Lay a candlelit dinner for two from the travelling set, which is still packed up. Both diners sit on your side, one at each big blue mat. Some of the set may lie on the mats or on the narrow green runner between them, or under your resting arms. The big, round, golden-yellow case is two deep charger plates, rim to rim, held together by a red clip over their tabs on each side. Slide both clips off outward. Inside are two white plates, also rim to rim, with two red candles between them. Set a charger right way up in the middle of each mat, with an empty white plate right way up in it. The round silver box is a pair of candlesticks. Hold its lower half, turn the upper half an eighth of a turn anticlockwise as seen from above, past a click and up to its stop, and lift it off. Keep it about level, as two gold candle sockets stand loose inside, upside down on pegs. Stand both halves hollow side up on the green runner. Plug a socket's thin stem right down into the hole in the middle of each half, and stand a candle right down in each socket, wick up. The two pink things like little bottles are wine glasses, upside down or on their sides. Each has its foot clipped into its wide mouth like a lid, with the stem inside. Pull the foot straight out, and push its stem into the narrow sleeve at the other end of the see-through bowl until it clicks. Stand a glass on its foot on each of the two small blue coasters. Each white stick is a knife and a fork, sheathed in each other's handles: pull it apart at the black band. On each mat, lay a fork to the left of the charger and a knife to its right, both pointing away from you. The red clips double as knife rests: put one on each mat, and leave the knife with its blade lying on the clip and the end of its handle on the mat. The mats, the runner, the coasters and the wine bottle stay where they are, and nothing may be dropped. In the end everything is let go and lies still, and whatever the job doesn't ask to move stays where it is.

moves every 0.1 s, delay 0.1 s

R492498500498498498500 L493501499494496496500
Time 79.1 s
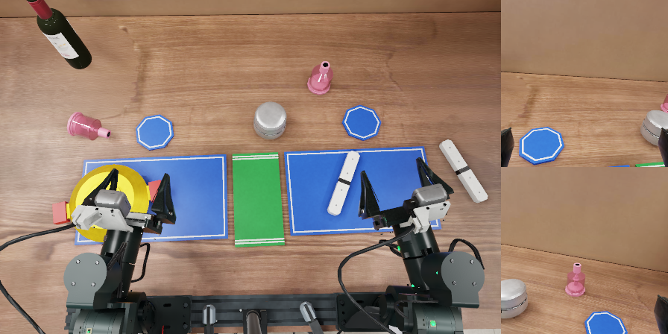C572 R559640300479495598597490521095 L450645299515503599598487485096

R483497501495496497500 L485501499489493493500
R465497502490490493485 L472500497481485486484
R454490502488488489485 L465497496476480480484
R444488503487485485493 L461500495473475475492
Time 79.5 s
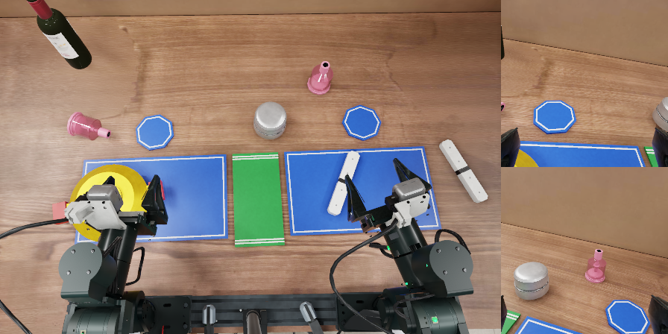C572 R546645299464511592592489538081 L442651297504528596597475504080

R440490505487484483500 L458502496472471473500
R435493505487481482500 L458502497474469473500
R431495504488478482500 L458503498475467473500
R428496504489475482500 L458504498476464474500
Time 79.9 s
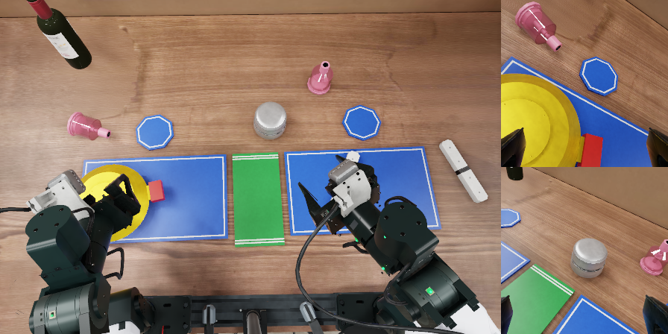C572 R523649299447541575576483563081 L428657294487564576578460547080

R425497504490473483500 L457504498476462475500
R423500503490470484500 L456504498477460477500
R420501500491468485500 L455505498477458478500
R419504499491466486500 L454506498477457480500
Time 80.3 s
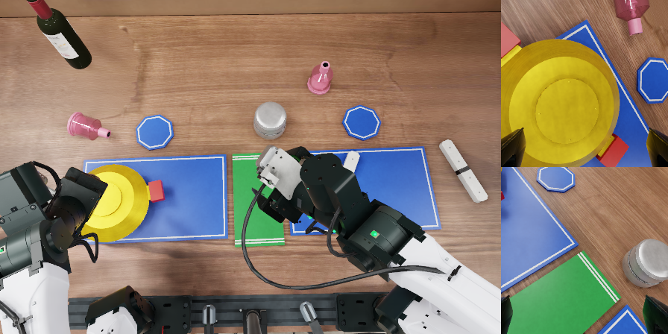C572 R500656301443567548550482585081 L416663291486590541539467586080

R419506498492465487500 L453507499477456481500
R422508498492465488500 L455510498478458484500
R424508498493465489500 L457512498480461487500
R430507498494467492500 L467522494486473493500
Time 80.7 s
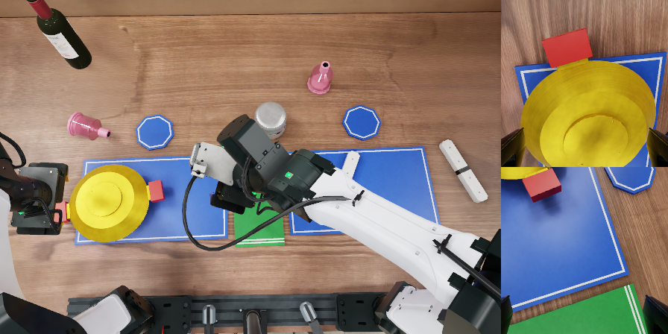C572 R475665301450586513512492599081 L402670288500600505489495599080

R435507498496469494500 L477531489491483497500
R443507497496473495500 L487521493496492500500
R447508496497475496500 L494513496498496500500
R455512496498480499500 L496506499
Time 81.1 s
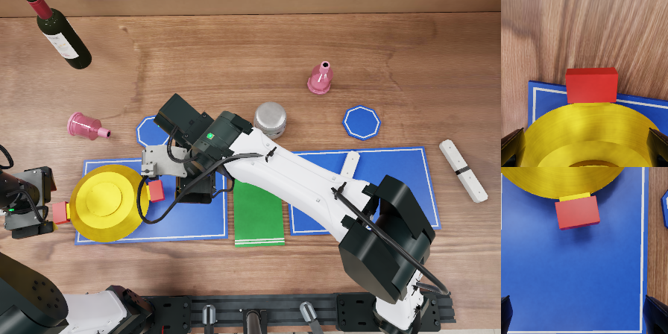C572 R460671301460592494486500599081 L398675287501600501480499598080

R461517495499485502500 L497504499
R474517496500491502500 L498504498
R483516498500496502500 L498504498
R488507499500498502500 L498504498
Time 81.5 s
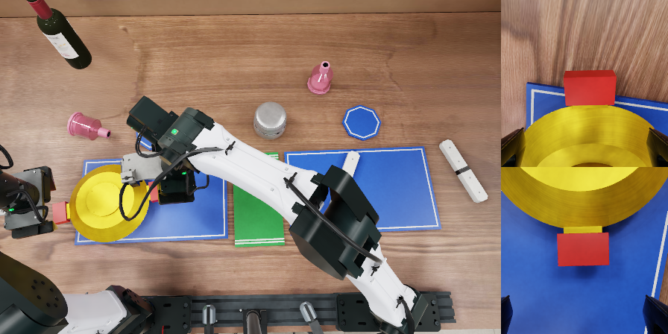C572 R454678301462592490479501598081 L397675287501600501480499598080

R490501500500498503500 L498504499
R491500499 L499504499
R491499498 L499503498
R491499498 L499502498
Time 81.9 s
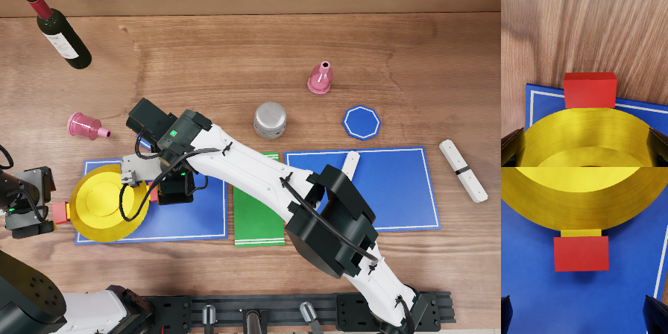C572 R454678301462592491479501598081 L397676287501600500479500598080

R491499498
R492498498
R493497498
R495497499
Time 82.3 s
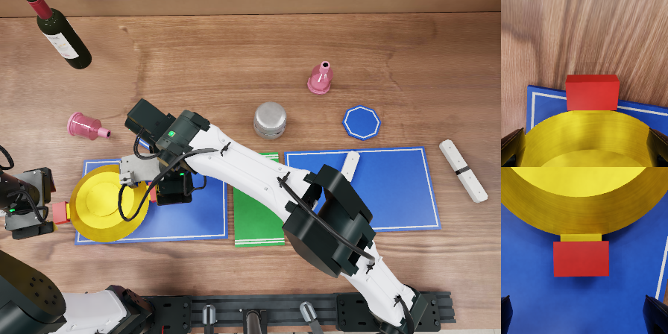C572 R452678301461591490478501597081 L397676287501600500479500598080

R497498500
hold
hold
hold
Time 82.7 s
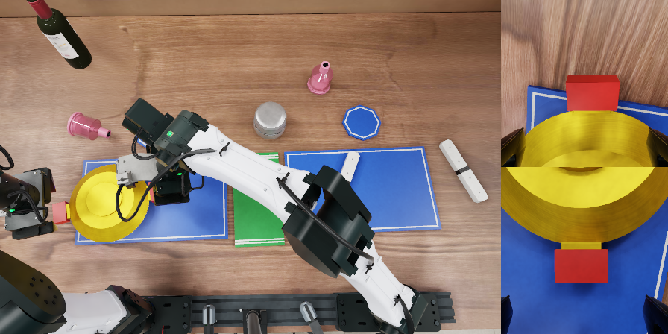C572 R451678301460591490477501597081 L397676287501600500479500598080

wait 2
R499504500 L500504501
R496509500 L499509501
R492518498 L498518501
R489525497 L497525501
R489527496 L497527501
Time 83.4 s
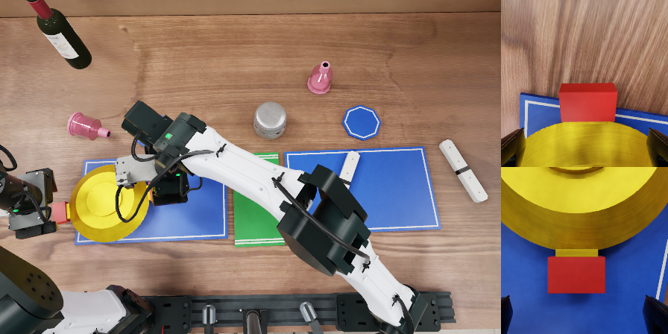C572 R448682301459591490476500597081 L396682288500600501478499598080

R490525497 L497525500
R494516499 L499516500
R496507501 L500508499
R498501502 L500502500
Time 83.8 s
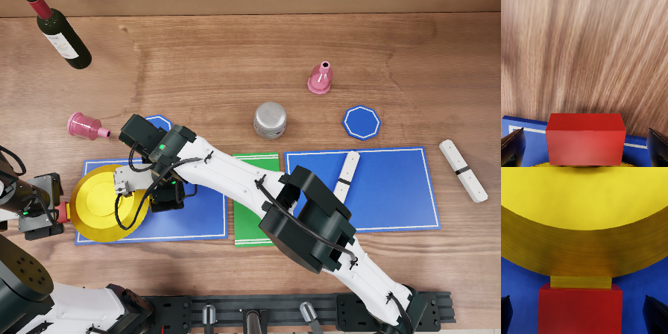C572 R446689299460591489475501597081 L395689288501600500477500597080

R499499502
hold
hold
R500501501501502499460 L500500500501500500460
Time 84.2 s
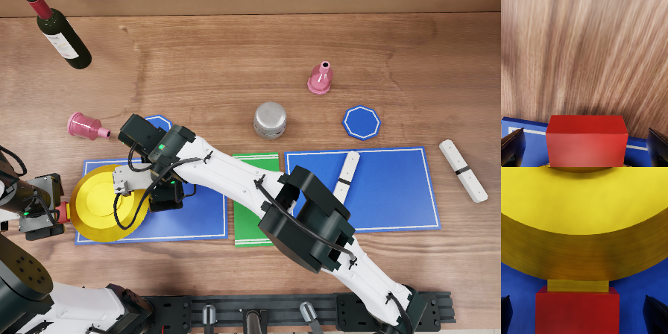C572 R445689300459591489476501597070 L395689288501600500477500597069

R501501501501501499460 L500500501501500500460
R501501501501501499475 L500500500500500500475
R501501501501500499491 L500499501500501500490
R501501501501500499492 L500499501500501500491
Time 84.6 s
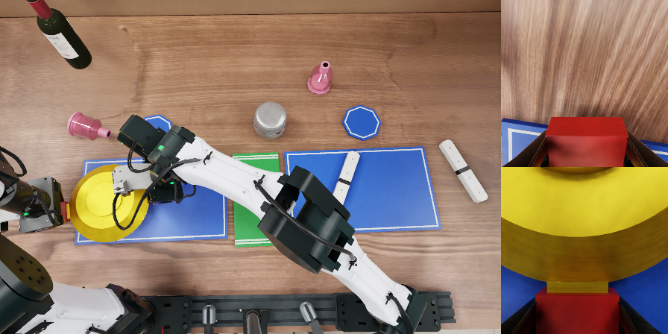C572 R445689300460591490476501597044 L395689288501600500477500597044

R501500501501500499492 L500499501500501500491
hold
hold
hold
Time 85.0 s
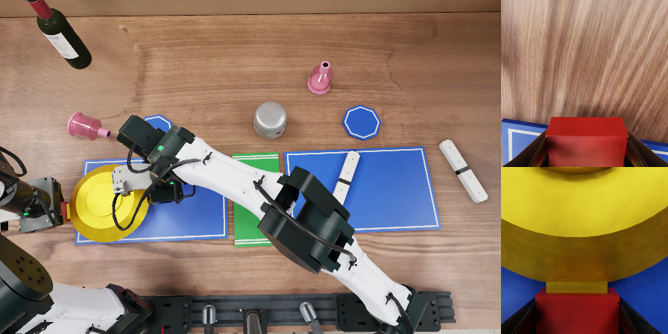C572 R445689300460591490476500597044 L395689288501600500478500597044

hold
R508501502499500500490 L494496503501500501490
R516501503498500500490 L488492505502500502490
R524502504 L479492504
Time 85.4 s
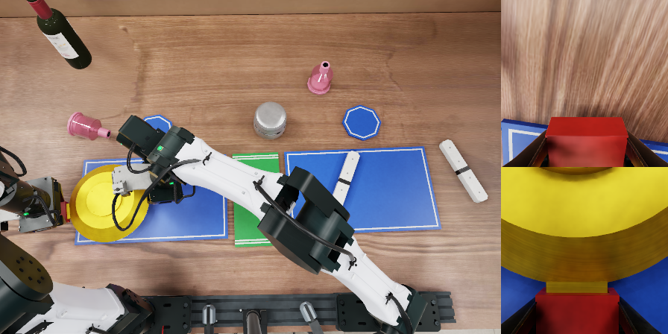C572 R446689299459591490476500597044 L393688288500600501478499598044

R530501504 L473493501
R536498506 L472493498
R537495508 L473492496
R539488509499503499490 L483477502502504502490
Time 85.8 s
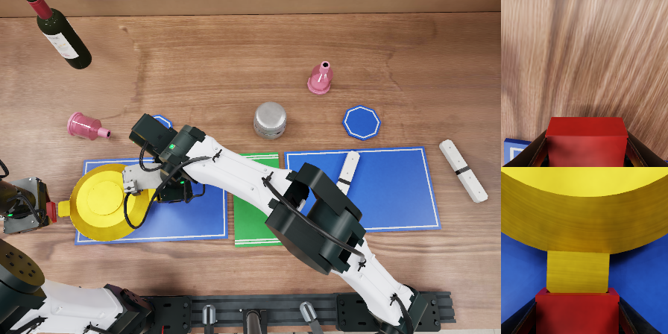C572 R453691300461591489477502597044 L386687287500600501477499597044

R538478510500506499490 L492463507502507502490
R548467511502513502490 L513451513503515503490
R559463510503519503490 L529443518505522505490
R571469510502525503490 L551450520505531504490
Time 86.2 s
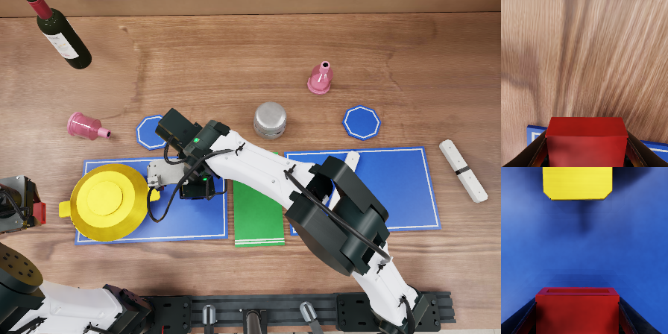C572 R471687303462592494490502599044 L393675288502600499493501600044

R577476510501529502490 L562461518503536502490
R580483508500531501490 L568473517502539501490
R580486506500532501490 L570479516502540501490
R579488506500532501490 L570481520503541501490
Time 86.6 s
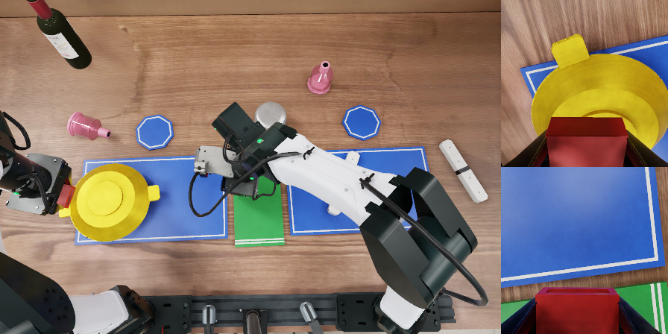C572 R493683305463593506518501598044 L412666294501600500531500595044

R579489506500532502490 L570481524505541502490
R579492506500532502490 L571490526505541501490
R579494505500531502490 L571496528505540501490
R578497503501531502490 L572503526504540500490
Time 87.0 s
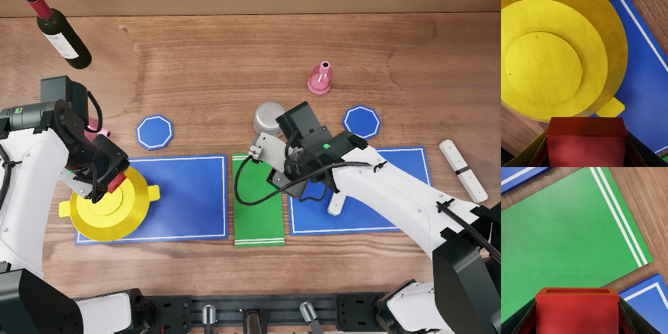C572 R522680308468593520554501584044 L440665302501600501575499566044

R577499503501530502490 L572510526503539500490
R576501502501530501490 L571517523502539500490
R575503502501529501490 L570521523503538500490
R574505500501529501490 L560533516501534500490
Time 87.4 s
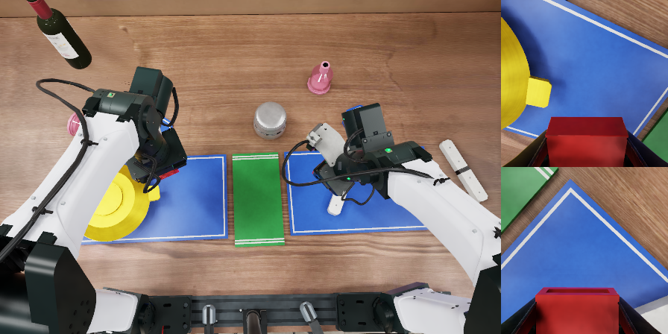C572 R548681311477593530579500561044 L464673309501600501596499528044

R574506500501529502490 L552544508499531501490
R573509499501528502490 L534544503498522501490
R572513498500528502490 L520541498498514501490
R572510502501527501490 L507532496498507501490
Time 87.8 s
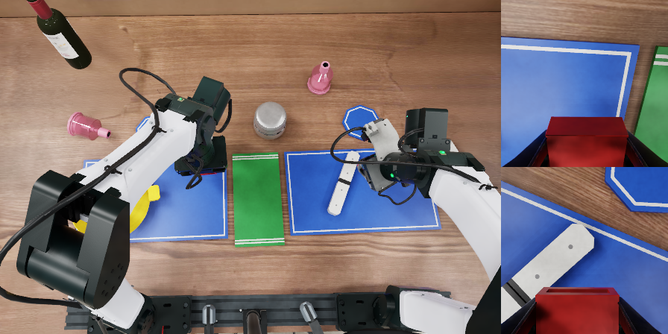C572 R574683314489592537595499531044 L475687312501600500600499506044

R572507507502527501490 L503526495499504501490
R561509506502523501490 L500518497499502500490
R551508508504519501490 L497512497499500500490
R527519498501512502490 L498507498
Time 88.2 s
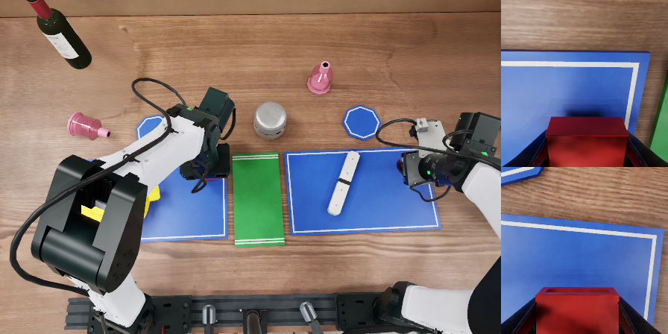C572 R593688316498592540600499507044 L475692311501600500600499504044

R509529490498506503490 L498505498
R499522494499502502490 L499504498
R497515497500500502490 L499504497
R498506500 L499504497
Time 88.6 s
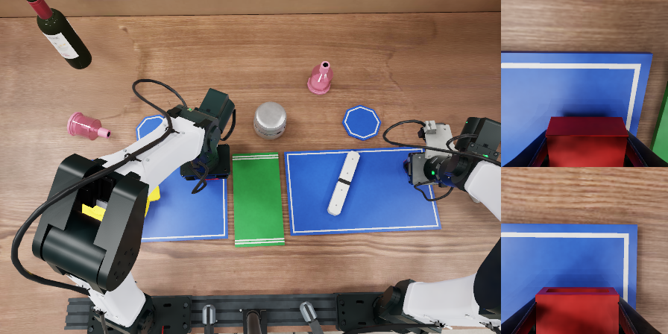C572 R595693317499592540600499505044 L475692311501600500600499504044

R498503497 L499504497
R498502495 L500503498
R498502496
R498502496
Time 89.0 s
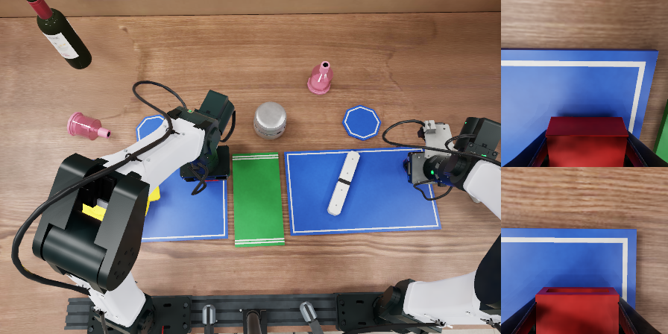C572 R595693317499591541600499505044 L475693311500600499600500504044

R498502496
R497502495
R496502495
R497501497
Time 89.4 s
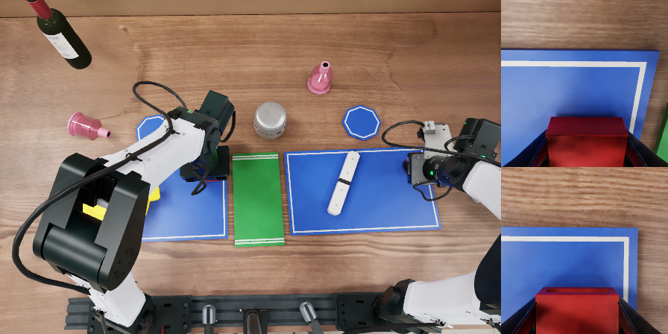C572 R595694316499592540600499505044 L475693311500600499600500504044

R498499499
R499498500
R500498500
R500498500
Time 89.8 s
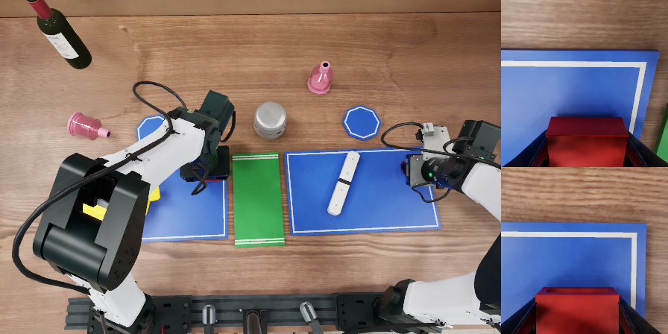C572 R594694316498591540600500505044 L475693311500600499600500504044

R501498500
R501498500
R501498500
R501498500
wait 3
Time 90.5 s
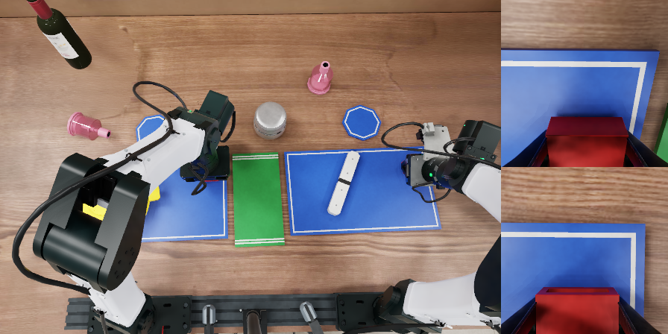C572 R594694316498591541600500505044 L475693311500600499600500504044

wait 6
R500500500500500500528 L500499500500500500527
R500500500500500500528 L500499500500500500527
R500500500500500500517 L500500500500500500516
hold
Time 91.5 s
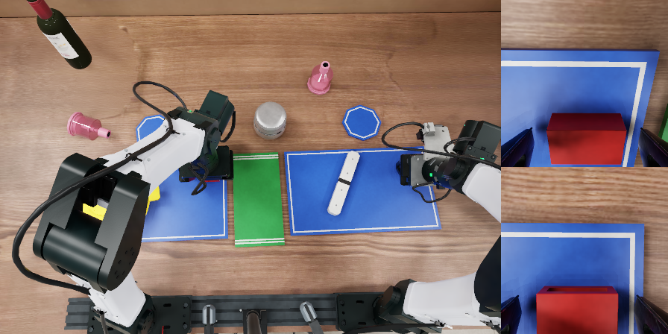C572 R594694316498591541600500505070 L475693311500600499600500504069

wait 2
R501493506502500500500 L502493505502500500500
R502485512504499500500 L504486510504500499500
R502479512505499500500 L504480510504500499500
R503474513505499499500 L504474511504500498500
R499466513505498499500 L503464510504500498500
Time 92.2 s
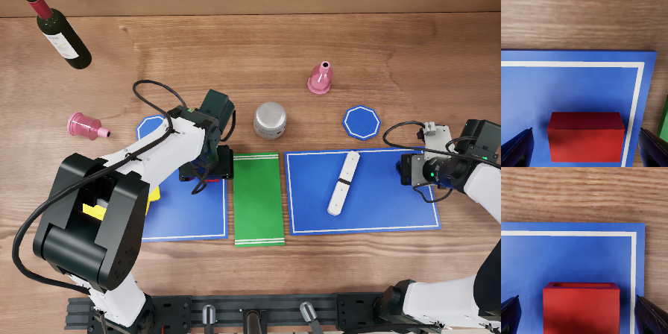C572 R594691316497591541600501505070 L475692311500600498600500504069

R494461513505497499500 L503456509505500498500
R478466513508493501525 L503463507505500498500
R463475512510490502525 L502475504504500499500
R441484513513484505512 L501485502
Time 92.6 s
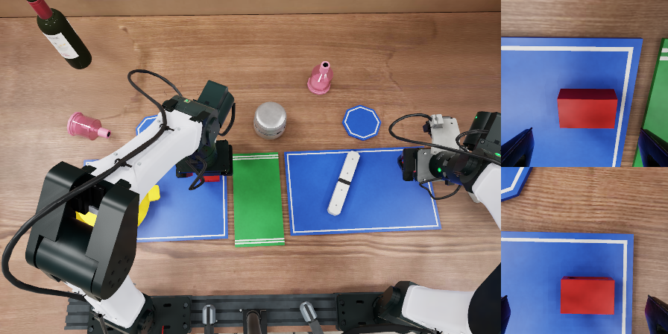C572 R587680319494587548599500512095 L474685310499600497600501504069

R429492511514481508500 L501487504503500499500
R422495510514480510500 L501487506504500499500
R420495509514480510500 L501487506504500499500
R420497508512480510500 L502488505504500499500
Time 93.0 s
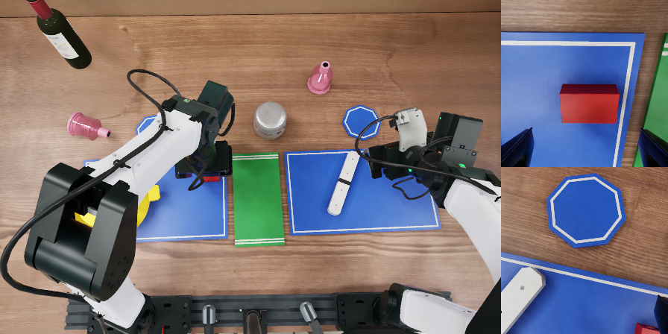C572 R563676324476575561594502535095 L474685310499600496600501504069

R421500506511480510500 L502487505504500499500
R422500505510481510500 L501488505504500499500
R422503503509481509500 L501490505503499499500
R423500508510481509500 L501494504
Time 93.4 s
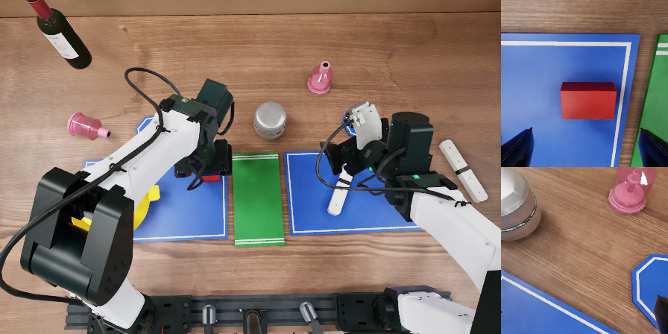C572 R538672329455559567583500556095 L475682311501600499600500504069

R424494513512481508500 L500498502
R437503516508487506500
R447507521505491504500
R469515518501497501500
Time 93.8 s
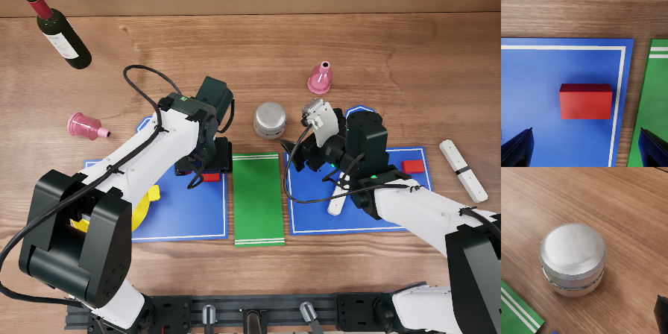C572 R520672333442549565574498568095 L475682311501600499600499504069

R486522513498501499500
R495517509498503499500
R495508508
R494501508
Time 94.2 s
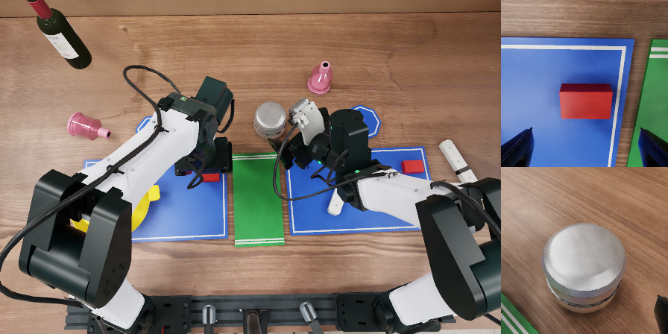C572 R518678334442551563574500567095 L475682311501600499600499505069

R493500507
R493500507
R493500507
R495500506
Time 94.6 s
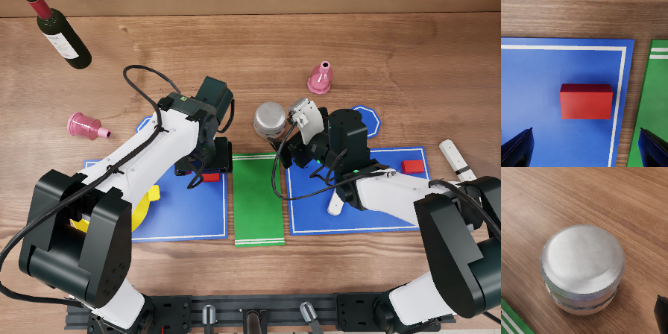C572 R517677335443551564574500567095 L475682311500600500600500505069

R497501504
R499500502
hold
hold
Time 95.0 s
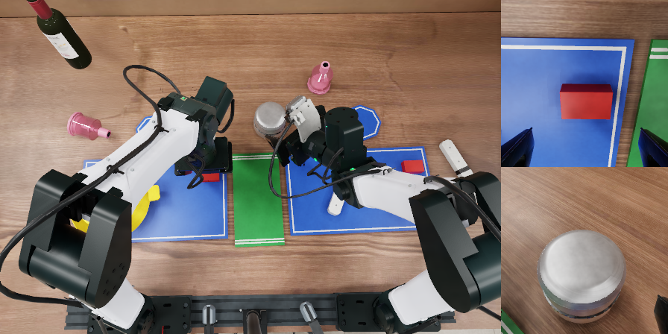C572 R517678336443551565575499566095 L475682311500600500600500505069

hold
R497502503
R494504506
R490509512
R487513516499499500500
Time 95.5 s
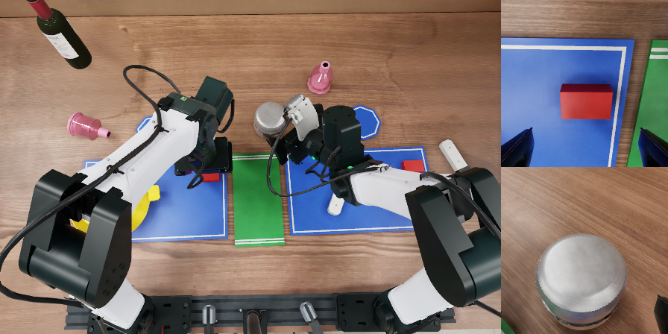C572 R514679339442551564574499567095 L475682311500600500600500505069

R486514518
R487513517
R491508511
R495505506
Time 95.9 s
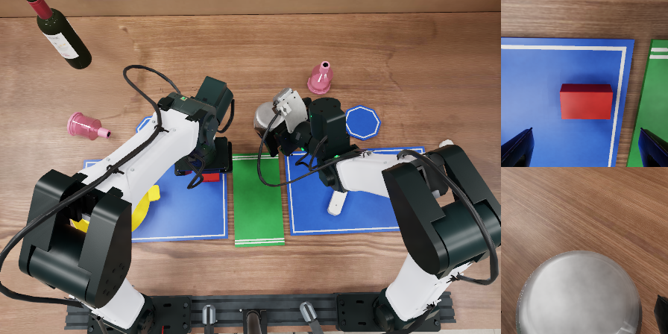C572 R510683344442551564574500568095 L475682311500600500600500505069

R498503502
hold
hold
hold
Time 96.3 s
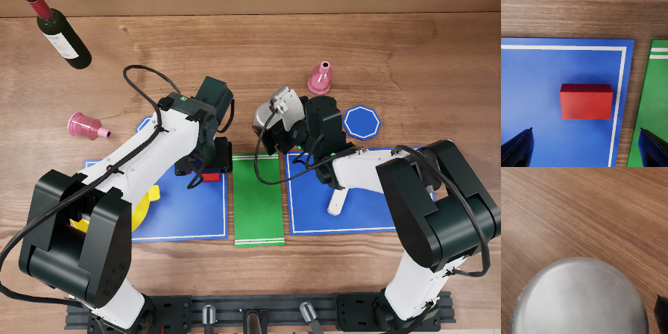C572 R509684345442551563574500568095 L475682311500600500600500505069

R500501500500500500467
R500501500500500500467
R500501500500500500485
R501501500500500500489
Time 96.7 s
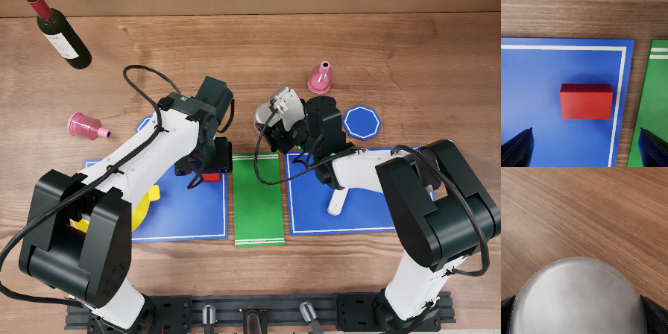C572 R509684345442551564574500567074 L475682311500600500600500505069

R500501500500500500489
R501500500500500500489
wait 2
R501496499 L498498493498503497500
R501492499 L495496486496505494500
R500482498500498500490 L501487480498517483525
R498472496501497500490 L507481475500527473525
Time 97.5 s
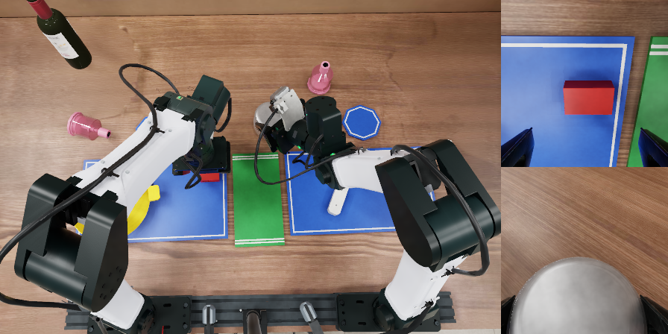C572 R510683344443553563574500567074 L473678309508600500600492499088

R499469479500494500490 L514483469506538466512
R498466465501491500490 L519488466510544462500
R493462446503486502490 L523496463516547462500
R487459433505481503490 L525500463522547461500
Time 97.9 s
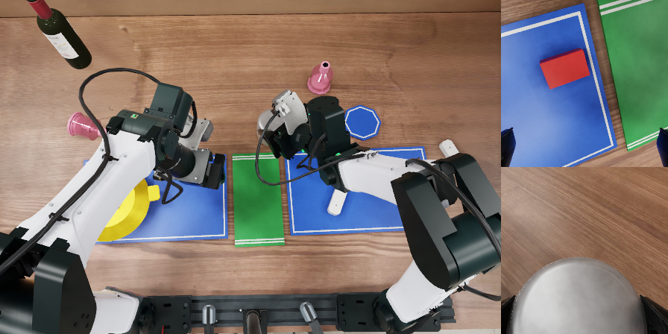C572 R511681335442558557572503569074 L475674302537593503588466466093

R484463425506477504490 L525504462528546462500
R484470422506476504490 L524505462533544462500
R485481421505476504490 L524511462537541464500
R486491419504476504490 L523516461540539465500
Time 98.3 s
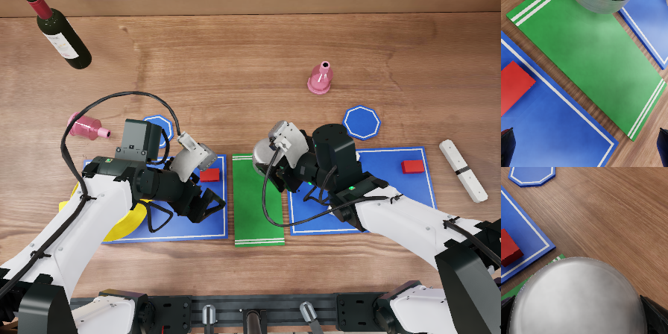C572 R507674312431557545556502582074 L479677295568573511553461424093

R486498423505477504490 L522520460540534468500
R487503426505478504490 L520523460539530470500
R491508444504482504490 L524524462526522477500
R495513460502487503490 L528523465514516484500
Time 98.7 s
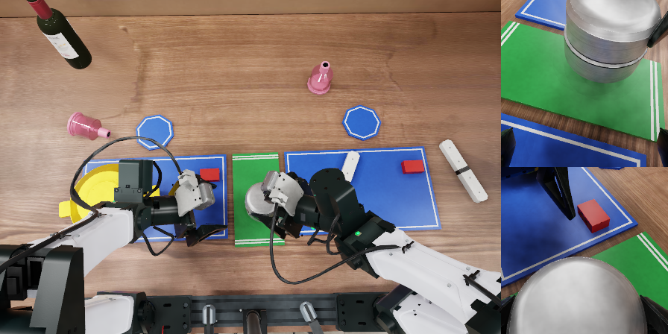C572 R503678288423555531538502592074 L484686289587547517521495402093

R498515478502492503490 L528514471502510490500
R499519485501494502490 L524511472491506493500
R498512494501497501490 L516503483491504494500
R495503501502498502490 L510499491493503496500
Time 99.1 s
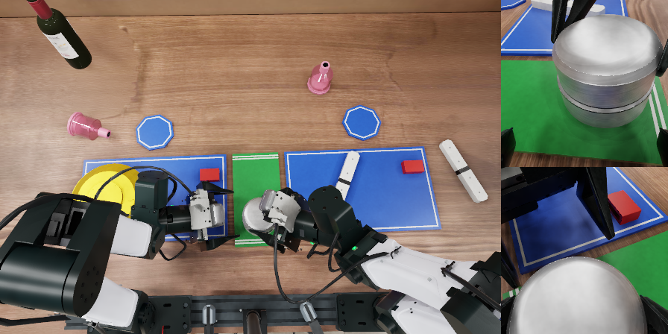C572 R502682286420552530535500594074 L492688287591539514513505401093

R497500500 L506499492495503497500
R499500499 L505499493497503497500
R500499498 L504499492497503497500
R500499498 L503500491497503497500
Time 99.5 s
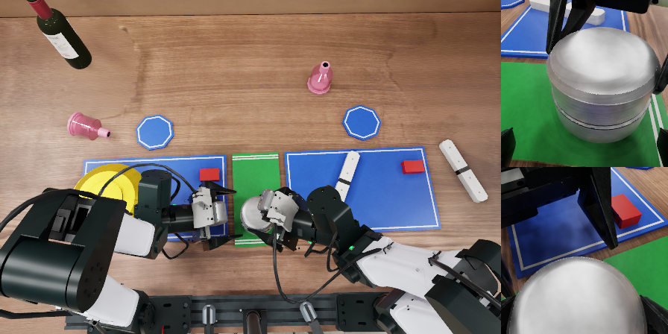C572 R501682286419551530535500594074 L492688287591539514514503401093

R500499498 L503500491497504497500
R500499498 L504500491497504497500
R500499498 L503500491498503498500
R500499498 L502500492498503498500
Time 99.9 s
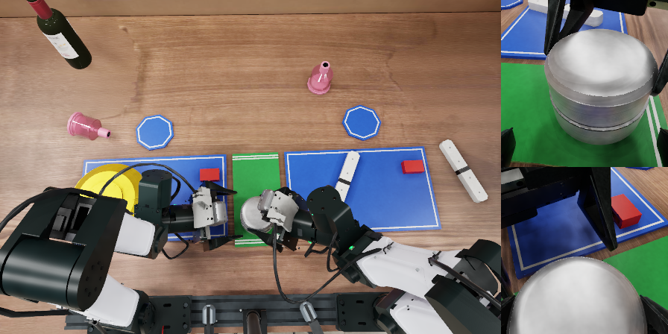C572 R501682286419551530535500594074 L493688286592538512512501401093

R499499498 L501500495
R500499498 L501501496
R500499498 L500501497
R500499498 L500501498
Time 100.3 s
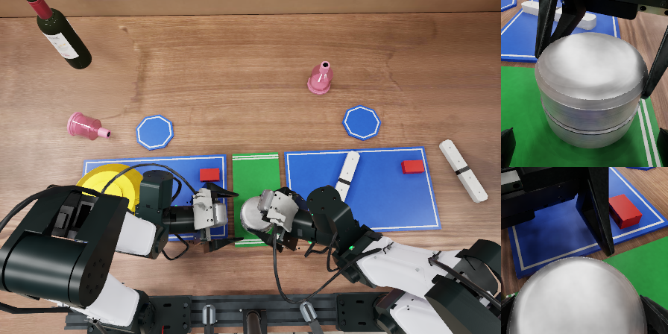C572 R501682286419551530534499594074 L493688285593536510511500401093

hold
hold
hold
hold
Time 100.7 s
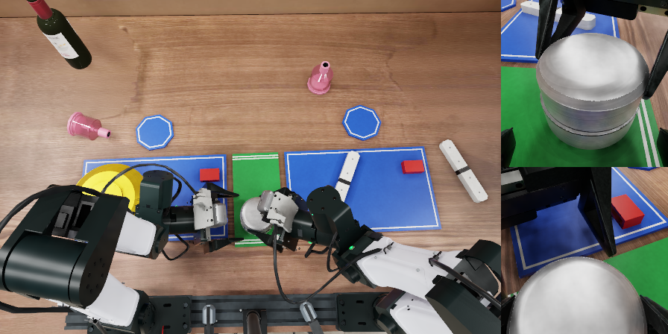C572 R501682286419551529533499594074 L493688285593536510511500401094

hold
L504503499
L508505500
L516509500
L521512501496497502500
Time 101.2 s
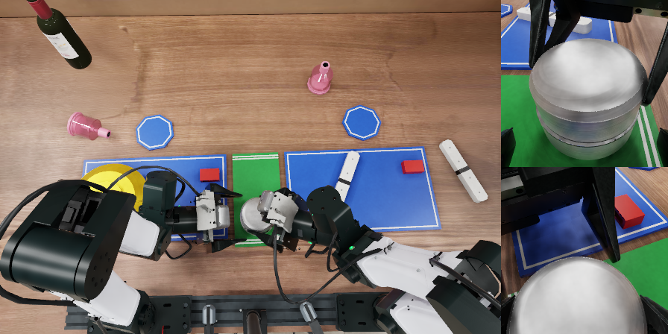C572 R501682286419551529533499594074 L497688285594534509507506400094

L521515501494495503500
L518515503492493503500
L510513504492493503500
L504509506493493503500
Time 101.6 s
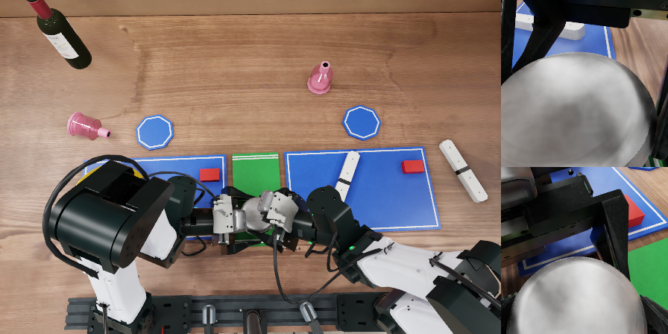C572 R501682286419551529533499594074 L504691284594535507506504400094

L500505507496494502500
L500502508498495501500
L499502507499496501500
L499501506499497501500
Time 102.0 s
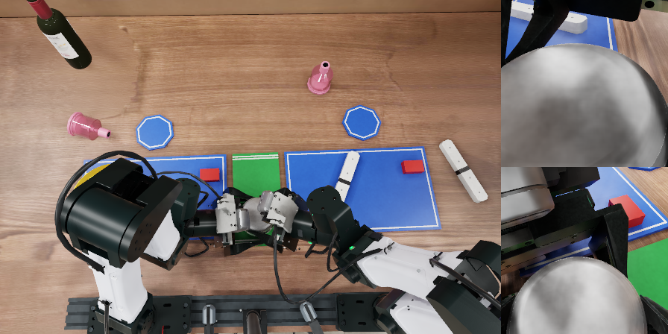C572 R501682286419551529533500594074 L504692284593536508509501400094

L500501506500497501472
L500501506500497501472
L500500503500499500486
R500500502 L500500502500499500489
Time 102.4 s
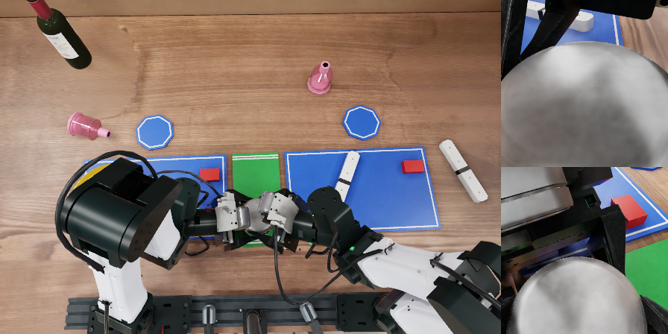C572 R501682285419551528533500595074 L504692285592537510511501401078

R500500502 L500500501500500500489
R500500502 L500500501500500500489
hold
hold
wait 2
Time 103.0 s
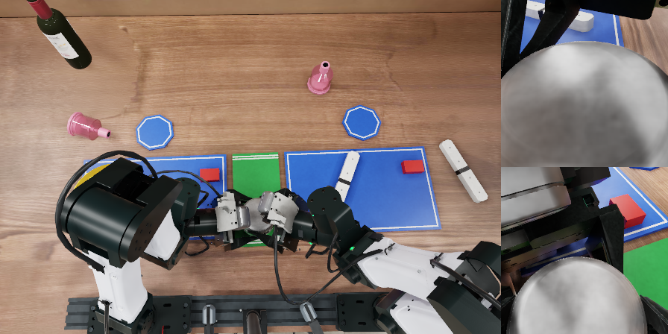C572 R501682286419551529533499594074 L504692285593537510511501401078

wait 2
R499500501500497500490
R499501500500493500490
R498501498500485500490
R497501498500478500490
R498500497501474500490
R498500496502471500490
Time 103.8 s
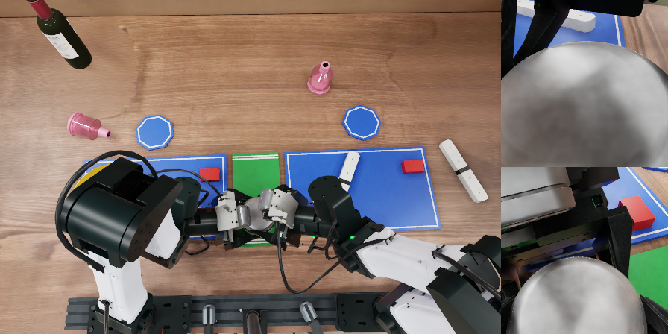C572 R501682286416553512515502599074 L504692286592536511511500401078

R498501496502470501490
R498501495503470502490
R498501494504470503490 L499501498
R499501494504470504490 L499501498
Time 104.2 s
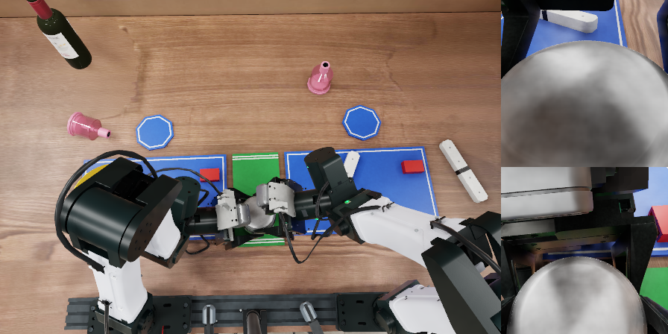C572 R501682286417554490491504600074 L504692286593536511512499401078

R499501495505470505490 L500501498
R499501496506470506490 L500500498
R499502496506471507490 L500500498
R499502497505471508490
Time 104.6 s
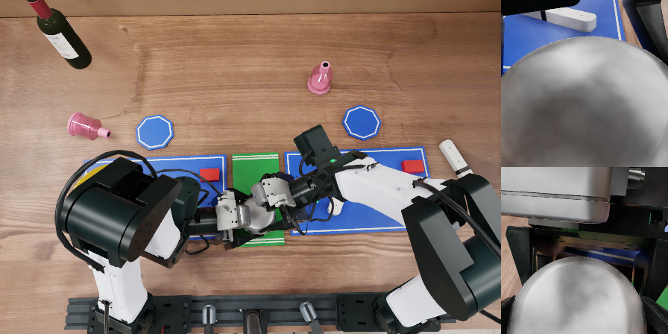C572 R501682285425555463460506591074 L504692286592537511511501401078

R499502497505477508490
R499502498505482508490
R500502496506488507490 L500500497
R500501495506491507490 L500501495
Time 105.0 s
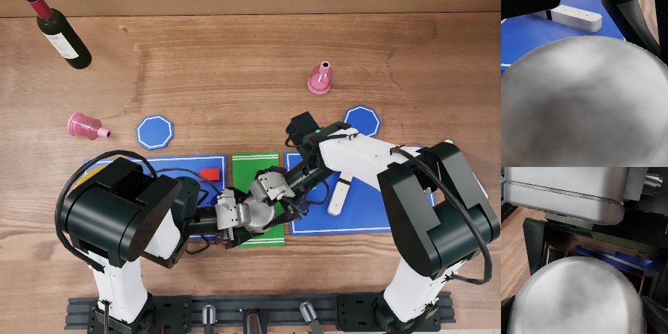C572 R501682286428553455450506587074 L504692287592537513514500401078

R499497494506497506490 L500501494
R499493494505503506490 L500501494
R500487493504504505490 L500501494
R499481493501505504490 L500501494
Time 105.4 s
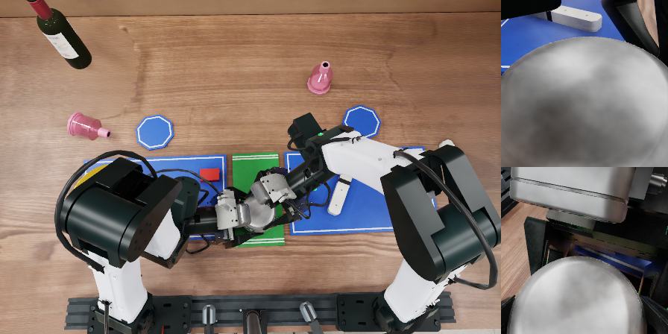C572 R501681285426553459452500588074 L504692287592537513512503401078

R499480494498502503490 L500501495
R500483494496500501490 L500501498
R500489494495499501490
R497490498498500503490
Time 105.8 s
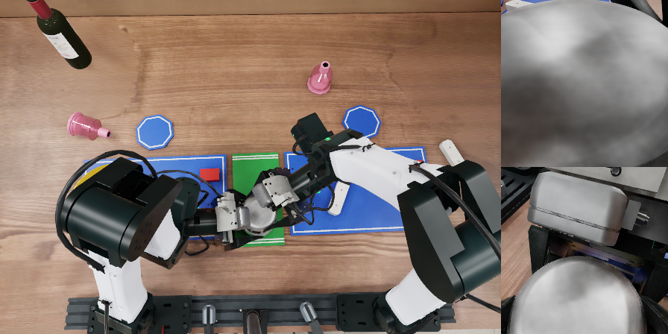C572 R502678284426554460453500588074 L504692285593536510510501401078

R496490501499500504490 L500500502
R496491499498500503490 L500500502
R497491499498500503490
R496491500498500503490
R496491500499500504490
R497492500499500503490
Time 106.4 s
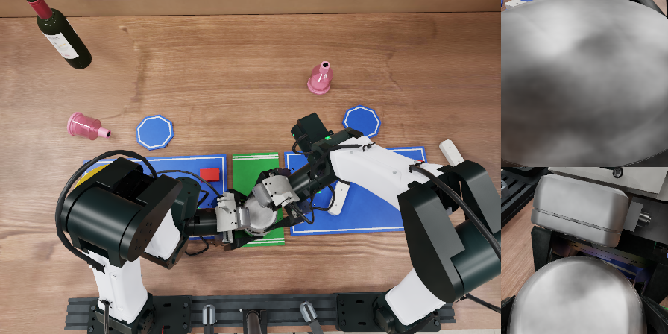C572 R501677284425553460453499588074 L504692285593536510510501401078

R498494499
R498496499
R499498500
hold
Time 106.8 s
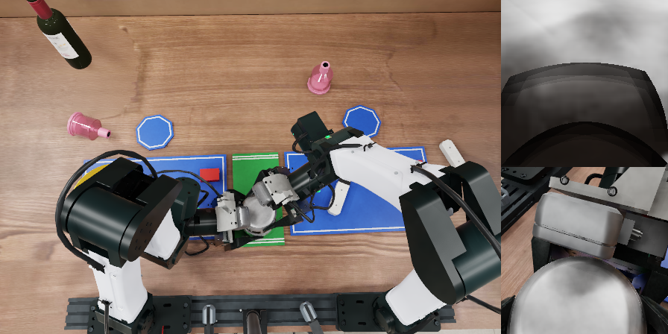C572 R501675284424551460453499588074 L504692285593536510510501401078

hold
hold
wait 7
L500500501500499500518
L500500501500499500518
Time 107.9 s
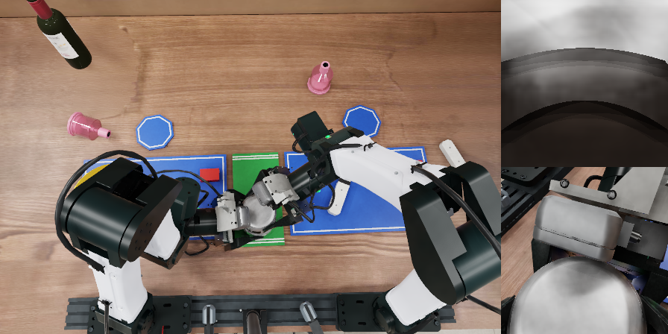C572 R501675284424551460453499588074 L504692285592537511511501401082

L500499500500500500512
L501498498
L501497497
L501497497
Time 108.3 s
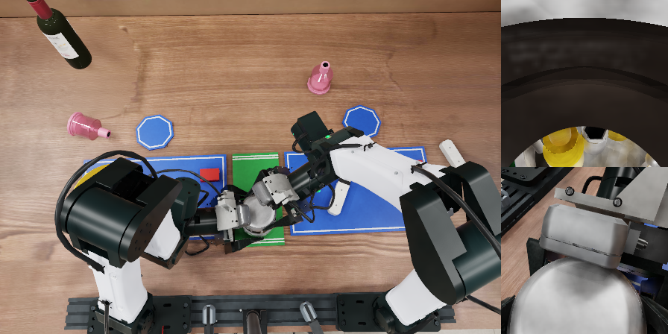C572 R501675284424551460453499588074 L504693286592538512513500401094

L494496492
R500500500499501500490 L486495487498503499500
R501496500499501498490 L476491488
R502492501499501497490 L470487492
R501482506495509494490 L472486495505501497500
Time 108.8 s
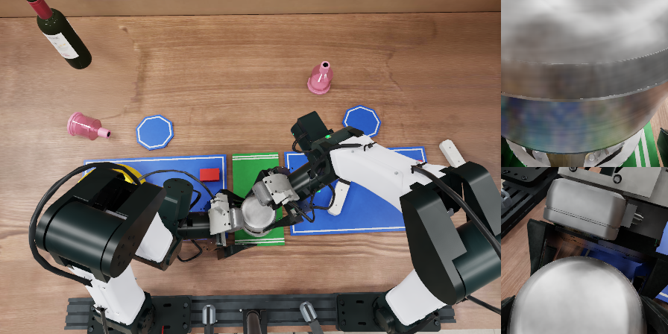C572 R501674284425551459453501588074 L497692282591540508513492401094

R500475512492517491490 L478484497509502496500
R503475512481530485490 L487480500506501495500
R506479511471540482490 L494474504503499494500
R507483512462548483490 L496457516500493493500
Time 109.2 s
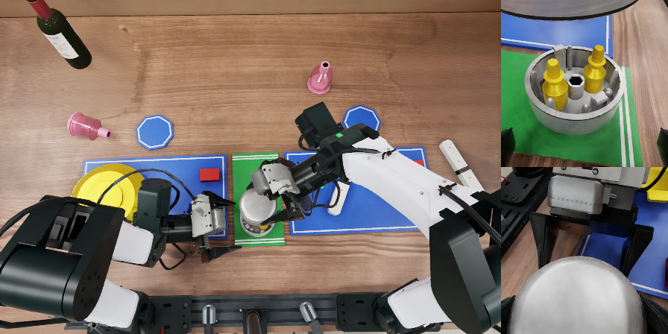C572 R500663288421554472473510596074 L492687281592538511514494401094

R509487511456552484490 L496444525495487492500
R509487514452554489490 L495431529491483490500
R509486517452555494490 L494428527485480489500
R509487517450555500490 L495427523481480489500
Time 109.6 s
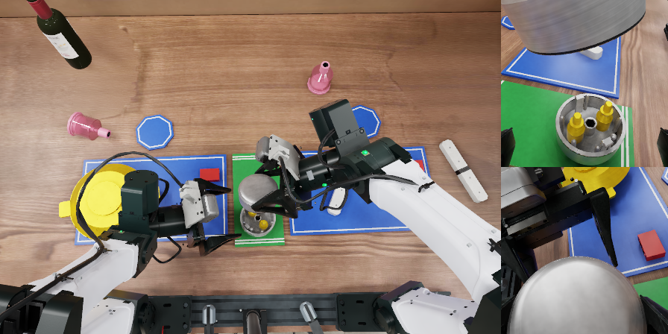C572 R500652293415552496525547584074 L491665287593531522528484405094

R509487518448555505490 L496425521479479489500
R510488519446553511490 L495424523478478488500
R510488520446552515490 L493423524478477488500
R510488521444548521490 L494427523478477488500
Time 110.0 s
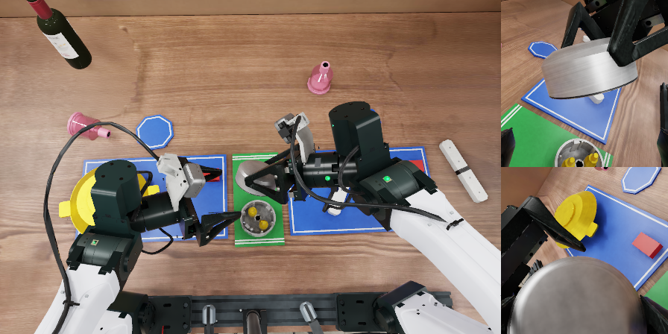C572 R500643298411543515545577546074 L490644291590527533541464416094

R510488522444546525490 L496430523480478489500
R510489522444542530490 L504450526485482491500
R511489523444539534490 L512469529489486493500
R509489520452529530490 L513487525492490496500
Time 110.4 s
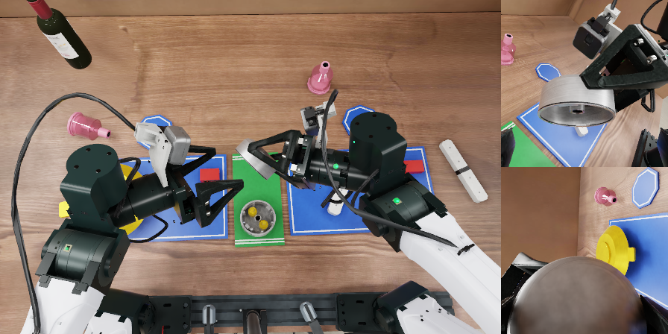C572 R501633303409524534523597493074 L492626296587524543548449429094

R508488517461521525490 L510496522494491498500
R507496513474514516490 L504495516498493499500
R507503510484511508490 L501492512501495499500
R507508509491509503490 L499490510502496499500
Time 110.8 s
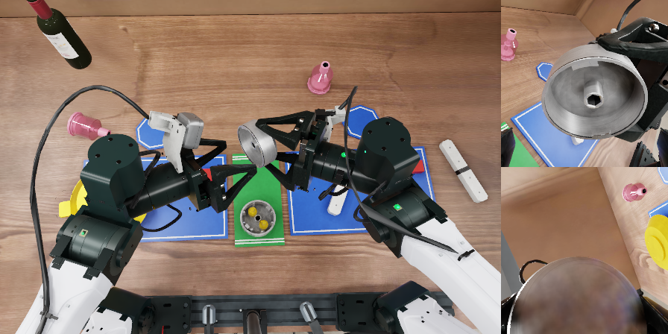C572 R501627306409516538501593462074 L495628300585527545551443436094

R507509509495508501490 L499490508502497499500
R507509508497507500490 L500491508503498499500
R506510508498506500490 L500491507503498500500
R505508506499505499490 L500492506
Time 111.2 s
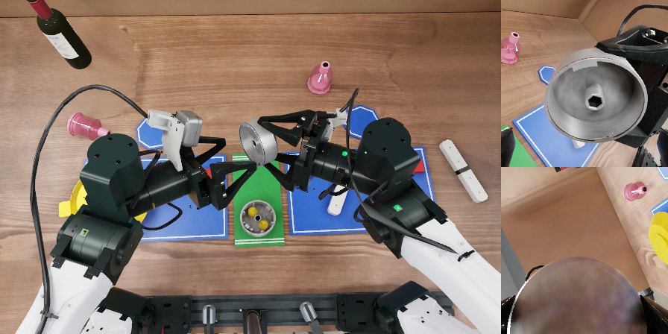C572 R502629307411517541498591459074 L494627301585526547552444436094

R504506505500503499490 L500494504
R503503503 L500497502
R501503501
hold
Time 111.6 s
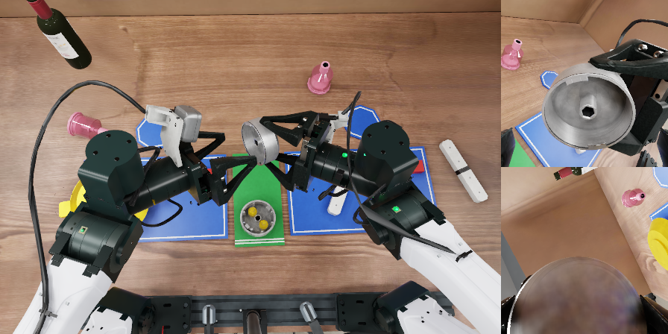C572 R502630307411517543498591458074 L494626302584525548553444436094

hold
hold
hold
L504502501
L508504503
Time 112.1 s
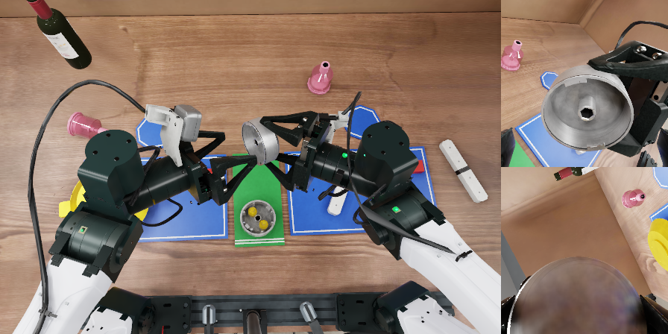C572 R502630307411517543497591459074 L495626302584526547553444436094

L515506508
L520508512
L520510512
L517509511499497499500
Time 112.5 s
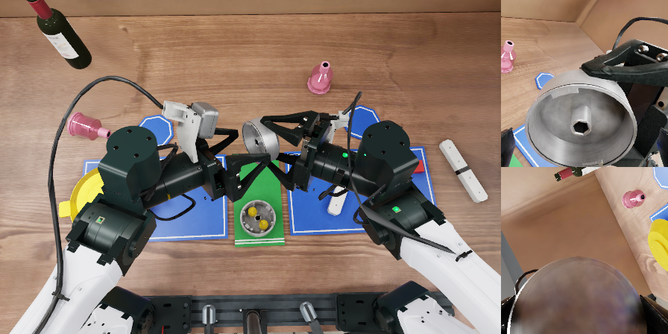C572 R502630307412517543497591459074 L503628305585525546551445434094

L509505508499497499500
L502504505499497500500
L499503503
L499502502
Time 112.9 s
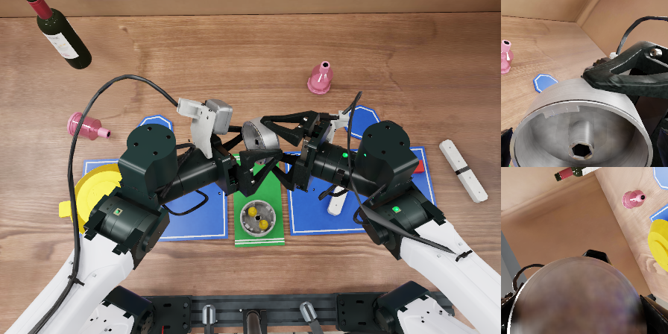C572 R502630307412517543498591459074 L504629306585525547552444436094

hold
hold
L500501500500500500467
L500502500499500500467
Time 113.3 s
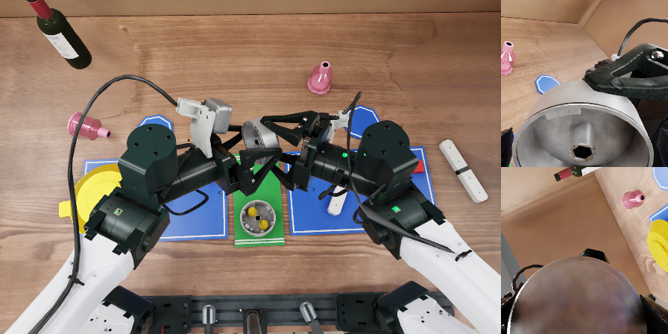C572 R502630307412517543498591459074 L504629307584525548553444436078

L500502499499501500484
L500501499499501500487
L501501499499501500487
L501501499500501500487
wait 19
R500499500501500500490
R503500500500500499522
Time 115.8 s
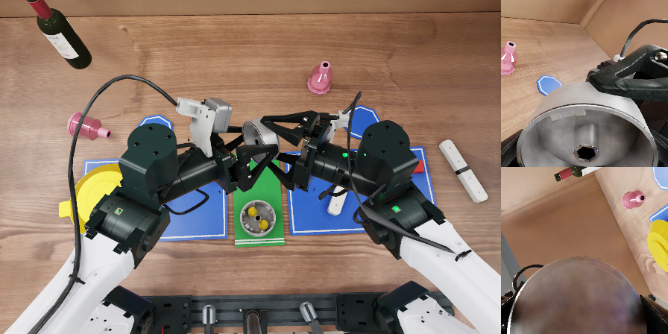C572 R502630307412517543498591459074 L504629307584525548553444436075

R506502500499500499522
R514499496500500499514 L499500500499499500490
R521495491 L497499502
R529479488503498501500 L497511505493495505490
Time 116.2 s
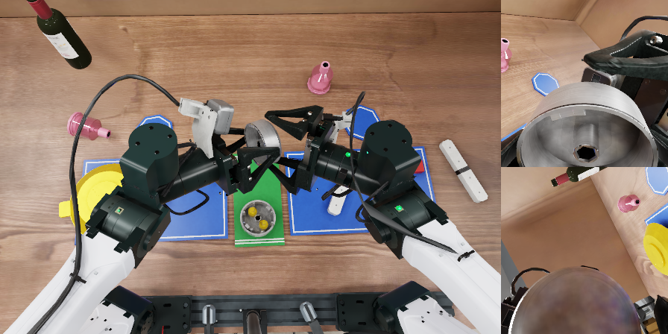C572 R506630308413519545498591458095 L505629306585525545551444435075

R534469488505497502500 L497522507487493510490
R538460498505496502500 L498535511480490518490
R540448507505495502500 L498538516478488524490
R533448508506494502500 L497541520479488529490
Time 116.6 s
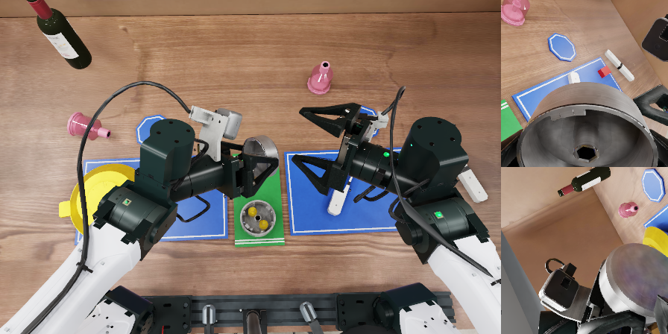C572 R521623309415521548496589455095 L504646304576554537565439455075

R523456504507492502500 L495543522481489532490
R508476496505492501500 L494545523483491535490
R499490492503494501500 L494546523484493537490
R496494492502495501500 L494546523486496538490
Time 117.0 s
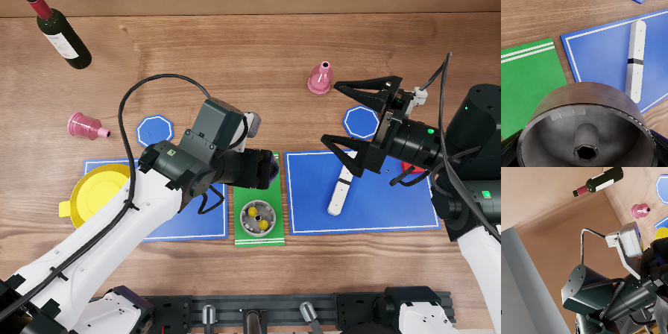C572 R527615311413519546497590457095 L503665305545588516588459476075

R497495494502497501500 L494547523488499539490
R498495495502497501500 L494543521492501534490
R498495495 L494539519496502529490
R498495495 L491534513500501519490
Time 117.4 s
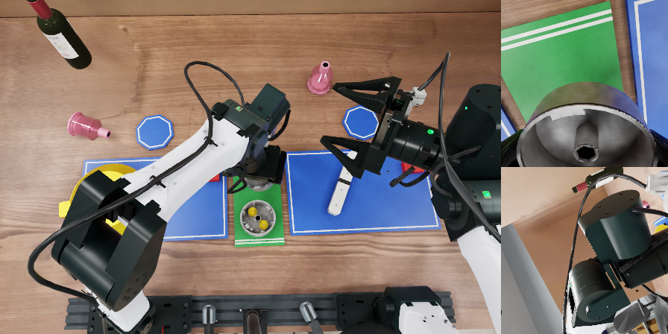C572 R527615310413518545497590457095 L503683308511599497597489479075

R498495495 L489532508502500512490
R499496496 L492521509504500507490
R499496497 L495514509504500505490
R499497498 L495509507503500505490
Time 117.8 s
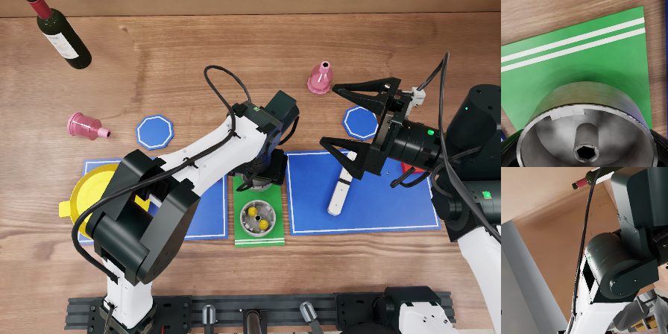C572 R526614309412518544497591458095 L503690310505600498597495478075

L494506504502499505490
L493505503502500505490
L494504503502500504490
L494504503502500504490
L493504503501499504490
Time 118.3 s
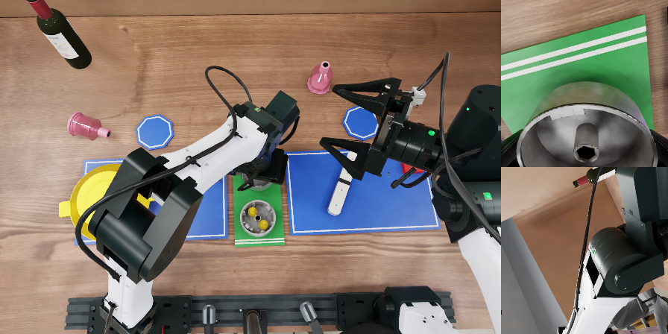C572 R526614309412517543497591459095 L503690310504600499597496478075

L494504502501500504490
L496503501501500503490
L497501501
L498501500
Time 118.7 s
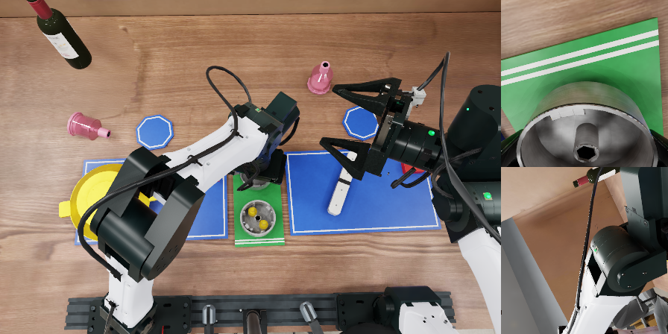C572 R526614309412517544497591459095 L501691311501600500597499478075

hold
hold
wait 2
R503490501
R506481501
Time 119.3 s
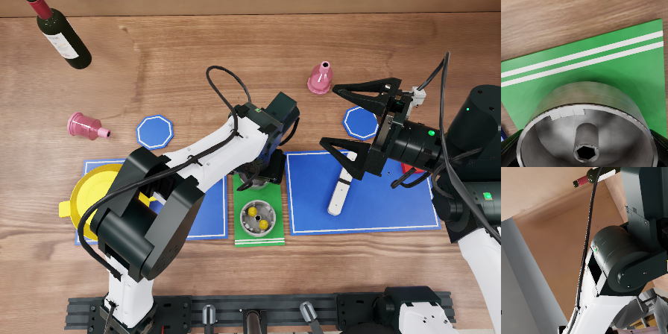C572 R526614309412517543497591458095 L501691311501600500597499478075

R508471501500500500460 L500500499499500500521
R510467501501500500460 L500500499499500500521
R507478502501499500465 L503492503501500498514
R504491503501499500483 L506484507503500497500
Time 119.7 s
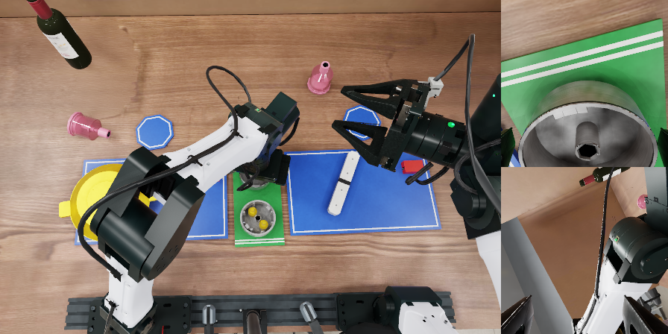C572 R529603309412517545497592460047 L501691311501600500597499478094

R502500503499499500492 L506475506503500497500
R501502503 L506467507503500497500
R501502503 L506456505505497496500
R501502503 L507447503508494495500
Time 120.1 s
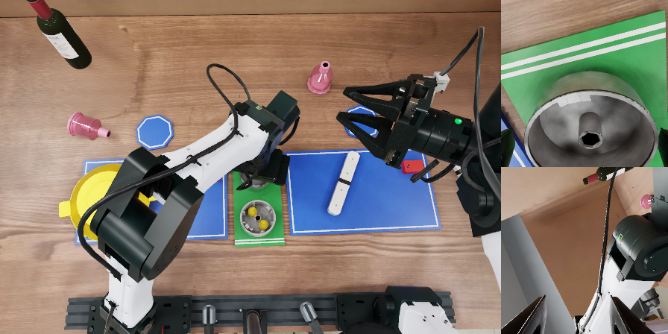C572 R529604309412517544498592460039 L500687309499600498598500479094

R501501502 L503446487515481496460
L499450474521470498460
L490457459523459500460
L485464458525451501470
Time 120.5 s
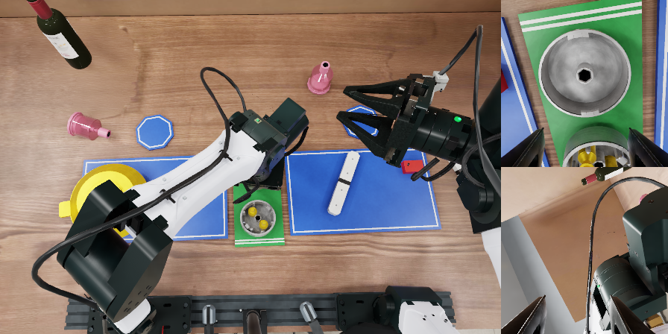C572 R529604309412517544498591459039 L500674297497599515600503502037

L489480472522456499482
L494494484520463497500
L495508494513475499500
L497512498508484499500
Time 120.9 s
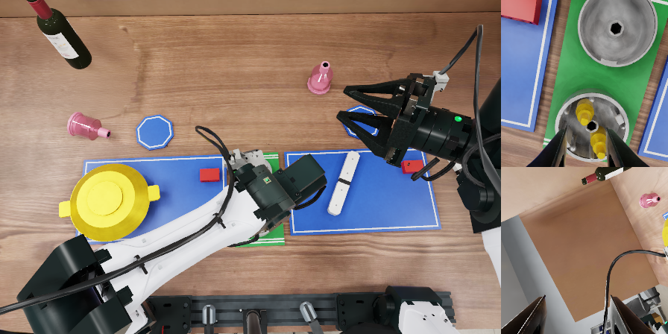C572 R529604309412517544498591459039 L499674289490595528595500532026

L498506503505491499500
L497502503503494500500
L498499503502497501500
L499499503
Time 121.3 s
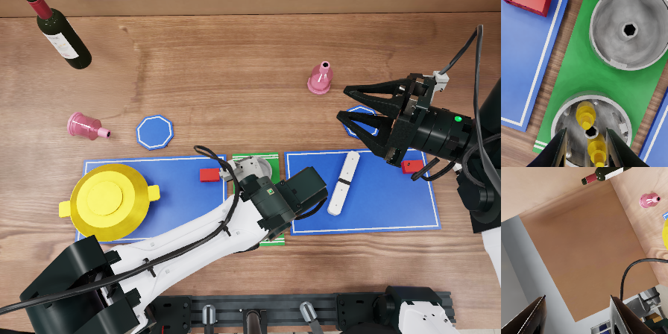C572 R529604309412517544498591459039 L499676289489595530593499537026

L499499503
L499498503
L500498502
L500498502
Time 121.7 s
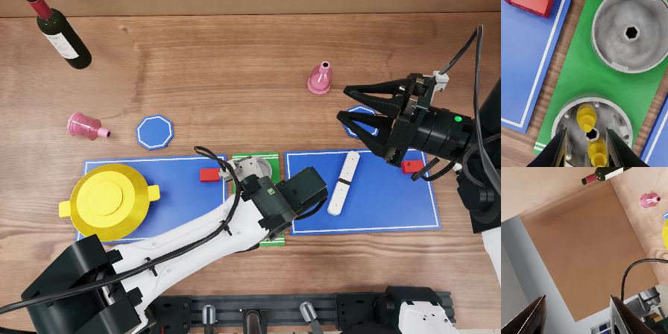C572 R529604309412517544498591459039 L499676290488595530593499538026

L501498501
L501498501
L501498501
L501498501
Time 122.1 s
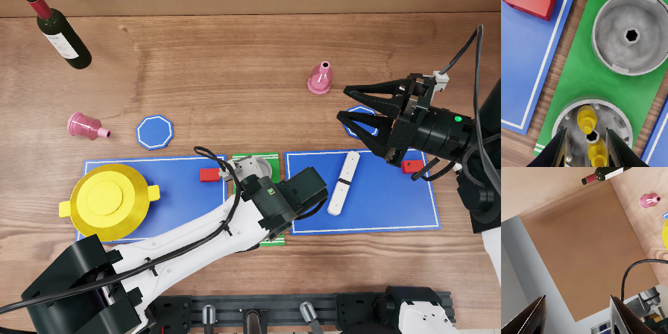C572 R529604309412517544498591459039 L499675290488594531592499538026

L502498501
L502498501
L502498501
L502498501
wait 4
L500503499
L500505499
L500511497
L500516497
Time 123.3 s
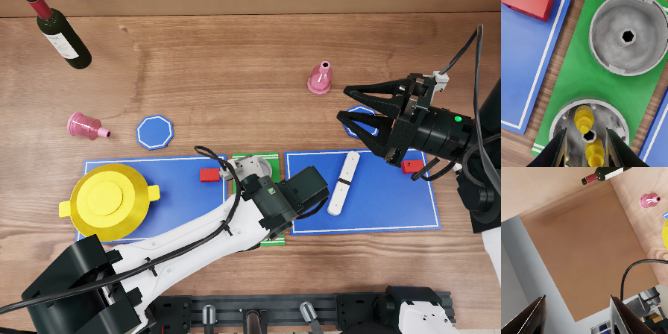C572 R529604309412517544498591459039 L500675290489594532593498538026

L497516495
L493517493
L493516494
L494517494
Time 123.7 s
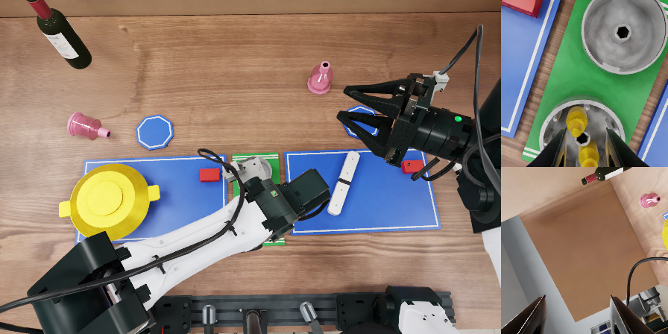C572 R529604309412517544498591459039 L501679290490594532593497538026

L493517494
L493517493
L493516493
L493513494
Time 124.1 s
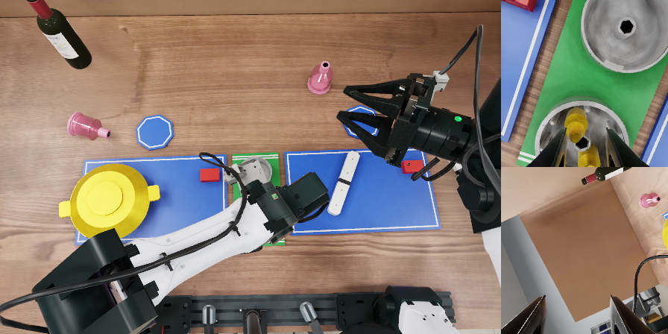C572 R529604309412517544498591459039 L501681290490594532593497537026

L493510495
L493508495
L493508495
L494508496
L493508496
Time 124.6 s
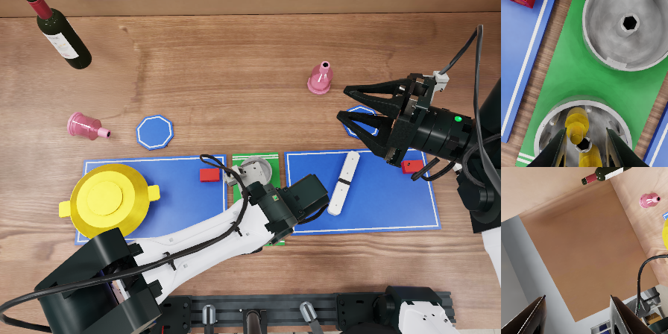C572 R529604309412517544498591459039 L500682289490594532593498538026

L495506496
L497504498
L499501499
hold
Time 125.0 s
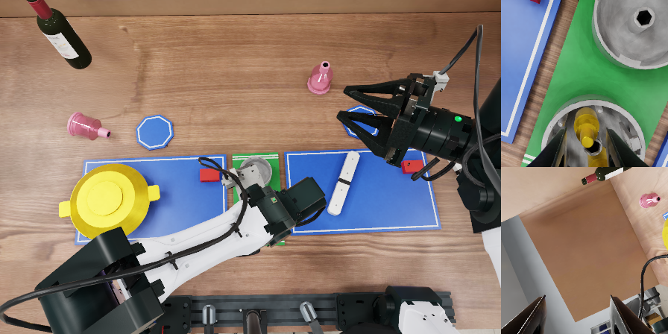C572 R529604309412517544498591459039 L499683288488594531593499538026

hold
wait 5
L500500500501500500474
L500500500501500500474
L500500501501500500492
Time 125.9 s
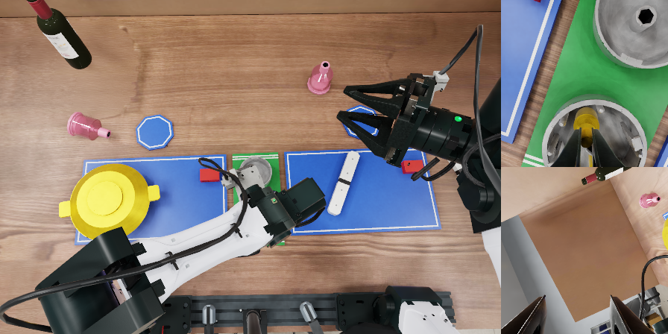C572 R529604309412517544498591459039 L499684288488594531593499538008

L500500501500500500493
L500500501500500500493
L504493503501500498493
L508486506502500497493
R497505496506498498500 L507482505502500497493
R493511491511495495500 L508478506502500496493
R491519488528492488517 L506474506502499495493
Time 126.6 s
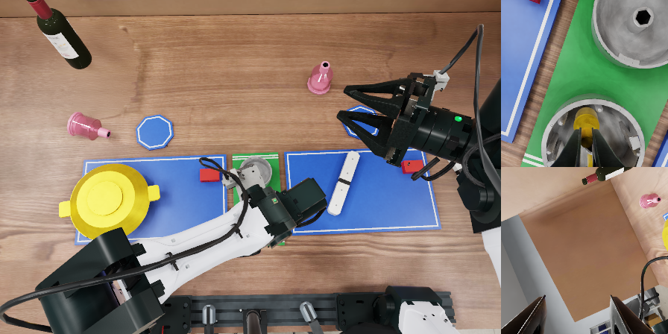C572 R529604309412516544501594466043 L499682288487594531593500538008

R489525486542490481517 L505469506501498494493
R486528482555488477508 L505462508497496490493
R486528481562487475500 L505457509493495486493
R486530481565487474500 L503449511486489476492
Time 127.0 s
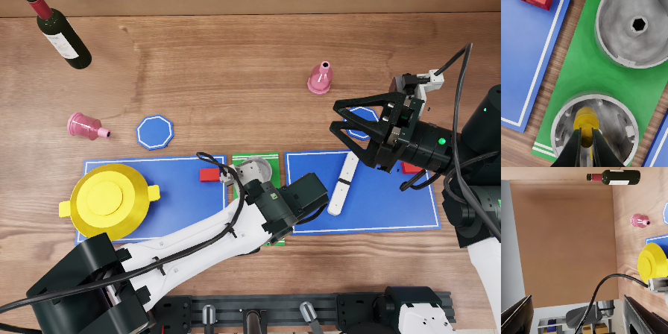C572 R526610305410513541519597511055 L498676289489596527591499541008

R486530481567487474500 L502443510481486468492
R485531481568488474500 L504439509478485461492
R486531481569488475500 L507436506478487457493
R486531481570489476500 L509435503480489453492
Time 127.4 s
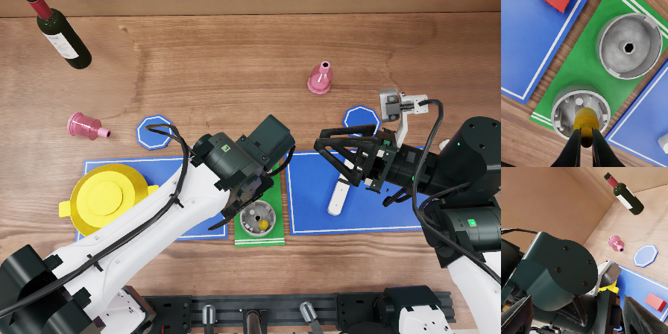C572 R521618299407509536535552578055 L494659295518598506574482565008

R486531481570490477500 L510433502483490451493
R485531481568491478500 L510434500485490449493
R485530482567492480500 L510435499487490449492
R480528490553495484500 L509433500490492449492
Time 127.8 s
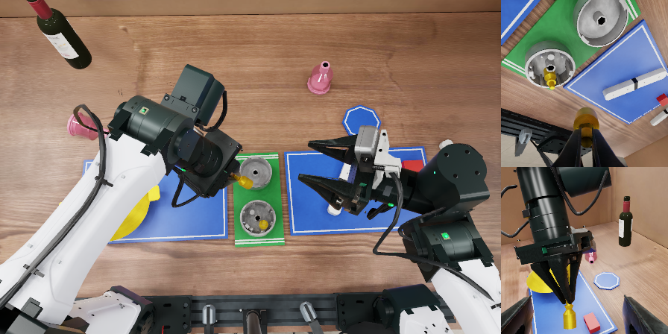C572 R517624294405505531530490595055 L492647298554584499551468580008

R475527496538497487500 L508431498493493449493
R477517504521499492500 L509444497495496458493
R483507509511502496500 L510457494496499468493
R490502507506503498500 L509470493497501479493
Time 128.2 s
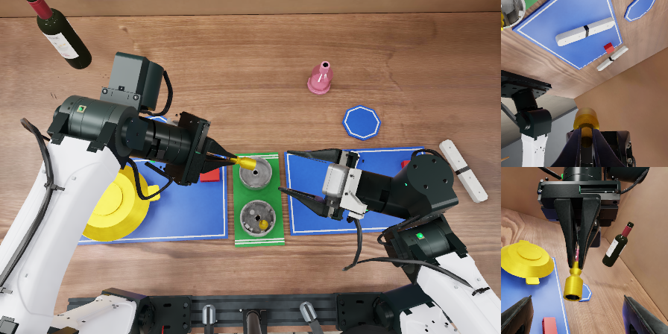C572 R510629294404505527523458588055 L493633300582557501529457586008

R494498504504502499500 L506478493498501486492
R497496502503501500500 L503481494499501490493
R497496501 L502483495500501492493
R497497501 L501484496501501492493
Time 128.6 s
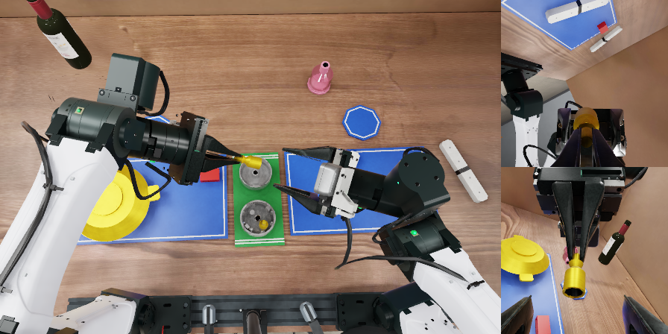C572 R509629295404505529524456587055 L494632299585553500527457586008

R497496501 L501485496501501493493
R498496500 L501487497501501494493
R499498500 L501491497501501496493
L500495499
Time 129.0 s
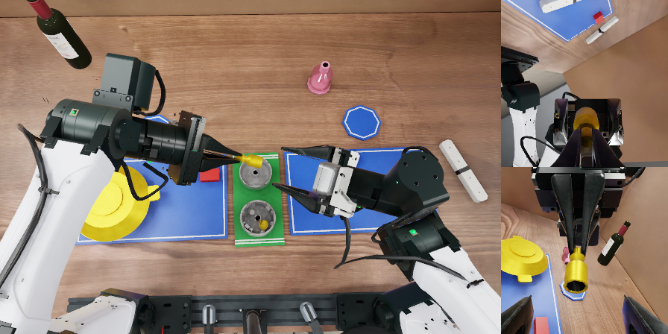C572 R509628295404505529524456586055 L494629298588548500525455586008

L500498499
hold
hold
hold
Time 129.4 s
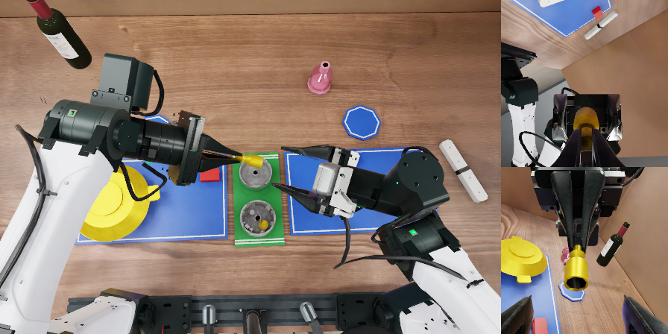C572 R509628295404505529524455586055 L495628298588547500524455586008

hold
R496501501
R493501502
R486502504
R482501507
R481502508
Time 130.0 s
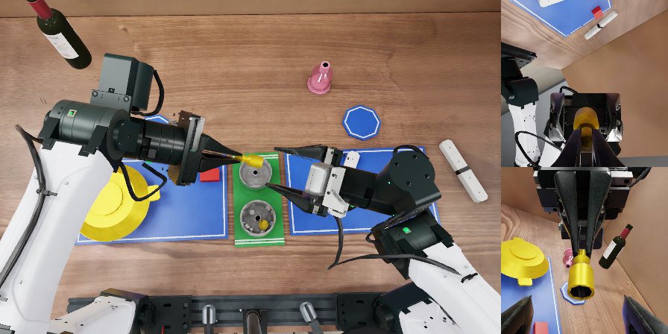C572 R503629296404505527522454586055 L495628298588547500524455586008

R483503509499503500500
R489502507499503500500
R494500506499503500500
R498499505
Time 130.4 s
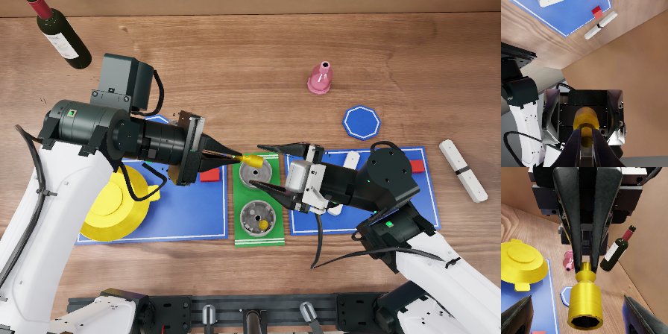C572 R499630297404505528522454586055 L495628298588547500524455586008

R499499503
R500499502
hold
hold
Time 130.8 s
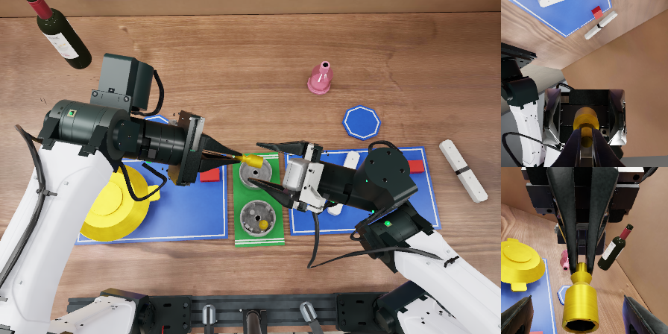C572 R499630297404505529523454586055 L494628298588547500524455586008

hold
R500499501499500500460
R500500501499500500460
R500501500499500500475
R500501500499500500491
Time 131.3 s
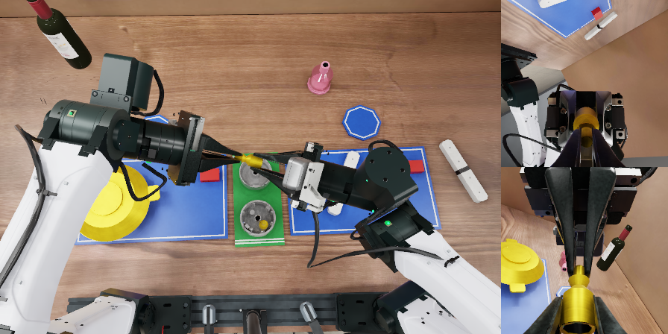C572 R499629298404505529524454586019 L494628298588547500524455586008

R500502500499500500491
R500502500499500500491
R500501500
R500501500
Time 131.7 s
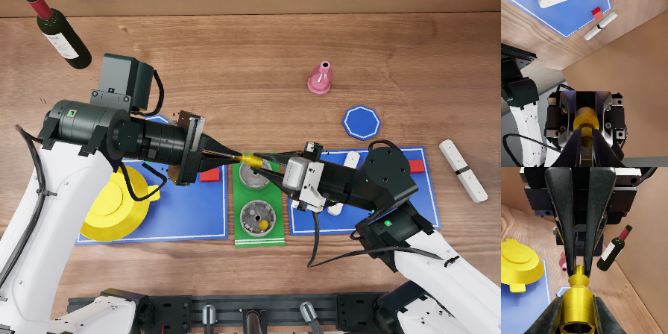C572 R499629298404505529524454586019 L494628298588547500524455586008

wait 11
L499496502501500500516
L498493505502500500516
R501502500499500500490 L489489505502501500513
R501503500499500499490 L481485506
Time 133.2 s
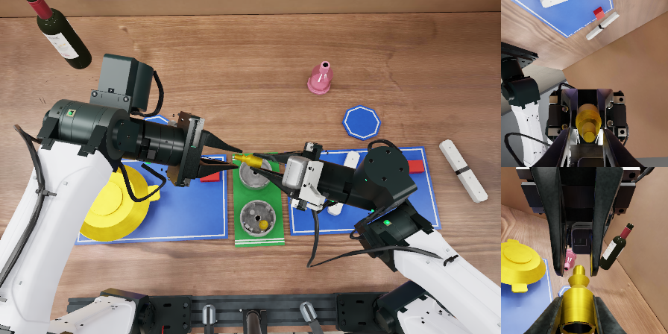C572 R499630298404505529524456587019 L493627297588548499525456586023

R501507502489502498490 L477485508504501500500
R501511504479504497490 L478486509505502499500
R502511508466509497490 L485491507505502498500
R502509511457513497490 L492497505505501497500
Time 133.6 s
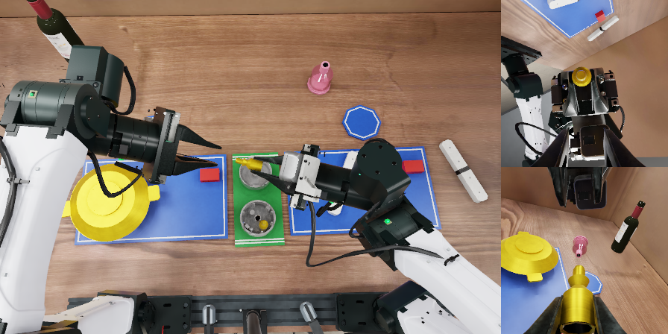C572 R500637298406519529525478594019 L485623297587550500525457587023

R503509512452518497490 L498500504503501497500
R502509514450520497490 L500500503
R502513515450524496490 L501500502
R501515515450526494490 L501501502
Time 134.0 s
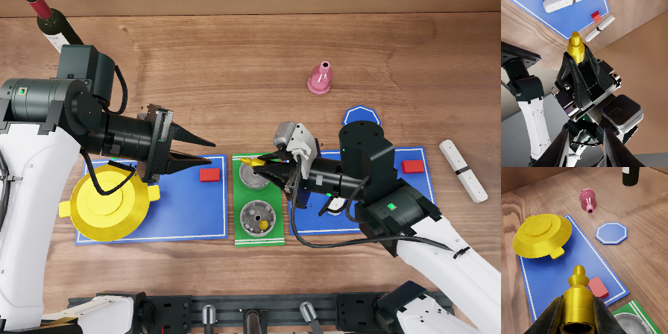C572 R501645301416545529545530584019 L484622298587549501525454585023

R502515514452528492490 L501501502
R502515516454530491490 L501501502498500498500
R501515516457532489490 L501501502
R501517516458533487490 L500502502
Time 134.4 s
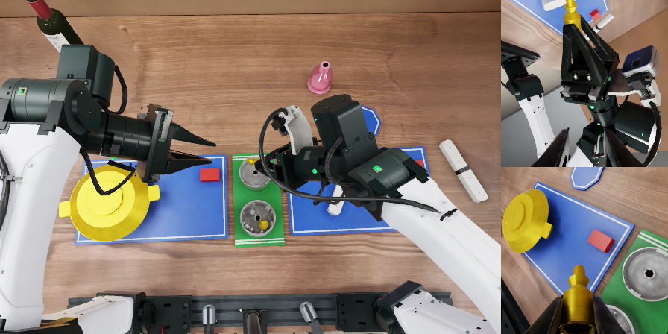C572 R503653304432571518571558539019 L484622298588548501525453585023

R501517516460535484490 L500502502
R502518516463536482490 L500502501
R501519516466537479490
R502520516468537477490
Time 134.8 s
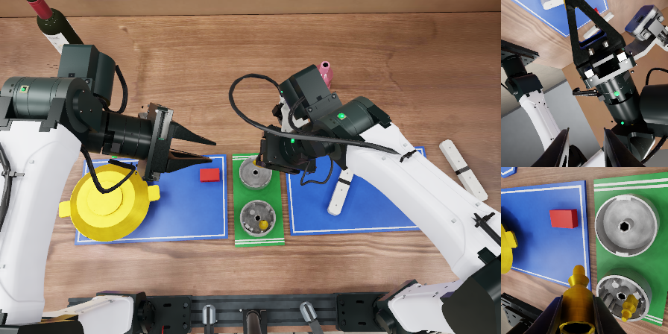C572 R504660306455589500588544484019 L484622298588547501524454585023

R501522516473536476490
R501523515477534475490
R499530507484525480490
R498537501490517486490
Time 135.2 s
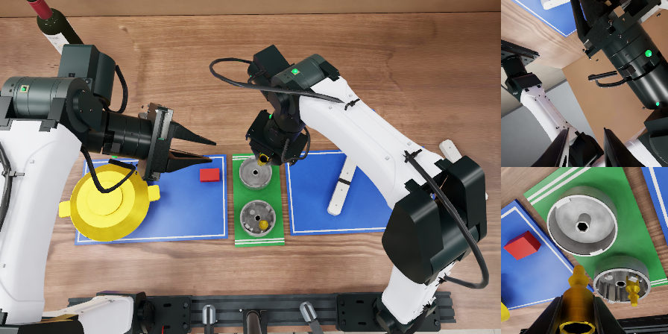C572 R504670310479596481582507443019 L484622298588547501524454585023

R496527500497509493490
R493515503501504498490
R496508501
R499507498
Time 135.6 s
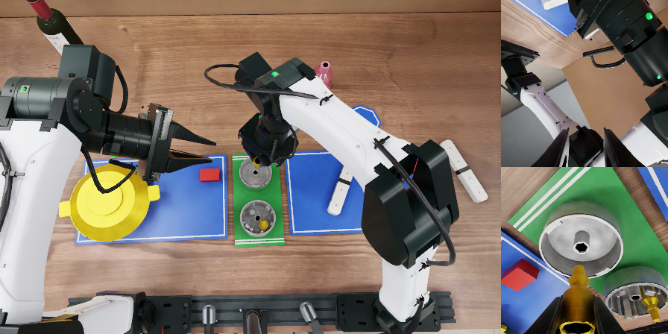C572 R502674311480597483578505438019 L484623298588547500524454586023

R501507496
R501507496
R501507496
R501507496
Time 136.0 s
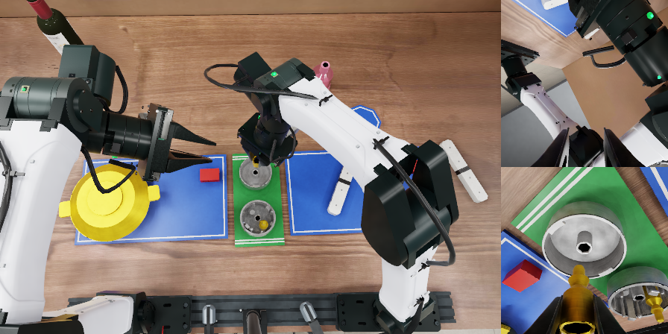C572 R502674312480597483578505437019 L484623298588547500524454586023

R502506496
R502505497
R502503498
R501502499
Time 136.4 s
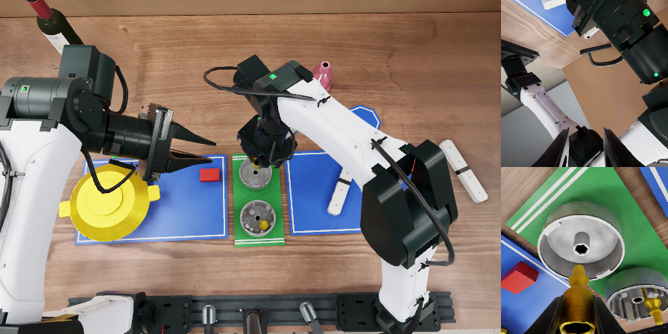C572 R502675311481597482578504438019 L484623298588547500524454586023

hold
hold
hold
R499502500
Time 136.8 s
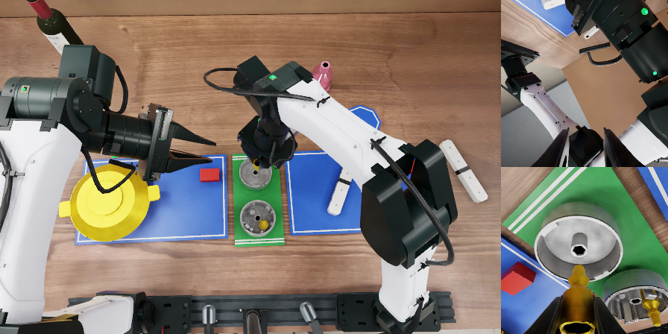C572 R502675310481597482579504438019 L484623298588547500524454586023

R499504500
R499507499
R498508499
R498508499
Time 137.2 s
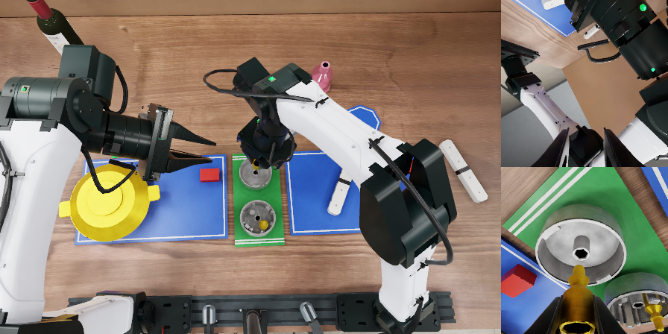C572 R502677311481597482579504439019 L484623298588547500524454586023

R498507499
R499506499
R499504499
hold
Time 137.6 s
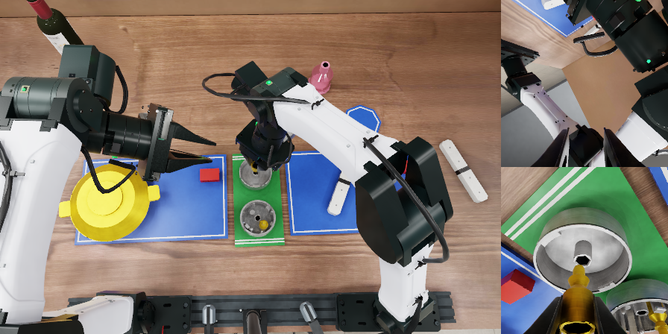C572 R501679311481597482579504439019 L484623298588547500524454586023

hold
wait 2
R500501500499505499490
R500503500497509498490
R501504499495519496490
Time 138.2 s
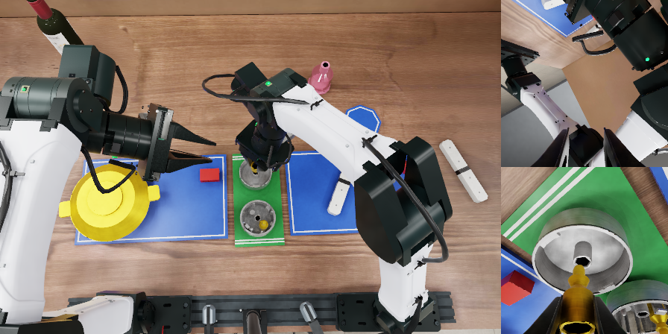C572 R501680310482597482578503437019 L484623298588547500524454586023

R501505499493527494490
R500503499499502499490
R500503500504473504490
R500503500502486502490
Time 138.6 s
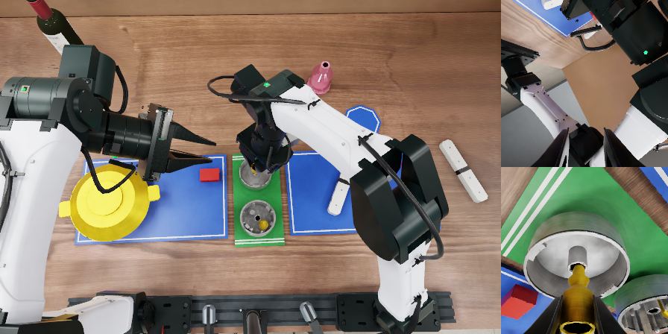C572 R502681310483597481574500432019 L484623298588547500524454586023

R500504500497510497490
R501504499497511497490
R501505499498501499490
R501506499499495500490
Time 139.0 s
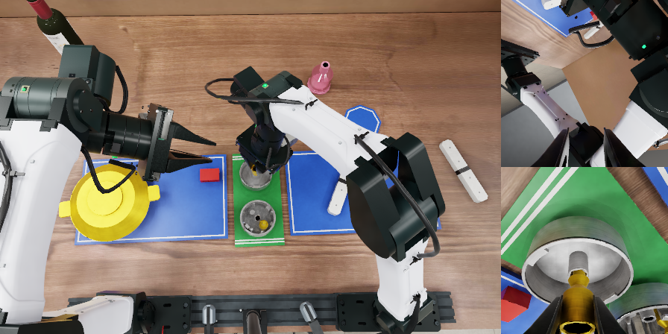C572 R502683310484596479573498432019 L484623298588547500524454586023

R501507499499495500490
R501504499499496500490
R501503499
R501503499
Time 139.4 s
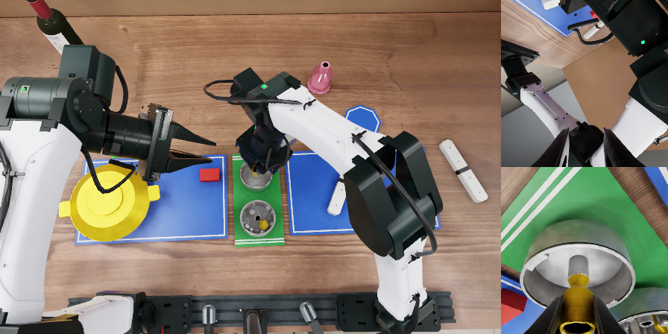C572 R502684310484596479576498435019 L484623298588547500524454586023

R501503499
R501503499
R501503499
R500503499
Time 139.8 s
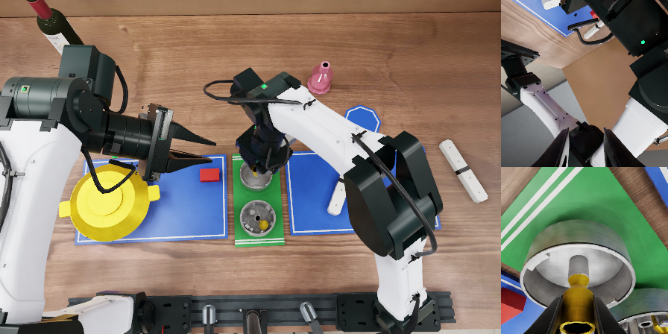C572 R502684310484596479577498436019 L484623298588547500524454586023

R500503500
R500503500 L494504501508502503500
R500503500 L489508503516503506500
R500503500499501499528 L479508509534508511514
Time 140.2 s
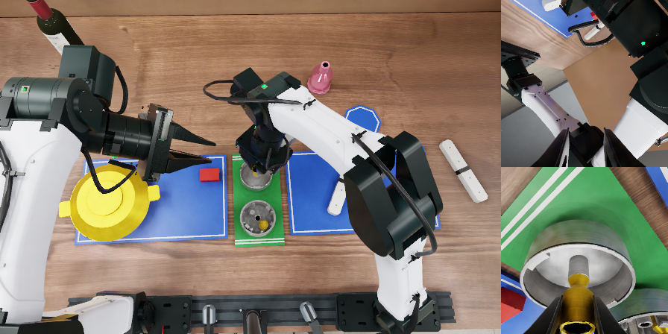C572 R502684310484596479577498436019 L483624299587549501526452584023

R500503500499501499528 L471503515549512514514
R497494504501501501518 L466498518559516519507
R494479509505502503500 L465498518562519523500
R494471509505502504500 L465499518562520528500
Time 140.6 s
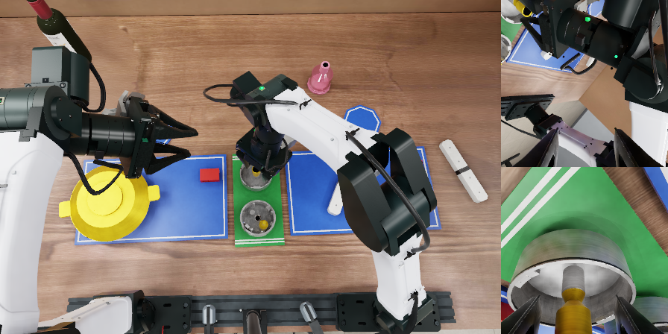C572 R502686309486596476577495436046 L472626306579558522547421540037

R494466508505502504500 L464500519561521531500
R495457507505502504500 L464500518558521535500
R495448507506502504500 L463500518556520539500
R498449498509501501500 L463499518553519542500
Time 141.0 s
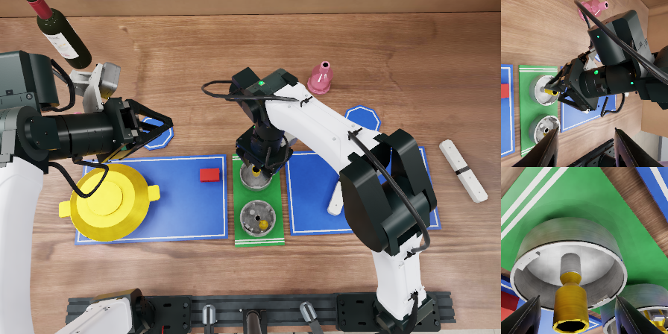C572 R503680308487596474577493436046 L460627314565561546574435483037

R501452488512501497500 L463498518551518545500
R504459471522501490500 L466498516543516544500
R509468458530501484500 L469499513537514542500
R513476452535502480500 L479494510525510530500
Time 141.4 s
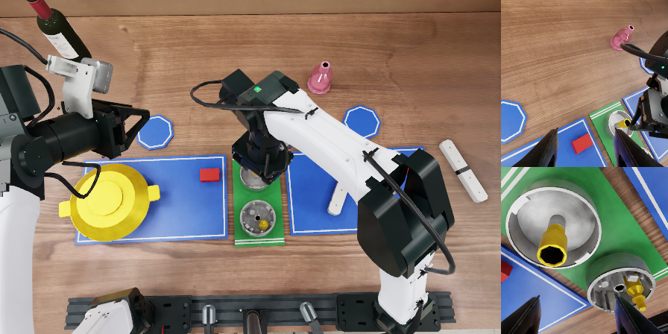C572 R502672295500600492581495441046 L450627320549560564586482451037

R518479455538505479500 L488490506516507519500
R517491470533508484500 L494488504510505511500
R512500483529509490500 L496488503508503507500
R508507496520508495500 L496488503507501504500
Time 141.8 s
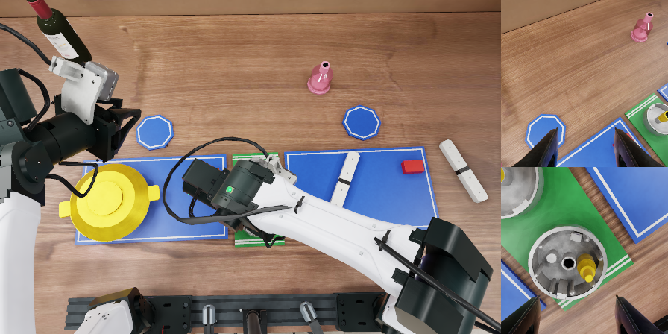C572 R505673282518597517582495443046 L449628321546560565584494446037

R507509501513506498500 L497488503506500503500
R504502505508505500500 L497488502505500502500
R504498505506504500500 L498489502504500502500
R502496504504503501500 L498489502504500502500
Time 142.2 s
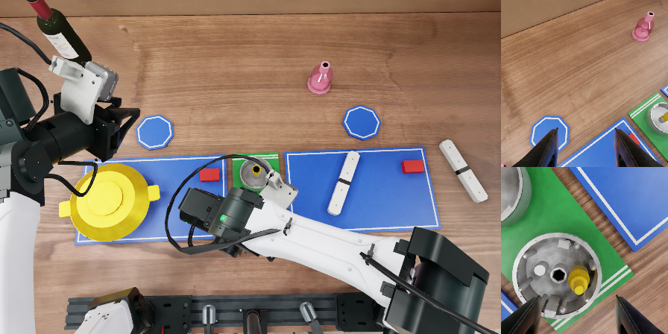C572 R506676281521595524580497440046 L449627321546560566584496446037

R502496503504502501500 L498489502504500502500
R502496503503502501500 L499490501504500501500
R502496503503502501500 L499493500
R501496502503502501500 L500496500
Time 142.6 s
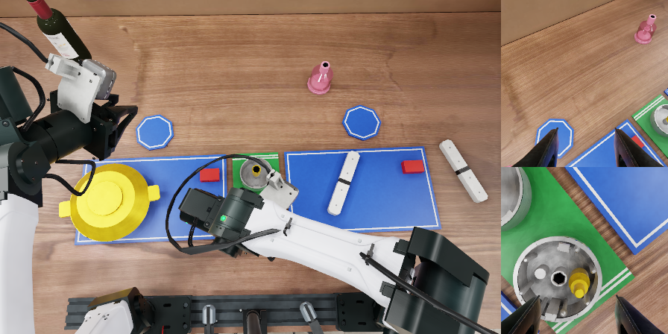C572 R506676282522594525579498439046 L448625321545558568584499446037

R500496501
R500496501
R500496501
R499496500
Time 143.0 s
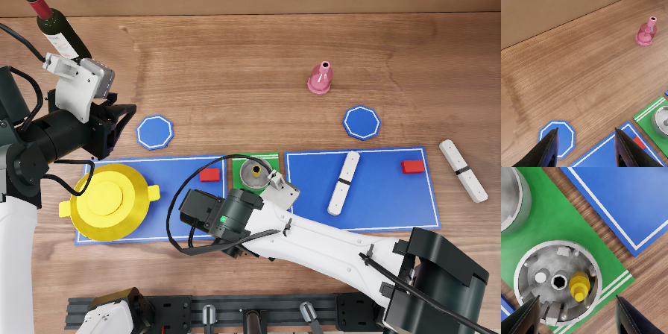C572 R507676282523594526578498438046 L448624321545558568584500446037

R499496500
R499497500
R499498500
hold
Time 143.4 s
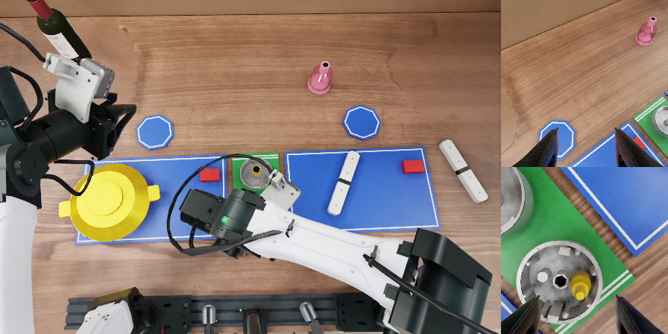C572 R507676282522594527578499438046 L448624321545558568584500446037

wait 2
R500502500
R499505499
R500511499
R501515498499499499500
R502514498
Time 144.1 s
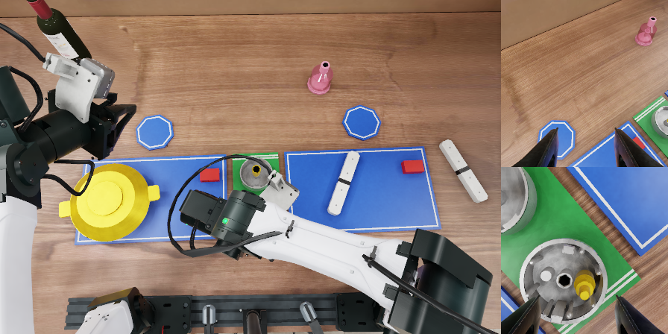C572 R506677282520594528578502438046 L448624321545558568584500446037

R502513497
R501514497
R502516497498499498500
R502517497498499497500
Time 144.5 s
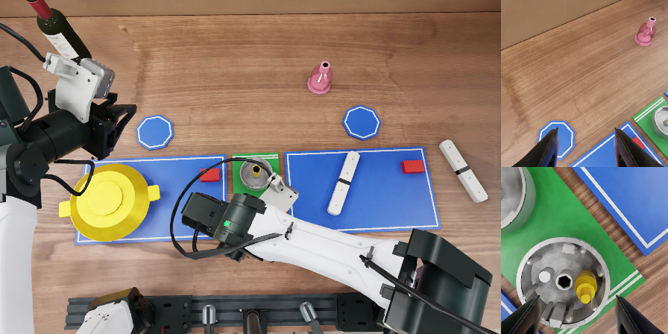C572 R505679282518594528579503438046 L448624321545558568584500445037

R503517497497499496500
R503517497497499496500
R503516497497499496500
R504514496497499496500
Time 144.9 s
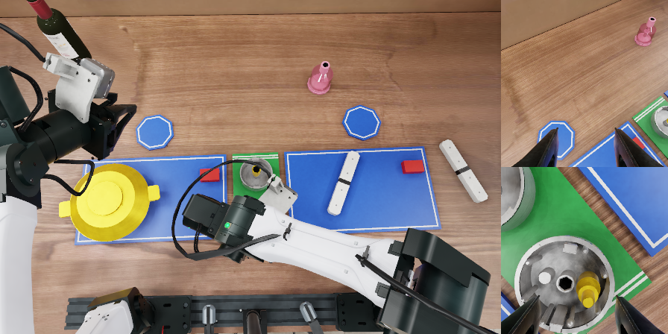C572 R505681282518594529579503438046 L448624321545558568584500445037

R503512497497499496500
R503511497497499496500
R503511497497499496500
R503511497497499496500
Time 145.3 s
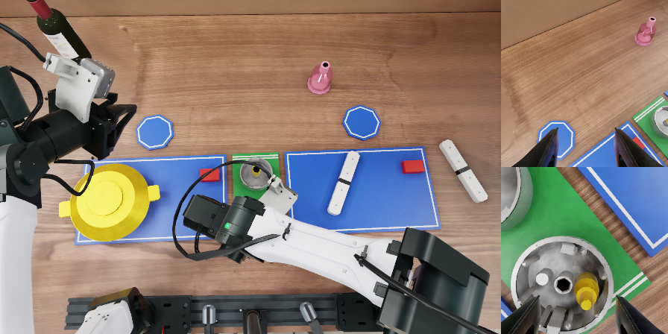C572 R506682282519594528579502439046 L448624321545558568584500445037

R502509497498499497500
R501505498
R501502498
hold
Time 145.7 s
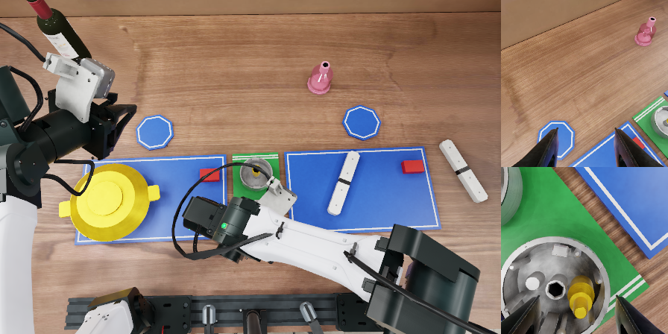C572 R506684281521594527579500439046 L448624321545558568584500445037

hold
hold
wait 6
R499500500500500500460
R499500500500500500460
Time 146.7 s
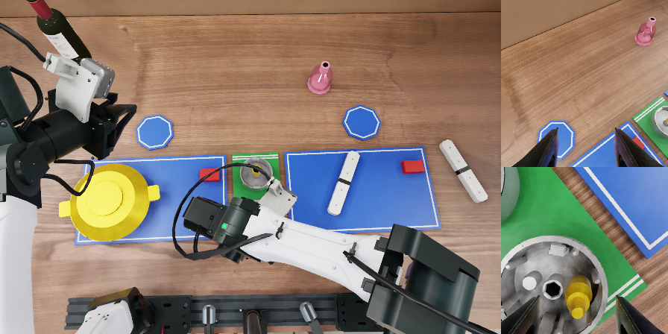C572 R506684281521594527579499439016 L448624321545558568584500445037

R500500500500500500478
R500500501500500500493
R500500501500500500493
R500500500500500500493
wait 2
R496493502501500502493
R491487504501500504493
R492482504501500504493
R491478505502500505493
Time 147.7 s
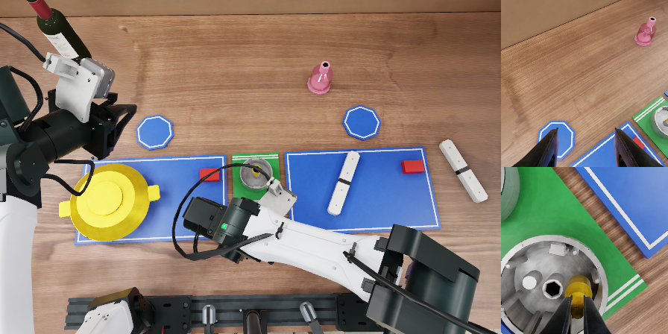C572 R506684281521594526580499439008 L448624321545558568584500445037

R494473507502501504493
R496468509502502505493
R496460512497504510493 L510500495503504499500
R497454513492506515493 L520499491505509498500
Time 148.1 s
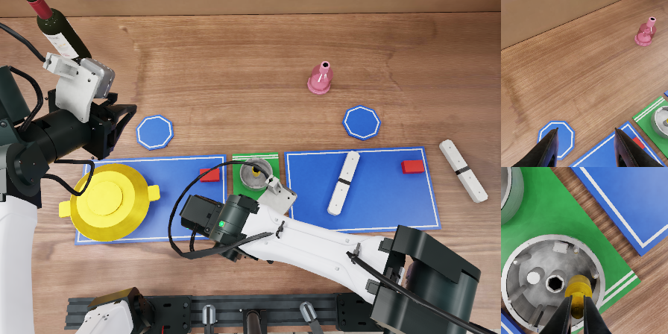C572 R506679281522595524579497439008 L448624322545557569584500445037

R499446518485510524493 L537503476513518496517
R500441518479512531493 L552506463520526495517
R500438516478511538493 L563508451524533494509
R497436513478509543493 L567508446526537494500
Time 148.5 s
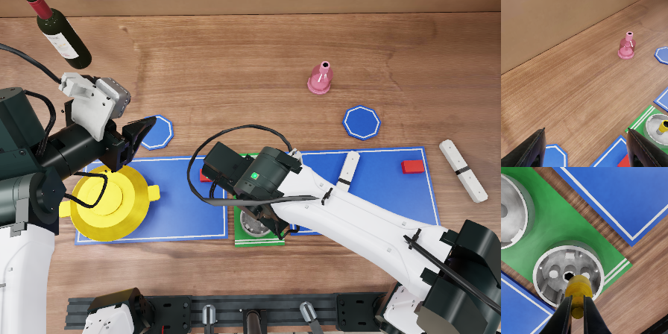C572 R510664289497600501566503425008 L463623313564536568568515428054

R495435510482506546493 L568511444525538493500
R493433510486504549493 L568513443524538492500
R493435508491503550493 L563517451519533494500
R494436507494502551493 L557522459512528495500
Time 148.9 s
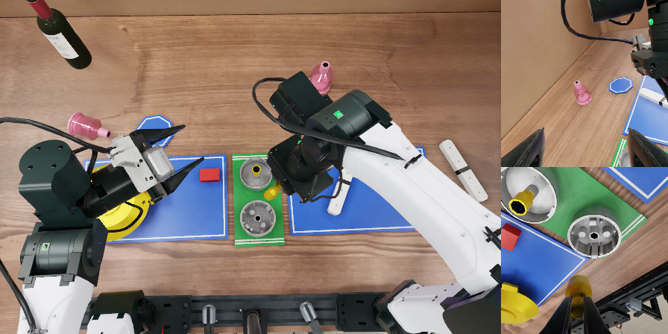C572 R512651294460591489554514417008 L482623299586512549541539418054

R495434506500501552494 L546520477504517497500
R495434507504501552493 L538519491498509498500
R493444501503500543493 L521515502496501500500
R492454497502498534493 L507512507497495500500
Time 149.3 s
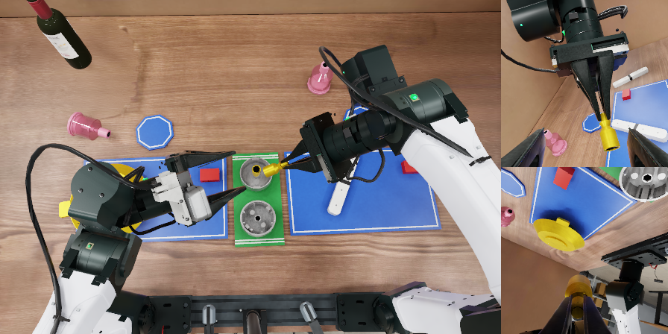C572 R512635300421560494536539415008 L497625293595506532526546415054

R493467493500497523493 L500509506498494501500
R497476493500498515493 L500508503497496501500
R499481494502499510493 L500509501497497501500
R501484496502500507493 L501509500497498501500
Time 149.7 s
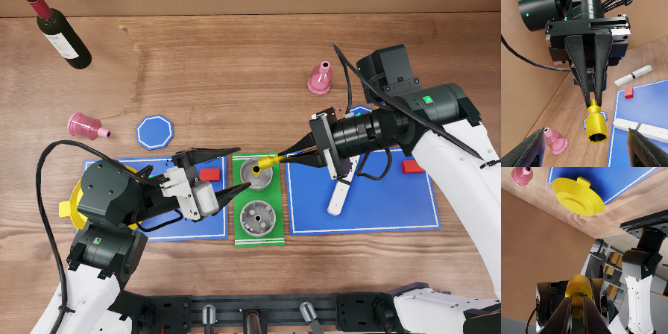C572 R510632299414550491533541415008 L497625294594506534528546416054

R502485496502500505493 L501509500497498500500
R502485497502501505493 L501509500497498500500
R502488497502500504493 L500508500497498500500
R501492498 L500504500
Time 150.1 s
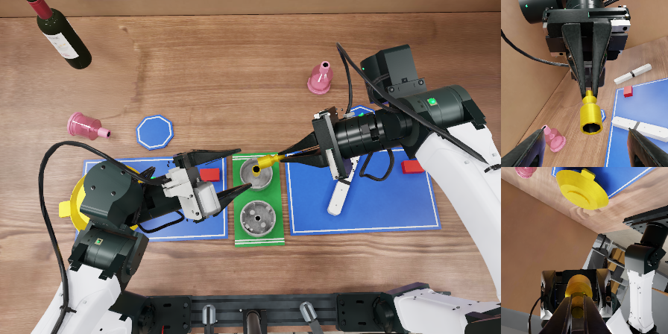C572 R510628298412547493531544416008 L497627294593507535529544415054

R500498499
R500500500
hold
hold
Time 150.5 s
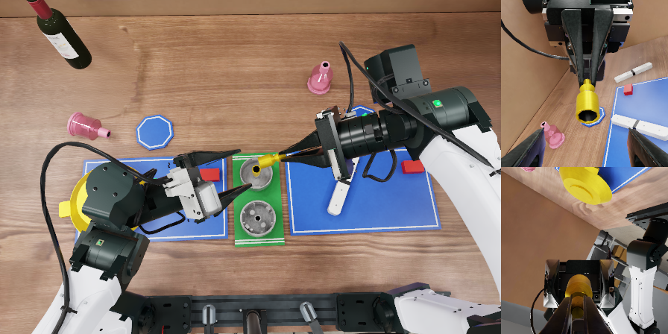C572 R510628298412546492530545416008 L497628294593507536530544415054

hold
L503500501
L506500502
L513502506
L518504509
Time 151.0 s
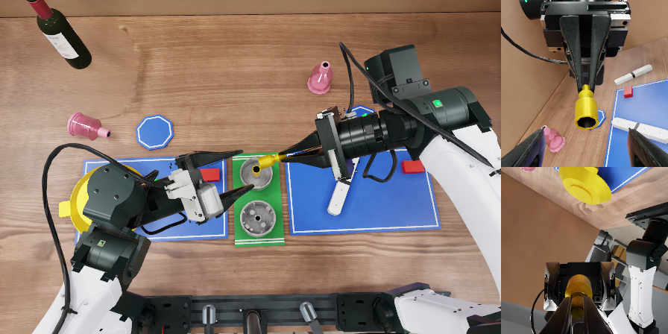C572 R510628298412546492531544416008 L499626294594505535529546416054

L518505512
L515501513
L509497511
L505492509
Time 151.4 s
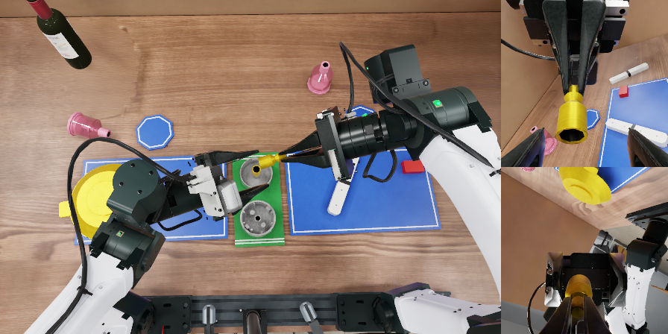C572 R510628298412546492531545416008 L505632296594508534528542414054

L503489508502498499500
L502489507
L502489506
L502489505
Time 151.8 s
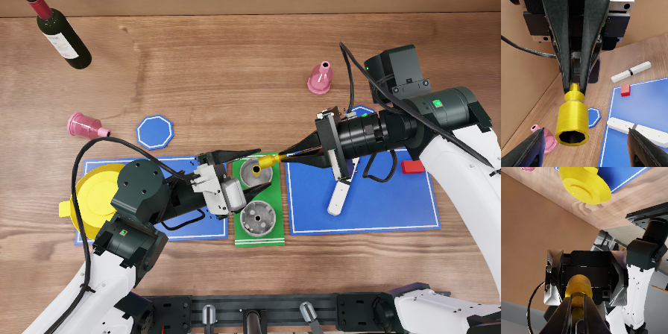C572 R510628298412546492531544416008 L505632296593509536529542414054

L502489505
L501491504
L501495502501500500460
L500497501501500500460
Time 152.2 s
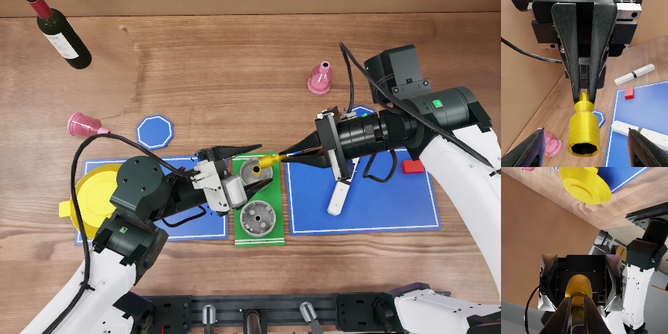C572 R510628298412546492531544416008 L505629297593507536529544415034

L500499501501500500475
L500500500500500500490
L500500500500500500490
L500500500500500500490
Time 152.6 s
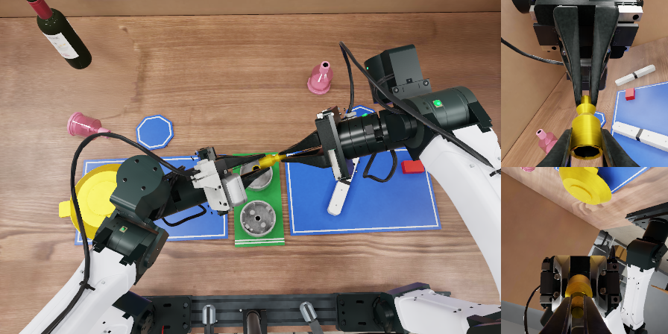C572 R510628298412546492531544416010 L505629297593507536529544415019

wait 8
R500500499
R501501498
R502497502501500500517
R502494505502500500517
R512489506502500500513 L499499499
R521486505 L499499498498500501490
R529489507510496496500 L499507497487497504490
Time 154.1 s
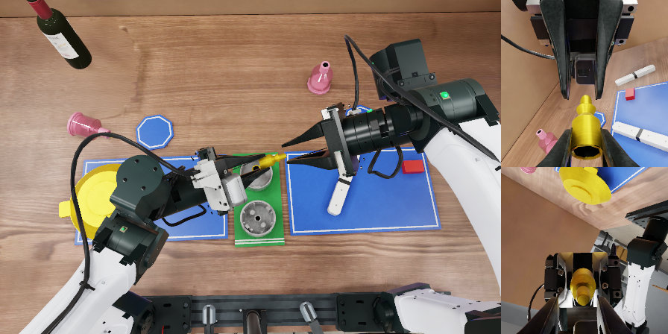C572 R514626299413548492530540413024 L505630297593508536529543414019

R531492508519492492500 L498512496478495507490
R528500508532483484500 L498519495469491513490
R526508506541475476500 L497524496463488517490
R527511507547470470500 L496524496463486521490
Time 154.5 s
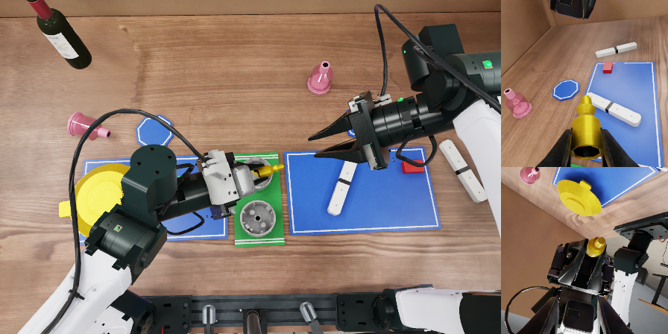C572 R524623301420560495545553428024 L505639294587538532530512405019

R531512509549469466500 L496525499465485523490
R533517506545467463500 L495527500468484527490
R535520501541466461500 L494528499471485530490
R536516504540465459500 L494528499474485533490
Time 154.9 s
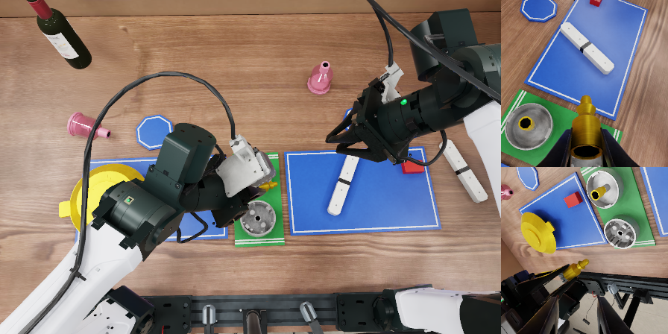C572 R534628304449586509583551478024 L503651290560579515545482412019

R537515504537465457500 L494529500477486535490
R537515504531467457500 L493529500480488537490
R536515504527470458500 L492530500483489539490
R529511503518480468500 L492530499487491539490
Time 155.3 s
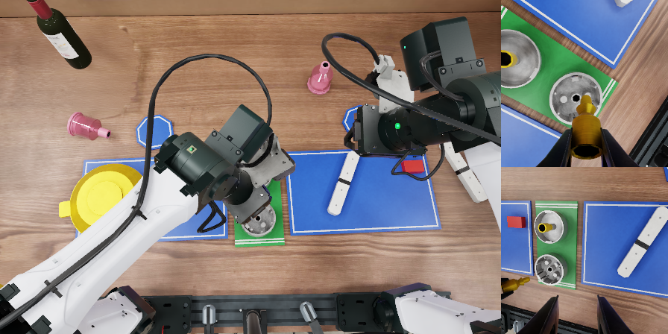C572 R542631306476594526597520516024 L501659287525597496559481421019

R522508500511488479500 L493530499490493539490
R514505499506494488500 L493535496494495530490
R507504497503496493500 L494541494497497522490
R504503497502498496500 L497530496500497512490
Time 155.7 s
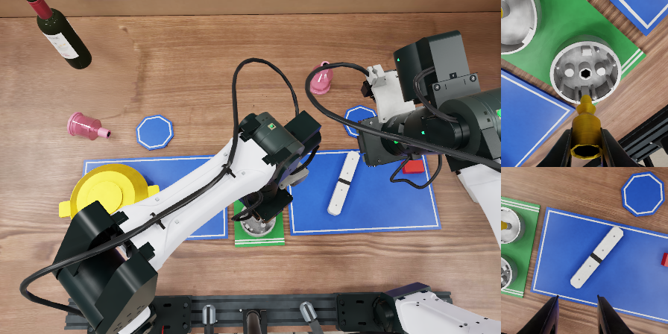C572 R548632307489594532596502527024 L502671286490598486565495424019

R502503496501499498500 L501521499502498505490
R501503496 L498513498501498503490
R500503496 L494510495499499504490
R500502497 L492509493498499504490
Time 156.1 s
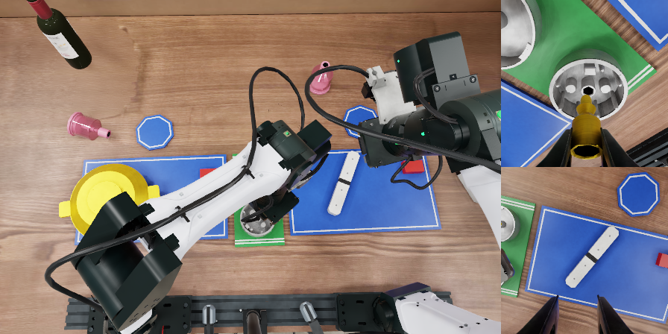C572 R548633306490594532596501527024 L504673287490599489566498425019

R499501498 L492509493497499504490
L492509493497499504490
L492509493497500504490
L493508494498500503490
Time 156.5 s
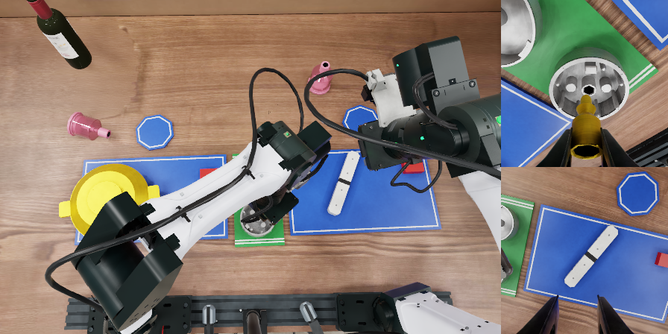C572 R548633306490594532596500528024 L503674286489599488567498426019

L496505496
L498502498
hold
hold
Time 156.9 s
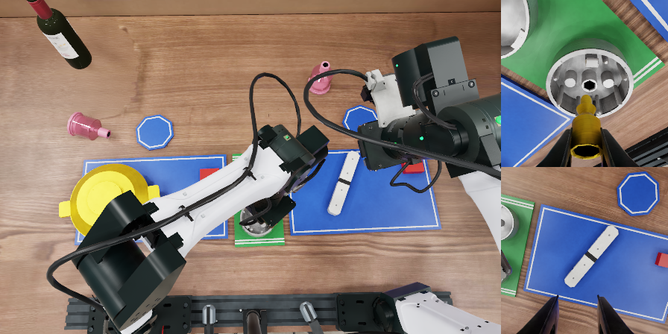C572 R548633306490594532596500528024 L501675285487598487567499426019

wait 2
L501502500
L501503500
L500506499
L500508498
L500507497
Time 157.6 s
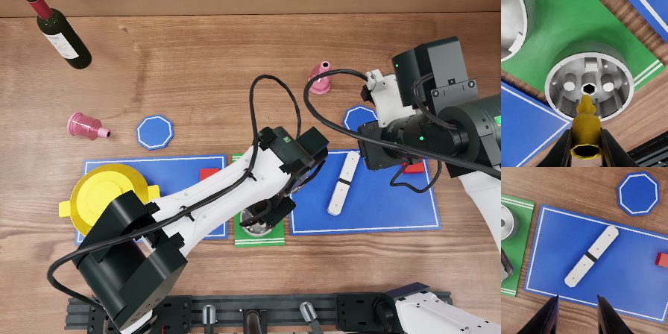C572 R548633306490594532596500528024 L502677285488598487567499426019

L500506498
L500505498
L500504499
L500502499
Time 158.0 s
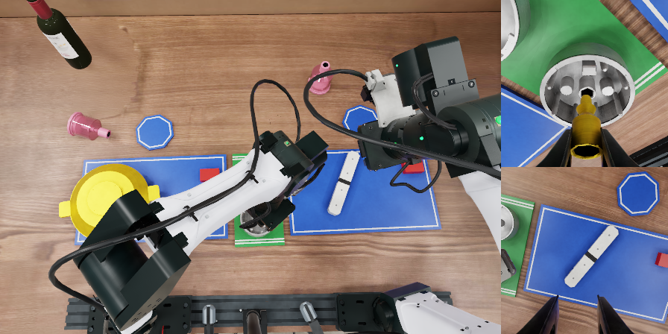C572 R548633306490594532596500528024 L502678284487598487567499426019

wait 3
L500503499499504500490
L500505499498509500490
L499506499496519500490
L499506499494528499490
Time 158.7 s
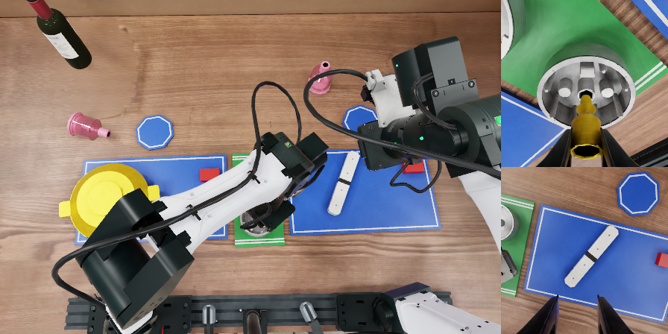C572 R548633306490594532596500528024 L502680284486598486563498422019

L499505499498502501490
L500503500503473504490
L500502500501486503490
L499504499497511500490
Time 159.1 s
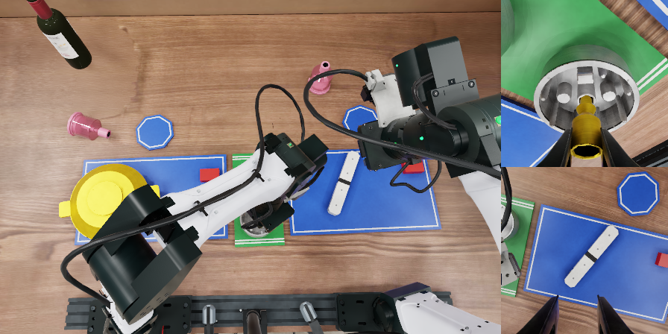C572 R548633306490594532596500528024 L501681284484598485566499425019

L499505499496512500490
L499505499498502501490
L499506499499496502490
L499506499499495503490
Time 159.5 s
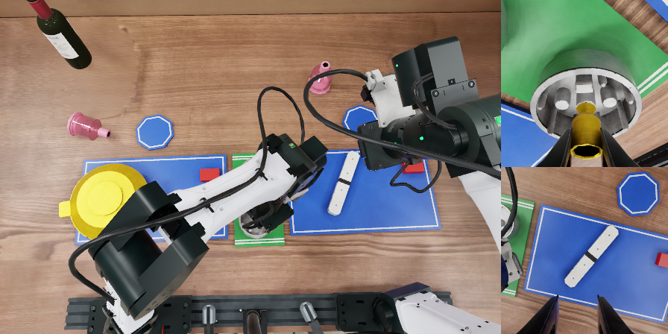C572 R548633306490594532596500528024 L501683284483597484562498421019

L499505499498497502490
L499505499498498502490
L499505499
L500505499
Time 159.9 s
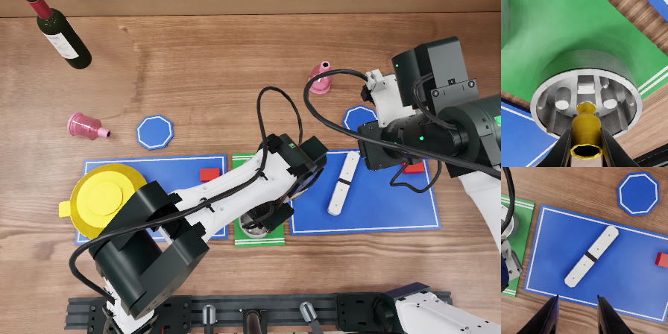C572 R548633306490594532596500528024 L501683284483597484563498423019

L500505499
L500505499
L500505499
L500505499
L500505500
L500505499
L500505499
L500505499
L500505499
L500505500498500501528
L500505499498500501528
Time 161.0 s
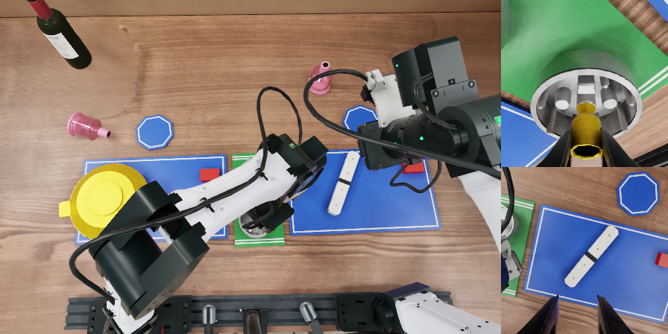C572 R548633306490594532596500528024 L501684283482597483564498423037

L500504500499500501517
L501498501
L502497501
L502497501
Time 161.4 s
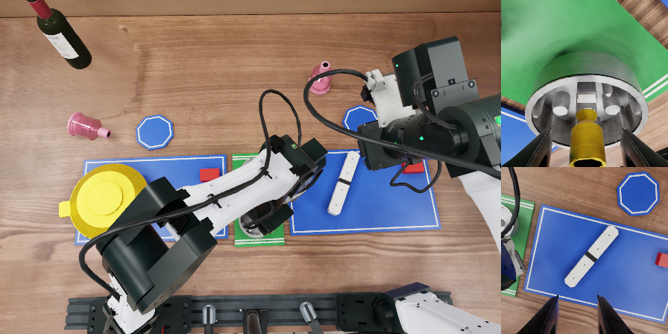C572 R548633306490594532596500528024 L500685283480596482564498423045

L506491503501499497500
L509485505502499495500
L509480506502499495500
L507476504502499496500
R499505498501502500500 L505468502502499496500
R499509496502505500500 L504460502502499496500
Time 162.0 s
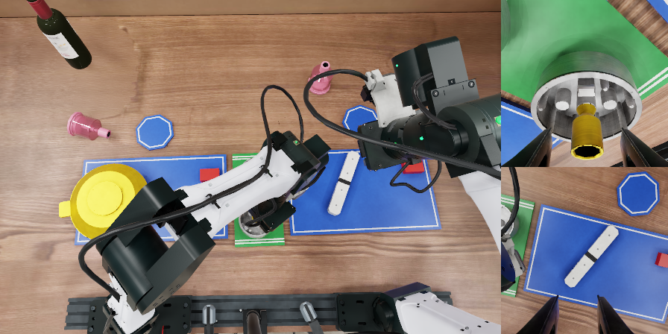C572 R547634306490594533596500528024 L501680284480596481564498423045

R498524488504513500539 L500452508504502491500
R498537482507520499539 L496449514506504487500
R498550474508527499518 L483450521509512479500
R501556472509533499500 L472451528511519472500
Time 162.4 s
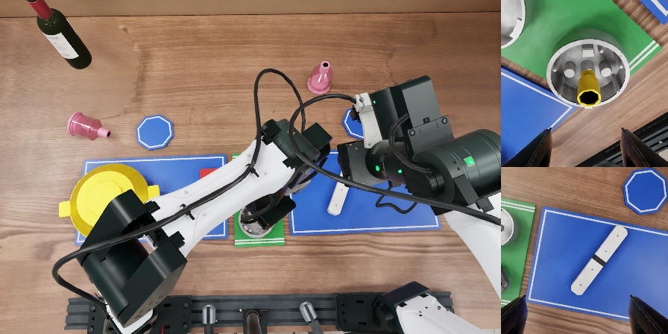C572 R543645300492591541598499520063 L499668286489598486562496421045

R504560472510538499500 L465450530514527467500
R506561474512541499500 L464450529515533465500
R507560477514542498500 L468446528517537464500
R509558479516542498500 L471441528520540463500
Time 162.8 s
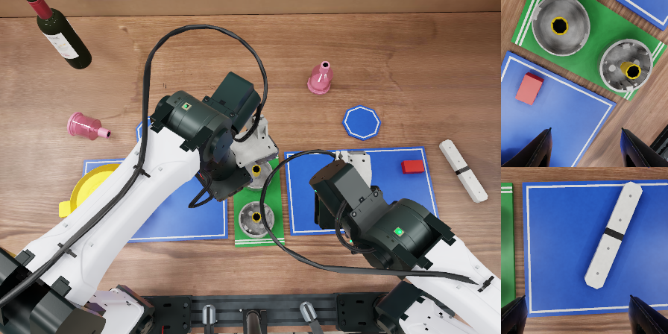C572 R540670287509587549599496489063 L484650301527596503541491409045

R512550492515536498500 L479446526520539464500
R516541503514530500500 L486450524520537465500
R515524512512520500500 L499468513515530474500
R514514513508511499500 L508487505509522482500
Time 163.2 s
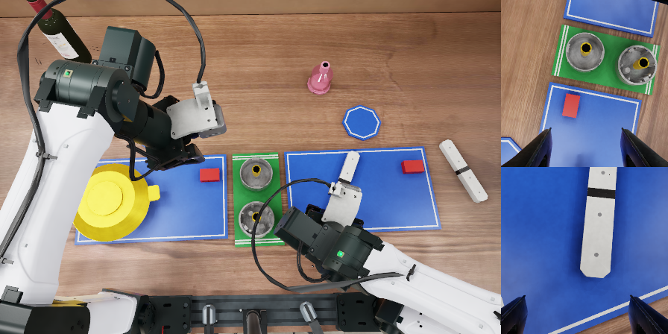C572 R541683286521582554594499465063 L475639309552585505516497401045

R512505510505506498500 L511494499505514489500
R512502506503504496500 L508493499504508492500
R510501504502503495500 L505494499502505494500
R509500504502503496500 L503495499501503495500
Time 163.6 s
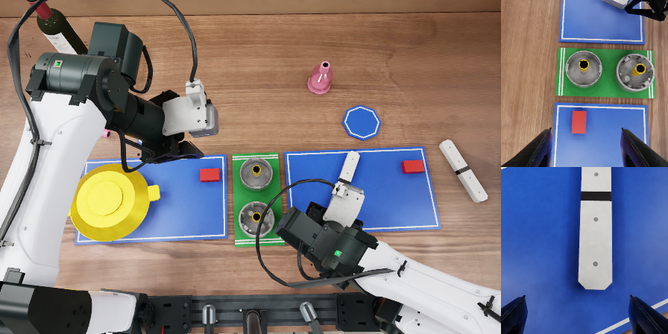C572 R542685287521580556593502463063 L478638308558582503505500400045

R508500504501503496500 L503495500501502496500
R508500504501502496500 L503496500500502496500
R506500503501502497500 L502496500500501497500
R504500502 L501497501
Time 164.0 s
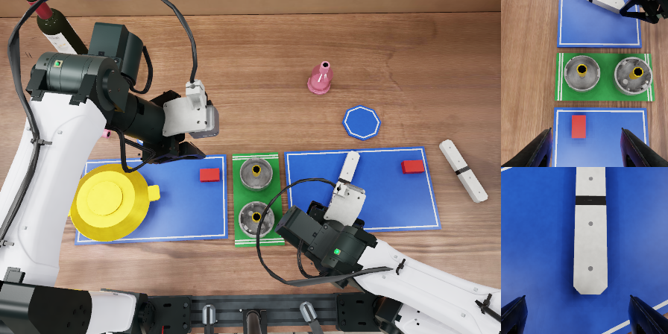C572 R543685288524579556592500461063 L479638308560580501503499400045

R503500501 L500497501
L499497501
L499498501
hold
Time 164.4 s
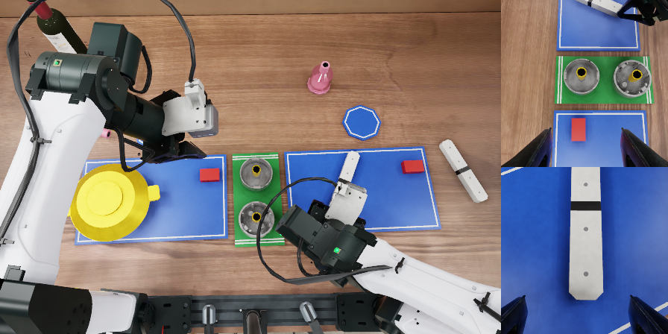C572 R544685288525579556592499461063 L479637308561579502503500400045

hold
hold
R501504502 L506507497
R503507505 L512513494500501500500
R507515510 L516521492499500500517
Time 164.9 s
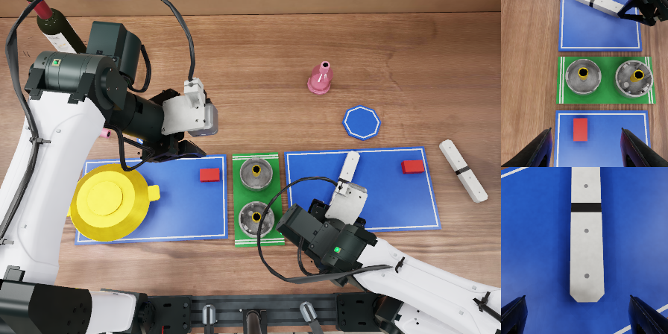C572 R544686290524578557591502459063 L480640309561579503502501400050

R510521512498498498500 L519523489497500501517
R511522510497497497500 L512514493498499501508
R510521507496495497500 L503506498
R505515503496495498500 L499503499
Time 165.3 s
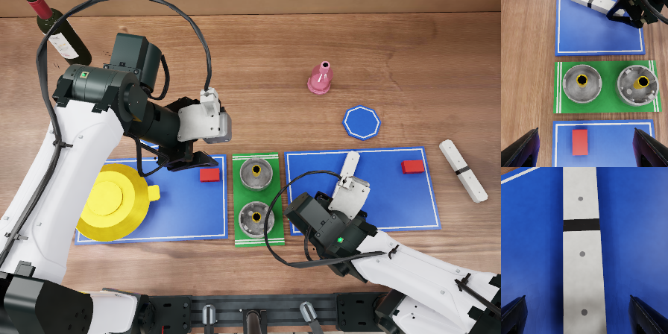C572 R548691295526577558591502458063 L484643308561579501502500400062

R502510499495495498500 L500502499
R498506498496496500500 L500502499
R497504498497497501500 L500502499
R497504498498498501500 L499502499
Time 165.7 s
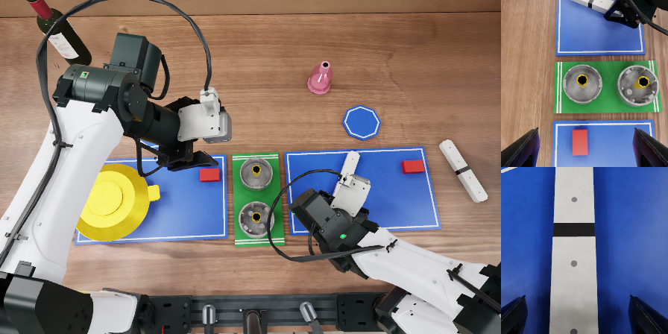C572 R549693295526578557592499460063 L484643308561579501502500400062

R497503498498498501500 L499503499
R497503498498498501460 L500503499
R497503498498499501460 L500502499
R498502498499499501475 L500502499
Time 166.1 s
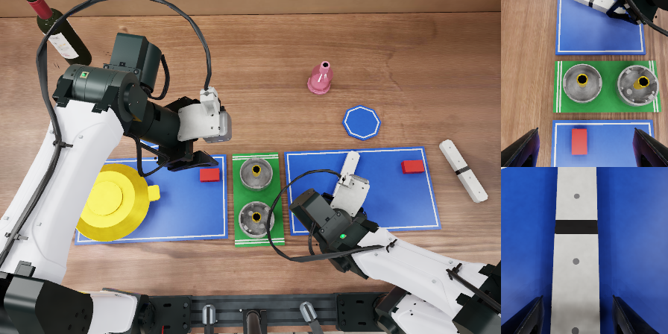C572 R549693295525578557592499461027 L483643309561579502503500400062

R499501499499499501490 L500502498
R499501499499499501490 L501501498
R499501499499499501491 L501501498
R499501498 L501501498
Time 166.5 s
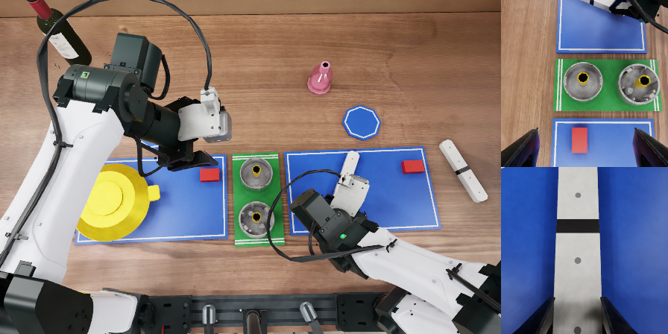C572 R549693295525578557592499461027 L483644309560580502503500400062

R499501498
R495496503501500502490
R491490507502500503490
R491484507502500503490
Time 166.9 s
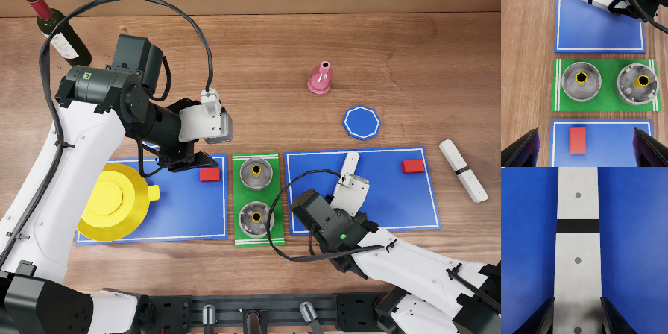C572 R549693295525579556592499461027 L483644308560580501503499400062

R492478507503500503490
R490467509502498503490
R489456512502496502490
R481446519496483500490
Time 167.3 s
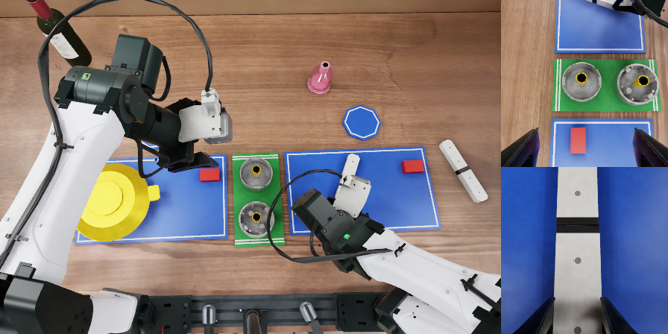C572 R548687293523583551594495466027 L483644308560580502503500400062

R475441523489471497490
R468443524483457496490
R463446523480446497490
R461452521482439500490
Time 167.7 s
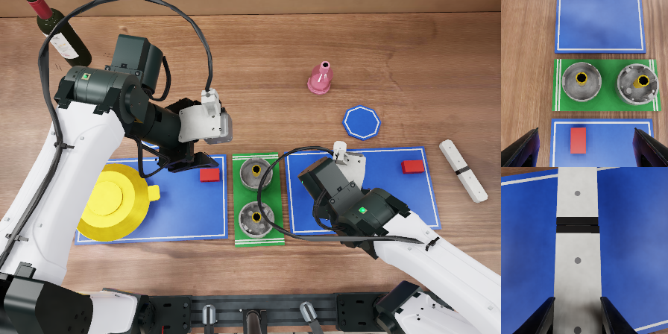C572 R541672298508593536599489504027 L483644308560580502503500400062

R459455519485434504490
R458458518491432509490
R457460518495431514490
R457464517502431518490
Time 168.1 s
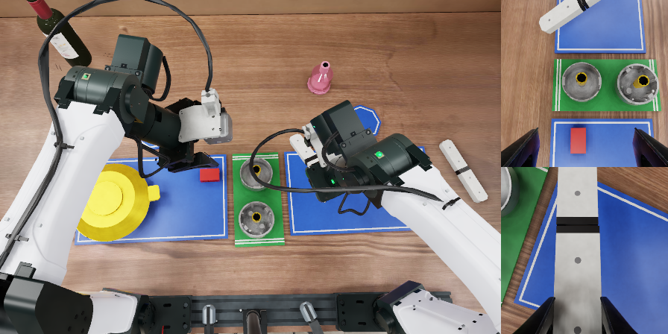C572 R532661303482597518578503563027 L483644308560580502503500400062

R456467516506431522490
R456468516514433525490
R455469518520436528490
R463477511519448526490
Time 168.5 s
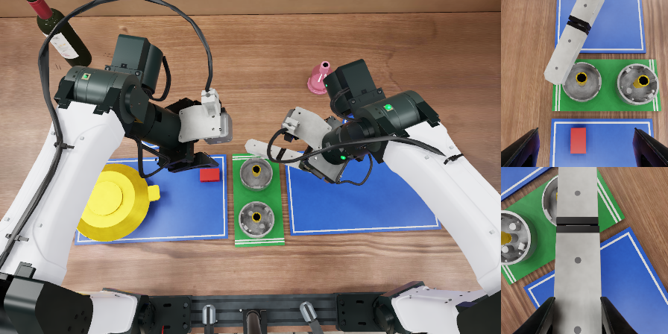C572 R521657308454589503525510596027 L483644308560580502503500400062

R471485506516459523490
R481487502511474515490
R487487504508485510490
R490487505506492507490
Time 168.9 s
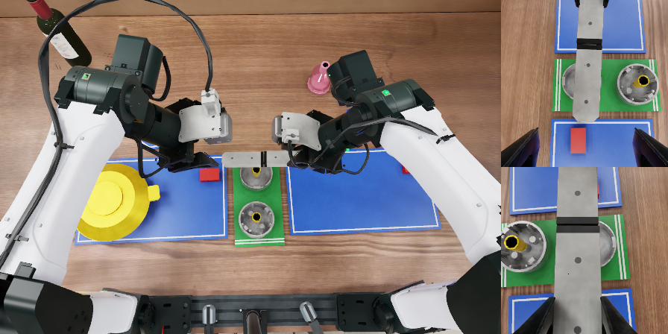C572 R517656307442582497499503600027 L483644308560580502503500400062

R493489506504496505490
R494490506503498504490
R495490507502499503490
R495491507502500502490
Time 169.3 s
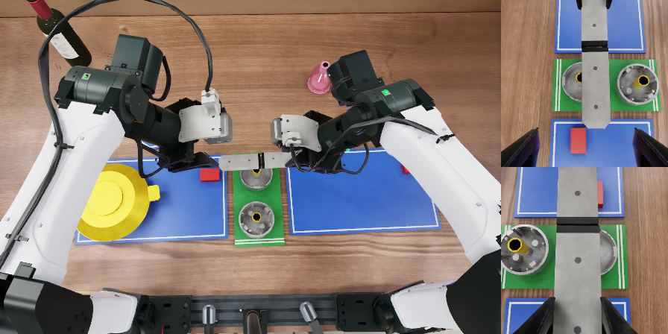C572 R515654308440580496495501600027 L483644308560580502503500400062

R497493505
R499497501
hold
hold
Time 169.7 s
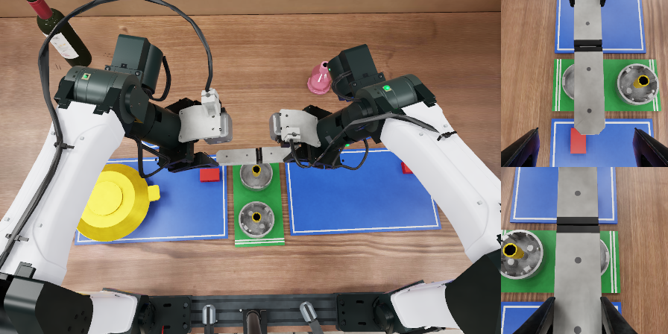C572 R515653309439579497495500600027 L483644308560580502503500400062

hold
L502503500
L505507500
L511515499
L514521498
L514522497
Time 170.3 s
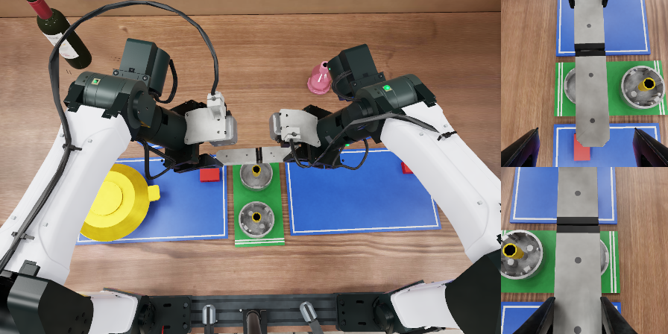C572 R515653309439579497495500600027 L487648309561579502501502400062

L512521497497498501500
L507514498498497501500
L503509499498497501500
L499504500498497501500
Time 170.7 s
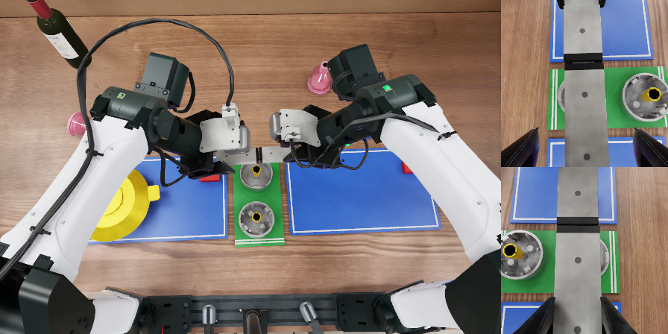C572 R515653309439579497495500600027 L491653308561579502502501400062

L499502501
L498501501
L498501500
L498501500499499501460
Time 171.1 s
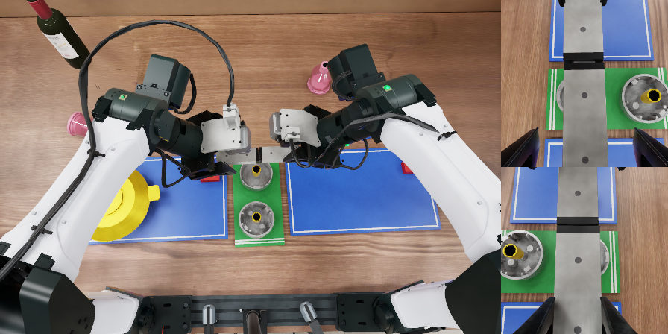C572 R515653309439579497495500600027 L491653308561579502502500400052

L498501500500499501460
L498501501500499501475
L499501500499499501489
L499501500500500501490
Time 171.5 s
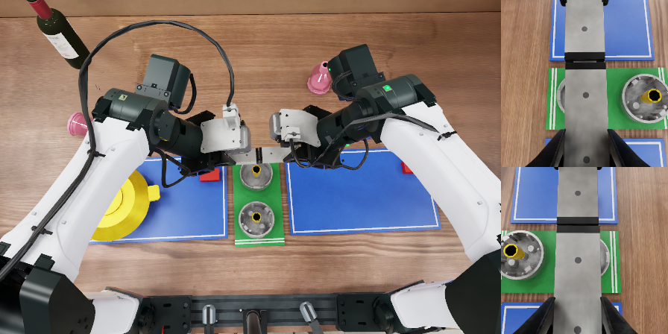C572 R515653309439579497495500600027 L491653308561579502503500400027

L499501500500500501490
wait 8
R506500499 L492500500499500500490
R512501498499500499490 L485499499
R523501499 L475499499
R531500502 L469499502
R526500504 L475498503503501498490
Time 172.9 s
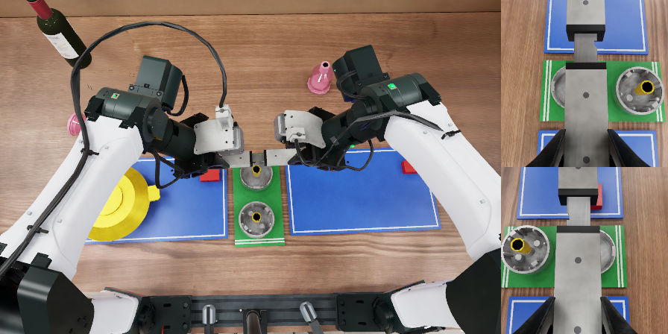C572 R520654308440580495496503600027 L485654307560580500504497400027

R522499503 L479497502504502498490
R518499500502498501490 L484496501504502497490
R517498499502497501490 L486495501503502496490
R514498499502497501490 L489495500503502496490
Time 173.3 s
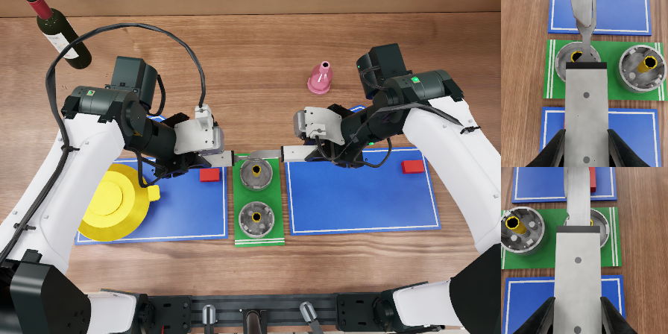C572 R527654309440580497498503600027 L478654307559581501505498400027

R511497499502497502490 L491494500503502496490
R507498499502498502490 L496494501503502495490
R506498500502498502490 L497494502503502496490
R506498500502498502490 L497495502503502496490
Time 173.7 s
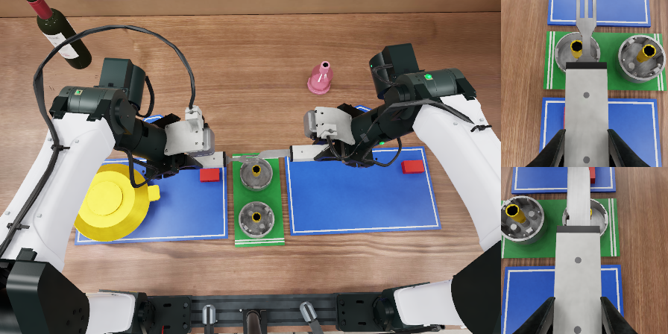C572 R530654310440580497497501600027 L475655306559581501504498400027

R508498500502498502490 L495495503503501497490
R507498500501498502490 L495495503503501497490
R504498499 L497495503502501497490
R501498499 L500495503502501496490
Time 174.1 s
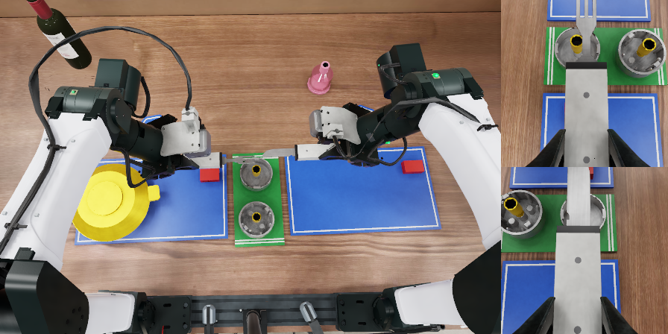C572 R532653310441580498497499600027 L473655306558582501503499400027

L501494504502500496490
L501494504502500496490
L501494504502500496490
L502494504502500496490
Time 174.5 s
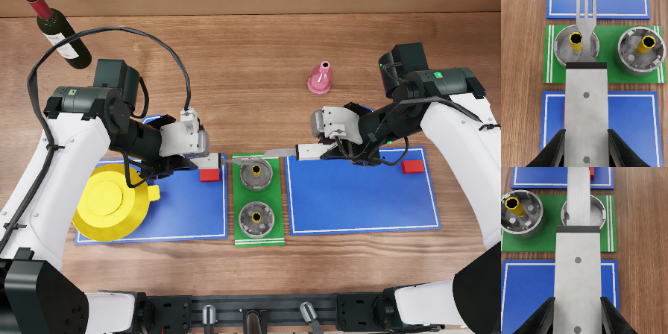C572 R532653310439580498495499600027 L472655306558582501503499400027

L504494503502501496490
L504495503502500497490
L502496502
L501497502
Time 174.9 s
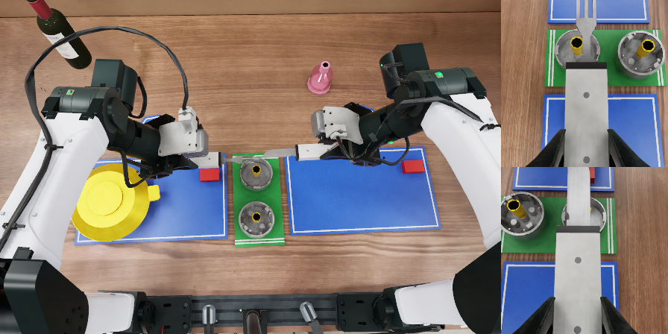C572 R532653310439579498495499600027 L473654306560580501503499400027

L500498502
L500498502
L500498501
hold
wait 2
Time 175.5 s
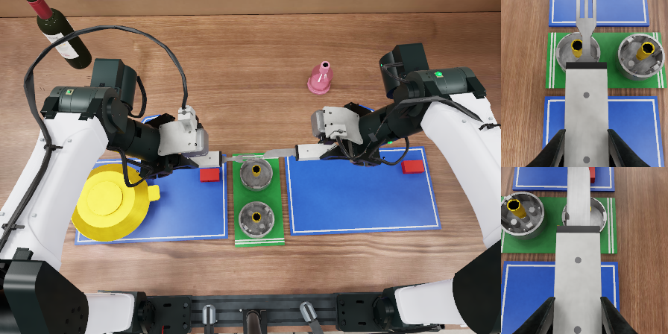C572 R532653310439579497495499600027 L473654307560580502503500400027

hold
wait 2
R511508496500508498490 L508503498494497505490
R522515492499514497490 L515506496488493511490
R540525484498528496490 L529507493482482520490
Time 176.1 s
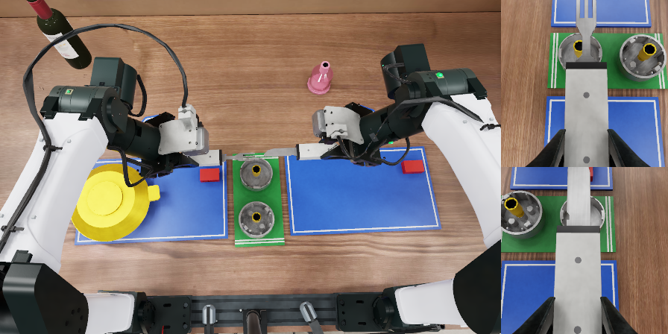C572 R536656310439579503504499600027 L477652307557582502505498400027

R552528481499538496490 L537509490478472528490
R560530478498545497490 L541514491480461531490
R562533477496548498490 L539518495485452533490
R562536477496549500490 L538527496493444531490
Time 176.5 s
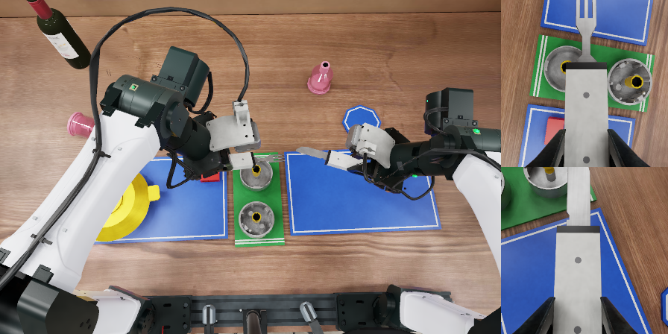C572 R554664305447580529543496590027 L493651303537593500528488405027

R562537477496550501490 L538532497501440529490
R562537477497550502490 L534545495510437524490
R561537477498550503490 L531554496517436520490
R560537476499550504490 L527561495523437511490
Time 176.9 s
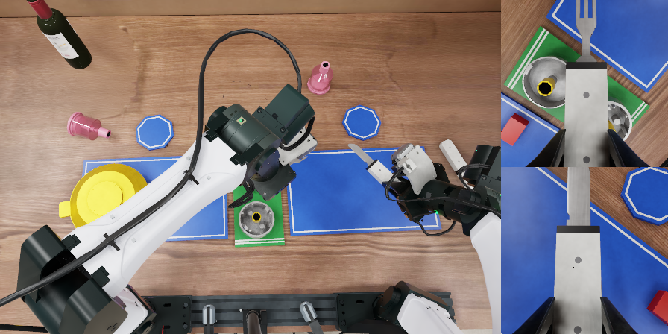C572 R576675300469578554583495555027 L513660299515597518571502430027

R558537476499549505490 L523567496526439505490
R545537478498541505490 L519566497529444497490
R532537479497533506490 L517563499531448491490
R515537483496520506490 L504555500526459492490
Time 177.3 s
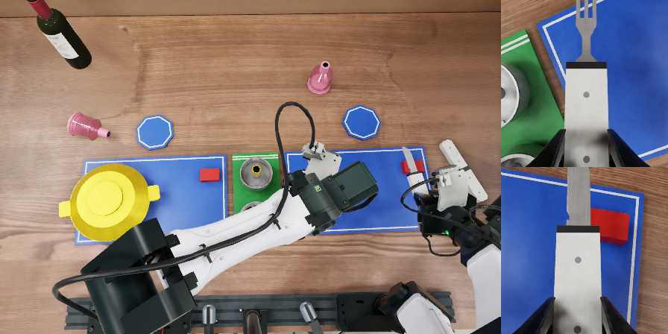C572 R594684296495575566599496513027 L529679296506589546597506476027

R504534486496512505490 L494548501520468495490
R497527489496506503490 L484538504514479500490
R496522490497504502490 L482534504510487503490
R499511496499502500490 L485523505507493505490
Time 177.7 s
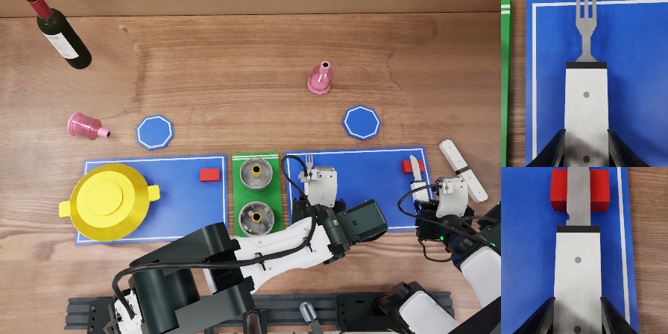C572 R595692294497576565600499505027 L532690296503581558600495501027

R501502500500501499490 L488514507504496505490
R501501500 L489510506504497506490
L489509505504498506490
L490509503504498506490
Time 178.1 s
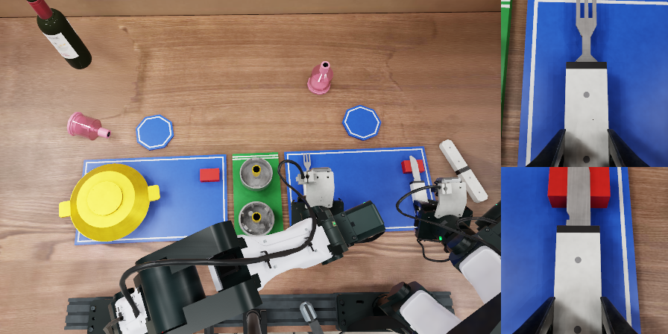C572 R595692294497576565600499505027 L532690297503581558600495502027

L489510504504498506490
L489510504504498506490
L489510504504498507490
L489509503503499506490
L491506502502499505490
L494503501502499503490
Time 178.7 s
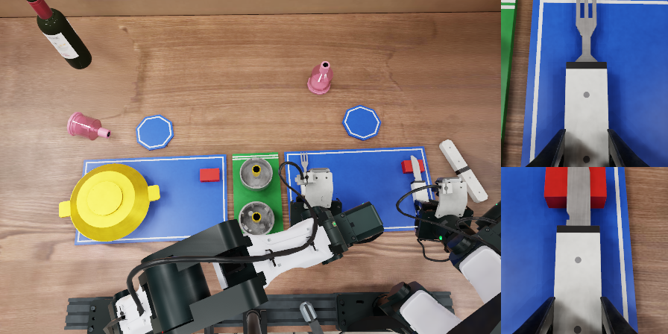C572 R596692294498576565600499504027 L531692298500579561600498503027

R499501498 L495503499
R499501498 L496504499
R499501498 L496503499
R499501499 L497502498
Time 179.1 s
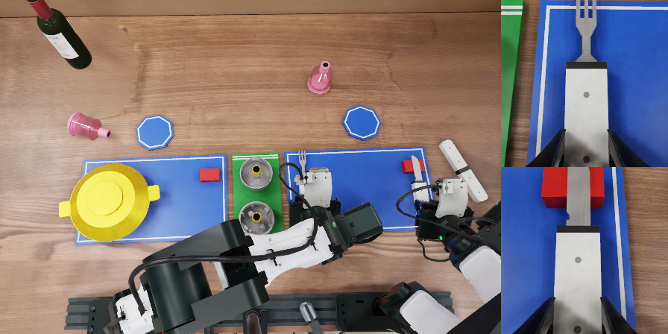C572 R596692294499576565600499504027 L530692298498579562600500504027

R499501499 L499502498
R499501499 L500501499
R499501499
R499501499
R499501499
R499501499
R499501499
R499501499
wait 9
R499501499500500501537 L500500500499500500536
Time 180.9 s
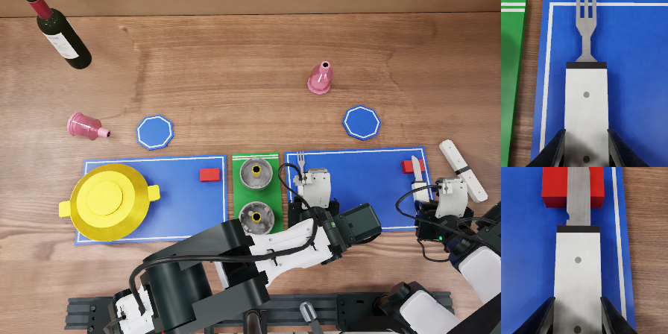C572 R596692294499576565600499504034 L529693298497579562600500504034

R499501499500500501537 L500500500499501500536
R500499501500499500521 L501500500499501500521
R501498502
R501498502
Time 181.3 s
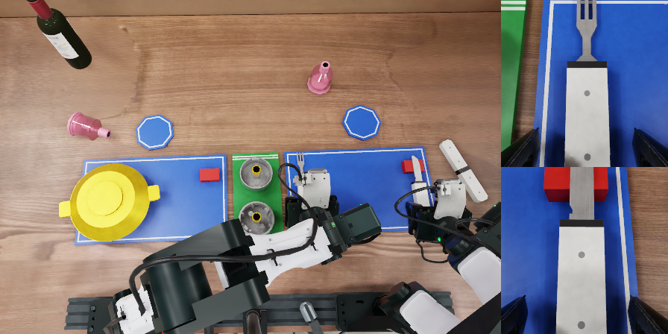C572 R596693293499577564600499503062 L529693298498579561600500504061

R501498502
R501497502
R501498502
R506487507503500498500 L506488502501500498500
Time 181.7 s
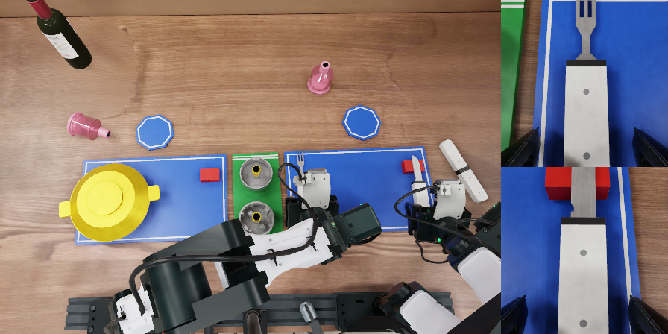C572 R595693293498577564600500503062 L529693297498579561600500503061

R510477511505500497500 L510476504502500496500
R510466511505500496500 L511465504502500495500
R509458509505500496500 L511455505503500494500
R506460507505500496500 L500445506501497493500
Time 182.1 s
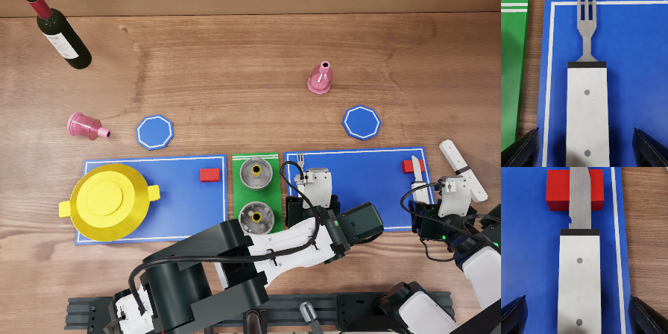C572 R596685294498577564600499503062 L529688297495580560600503503061

R506464507505499496500 L491439508499494492500
R502482503502500499500 L468443505495487493533
R498498499500500501500 L449451502492482495533
R498502499 L440457499490478493516
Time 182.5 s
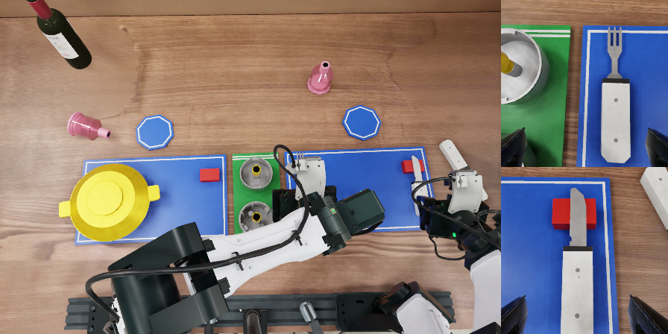C572 R596681294499576565600498504062 L514673298486585552599507515094

R498501499 L437462498490475491500
R498501499 L434468496489474491500
R498501499 L433473494489474490500
R498501499 L433477493489475489500
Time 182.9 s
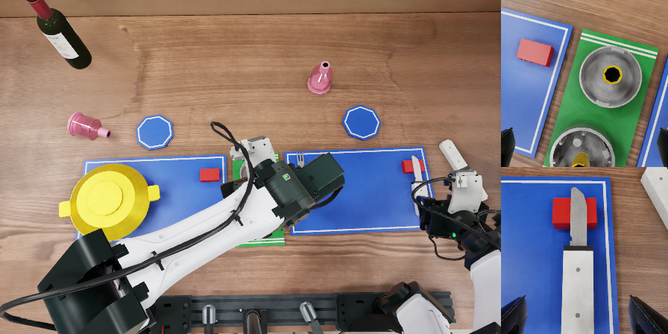C572 R596681294499576565600498504062 L493664298478590537592507538094

R498501499 L432480492489475489500
R498501499 L433483492489476488500
R498501499 L433487492489476487500
L434490491490477486500
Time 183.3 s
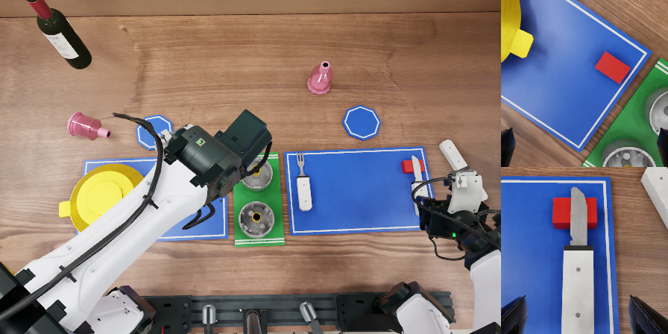C572 R596681294499576565600499504062 L468658297478596519576505565094

L435493491492478486500
L436497491493480485500
L436499492494480484500
L439508495496482484500
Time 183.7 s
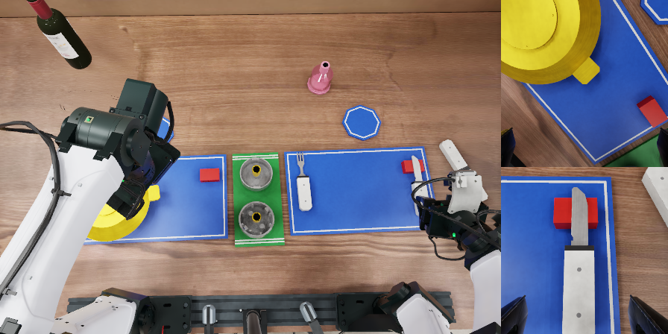C572 R596681294498576565600499504062 L442657296488599505551502586094

L443516498498484485500
L458528498499491488500
L470536497499496490500
L486531494499500494500
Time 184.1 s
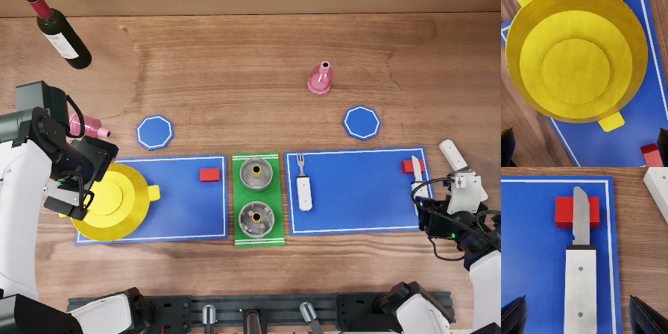C572 R596681294498576565600499504062 L423664295499600501533499594094

L495524495499502497500
L500513497
L501506499
L500503500
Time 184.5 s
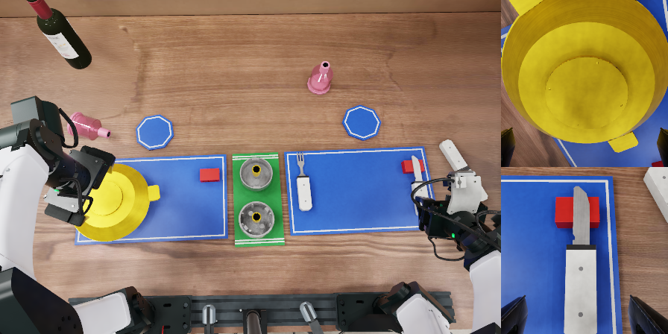C572 R596681294498576565600499504062 L422669294500600500535500594094

L500502500
hold
hold
hold
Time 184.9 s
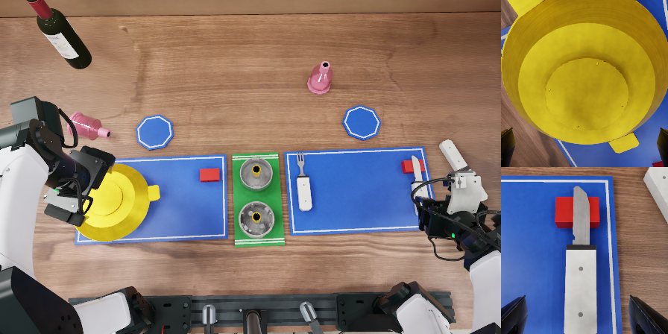C572 R596681294498576565600499504062 L421670294501600500535500594094

hold
hold
hold
hold
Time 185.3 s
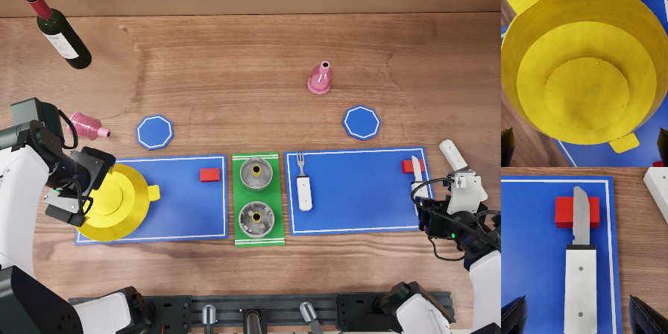C572 R596681294498576565600499504062 L422670294501600500535499594094

L500502500
L500505500500501500500
L500510500500502500500
L500514500
L500517499499503500500
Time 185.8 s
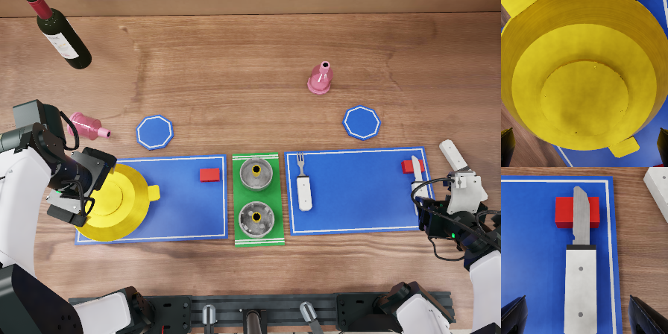C572 R596681294498576565600499504062 L421673294501600502536498593094

L500517498499503500500
L500513498499503500500
L500511498
L500510499
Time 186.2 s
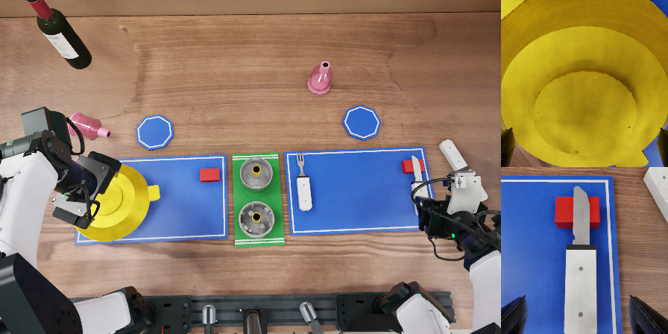C572 R596681294498576565600499504062 L421678294501600502538498592094

L500510499498502500500
L500509499
L500509500
L500508499499502500500
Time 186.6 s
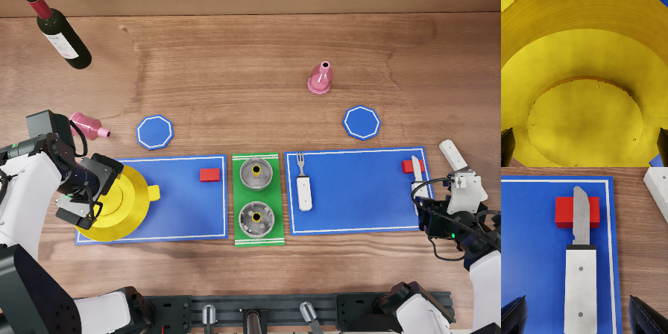C572 R596681294498576565600499504062 L421681294501600501540499592094

L500506499
L500503499
L500503499
L500503499
L500503499
L500503499
L500503499
L500504499
R485499497502497503500 L500503499
R469498494503495506500 L500503499
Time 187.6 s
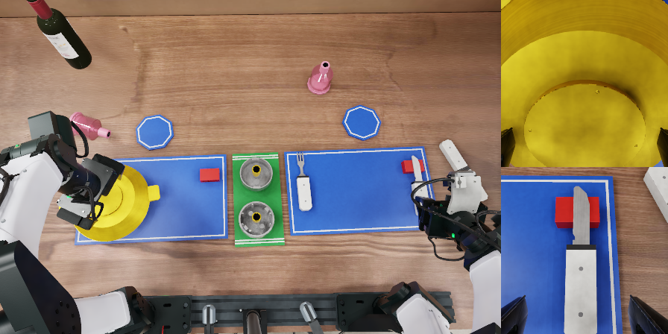C572 R593681293497576565600501505062 L421681294501600501540499592094

R453484493507494509484 L500503499499501500468
R445470495511494511484 L500503499499501500468
R444452498517494512492 L501496505502502500484
R443443500518494515500 L503487510504503501489
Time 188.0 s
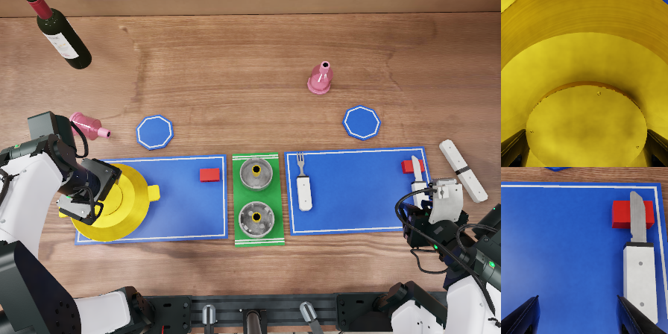C572 R575671290485567573599507514047 L421681294501600501540499591074

R442446498516493519500 L502480509503503501489
R442447496513493523500 L501473509503502501489
R442443495512493526500 L506460512506507500490
R441440493510492529500 L512451515510512498490
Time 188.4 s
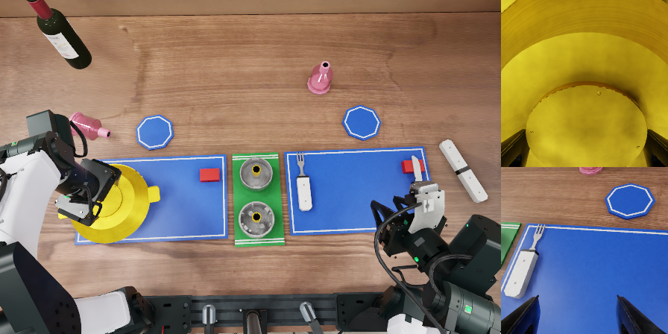C572 R554657288460549578592524532047 L422676293503600498543501590074

R444442492506492532500 L530442517516528493490
R448443492502493533500 L546439518520541488490
R449446493496492535500 L560438518524553483490
R448447494492491535500 L566439518527559481490
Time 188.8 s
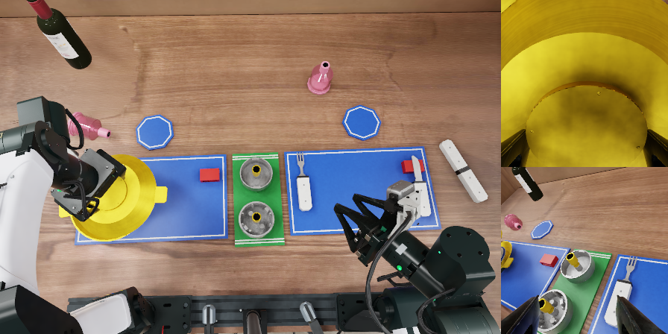C572 R531641283431526568570549552047 L435662295517598507572482567074

R449450495488489534500 L570441517531562480490
R448454496485487533500 L572442515533563479490
R454465503486491525500 L574446515535562478490
R458479509486494517500 L574449516537561477490
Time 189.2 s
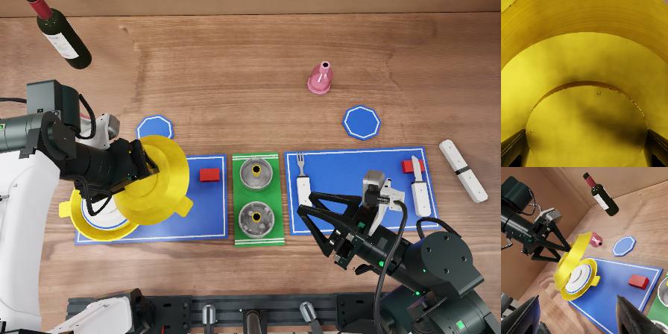C572 R515628281415508552541570558047 L453651298540591512590458515074

R474490514490501509500 L575452514539560475490
R488491516495505505500 L575455513541559474490
R498486513500506504500 L575457511542556472490
R500484510502505503500 L575457507543554471490
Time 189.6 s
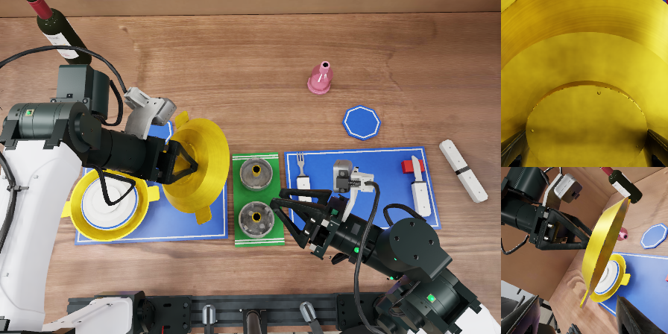C572 R508630283414508550536579550047 L476643303568573508563448443074

R500484507502504502500 L560464503535543473490
R500484506503503502500 L546471499527533476490
R500483506503503502500 L528475499518520482490
R500484505503503502500 L519477498512512486490
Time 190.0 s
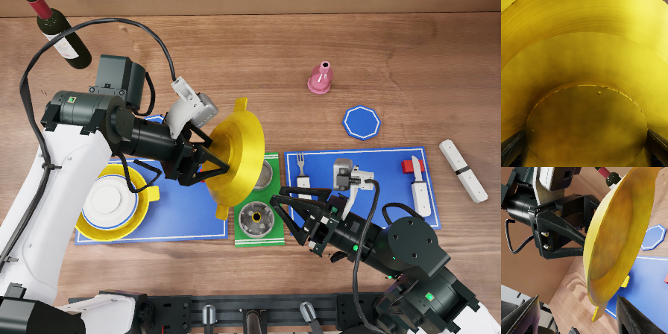C572 R508629284414508550537579549047 L487640304579561501536455418074

R500485504503502502500 L514478498507507489490
R500490502502501501500 L513480498505506491490
R500494501 L512481497504505492490
R500498501 L511482498503504492490
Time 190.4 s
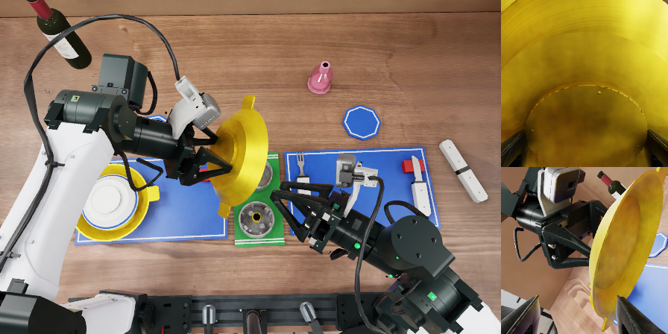C572 R508626285415506552536578550047 L488639303581558500530457415074

R499500500 L510483499503503493490
L507485500503502494490
L504489500502501496490
L502493500
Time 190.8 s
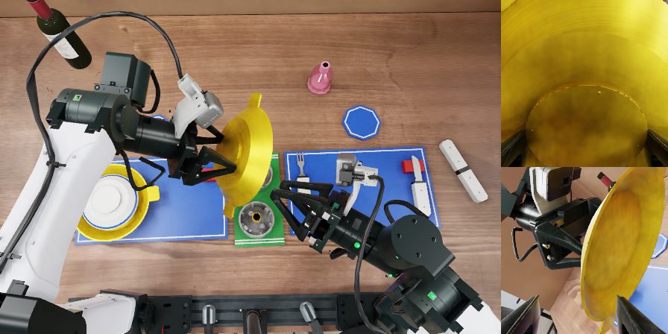C572 R508626285415506552537578550047 L490636303584553499526457414074

L501496501
L500498500
hold
hold
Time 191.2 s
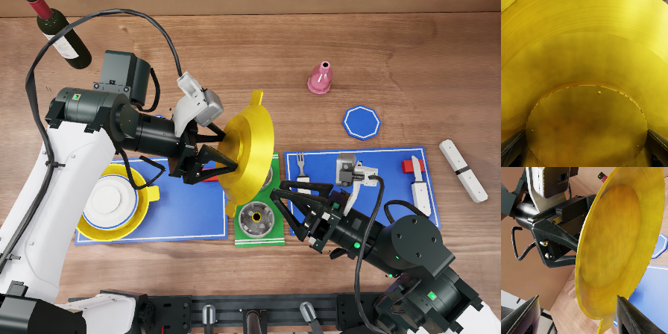C572 R508626285415506552536578550047 L491635303585553499526457413074

hold
R497500502
R493500504
R486501508
R481502512
R480502514
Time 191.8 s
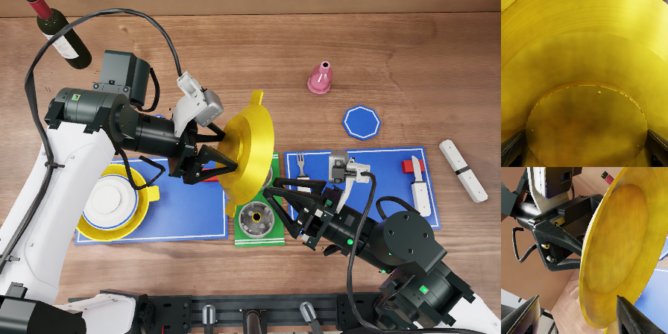C572 R503625287414505551535578552047 L491635303585553499526458413074

R481503514
R487502510
R493501507
R498499504
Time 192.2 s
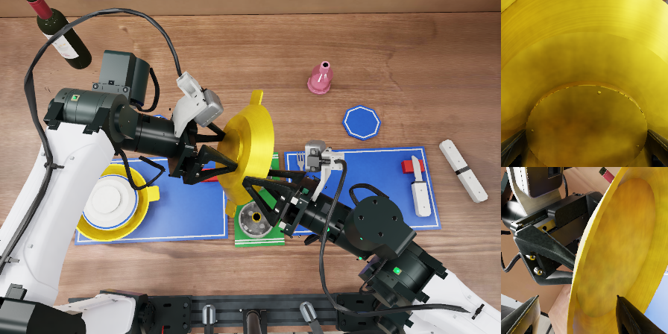C572 R497627291414507551537578550047 L491635303585553499526458413074

R500500502
hold
hold
hold
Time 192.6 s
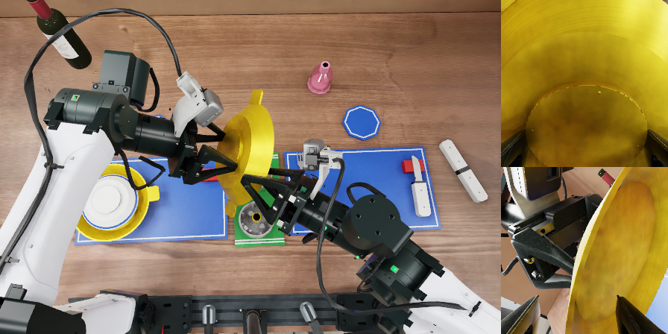C572 R497627291415507552537578550047 L490635303585553499526458413074

hold
R500499500500501501460
R500499500500501501460
R501500500500501500477
hold
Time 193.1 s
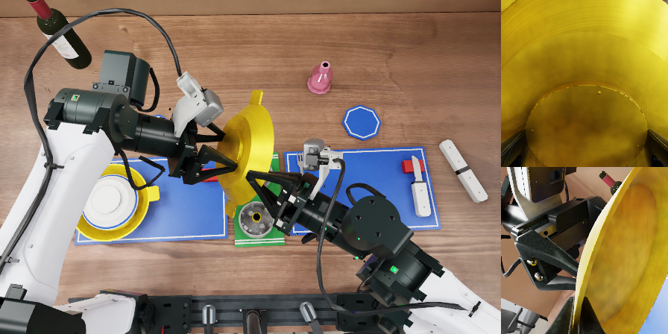C572 R497627291415507552537578551004 L490635303585553500526457413074

hold
hold
hold
hold
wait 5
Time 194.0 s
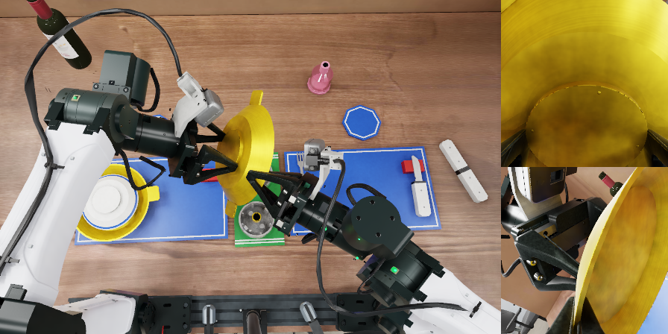C572 R497627291415507553537578551003 L491635303585553499526457414074

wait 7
L496500501499499500518
L492499501499498500518
R501499499 L484495500498499501512
R501494498505499499498 L476492501498498503500
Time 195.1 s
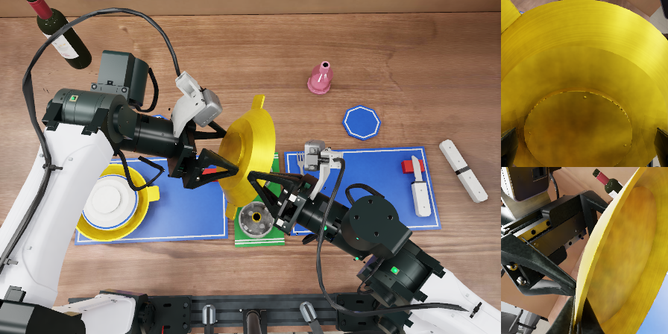C572 R498628291416509553538580546003 L488632302586551499526455414090

R507501499502502492498 L473490505501499503500
R512506501497505486498 L474492507502500503500
R521510505494509477498 L484500507501502503500
R525501509494512472498 L493506508502503503500
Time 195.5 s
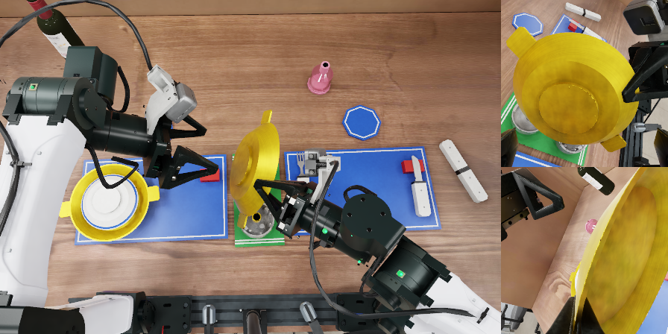C572 R504642290426540553560575528003 L482627302586551501526458413090

R529495511497512469498 L497509506500502503500
R530496513498511467498 L497510504497501504500
R529505514497509463498 L497510504496500504500
R530513514496507461498 L496510505496500504500
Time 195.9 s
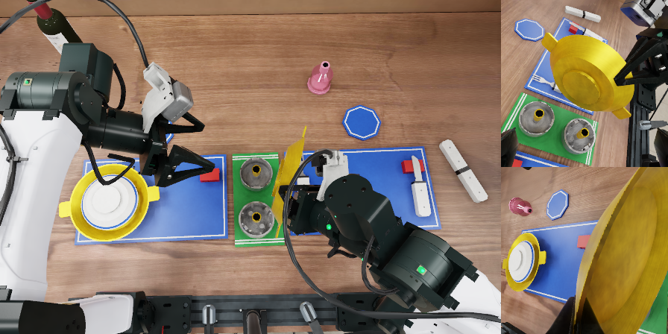C572 R516648290456574551588546509003 L482626303586551501524461411090

R531518515496505459498 L496511505495499504500
R532521515496502458498 L497510503496499504500
R532525515495499456498 L497507501497499503500
R533528515495497454498 L497504500498499502500
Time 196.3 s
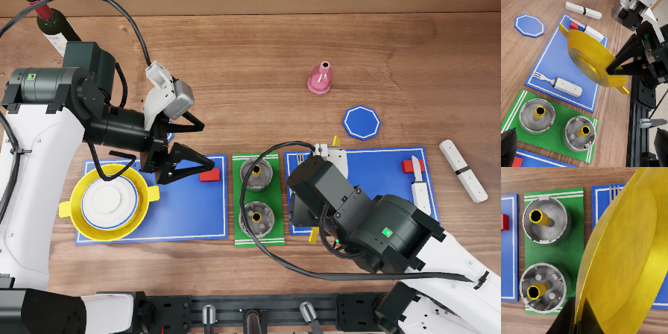C572 R527660290498592539600501502003 L482628303585552500525459412090

R534533515494494452498 L499503500
R536535516493492451498 L499502501
R541540512490488449498
R546544508487485447498
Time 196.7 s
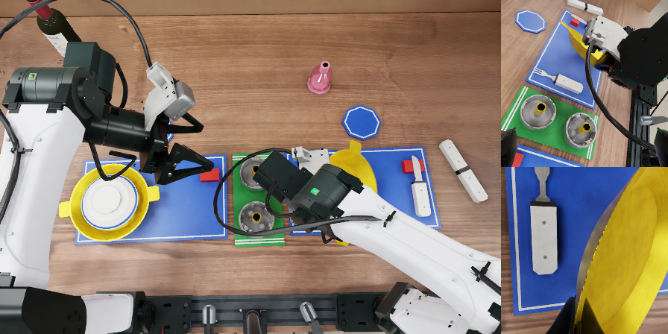C572 R538676292541587526589455511003 L481629303585553499525459412090

R540540508488485455498
R534536508490486462498
R525528507495489475498
R519524505498491483498
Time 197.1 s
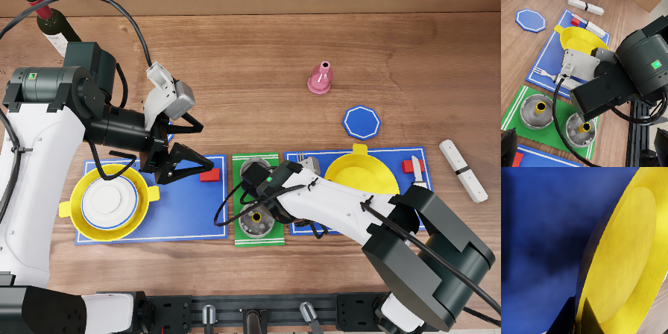C572 R545689294563574523570433524003 L481629303585553499525458413090

R511514506500494489498
R506508508501496492498
R504506506500497494498
R504504504500498496498
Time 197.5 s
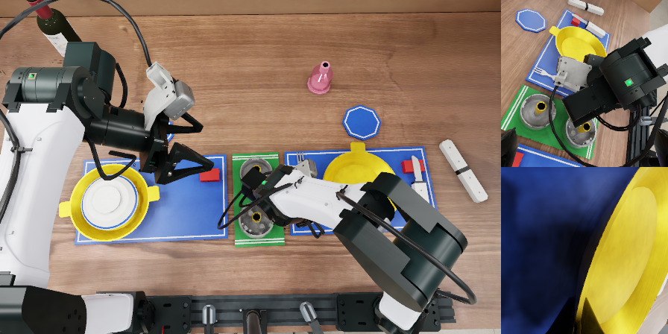C572 R546691295565571526567430525003 L481629303585553499525458413090

R503503503499498496498
R504503502499498496498
R504503502499499496498
R504503502499499496498
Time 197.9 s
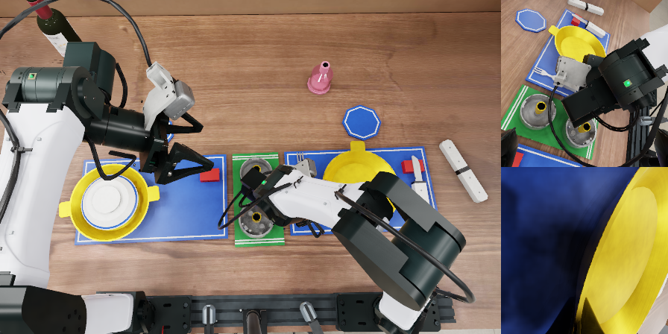C572 R546691295566570527566429524003 L481629303585553499525458413090

R503503501498499497498
R501502500
hold
hold
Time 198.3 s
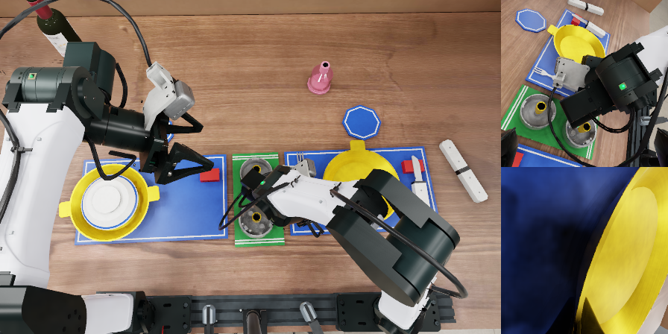C572 R547692296567569527564427526003 L481629303585553499525458413090

hold
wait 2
L491509495498499506500
L481519491496497512500
R499500500500500501517 L462532489495494522493
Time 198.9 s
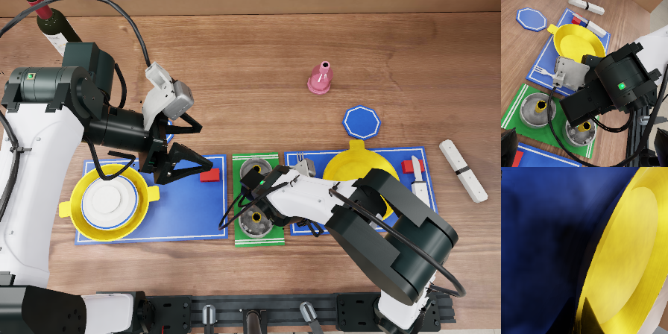C572 R547692296567569527564427526003 L479630303583555500528457414090

R500500499500500501517 L448541486494492530493
R493495499501500503512 L438544486495491536500
R485490500502500505500 L433546487496490539500
R481482498502501505500 L430547486495490541500
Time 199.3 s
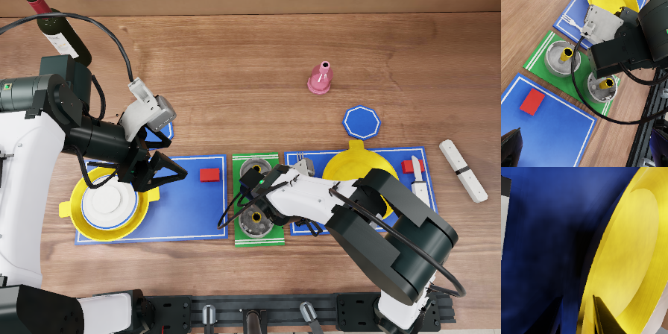C572 R544691297566571527566429526019 L460644301560580504552465422084

R480475492502500503500 L427547486493489542500
R479470489503502506500 L426546484492489542500
R477467488505503510500 L425545483492488543500
R482465488508509521519 L430545482491489539500
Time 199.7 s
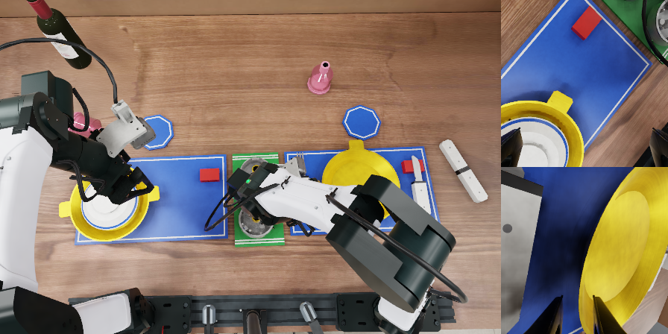C572 R538683294562573527569432525024 L439659298526597503570484431084

R487466487509513530519 L435544482491490535500
R488463486509514539509 L449539482492494525500
R489464484508514543500 L462536483493498517500
R490467483507512544500 L477522490496500510500
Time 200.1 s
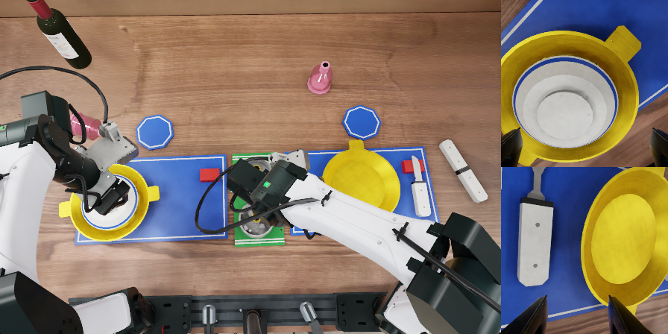C572 R531671293535588532591460510038 L426670296505600501578497437084

R489469482506509544500 L487509496498502506500
R488470481506505543500 L492502499500503504500
R488471481506503542500 L494502499500502504500
R487472481506499541500 L494502498499502504500
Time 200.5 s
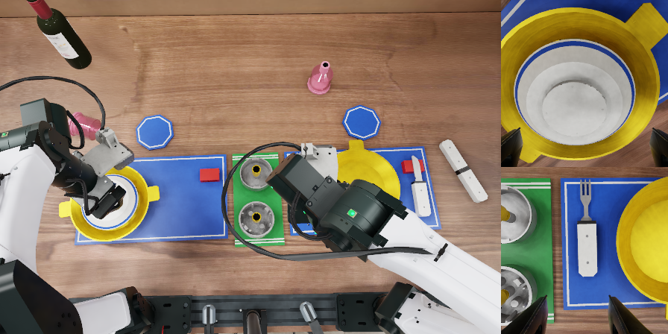C572 R525655291485587546599516502038 L424672295503600500578498437084

R486473481507497541500 L495502498499502503500
R485474481508494539500 L495502498499502503500
R485474480509491538500 L495502498499502504500
R485475481510488536500 L496502498499502503500
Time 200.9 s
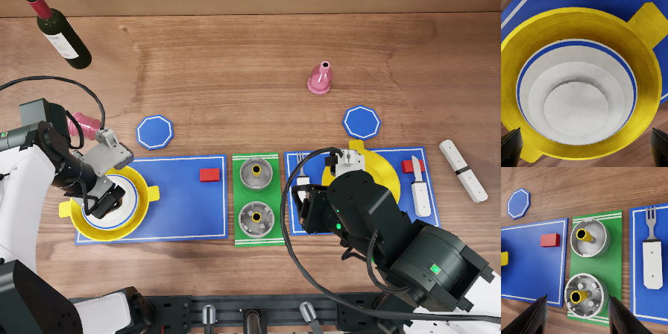C572 R520642289450564558584554512038 L423672295502600500577499437084

R484476480512486534500 L497502497
R483478480514484531500 L499502497
R483480480515483529500 L500501498
R487490484511486520500
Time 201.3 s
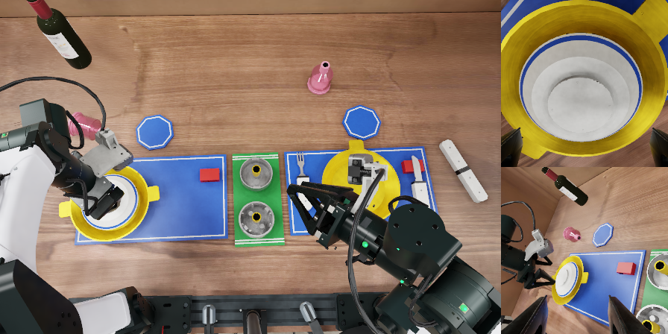C572 R514626286424520561552575540038 L422673295500600499577500436084

R490504488506488511500
R494512492501492504500
R497514494499495501500
R498514495498497500500
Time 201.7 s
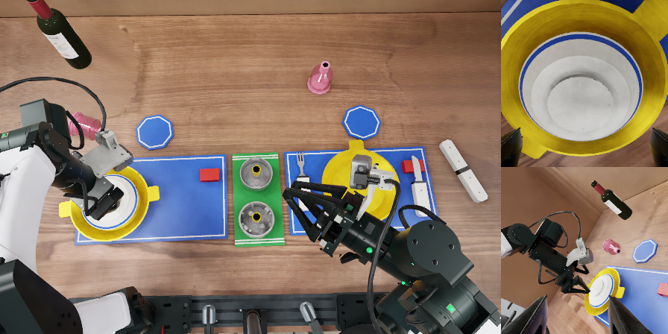C572 R512624284417508556541577550038 L422673295500600499577500436084

R499513496498498500500
R500513497497499499500
R500513497497499499500
R500509497
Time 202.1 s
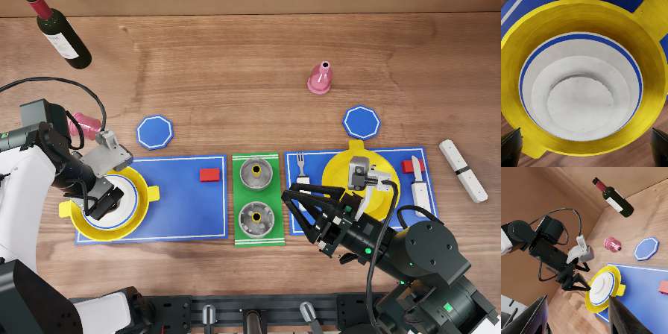C572 R512626284417508555540577549038 L422673295500600499577500436084

R500506498
R500503498
R500503499
R500502499
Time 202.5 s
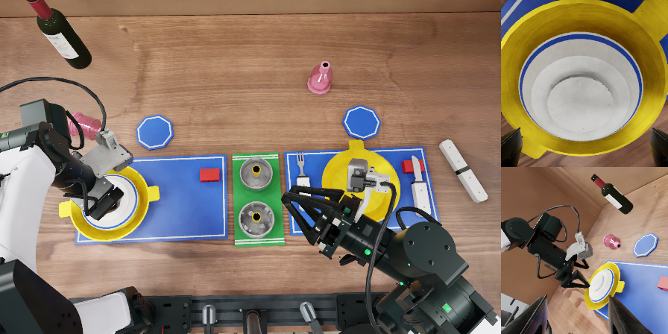C572 R512626284417509555540577549038 L422673295500600499577500436084

hold
hold
hold
hold
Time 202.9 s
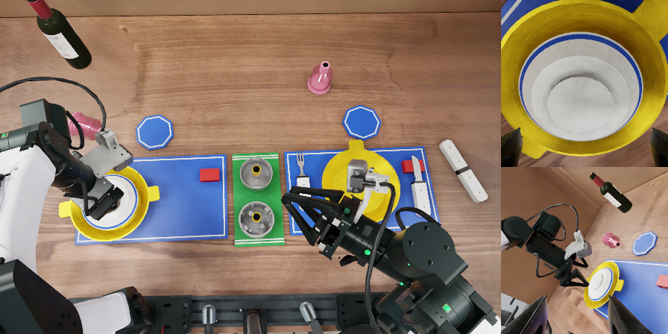C572 R512627283417509555540578548038 L422673295500600499577500436084

L500504500
L499507500
L498514500
L497517501
L497515500
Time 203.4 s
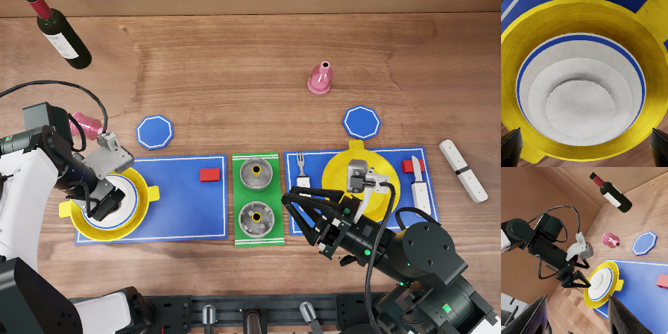C572 R512627283417509555540578548038 L422677294500600499577500436084

L497514500
L497512501
L497512500
L497511500
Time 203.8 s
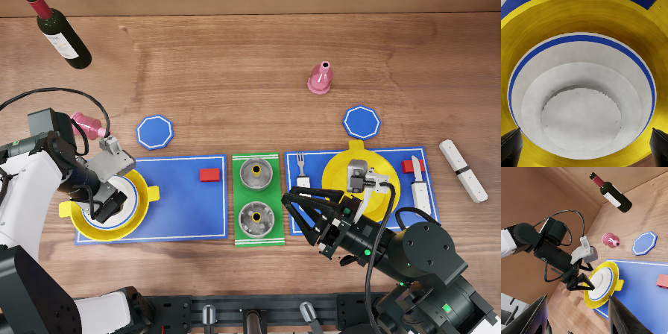C572 R512627283417509555540578548038 L421680294500600499577500436084

L497509501
L498509501
L498510501
L498509500
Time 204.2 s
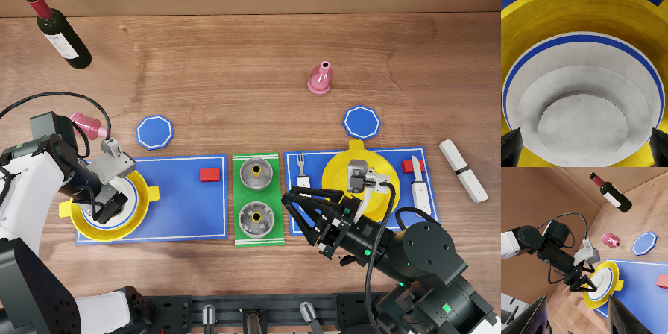C572 R512627283417509555540578548038 L421682294500600499577500436084

L498506500
L499503501
L499502501
L499502502
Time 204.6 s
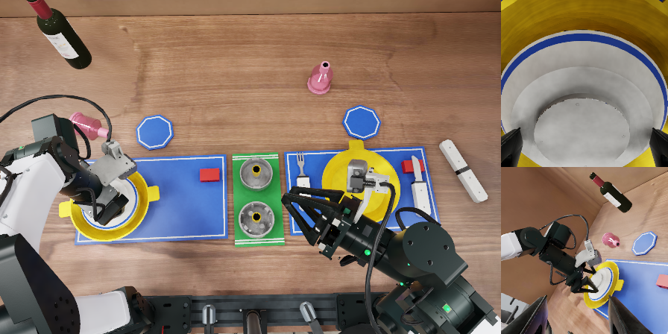C572 R512627283417509555540578548038 L421684294500600499577499436084

L499502502
L499501501
hold
hold
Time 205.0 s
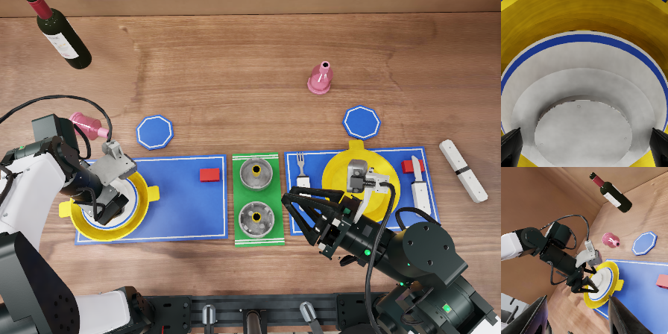C572 R512627283417509555540578548038 L421684294500600499576499436084

hold
hold
R493494505501500501500
R487489509502500502500
R480491514 L500500501501500500463
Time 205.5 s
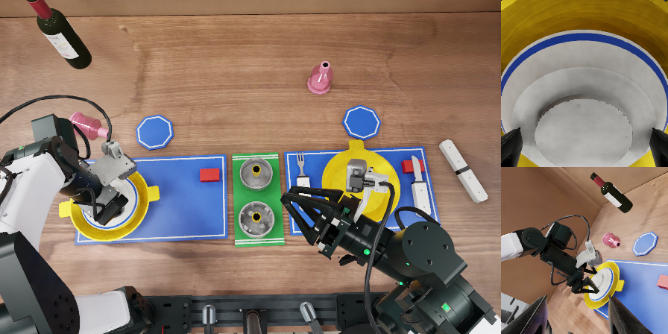C572 R510627284416509554540578549038 L421684294500600499577499436084

R478492516 L500500501501500500463
R486498512500501501500 L500500500500500500483
R495503507499502501500 L500500500500500500489
R500500504 L502490505502500500489
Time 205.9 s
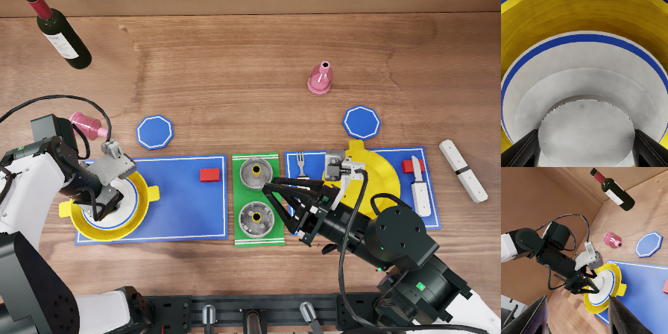C572 R505629288416511553540578548038 L421684294500600499577499436059

R501499502 L504479511505500500489
L506468511505500499490
L507459511506500499490
L523453513508502493490
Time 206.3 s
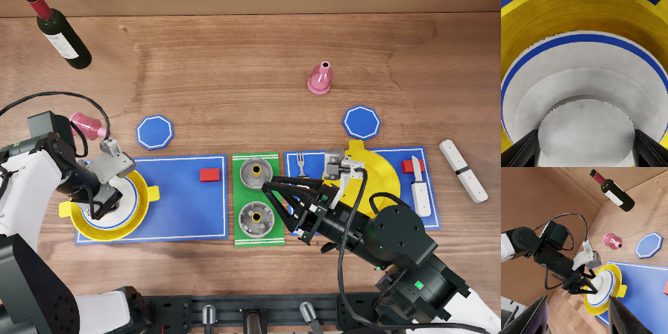C572 R505628288416510553540578548038 L421679294502600498576497436059

L538452514509505487490
L555451516510507479490
R500503501 L566451516511508474490
R500503500 L573450516512508470490
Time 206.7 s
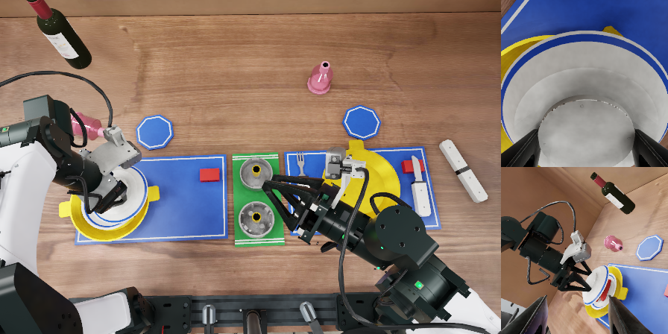C572 R505628289417509554540578548038 L435667296519598501570487430059

R500503500 L576448514511508468490
R499502500 L577448513509508467490
L578449512508508466490
L578447511507508466490
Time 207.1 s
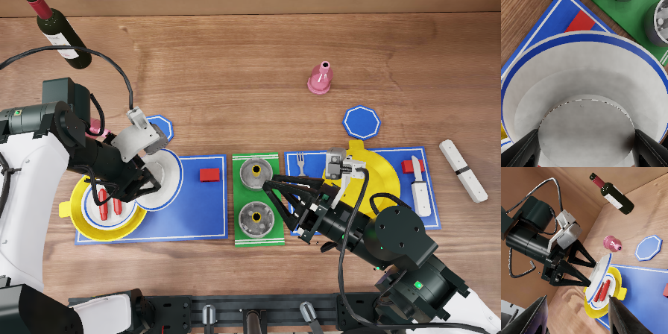C572 R505628289417509555540578548038 L460654301551586505554472420059

L578446510507508465490
L576445508506509465490
L575446506504509465490
L558458502501507472490
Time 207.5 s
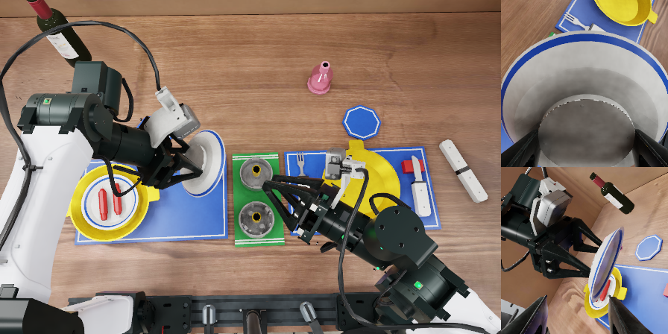C572 R505628289417509554540578548038 L479643304573568504537466414059

L542471497497504478490
L524480496496502486490
L515487495496501491490
L510491495497501494490
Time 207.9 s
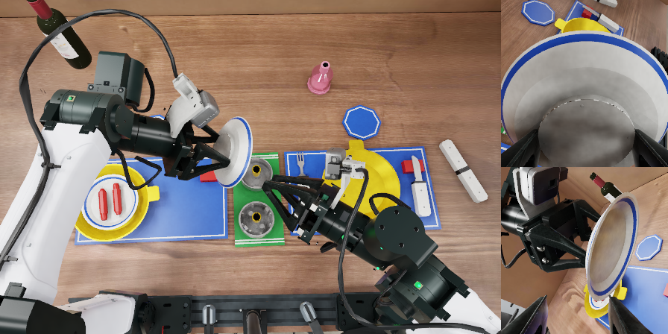C572 R505628289417509554540578548038 L488637305582557502530460413059

L508492495498501496490
L508493495498502496490
L507494495498502497490
L506494496499501497490
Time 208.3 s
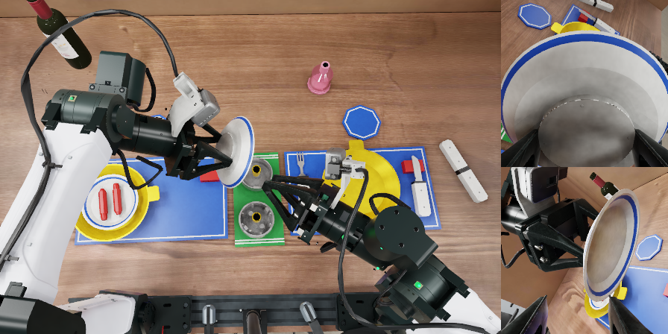C572 R505628289417509554540578548038 L489636304584555501528459413059

L503496497
L502497498
L500498499
hold
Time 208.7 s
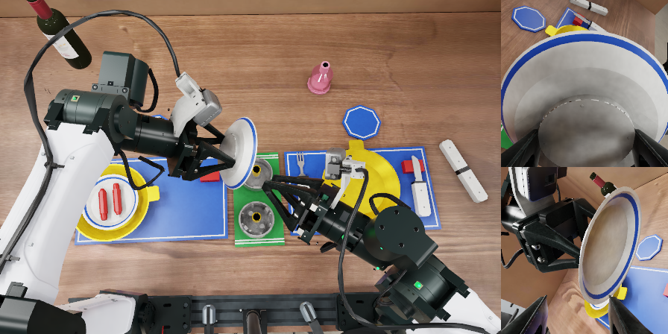C572 R505628289417509554540578548038 L490636304585553500527457414059

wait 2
R496500502
R492501505
R485502510
R479503514
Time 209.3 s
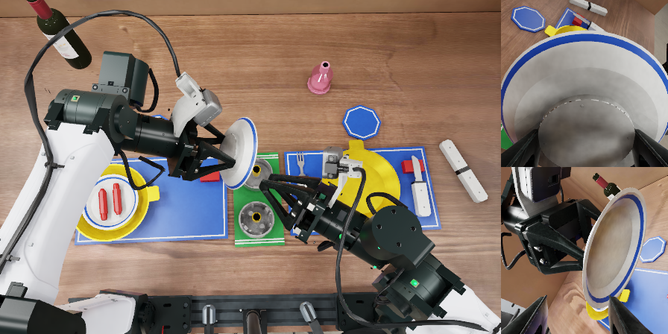C572 R501629290416509554539578548038 L490636304585553500527457414059

R478500515
R480495516
R487487512502501502500
R492485508502501502500
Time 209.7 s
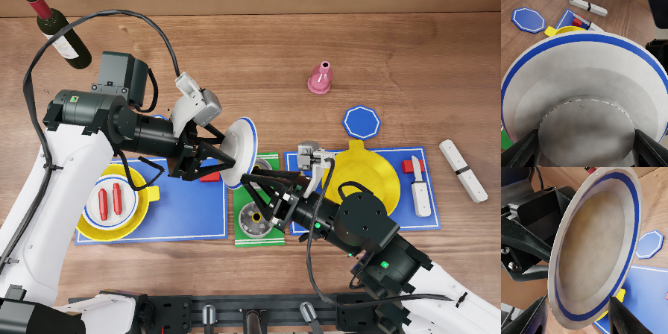C572 R496634294416513553542578546038 L490635304585553500527457414059

R496485505502501502500
R497485504502501503500
R497486503502500503500
R498487503502500502500
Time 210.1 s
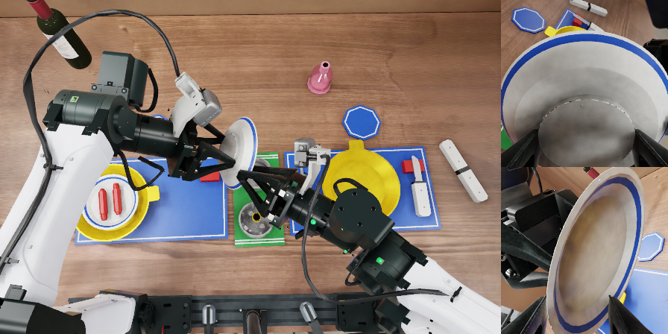C572 R495633294417512554541578547038 L490635304585553500527457414059

R498488503502500502463
R498489502502500502463
R499494501501500501487
R501498503
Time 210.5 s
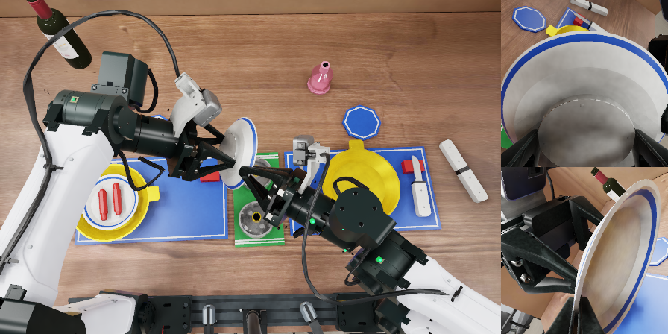C572 R494630294416510553540578549004 L490636304584554501528457414060

R501498503
R501498503
R501498502
R501498501
R501498501
R500498501
R501498501
R501498501
R501498501
R501498501
R501498501
R501498501
R501498501
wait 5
L501500498500501500490
L501500497499501500490
L497499499500501500518
L494498501501500500518
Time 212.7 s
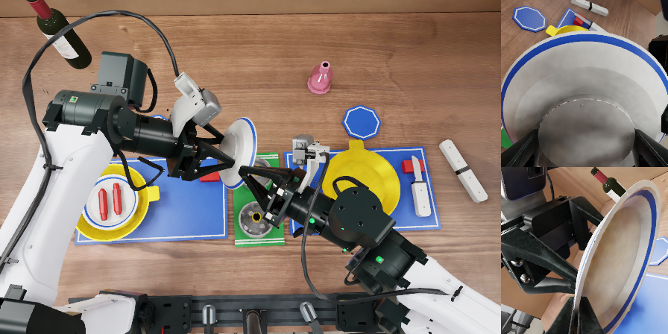C572 R495630295417510555539580545003 L489636303585553500526457414070

R501499499502500498498 L486493503501499500512
R501501495505497495498 L478488505
R507510495501500488498 L474483507
R513517497497503482498 L474484510502498501500
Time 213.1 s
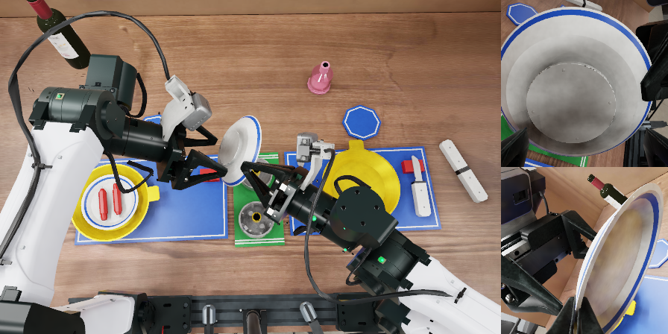C572 R496630295418514556542580542003 L484632301585553499526457414076

R523523498494507474498 L484492511
R531525500493510468498 L493498512501500501500
R535528501492510463498 L497502509
R536530504492508460498 L497503508497498501500
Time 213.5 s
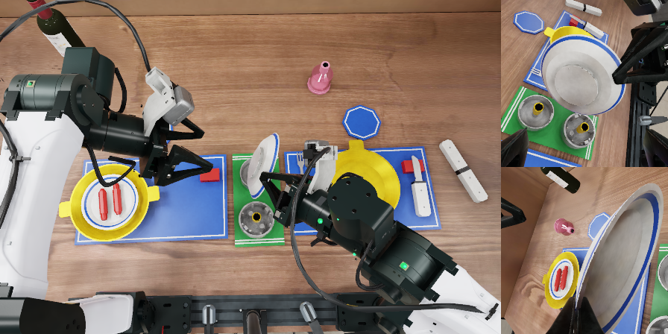C572 R508642294440555558576563518003 L481629302585552500524461411076

R536532505492506457498 L497503507496497501500
R536535504491504455498 L497503507496497501500
R539534505491502454498 L497503507495497502500
R541533506490500454498 L497502506496497502500
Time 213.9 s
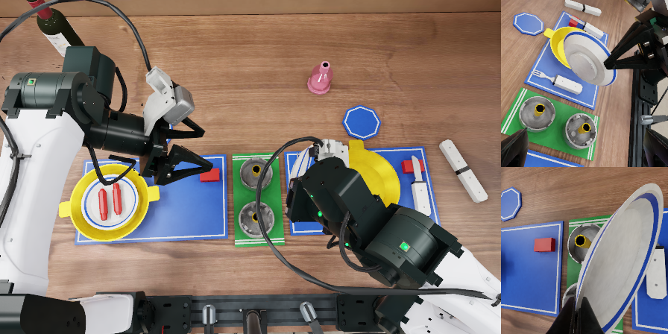C572 R522652294479584550597522502003 L482629303585552499523461411076

R541533505489497453498 L497502504496497502500
R541533504487494452498 L497502502497497502500
R542533503486491452498 L498503502498498501500
R543533503484489451498 L498502501
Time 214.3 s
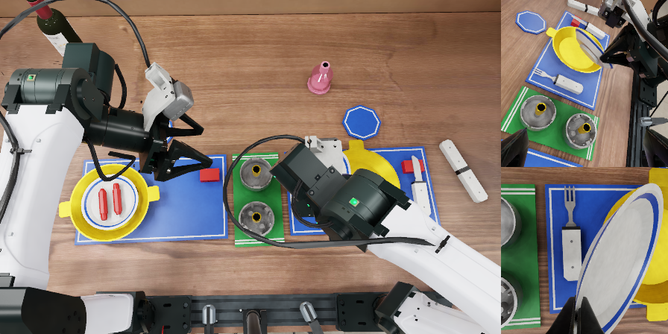C572 R533661294518591537598480503003 L481629303585553500526458413076

R548536499481487451498 L499502500
R551538496479486451498
R543538498482487462498
R535539500486488471498
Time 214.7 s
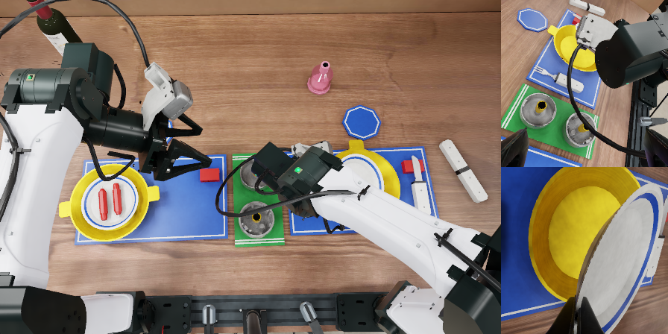C572 R546672295555580524579441517003 L481629303585553500527458413076

R522531501491491482498
R511524502494492489498
R509515498495494493498
R511512493493495493498
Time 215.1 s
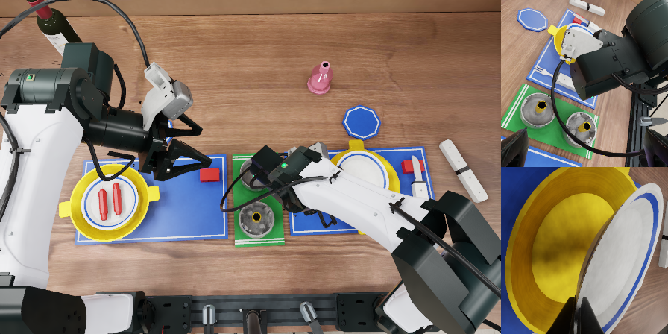C572 R547678299559576528573435520003 L481629303585553500527458413076

R513511489492496492498
R513511488492496492498
R512511488492496493498
R512511488492496493498
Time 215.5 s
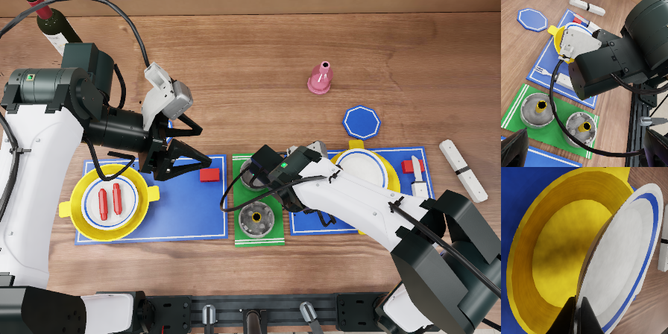C572 R548679298561575527571434522003 L481629303585553500527458413076

R510509490493497494498
R506506494495498496498
R503503497497499498498
R501501499
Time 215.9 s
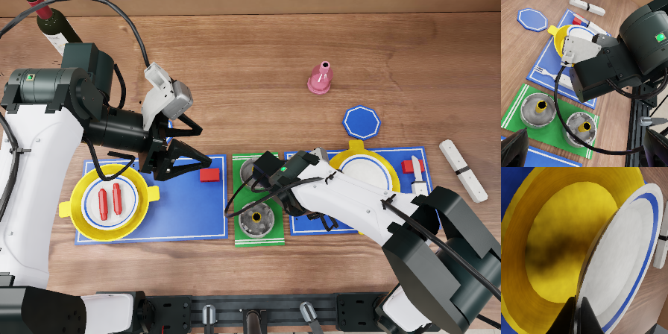C572 R550680297563574525568432527003 L481629303585553500527458413076

hold
hold
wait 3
R496502503500501502498
R492505507500502504498
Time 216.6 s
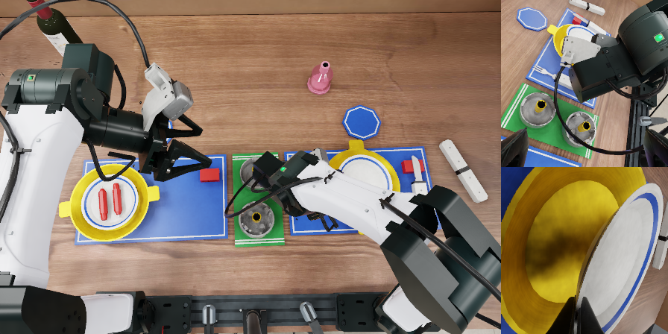C572 R550681297564573524568432528003 L481630303585553500527457413076

R492510508499502504498
R492512508499502503498
R492511507498502503498
R492507507499502503498
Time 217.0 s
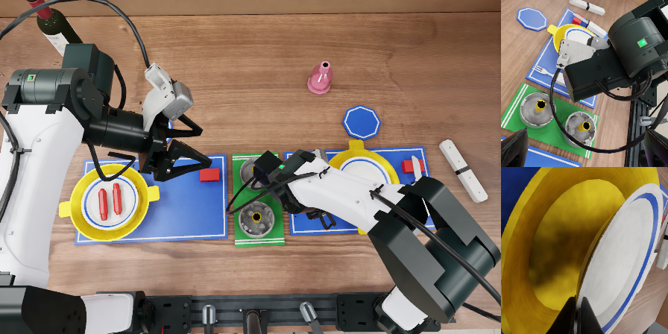C572 R551685297565573520567432529003 L481630303585553500527457413076

R493504506500501503498
R495503504500501503498
R497504503500501502498
R499505501499501501498
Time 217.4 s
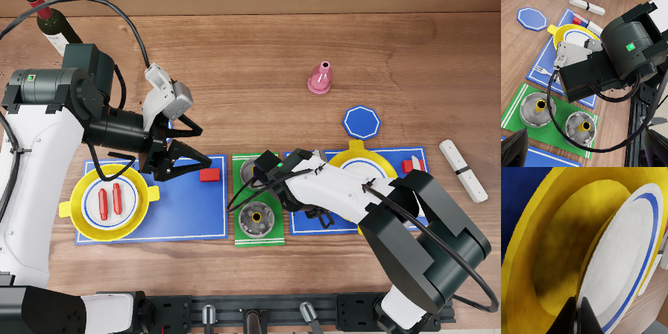C572 R551687298566573520567432528003 L481630303585553500527457413076

R500506500498500500498
R500504500
R499503500
R499502500
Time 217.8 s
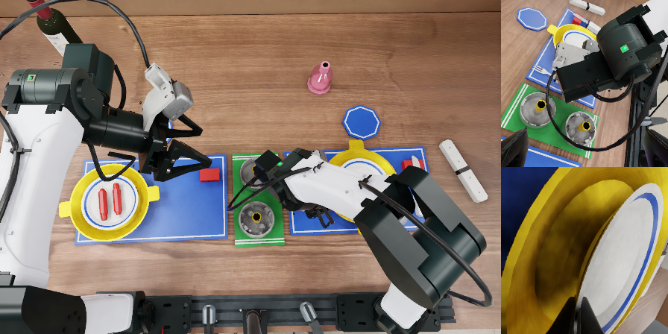C572 R551688298566573519567432529003 L481630303585553500527457413076

R499502499
R499501499
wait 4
R499499500501501501498 L489503501501495503500
R498497501503502502498 L478505503502489506500
R497496499502501501514 L456502509506478509500
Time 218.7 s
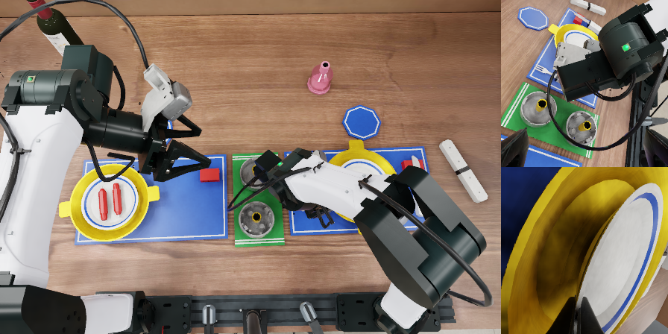C572 R551688298566573519567432530003 L478631304584554504530458414076

R496496497501500501510 L441496514508471512500
R491491497502500501506 L431494517509466513500
R489486497 L428496518508464513500
R480477496503501502500 L426498517506463513500
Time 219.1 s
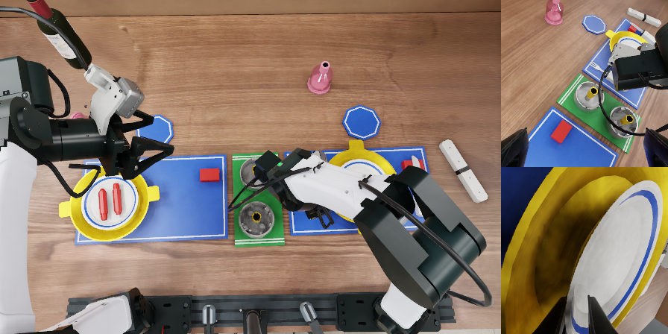C572 R552686295568571517565431532013 L454628312567560544566479428076

R470470499505501505500 L426498517505462512500
R454469504509502509507 L426497516506461511500
R445471507512504512507 L426497515505461510500
R432473508516507518500 L440499509503467507500
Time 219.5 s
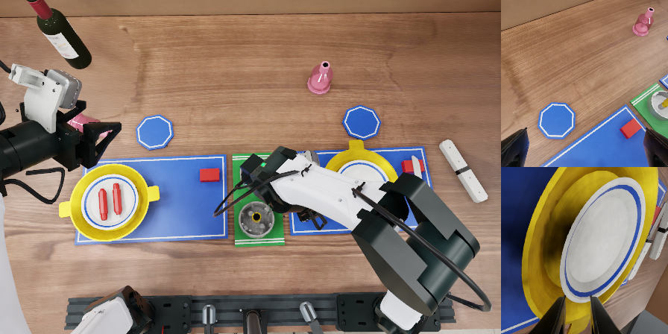C572 R539677296564574521568432528019 L430626319537558573590497457076

R426477507518509521500 L452500506501473504500
R422480503518511524500 L472498503500483502500
R422480501518512525500 L484493503500491501500
R420481498517514528500 L492494502500495501500
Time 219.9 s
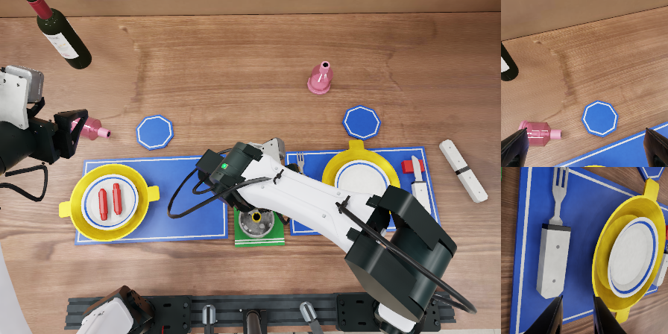C572 R518672299550581531582444514019 L422626320525558577595499470076

R418482497516514531500 L493493501500497502500
R418485493514515534500 L493493502500497502500
R418486491513515536500 L493493502501497502500
R419489485510515538500 L493493502501497502500
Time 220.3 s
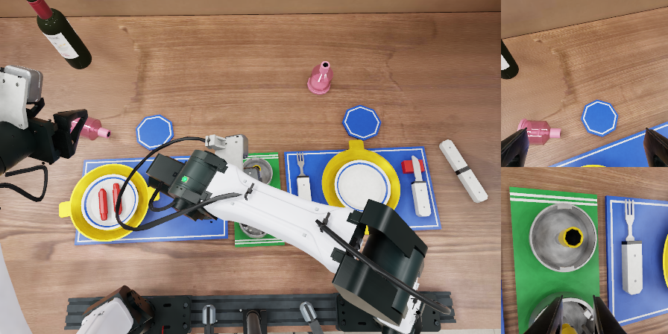C572 R489667299523588543597478495019 L422626320525558577595498470076

R419492481508515540500 L493493502501497502500
R426499472503515542500 L493493502501497502500
R432506465500515544500 L495495502
R443517455493514544500 L497497501
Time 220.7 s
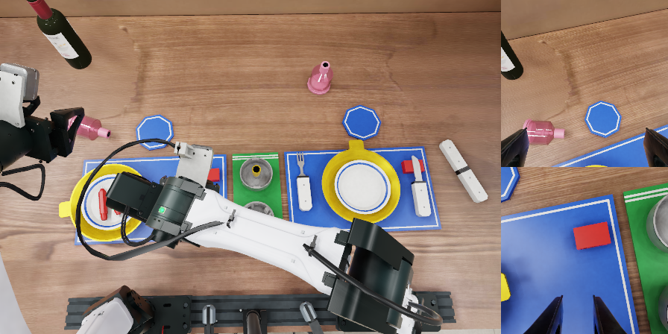C572 R465669295490586550597520484019 L421625321523558578596500472076

R450518448489513546500 L498499501
R458515445485511546500
R467516443482508544500
R480523463483507531500
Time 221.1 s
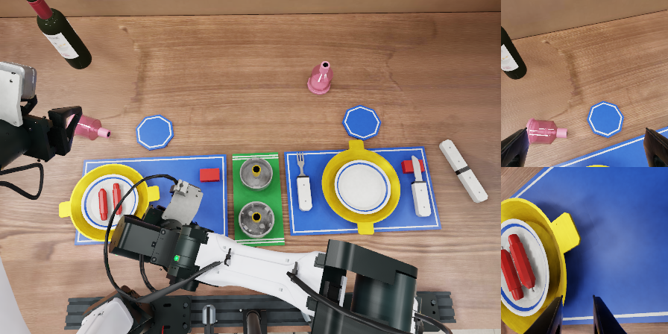C572 R449680281452575546572563472019 L421624321522558578596500473076

R489529482485505519500
R484515499491503511500
R482510505494500506500
R486502506497500504500
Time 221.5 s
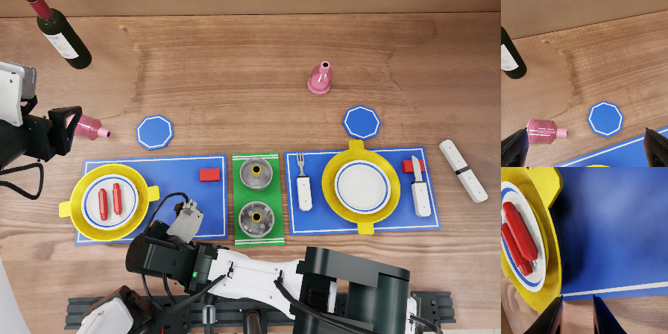C572 R445688277443571541561570463019 L421624321522558578596500473076

R484491504498500505500
R485487500499499505500
R486488499499499505500
R488490499499499504500
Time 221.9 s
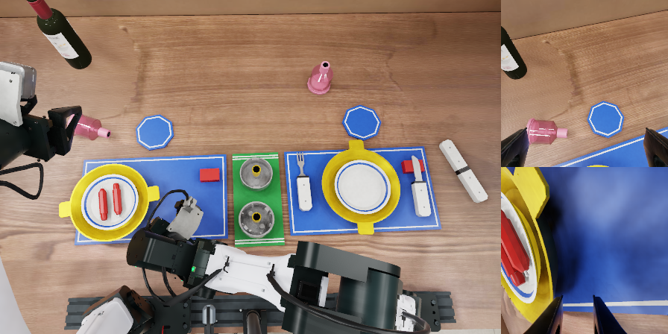C572 R444688279442571541560571463019 L420624321522558578596500473076

R489490499499499504500
R490492499499499503500
R494496499
R497498499
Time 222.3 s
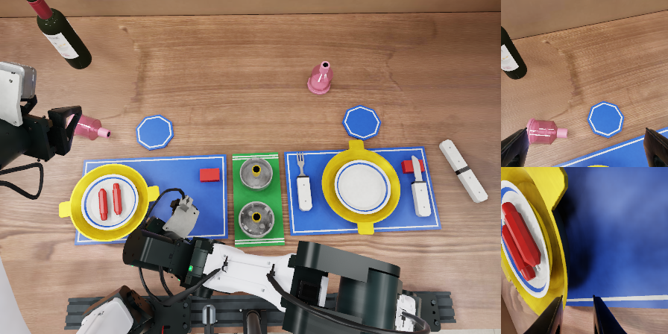C572 R442685279440569540558572463019 L420624321522558578596500473076

hold
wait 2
R499502501
R497503503
R494507506
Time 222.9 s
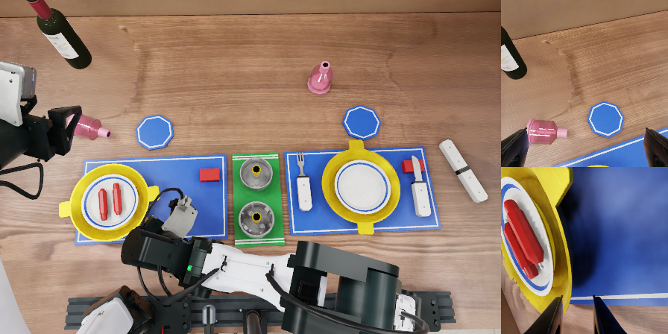C572 R441686279440569539558572463019 L420624321522558578596500473076

R493508508
R495507508
R496505508
R495503508
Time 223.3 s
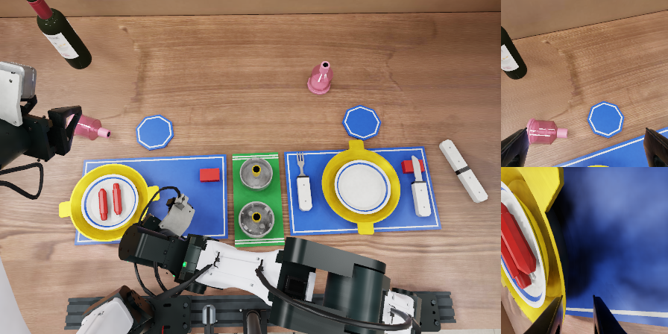C572 R439689280440570539559571462019 L420624321522558578596500473076

R495503508
R495504508
R496504507501500500500
R496504507
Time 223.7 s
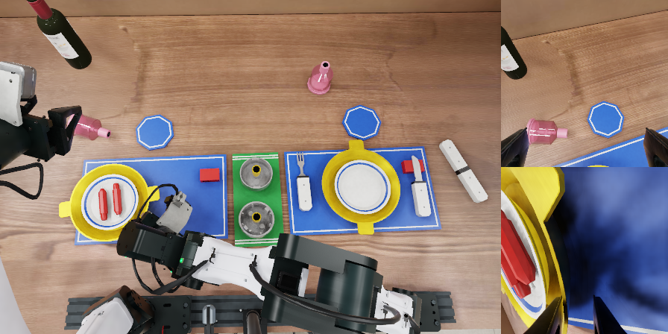C572 R438691282440570539558571461019 L420624321522558578596500473076

R498502506
R499500505
R499499504
R499498503
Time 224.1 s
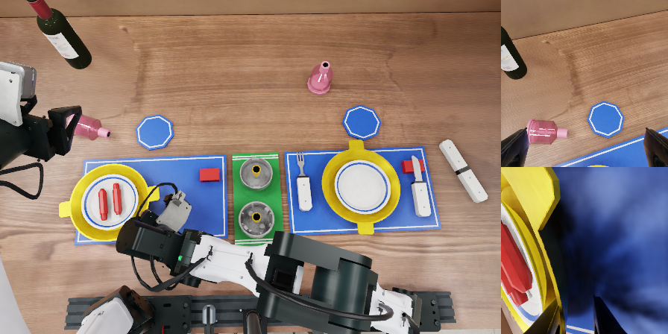C572 R437691283440570539558572461019 L420624321522558578596500473076

R500499503
R500499502
hold
hold
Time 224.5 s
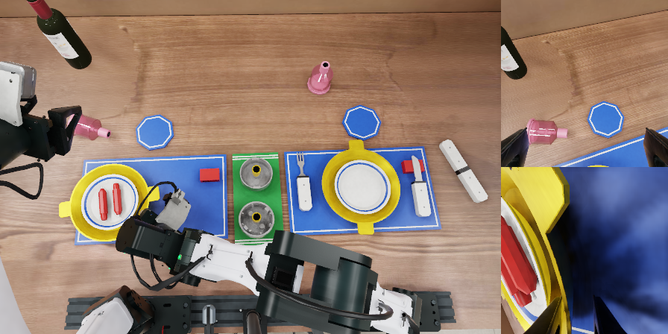C572 R437691283440569540558572462019 L420624321522558578596500473076

hold
hold
hold
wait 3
R500500500500500500481
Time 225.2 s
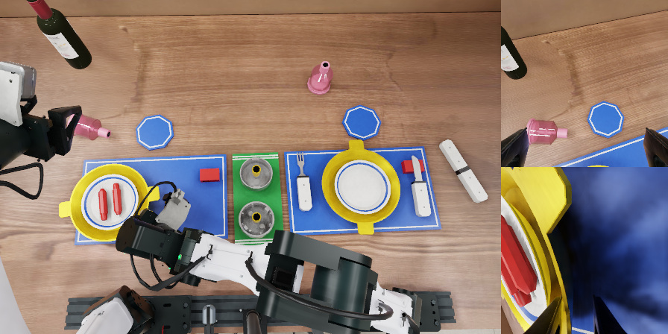C572 R437691283440569540558572462019 L420624321522558578596500473076

R500500500500501500481
R502502500
R503503499
R503503499
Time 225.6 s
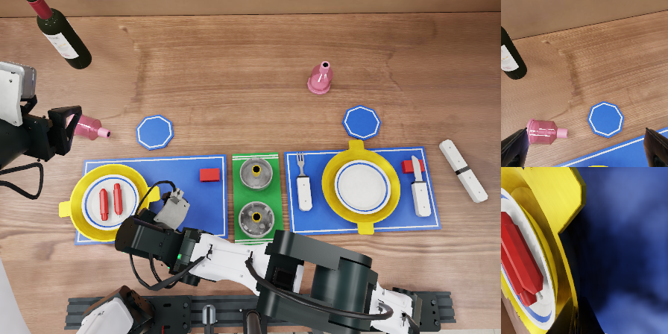C572 R436690283439569540557573462003 L421624321522558578596500473076

R503503499
R503499499
R503495499
R503490499
R503485499
R503477500500500500498
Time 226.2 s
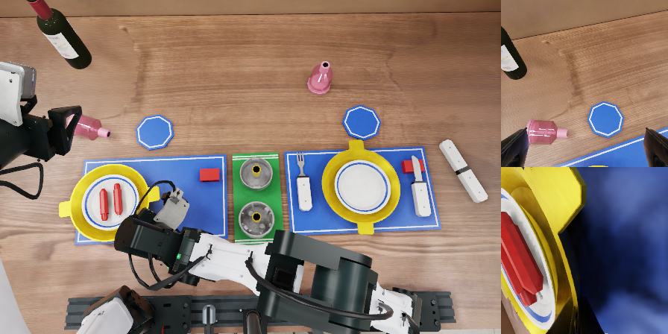C572 R437690283441570539559571462003 L421624321522558579596500473076

R503471501501499501498
R512471507500489500498
R521473514499479499498
R525463526501463502498
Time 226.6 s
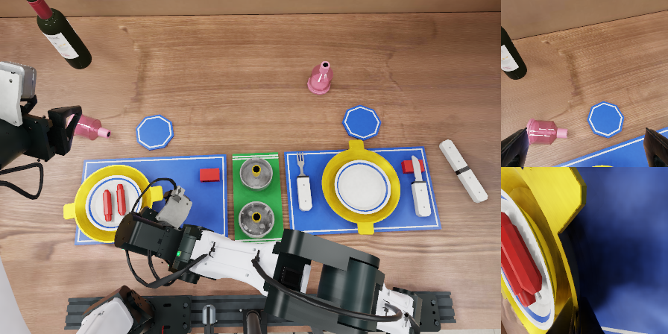C572 R441689285442574533565567464003 L421624321522558579596500473076

R524453533503452505498
R524463532503443507498
R521471526503437509498
R514480520503437513498
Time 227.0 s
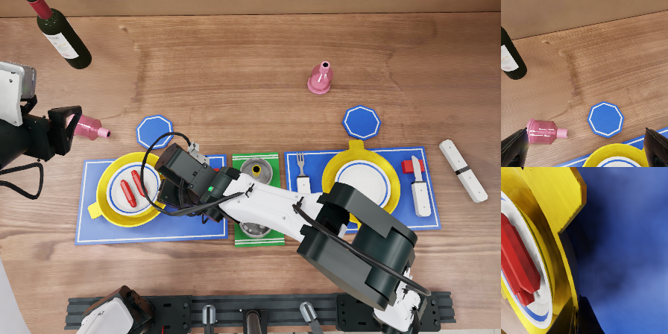C572 R456686300440580503580559488003 L421624321522558579596500473076

R507489516503439517498
R501496506503451519498
R496500499504462519498
R496508492502476514498
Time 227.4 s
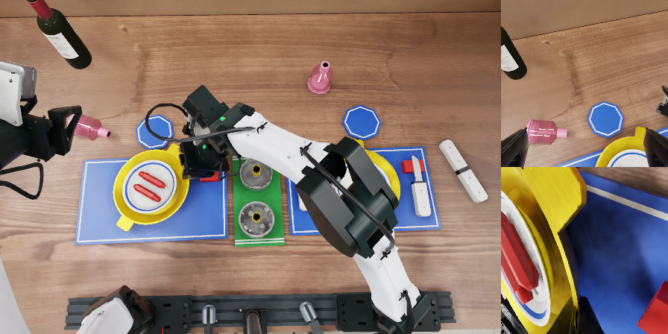C572 R462688308440575474572565523003 L421624321522558579596500473076

R496515485500484510498
R493510489500490508498
R492506494500494506498
R494505494500496504498
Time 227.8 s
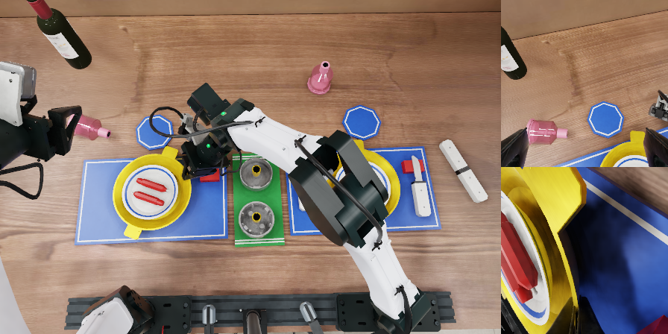C572 R461690307437571468564570532003 L421624321522558579596500473076

R495504494500497503498
R496503494499497502498
R496503494499497502498
R496503494499497502498
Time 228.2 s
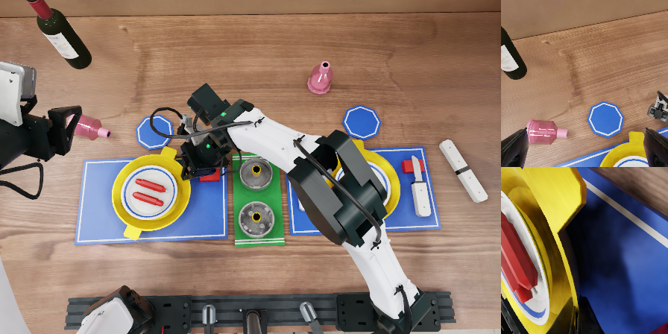C572 R460690308437571468563571532003 L421624321522558579596500473076

R496503494499497502498
R497502495
R497502495
R497502496
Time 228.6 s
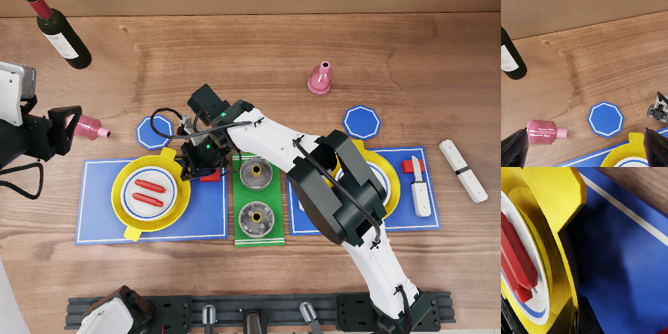C572 R460690307437570467562571533003 L421624321522558579596500473076

R498502496
R498502497
R499502497
R499501497
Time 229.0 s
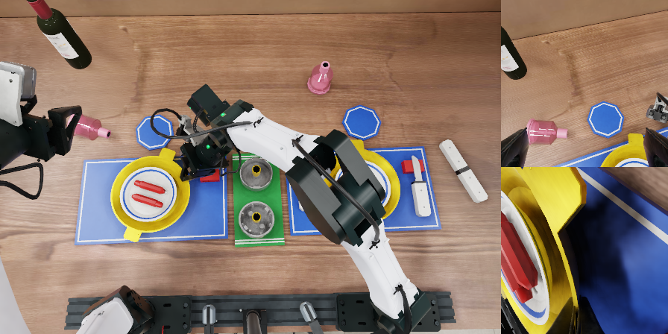C572 R460690307436569466561572533003 L421624321522558579596500473076

R499501498
R499501498
R500501498
hold
hold
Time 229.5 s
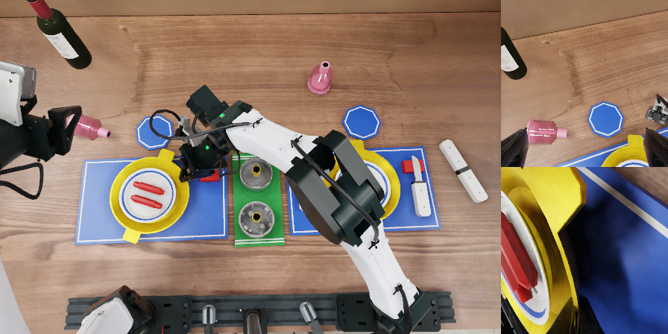C572 R459690306436569466560572533003 L421624321522558579596500473076

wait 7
R501501500500501499516
R501501500500501499516
R501501500500501499511
R502498504
R503496505
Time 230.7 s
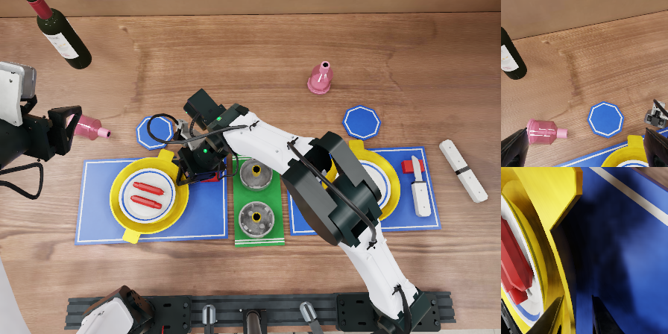C572 R459692305438570465561571534018 L421624321522558579596500473076

R503496505
R501485508502501502500
R499473511503501504500
R505465514503501504500
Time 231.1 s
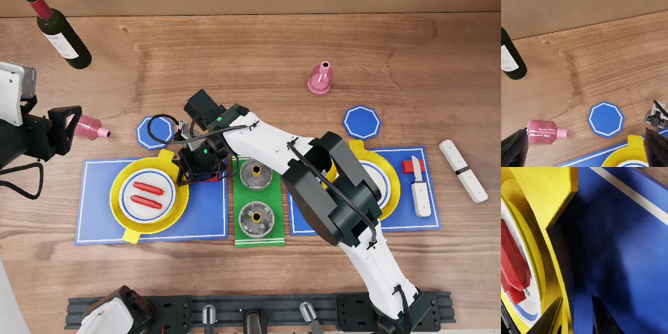C572 R459692304438570465562571533018 L421624321522558579596500473076

R511457519504501504500
R515442523507501505500
R518431525511501506500
R527425517513501505540
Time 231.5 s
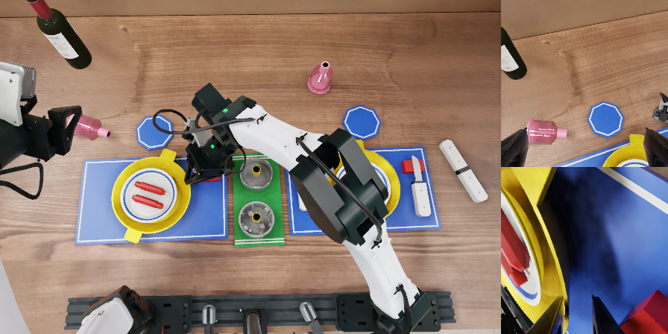C572 R467684307440572464566569529028 L421624321522558579596500473076

R534424508513500503540
R546428500513500501524
R554436498514501499506
R561446498515502498500
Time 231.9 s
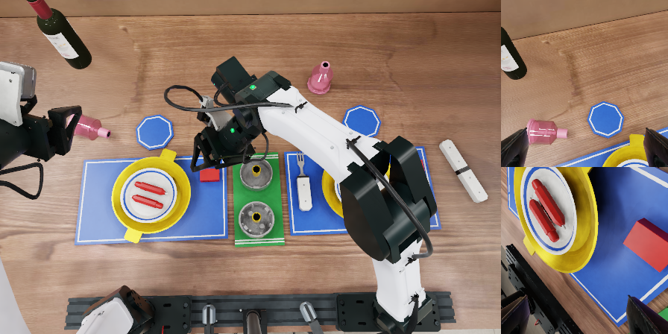C572 R479666306441575471567566532063 L421624321522558579596500473076

R565451498517502498500
R568456497517501497500
R569460496517501496500
R570466495518501496500
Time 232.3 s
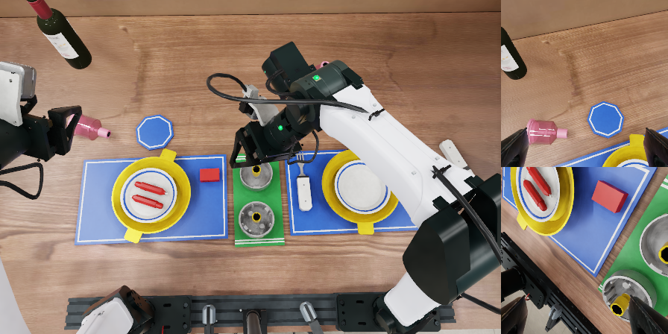C572 R501653304443580482572559536063 L421624321522558579596500473076

R571469494518500496500
R573474492517500495500
R572477492518499494500
R572482492518499494500
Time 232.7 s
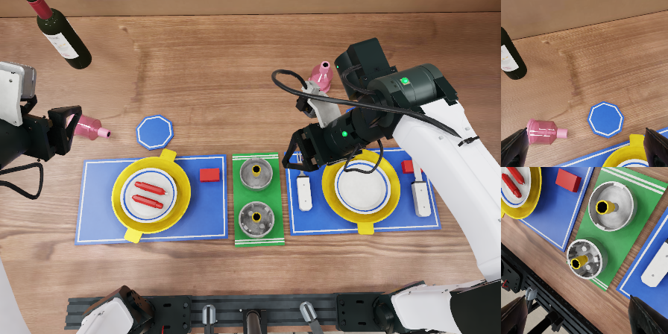C572 R525645302447585497578550538063 L421624321522558579596500473076

R572485491518499493500
R573490490517498493500
R572493489517497492500
R569496489517496493500
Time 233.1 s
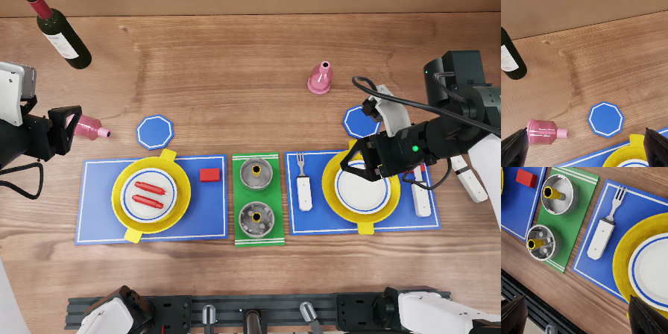C572 R550642300453587512583540539063 L421624321522558579596500473076

R566498489517495494500
R567503491517495494500
R567508493517495493500
R566511492516494493500
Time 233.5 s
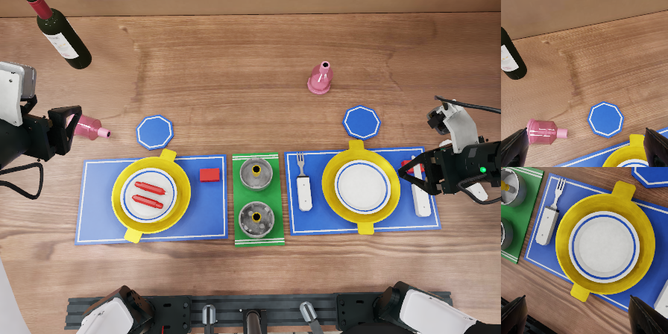C572 R576645297460588525588529538063 L421624321522558579596500473076

R564514493516494493500
R564519495516494493500
R562521494516494494500
R559524494515495494500
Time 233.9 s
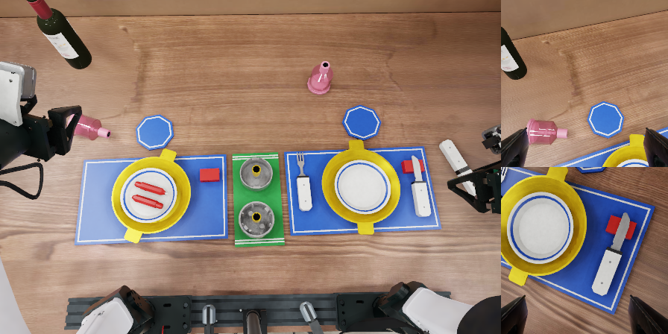C572 R603653294468587539591516538063 L421624321522558579596500473076

R558527495515496494500
R555532496514496495500
R553536496514497496500
R544542497512497497500
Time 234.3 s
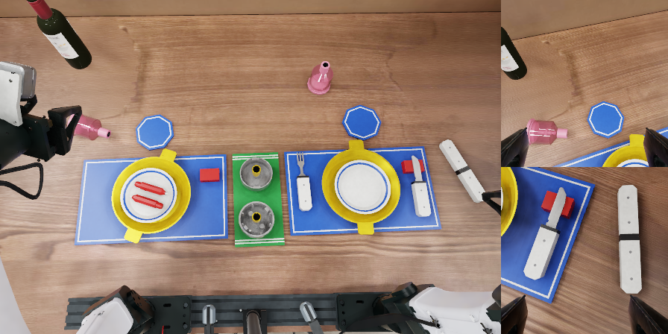C572 R624667292475583549592506538063 L421624321522558579596500473076

R536546498511498497500
R517544506509497499500
R502541514507497501500
R495527514505498502500
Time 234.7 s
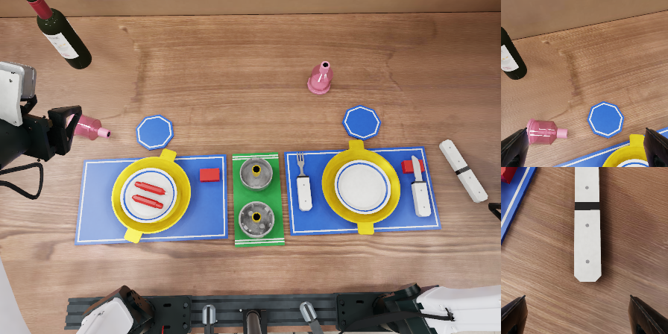C572 R632682292478581554592500539063 L421624321522558579596500473076

R494517511504499502500
R495505509504499502500
R495500507503500502500
R495498506503500502500
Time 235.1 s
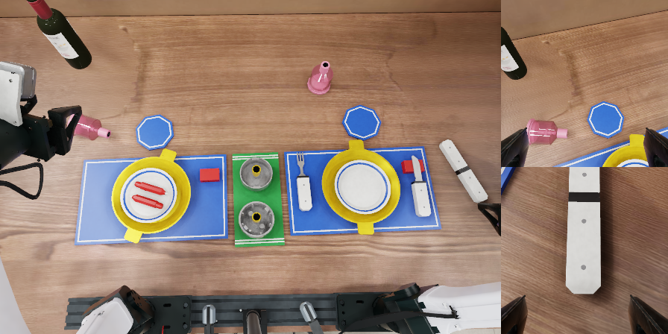C572 R631687294477581555592499540063 L421624321522558579596500473076

R495497505503500502500
R496496505503500502500
R497496505503500502500
R497497505
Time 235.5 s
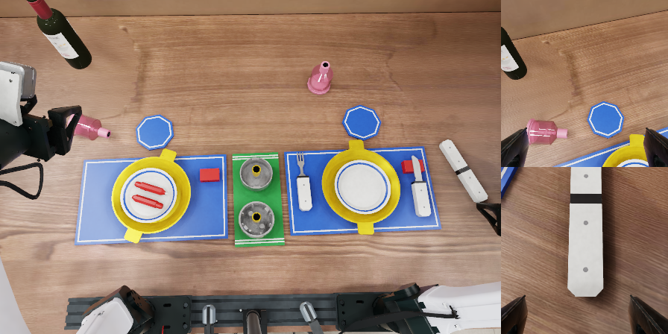C572 R631687294476580556592499540063 L421624321522558579596500473076

R498497503
R499498502
hold
hold
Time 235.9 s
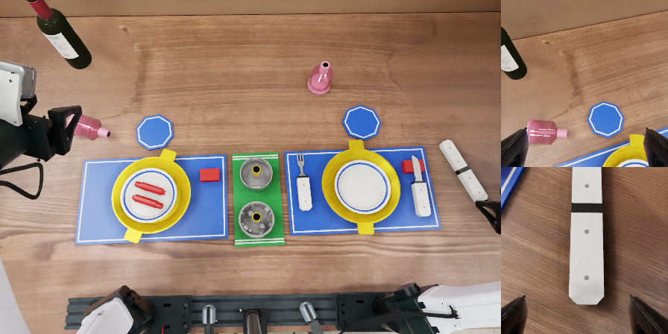C572 R630686295476579557592500540063 L421624321522558579596500473076

hold
R500503503 L514499500499508502500
R500506506 L528498500497516503500
R498514512 L549503496495529507486
R495521515 L564507492495539510486
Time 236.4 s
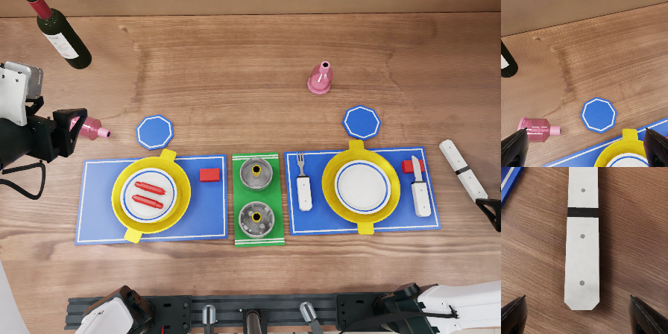C572 R631688299478578558591496540063 L430626319534564569590498457066

R493523513497501502500 L571512488495545513493
R494520511497502503500 L570514488497548515500
R497513505497502502500 L570514487499550514500
R499510500497502502500 L569515486499551513500
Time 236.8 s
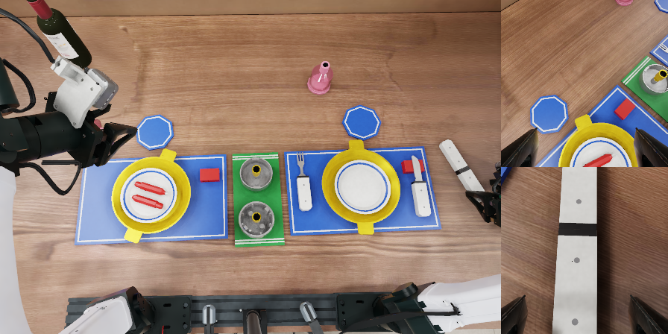C572 R629692303476578557591498540063 L455631314556574538558499419063

R500507497497502501500 L568516486500550511500
R501507497 L567517486501550509500
R501506497 L557526487501540507500
R501506497 L548533489501531505500
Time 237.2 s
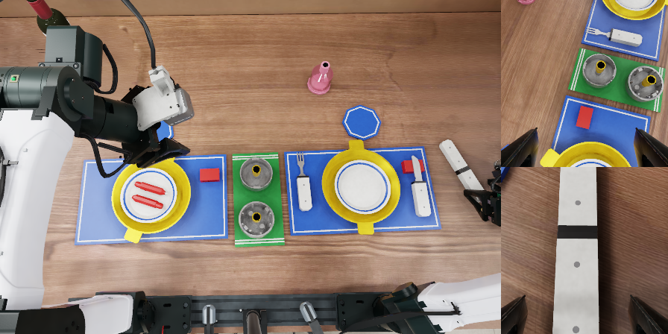C572 R629693303476578557592499539063 L478637310562578507513499401063

R500505497498500500460 L530530492500517504500
R500504498499500499460 L519529492497508503500
R501502499499500499475 L505519494498502502500
R500502499499500499490 L499510494498499502500
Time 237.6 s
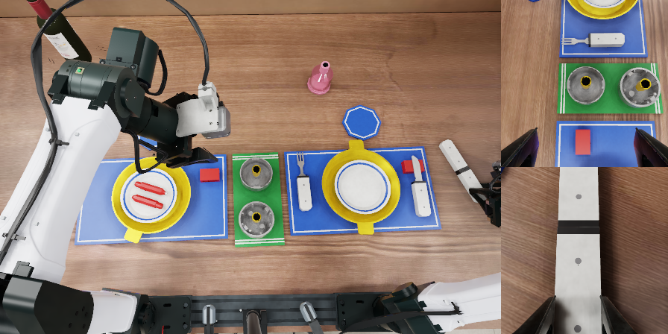C572 R629693302476579557592500539027 L484642310562579502503501400063

R505495502501499497490 L498506494
R510488504502499495491 L498505494
R510483504502499495490 L498505494
R510478504502499495490 L498505494
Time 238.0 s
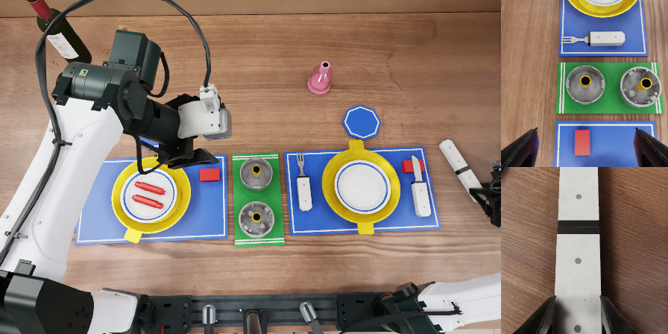C572 R629693302476579556592500539027 L484643310562579502503501400063

R506467505502497494490 L498504494
R503457506503496494490 L498504494
R481455507504491494490 L499502496
R462458508505485495490 L499501497
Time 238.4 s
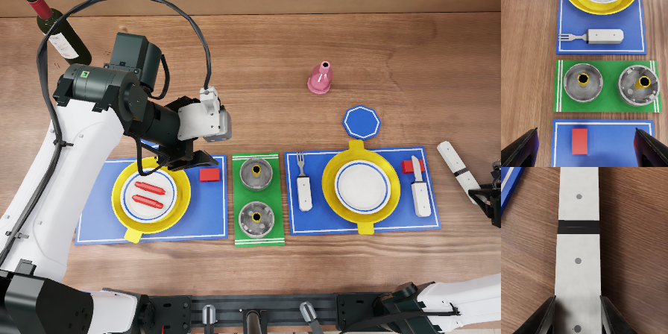C572 R625688301473581553591503541027 L483644309561579502504499400063

R442462508505480496490 L500500498
R432468506504477497490
R431468507505477497490
R432468507505478497490
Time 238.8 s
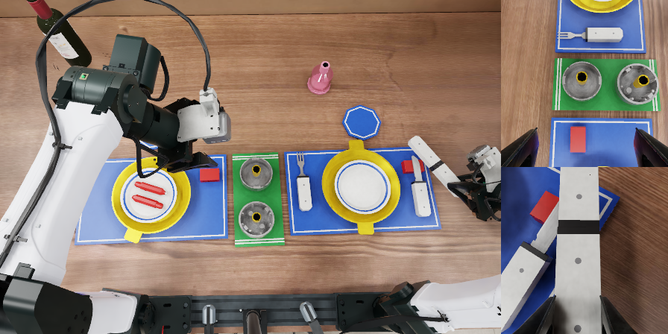C572 R603680303462581545579503561027 L483644308560580502504499400063

R432468506505478498490
R431469505505478499490
R433466509506478499490
R434461512507479499490
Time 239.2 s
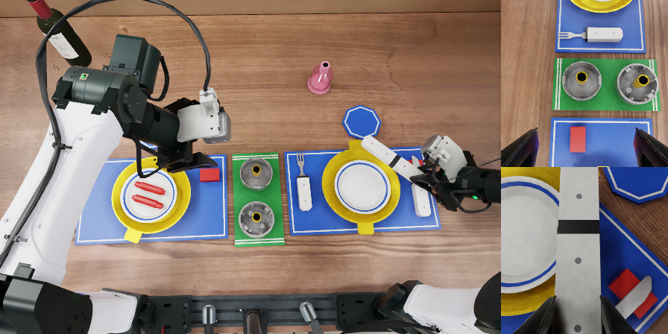C572 R580672306452581535559500581027 L483644308560580502504499400063

R433462511506480500490
R433460511506481500490
R433462512505482501490
R432464511504482502490
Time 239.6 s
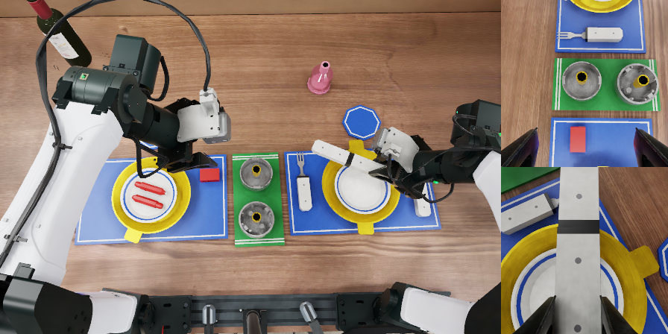C572 R555666307445581521535499594027 L483644308560580502504499400063

R431464510503482502490
R430464509503482502490
R431466509502482502490
R432466508502483502490
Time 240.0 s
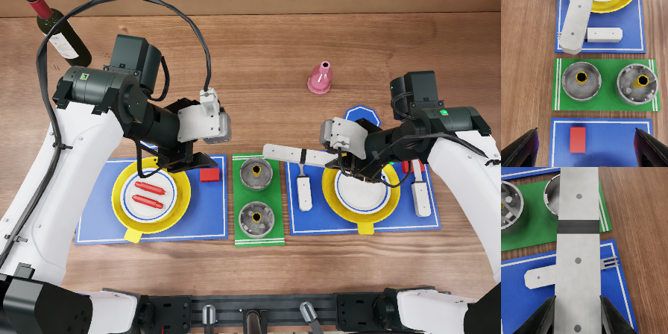C572 R528658309441580505507499600027 L483644308560580502504499400063

R447475506501486502490
R460484503500490502490
R480488503500495502490
R490487503501498502490
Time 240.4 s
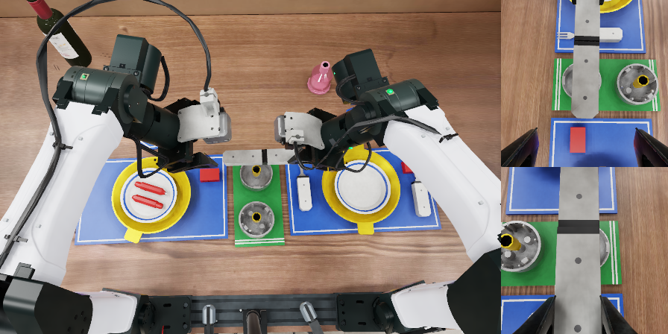C572 R516657308441581496496502600027 L483644308560580502504499400063

R495484505503500503490
R496484505503500503490
R496484505503500503490
R496484505503500503490
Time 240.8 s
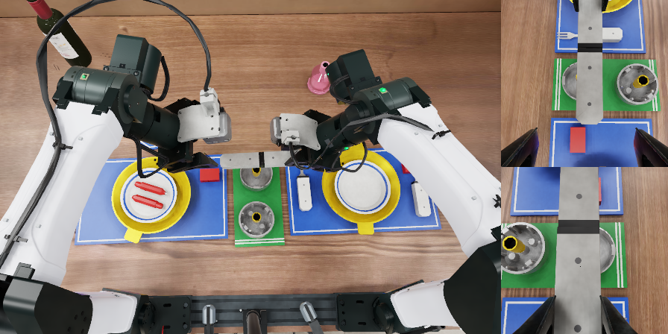C572 R516656308441581496496502600027 L483644308560580502504499400063

R496486504503500503490
R497491501
R498493499
R498494499
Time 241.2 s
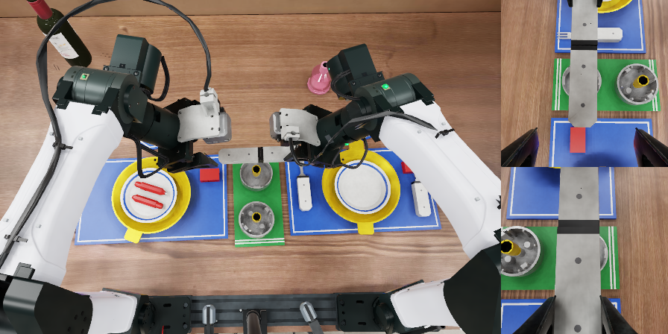C572 R515654310440580497496500600027 L483644308560580502504499400063

R498494499
R499495499
R499496499
R500497500
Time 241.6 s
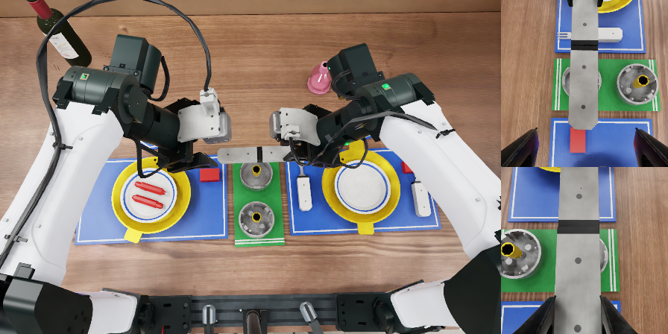C572 R515653309439579498496500600027 L483644308560580502504499400063

hold
hold
hold
L503503500
L506507501
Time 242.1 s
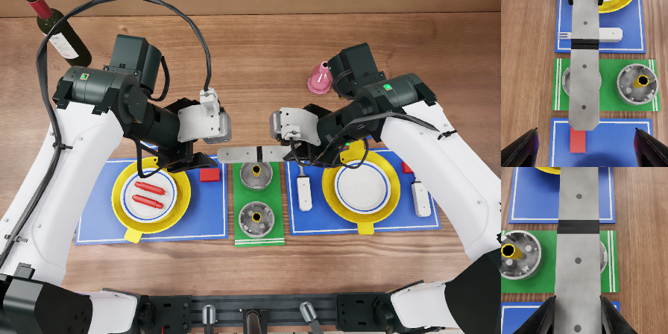C572 R515653309439579498496500600027 L483644308560580502504500400063

L511514501
L514519501
L514520499
L512520499497498501500
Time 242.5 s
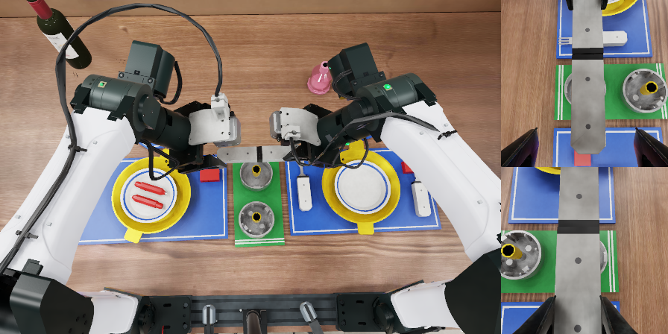C572 R515653309439579498496500600027 L489649309561579503502502400063

L506514500497498501500
L502510500497498501500
L500506501497498501500
L499506501497498501500
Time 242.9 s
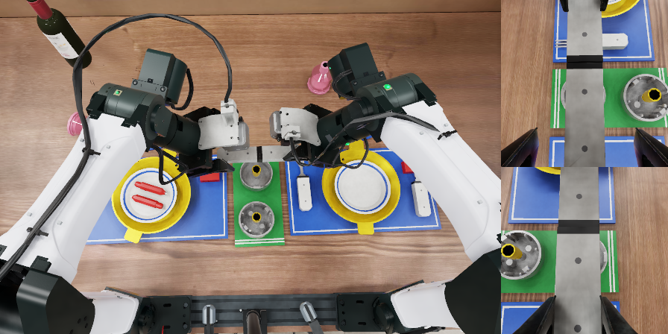C572 R515653309439579498496500600027 L490651309562579503502501400063

L499505501498499501500
L499505501
L499505501498499501460
L499505501498499501460
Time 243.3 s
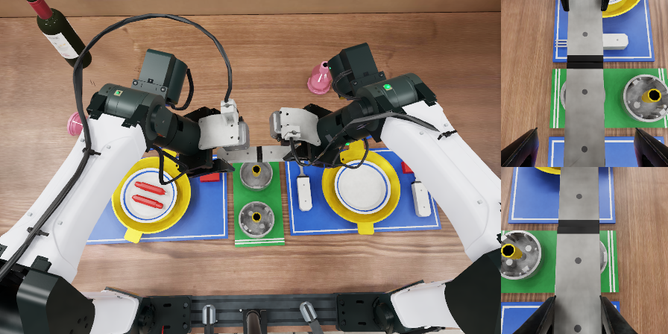C572 R515653309439579498496500600027 L490651309561579502503501400034

L499504501498499501474
L499503501499500501490
L499503501499500501490
L499502501500500501490
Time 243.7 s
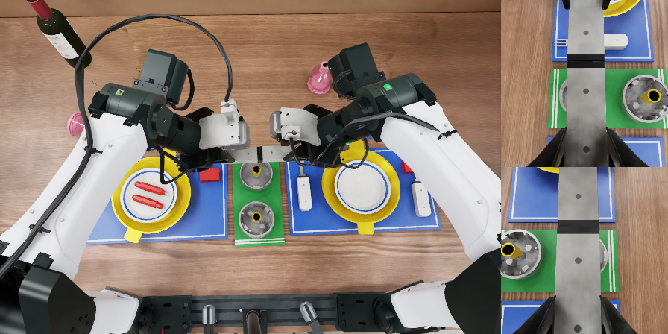C572 R515653309440580498496500600027 L490652309562579502503499400026

L499502501
L498501501
L498501501
L499501501
L499501501
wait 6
R506498501 L492500500500500500490
R512497502500500502490 L485500499499499499490
R522497502 L476499499
R529497503 L468500499
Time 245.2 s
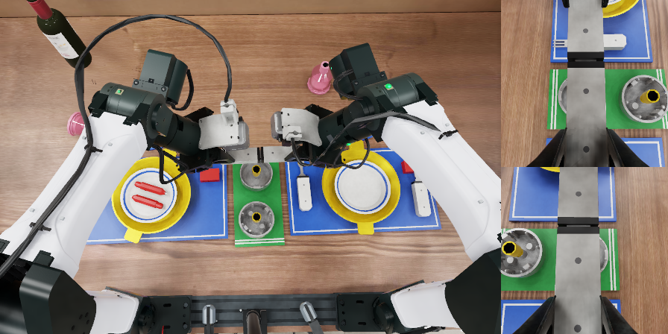C572 R519653309439579497496501600027 L487652308562578501504498400026

R526497504 L473499500
R523498503503499500490 L477499499
R520498501503499500490 L481499498
R519499500 L484497498502502498490
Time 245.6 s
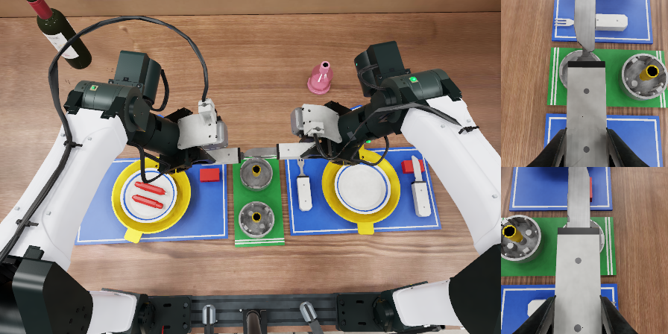C572 R524652311437577499497498600027 L479654309559581501506497400026

R518503499 L490494498502502496490
R516505499499499497490 L493492498503502495490
R514505499499499497490 L496491499503502494490
R514507499499499496490 L497491499503502494490
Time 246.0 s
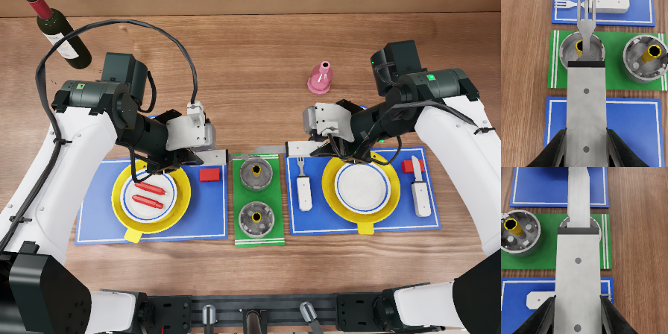C572 R528650311436577500496497600027 L475654308557582501505498400026

R515509498498500495490 L497492499502502495490
R515510497497500494490 L496492499502501495490
R513510498497500495490 L498491500503501495490
R511510499498500495490 L501490501503501495490
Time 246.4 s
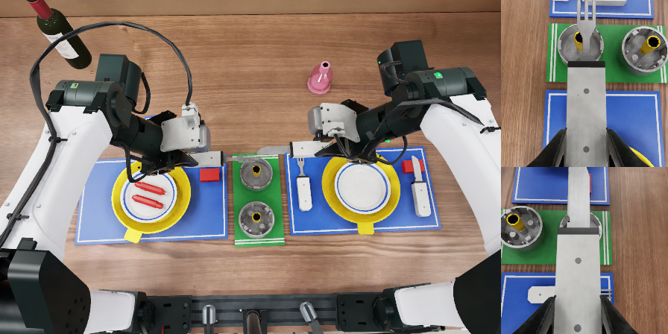C572 R529650310436577499495497600027 L472655308556583500504498400026

R510510499498500495490 L504489500503501494490
R510511499497501495490 L504489500502500494490
R510511499497501495490 L504489500502500494490
R509511498497501495490 L504489500502500494490
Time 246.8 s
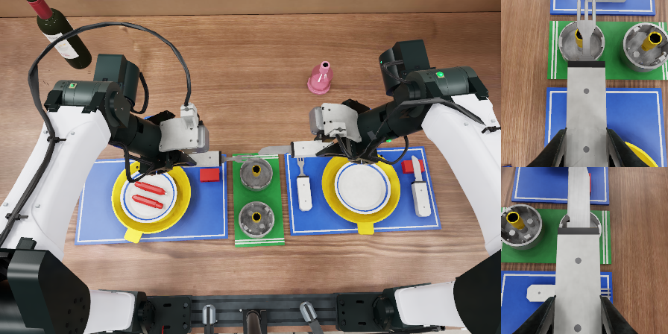C572 R530650310436577500495496600027 L472655308556583500503498400026

R508510499497501495490 L505489500502500494490
R506509499497500496490 L505490500502500494490
R504508499498500497490 L504491500502500496490
R502506500 L502493500502500497490
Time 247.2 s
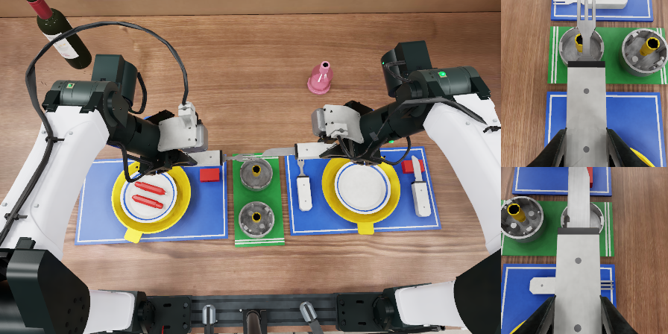C572 R532652310439579499495498600027 L473654308560580501503498400026

R500504500 L501494500
R500503499 L500496500
R499502499 L500498500
hold
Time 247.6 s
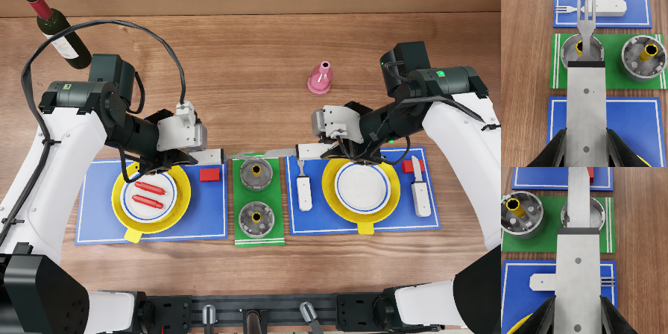C572 R532652310440580498495499600027 L473653308561579502503500400026

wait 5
R491502495495504495490 L488501494498495502490
R484504492490508488490 L477502488497490503490
R470502487486519479490 L458500483496480504490
R462498487485529471490 L444500479495473504490
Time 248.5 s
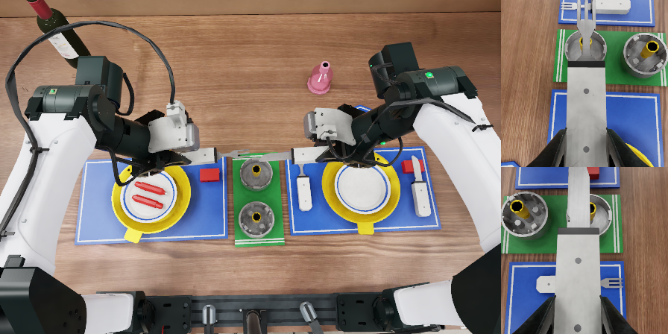C572 R527654307447585493498507600027 L466650306560580508513501401026

R456497489492541469490 L435504480496465504490
R456500494499550469490 L432509480496462503490
R461514492506557471490 L434519477495459502490
R464522493513561474490 L435525478495457501490
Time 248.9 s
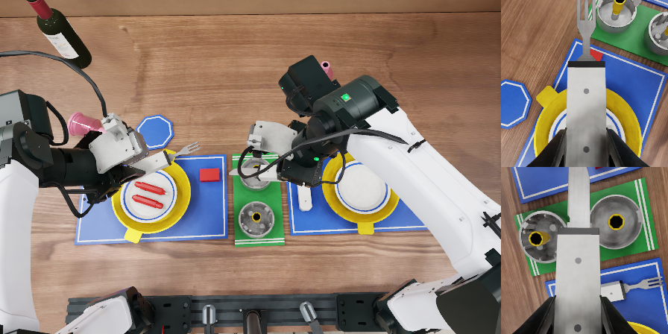C572 R509656299476597499532509594027 L443649300549581533552503415026

R464530493521564483490 L440536475495454499490
R463534495528565491490 L444544474495453497490
R465540495533563502490 L453555473495452495490
R467543496536560510490 L459562473495452494490
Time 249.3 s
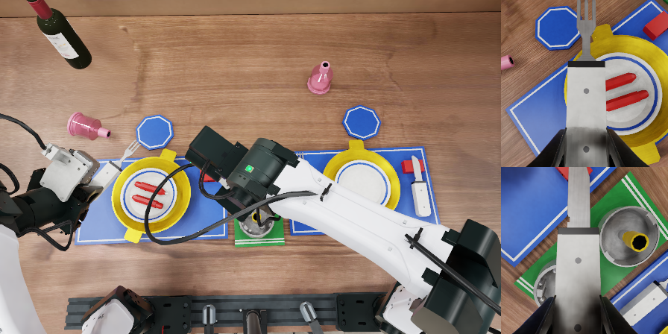C572 R491668292494596527574486565027 L421660294524580555587507451026

R471544496536555519490 L469567473496454492490
R472542498536551526490 L476569473496456490490
R483535501529540524490 L489564477495466489490
R492527503524531520490 L498558480494475489490
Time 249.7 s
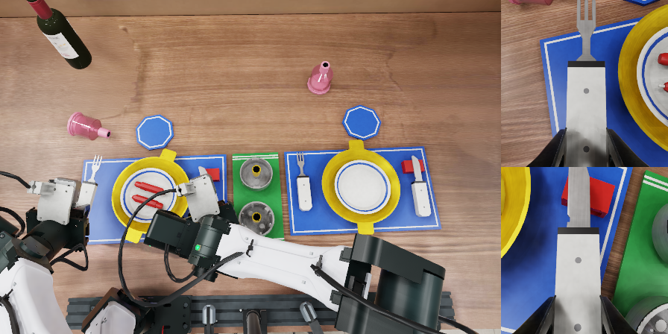C572 R477688287494581559598493519027 L410681288499577563600506494026

R502518507517521513490 L503546486494485490490
R505514507512513508490 L505540488494490491490
R503506509508508504490 L502524494496495495490
R500503510505505502490 L500513499498498497490
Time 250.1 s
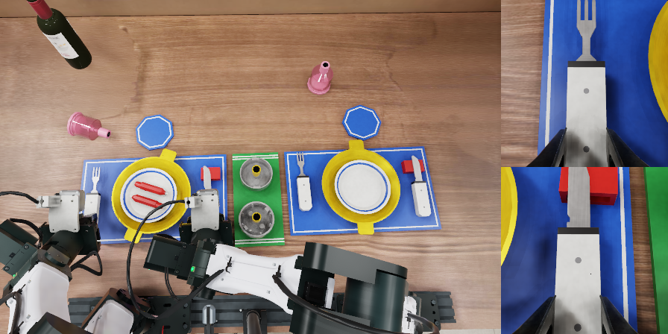C572 R476692289495574567600501507027 L410689287498578562600501502026

R500502507503504501490 L500508499
R499501505502503501490 L501508498
R498501504501502501490 L501507498
R498501504 L501507498
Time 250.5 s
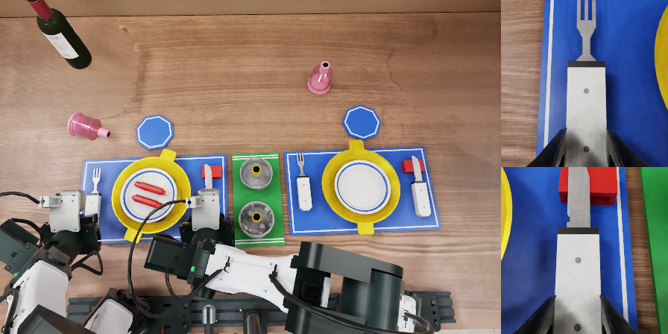C572 R476692289495573568600501506027 L410689287498578562600501502026

R498501503 L501507498
R498501503 L501506498
R499501503 L502505497
R499501503 L501504498
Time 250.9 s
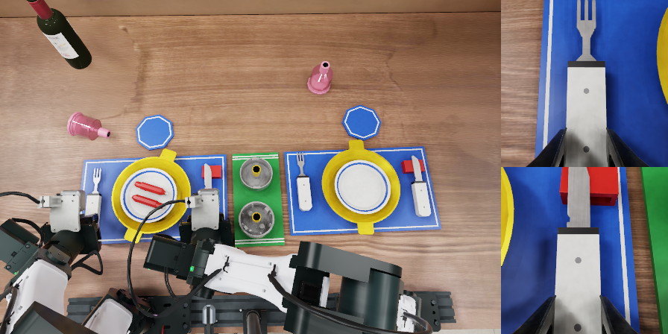C572 R475692290495573568600501506027 L410690287498579562600501502026

R500501502 L501504498
L501503498
L501503497
L501502498
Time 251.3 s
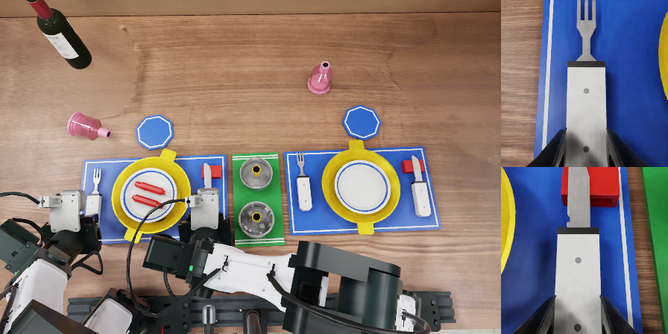C572 R475692290495573569600502505027 L410690287499579562600500503026

L501502498
hold
hold
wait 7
R501501501501501500537 L500500500500500501536
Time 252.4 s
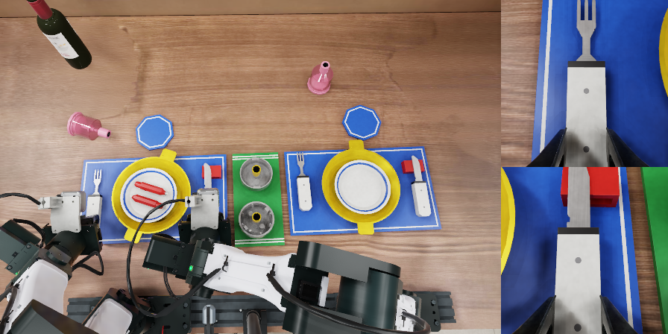C572 R475692290495573569600502505027 L410691286498579561600500503026

R501501501501501500537 L500500500500500501536
R500498501501500501521 L500499500500500501521
R499493502 L499498502
R499493502 L499498502
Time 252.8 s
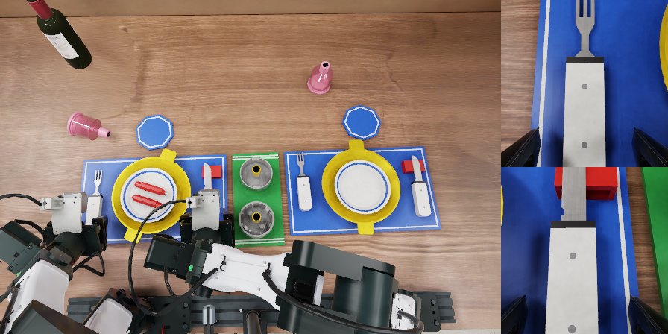C572 R476694290496573568600501504062 L410691286498580561600500503061

R500494501 L499498501
R500494500
R500494500
R495484501501500502500 L497490505502500501500
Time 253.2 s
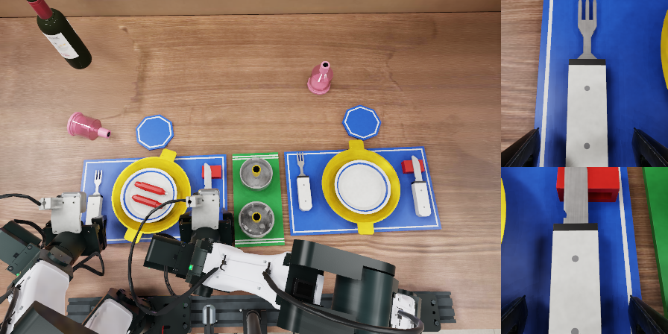C572 R475694290496573568600502504062 L410691286497579561600501504061

R491473503502500504500 L495481509503501502500
R491463502502500504500 L495470508503501502500
R490456503502500504500 L495461508503501502500
R488455511501500504500 L494458516500497496500
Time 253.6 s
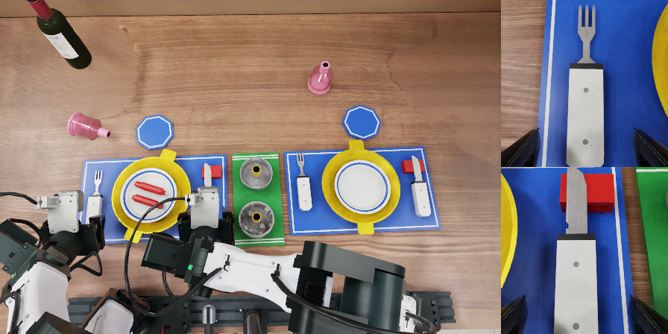C572 R476687290496573568600502504062 L410685286498579561600500504061

R485457520500500503500 L493459524496492490500
R502467519499499500500 L488462540490481482528
R519476513498498498500 L484467551484472475528
R526485499499498498500 L481474556480464474513
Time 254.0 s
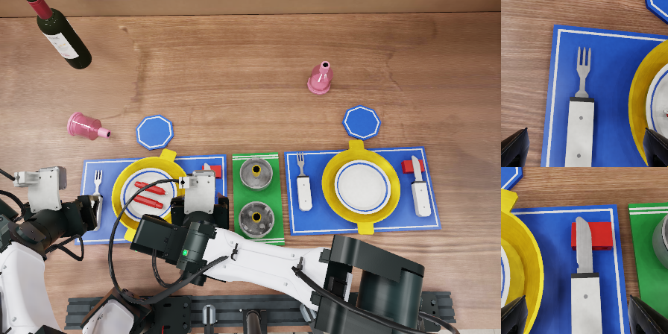C572 R475675296495572569600505502062 L409673296506585552598484515088

R528495488500498497500 L480479556478460476500
R518503488500498497500 L481486554477459481500
R508504493500498497500 L481490553477459485500
R501501495 L482496550478460490500
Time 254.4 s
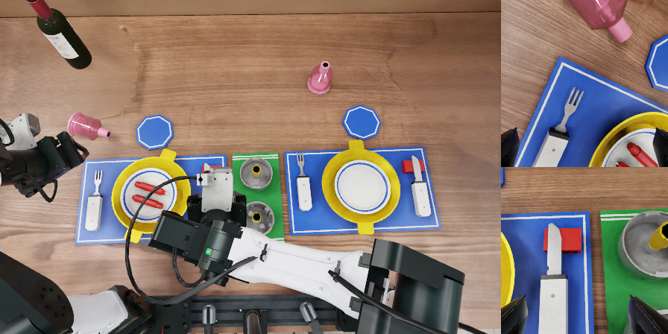C572 R483674295497573568600503502062 L404668314513594531579471554088

R500500496 L482500549478462494500
R500500496 L483504545479465497500
R500500496 L484507543481467500500
R499499496 L487510537483470502500
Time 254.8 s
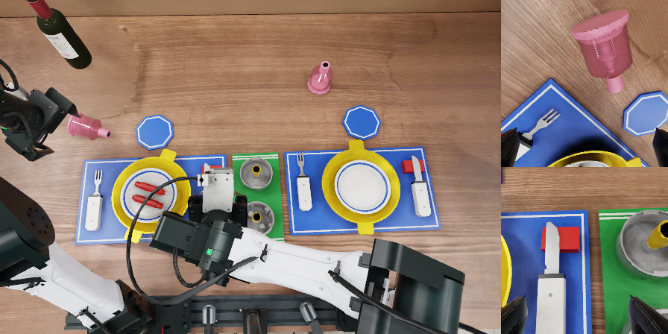C572 R483674294497573568600502503062 L400668331513599510551485585088

R499499497 L489511534485474504500
R499499498 L497523524488480504500
L503535516491486504500
L504534506493491503500
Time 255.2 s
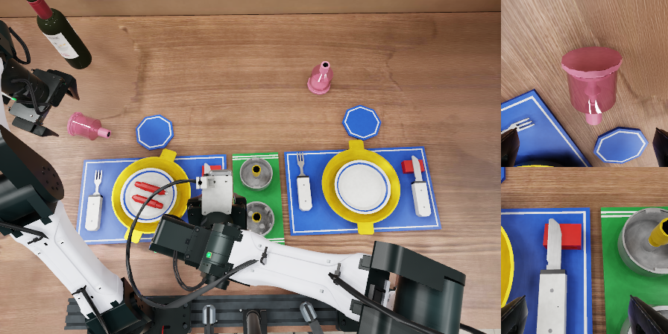C572 R483674294496573569600502504062 L399674339510599501534495594088

L501529502495495502500
L500522496495497501500
L500517495495499501500
L500514496495500501500
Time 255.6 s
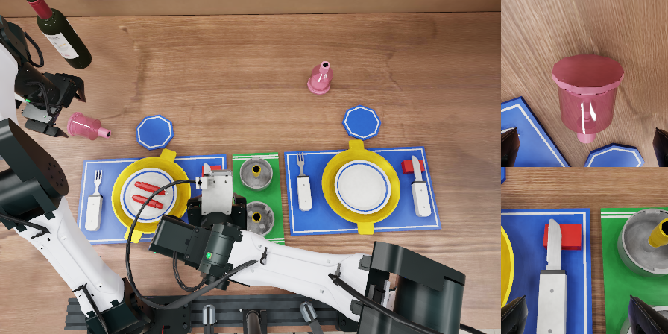C572 R483674294496572569600502504062 L399677339509600501530497595088

L500512497496500501500
L500512497496500501500
L501512497496500500500
L501511498497501500500
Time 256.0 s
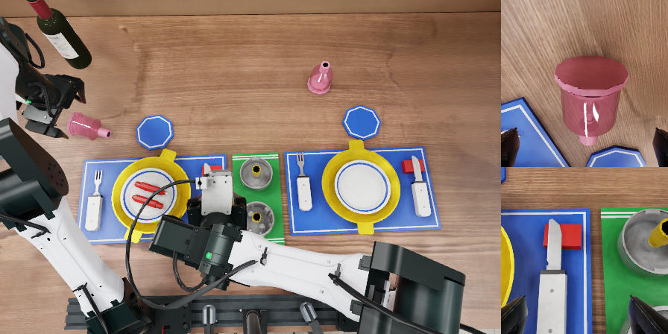C572 R483674294496572569600502504062 L399678339509600499530498595088

L501508499
L501503500
hold
hold
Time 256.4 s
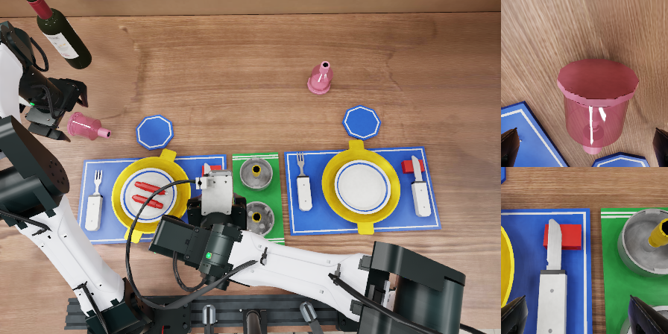C572 R483674294496572569600502504062 L399680338509600497530500595088

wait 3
R505496504496503507500 L503503501
R510493509493507513500 L505507502
R517485512485510527532 L508516502499501500500
R523481516479513539532 L510522502499502500500
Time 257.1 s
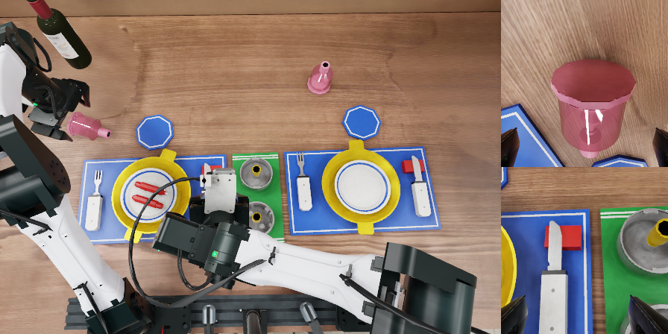C572 R486670297488575565598519497087 L401684340508600498532499595088

R525479514477511547515 L508526500
R522480509476508550500 L507526498
R520483505478501550500 L503518497
R519483503480497550500 L502510497
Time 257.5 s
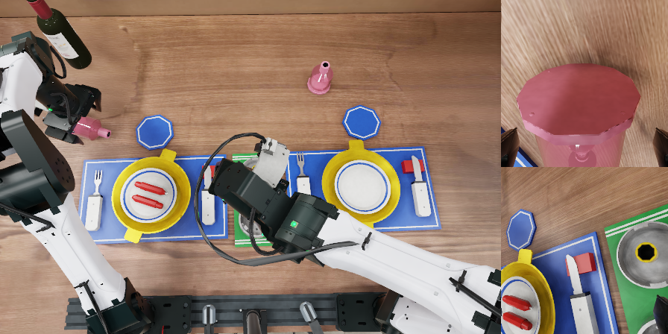C572 R496659305455567559572566480094 L403691339508600497533500594088

R518481501485491549500 L501504499
R517478500490487548500
R518478500495480545500
R520480499498475541500
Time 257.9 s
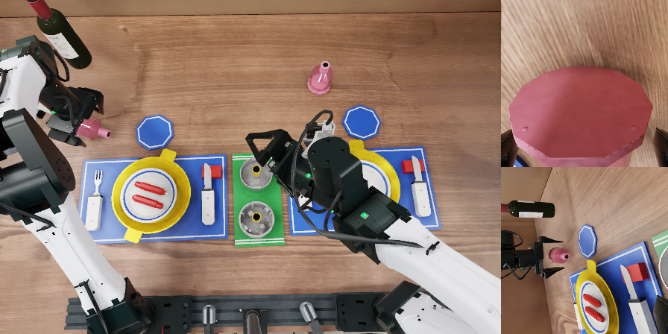C572 R506646314426531559529595487094 L403692339508600497533500594088

R518474499504470533500 L500501499500499500460
R515473498508467525500 L500501499500499500460
R496485494505471515500 L500500499500499500474
R480498493499476508500 L500499500500499500489
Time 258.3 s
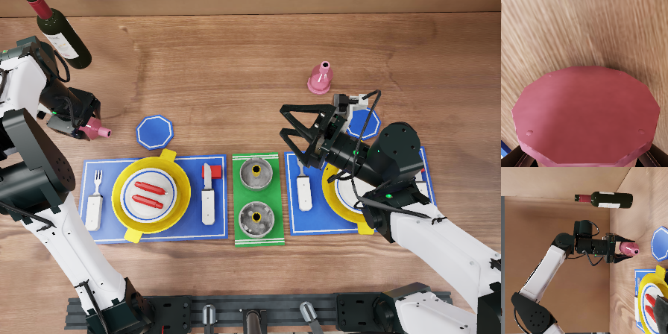C572 R512636319412502547504600505094 L403692339508600497533500594053

R479503490496483503500 L500499499500499500489
R484502489497488502500 L500499500500500500489
R491502491498491501500 L498489503502500501490
R494502494498494501500 L497478507504500501490
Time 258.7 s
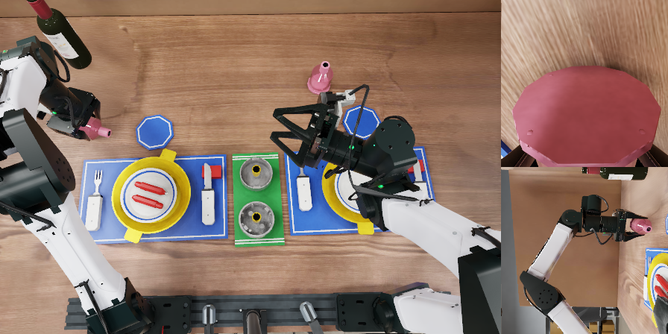C572 R507637316407500536501600502094 L403692339508600497532500595053

R496503496498495500500 L497469507504501501490
R496503497499495500500 L497460508505503502490
R497503498499495500500 L505459507509511504490
R497503497499495500500 L513460503512519505490
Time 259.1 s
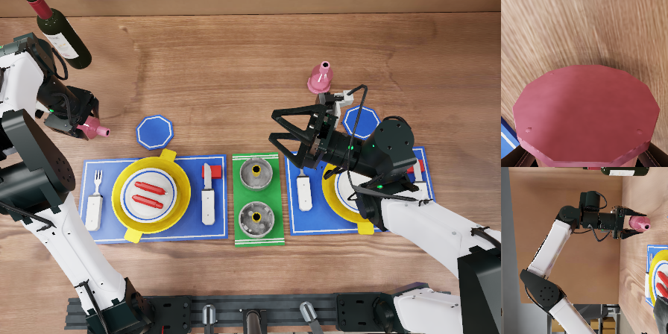C572 R507638316406500535501600502094 L404689339509600495533501594053

R497501498499496500500 L529456499517535509490
R498498500 L538453498522547512490
R499497501 L546452496523557515490
R500499501 L548453494523561518490
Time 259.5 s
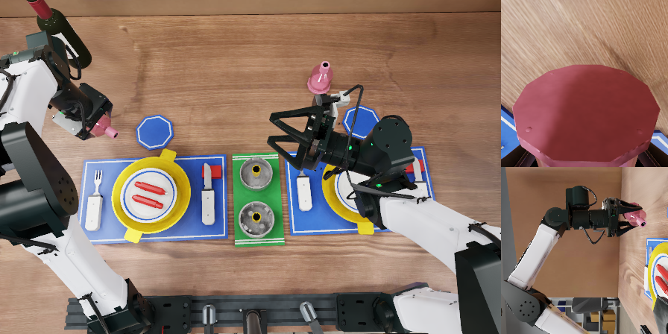C572 R506638315405501532501600501094 L416680337501599513567490573053

L547456493523562521490
L547458491523562523490
L547458491523562526490
L548458491524561528490
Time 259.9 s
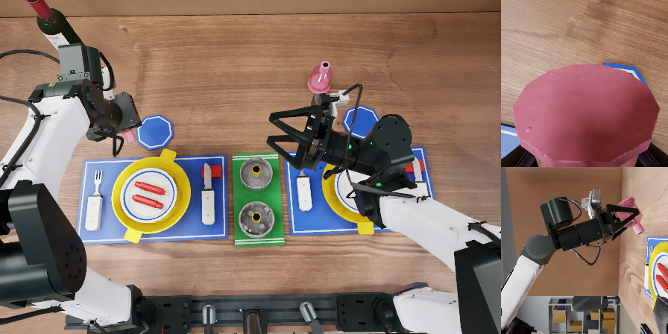C572 R506638315405501531501600501094 L434671335498592538598495517053

L549458492525559530490
L549459492526557531490
L550459492527555533490
L550460491528553535490
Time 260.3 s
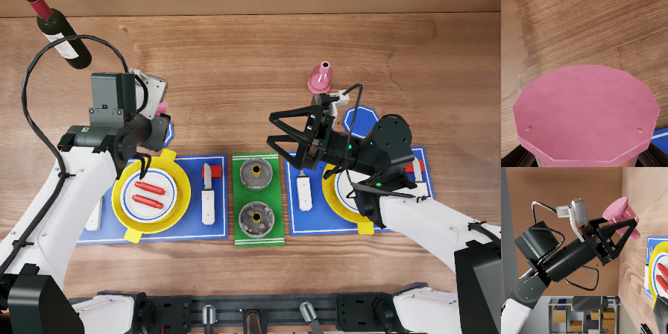C572 R506638315405501531501600501094 L454660332506576564585530457053

L551459490531550536490
L550459490533547537490
L551459489535544538490
L551460489536541539490
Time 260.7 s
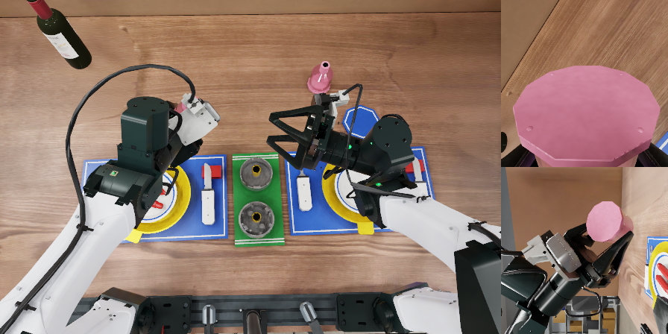C572 R506638315405501531501600501094 L473650329522554581541570442053

L551464489537537539490
L551467490538534538490
L540472491533525532490
L529477492527518525490
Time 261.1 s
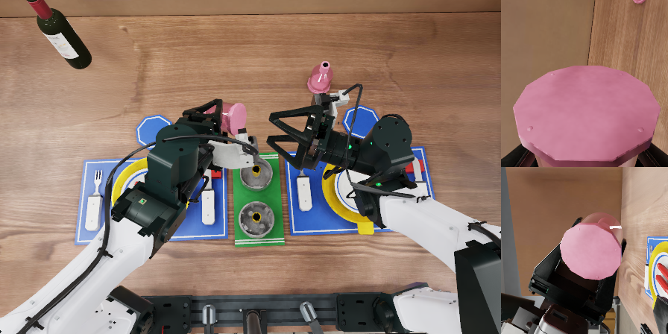C572 R506638315405501531501600501094 L491641326538531587498594467053

L514486496516510517490
L505491499509505511490
L501491501506502506490
L501491500505502503490
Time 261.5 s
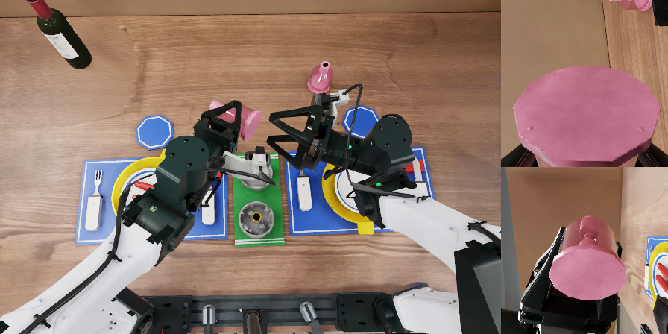C572 R506638315405501531501600501094 L493641325540529587486596474053

L501490500504501501490
L502490500504501500490
L502490500503501500490
L501491500
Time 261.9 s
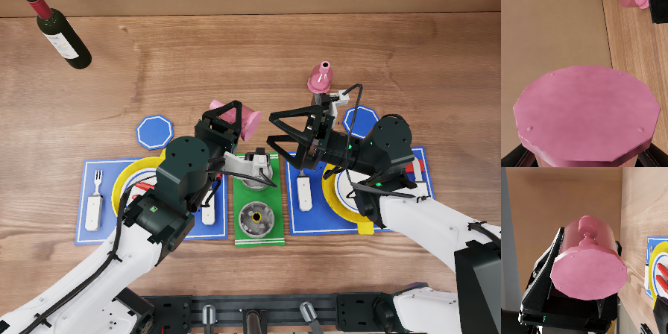C572 R506638315405501531501600501094 L493640325540528587484596476053

L500492500
L501492500
L501492500
L500493501
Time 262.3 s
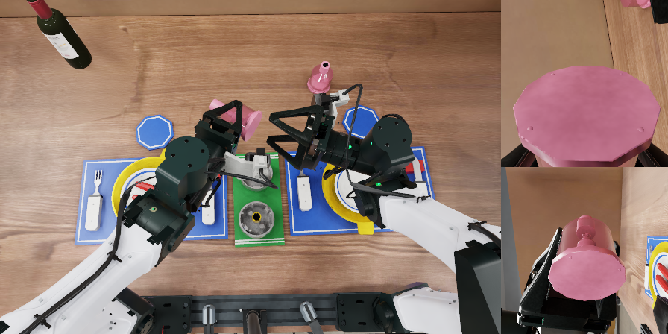C572 R506638315405501531501600501094 L493640325540528587484596477053

L501494501
L501495501
L501495501
L501495501
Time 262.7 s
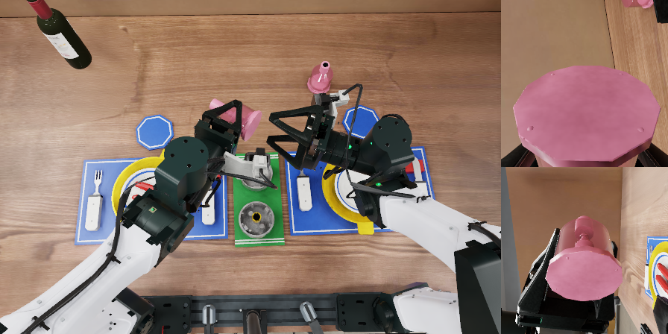C572 R506638315405501531501600501094 L493639325540527588484596478053

L500497501
hold
hold
hold
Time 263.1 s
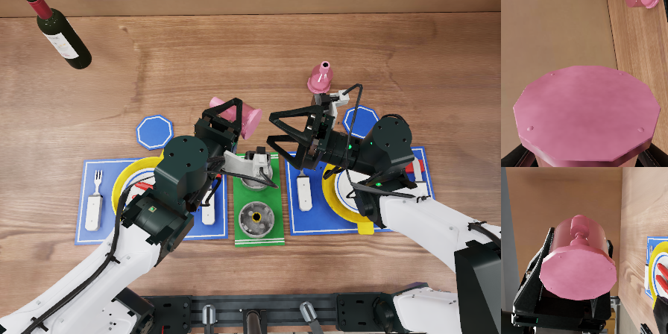C572 R506638315405501531501600501094 L493638325540527588484596478053

R496499501
R492500503
R483500505
R476500506
R477500506
R482500507
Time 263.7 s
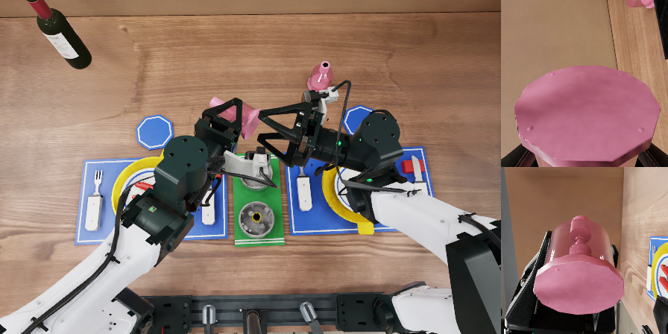C572 R500637316404500529501600501094 L493638325540527588484596478053

R489501505
R494501504
R497501502
R498501501
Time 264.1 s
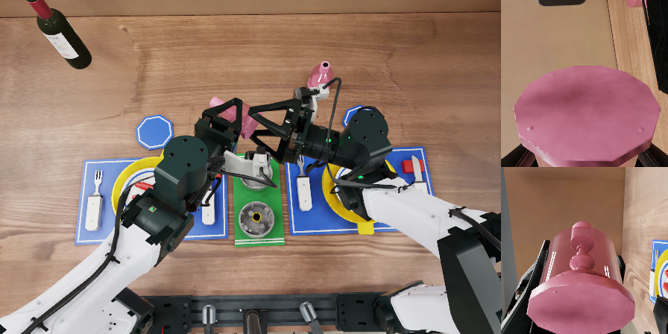C572 R498637318405500531501600502094 L493638325540527588484596478053

R498502500
R497502500
R498501500500501500460
R499501500500501500460
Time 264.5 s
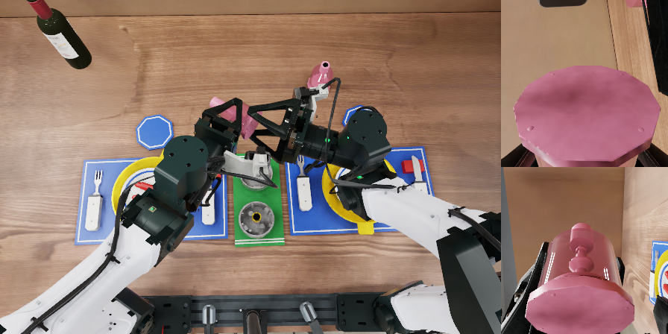C572 R497638318405501531501600501066 L493638325540527588484596478053

R500500500500500500475
R500500500500500500489
R500500500500500500489
R500500500500500500489
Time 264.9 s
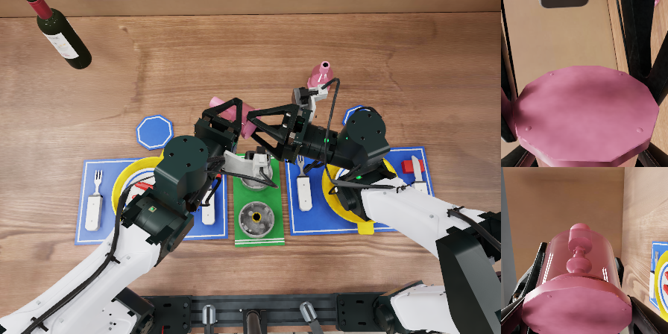C572 R497638318405501532501600501059 L493638325540527588484596478053

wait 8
L494501503500498500490
L488501506500496500490
L482501509500494500490
L476501512500492500490
L471501514500490500490
L473501512500491500490
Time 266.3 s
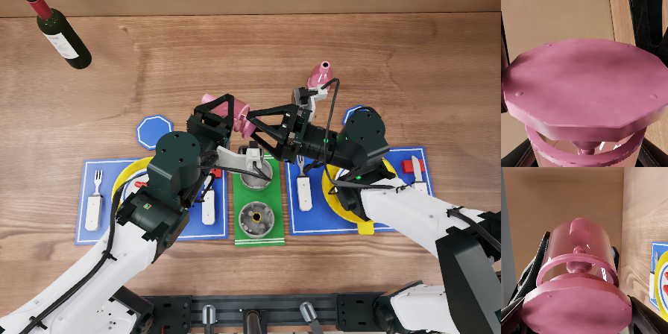C572 R497638318405501532501600501059 L487638328535527590486596477053

L482501508500494500490
L483501507500494500490
L484500506500495500490
L482501506500494500490
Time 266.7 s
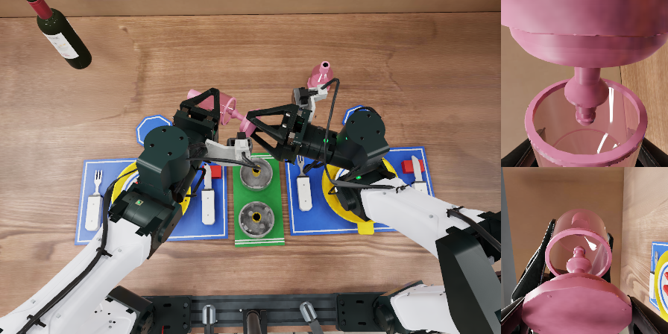C572 R497638318405501532501600501059 L481638331530527592488596476053

L487501504500496501490
L489501503500496501490
L489501503500497501490
L488500504500496501490
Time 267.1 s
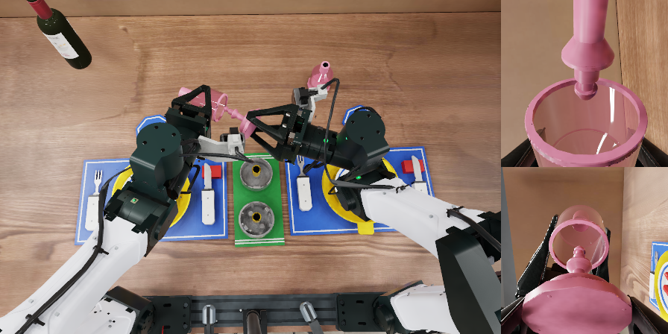C572 R497638318405501532501600501059 L478638332526527593489596475053

L488500504500496501490
L489501503500496501490
L490501503500497501490
L493500502
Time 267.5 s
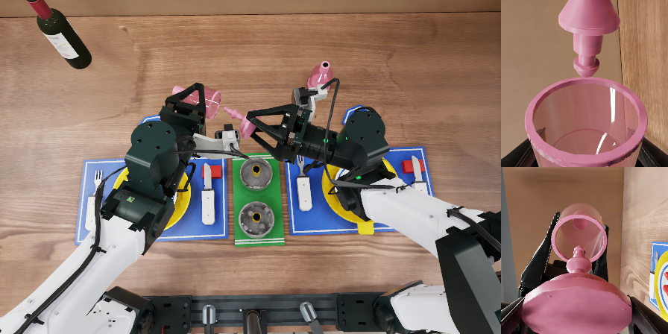C572 R497638318405501532501600501059 L475638333524527593489596475053

L495501501
L497500501
L497501501
L496500501
L497500501
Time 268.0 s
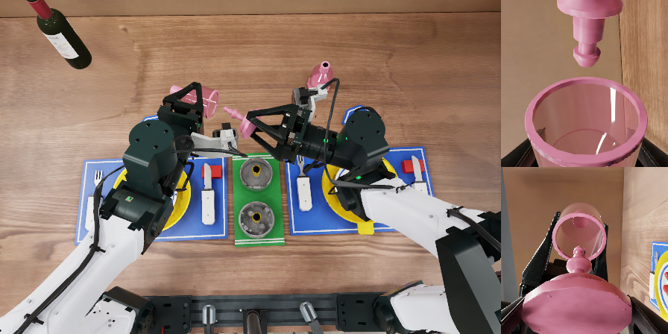C572 R497638318405501532501600501059 L474638333523527594490596475053

L498500500
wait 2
R511503493497498500490 L502500499497499490490
R523506487493497500490 L504500499495499479490
R523501486494496500490 L505500499489496459490
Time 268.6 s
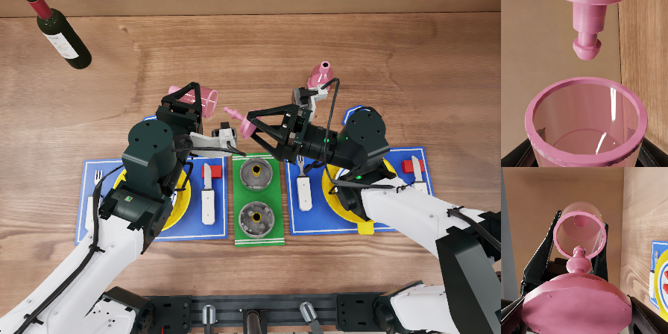C572 R499639318405502531501600499059 L474639333522527594495596473053

R517494487496495501490 L507500498484493443490
R508492488499495501490 L510500497479492432490
R504496491499496501490 L511500497477491426490
R503497493 L511499497474491423490
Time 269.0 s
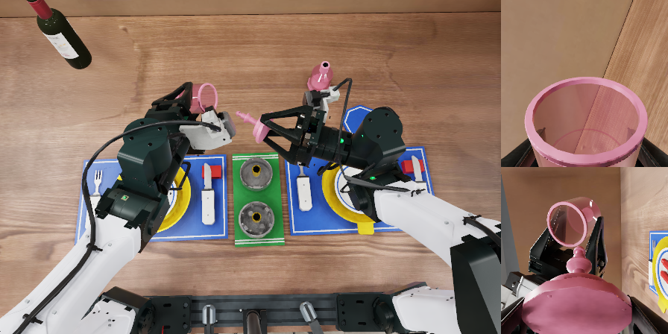C572 R502638315404502527501600495059 L474639333529528592557572460053

R503497495 L511499497472491422490
R503497496 L512499496470491422490
R504497497 L512499496469491423490
R503497497 L513499496467491423490
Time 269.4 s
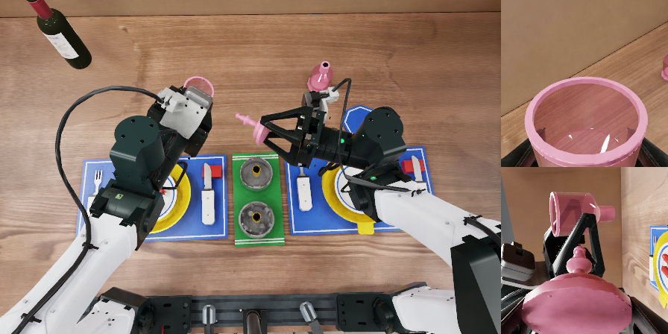C572 R503637315404502527500600495059 L475639333537528589592502461053

R502499497 L512499497465491424490
R501501497 L512499497464492425490
R501503498 L512500497462492425490
R501502499 L512502497461492427490
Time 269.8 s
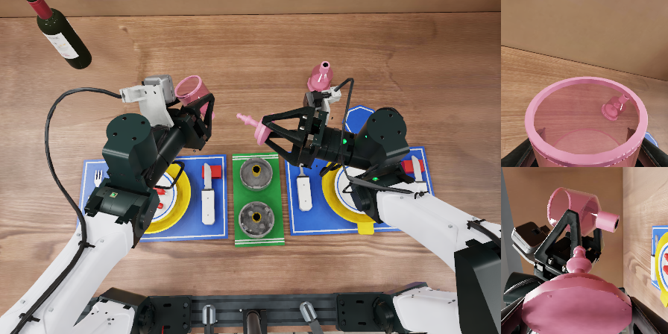C572 R503637314404502526500600495059 L476638332545526586575437479053

L512503498459493428490
L510504499465494441490
L507504500471495454490
L506503500482497471490
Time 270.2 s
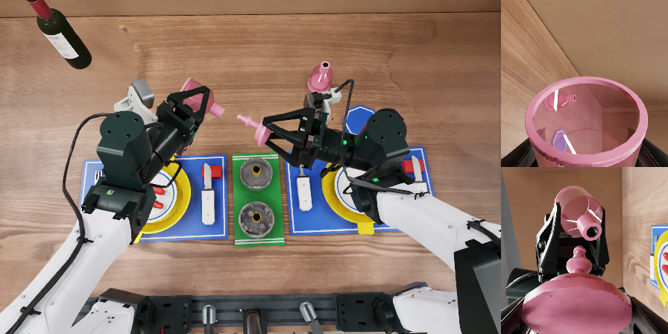C572 R503637314404502526500600495059 L478638332551525582525404513053

L505502501489499483490
L505503500494501491490
L505503501497502495490
L505503501498502497490
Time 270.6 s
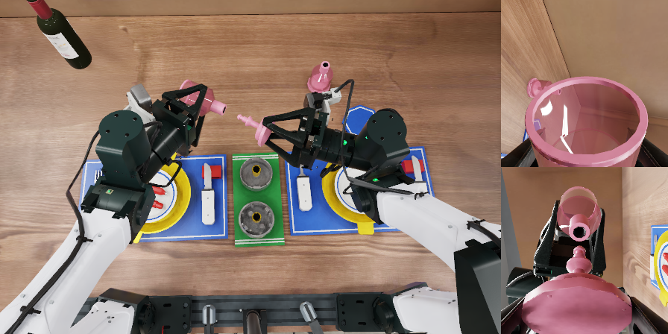C572 R503637314404502526500600495059 L478638332552524582512403521053

L504504501498502498490
L504503500
L503501500
hold
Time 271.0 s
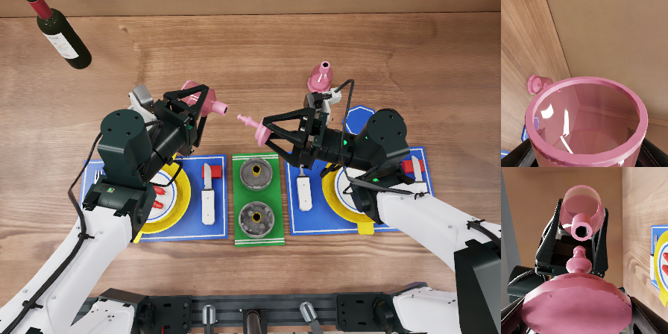C572 R503637314404502526500600495059 L479639332553525581510403523053

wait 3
R498500501
R496500502
R493501503
R490501505
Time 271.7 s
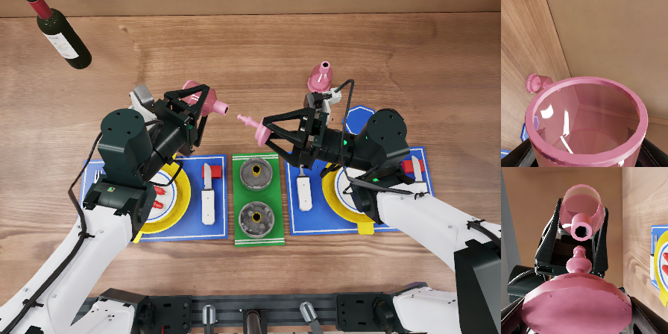C572 R503637314404501526500600495059 L479639332554524581510403522053

R489502507
R489502507
R488502508
R488500509
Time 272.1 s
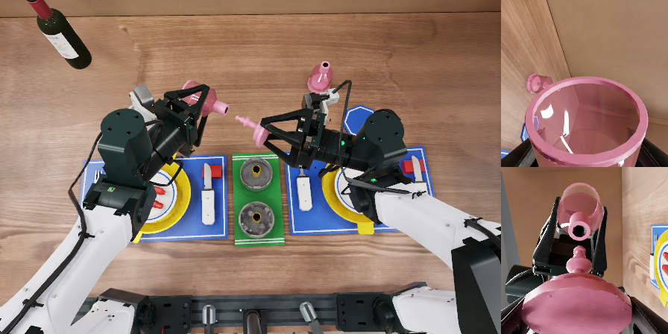C572 R502638314403502526500600495059 L479639332554524581510403522053

R489499509
R491497509
R492496509
R492497508
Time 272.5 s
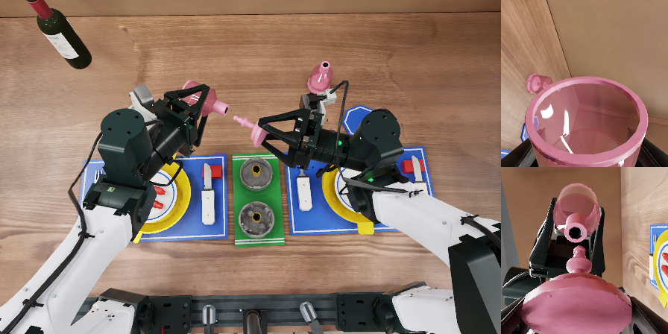C572 R502638314404502526500600494059 L479639332554524581510403522053

R492497508
R492498508
R494498506
R497499504
R498500502
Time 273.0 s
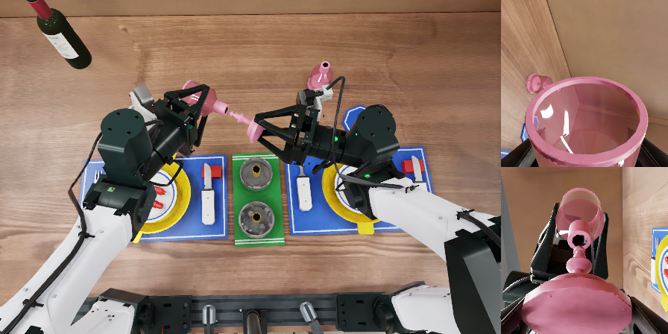C572 R500637316404502527500600495059 L479639332554524581510403522053

hold
hold
hold
hold
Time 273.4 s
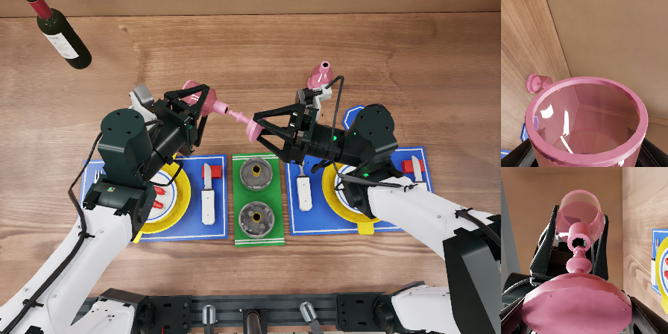C572 R500638316404502527500600495059 L480639332554524580511403522053

L503500499500501500490
L506500497500502500490
L509500496500503500490
L514500494500504500490
L517500492500506500490
L517500492500505500490
L513500494500504500490
L512500494500504500490
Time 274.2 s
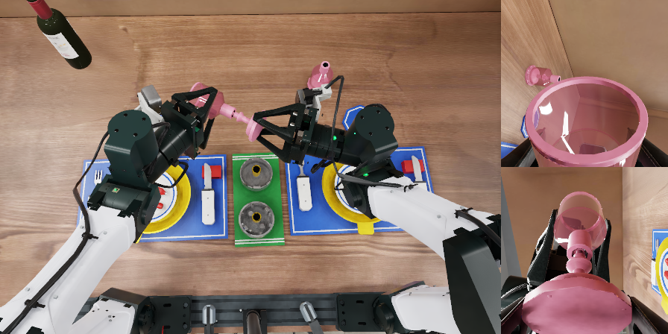C572 R500638317404502527500600495059 L483639330557524578511403522053

L511500494500504500490
L514500493500505500490
L514500493500505500490
L514500493500505500490
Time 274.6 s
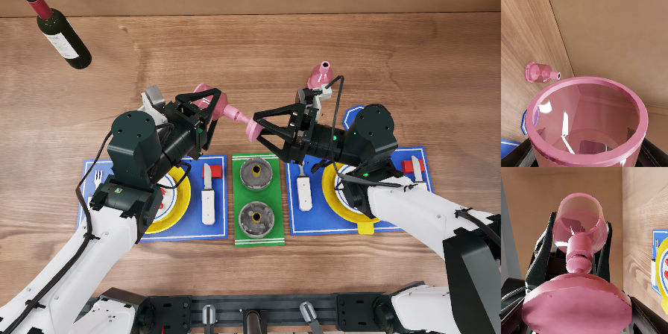C572 R500638317404502527500600495059 L485639329559524577512403522053

L513500493500505500490
L513500493500505500490
L513500493500505500490
L513500493500505500490
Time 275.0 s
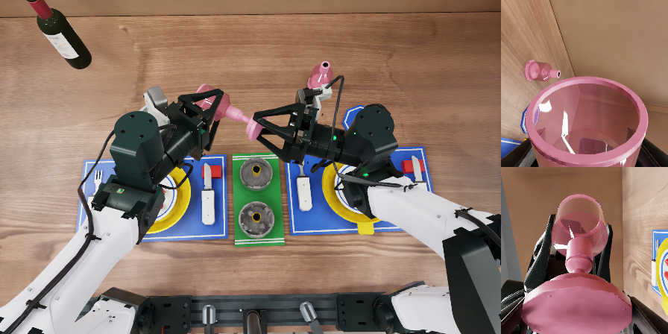C572 R500638317404502527500600495059 L485639330558524578512403522053

L513500492500505500490
L513500492500506499490
L513500492500506499490
L513500492500506499490
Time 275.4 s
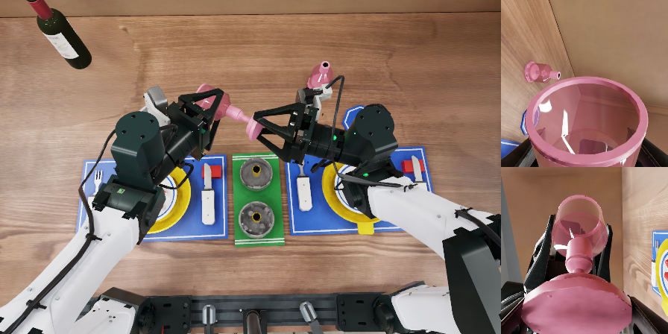C572 R500638317404502528500600495059 L485639330557524578512403521053

L512500492500506499490
L512500492500506499490
L512501492500506499490
L512500492500506499490
L512501492499506499490
L512501492499506499490
L512501492499506499490
R499500498500500500518 L512501492499506499490
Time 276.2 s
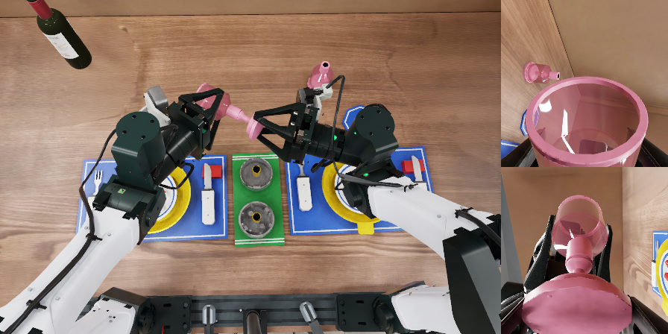C572 R500637317404502528500600495062 L486639330558524578512403521053

R500500498500500500518 L512501492499506499490
R500500498500500500512 L510501493499506499490
L498501500
L494502503
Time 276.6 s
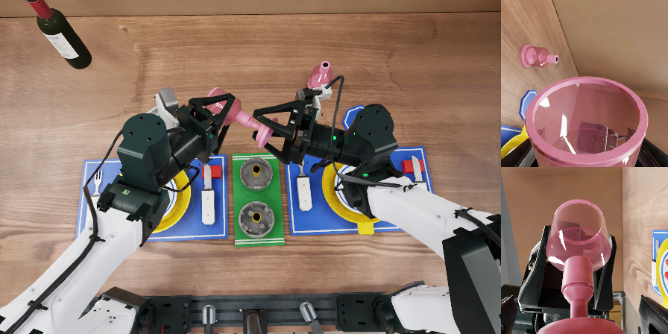C572 R499637317404502527500600495076 L490638327564524573513403520053

L493502504500497501490
R509503495499500499500 L494502503500497501490
R517506491 L495502503
R526506487 L485495505504497505490
R534507487 L476490507509497510490
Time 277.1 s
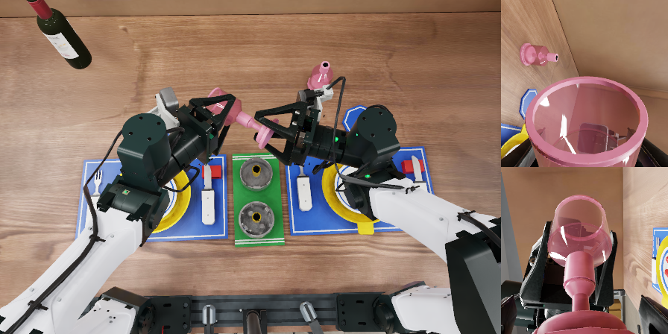C572 R504638315404502527500600495076 L488640328562526574515403521053

R525502492 L460495510520501524490
R515499496501499500500 L451498511530506536490
R507501497 L445507512538509547490
R506502499 L446516511541512553490
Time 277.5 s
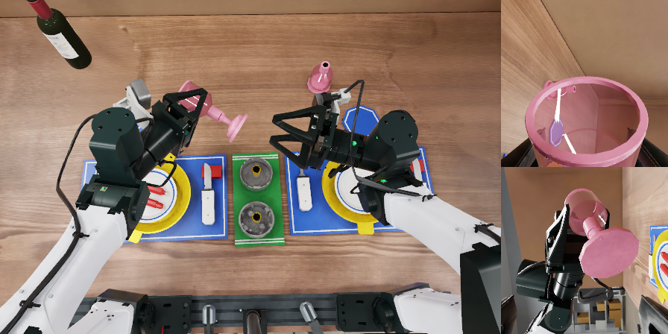C572 R507637314404501526500600495076 L471639333553524581541409500053

R505503499 L449535509538513556490
R506503500 L452551506534512557490
R506503501 L457557504530511555490
R506503501 L461559502528510553490
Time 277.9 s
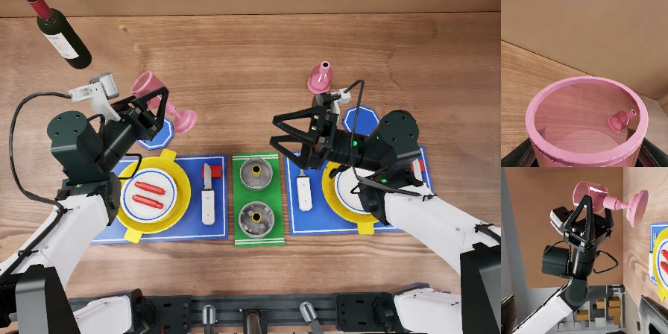C572 R508636314403501526500600496076 L448651341545517588584458466053

R504503500 L471560499522509545490
R502503499 L478560497517508537490
R502503498 L491549494510507524490
R501502499 L499539492504506515490
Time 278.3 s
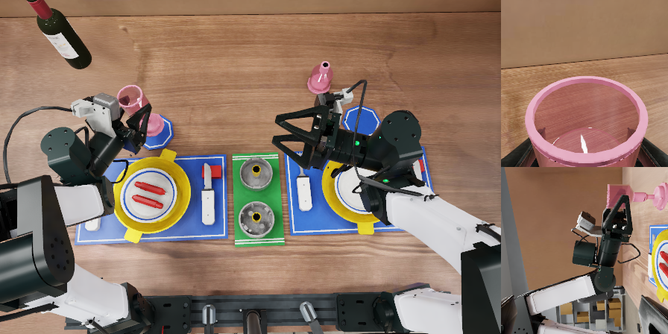C572 R509637314404501527500600495076 L439666343542517589591495458053

L505527491502505507490
L506522492501504504490
L507515496500503501490
L508508501500503499490
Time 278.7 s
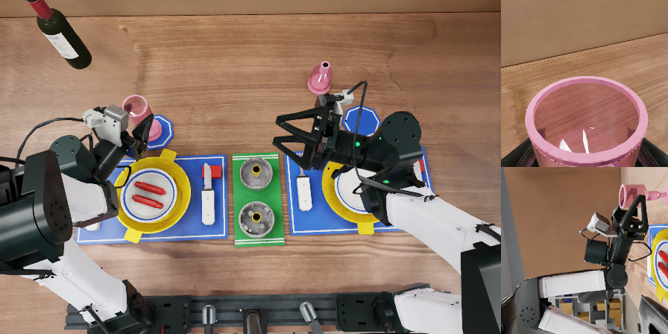C572 R509637314404501527500600495076 L439673342544517588589502455053

L508502501501503499490
L506501501
L506501499
L506501499
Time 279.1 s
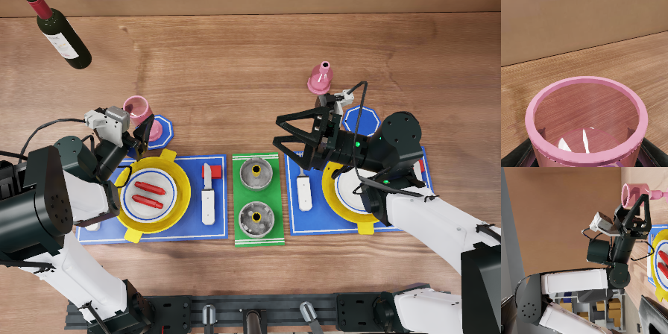C572 R509637314404501527500600495076 L439673343544516588589503455053

L506502498
L506502498
L506502498
L505501499
L504501499
L502501499
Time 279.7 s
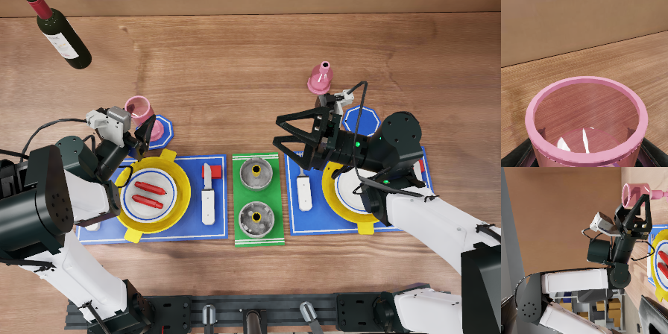C572 R509637314404501527500600495076 L440673343546516588588503453053

hold
hold
hold
R504497513504506497500
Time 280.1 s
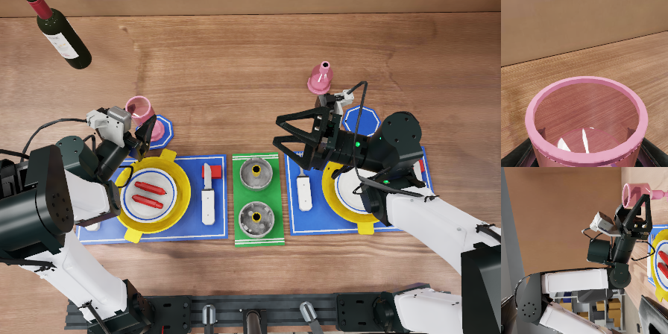C572 R509638314404502527500600495076 L440673343546516588588503453053

R508495526508512494500
R518501543514519484481 L501501499500500500540
R526504558520525475481 L501501499500500500540
R531509564525525465491 L500501499499500500523
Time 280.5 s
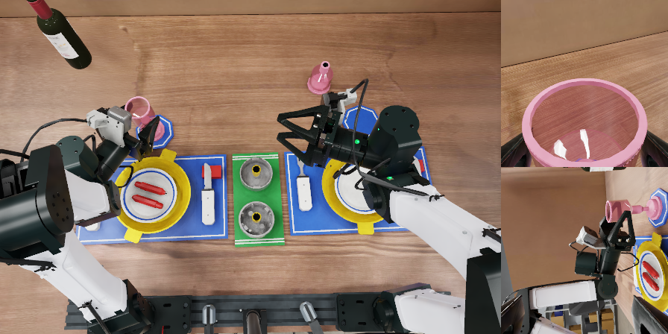C572 R513643321409515539513599493058 L440673343546515587588503453091

R533514567526522458500
R531514565525515452500 L499499499
R529518564522510448500 L499496500
R530520562518504446500 L497482504502499501500
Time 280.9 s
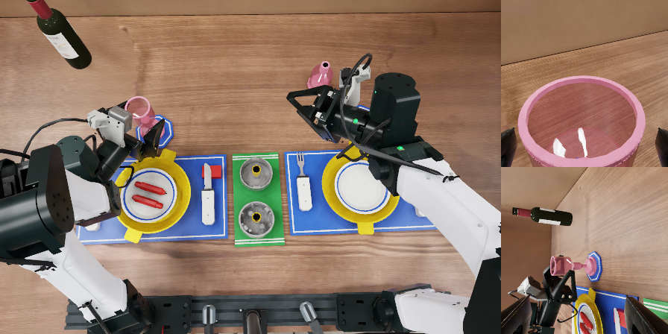C572 R521650337430544556555584502058 L441674343546517587588501453091

R531521561514500444500 L496468509505499502500
R530520558510494444500 L496453509508499503500
R528519555507490444500 L496447507508499503500
R526520550503486448500 L498450504506499502500
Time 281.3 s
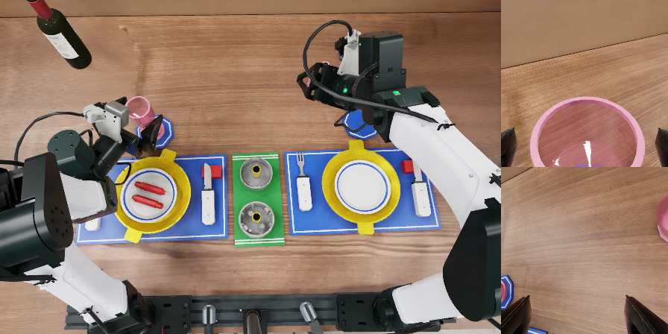C572 R531658353460573556590543508058 L440666343546517587588501453091

R525520546501484452500 L498454503505499502500
R526524542500488464500 L499472500503499501500
R526527538500492474500 L500488497501499501500
R519527523499495485500 L500497497
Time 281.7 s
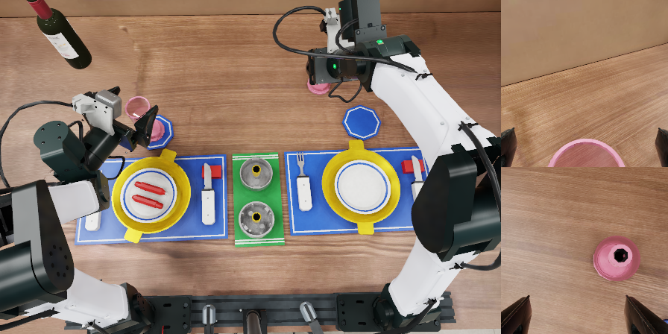C572 R539666366485585550597504523058 L440659343546516587588502453091

R513526511497497492500 L500497498
R509516506498499496500 L500496498
R506511506 L500496498
R504510505 L499496498
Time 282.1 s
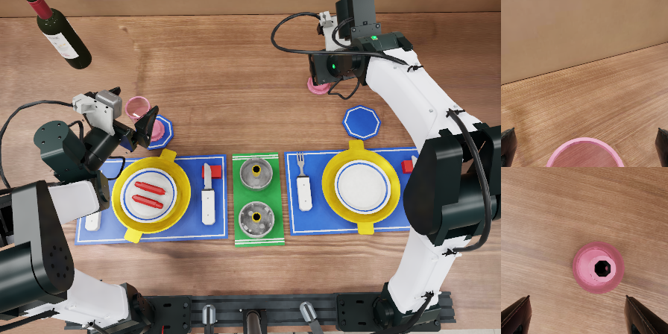C572 R540668367487586549597500526058 L441659343547516587588501453091

R504510505 L499496498
R504510505 L499496498
R504510505 L499496499
R504508505 L499498500
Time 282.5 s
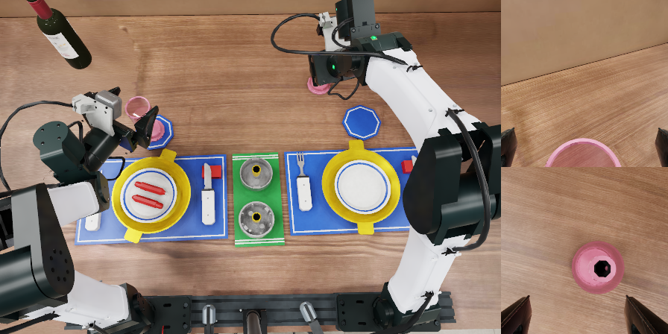C572 R541670367487587548597500526058 L441658343546516587588502453091

R502502505
R501497505
R500496504
R500498501
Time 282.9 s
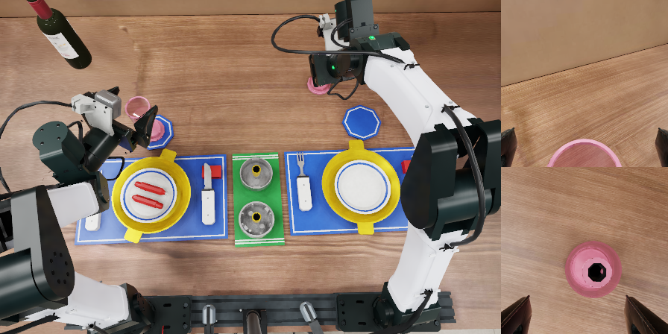C572 R541671368488587548597499525058 L440658343546516588589502454091

hold
hold
R501503503 L505491498498500496500
R503506505 L511483496495500492500
R505514510 L521464487490499481500
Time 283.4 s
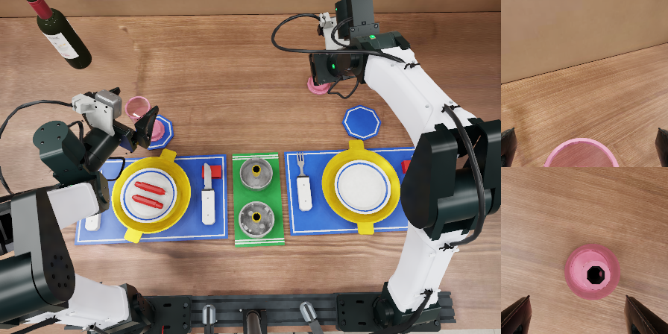C572 R542671369488587548597499525058 L442657342546518587588498453091

R505520513 L528452479485498472500
R503522512 L534447471479497462500
R500521510 L538449468474496456500
R498512506 L541459465468495450500
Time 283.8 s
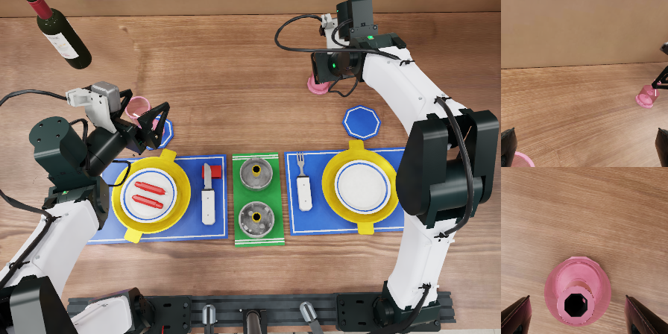C572 R544679373489587548597499523058 L455641331552520583582462457091

R497505504 L543463465465493447500
R497500502 L545479462459490445500
R498499502 L545494460453489444500
R498500500 L540507470456488449500
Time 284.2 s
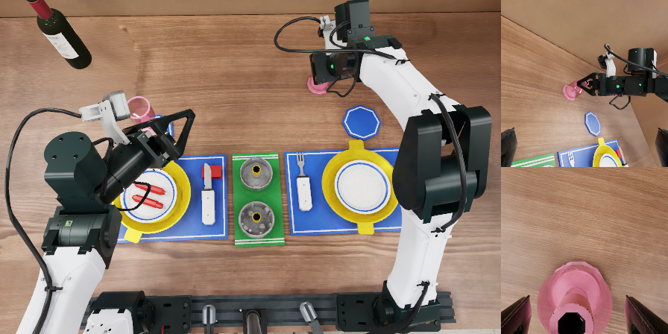C572 R544680374489587548597499523058 L473632315562523575550415484091

R498501500 L534516480460487455500
R498501500500498501460 L526523500469488469500
R498501500500498501460 L519523515478489481500
R498501499499499501475 L508507521489491489500
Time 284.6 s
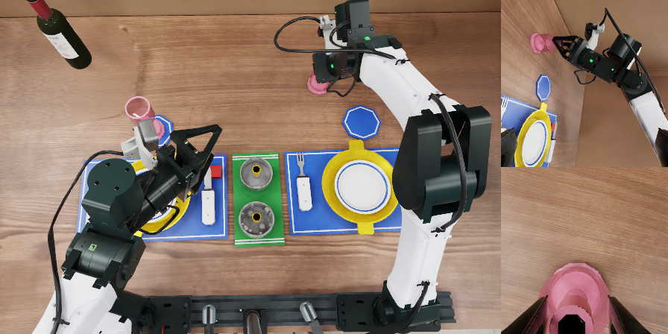C572 R544679375489586549597499524021 L486637311565524572517403517091

R499503497499499500490 L502497518495494494500
R499502498499500501491 L499487513501496496500
R499502497499500501491 L500484510503498497500
R499495496 L501486509502498498500
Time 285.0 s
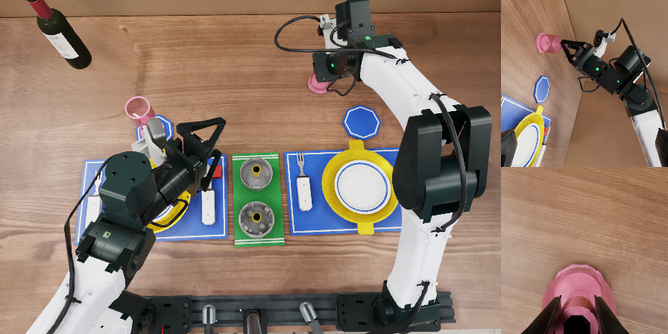C572 R544679375488586549597499525021 L486639313563526573514403522091

R500488495 L501487509
R497478494 L501487508
R494469494501501500490 L501488508
R489467489505504502490 L501491506
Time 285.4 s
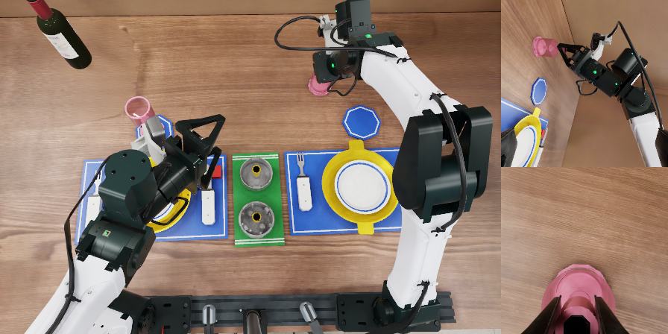C572 R544679372489589545597500525021 L486637314563525574513403521091

R486465485509507504490 L501495504
R478460473515511509490 L500498502
R471456465519514514490
R467455456520517521490
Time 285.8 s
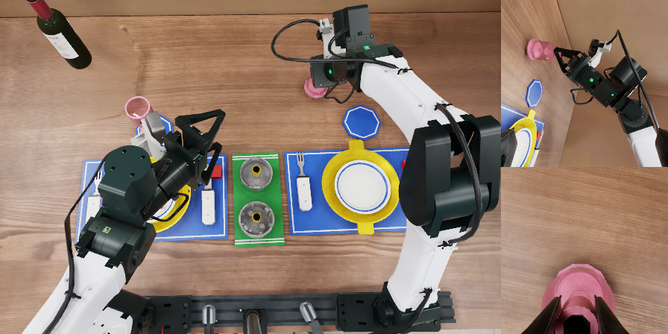C572 R538674367485581556598504519021 L486636315562524574512403521091

R466457451520520526490
R466460447518521533490
R465462444517521539490
R465462442515519546490
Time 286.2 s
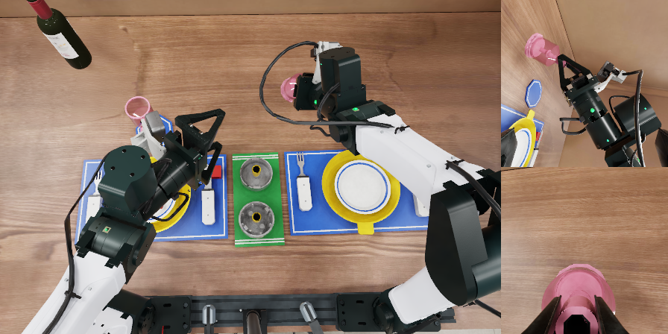C572 R524662352474558577595530510021 L486636315562524575512403520091

R466463441512517550490
R468464442508514555490
R469465443505511558490
R472470445501507559490
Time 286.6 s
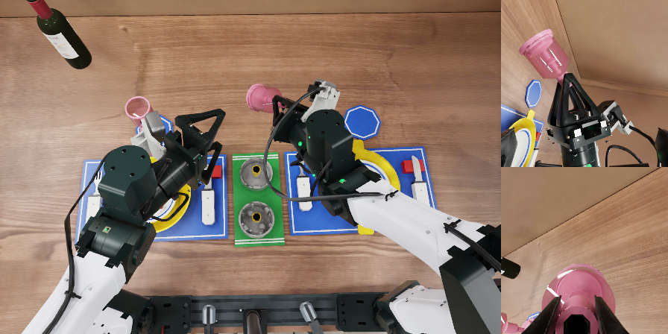C572 R509650334458525587567573512021 L486636315562524575512403520091

R473476447497504559490
R482476461496502550490
R488477476495501540490
R499489489495503525490
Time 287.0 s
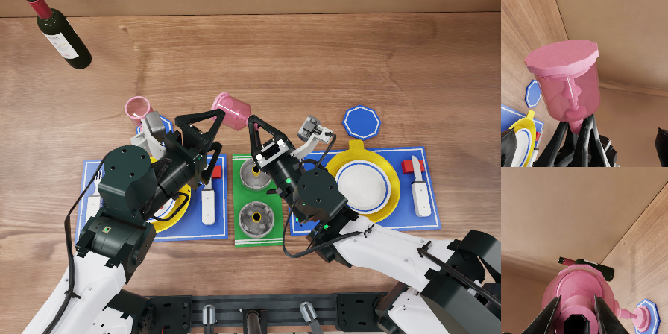C572 R498639321450496587520597516021 L486636315562524575512403520091

R503496494496503514490
R505501496496503507490
R505500495498502505490
R504499495498501504490
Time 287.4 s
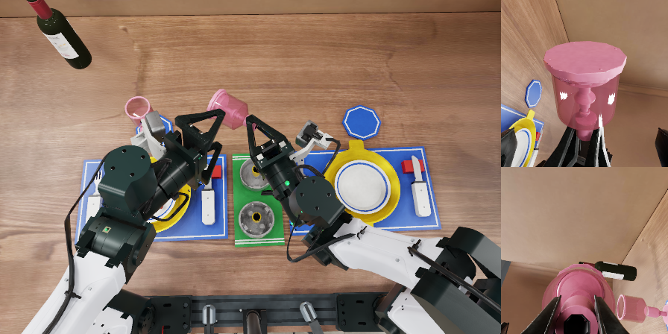C572 R498638321452494588511599513021 L486636315562524575512403520091

R503500495499501503490
R503498495
R502497496
R502495498
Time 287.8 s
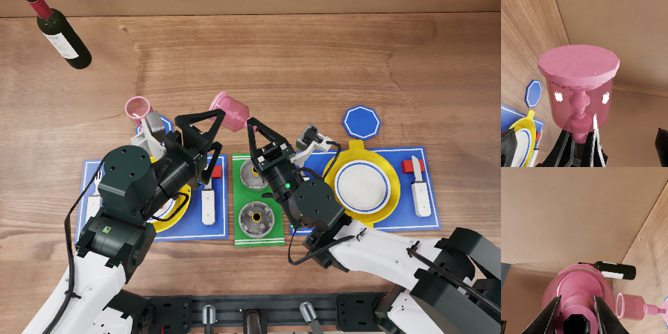C572 R499640320453495588510599511021 L486636315562523575512403520091

R502494499
R501494499
R501496499
R500498500
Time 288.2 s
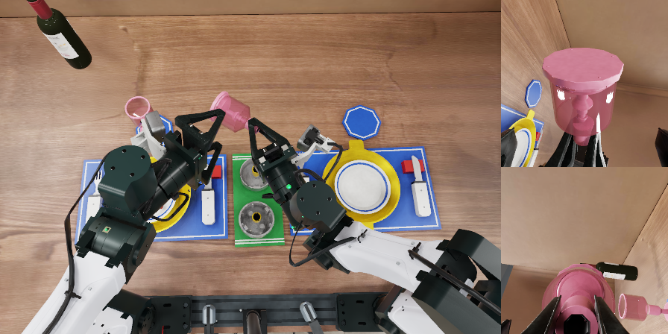C572 R499638319453494588508599512021 L486636315562523575512403520091

hold
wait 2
L503501503
L505502507
L511505514
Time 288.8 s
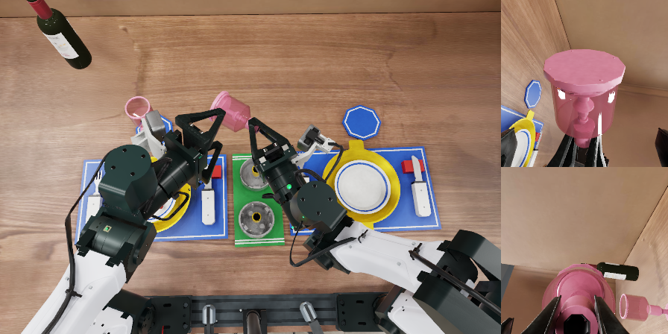C572 R499638319453494588508599512021 L487636317562523575512403520091

L517506518
L518508519
L516508518
L510506512
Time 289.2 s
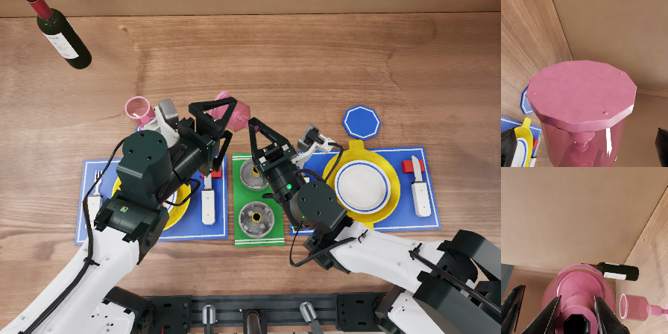C572 R499638319453494588508599512021 L492639323563523574513403520091

L507504506
L504501501
L503500500
L502500500
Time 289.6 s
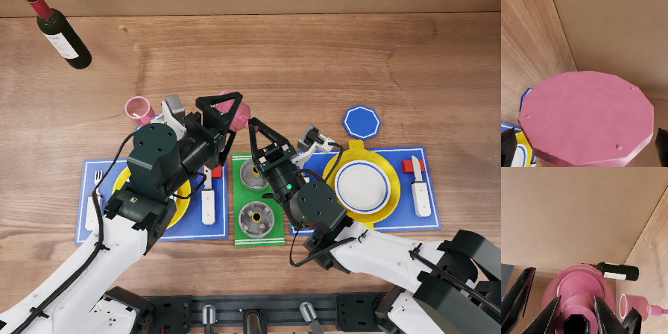C572 R499638319453494588508599512021 L493639324562524575513403520091

L502500499
L503500499500500499460
L502500499500500500460
L501501500499500500471
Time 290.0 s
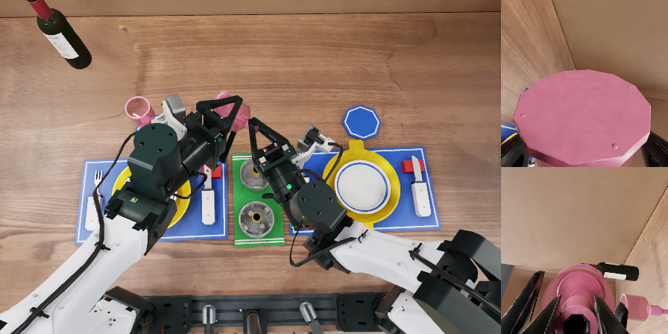C572 R499638319454493588508599512021 L493639324562523575512403519053

L500501500499500500489
L500501500499500500490
L500501500499500500490
hold
hold
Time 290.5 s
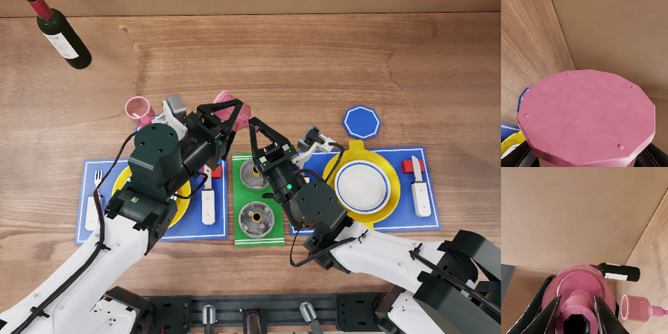C572 R499638319454493588508599512021 L493639324562523575513403520053

hold
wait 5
R500497499
R501493499501500501490
R501493498502500501523
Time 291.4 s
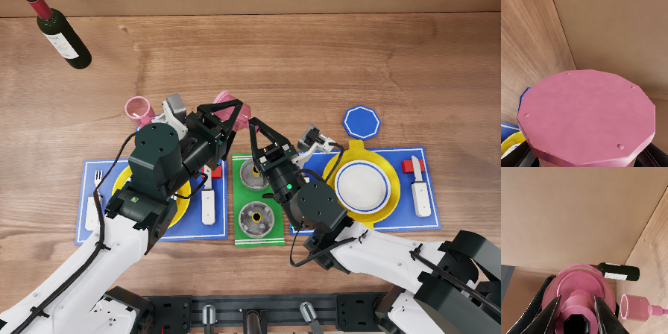C572 R499638319454494588508599511024 L494639324562524574512403521053

R502493497502500501523
R506494489502500501514 L499504497501501501490
R510499482 L497507493502501503490
R516506476499497498500 L497507493508503511490
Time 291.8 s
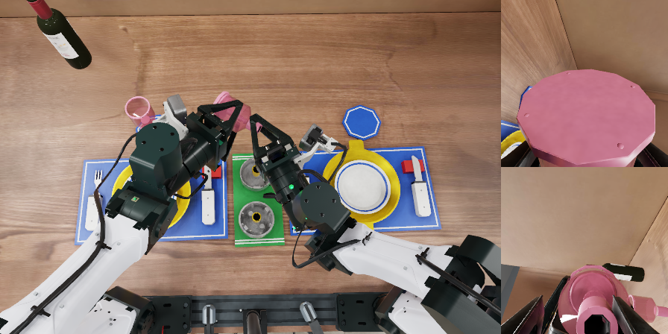C572 R500636317453491588506599513042 L494639324563524574512403521053

R519509475498494498500 L496508494515504520490
R519507483496484499540 L496507494527507536490
R516509490494474499540 L496507494537509548490
R512506497493464500531 L496504494544512557490
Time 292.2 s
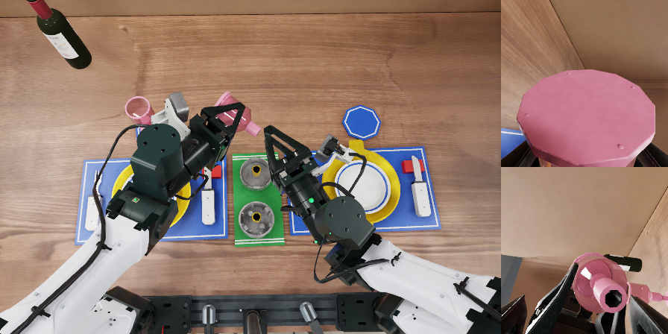C572 R509635314446493584506599512082 L494641324561526575537407502053

R502502496492455501513 L495503495547513562490
R497503491490450500506 L495502496548514565490
R494498487491446501500 L495504495548514567490
R482501484492453501500 L495504495548514569490
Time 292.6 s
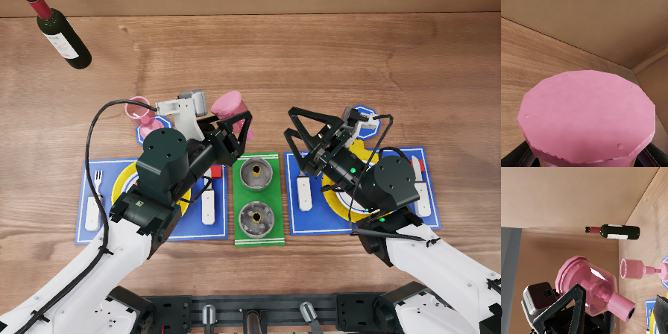C572 R514634318417498556501600505094 L494640324556527578580460456053

R472505482492460501500 L494504495547514569490
R472510484493474500500 L494503496546513570490
R479513491494487500500 L494502496545513570490
R486510494496494500500 L494502496544514571490
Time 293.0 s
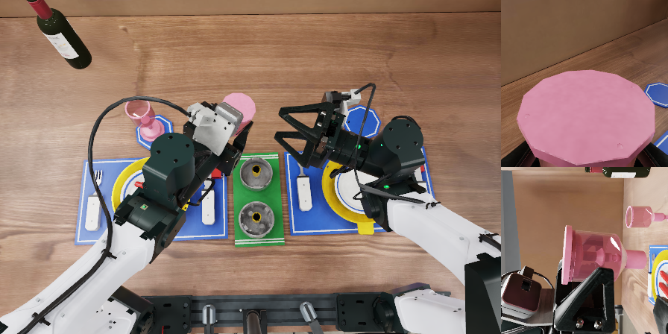C572 R508636315406500534500600500094 L494641324552527581577527442053

R492507498497498500500 L493502496543513571490
R496505500497499500500 L493502496542513571490
R496504501 L493502495540513571490
R497504501 L495496499534510559490
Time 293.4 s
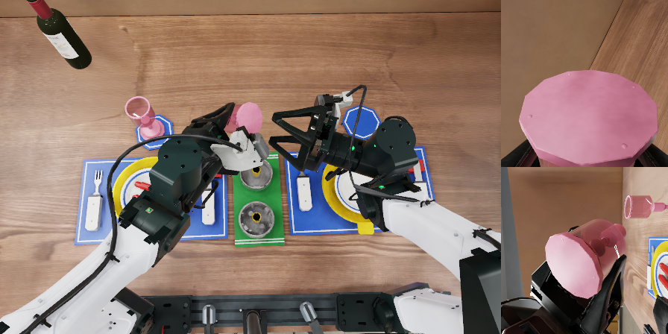C572 R507637314405500533500600500094 L493641324546527585528586457053

R496504501 L498491502528508547490
R497504501 L498492502519505530490
R498502501 L499492501512503517490
L500492501507502508490
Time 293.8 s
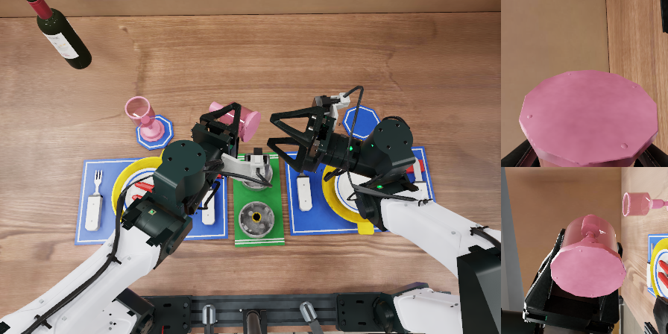C572 R506638314405501532500600497094 L493641324542527587490596475053

L500493500505501504490
L501492500504501502490
L501492500504500501490
L501493500503500500490
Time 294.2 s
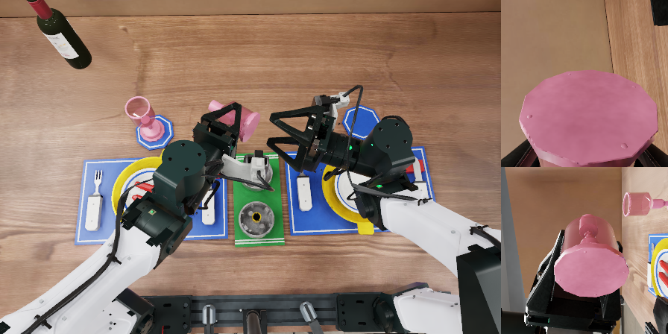C572 R506638314405501532500600497094 L493640324542526587487596477053

L500494500
L499496500
L500496500
L500496500
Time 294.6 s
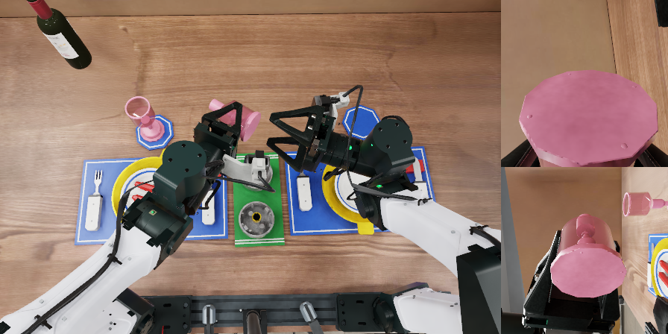C572 R506638314405501532500600497094 L493640324542525587487597478053

L500496500
L500496500
L500497500
hold
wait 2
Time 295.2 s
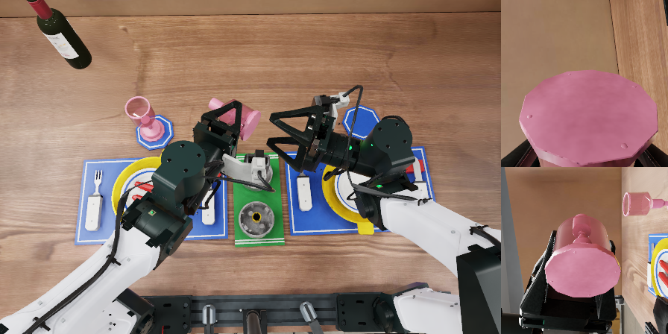C572 R506638314405501532500600497094 L493639324542525587487597479053

R496501502
R492501503
R484501505
R478501508
R479501509
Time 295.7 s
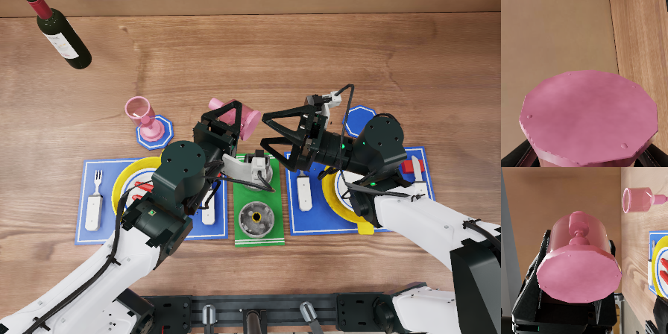C572 R500639315404502529501600496094 L493639324542525587487597479053

R483500510501503501500
R491499509501504501500
R497498507501503501500
R501497505501503501500
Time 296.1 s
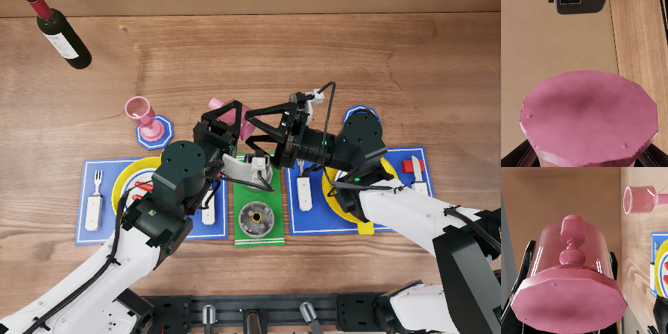C572 R496640316405502530501600496094 L493639324542525587487597479053

R501497503
R501497503
R501497502
R501499502501501500460
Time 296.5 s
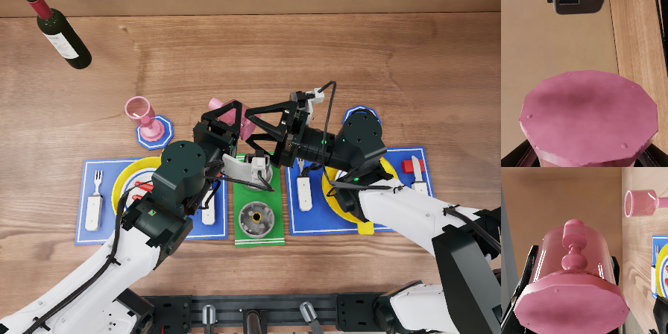C572 R496639317405501531500600496094 L493639324542525587487597479053

R500499501501501500460
R500499500501500500475
R500501500500500500490
R501501500500500500490
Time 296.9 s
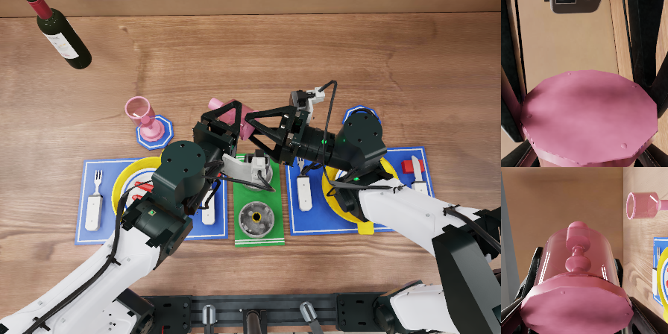C572 R496639317405501531500600497058 L493639324542524588487597479053

R501501500500500500490
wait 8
L494501503500498500490
L487501506500496500490
L480501510500494500490
L475501512500493500490
L469501515500490500490
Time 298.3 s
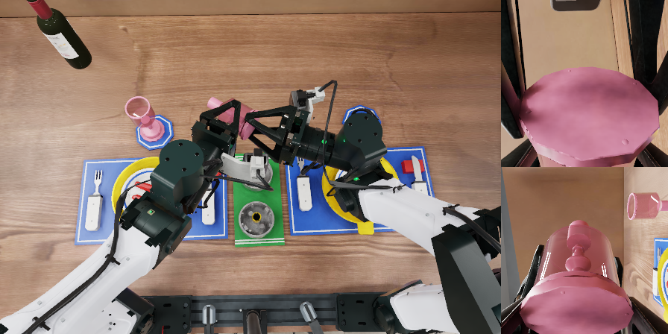C572 R496638317405500531499600497058 L490639326539524589488597479053

L470502513500491501490
L480502508499494501490
L481502507499494501490
L481502507499494501490
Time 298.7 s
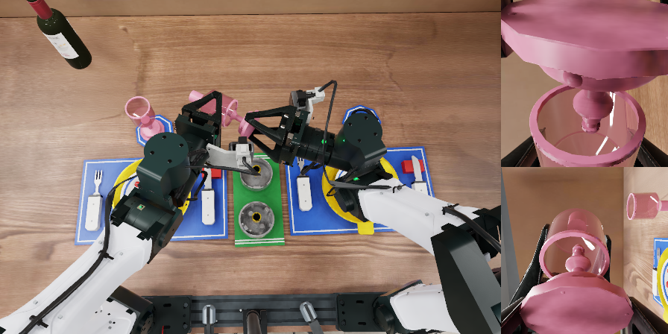C572 R496639317405500531499600497058 L484638329533523591490597479053

L479504508499494501490
L483505506499495501490
L486505504499496501490
L487505504499496501490
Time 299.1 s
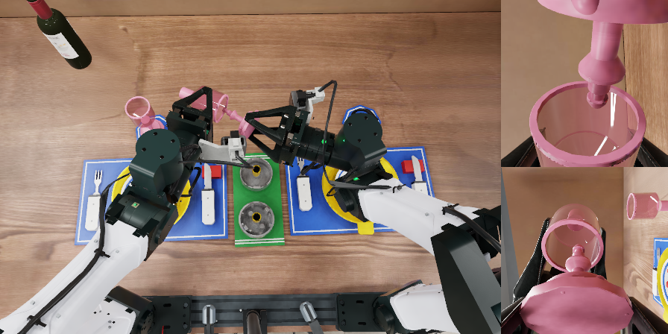C572 R496639317405500531499600497058 L479638331529523593491597478053

L486505504499496501490
L485505504499495501490
L485505504499495501490
L486505503499496501490
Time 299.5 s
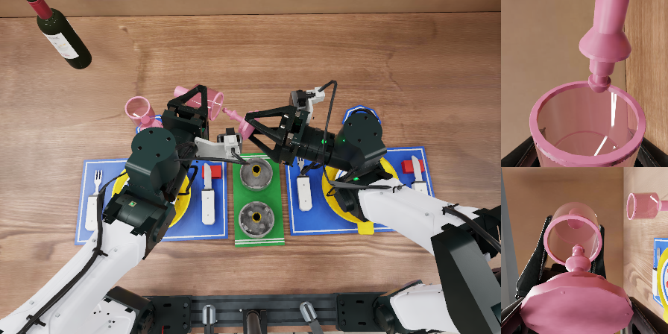C572 R496639317405500531499600497058 L477638332527523594492597478053

L488505503498497501490
L491505502498497501490
L493505501
L494505501
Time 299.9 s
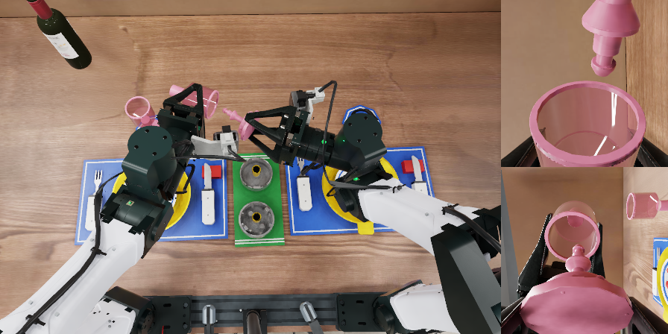C572 R496639317405501531500600497058 L476638332525523594492597478053

L494505501
L494505501
L494505501
L496503501
L498503500
L499502500
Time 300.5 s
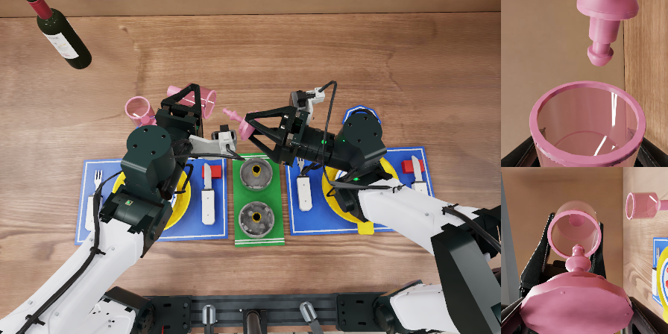C572 R496639317405501531500600497058 L474638332524524594492597477053

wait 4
R511500494500499500490 L503495501498500489490
R523502488499497500490 L506489503496500478490
R524495489501496501490 L508492503490498460490
R517485493503495502490 L510498503484496445490
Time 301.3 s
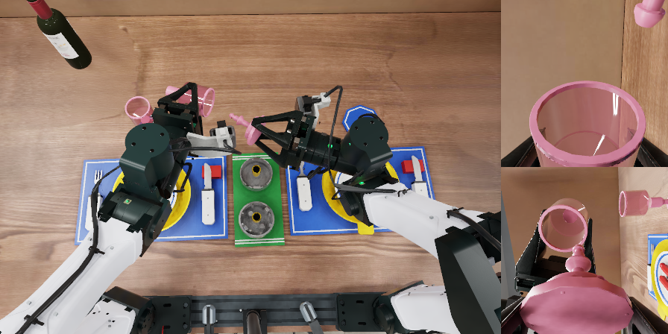C572 R502640315405502531500600495058 L474636333525523594516595472053

R507486494503495502490 L511504500478495434490
R503489495503496501490 L512504500475494428490
R502492497502497501490 L512503499472494426490
R502492499502498501490 L513502499471494425490
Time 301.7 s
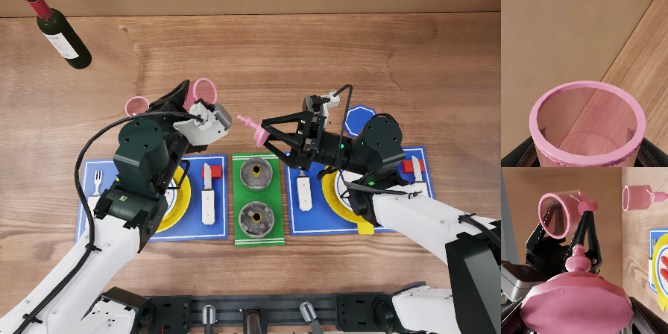C572 R503639314404501528500600495058 L475637334531524592567563461053

R502492500 L513502499469493425490
R501492500 L513502499468493425490
R501492500 L512502499466493425490
R501493501 L512503498465493426490
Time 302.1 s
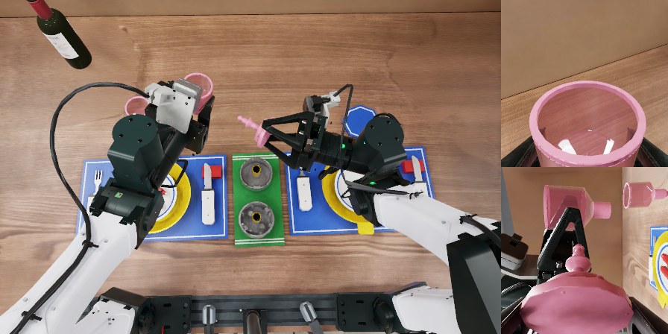C572 R503638314404500527499600496058 L476637334539525589592490463053

R500495502 L512502498463493427490
R500496502 L512501498462493428490
R499496502 L512500499461493429490
R499496502 L512502498460493431490
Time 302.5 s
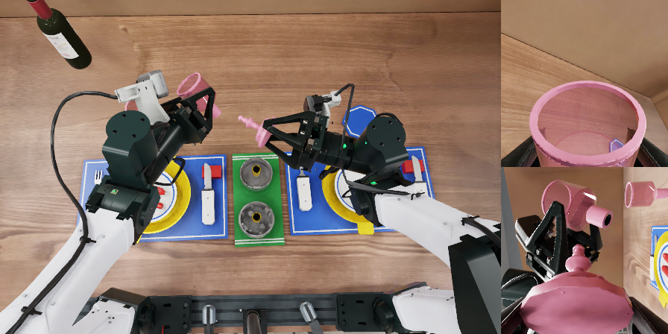C572 R503638314404500527499600496058 L478637333547524585555417493053

R500497502 L509506496466494443490
R500498501 L506508494472495455490
L505508495482498472490
L505508495489500484490
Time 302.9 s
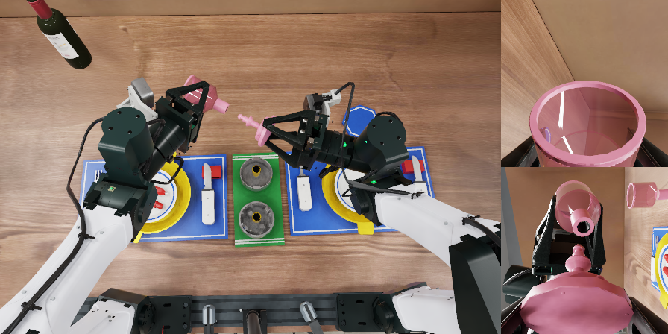C572 R503637314404500527499600497058 L478637333551524583516403518053

L505508495494502493490
L504509496497502497490
L504508496498503499490
L504509496498503500490
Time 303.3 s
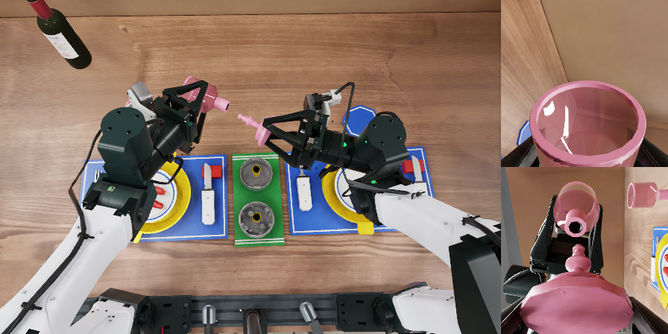C572 R503637314404500527499600497058 L479637333552523582510403521053

L503510496498503500490
L502510497
L501507498
L500504499
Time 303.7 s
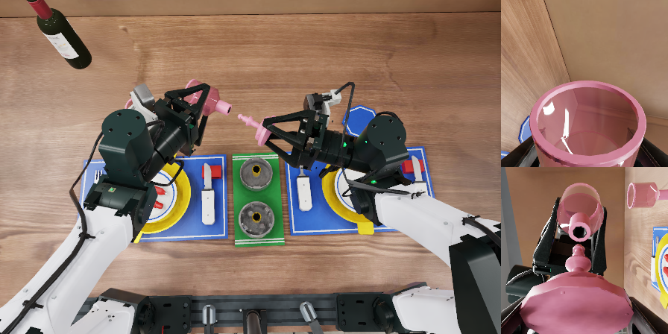C572 R503637314404500527499600497058 L479639332554524581510403522053

hold
hold
hold
hold
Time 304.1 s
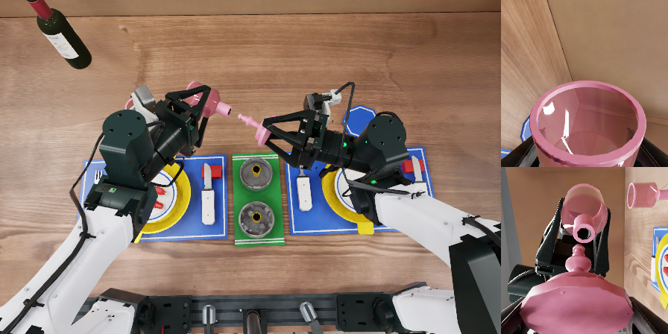C572 R503637314404500527499600497058 L479639332554524581510403522053

R498500501
R497501502
R495502503
R492504504
R492506503
R492509504
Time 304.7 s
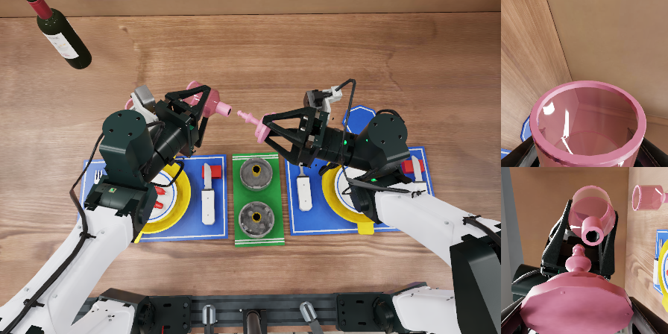C572 R503635315404498527498600500058 L479639332554524581510403522053

R491511503
R492511502
R493510502
R494509502
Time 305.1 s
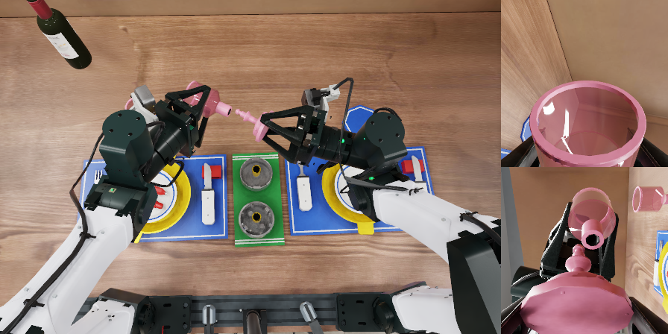C572 R502636315404498527498600500058 L479639332554524581510403522053

R494509501
R494510501
R494510501
R496508501
R498504501
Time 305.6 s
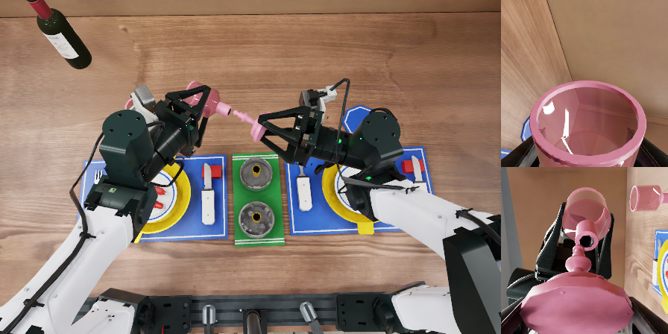C572 R501637316404499527499600498058 L479639332554524581510403522053

R499502500
hold
hold
hold
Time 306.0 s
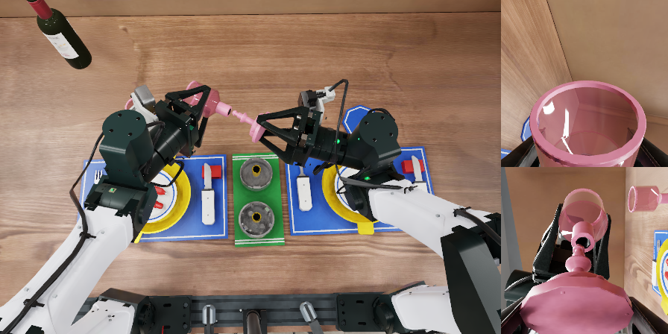C572 R501638316404500527499600497058 L479639332554524581510403522053

hold
R500502500
R499503499
R498503499
R498502499
R499502499
hold
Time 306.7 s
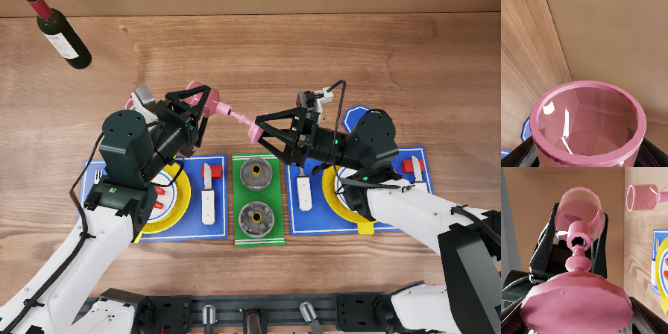C572 R500639316404500527499600497058 L479639332554524581510403522053

hold
hold
L503500499
L506500498500501500490
R501502499 L509500497500502500490
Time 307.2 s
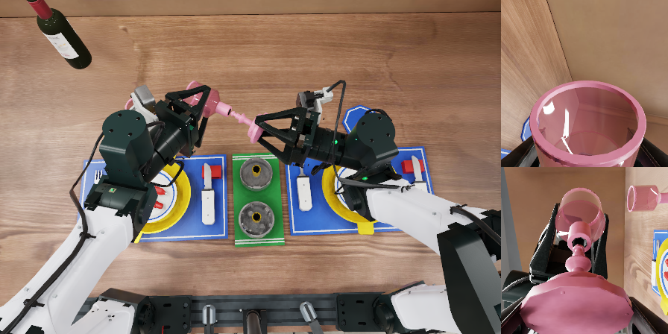C572 R500638316404499527499600497058 L480639331554524580510403522053

R501502499 L513500495500504500490
R500502499 L517500494500505500490
R501502499 L518499493500505500490
R501502499 L514500495500504500490
R500502499 L514500494500504500490
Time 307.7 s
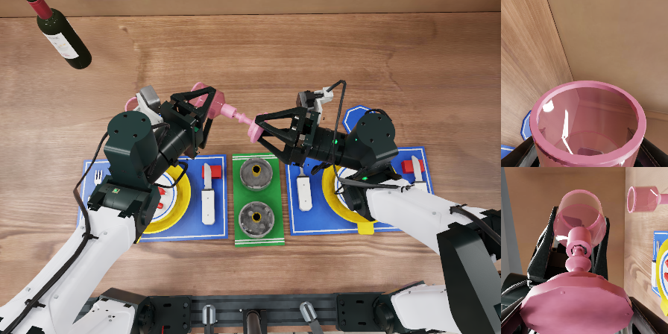C572 R500638316404499527499600497058 L483639330557524579511403522053

R500502499 L513500495500504500490
R500502498 L514500494500504500490
R500502498 L512500494500504500490
R500502498 L515500493500505500490
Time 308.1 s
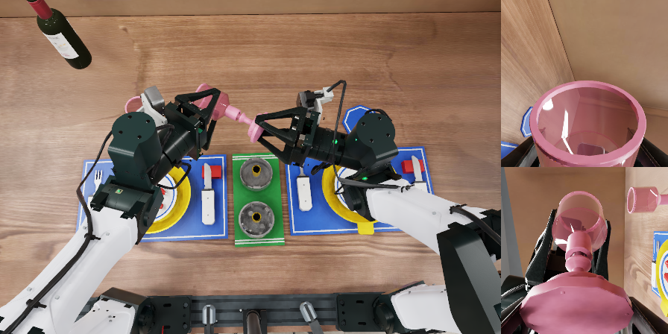C572 R500638316404499528499600497058 L484639330557524579512403521053

L516500492500505500490
L514500493500505500490
L511499495500504500490
L511499495500504499490
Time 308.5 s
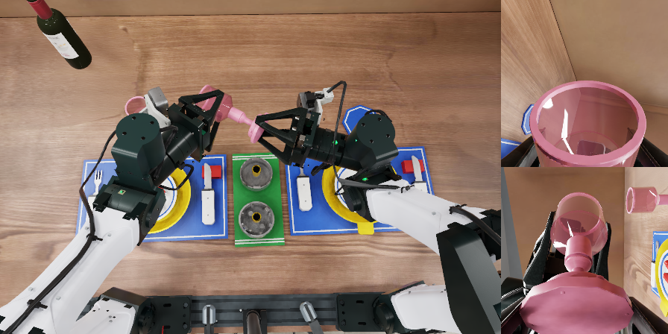C572 R500639316404499528499600497058 L485639329558524578512403521053

L511499495500504499490
L511499495500504499490
L511499495500504499490
L511499495500504499490
L511498495500505499490
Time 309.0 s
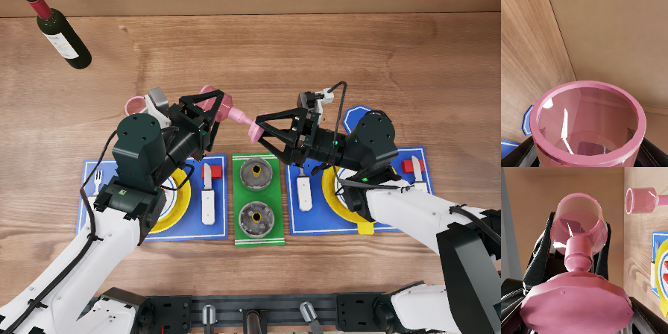C572 R501639316404500528499600497058 L485640330557524578512403521053

L510498494500505499490
L510498494500505499490
L510498494500505499490
L510498494500505499490
L510498494500505499490
L510498494500505499490
L510498494500505499490
R499499499501499500520 L510498494500505499490
R499499499501499500520 L510498494500505499490
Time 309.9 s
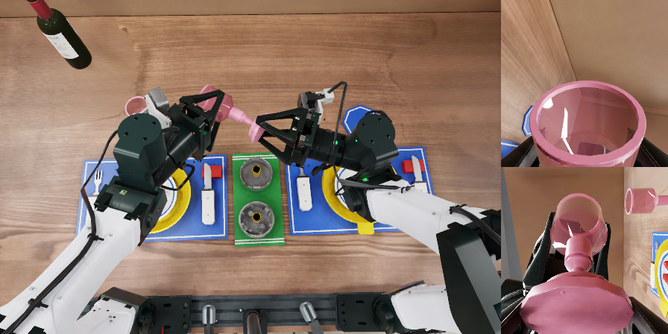C572 R500639316404500528499600497070 L488640328559524577513403521053

R499499499501499500512 L507498496500504499490
L497498502
L494498503
L494499504
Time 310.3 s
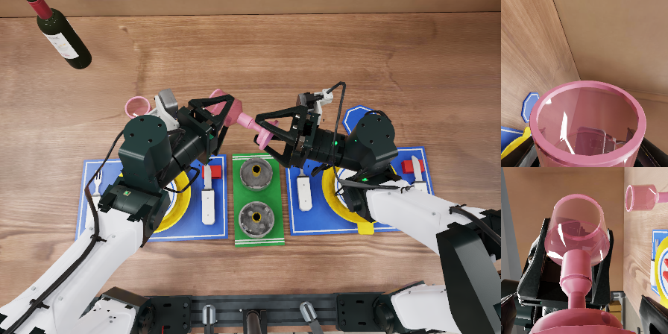C572 R500639315404500527499600497076 L490639327563524574513403521053

R507496500 L494499504
R514493499502500501500 L496499503
R525494495 L496499503
R535494493501501500500 L497498502
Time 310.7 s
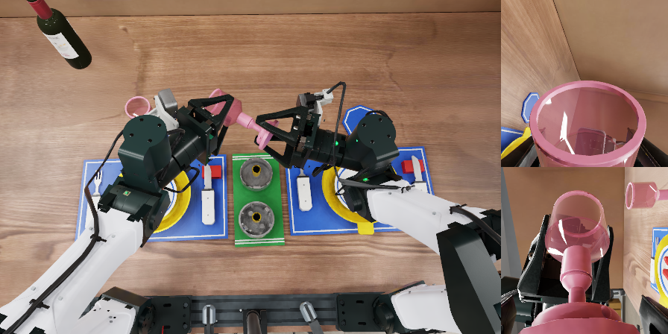C572 R504639315404499527499600497076 L489639327562524574513403521053

R543477495502501500500 L500496507503499503490
R546459497504500500500 L505493511506500507490
R546443496505499500500 L522486522514506514490
R543432495506497500500 L537475531521511520490
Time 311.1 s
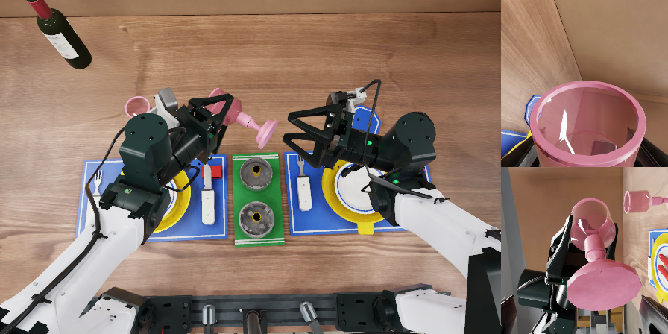C572 R519630315404501530499600494076 L492639332562525575521403515053

R536422493508497500500 L555474534528516525490
R529420491507497500500 L563476534532519528490
R514418490506497500500 L567487531534519529490
R503417490505498500500 L568493528535519529490
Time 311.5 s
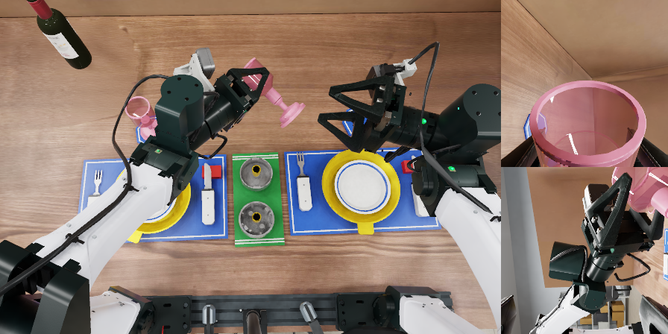C572 R527607314404500527499600496076 L512635344570522568544412483053

R495426490505500500500 L570502522536518528490
R492436490506501500500 L571507519537518526490
R493465496503501500500 L570515514537517525490
R496487503501503500500 L569521511536516523490
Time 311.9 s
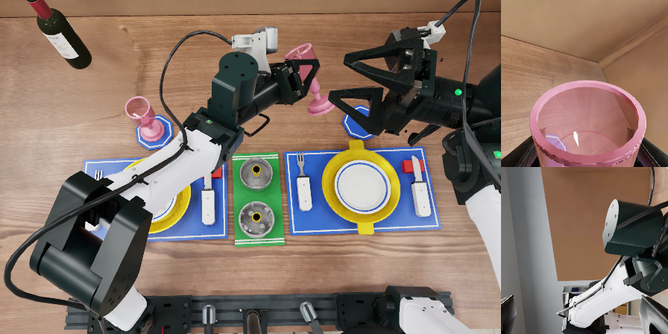C572 R524592312403499524499600498076 L534641350578519560556437447053

R499497505500503500500 L568527505536515522490
R500497505500503500500 L567531501535514520490
R501497504500503500500 L564536496534514519490
R501496504500503500500 L562538494534513518490
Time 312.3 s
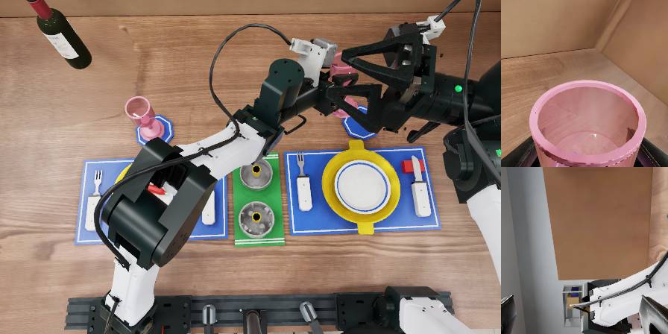C572 R524592312403500525499600497076 L555654351584517552554470422053

R501496504500503500500 L554537492531511515490
R501496504501503500500 L547535490528510513490
R501495503 L532526492520507509490
R501495502 L520518495514504505490
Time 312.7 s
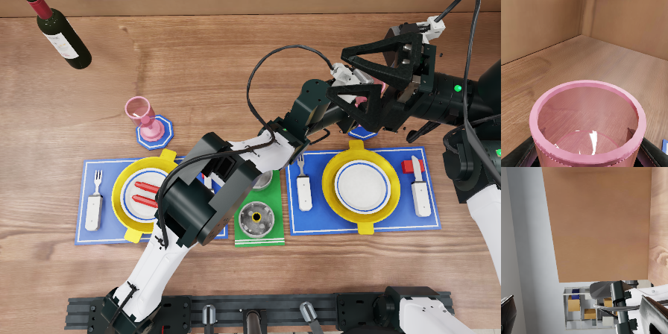C572 R524592313404500527499600496076 L567667348587517547548494413053

R501495501 L512511498509502502490
R501496500 L510509499506501501490
R500498499 L510508497503502500490
L510507495502503499490
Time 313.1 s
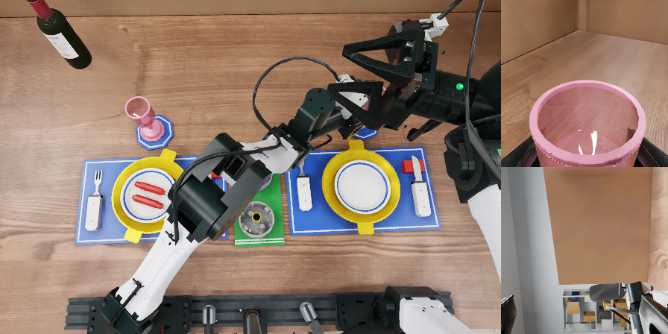C572 R524591313404499527499600497076 L567672349587516547547499412053

L510502494501503499490
L509502495
L509502495
L509502495
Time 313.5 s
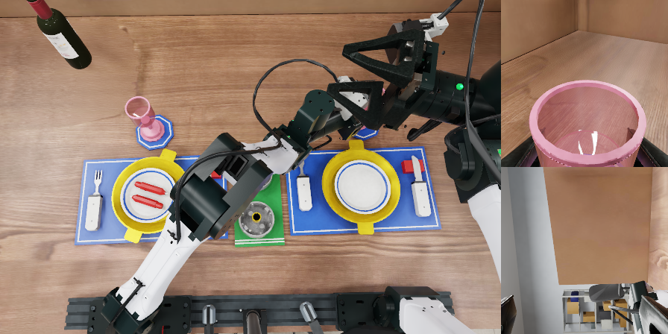C572 R524591313404499527499600498076 L568672349587515547547500412053

L509502495
L509502495
L508502494
L506502494
L504502496
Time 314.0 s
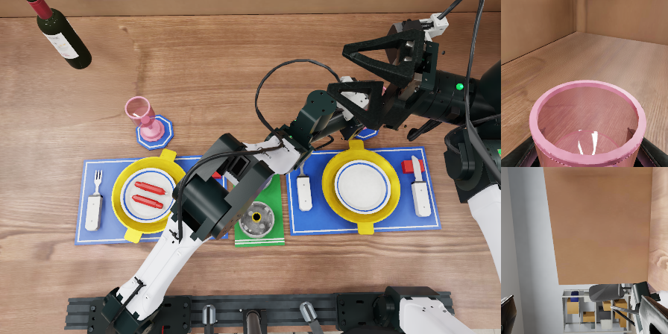C572 R524591313404499527499600498076 L570672348588514545546500411053

L502502498
hold
hold
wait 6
L500501500500500500540
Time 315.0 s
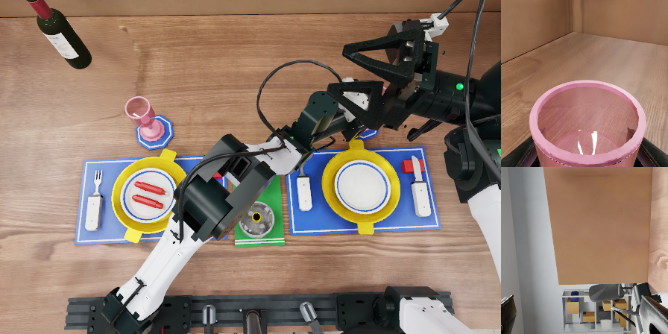C572 R524591313404499527499600498076 L570672347588514545545500411053

L500501500500500500540
L499501500500500500523
hold
hold
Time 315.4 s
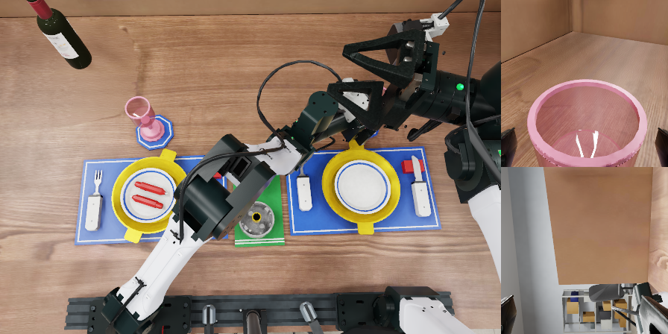C572 R524591313404499527499600498076 L570672347588514545545500411091

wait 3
L499495500
L499491500499499499500
L499482500
L499473500
L499458500
L499441500502499496500
L488427510499496495500
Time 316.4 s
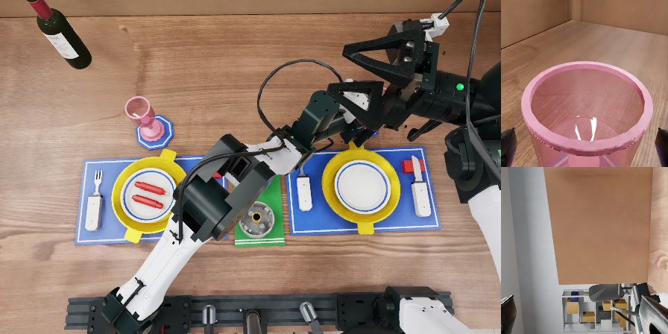C572 R524591313404499527499600498076 L570673347588520544545498411091

L475425519496492496500
L457429528487486497460
L441433535481481497460
L429435537477476496460
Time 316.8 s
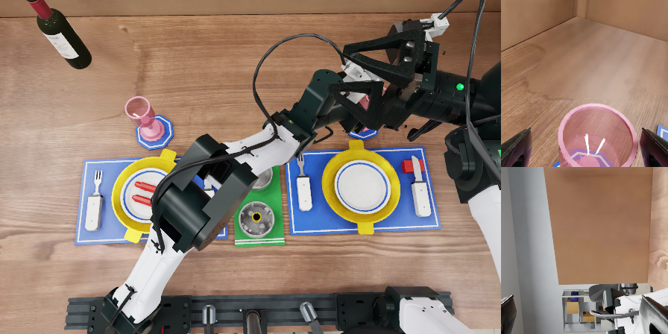C572 R524591313404499527499600498076 L558660351581536546554483418047

L425435534477473495478
L425438526477471494490
L425440520478471494500
L423447513478469494500
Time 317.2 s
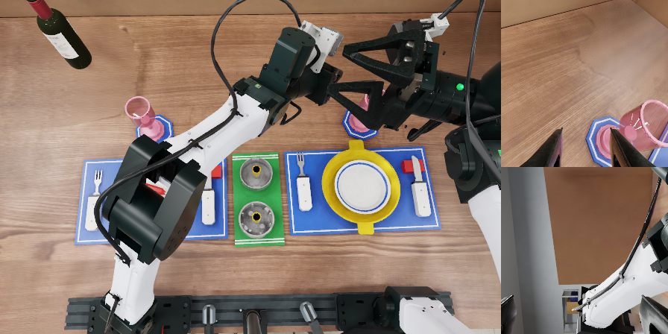C572 R524591313404499527499600498076 L537653357568553551572466440031

L421452510478468495500
L420459503479466495500
L421464498481466495500
L421478488480465497500
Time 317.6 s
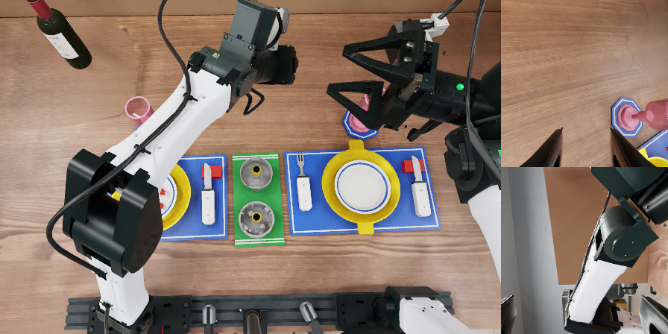C572 R524591313404499527499600498076 L513649355550571550586455478031

L421490481478465498500
L423497476479464499500
L425502471480464499500
L428508465481464501500
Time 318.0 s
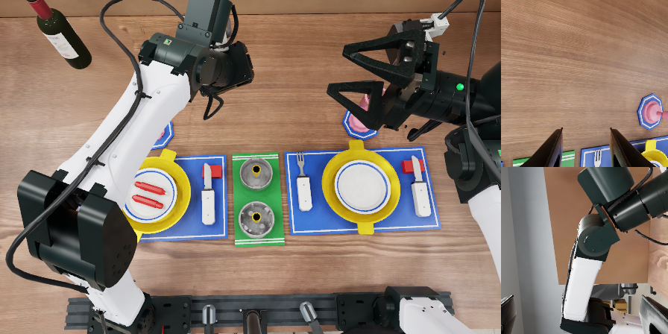C572 R524591313404499527499600498076 L489650347533585541588456519031

L431512462482465501500
L435515458482465502500
L437519455482465503500
L441522452483466504500
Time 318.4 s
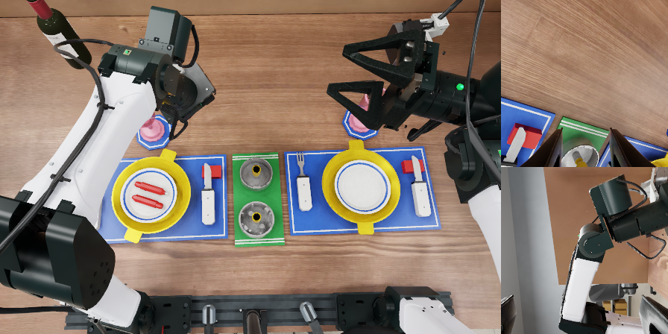C572 R524591313404499527499600498076 L468659332518595526575470559031

L444523450484466504500
L448525446484466505500
L450526444484466506500
L455527443484468507500
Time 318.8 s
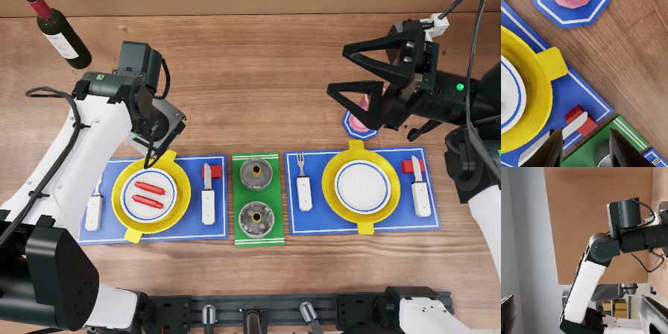C572 R524591313404499527499600498076 L455667317510599512556484581031

L457528444485469507500
L464531457489475507500
L469534469492480506500
L479524488498489505500
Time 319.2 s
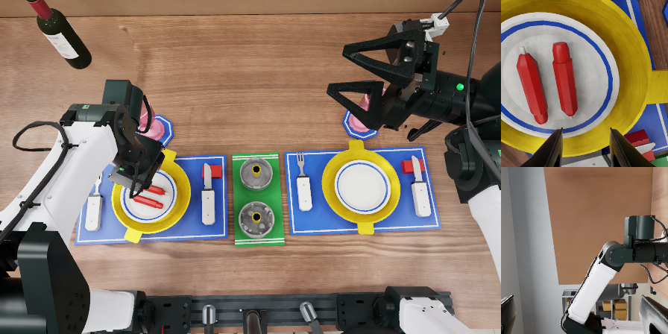C572 R524591313404499527499600498076 L445679303505600499535500594031

L485514499501495505500
L490508500501498504500
L491506495499498504500
L491505493499498503500
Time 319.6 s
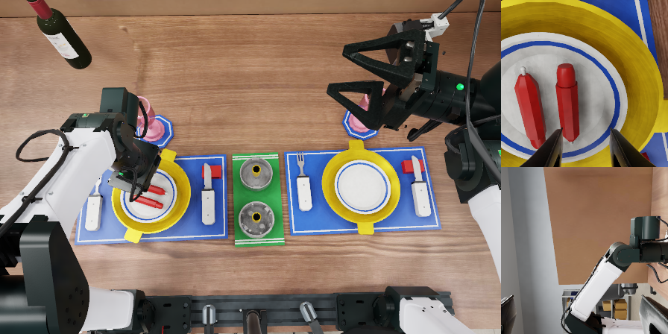C572 R524591313404499527499600498076 L443681305504600501533497594031

L491505493498497503500
L491504492498498503500
L491504492498498503500
L493503493499498503500
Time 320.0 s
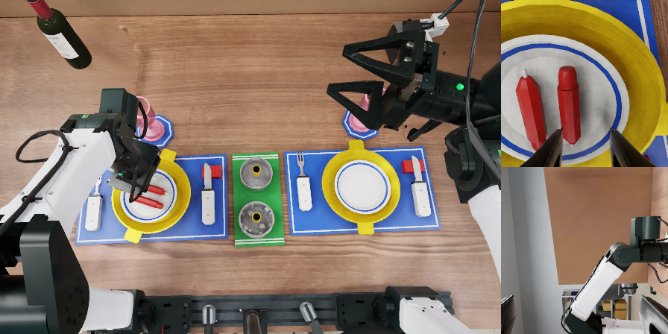C572 R524591313404499527499600498076 L442682304503600500532499595031

L495501496
L497499499
L498497501
L499497502
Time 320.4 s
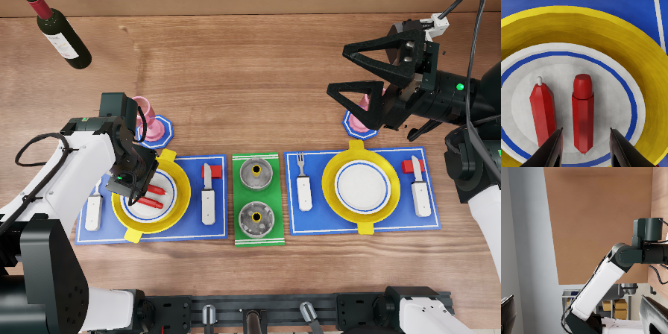C572 R524591313404499527499600498076 L441683303501600499532501595031

L500497501
L501497501
L501498501
hold
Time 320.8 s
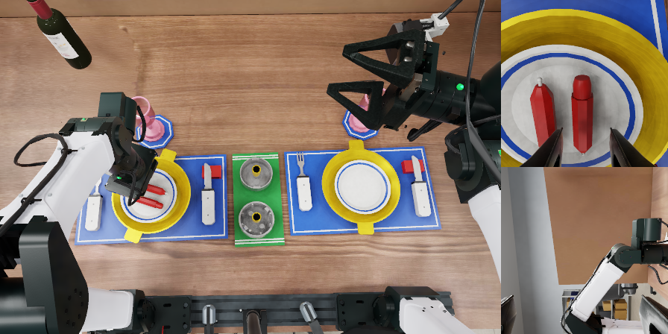C572 R524591313404499527499600498076 L441682303501600500532500595031

hold
hold
L500502500
L500505500
L498509501
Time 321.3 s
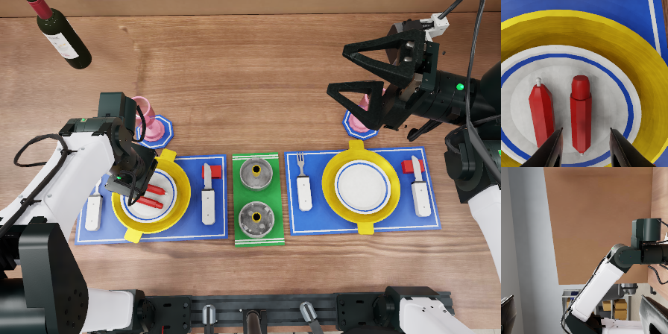C572 R524591313404499527499600498076 L441683303501600501532499595031

L497512500
L497512499
L498513497497500500500
L498514498496500500500
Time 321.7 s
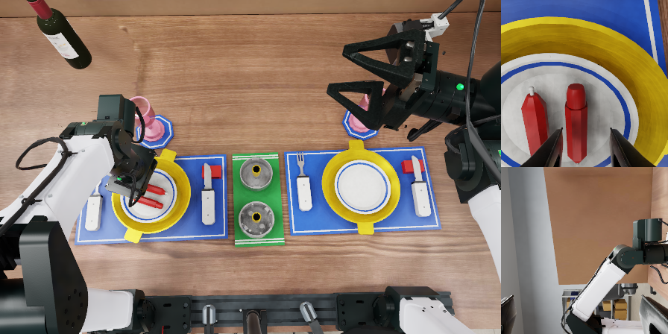C572 R524591313404499527499600498076 L440684304500600503531497595031

L498516498496500500500
L498515497496501500500
L498514497496501500500
L497513497496501500500
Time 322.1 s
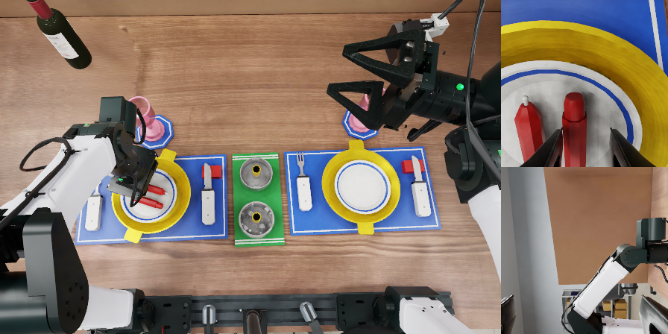C572 R524591313404499527499600498076 L440687304500600503530497595031

L498511497497501500500
L498510496497501500500
L499509496496501500500
L499508497497501500500
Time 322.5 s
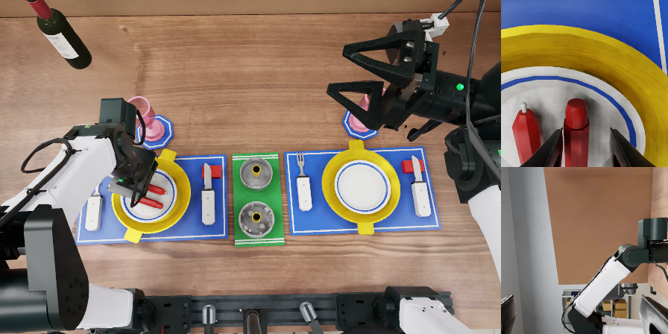C572 R524591313404499527499600498076 L440688304500600503530497595031

L499507497497501500500
L499507497497501500500
L499505497497501500500
L500503498
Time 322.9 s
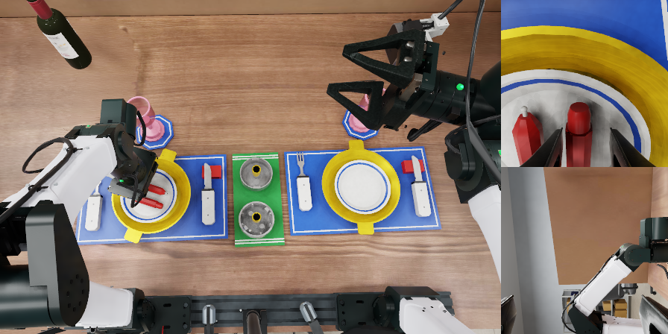C572 R524591313404499527499600498076 L439689304501600501530499595031

hold
hold
hold
R496505501504502497500
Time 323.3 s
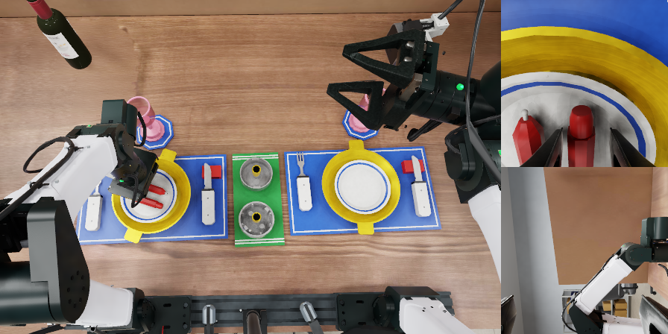C572 R524592313404500527499600497076 L439690304501600500530500595031

R492510501508503494500
R484520502520505484477 L500500501500500500476
R479527503530507475477 L500500501500500500476
R475529507542502464489 L502492507503500500490
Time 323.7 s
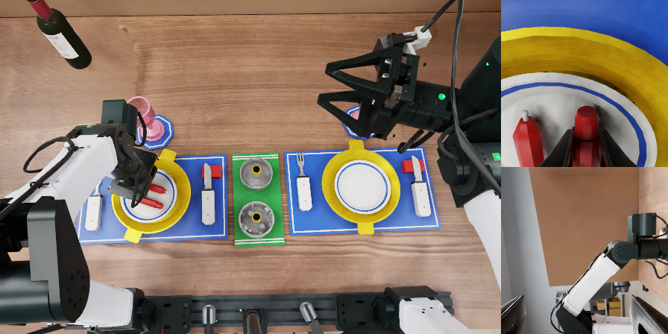C572 R518602311404511527511599497054 L439690303500600500530500595015

R476526512549497458500 L504486512505500500493
R478525515552488454500 L504481512505500500493
R481531517548483452500 L503477511505500500493
R483530517546475453500 L505472509505500499490
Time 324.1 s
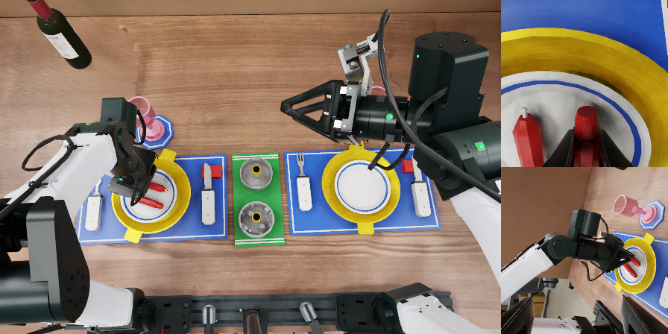C572 R509614309415547523553576537054 L439688304501600499530501595015

R484526516544469455500 L507468509506500497490
R484525516539465459500 L519461513509499492490
R484526515534463462500 L531455516511498487490
R484532515525471472500 L549447518513497479490
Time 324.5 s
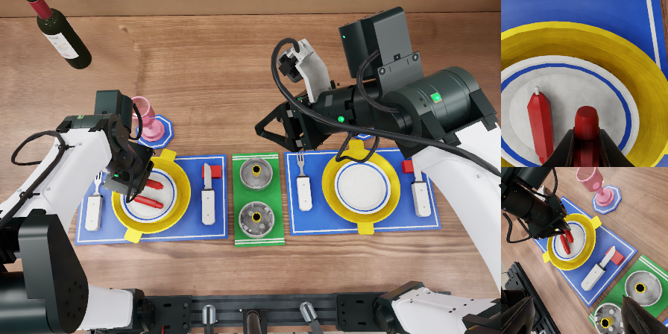C572 R503623309432572514557540572054 L442680305504600501531498595015

R483538515518479481500 L561441519514495472490
R488522512512489490500 L569437520516495468490
R492506509509495495500 L572435519516494465490
R496502506505498498500 L573434515514495464490
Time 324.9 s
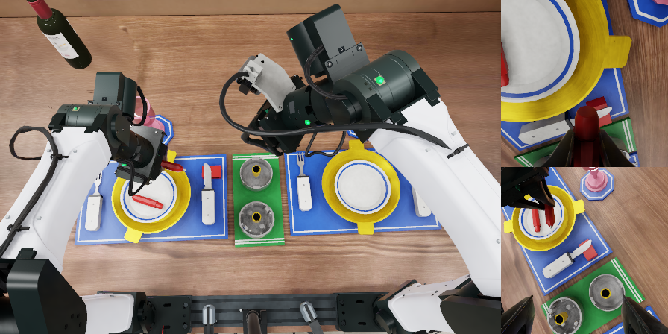C572 R499629312440579514547520586054 L459665310527595515525478594015

R497501506503499499500 L573432514513495464490
R497501505 L572431511511495464490
R497502504 L570430508509496463490
R497501504 L553449503504495470490
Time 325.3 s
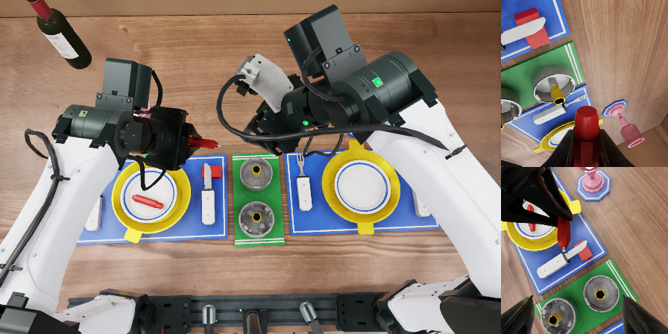C572 R499629312441579516547518587054 L481647317556576532509456589015

R497501504 L538468499499496477490
R497501503 L522482495497497485490
R497501503 L514489492496499490490
R498501502 L511492491497500493490
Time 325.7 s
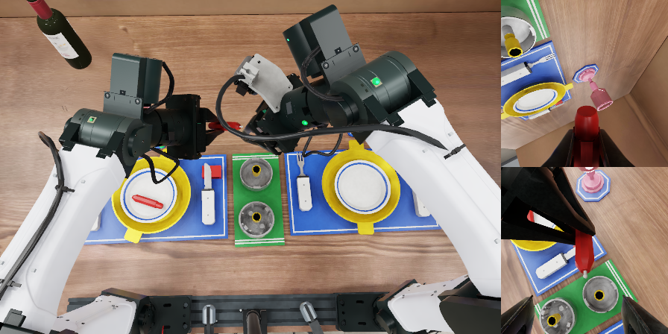C572 R499630312441579516546517587054 L486643319563570534500456590015

R499499502 L510491492499501494490
R500498501 L510491492500502495490
R500498501 L509491492500502495490
R500498501 L507492493500502496490
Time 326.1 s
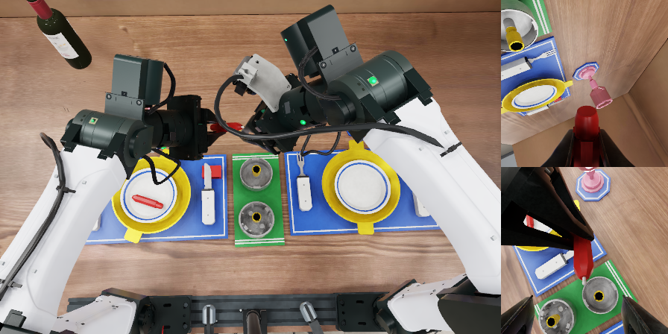C572 R498630313441579516546517587054 L487642318564569534498457590015

L504494496500502497490
L503497498
hold
hold
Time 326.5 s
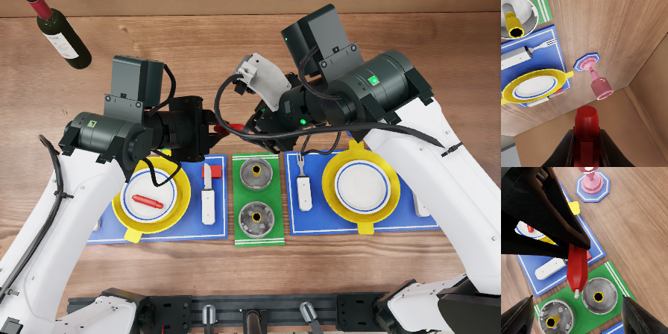C572 R498630313441579516546517587054 L489641317567567533499457590015

hold
hold
R498503501
R496506501499500499500
R492513501498499497500
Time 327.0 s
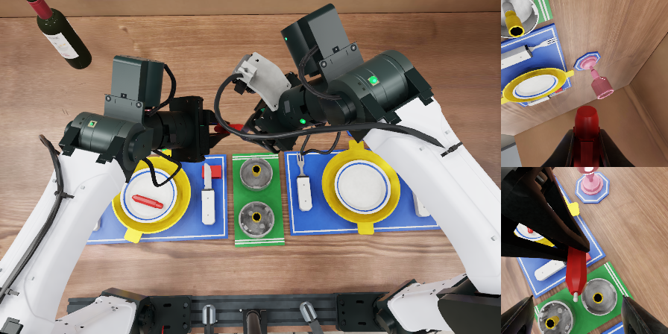C572 R498630313441579516546517587054 L489641317567567533499457590015

R488518501497499496500
R487518501497499496500
R489516501497500496500
R493509501498501497500
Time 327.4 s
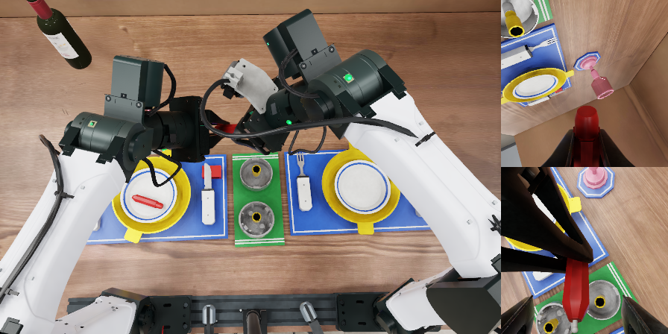C572 R494636314444582512544518588054 L489641317567567533499457590015

R496504500
hold
hold
hold
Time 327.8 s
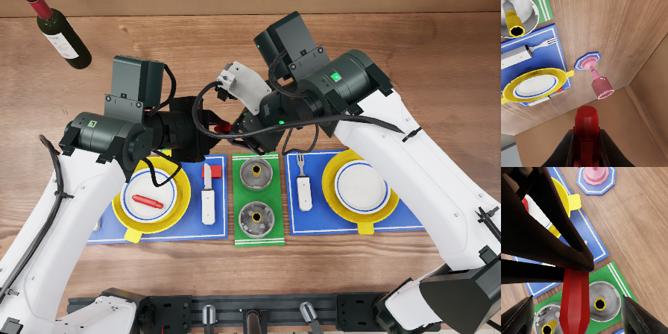C572 R493637314445583512545517588054 L489641316567567532499458591015

hold
hold
hold
R500500500500500500460
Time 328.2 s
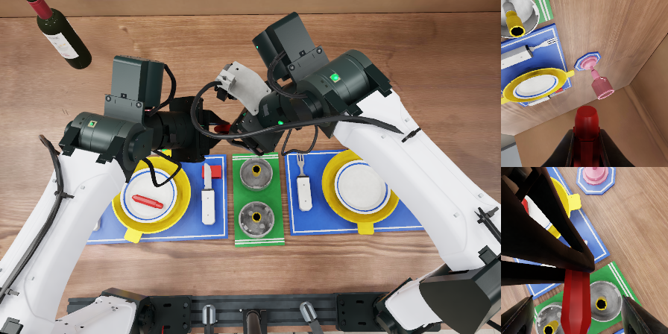C572 R493637314445583512546518587054 L489641316567567532499458591015

R500500500500500500460
R500500500500500500476
R501500500500500500493
R501500500500500500493
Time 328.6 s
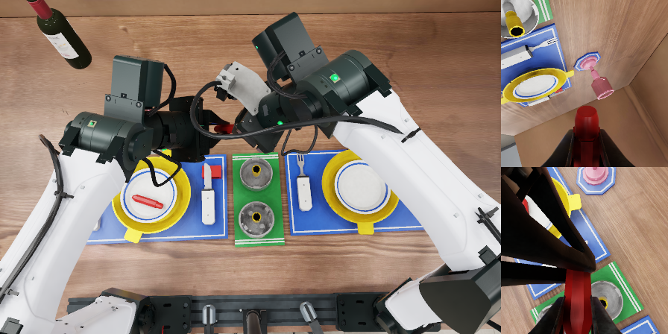C572 R493637314445583512546518587015 L489641317567567532499457590015

R501500500500500500493
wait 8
L497500502501499500490
L494500503501498500490
L493500501500498500517
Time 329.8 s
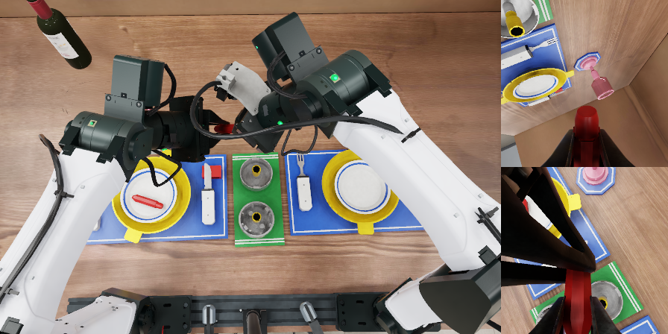C572 R493637314445583512546518587015 L489641317567567532499458591015

L492500499500499501517
R501501498500499499490 L487493495500500501513
R502502497500498498490 L481487493
R505507491504491492490 L471478492
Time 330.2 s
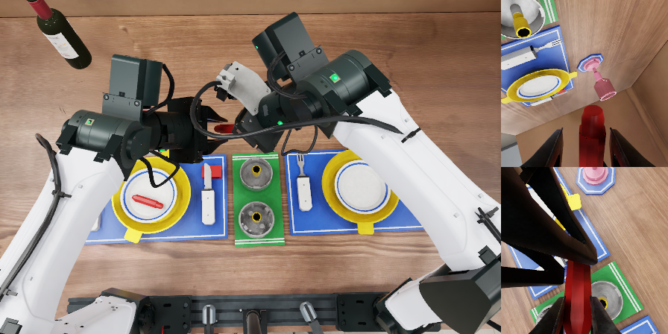C572 R493637314445583512546518587015 L486640315565569531499461592031

R507511485508484486490 L466470490504501499500
R512522474512470477490 L463471492505501498500
R517531465515459469490 L464475496505503498500
R519532466517451466490 L478482496506504498500
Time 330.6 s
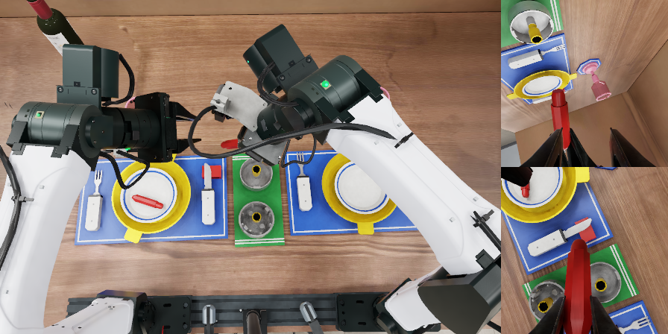C572 R497643304464593506521502598015 L472632313564570532496462592031

R521533468518447464490 L493485498508505498500
R524532471517445464490 L501493497505504498500
R526532472515443463490 L501495497503502498500
R525530474513445464490 L500496497502501498500
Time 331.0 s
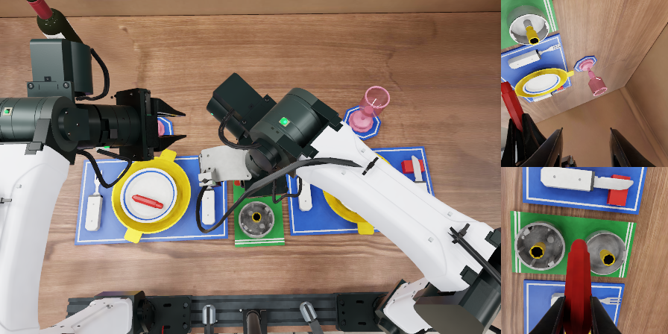C572 R501651292493599509464489593015 L471630313566568532498459591031

R524528476511447465490 L499496497
R518530482509460473490 L499496497
R512532488507472481490 L499496497
R505523496506485490490 L500497497
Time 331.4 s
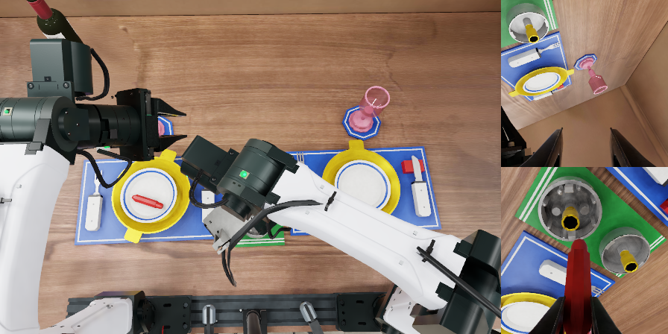C572 R504660286511598518430495571016 L472630313567567532498458591031

R499514499505493495490 L499498497
R500507500503497497490 L499500498
R503507499501498497490 L499502499
R505507498500498496490 L499503499
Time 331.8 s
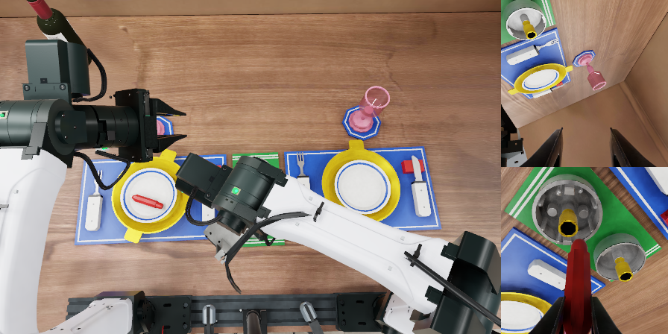C572 R502661286510597521427493568016 L472628313567566533498456590031

R505507498500498496490 L499503499
R505508498500498496490 L500503499
R505508498500498496490 L500503499
R504507498500499497490 L500503499
R503504498 L500503499
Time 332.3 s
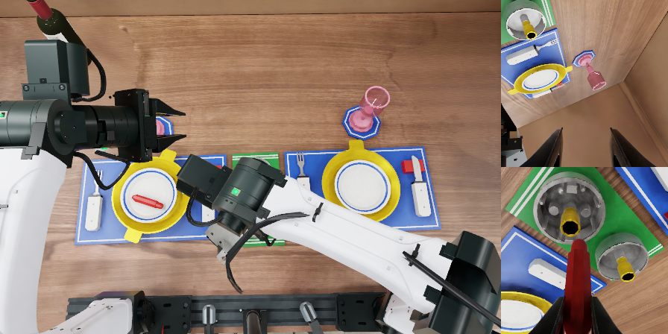C572 R503662286512597521427494568016 L471629312567566533498457590031

R501503499 L500502499
R501502499
hold
hold
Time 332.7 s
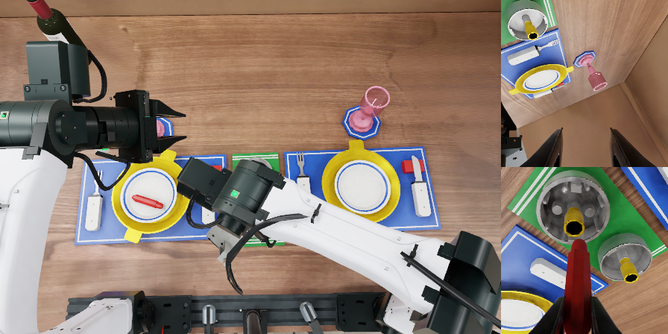C572 R504662286513597521427495568016 L471629312567566533498457590031

hold
hold
R499502500
R499504499
R500506499
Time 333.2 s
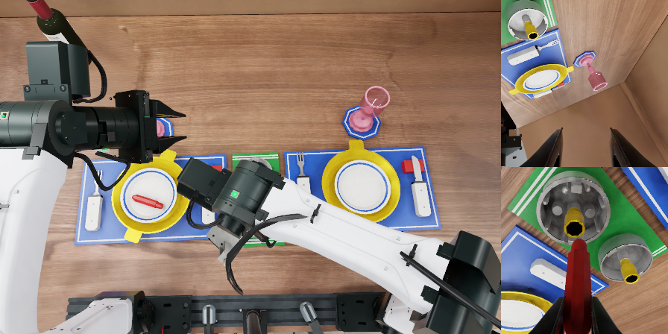C572 R503663286513597522426495567016 L471629312567566533498457590031

R501507498
R501506498
R501505498
R500505499
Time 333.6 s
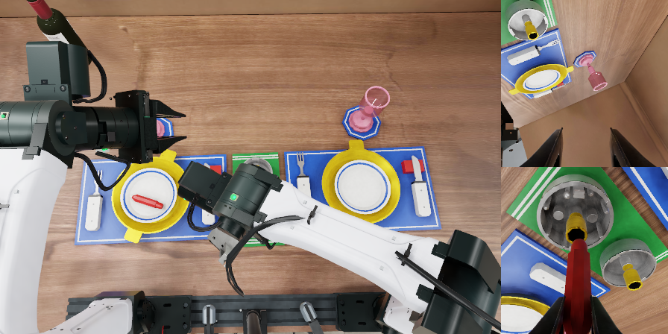C572 R504665285513597521426495567016 L471629312567566533498457590031

R500503499
hold
hold
hold
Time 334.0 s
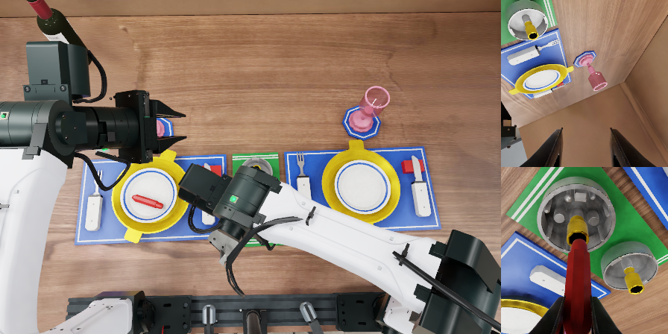C572 R504667285514597521426495567016 L471629312567566533498457590031

hold
R500501500
R500502500500501499490
R500503500500508501490
R500503500501516502490
R500503500499500499490
R500503500497481494490
R500503500498490496490
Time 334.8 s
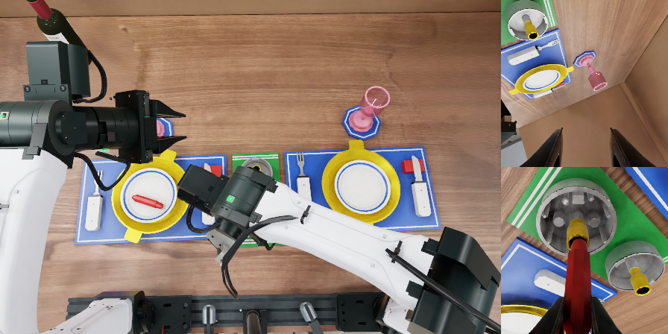C572 R504668285515597520426497567016 L471629312567566533498457590031

R500503500500506500490
R501505500500508500490
R501507500499502498490
R501508500498499497490
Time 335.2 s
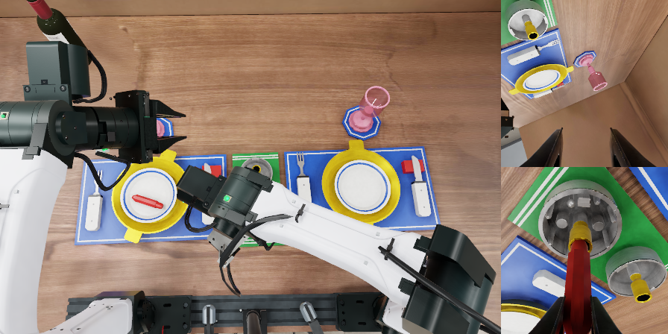C572 R504669285517597520427499569016 L471629312567566533498457590031

R501508500498498497490
R501504500
hold
hold
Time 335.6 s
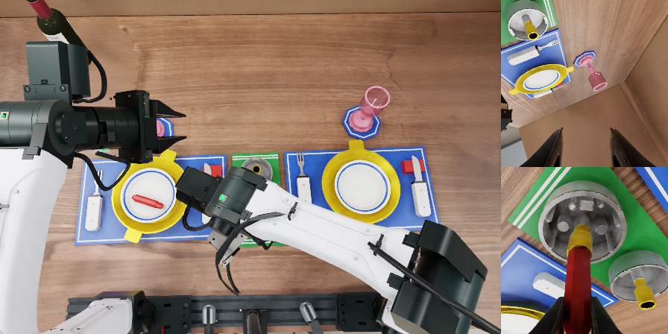C572 R504671285519596519427501568016 L471629312567566533498457590031

hold
hold
hold
hold
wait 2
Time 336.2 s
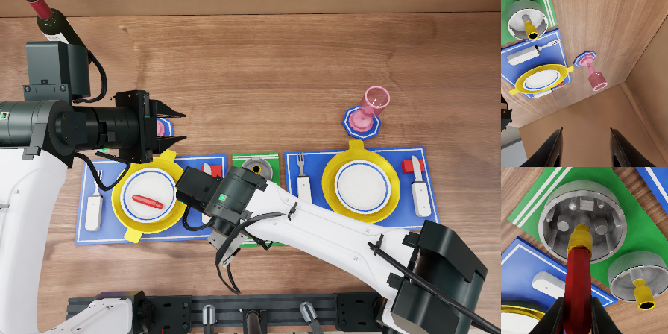C572 R504671285519596519426501567016 L471629312567566533498457590031

hold
hold
L493516495497501506500
L485532489493501512500
R500501499499501500532 L472548482490503521512
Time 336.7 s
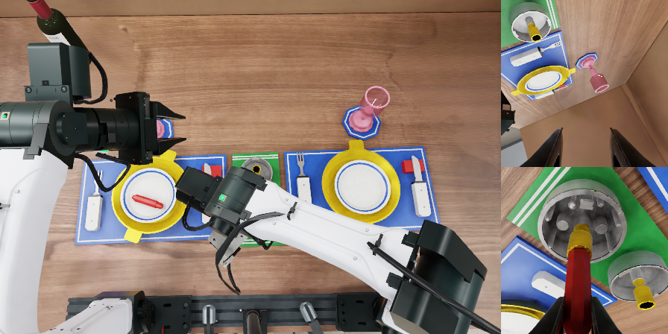C572 R504671285519596519426501567016 L470633310565570529500461592031

R500501500499501500532 L462556479490506528512
R496493500500501503520 L455562480491508533506
R491483501501502506500 L451565480491509535500
R492476501502502506500 L450567478490511537500
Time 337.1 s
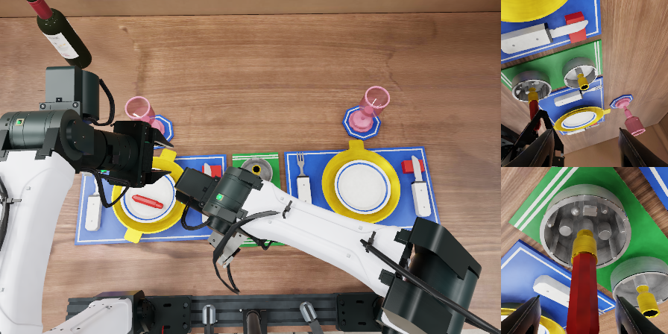C572 R504673284520596517426504567046 L459651302544588517513475596043

R492470503502502506500 L451566477489512537500
R493461504503502506500 L454564479489511535500
R493453504504502507500 L456561479489510533500
R496449508504511511500 L472552485491507525500
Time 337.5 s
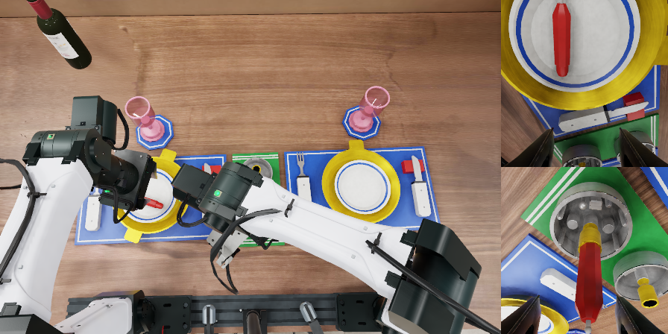C572 R504666284522596515426506567046 L446672294514599504527492596043

R499446512504519515500 L485544490493504518500
R501446516503537521492 L494525499497502510500
R501447518501552526492 L497511504499501504500
R501449517499562529500 L497503506
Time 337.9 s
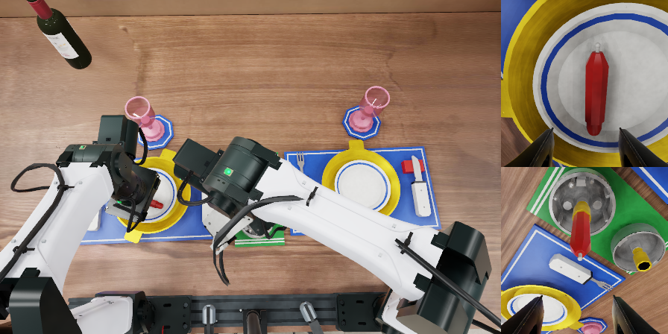C572 R505655288514599510447499585039 L443681292502600500531500595043

R501450515496567530500 L498503505
R501449513493569530500 L498503504
R501448512491570530500 L498503504
R501447512488570530500 L498503504
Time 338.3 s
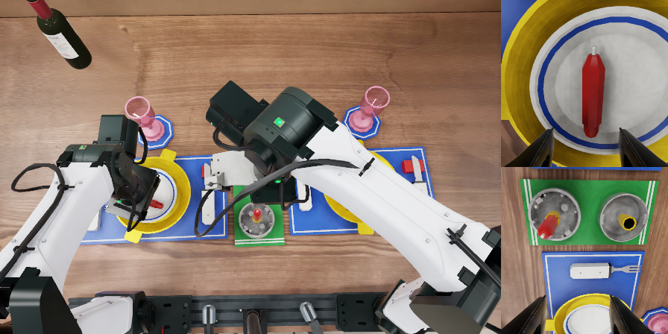C572 R507644294490599501521501598039 L443681292502600500531499595043

R501445511486569530500 L498503504
R500443512483568530500 L498501503
R500442513482567531500 L499499503
R501442513479566531500 L499499504
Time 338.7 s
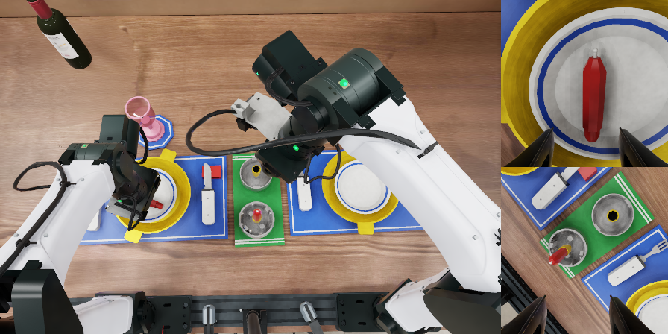C572 R509634299469595499570524567039 L443682292501600499531501595043

R501441512476565532500 L500499504
R501439512474562533500 L500498503
R502438511472560533500 L500497503
R500453507474548526500 L500498502
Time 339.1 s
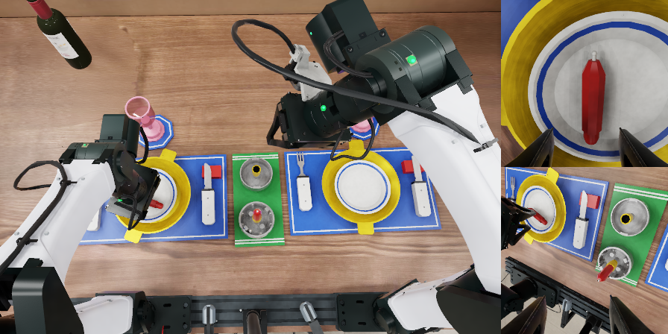C572 R510622306444582505582557496039 L443682293500600500531500595043

R498468502477536519500 L500499501
R497477499485522513500 L501499500
R499480498493513508500
R501483499499508506500
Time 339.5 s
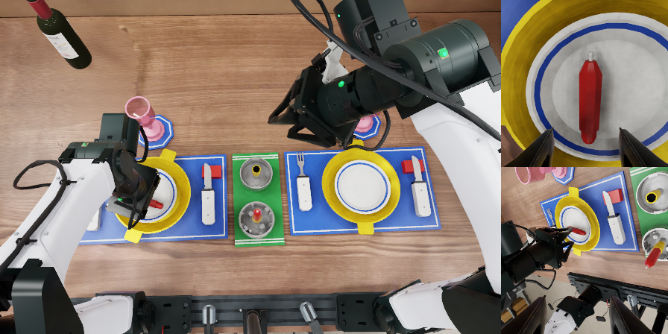C572 R509619307437578505573561469039 L443682293500600500531500595043

R501483499502505504500
R502484499502504503500
R503485498503503503500
R503485498503502503500
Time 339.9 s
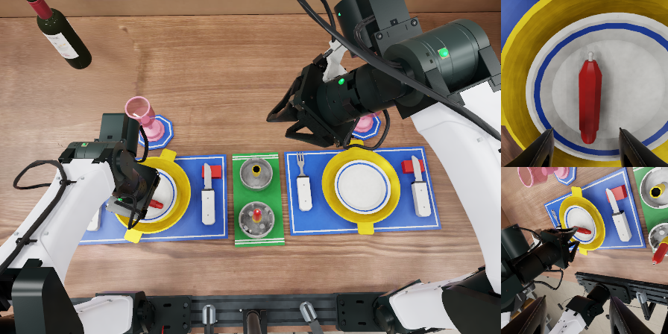C572 R509618307436577506571562466039 L443682293500600500531500595043

R502487498504501502500
R501491499503501502500
R500495501
R500498501
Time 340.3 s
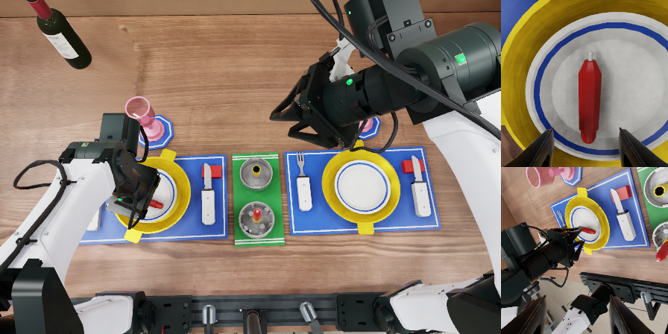C572 R509615306435575509569564466039 L443682293500600500531500595043

hold
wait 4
L500502501
L501504501
L502510500
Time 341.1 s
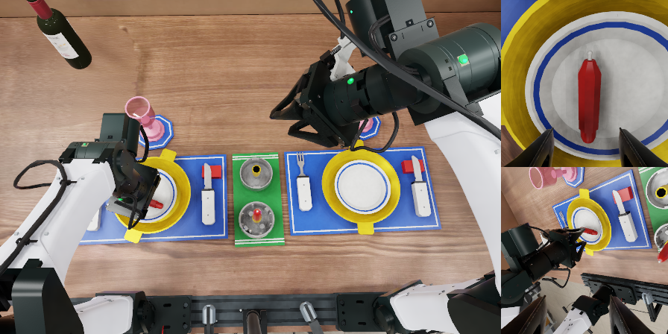C572 R509615306434575509569564466039 L443682294500600501531499595043

L502514499
L502516495
L501519489496499500500
L501520488495499500500
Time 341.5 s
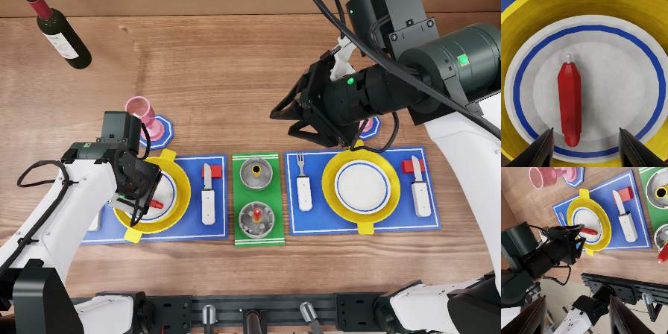C572 R509615306434575509569564466039 L444683296500600505532495595043

L501521488494499500500
L501520488494499500500
L501520487494499500500
L502519487495499500500
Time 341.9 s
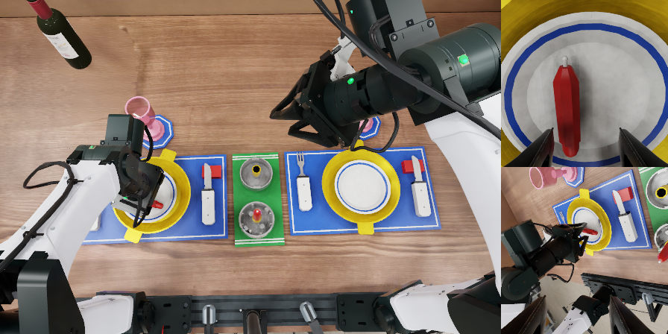C572 R509615306434575509569564467039 L444686296500600505533495594043

L501517488495499500500
L500515487494499500500
L500513488494498500500
L500513488495498500500
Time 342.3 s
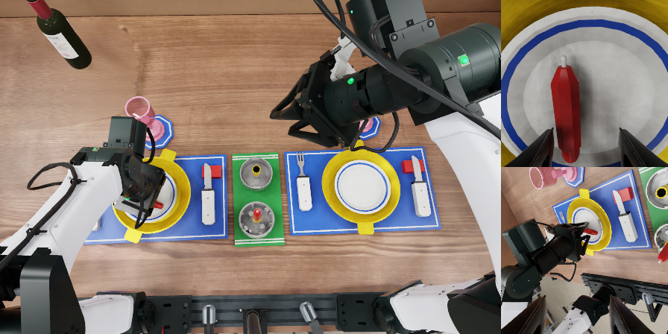C572 R509615306434575509569564467039 L444687296501600505533495594043

L500512488495498500500
L499512488495498500500
L499509490496498500500
L500505495
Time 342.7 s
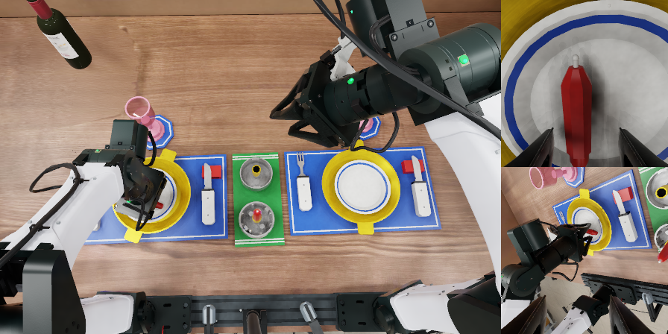C572 R509615306434575509569564467039 L444689293500600501532499595043

L500502498
hold
hold
hold
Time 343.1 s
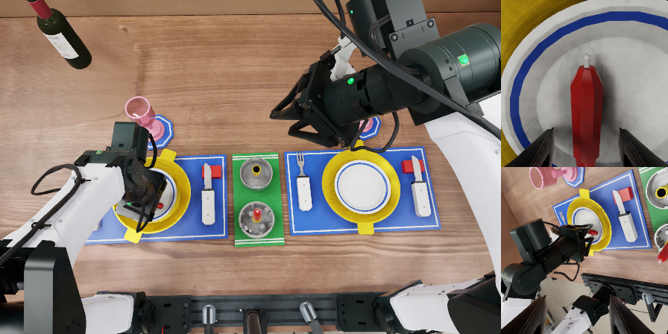C572 R509615307434575509569565467039 L444690293500600501531499595043

hold
R494512499498499497500
R488525497497498495500
R483534498496498495514 L500500500500500500464
R479539497496499495514 L500500500500500500464
R485524501498501497507 L500501500500501500484
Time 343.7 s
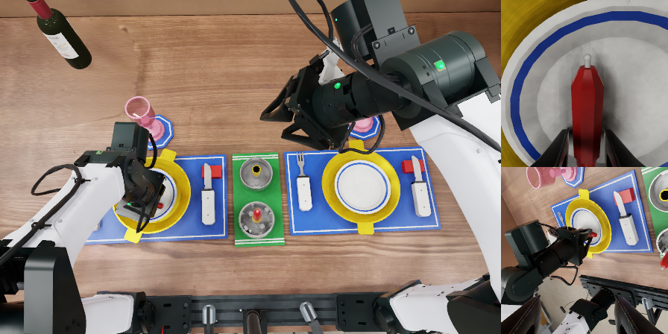C572 R504622307434575508570564469052 L444690293500600501531499595015

R492509502498502499500 L500500500500501500493
R496503502 L500492505502500500493
R497504501 L500485510504500500493
R497504500 L500478510504500500490
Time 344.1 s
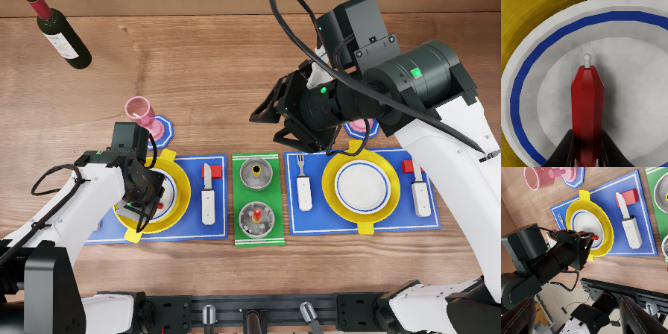C572 R503622308434575509569564467052 L444690293500600501531499595015

R497504500 L500472511504500500490
R497504500 L504468513507505498490
R497504500 L508466514509510496490
R498504500 L518461517515525493490
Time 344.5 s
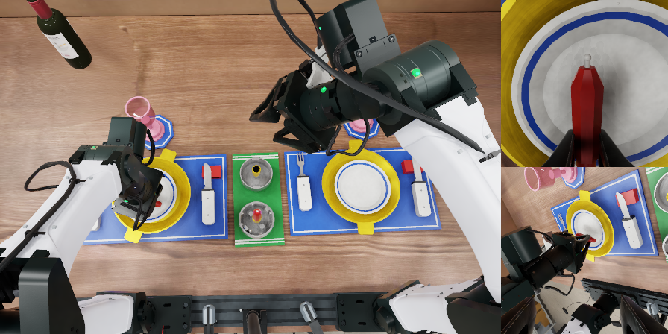C572 R503622308434575509569564467052 L444684293500600501533499594015

R498504500 L528457521521539490490
R499504501 L536453522526551490490
R499503501 L541451520528559490490
R499503501 L543450520532563493490
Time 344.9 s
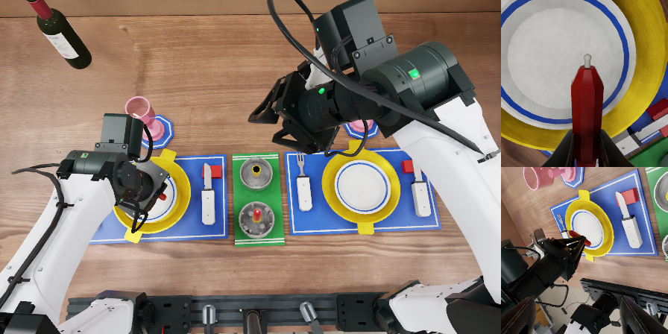C572 R503622308435575509569564467052 L452674297513597518566478571015

R499503501 L544449519535565495490
R499502501 L544449518538565498490
L544448516540564500490
L544448514543563502490
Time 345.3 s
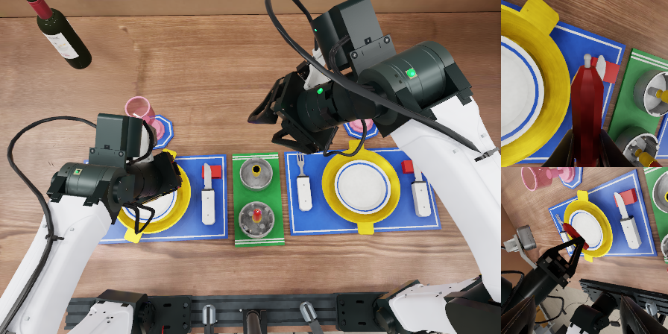C572 R503623308435576508570563466052 L464663303533588535592461511015

L544447513546562503490
L544446511549560505490
L543447509550559506490
L543450507551556507490
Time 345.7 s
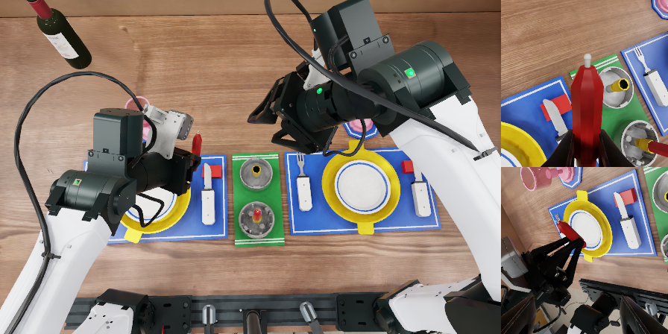C572 R502623308435576508570563466052 L476651308554572545579475444015

L542452507553555508490
L542452506555552508490
L541453505556550508490
L533465501545540506490
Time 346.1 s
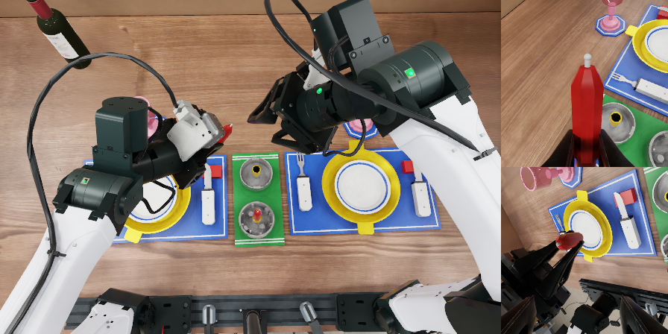C572 R502623308435576508570563466052 L488641313571553546542520411015

L525478497535531505490
L516484495522520503490
L510487494514513501490
L507488495508509500490
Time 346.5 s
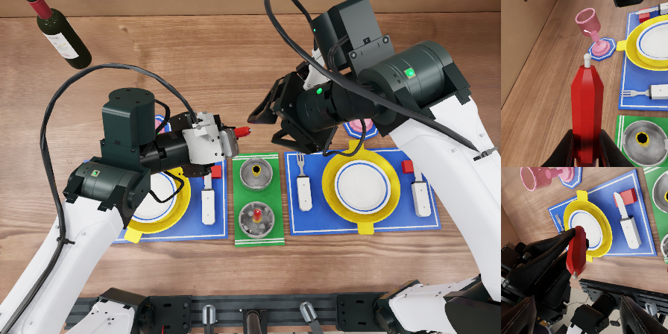C572 R502623308435576508570563466052 L493638313578546542521544413015

L506489496506507499490
L506489496504506498490
L505489496504505498490
L504489497503504498490
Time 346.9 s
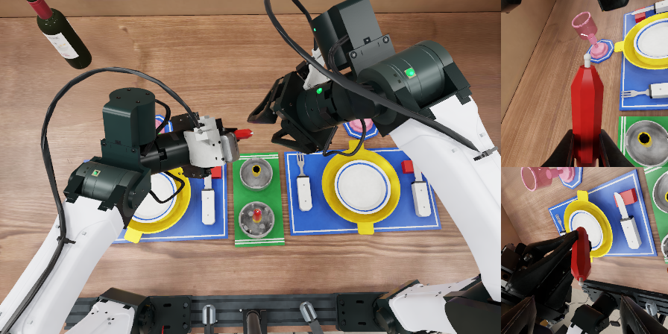C572 R502623308435576508570563467052 L493637312580545540517546413015

L503490499503503498490
L502491500
L501494501
L500496501
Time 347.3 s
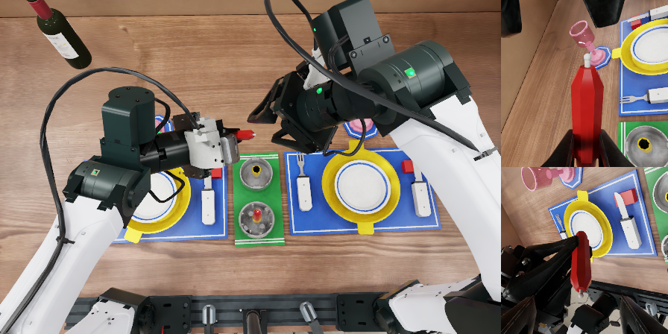C572 R502623308435576508570563467052 L494636312582543538516547413015

L500497501
L499498501
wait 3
R498503500
R496506501
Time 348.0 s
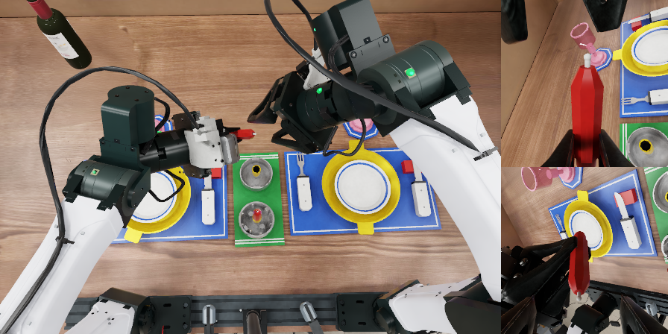C572 R502623308435576509570564467052 L494635312582543538516548414015

R491512501
R488520499
R489526497497500497500
R492529497495501496500
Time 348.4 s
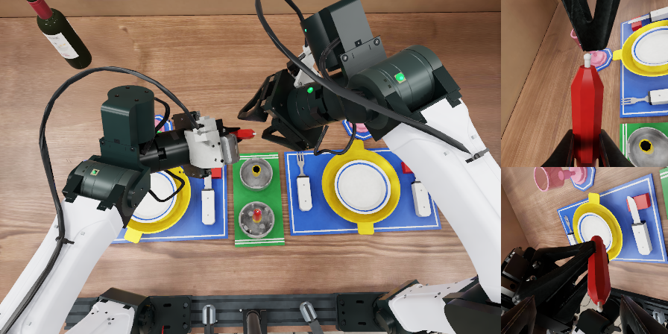C572 R497625309433574510569566470052 L494635312582543539516548414015

R497523498496501497500
R501519498496502497500
R503516497497501497500
R503514497497501497500
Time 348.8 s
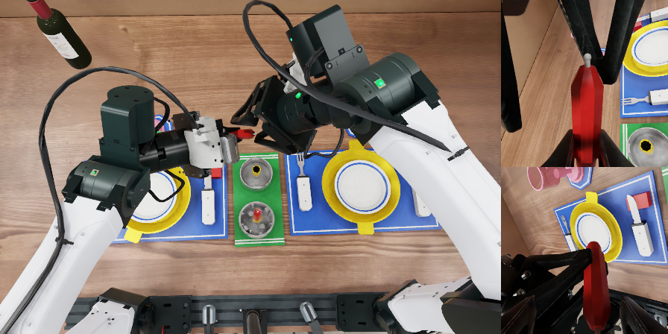C572 R496627309434574510569566469052 L494635312582543539516548414015

R503513497497501497500
R504512497497501497500
R503509498
R502506499
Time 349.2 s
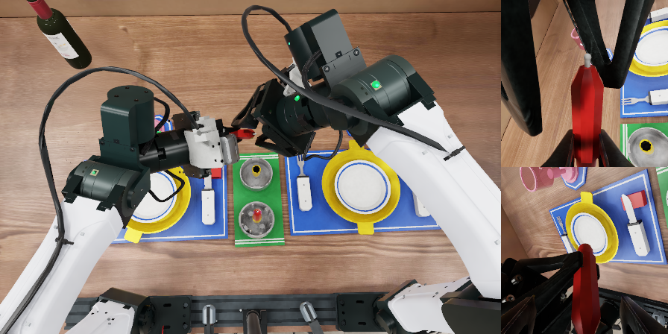C572 R496629309435575509570564467052 L494635312582543539516548414015

R501503499499500500460
R501502499500500500460
R500500499500500500477
R501500500500500500493
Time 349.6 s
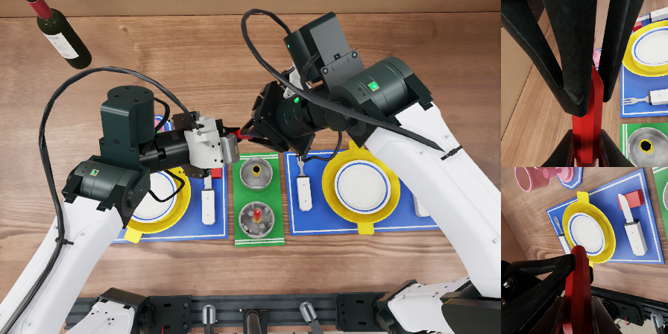C572 R496630308435576508570563467016 L494635312582543539516548414015

R501500500500500500493
R501500500500500500493
hold
hold
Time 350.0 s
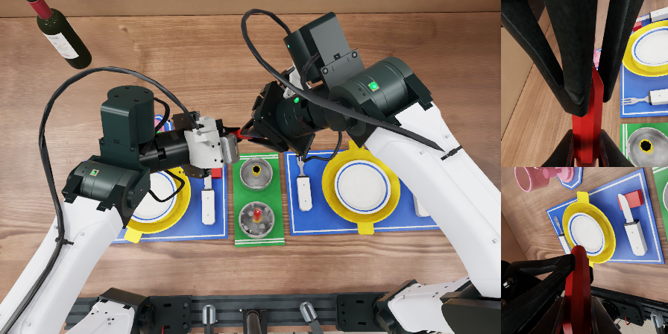C572 R496630308435576508570563467015 L494635312582543539516548414015

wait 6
L498500502500499500490
L495500504500498500490
L495498501500498500517
L494496498500498500517
R500495500 L486492494500498501513
R499487501502500501490 L481492490
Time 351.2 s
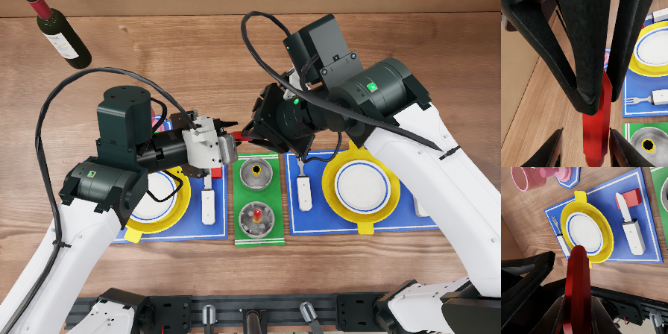C572 R497631308436576507570562466015 L492634311581543540517548414031

R501497505497505496490 L478489489
R502506509493510492490 L479487488
R506525514485519483490 L489491491502504499500
R509542516478526476490 L499495494502506499500
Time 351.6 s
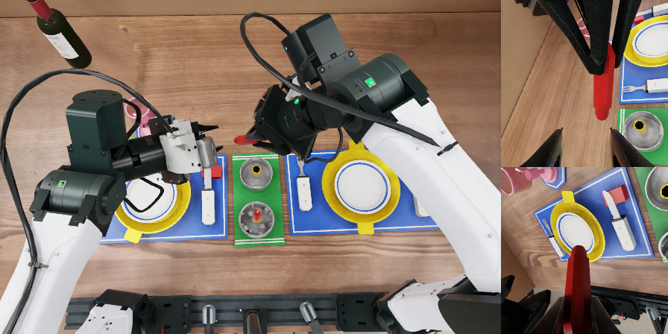C572 R499635307444583503573551454015 L485630309579544542519548414031

R509549517477528473490 L503500495500505499500
R509549518478529472490 L502502497499504499500
R504545513485523479490 L501503498498502499500
R499544508492516485490 L501503498
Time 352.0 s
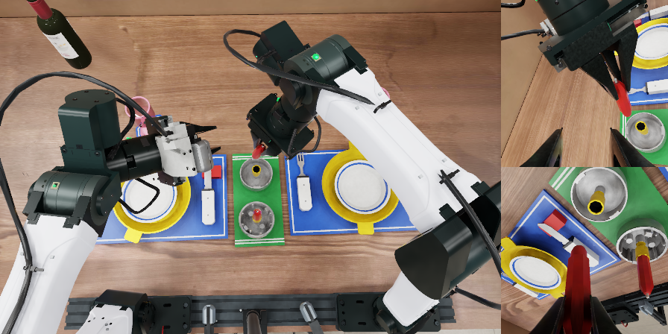C572 R503655310472595487565510425015 L485629308581542541517550415031

R496531502497510492490 L501504499
R495525499499505495490 L500504499
R496515500499503497490 L500504500
R497509501 L500502500
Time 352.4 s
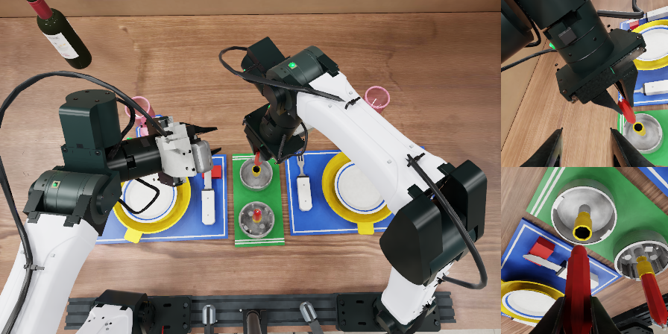C572 R503662310475596487561505421015 L485630308582543539516548414031

R497506502
R497506502
R497506502
R497506502
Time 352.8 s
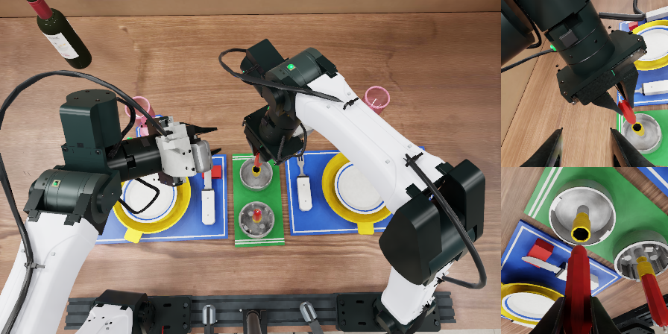C572 R503662310476596487561504421015 L485630308582543539516548414031

R497504501
R497502501
R498499501
R499499502
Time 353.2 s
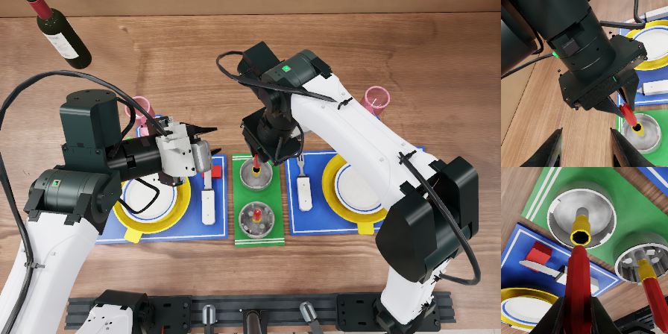C572 R502663310477596486561504421015 L485630308582543539516548414031

R499499501
R499498501
R499498501
R499498501
hold
R499498501
hold
hold
R499498501
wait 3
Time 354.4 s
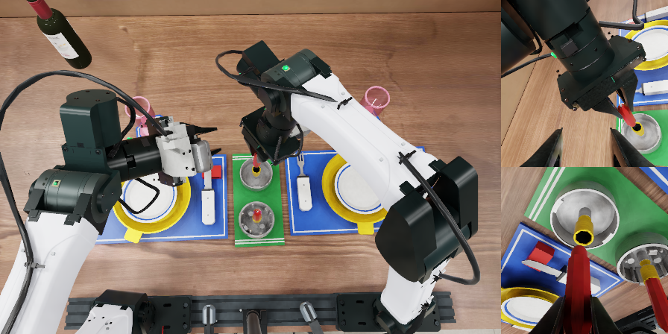C572 R502663310476596487561504421016 L485630308582543539516548414031

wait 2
R500503500500496500490
R500505500501493500490
R500507499500493500490
R501507499499495499490
R501508499499496499490
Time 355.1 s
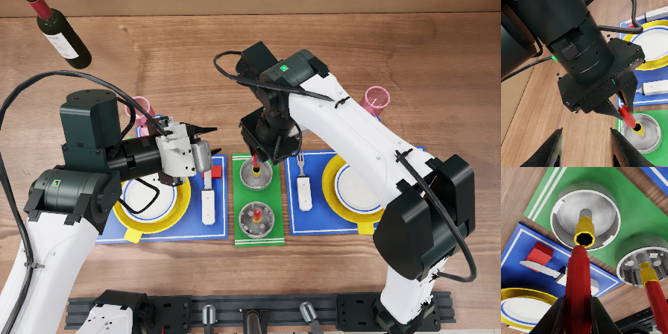C572 R502664310477596486563504423016 L485630308582543539516548414031

R501509499499497499490
R501508499496508498490
R501509499493519496490
R501509499499497499490
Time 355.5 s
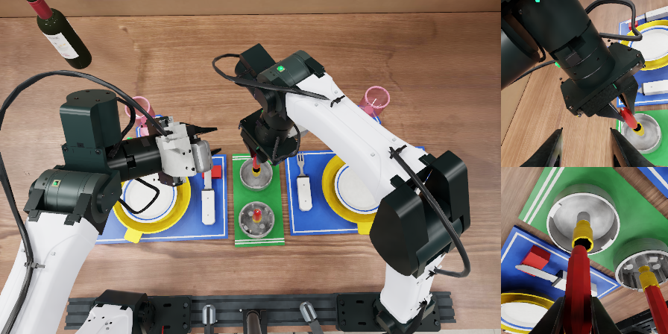C572 R502667310479596484559499419016 L485630308582543539516548414031

R501507499505470504490
R501506499502484502490
R501507499497508497490
R502509499495512496490
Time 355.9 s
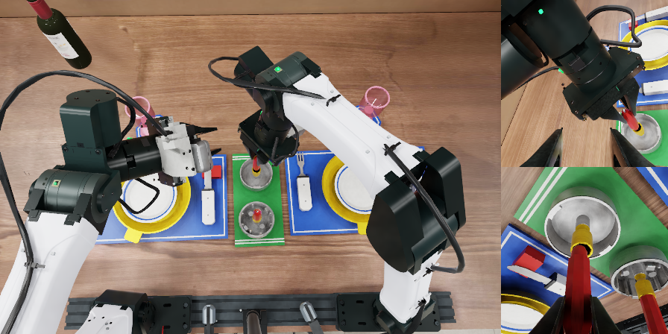C572 R502668310479596483567501426016 L485630308582543539516548414031

R502511499496504497490
R502510499498500498490
R501509500498500499490
R501505499
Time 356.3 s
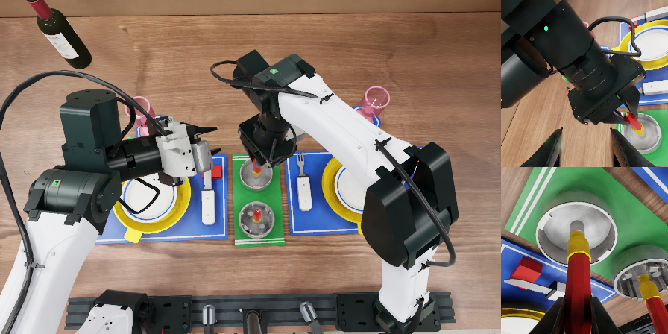C572 R502671310481596480563497422016 L485630308582543539516548414031

R502504499
R502504499
R502504499
R502504499
R502504499
R502504499
R502504499
R502503499
R502503499
R502503499
R502503499
R501503499
R501503498
R501503498
R501503498 L490503501495493501500
R501503498 L481505503489486502500
R501503498499500499532 L463507503481472502540
R501503499499500499532 L450504503477462502540
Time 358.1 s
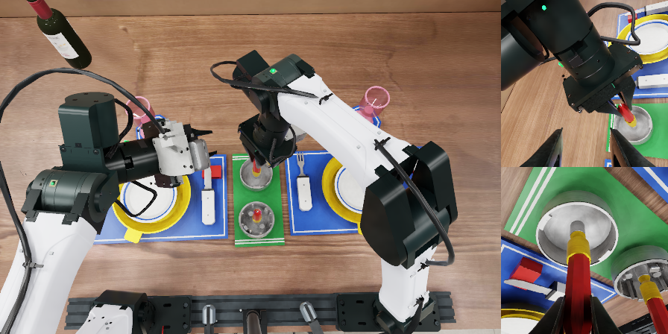C572 R502672310481596480563496422026 L480634307576550541525537410052

R501501499500500500520 L440501503475454501540
R500493501 L436502505474450500524
R498478504504500503500 L434507505474447500512
R495466507506500504500 L433511505474445500500
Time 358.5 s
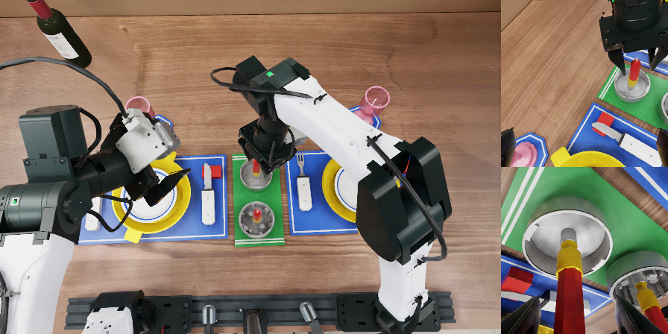C572 R503675309483596477563492423046 L461637306551567554565512425094

R494454508507499505500 L431510503476443499500
R494446509508500505500 L430509502478441499500
R504446509509499504500 L429509501480439500500
R514447510511499503500 L428509500483439501500
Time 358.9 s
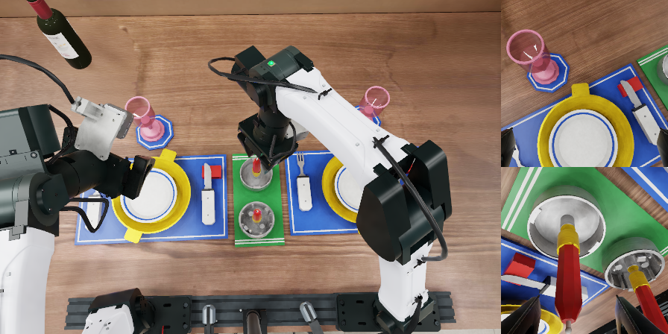C572 R503666309484596476563492423046 L441641306519582554595497470094

R535457508515493500540 L434507499487444503500
R555466507519489497540 L441505497490450504500
R571472503522484493528 L461498497495466503500
R576476503523481490510 L477493497500479502500
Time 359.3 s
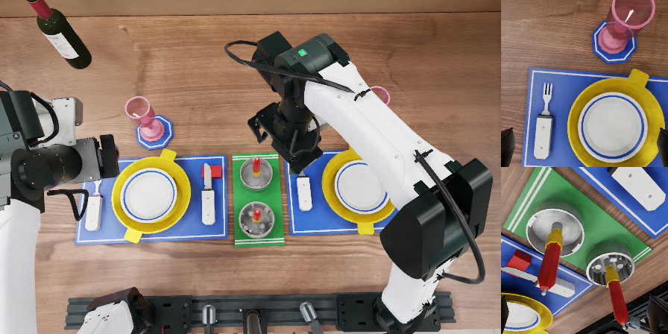C572 R520656308489599489570500428093 L424645306492590544598498521094

R578477503524479488505 L488492498502489502500
R579478503524478487500 L492493499502493502500
R579477502523478486500 L494493500502495502500
R579477502523477485500 L494493500502496502500
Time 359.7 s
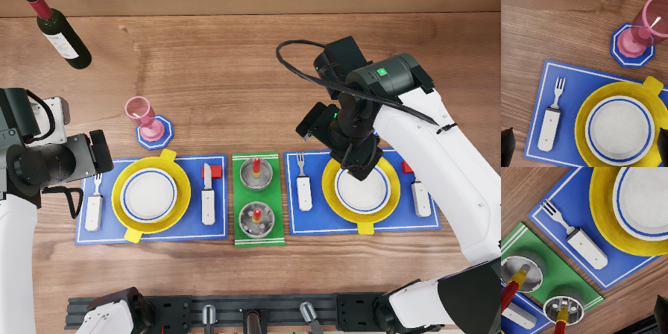C572 R545651308499599511581507442095 L422644305490590543597498526094

R579478501522476484500 L495493500502497502500
R578478499521476484500 L495493500502497502500
R574479497520475484500 L496494500502497502500
R569479496519474485500 L497495499
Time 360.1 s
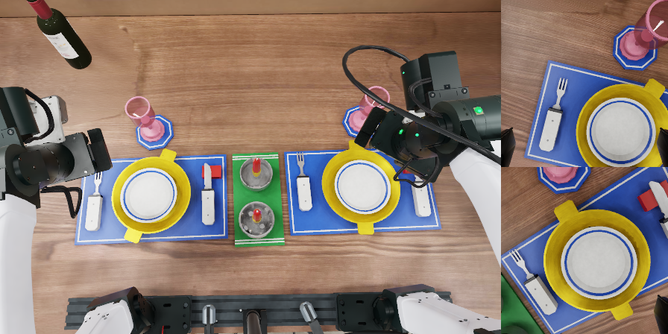C572 R572646309508594534590508458095 L422643306488589544596499528094

R552485496513476486500 L498497499
R535491498508477488500 L499498500
R514495500504482492500
R504495500503488496500
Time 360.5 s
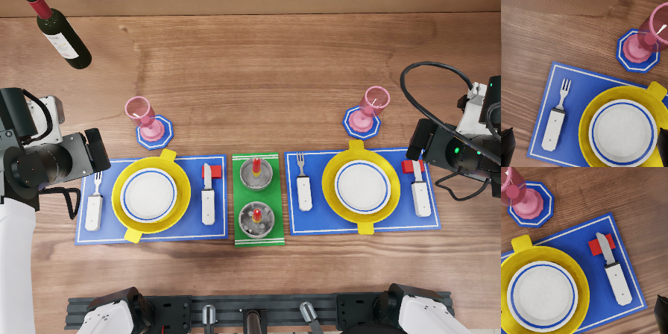C572 R584645308512590542596499474095 L421643305487589544596500529094

R498492501504492498500
R499492501504496499500
R499492501504498500500
R499492501504499500500
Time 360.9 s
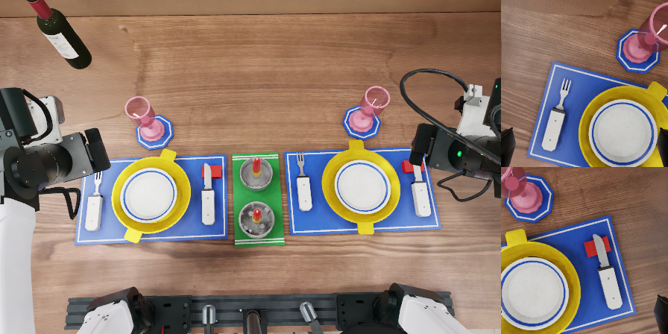C572 R584645308511590542598498478095 L421643305487589544596500529094

R499493501504499501500
R499496500
R500498500
hold
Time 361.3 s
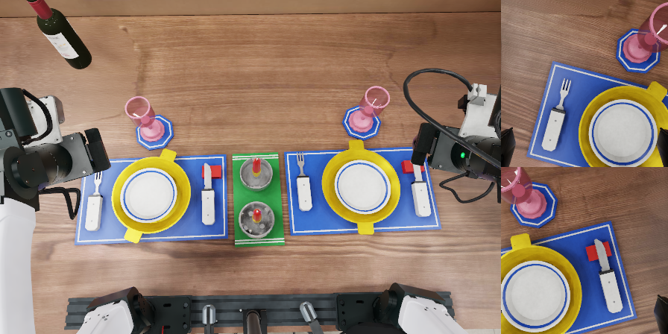C572 R584643308510588546598500479095 L421643305487589544596500529094

hold
hold
hold
hold
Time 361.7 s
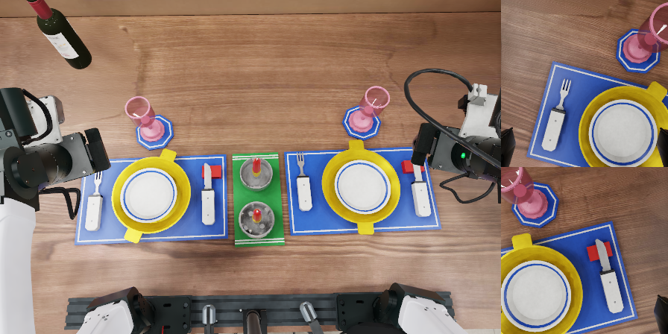C572 R584643308510588546598500479095 L421643305487589544596500529094

hold
hold
hold
hold
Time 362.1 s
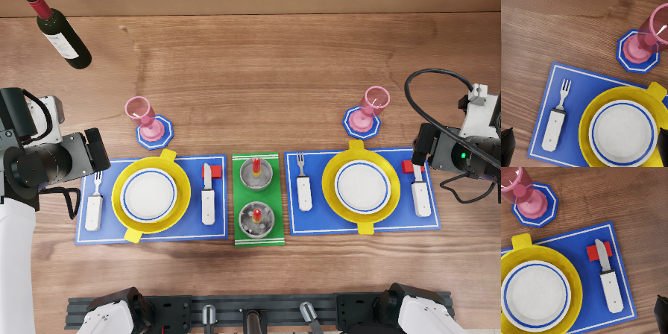C572 R584643308510588546598500479095 L421643305487589544596500529094

hold
hold
hold
hold
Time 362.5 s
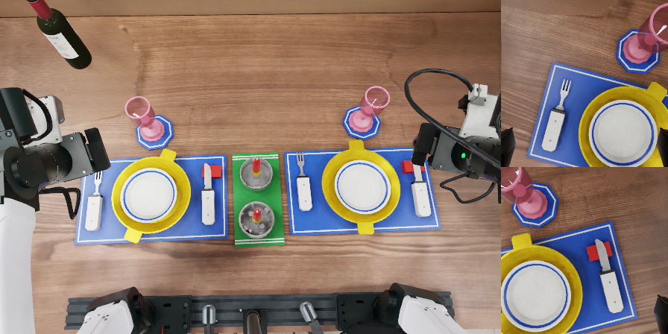C572 R584643308510588546598500479095 L421643305487589544596500529094

hold
hold
hold
hold
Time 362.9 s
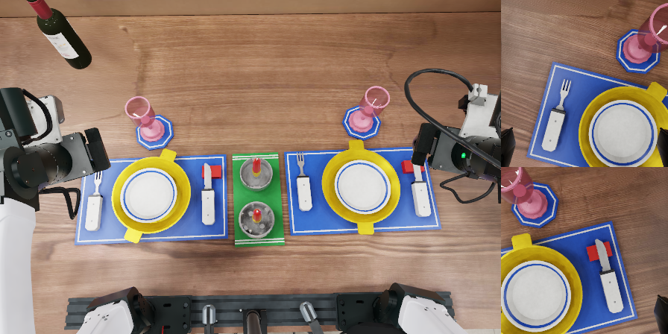C572 R584643308510588546598500479095 L421643305487589544596500529094

done
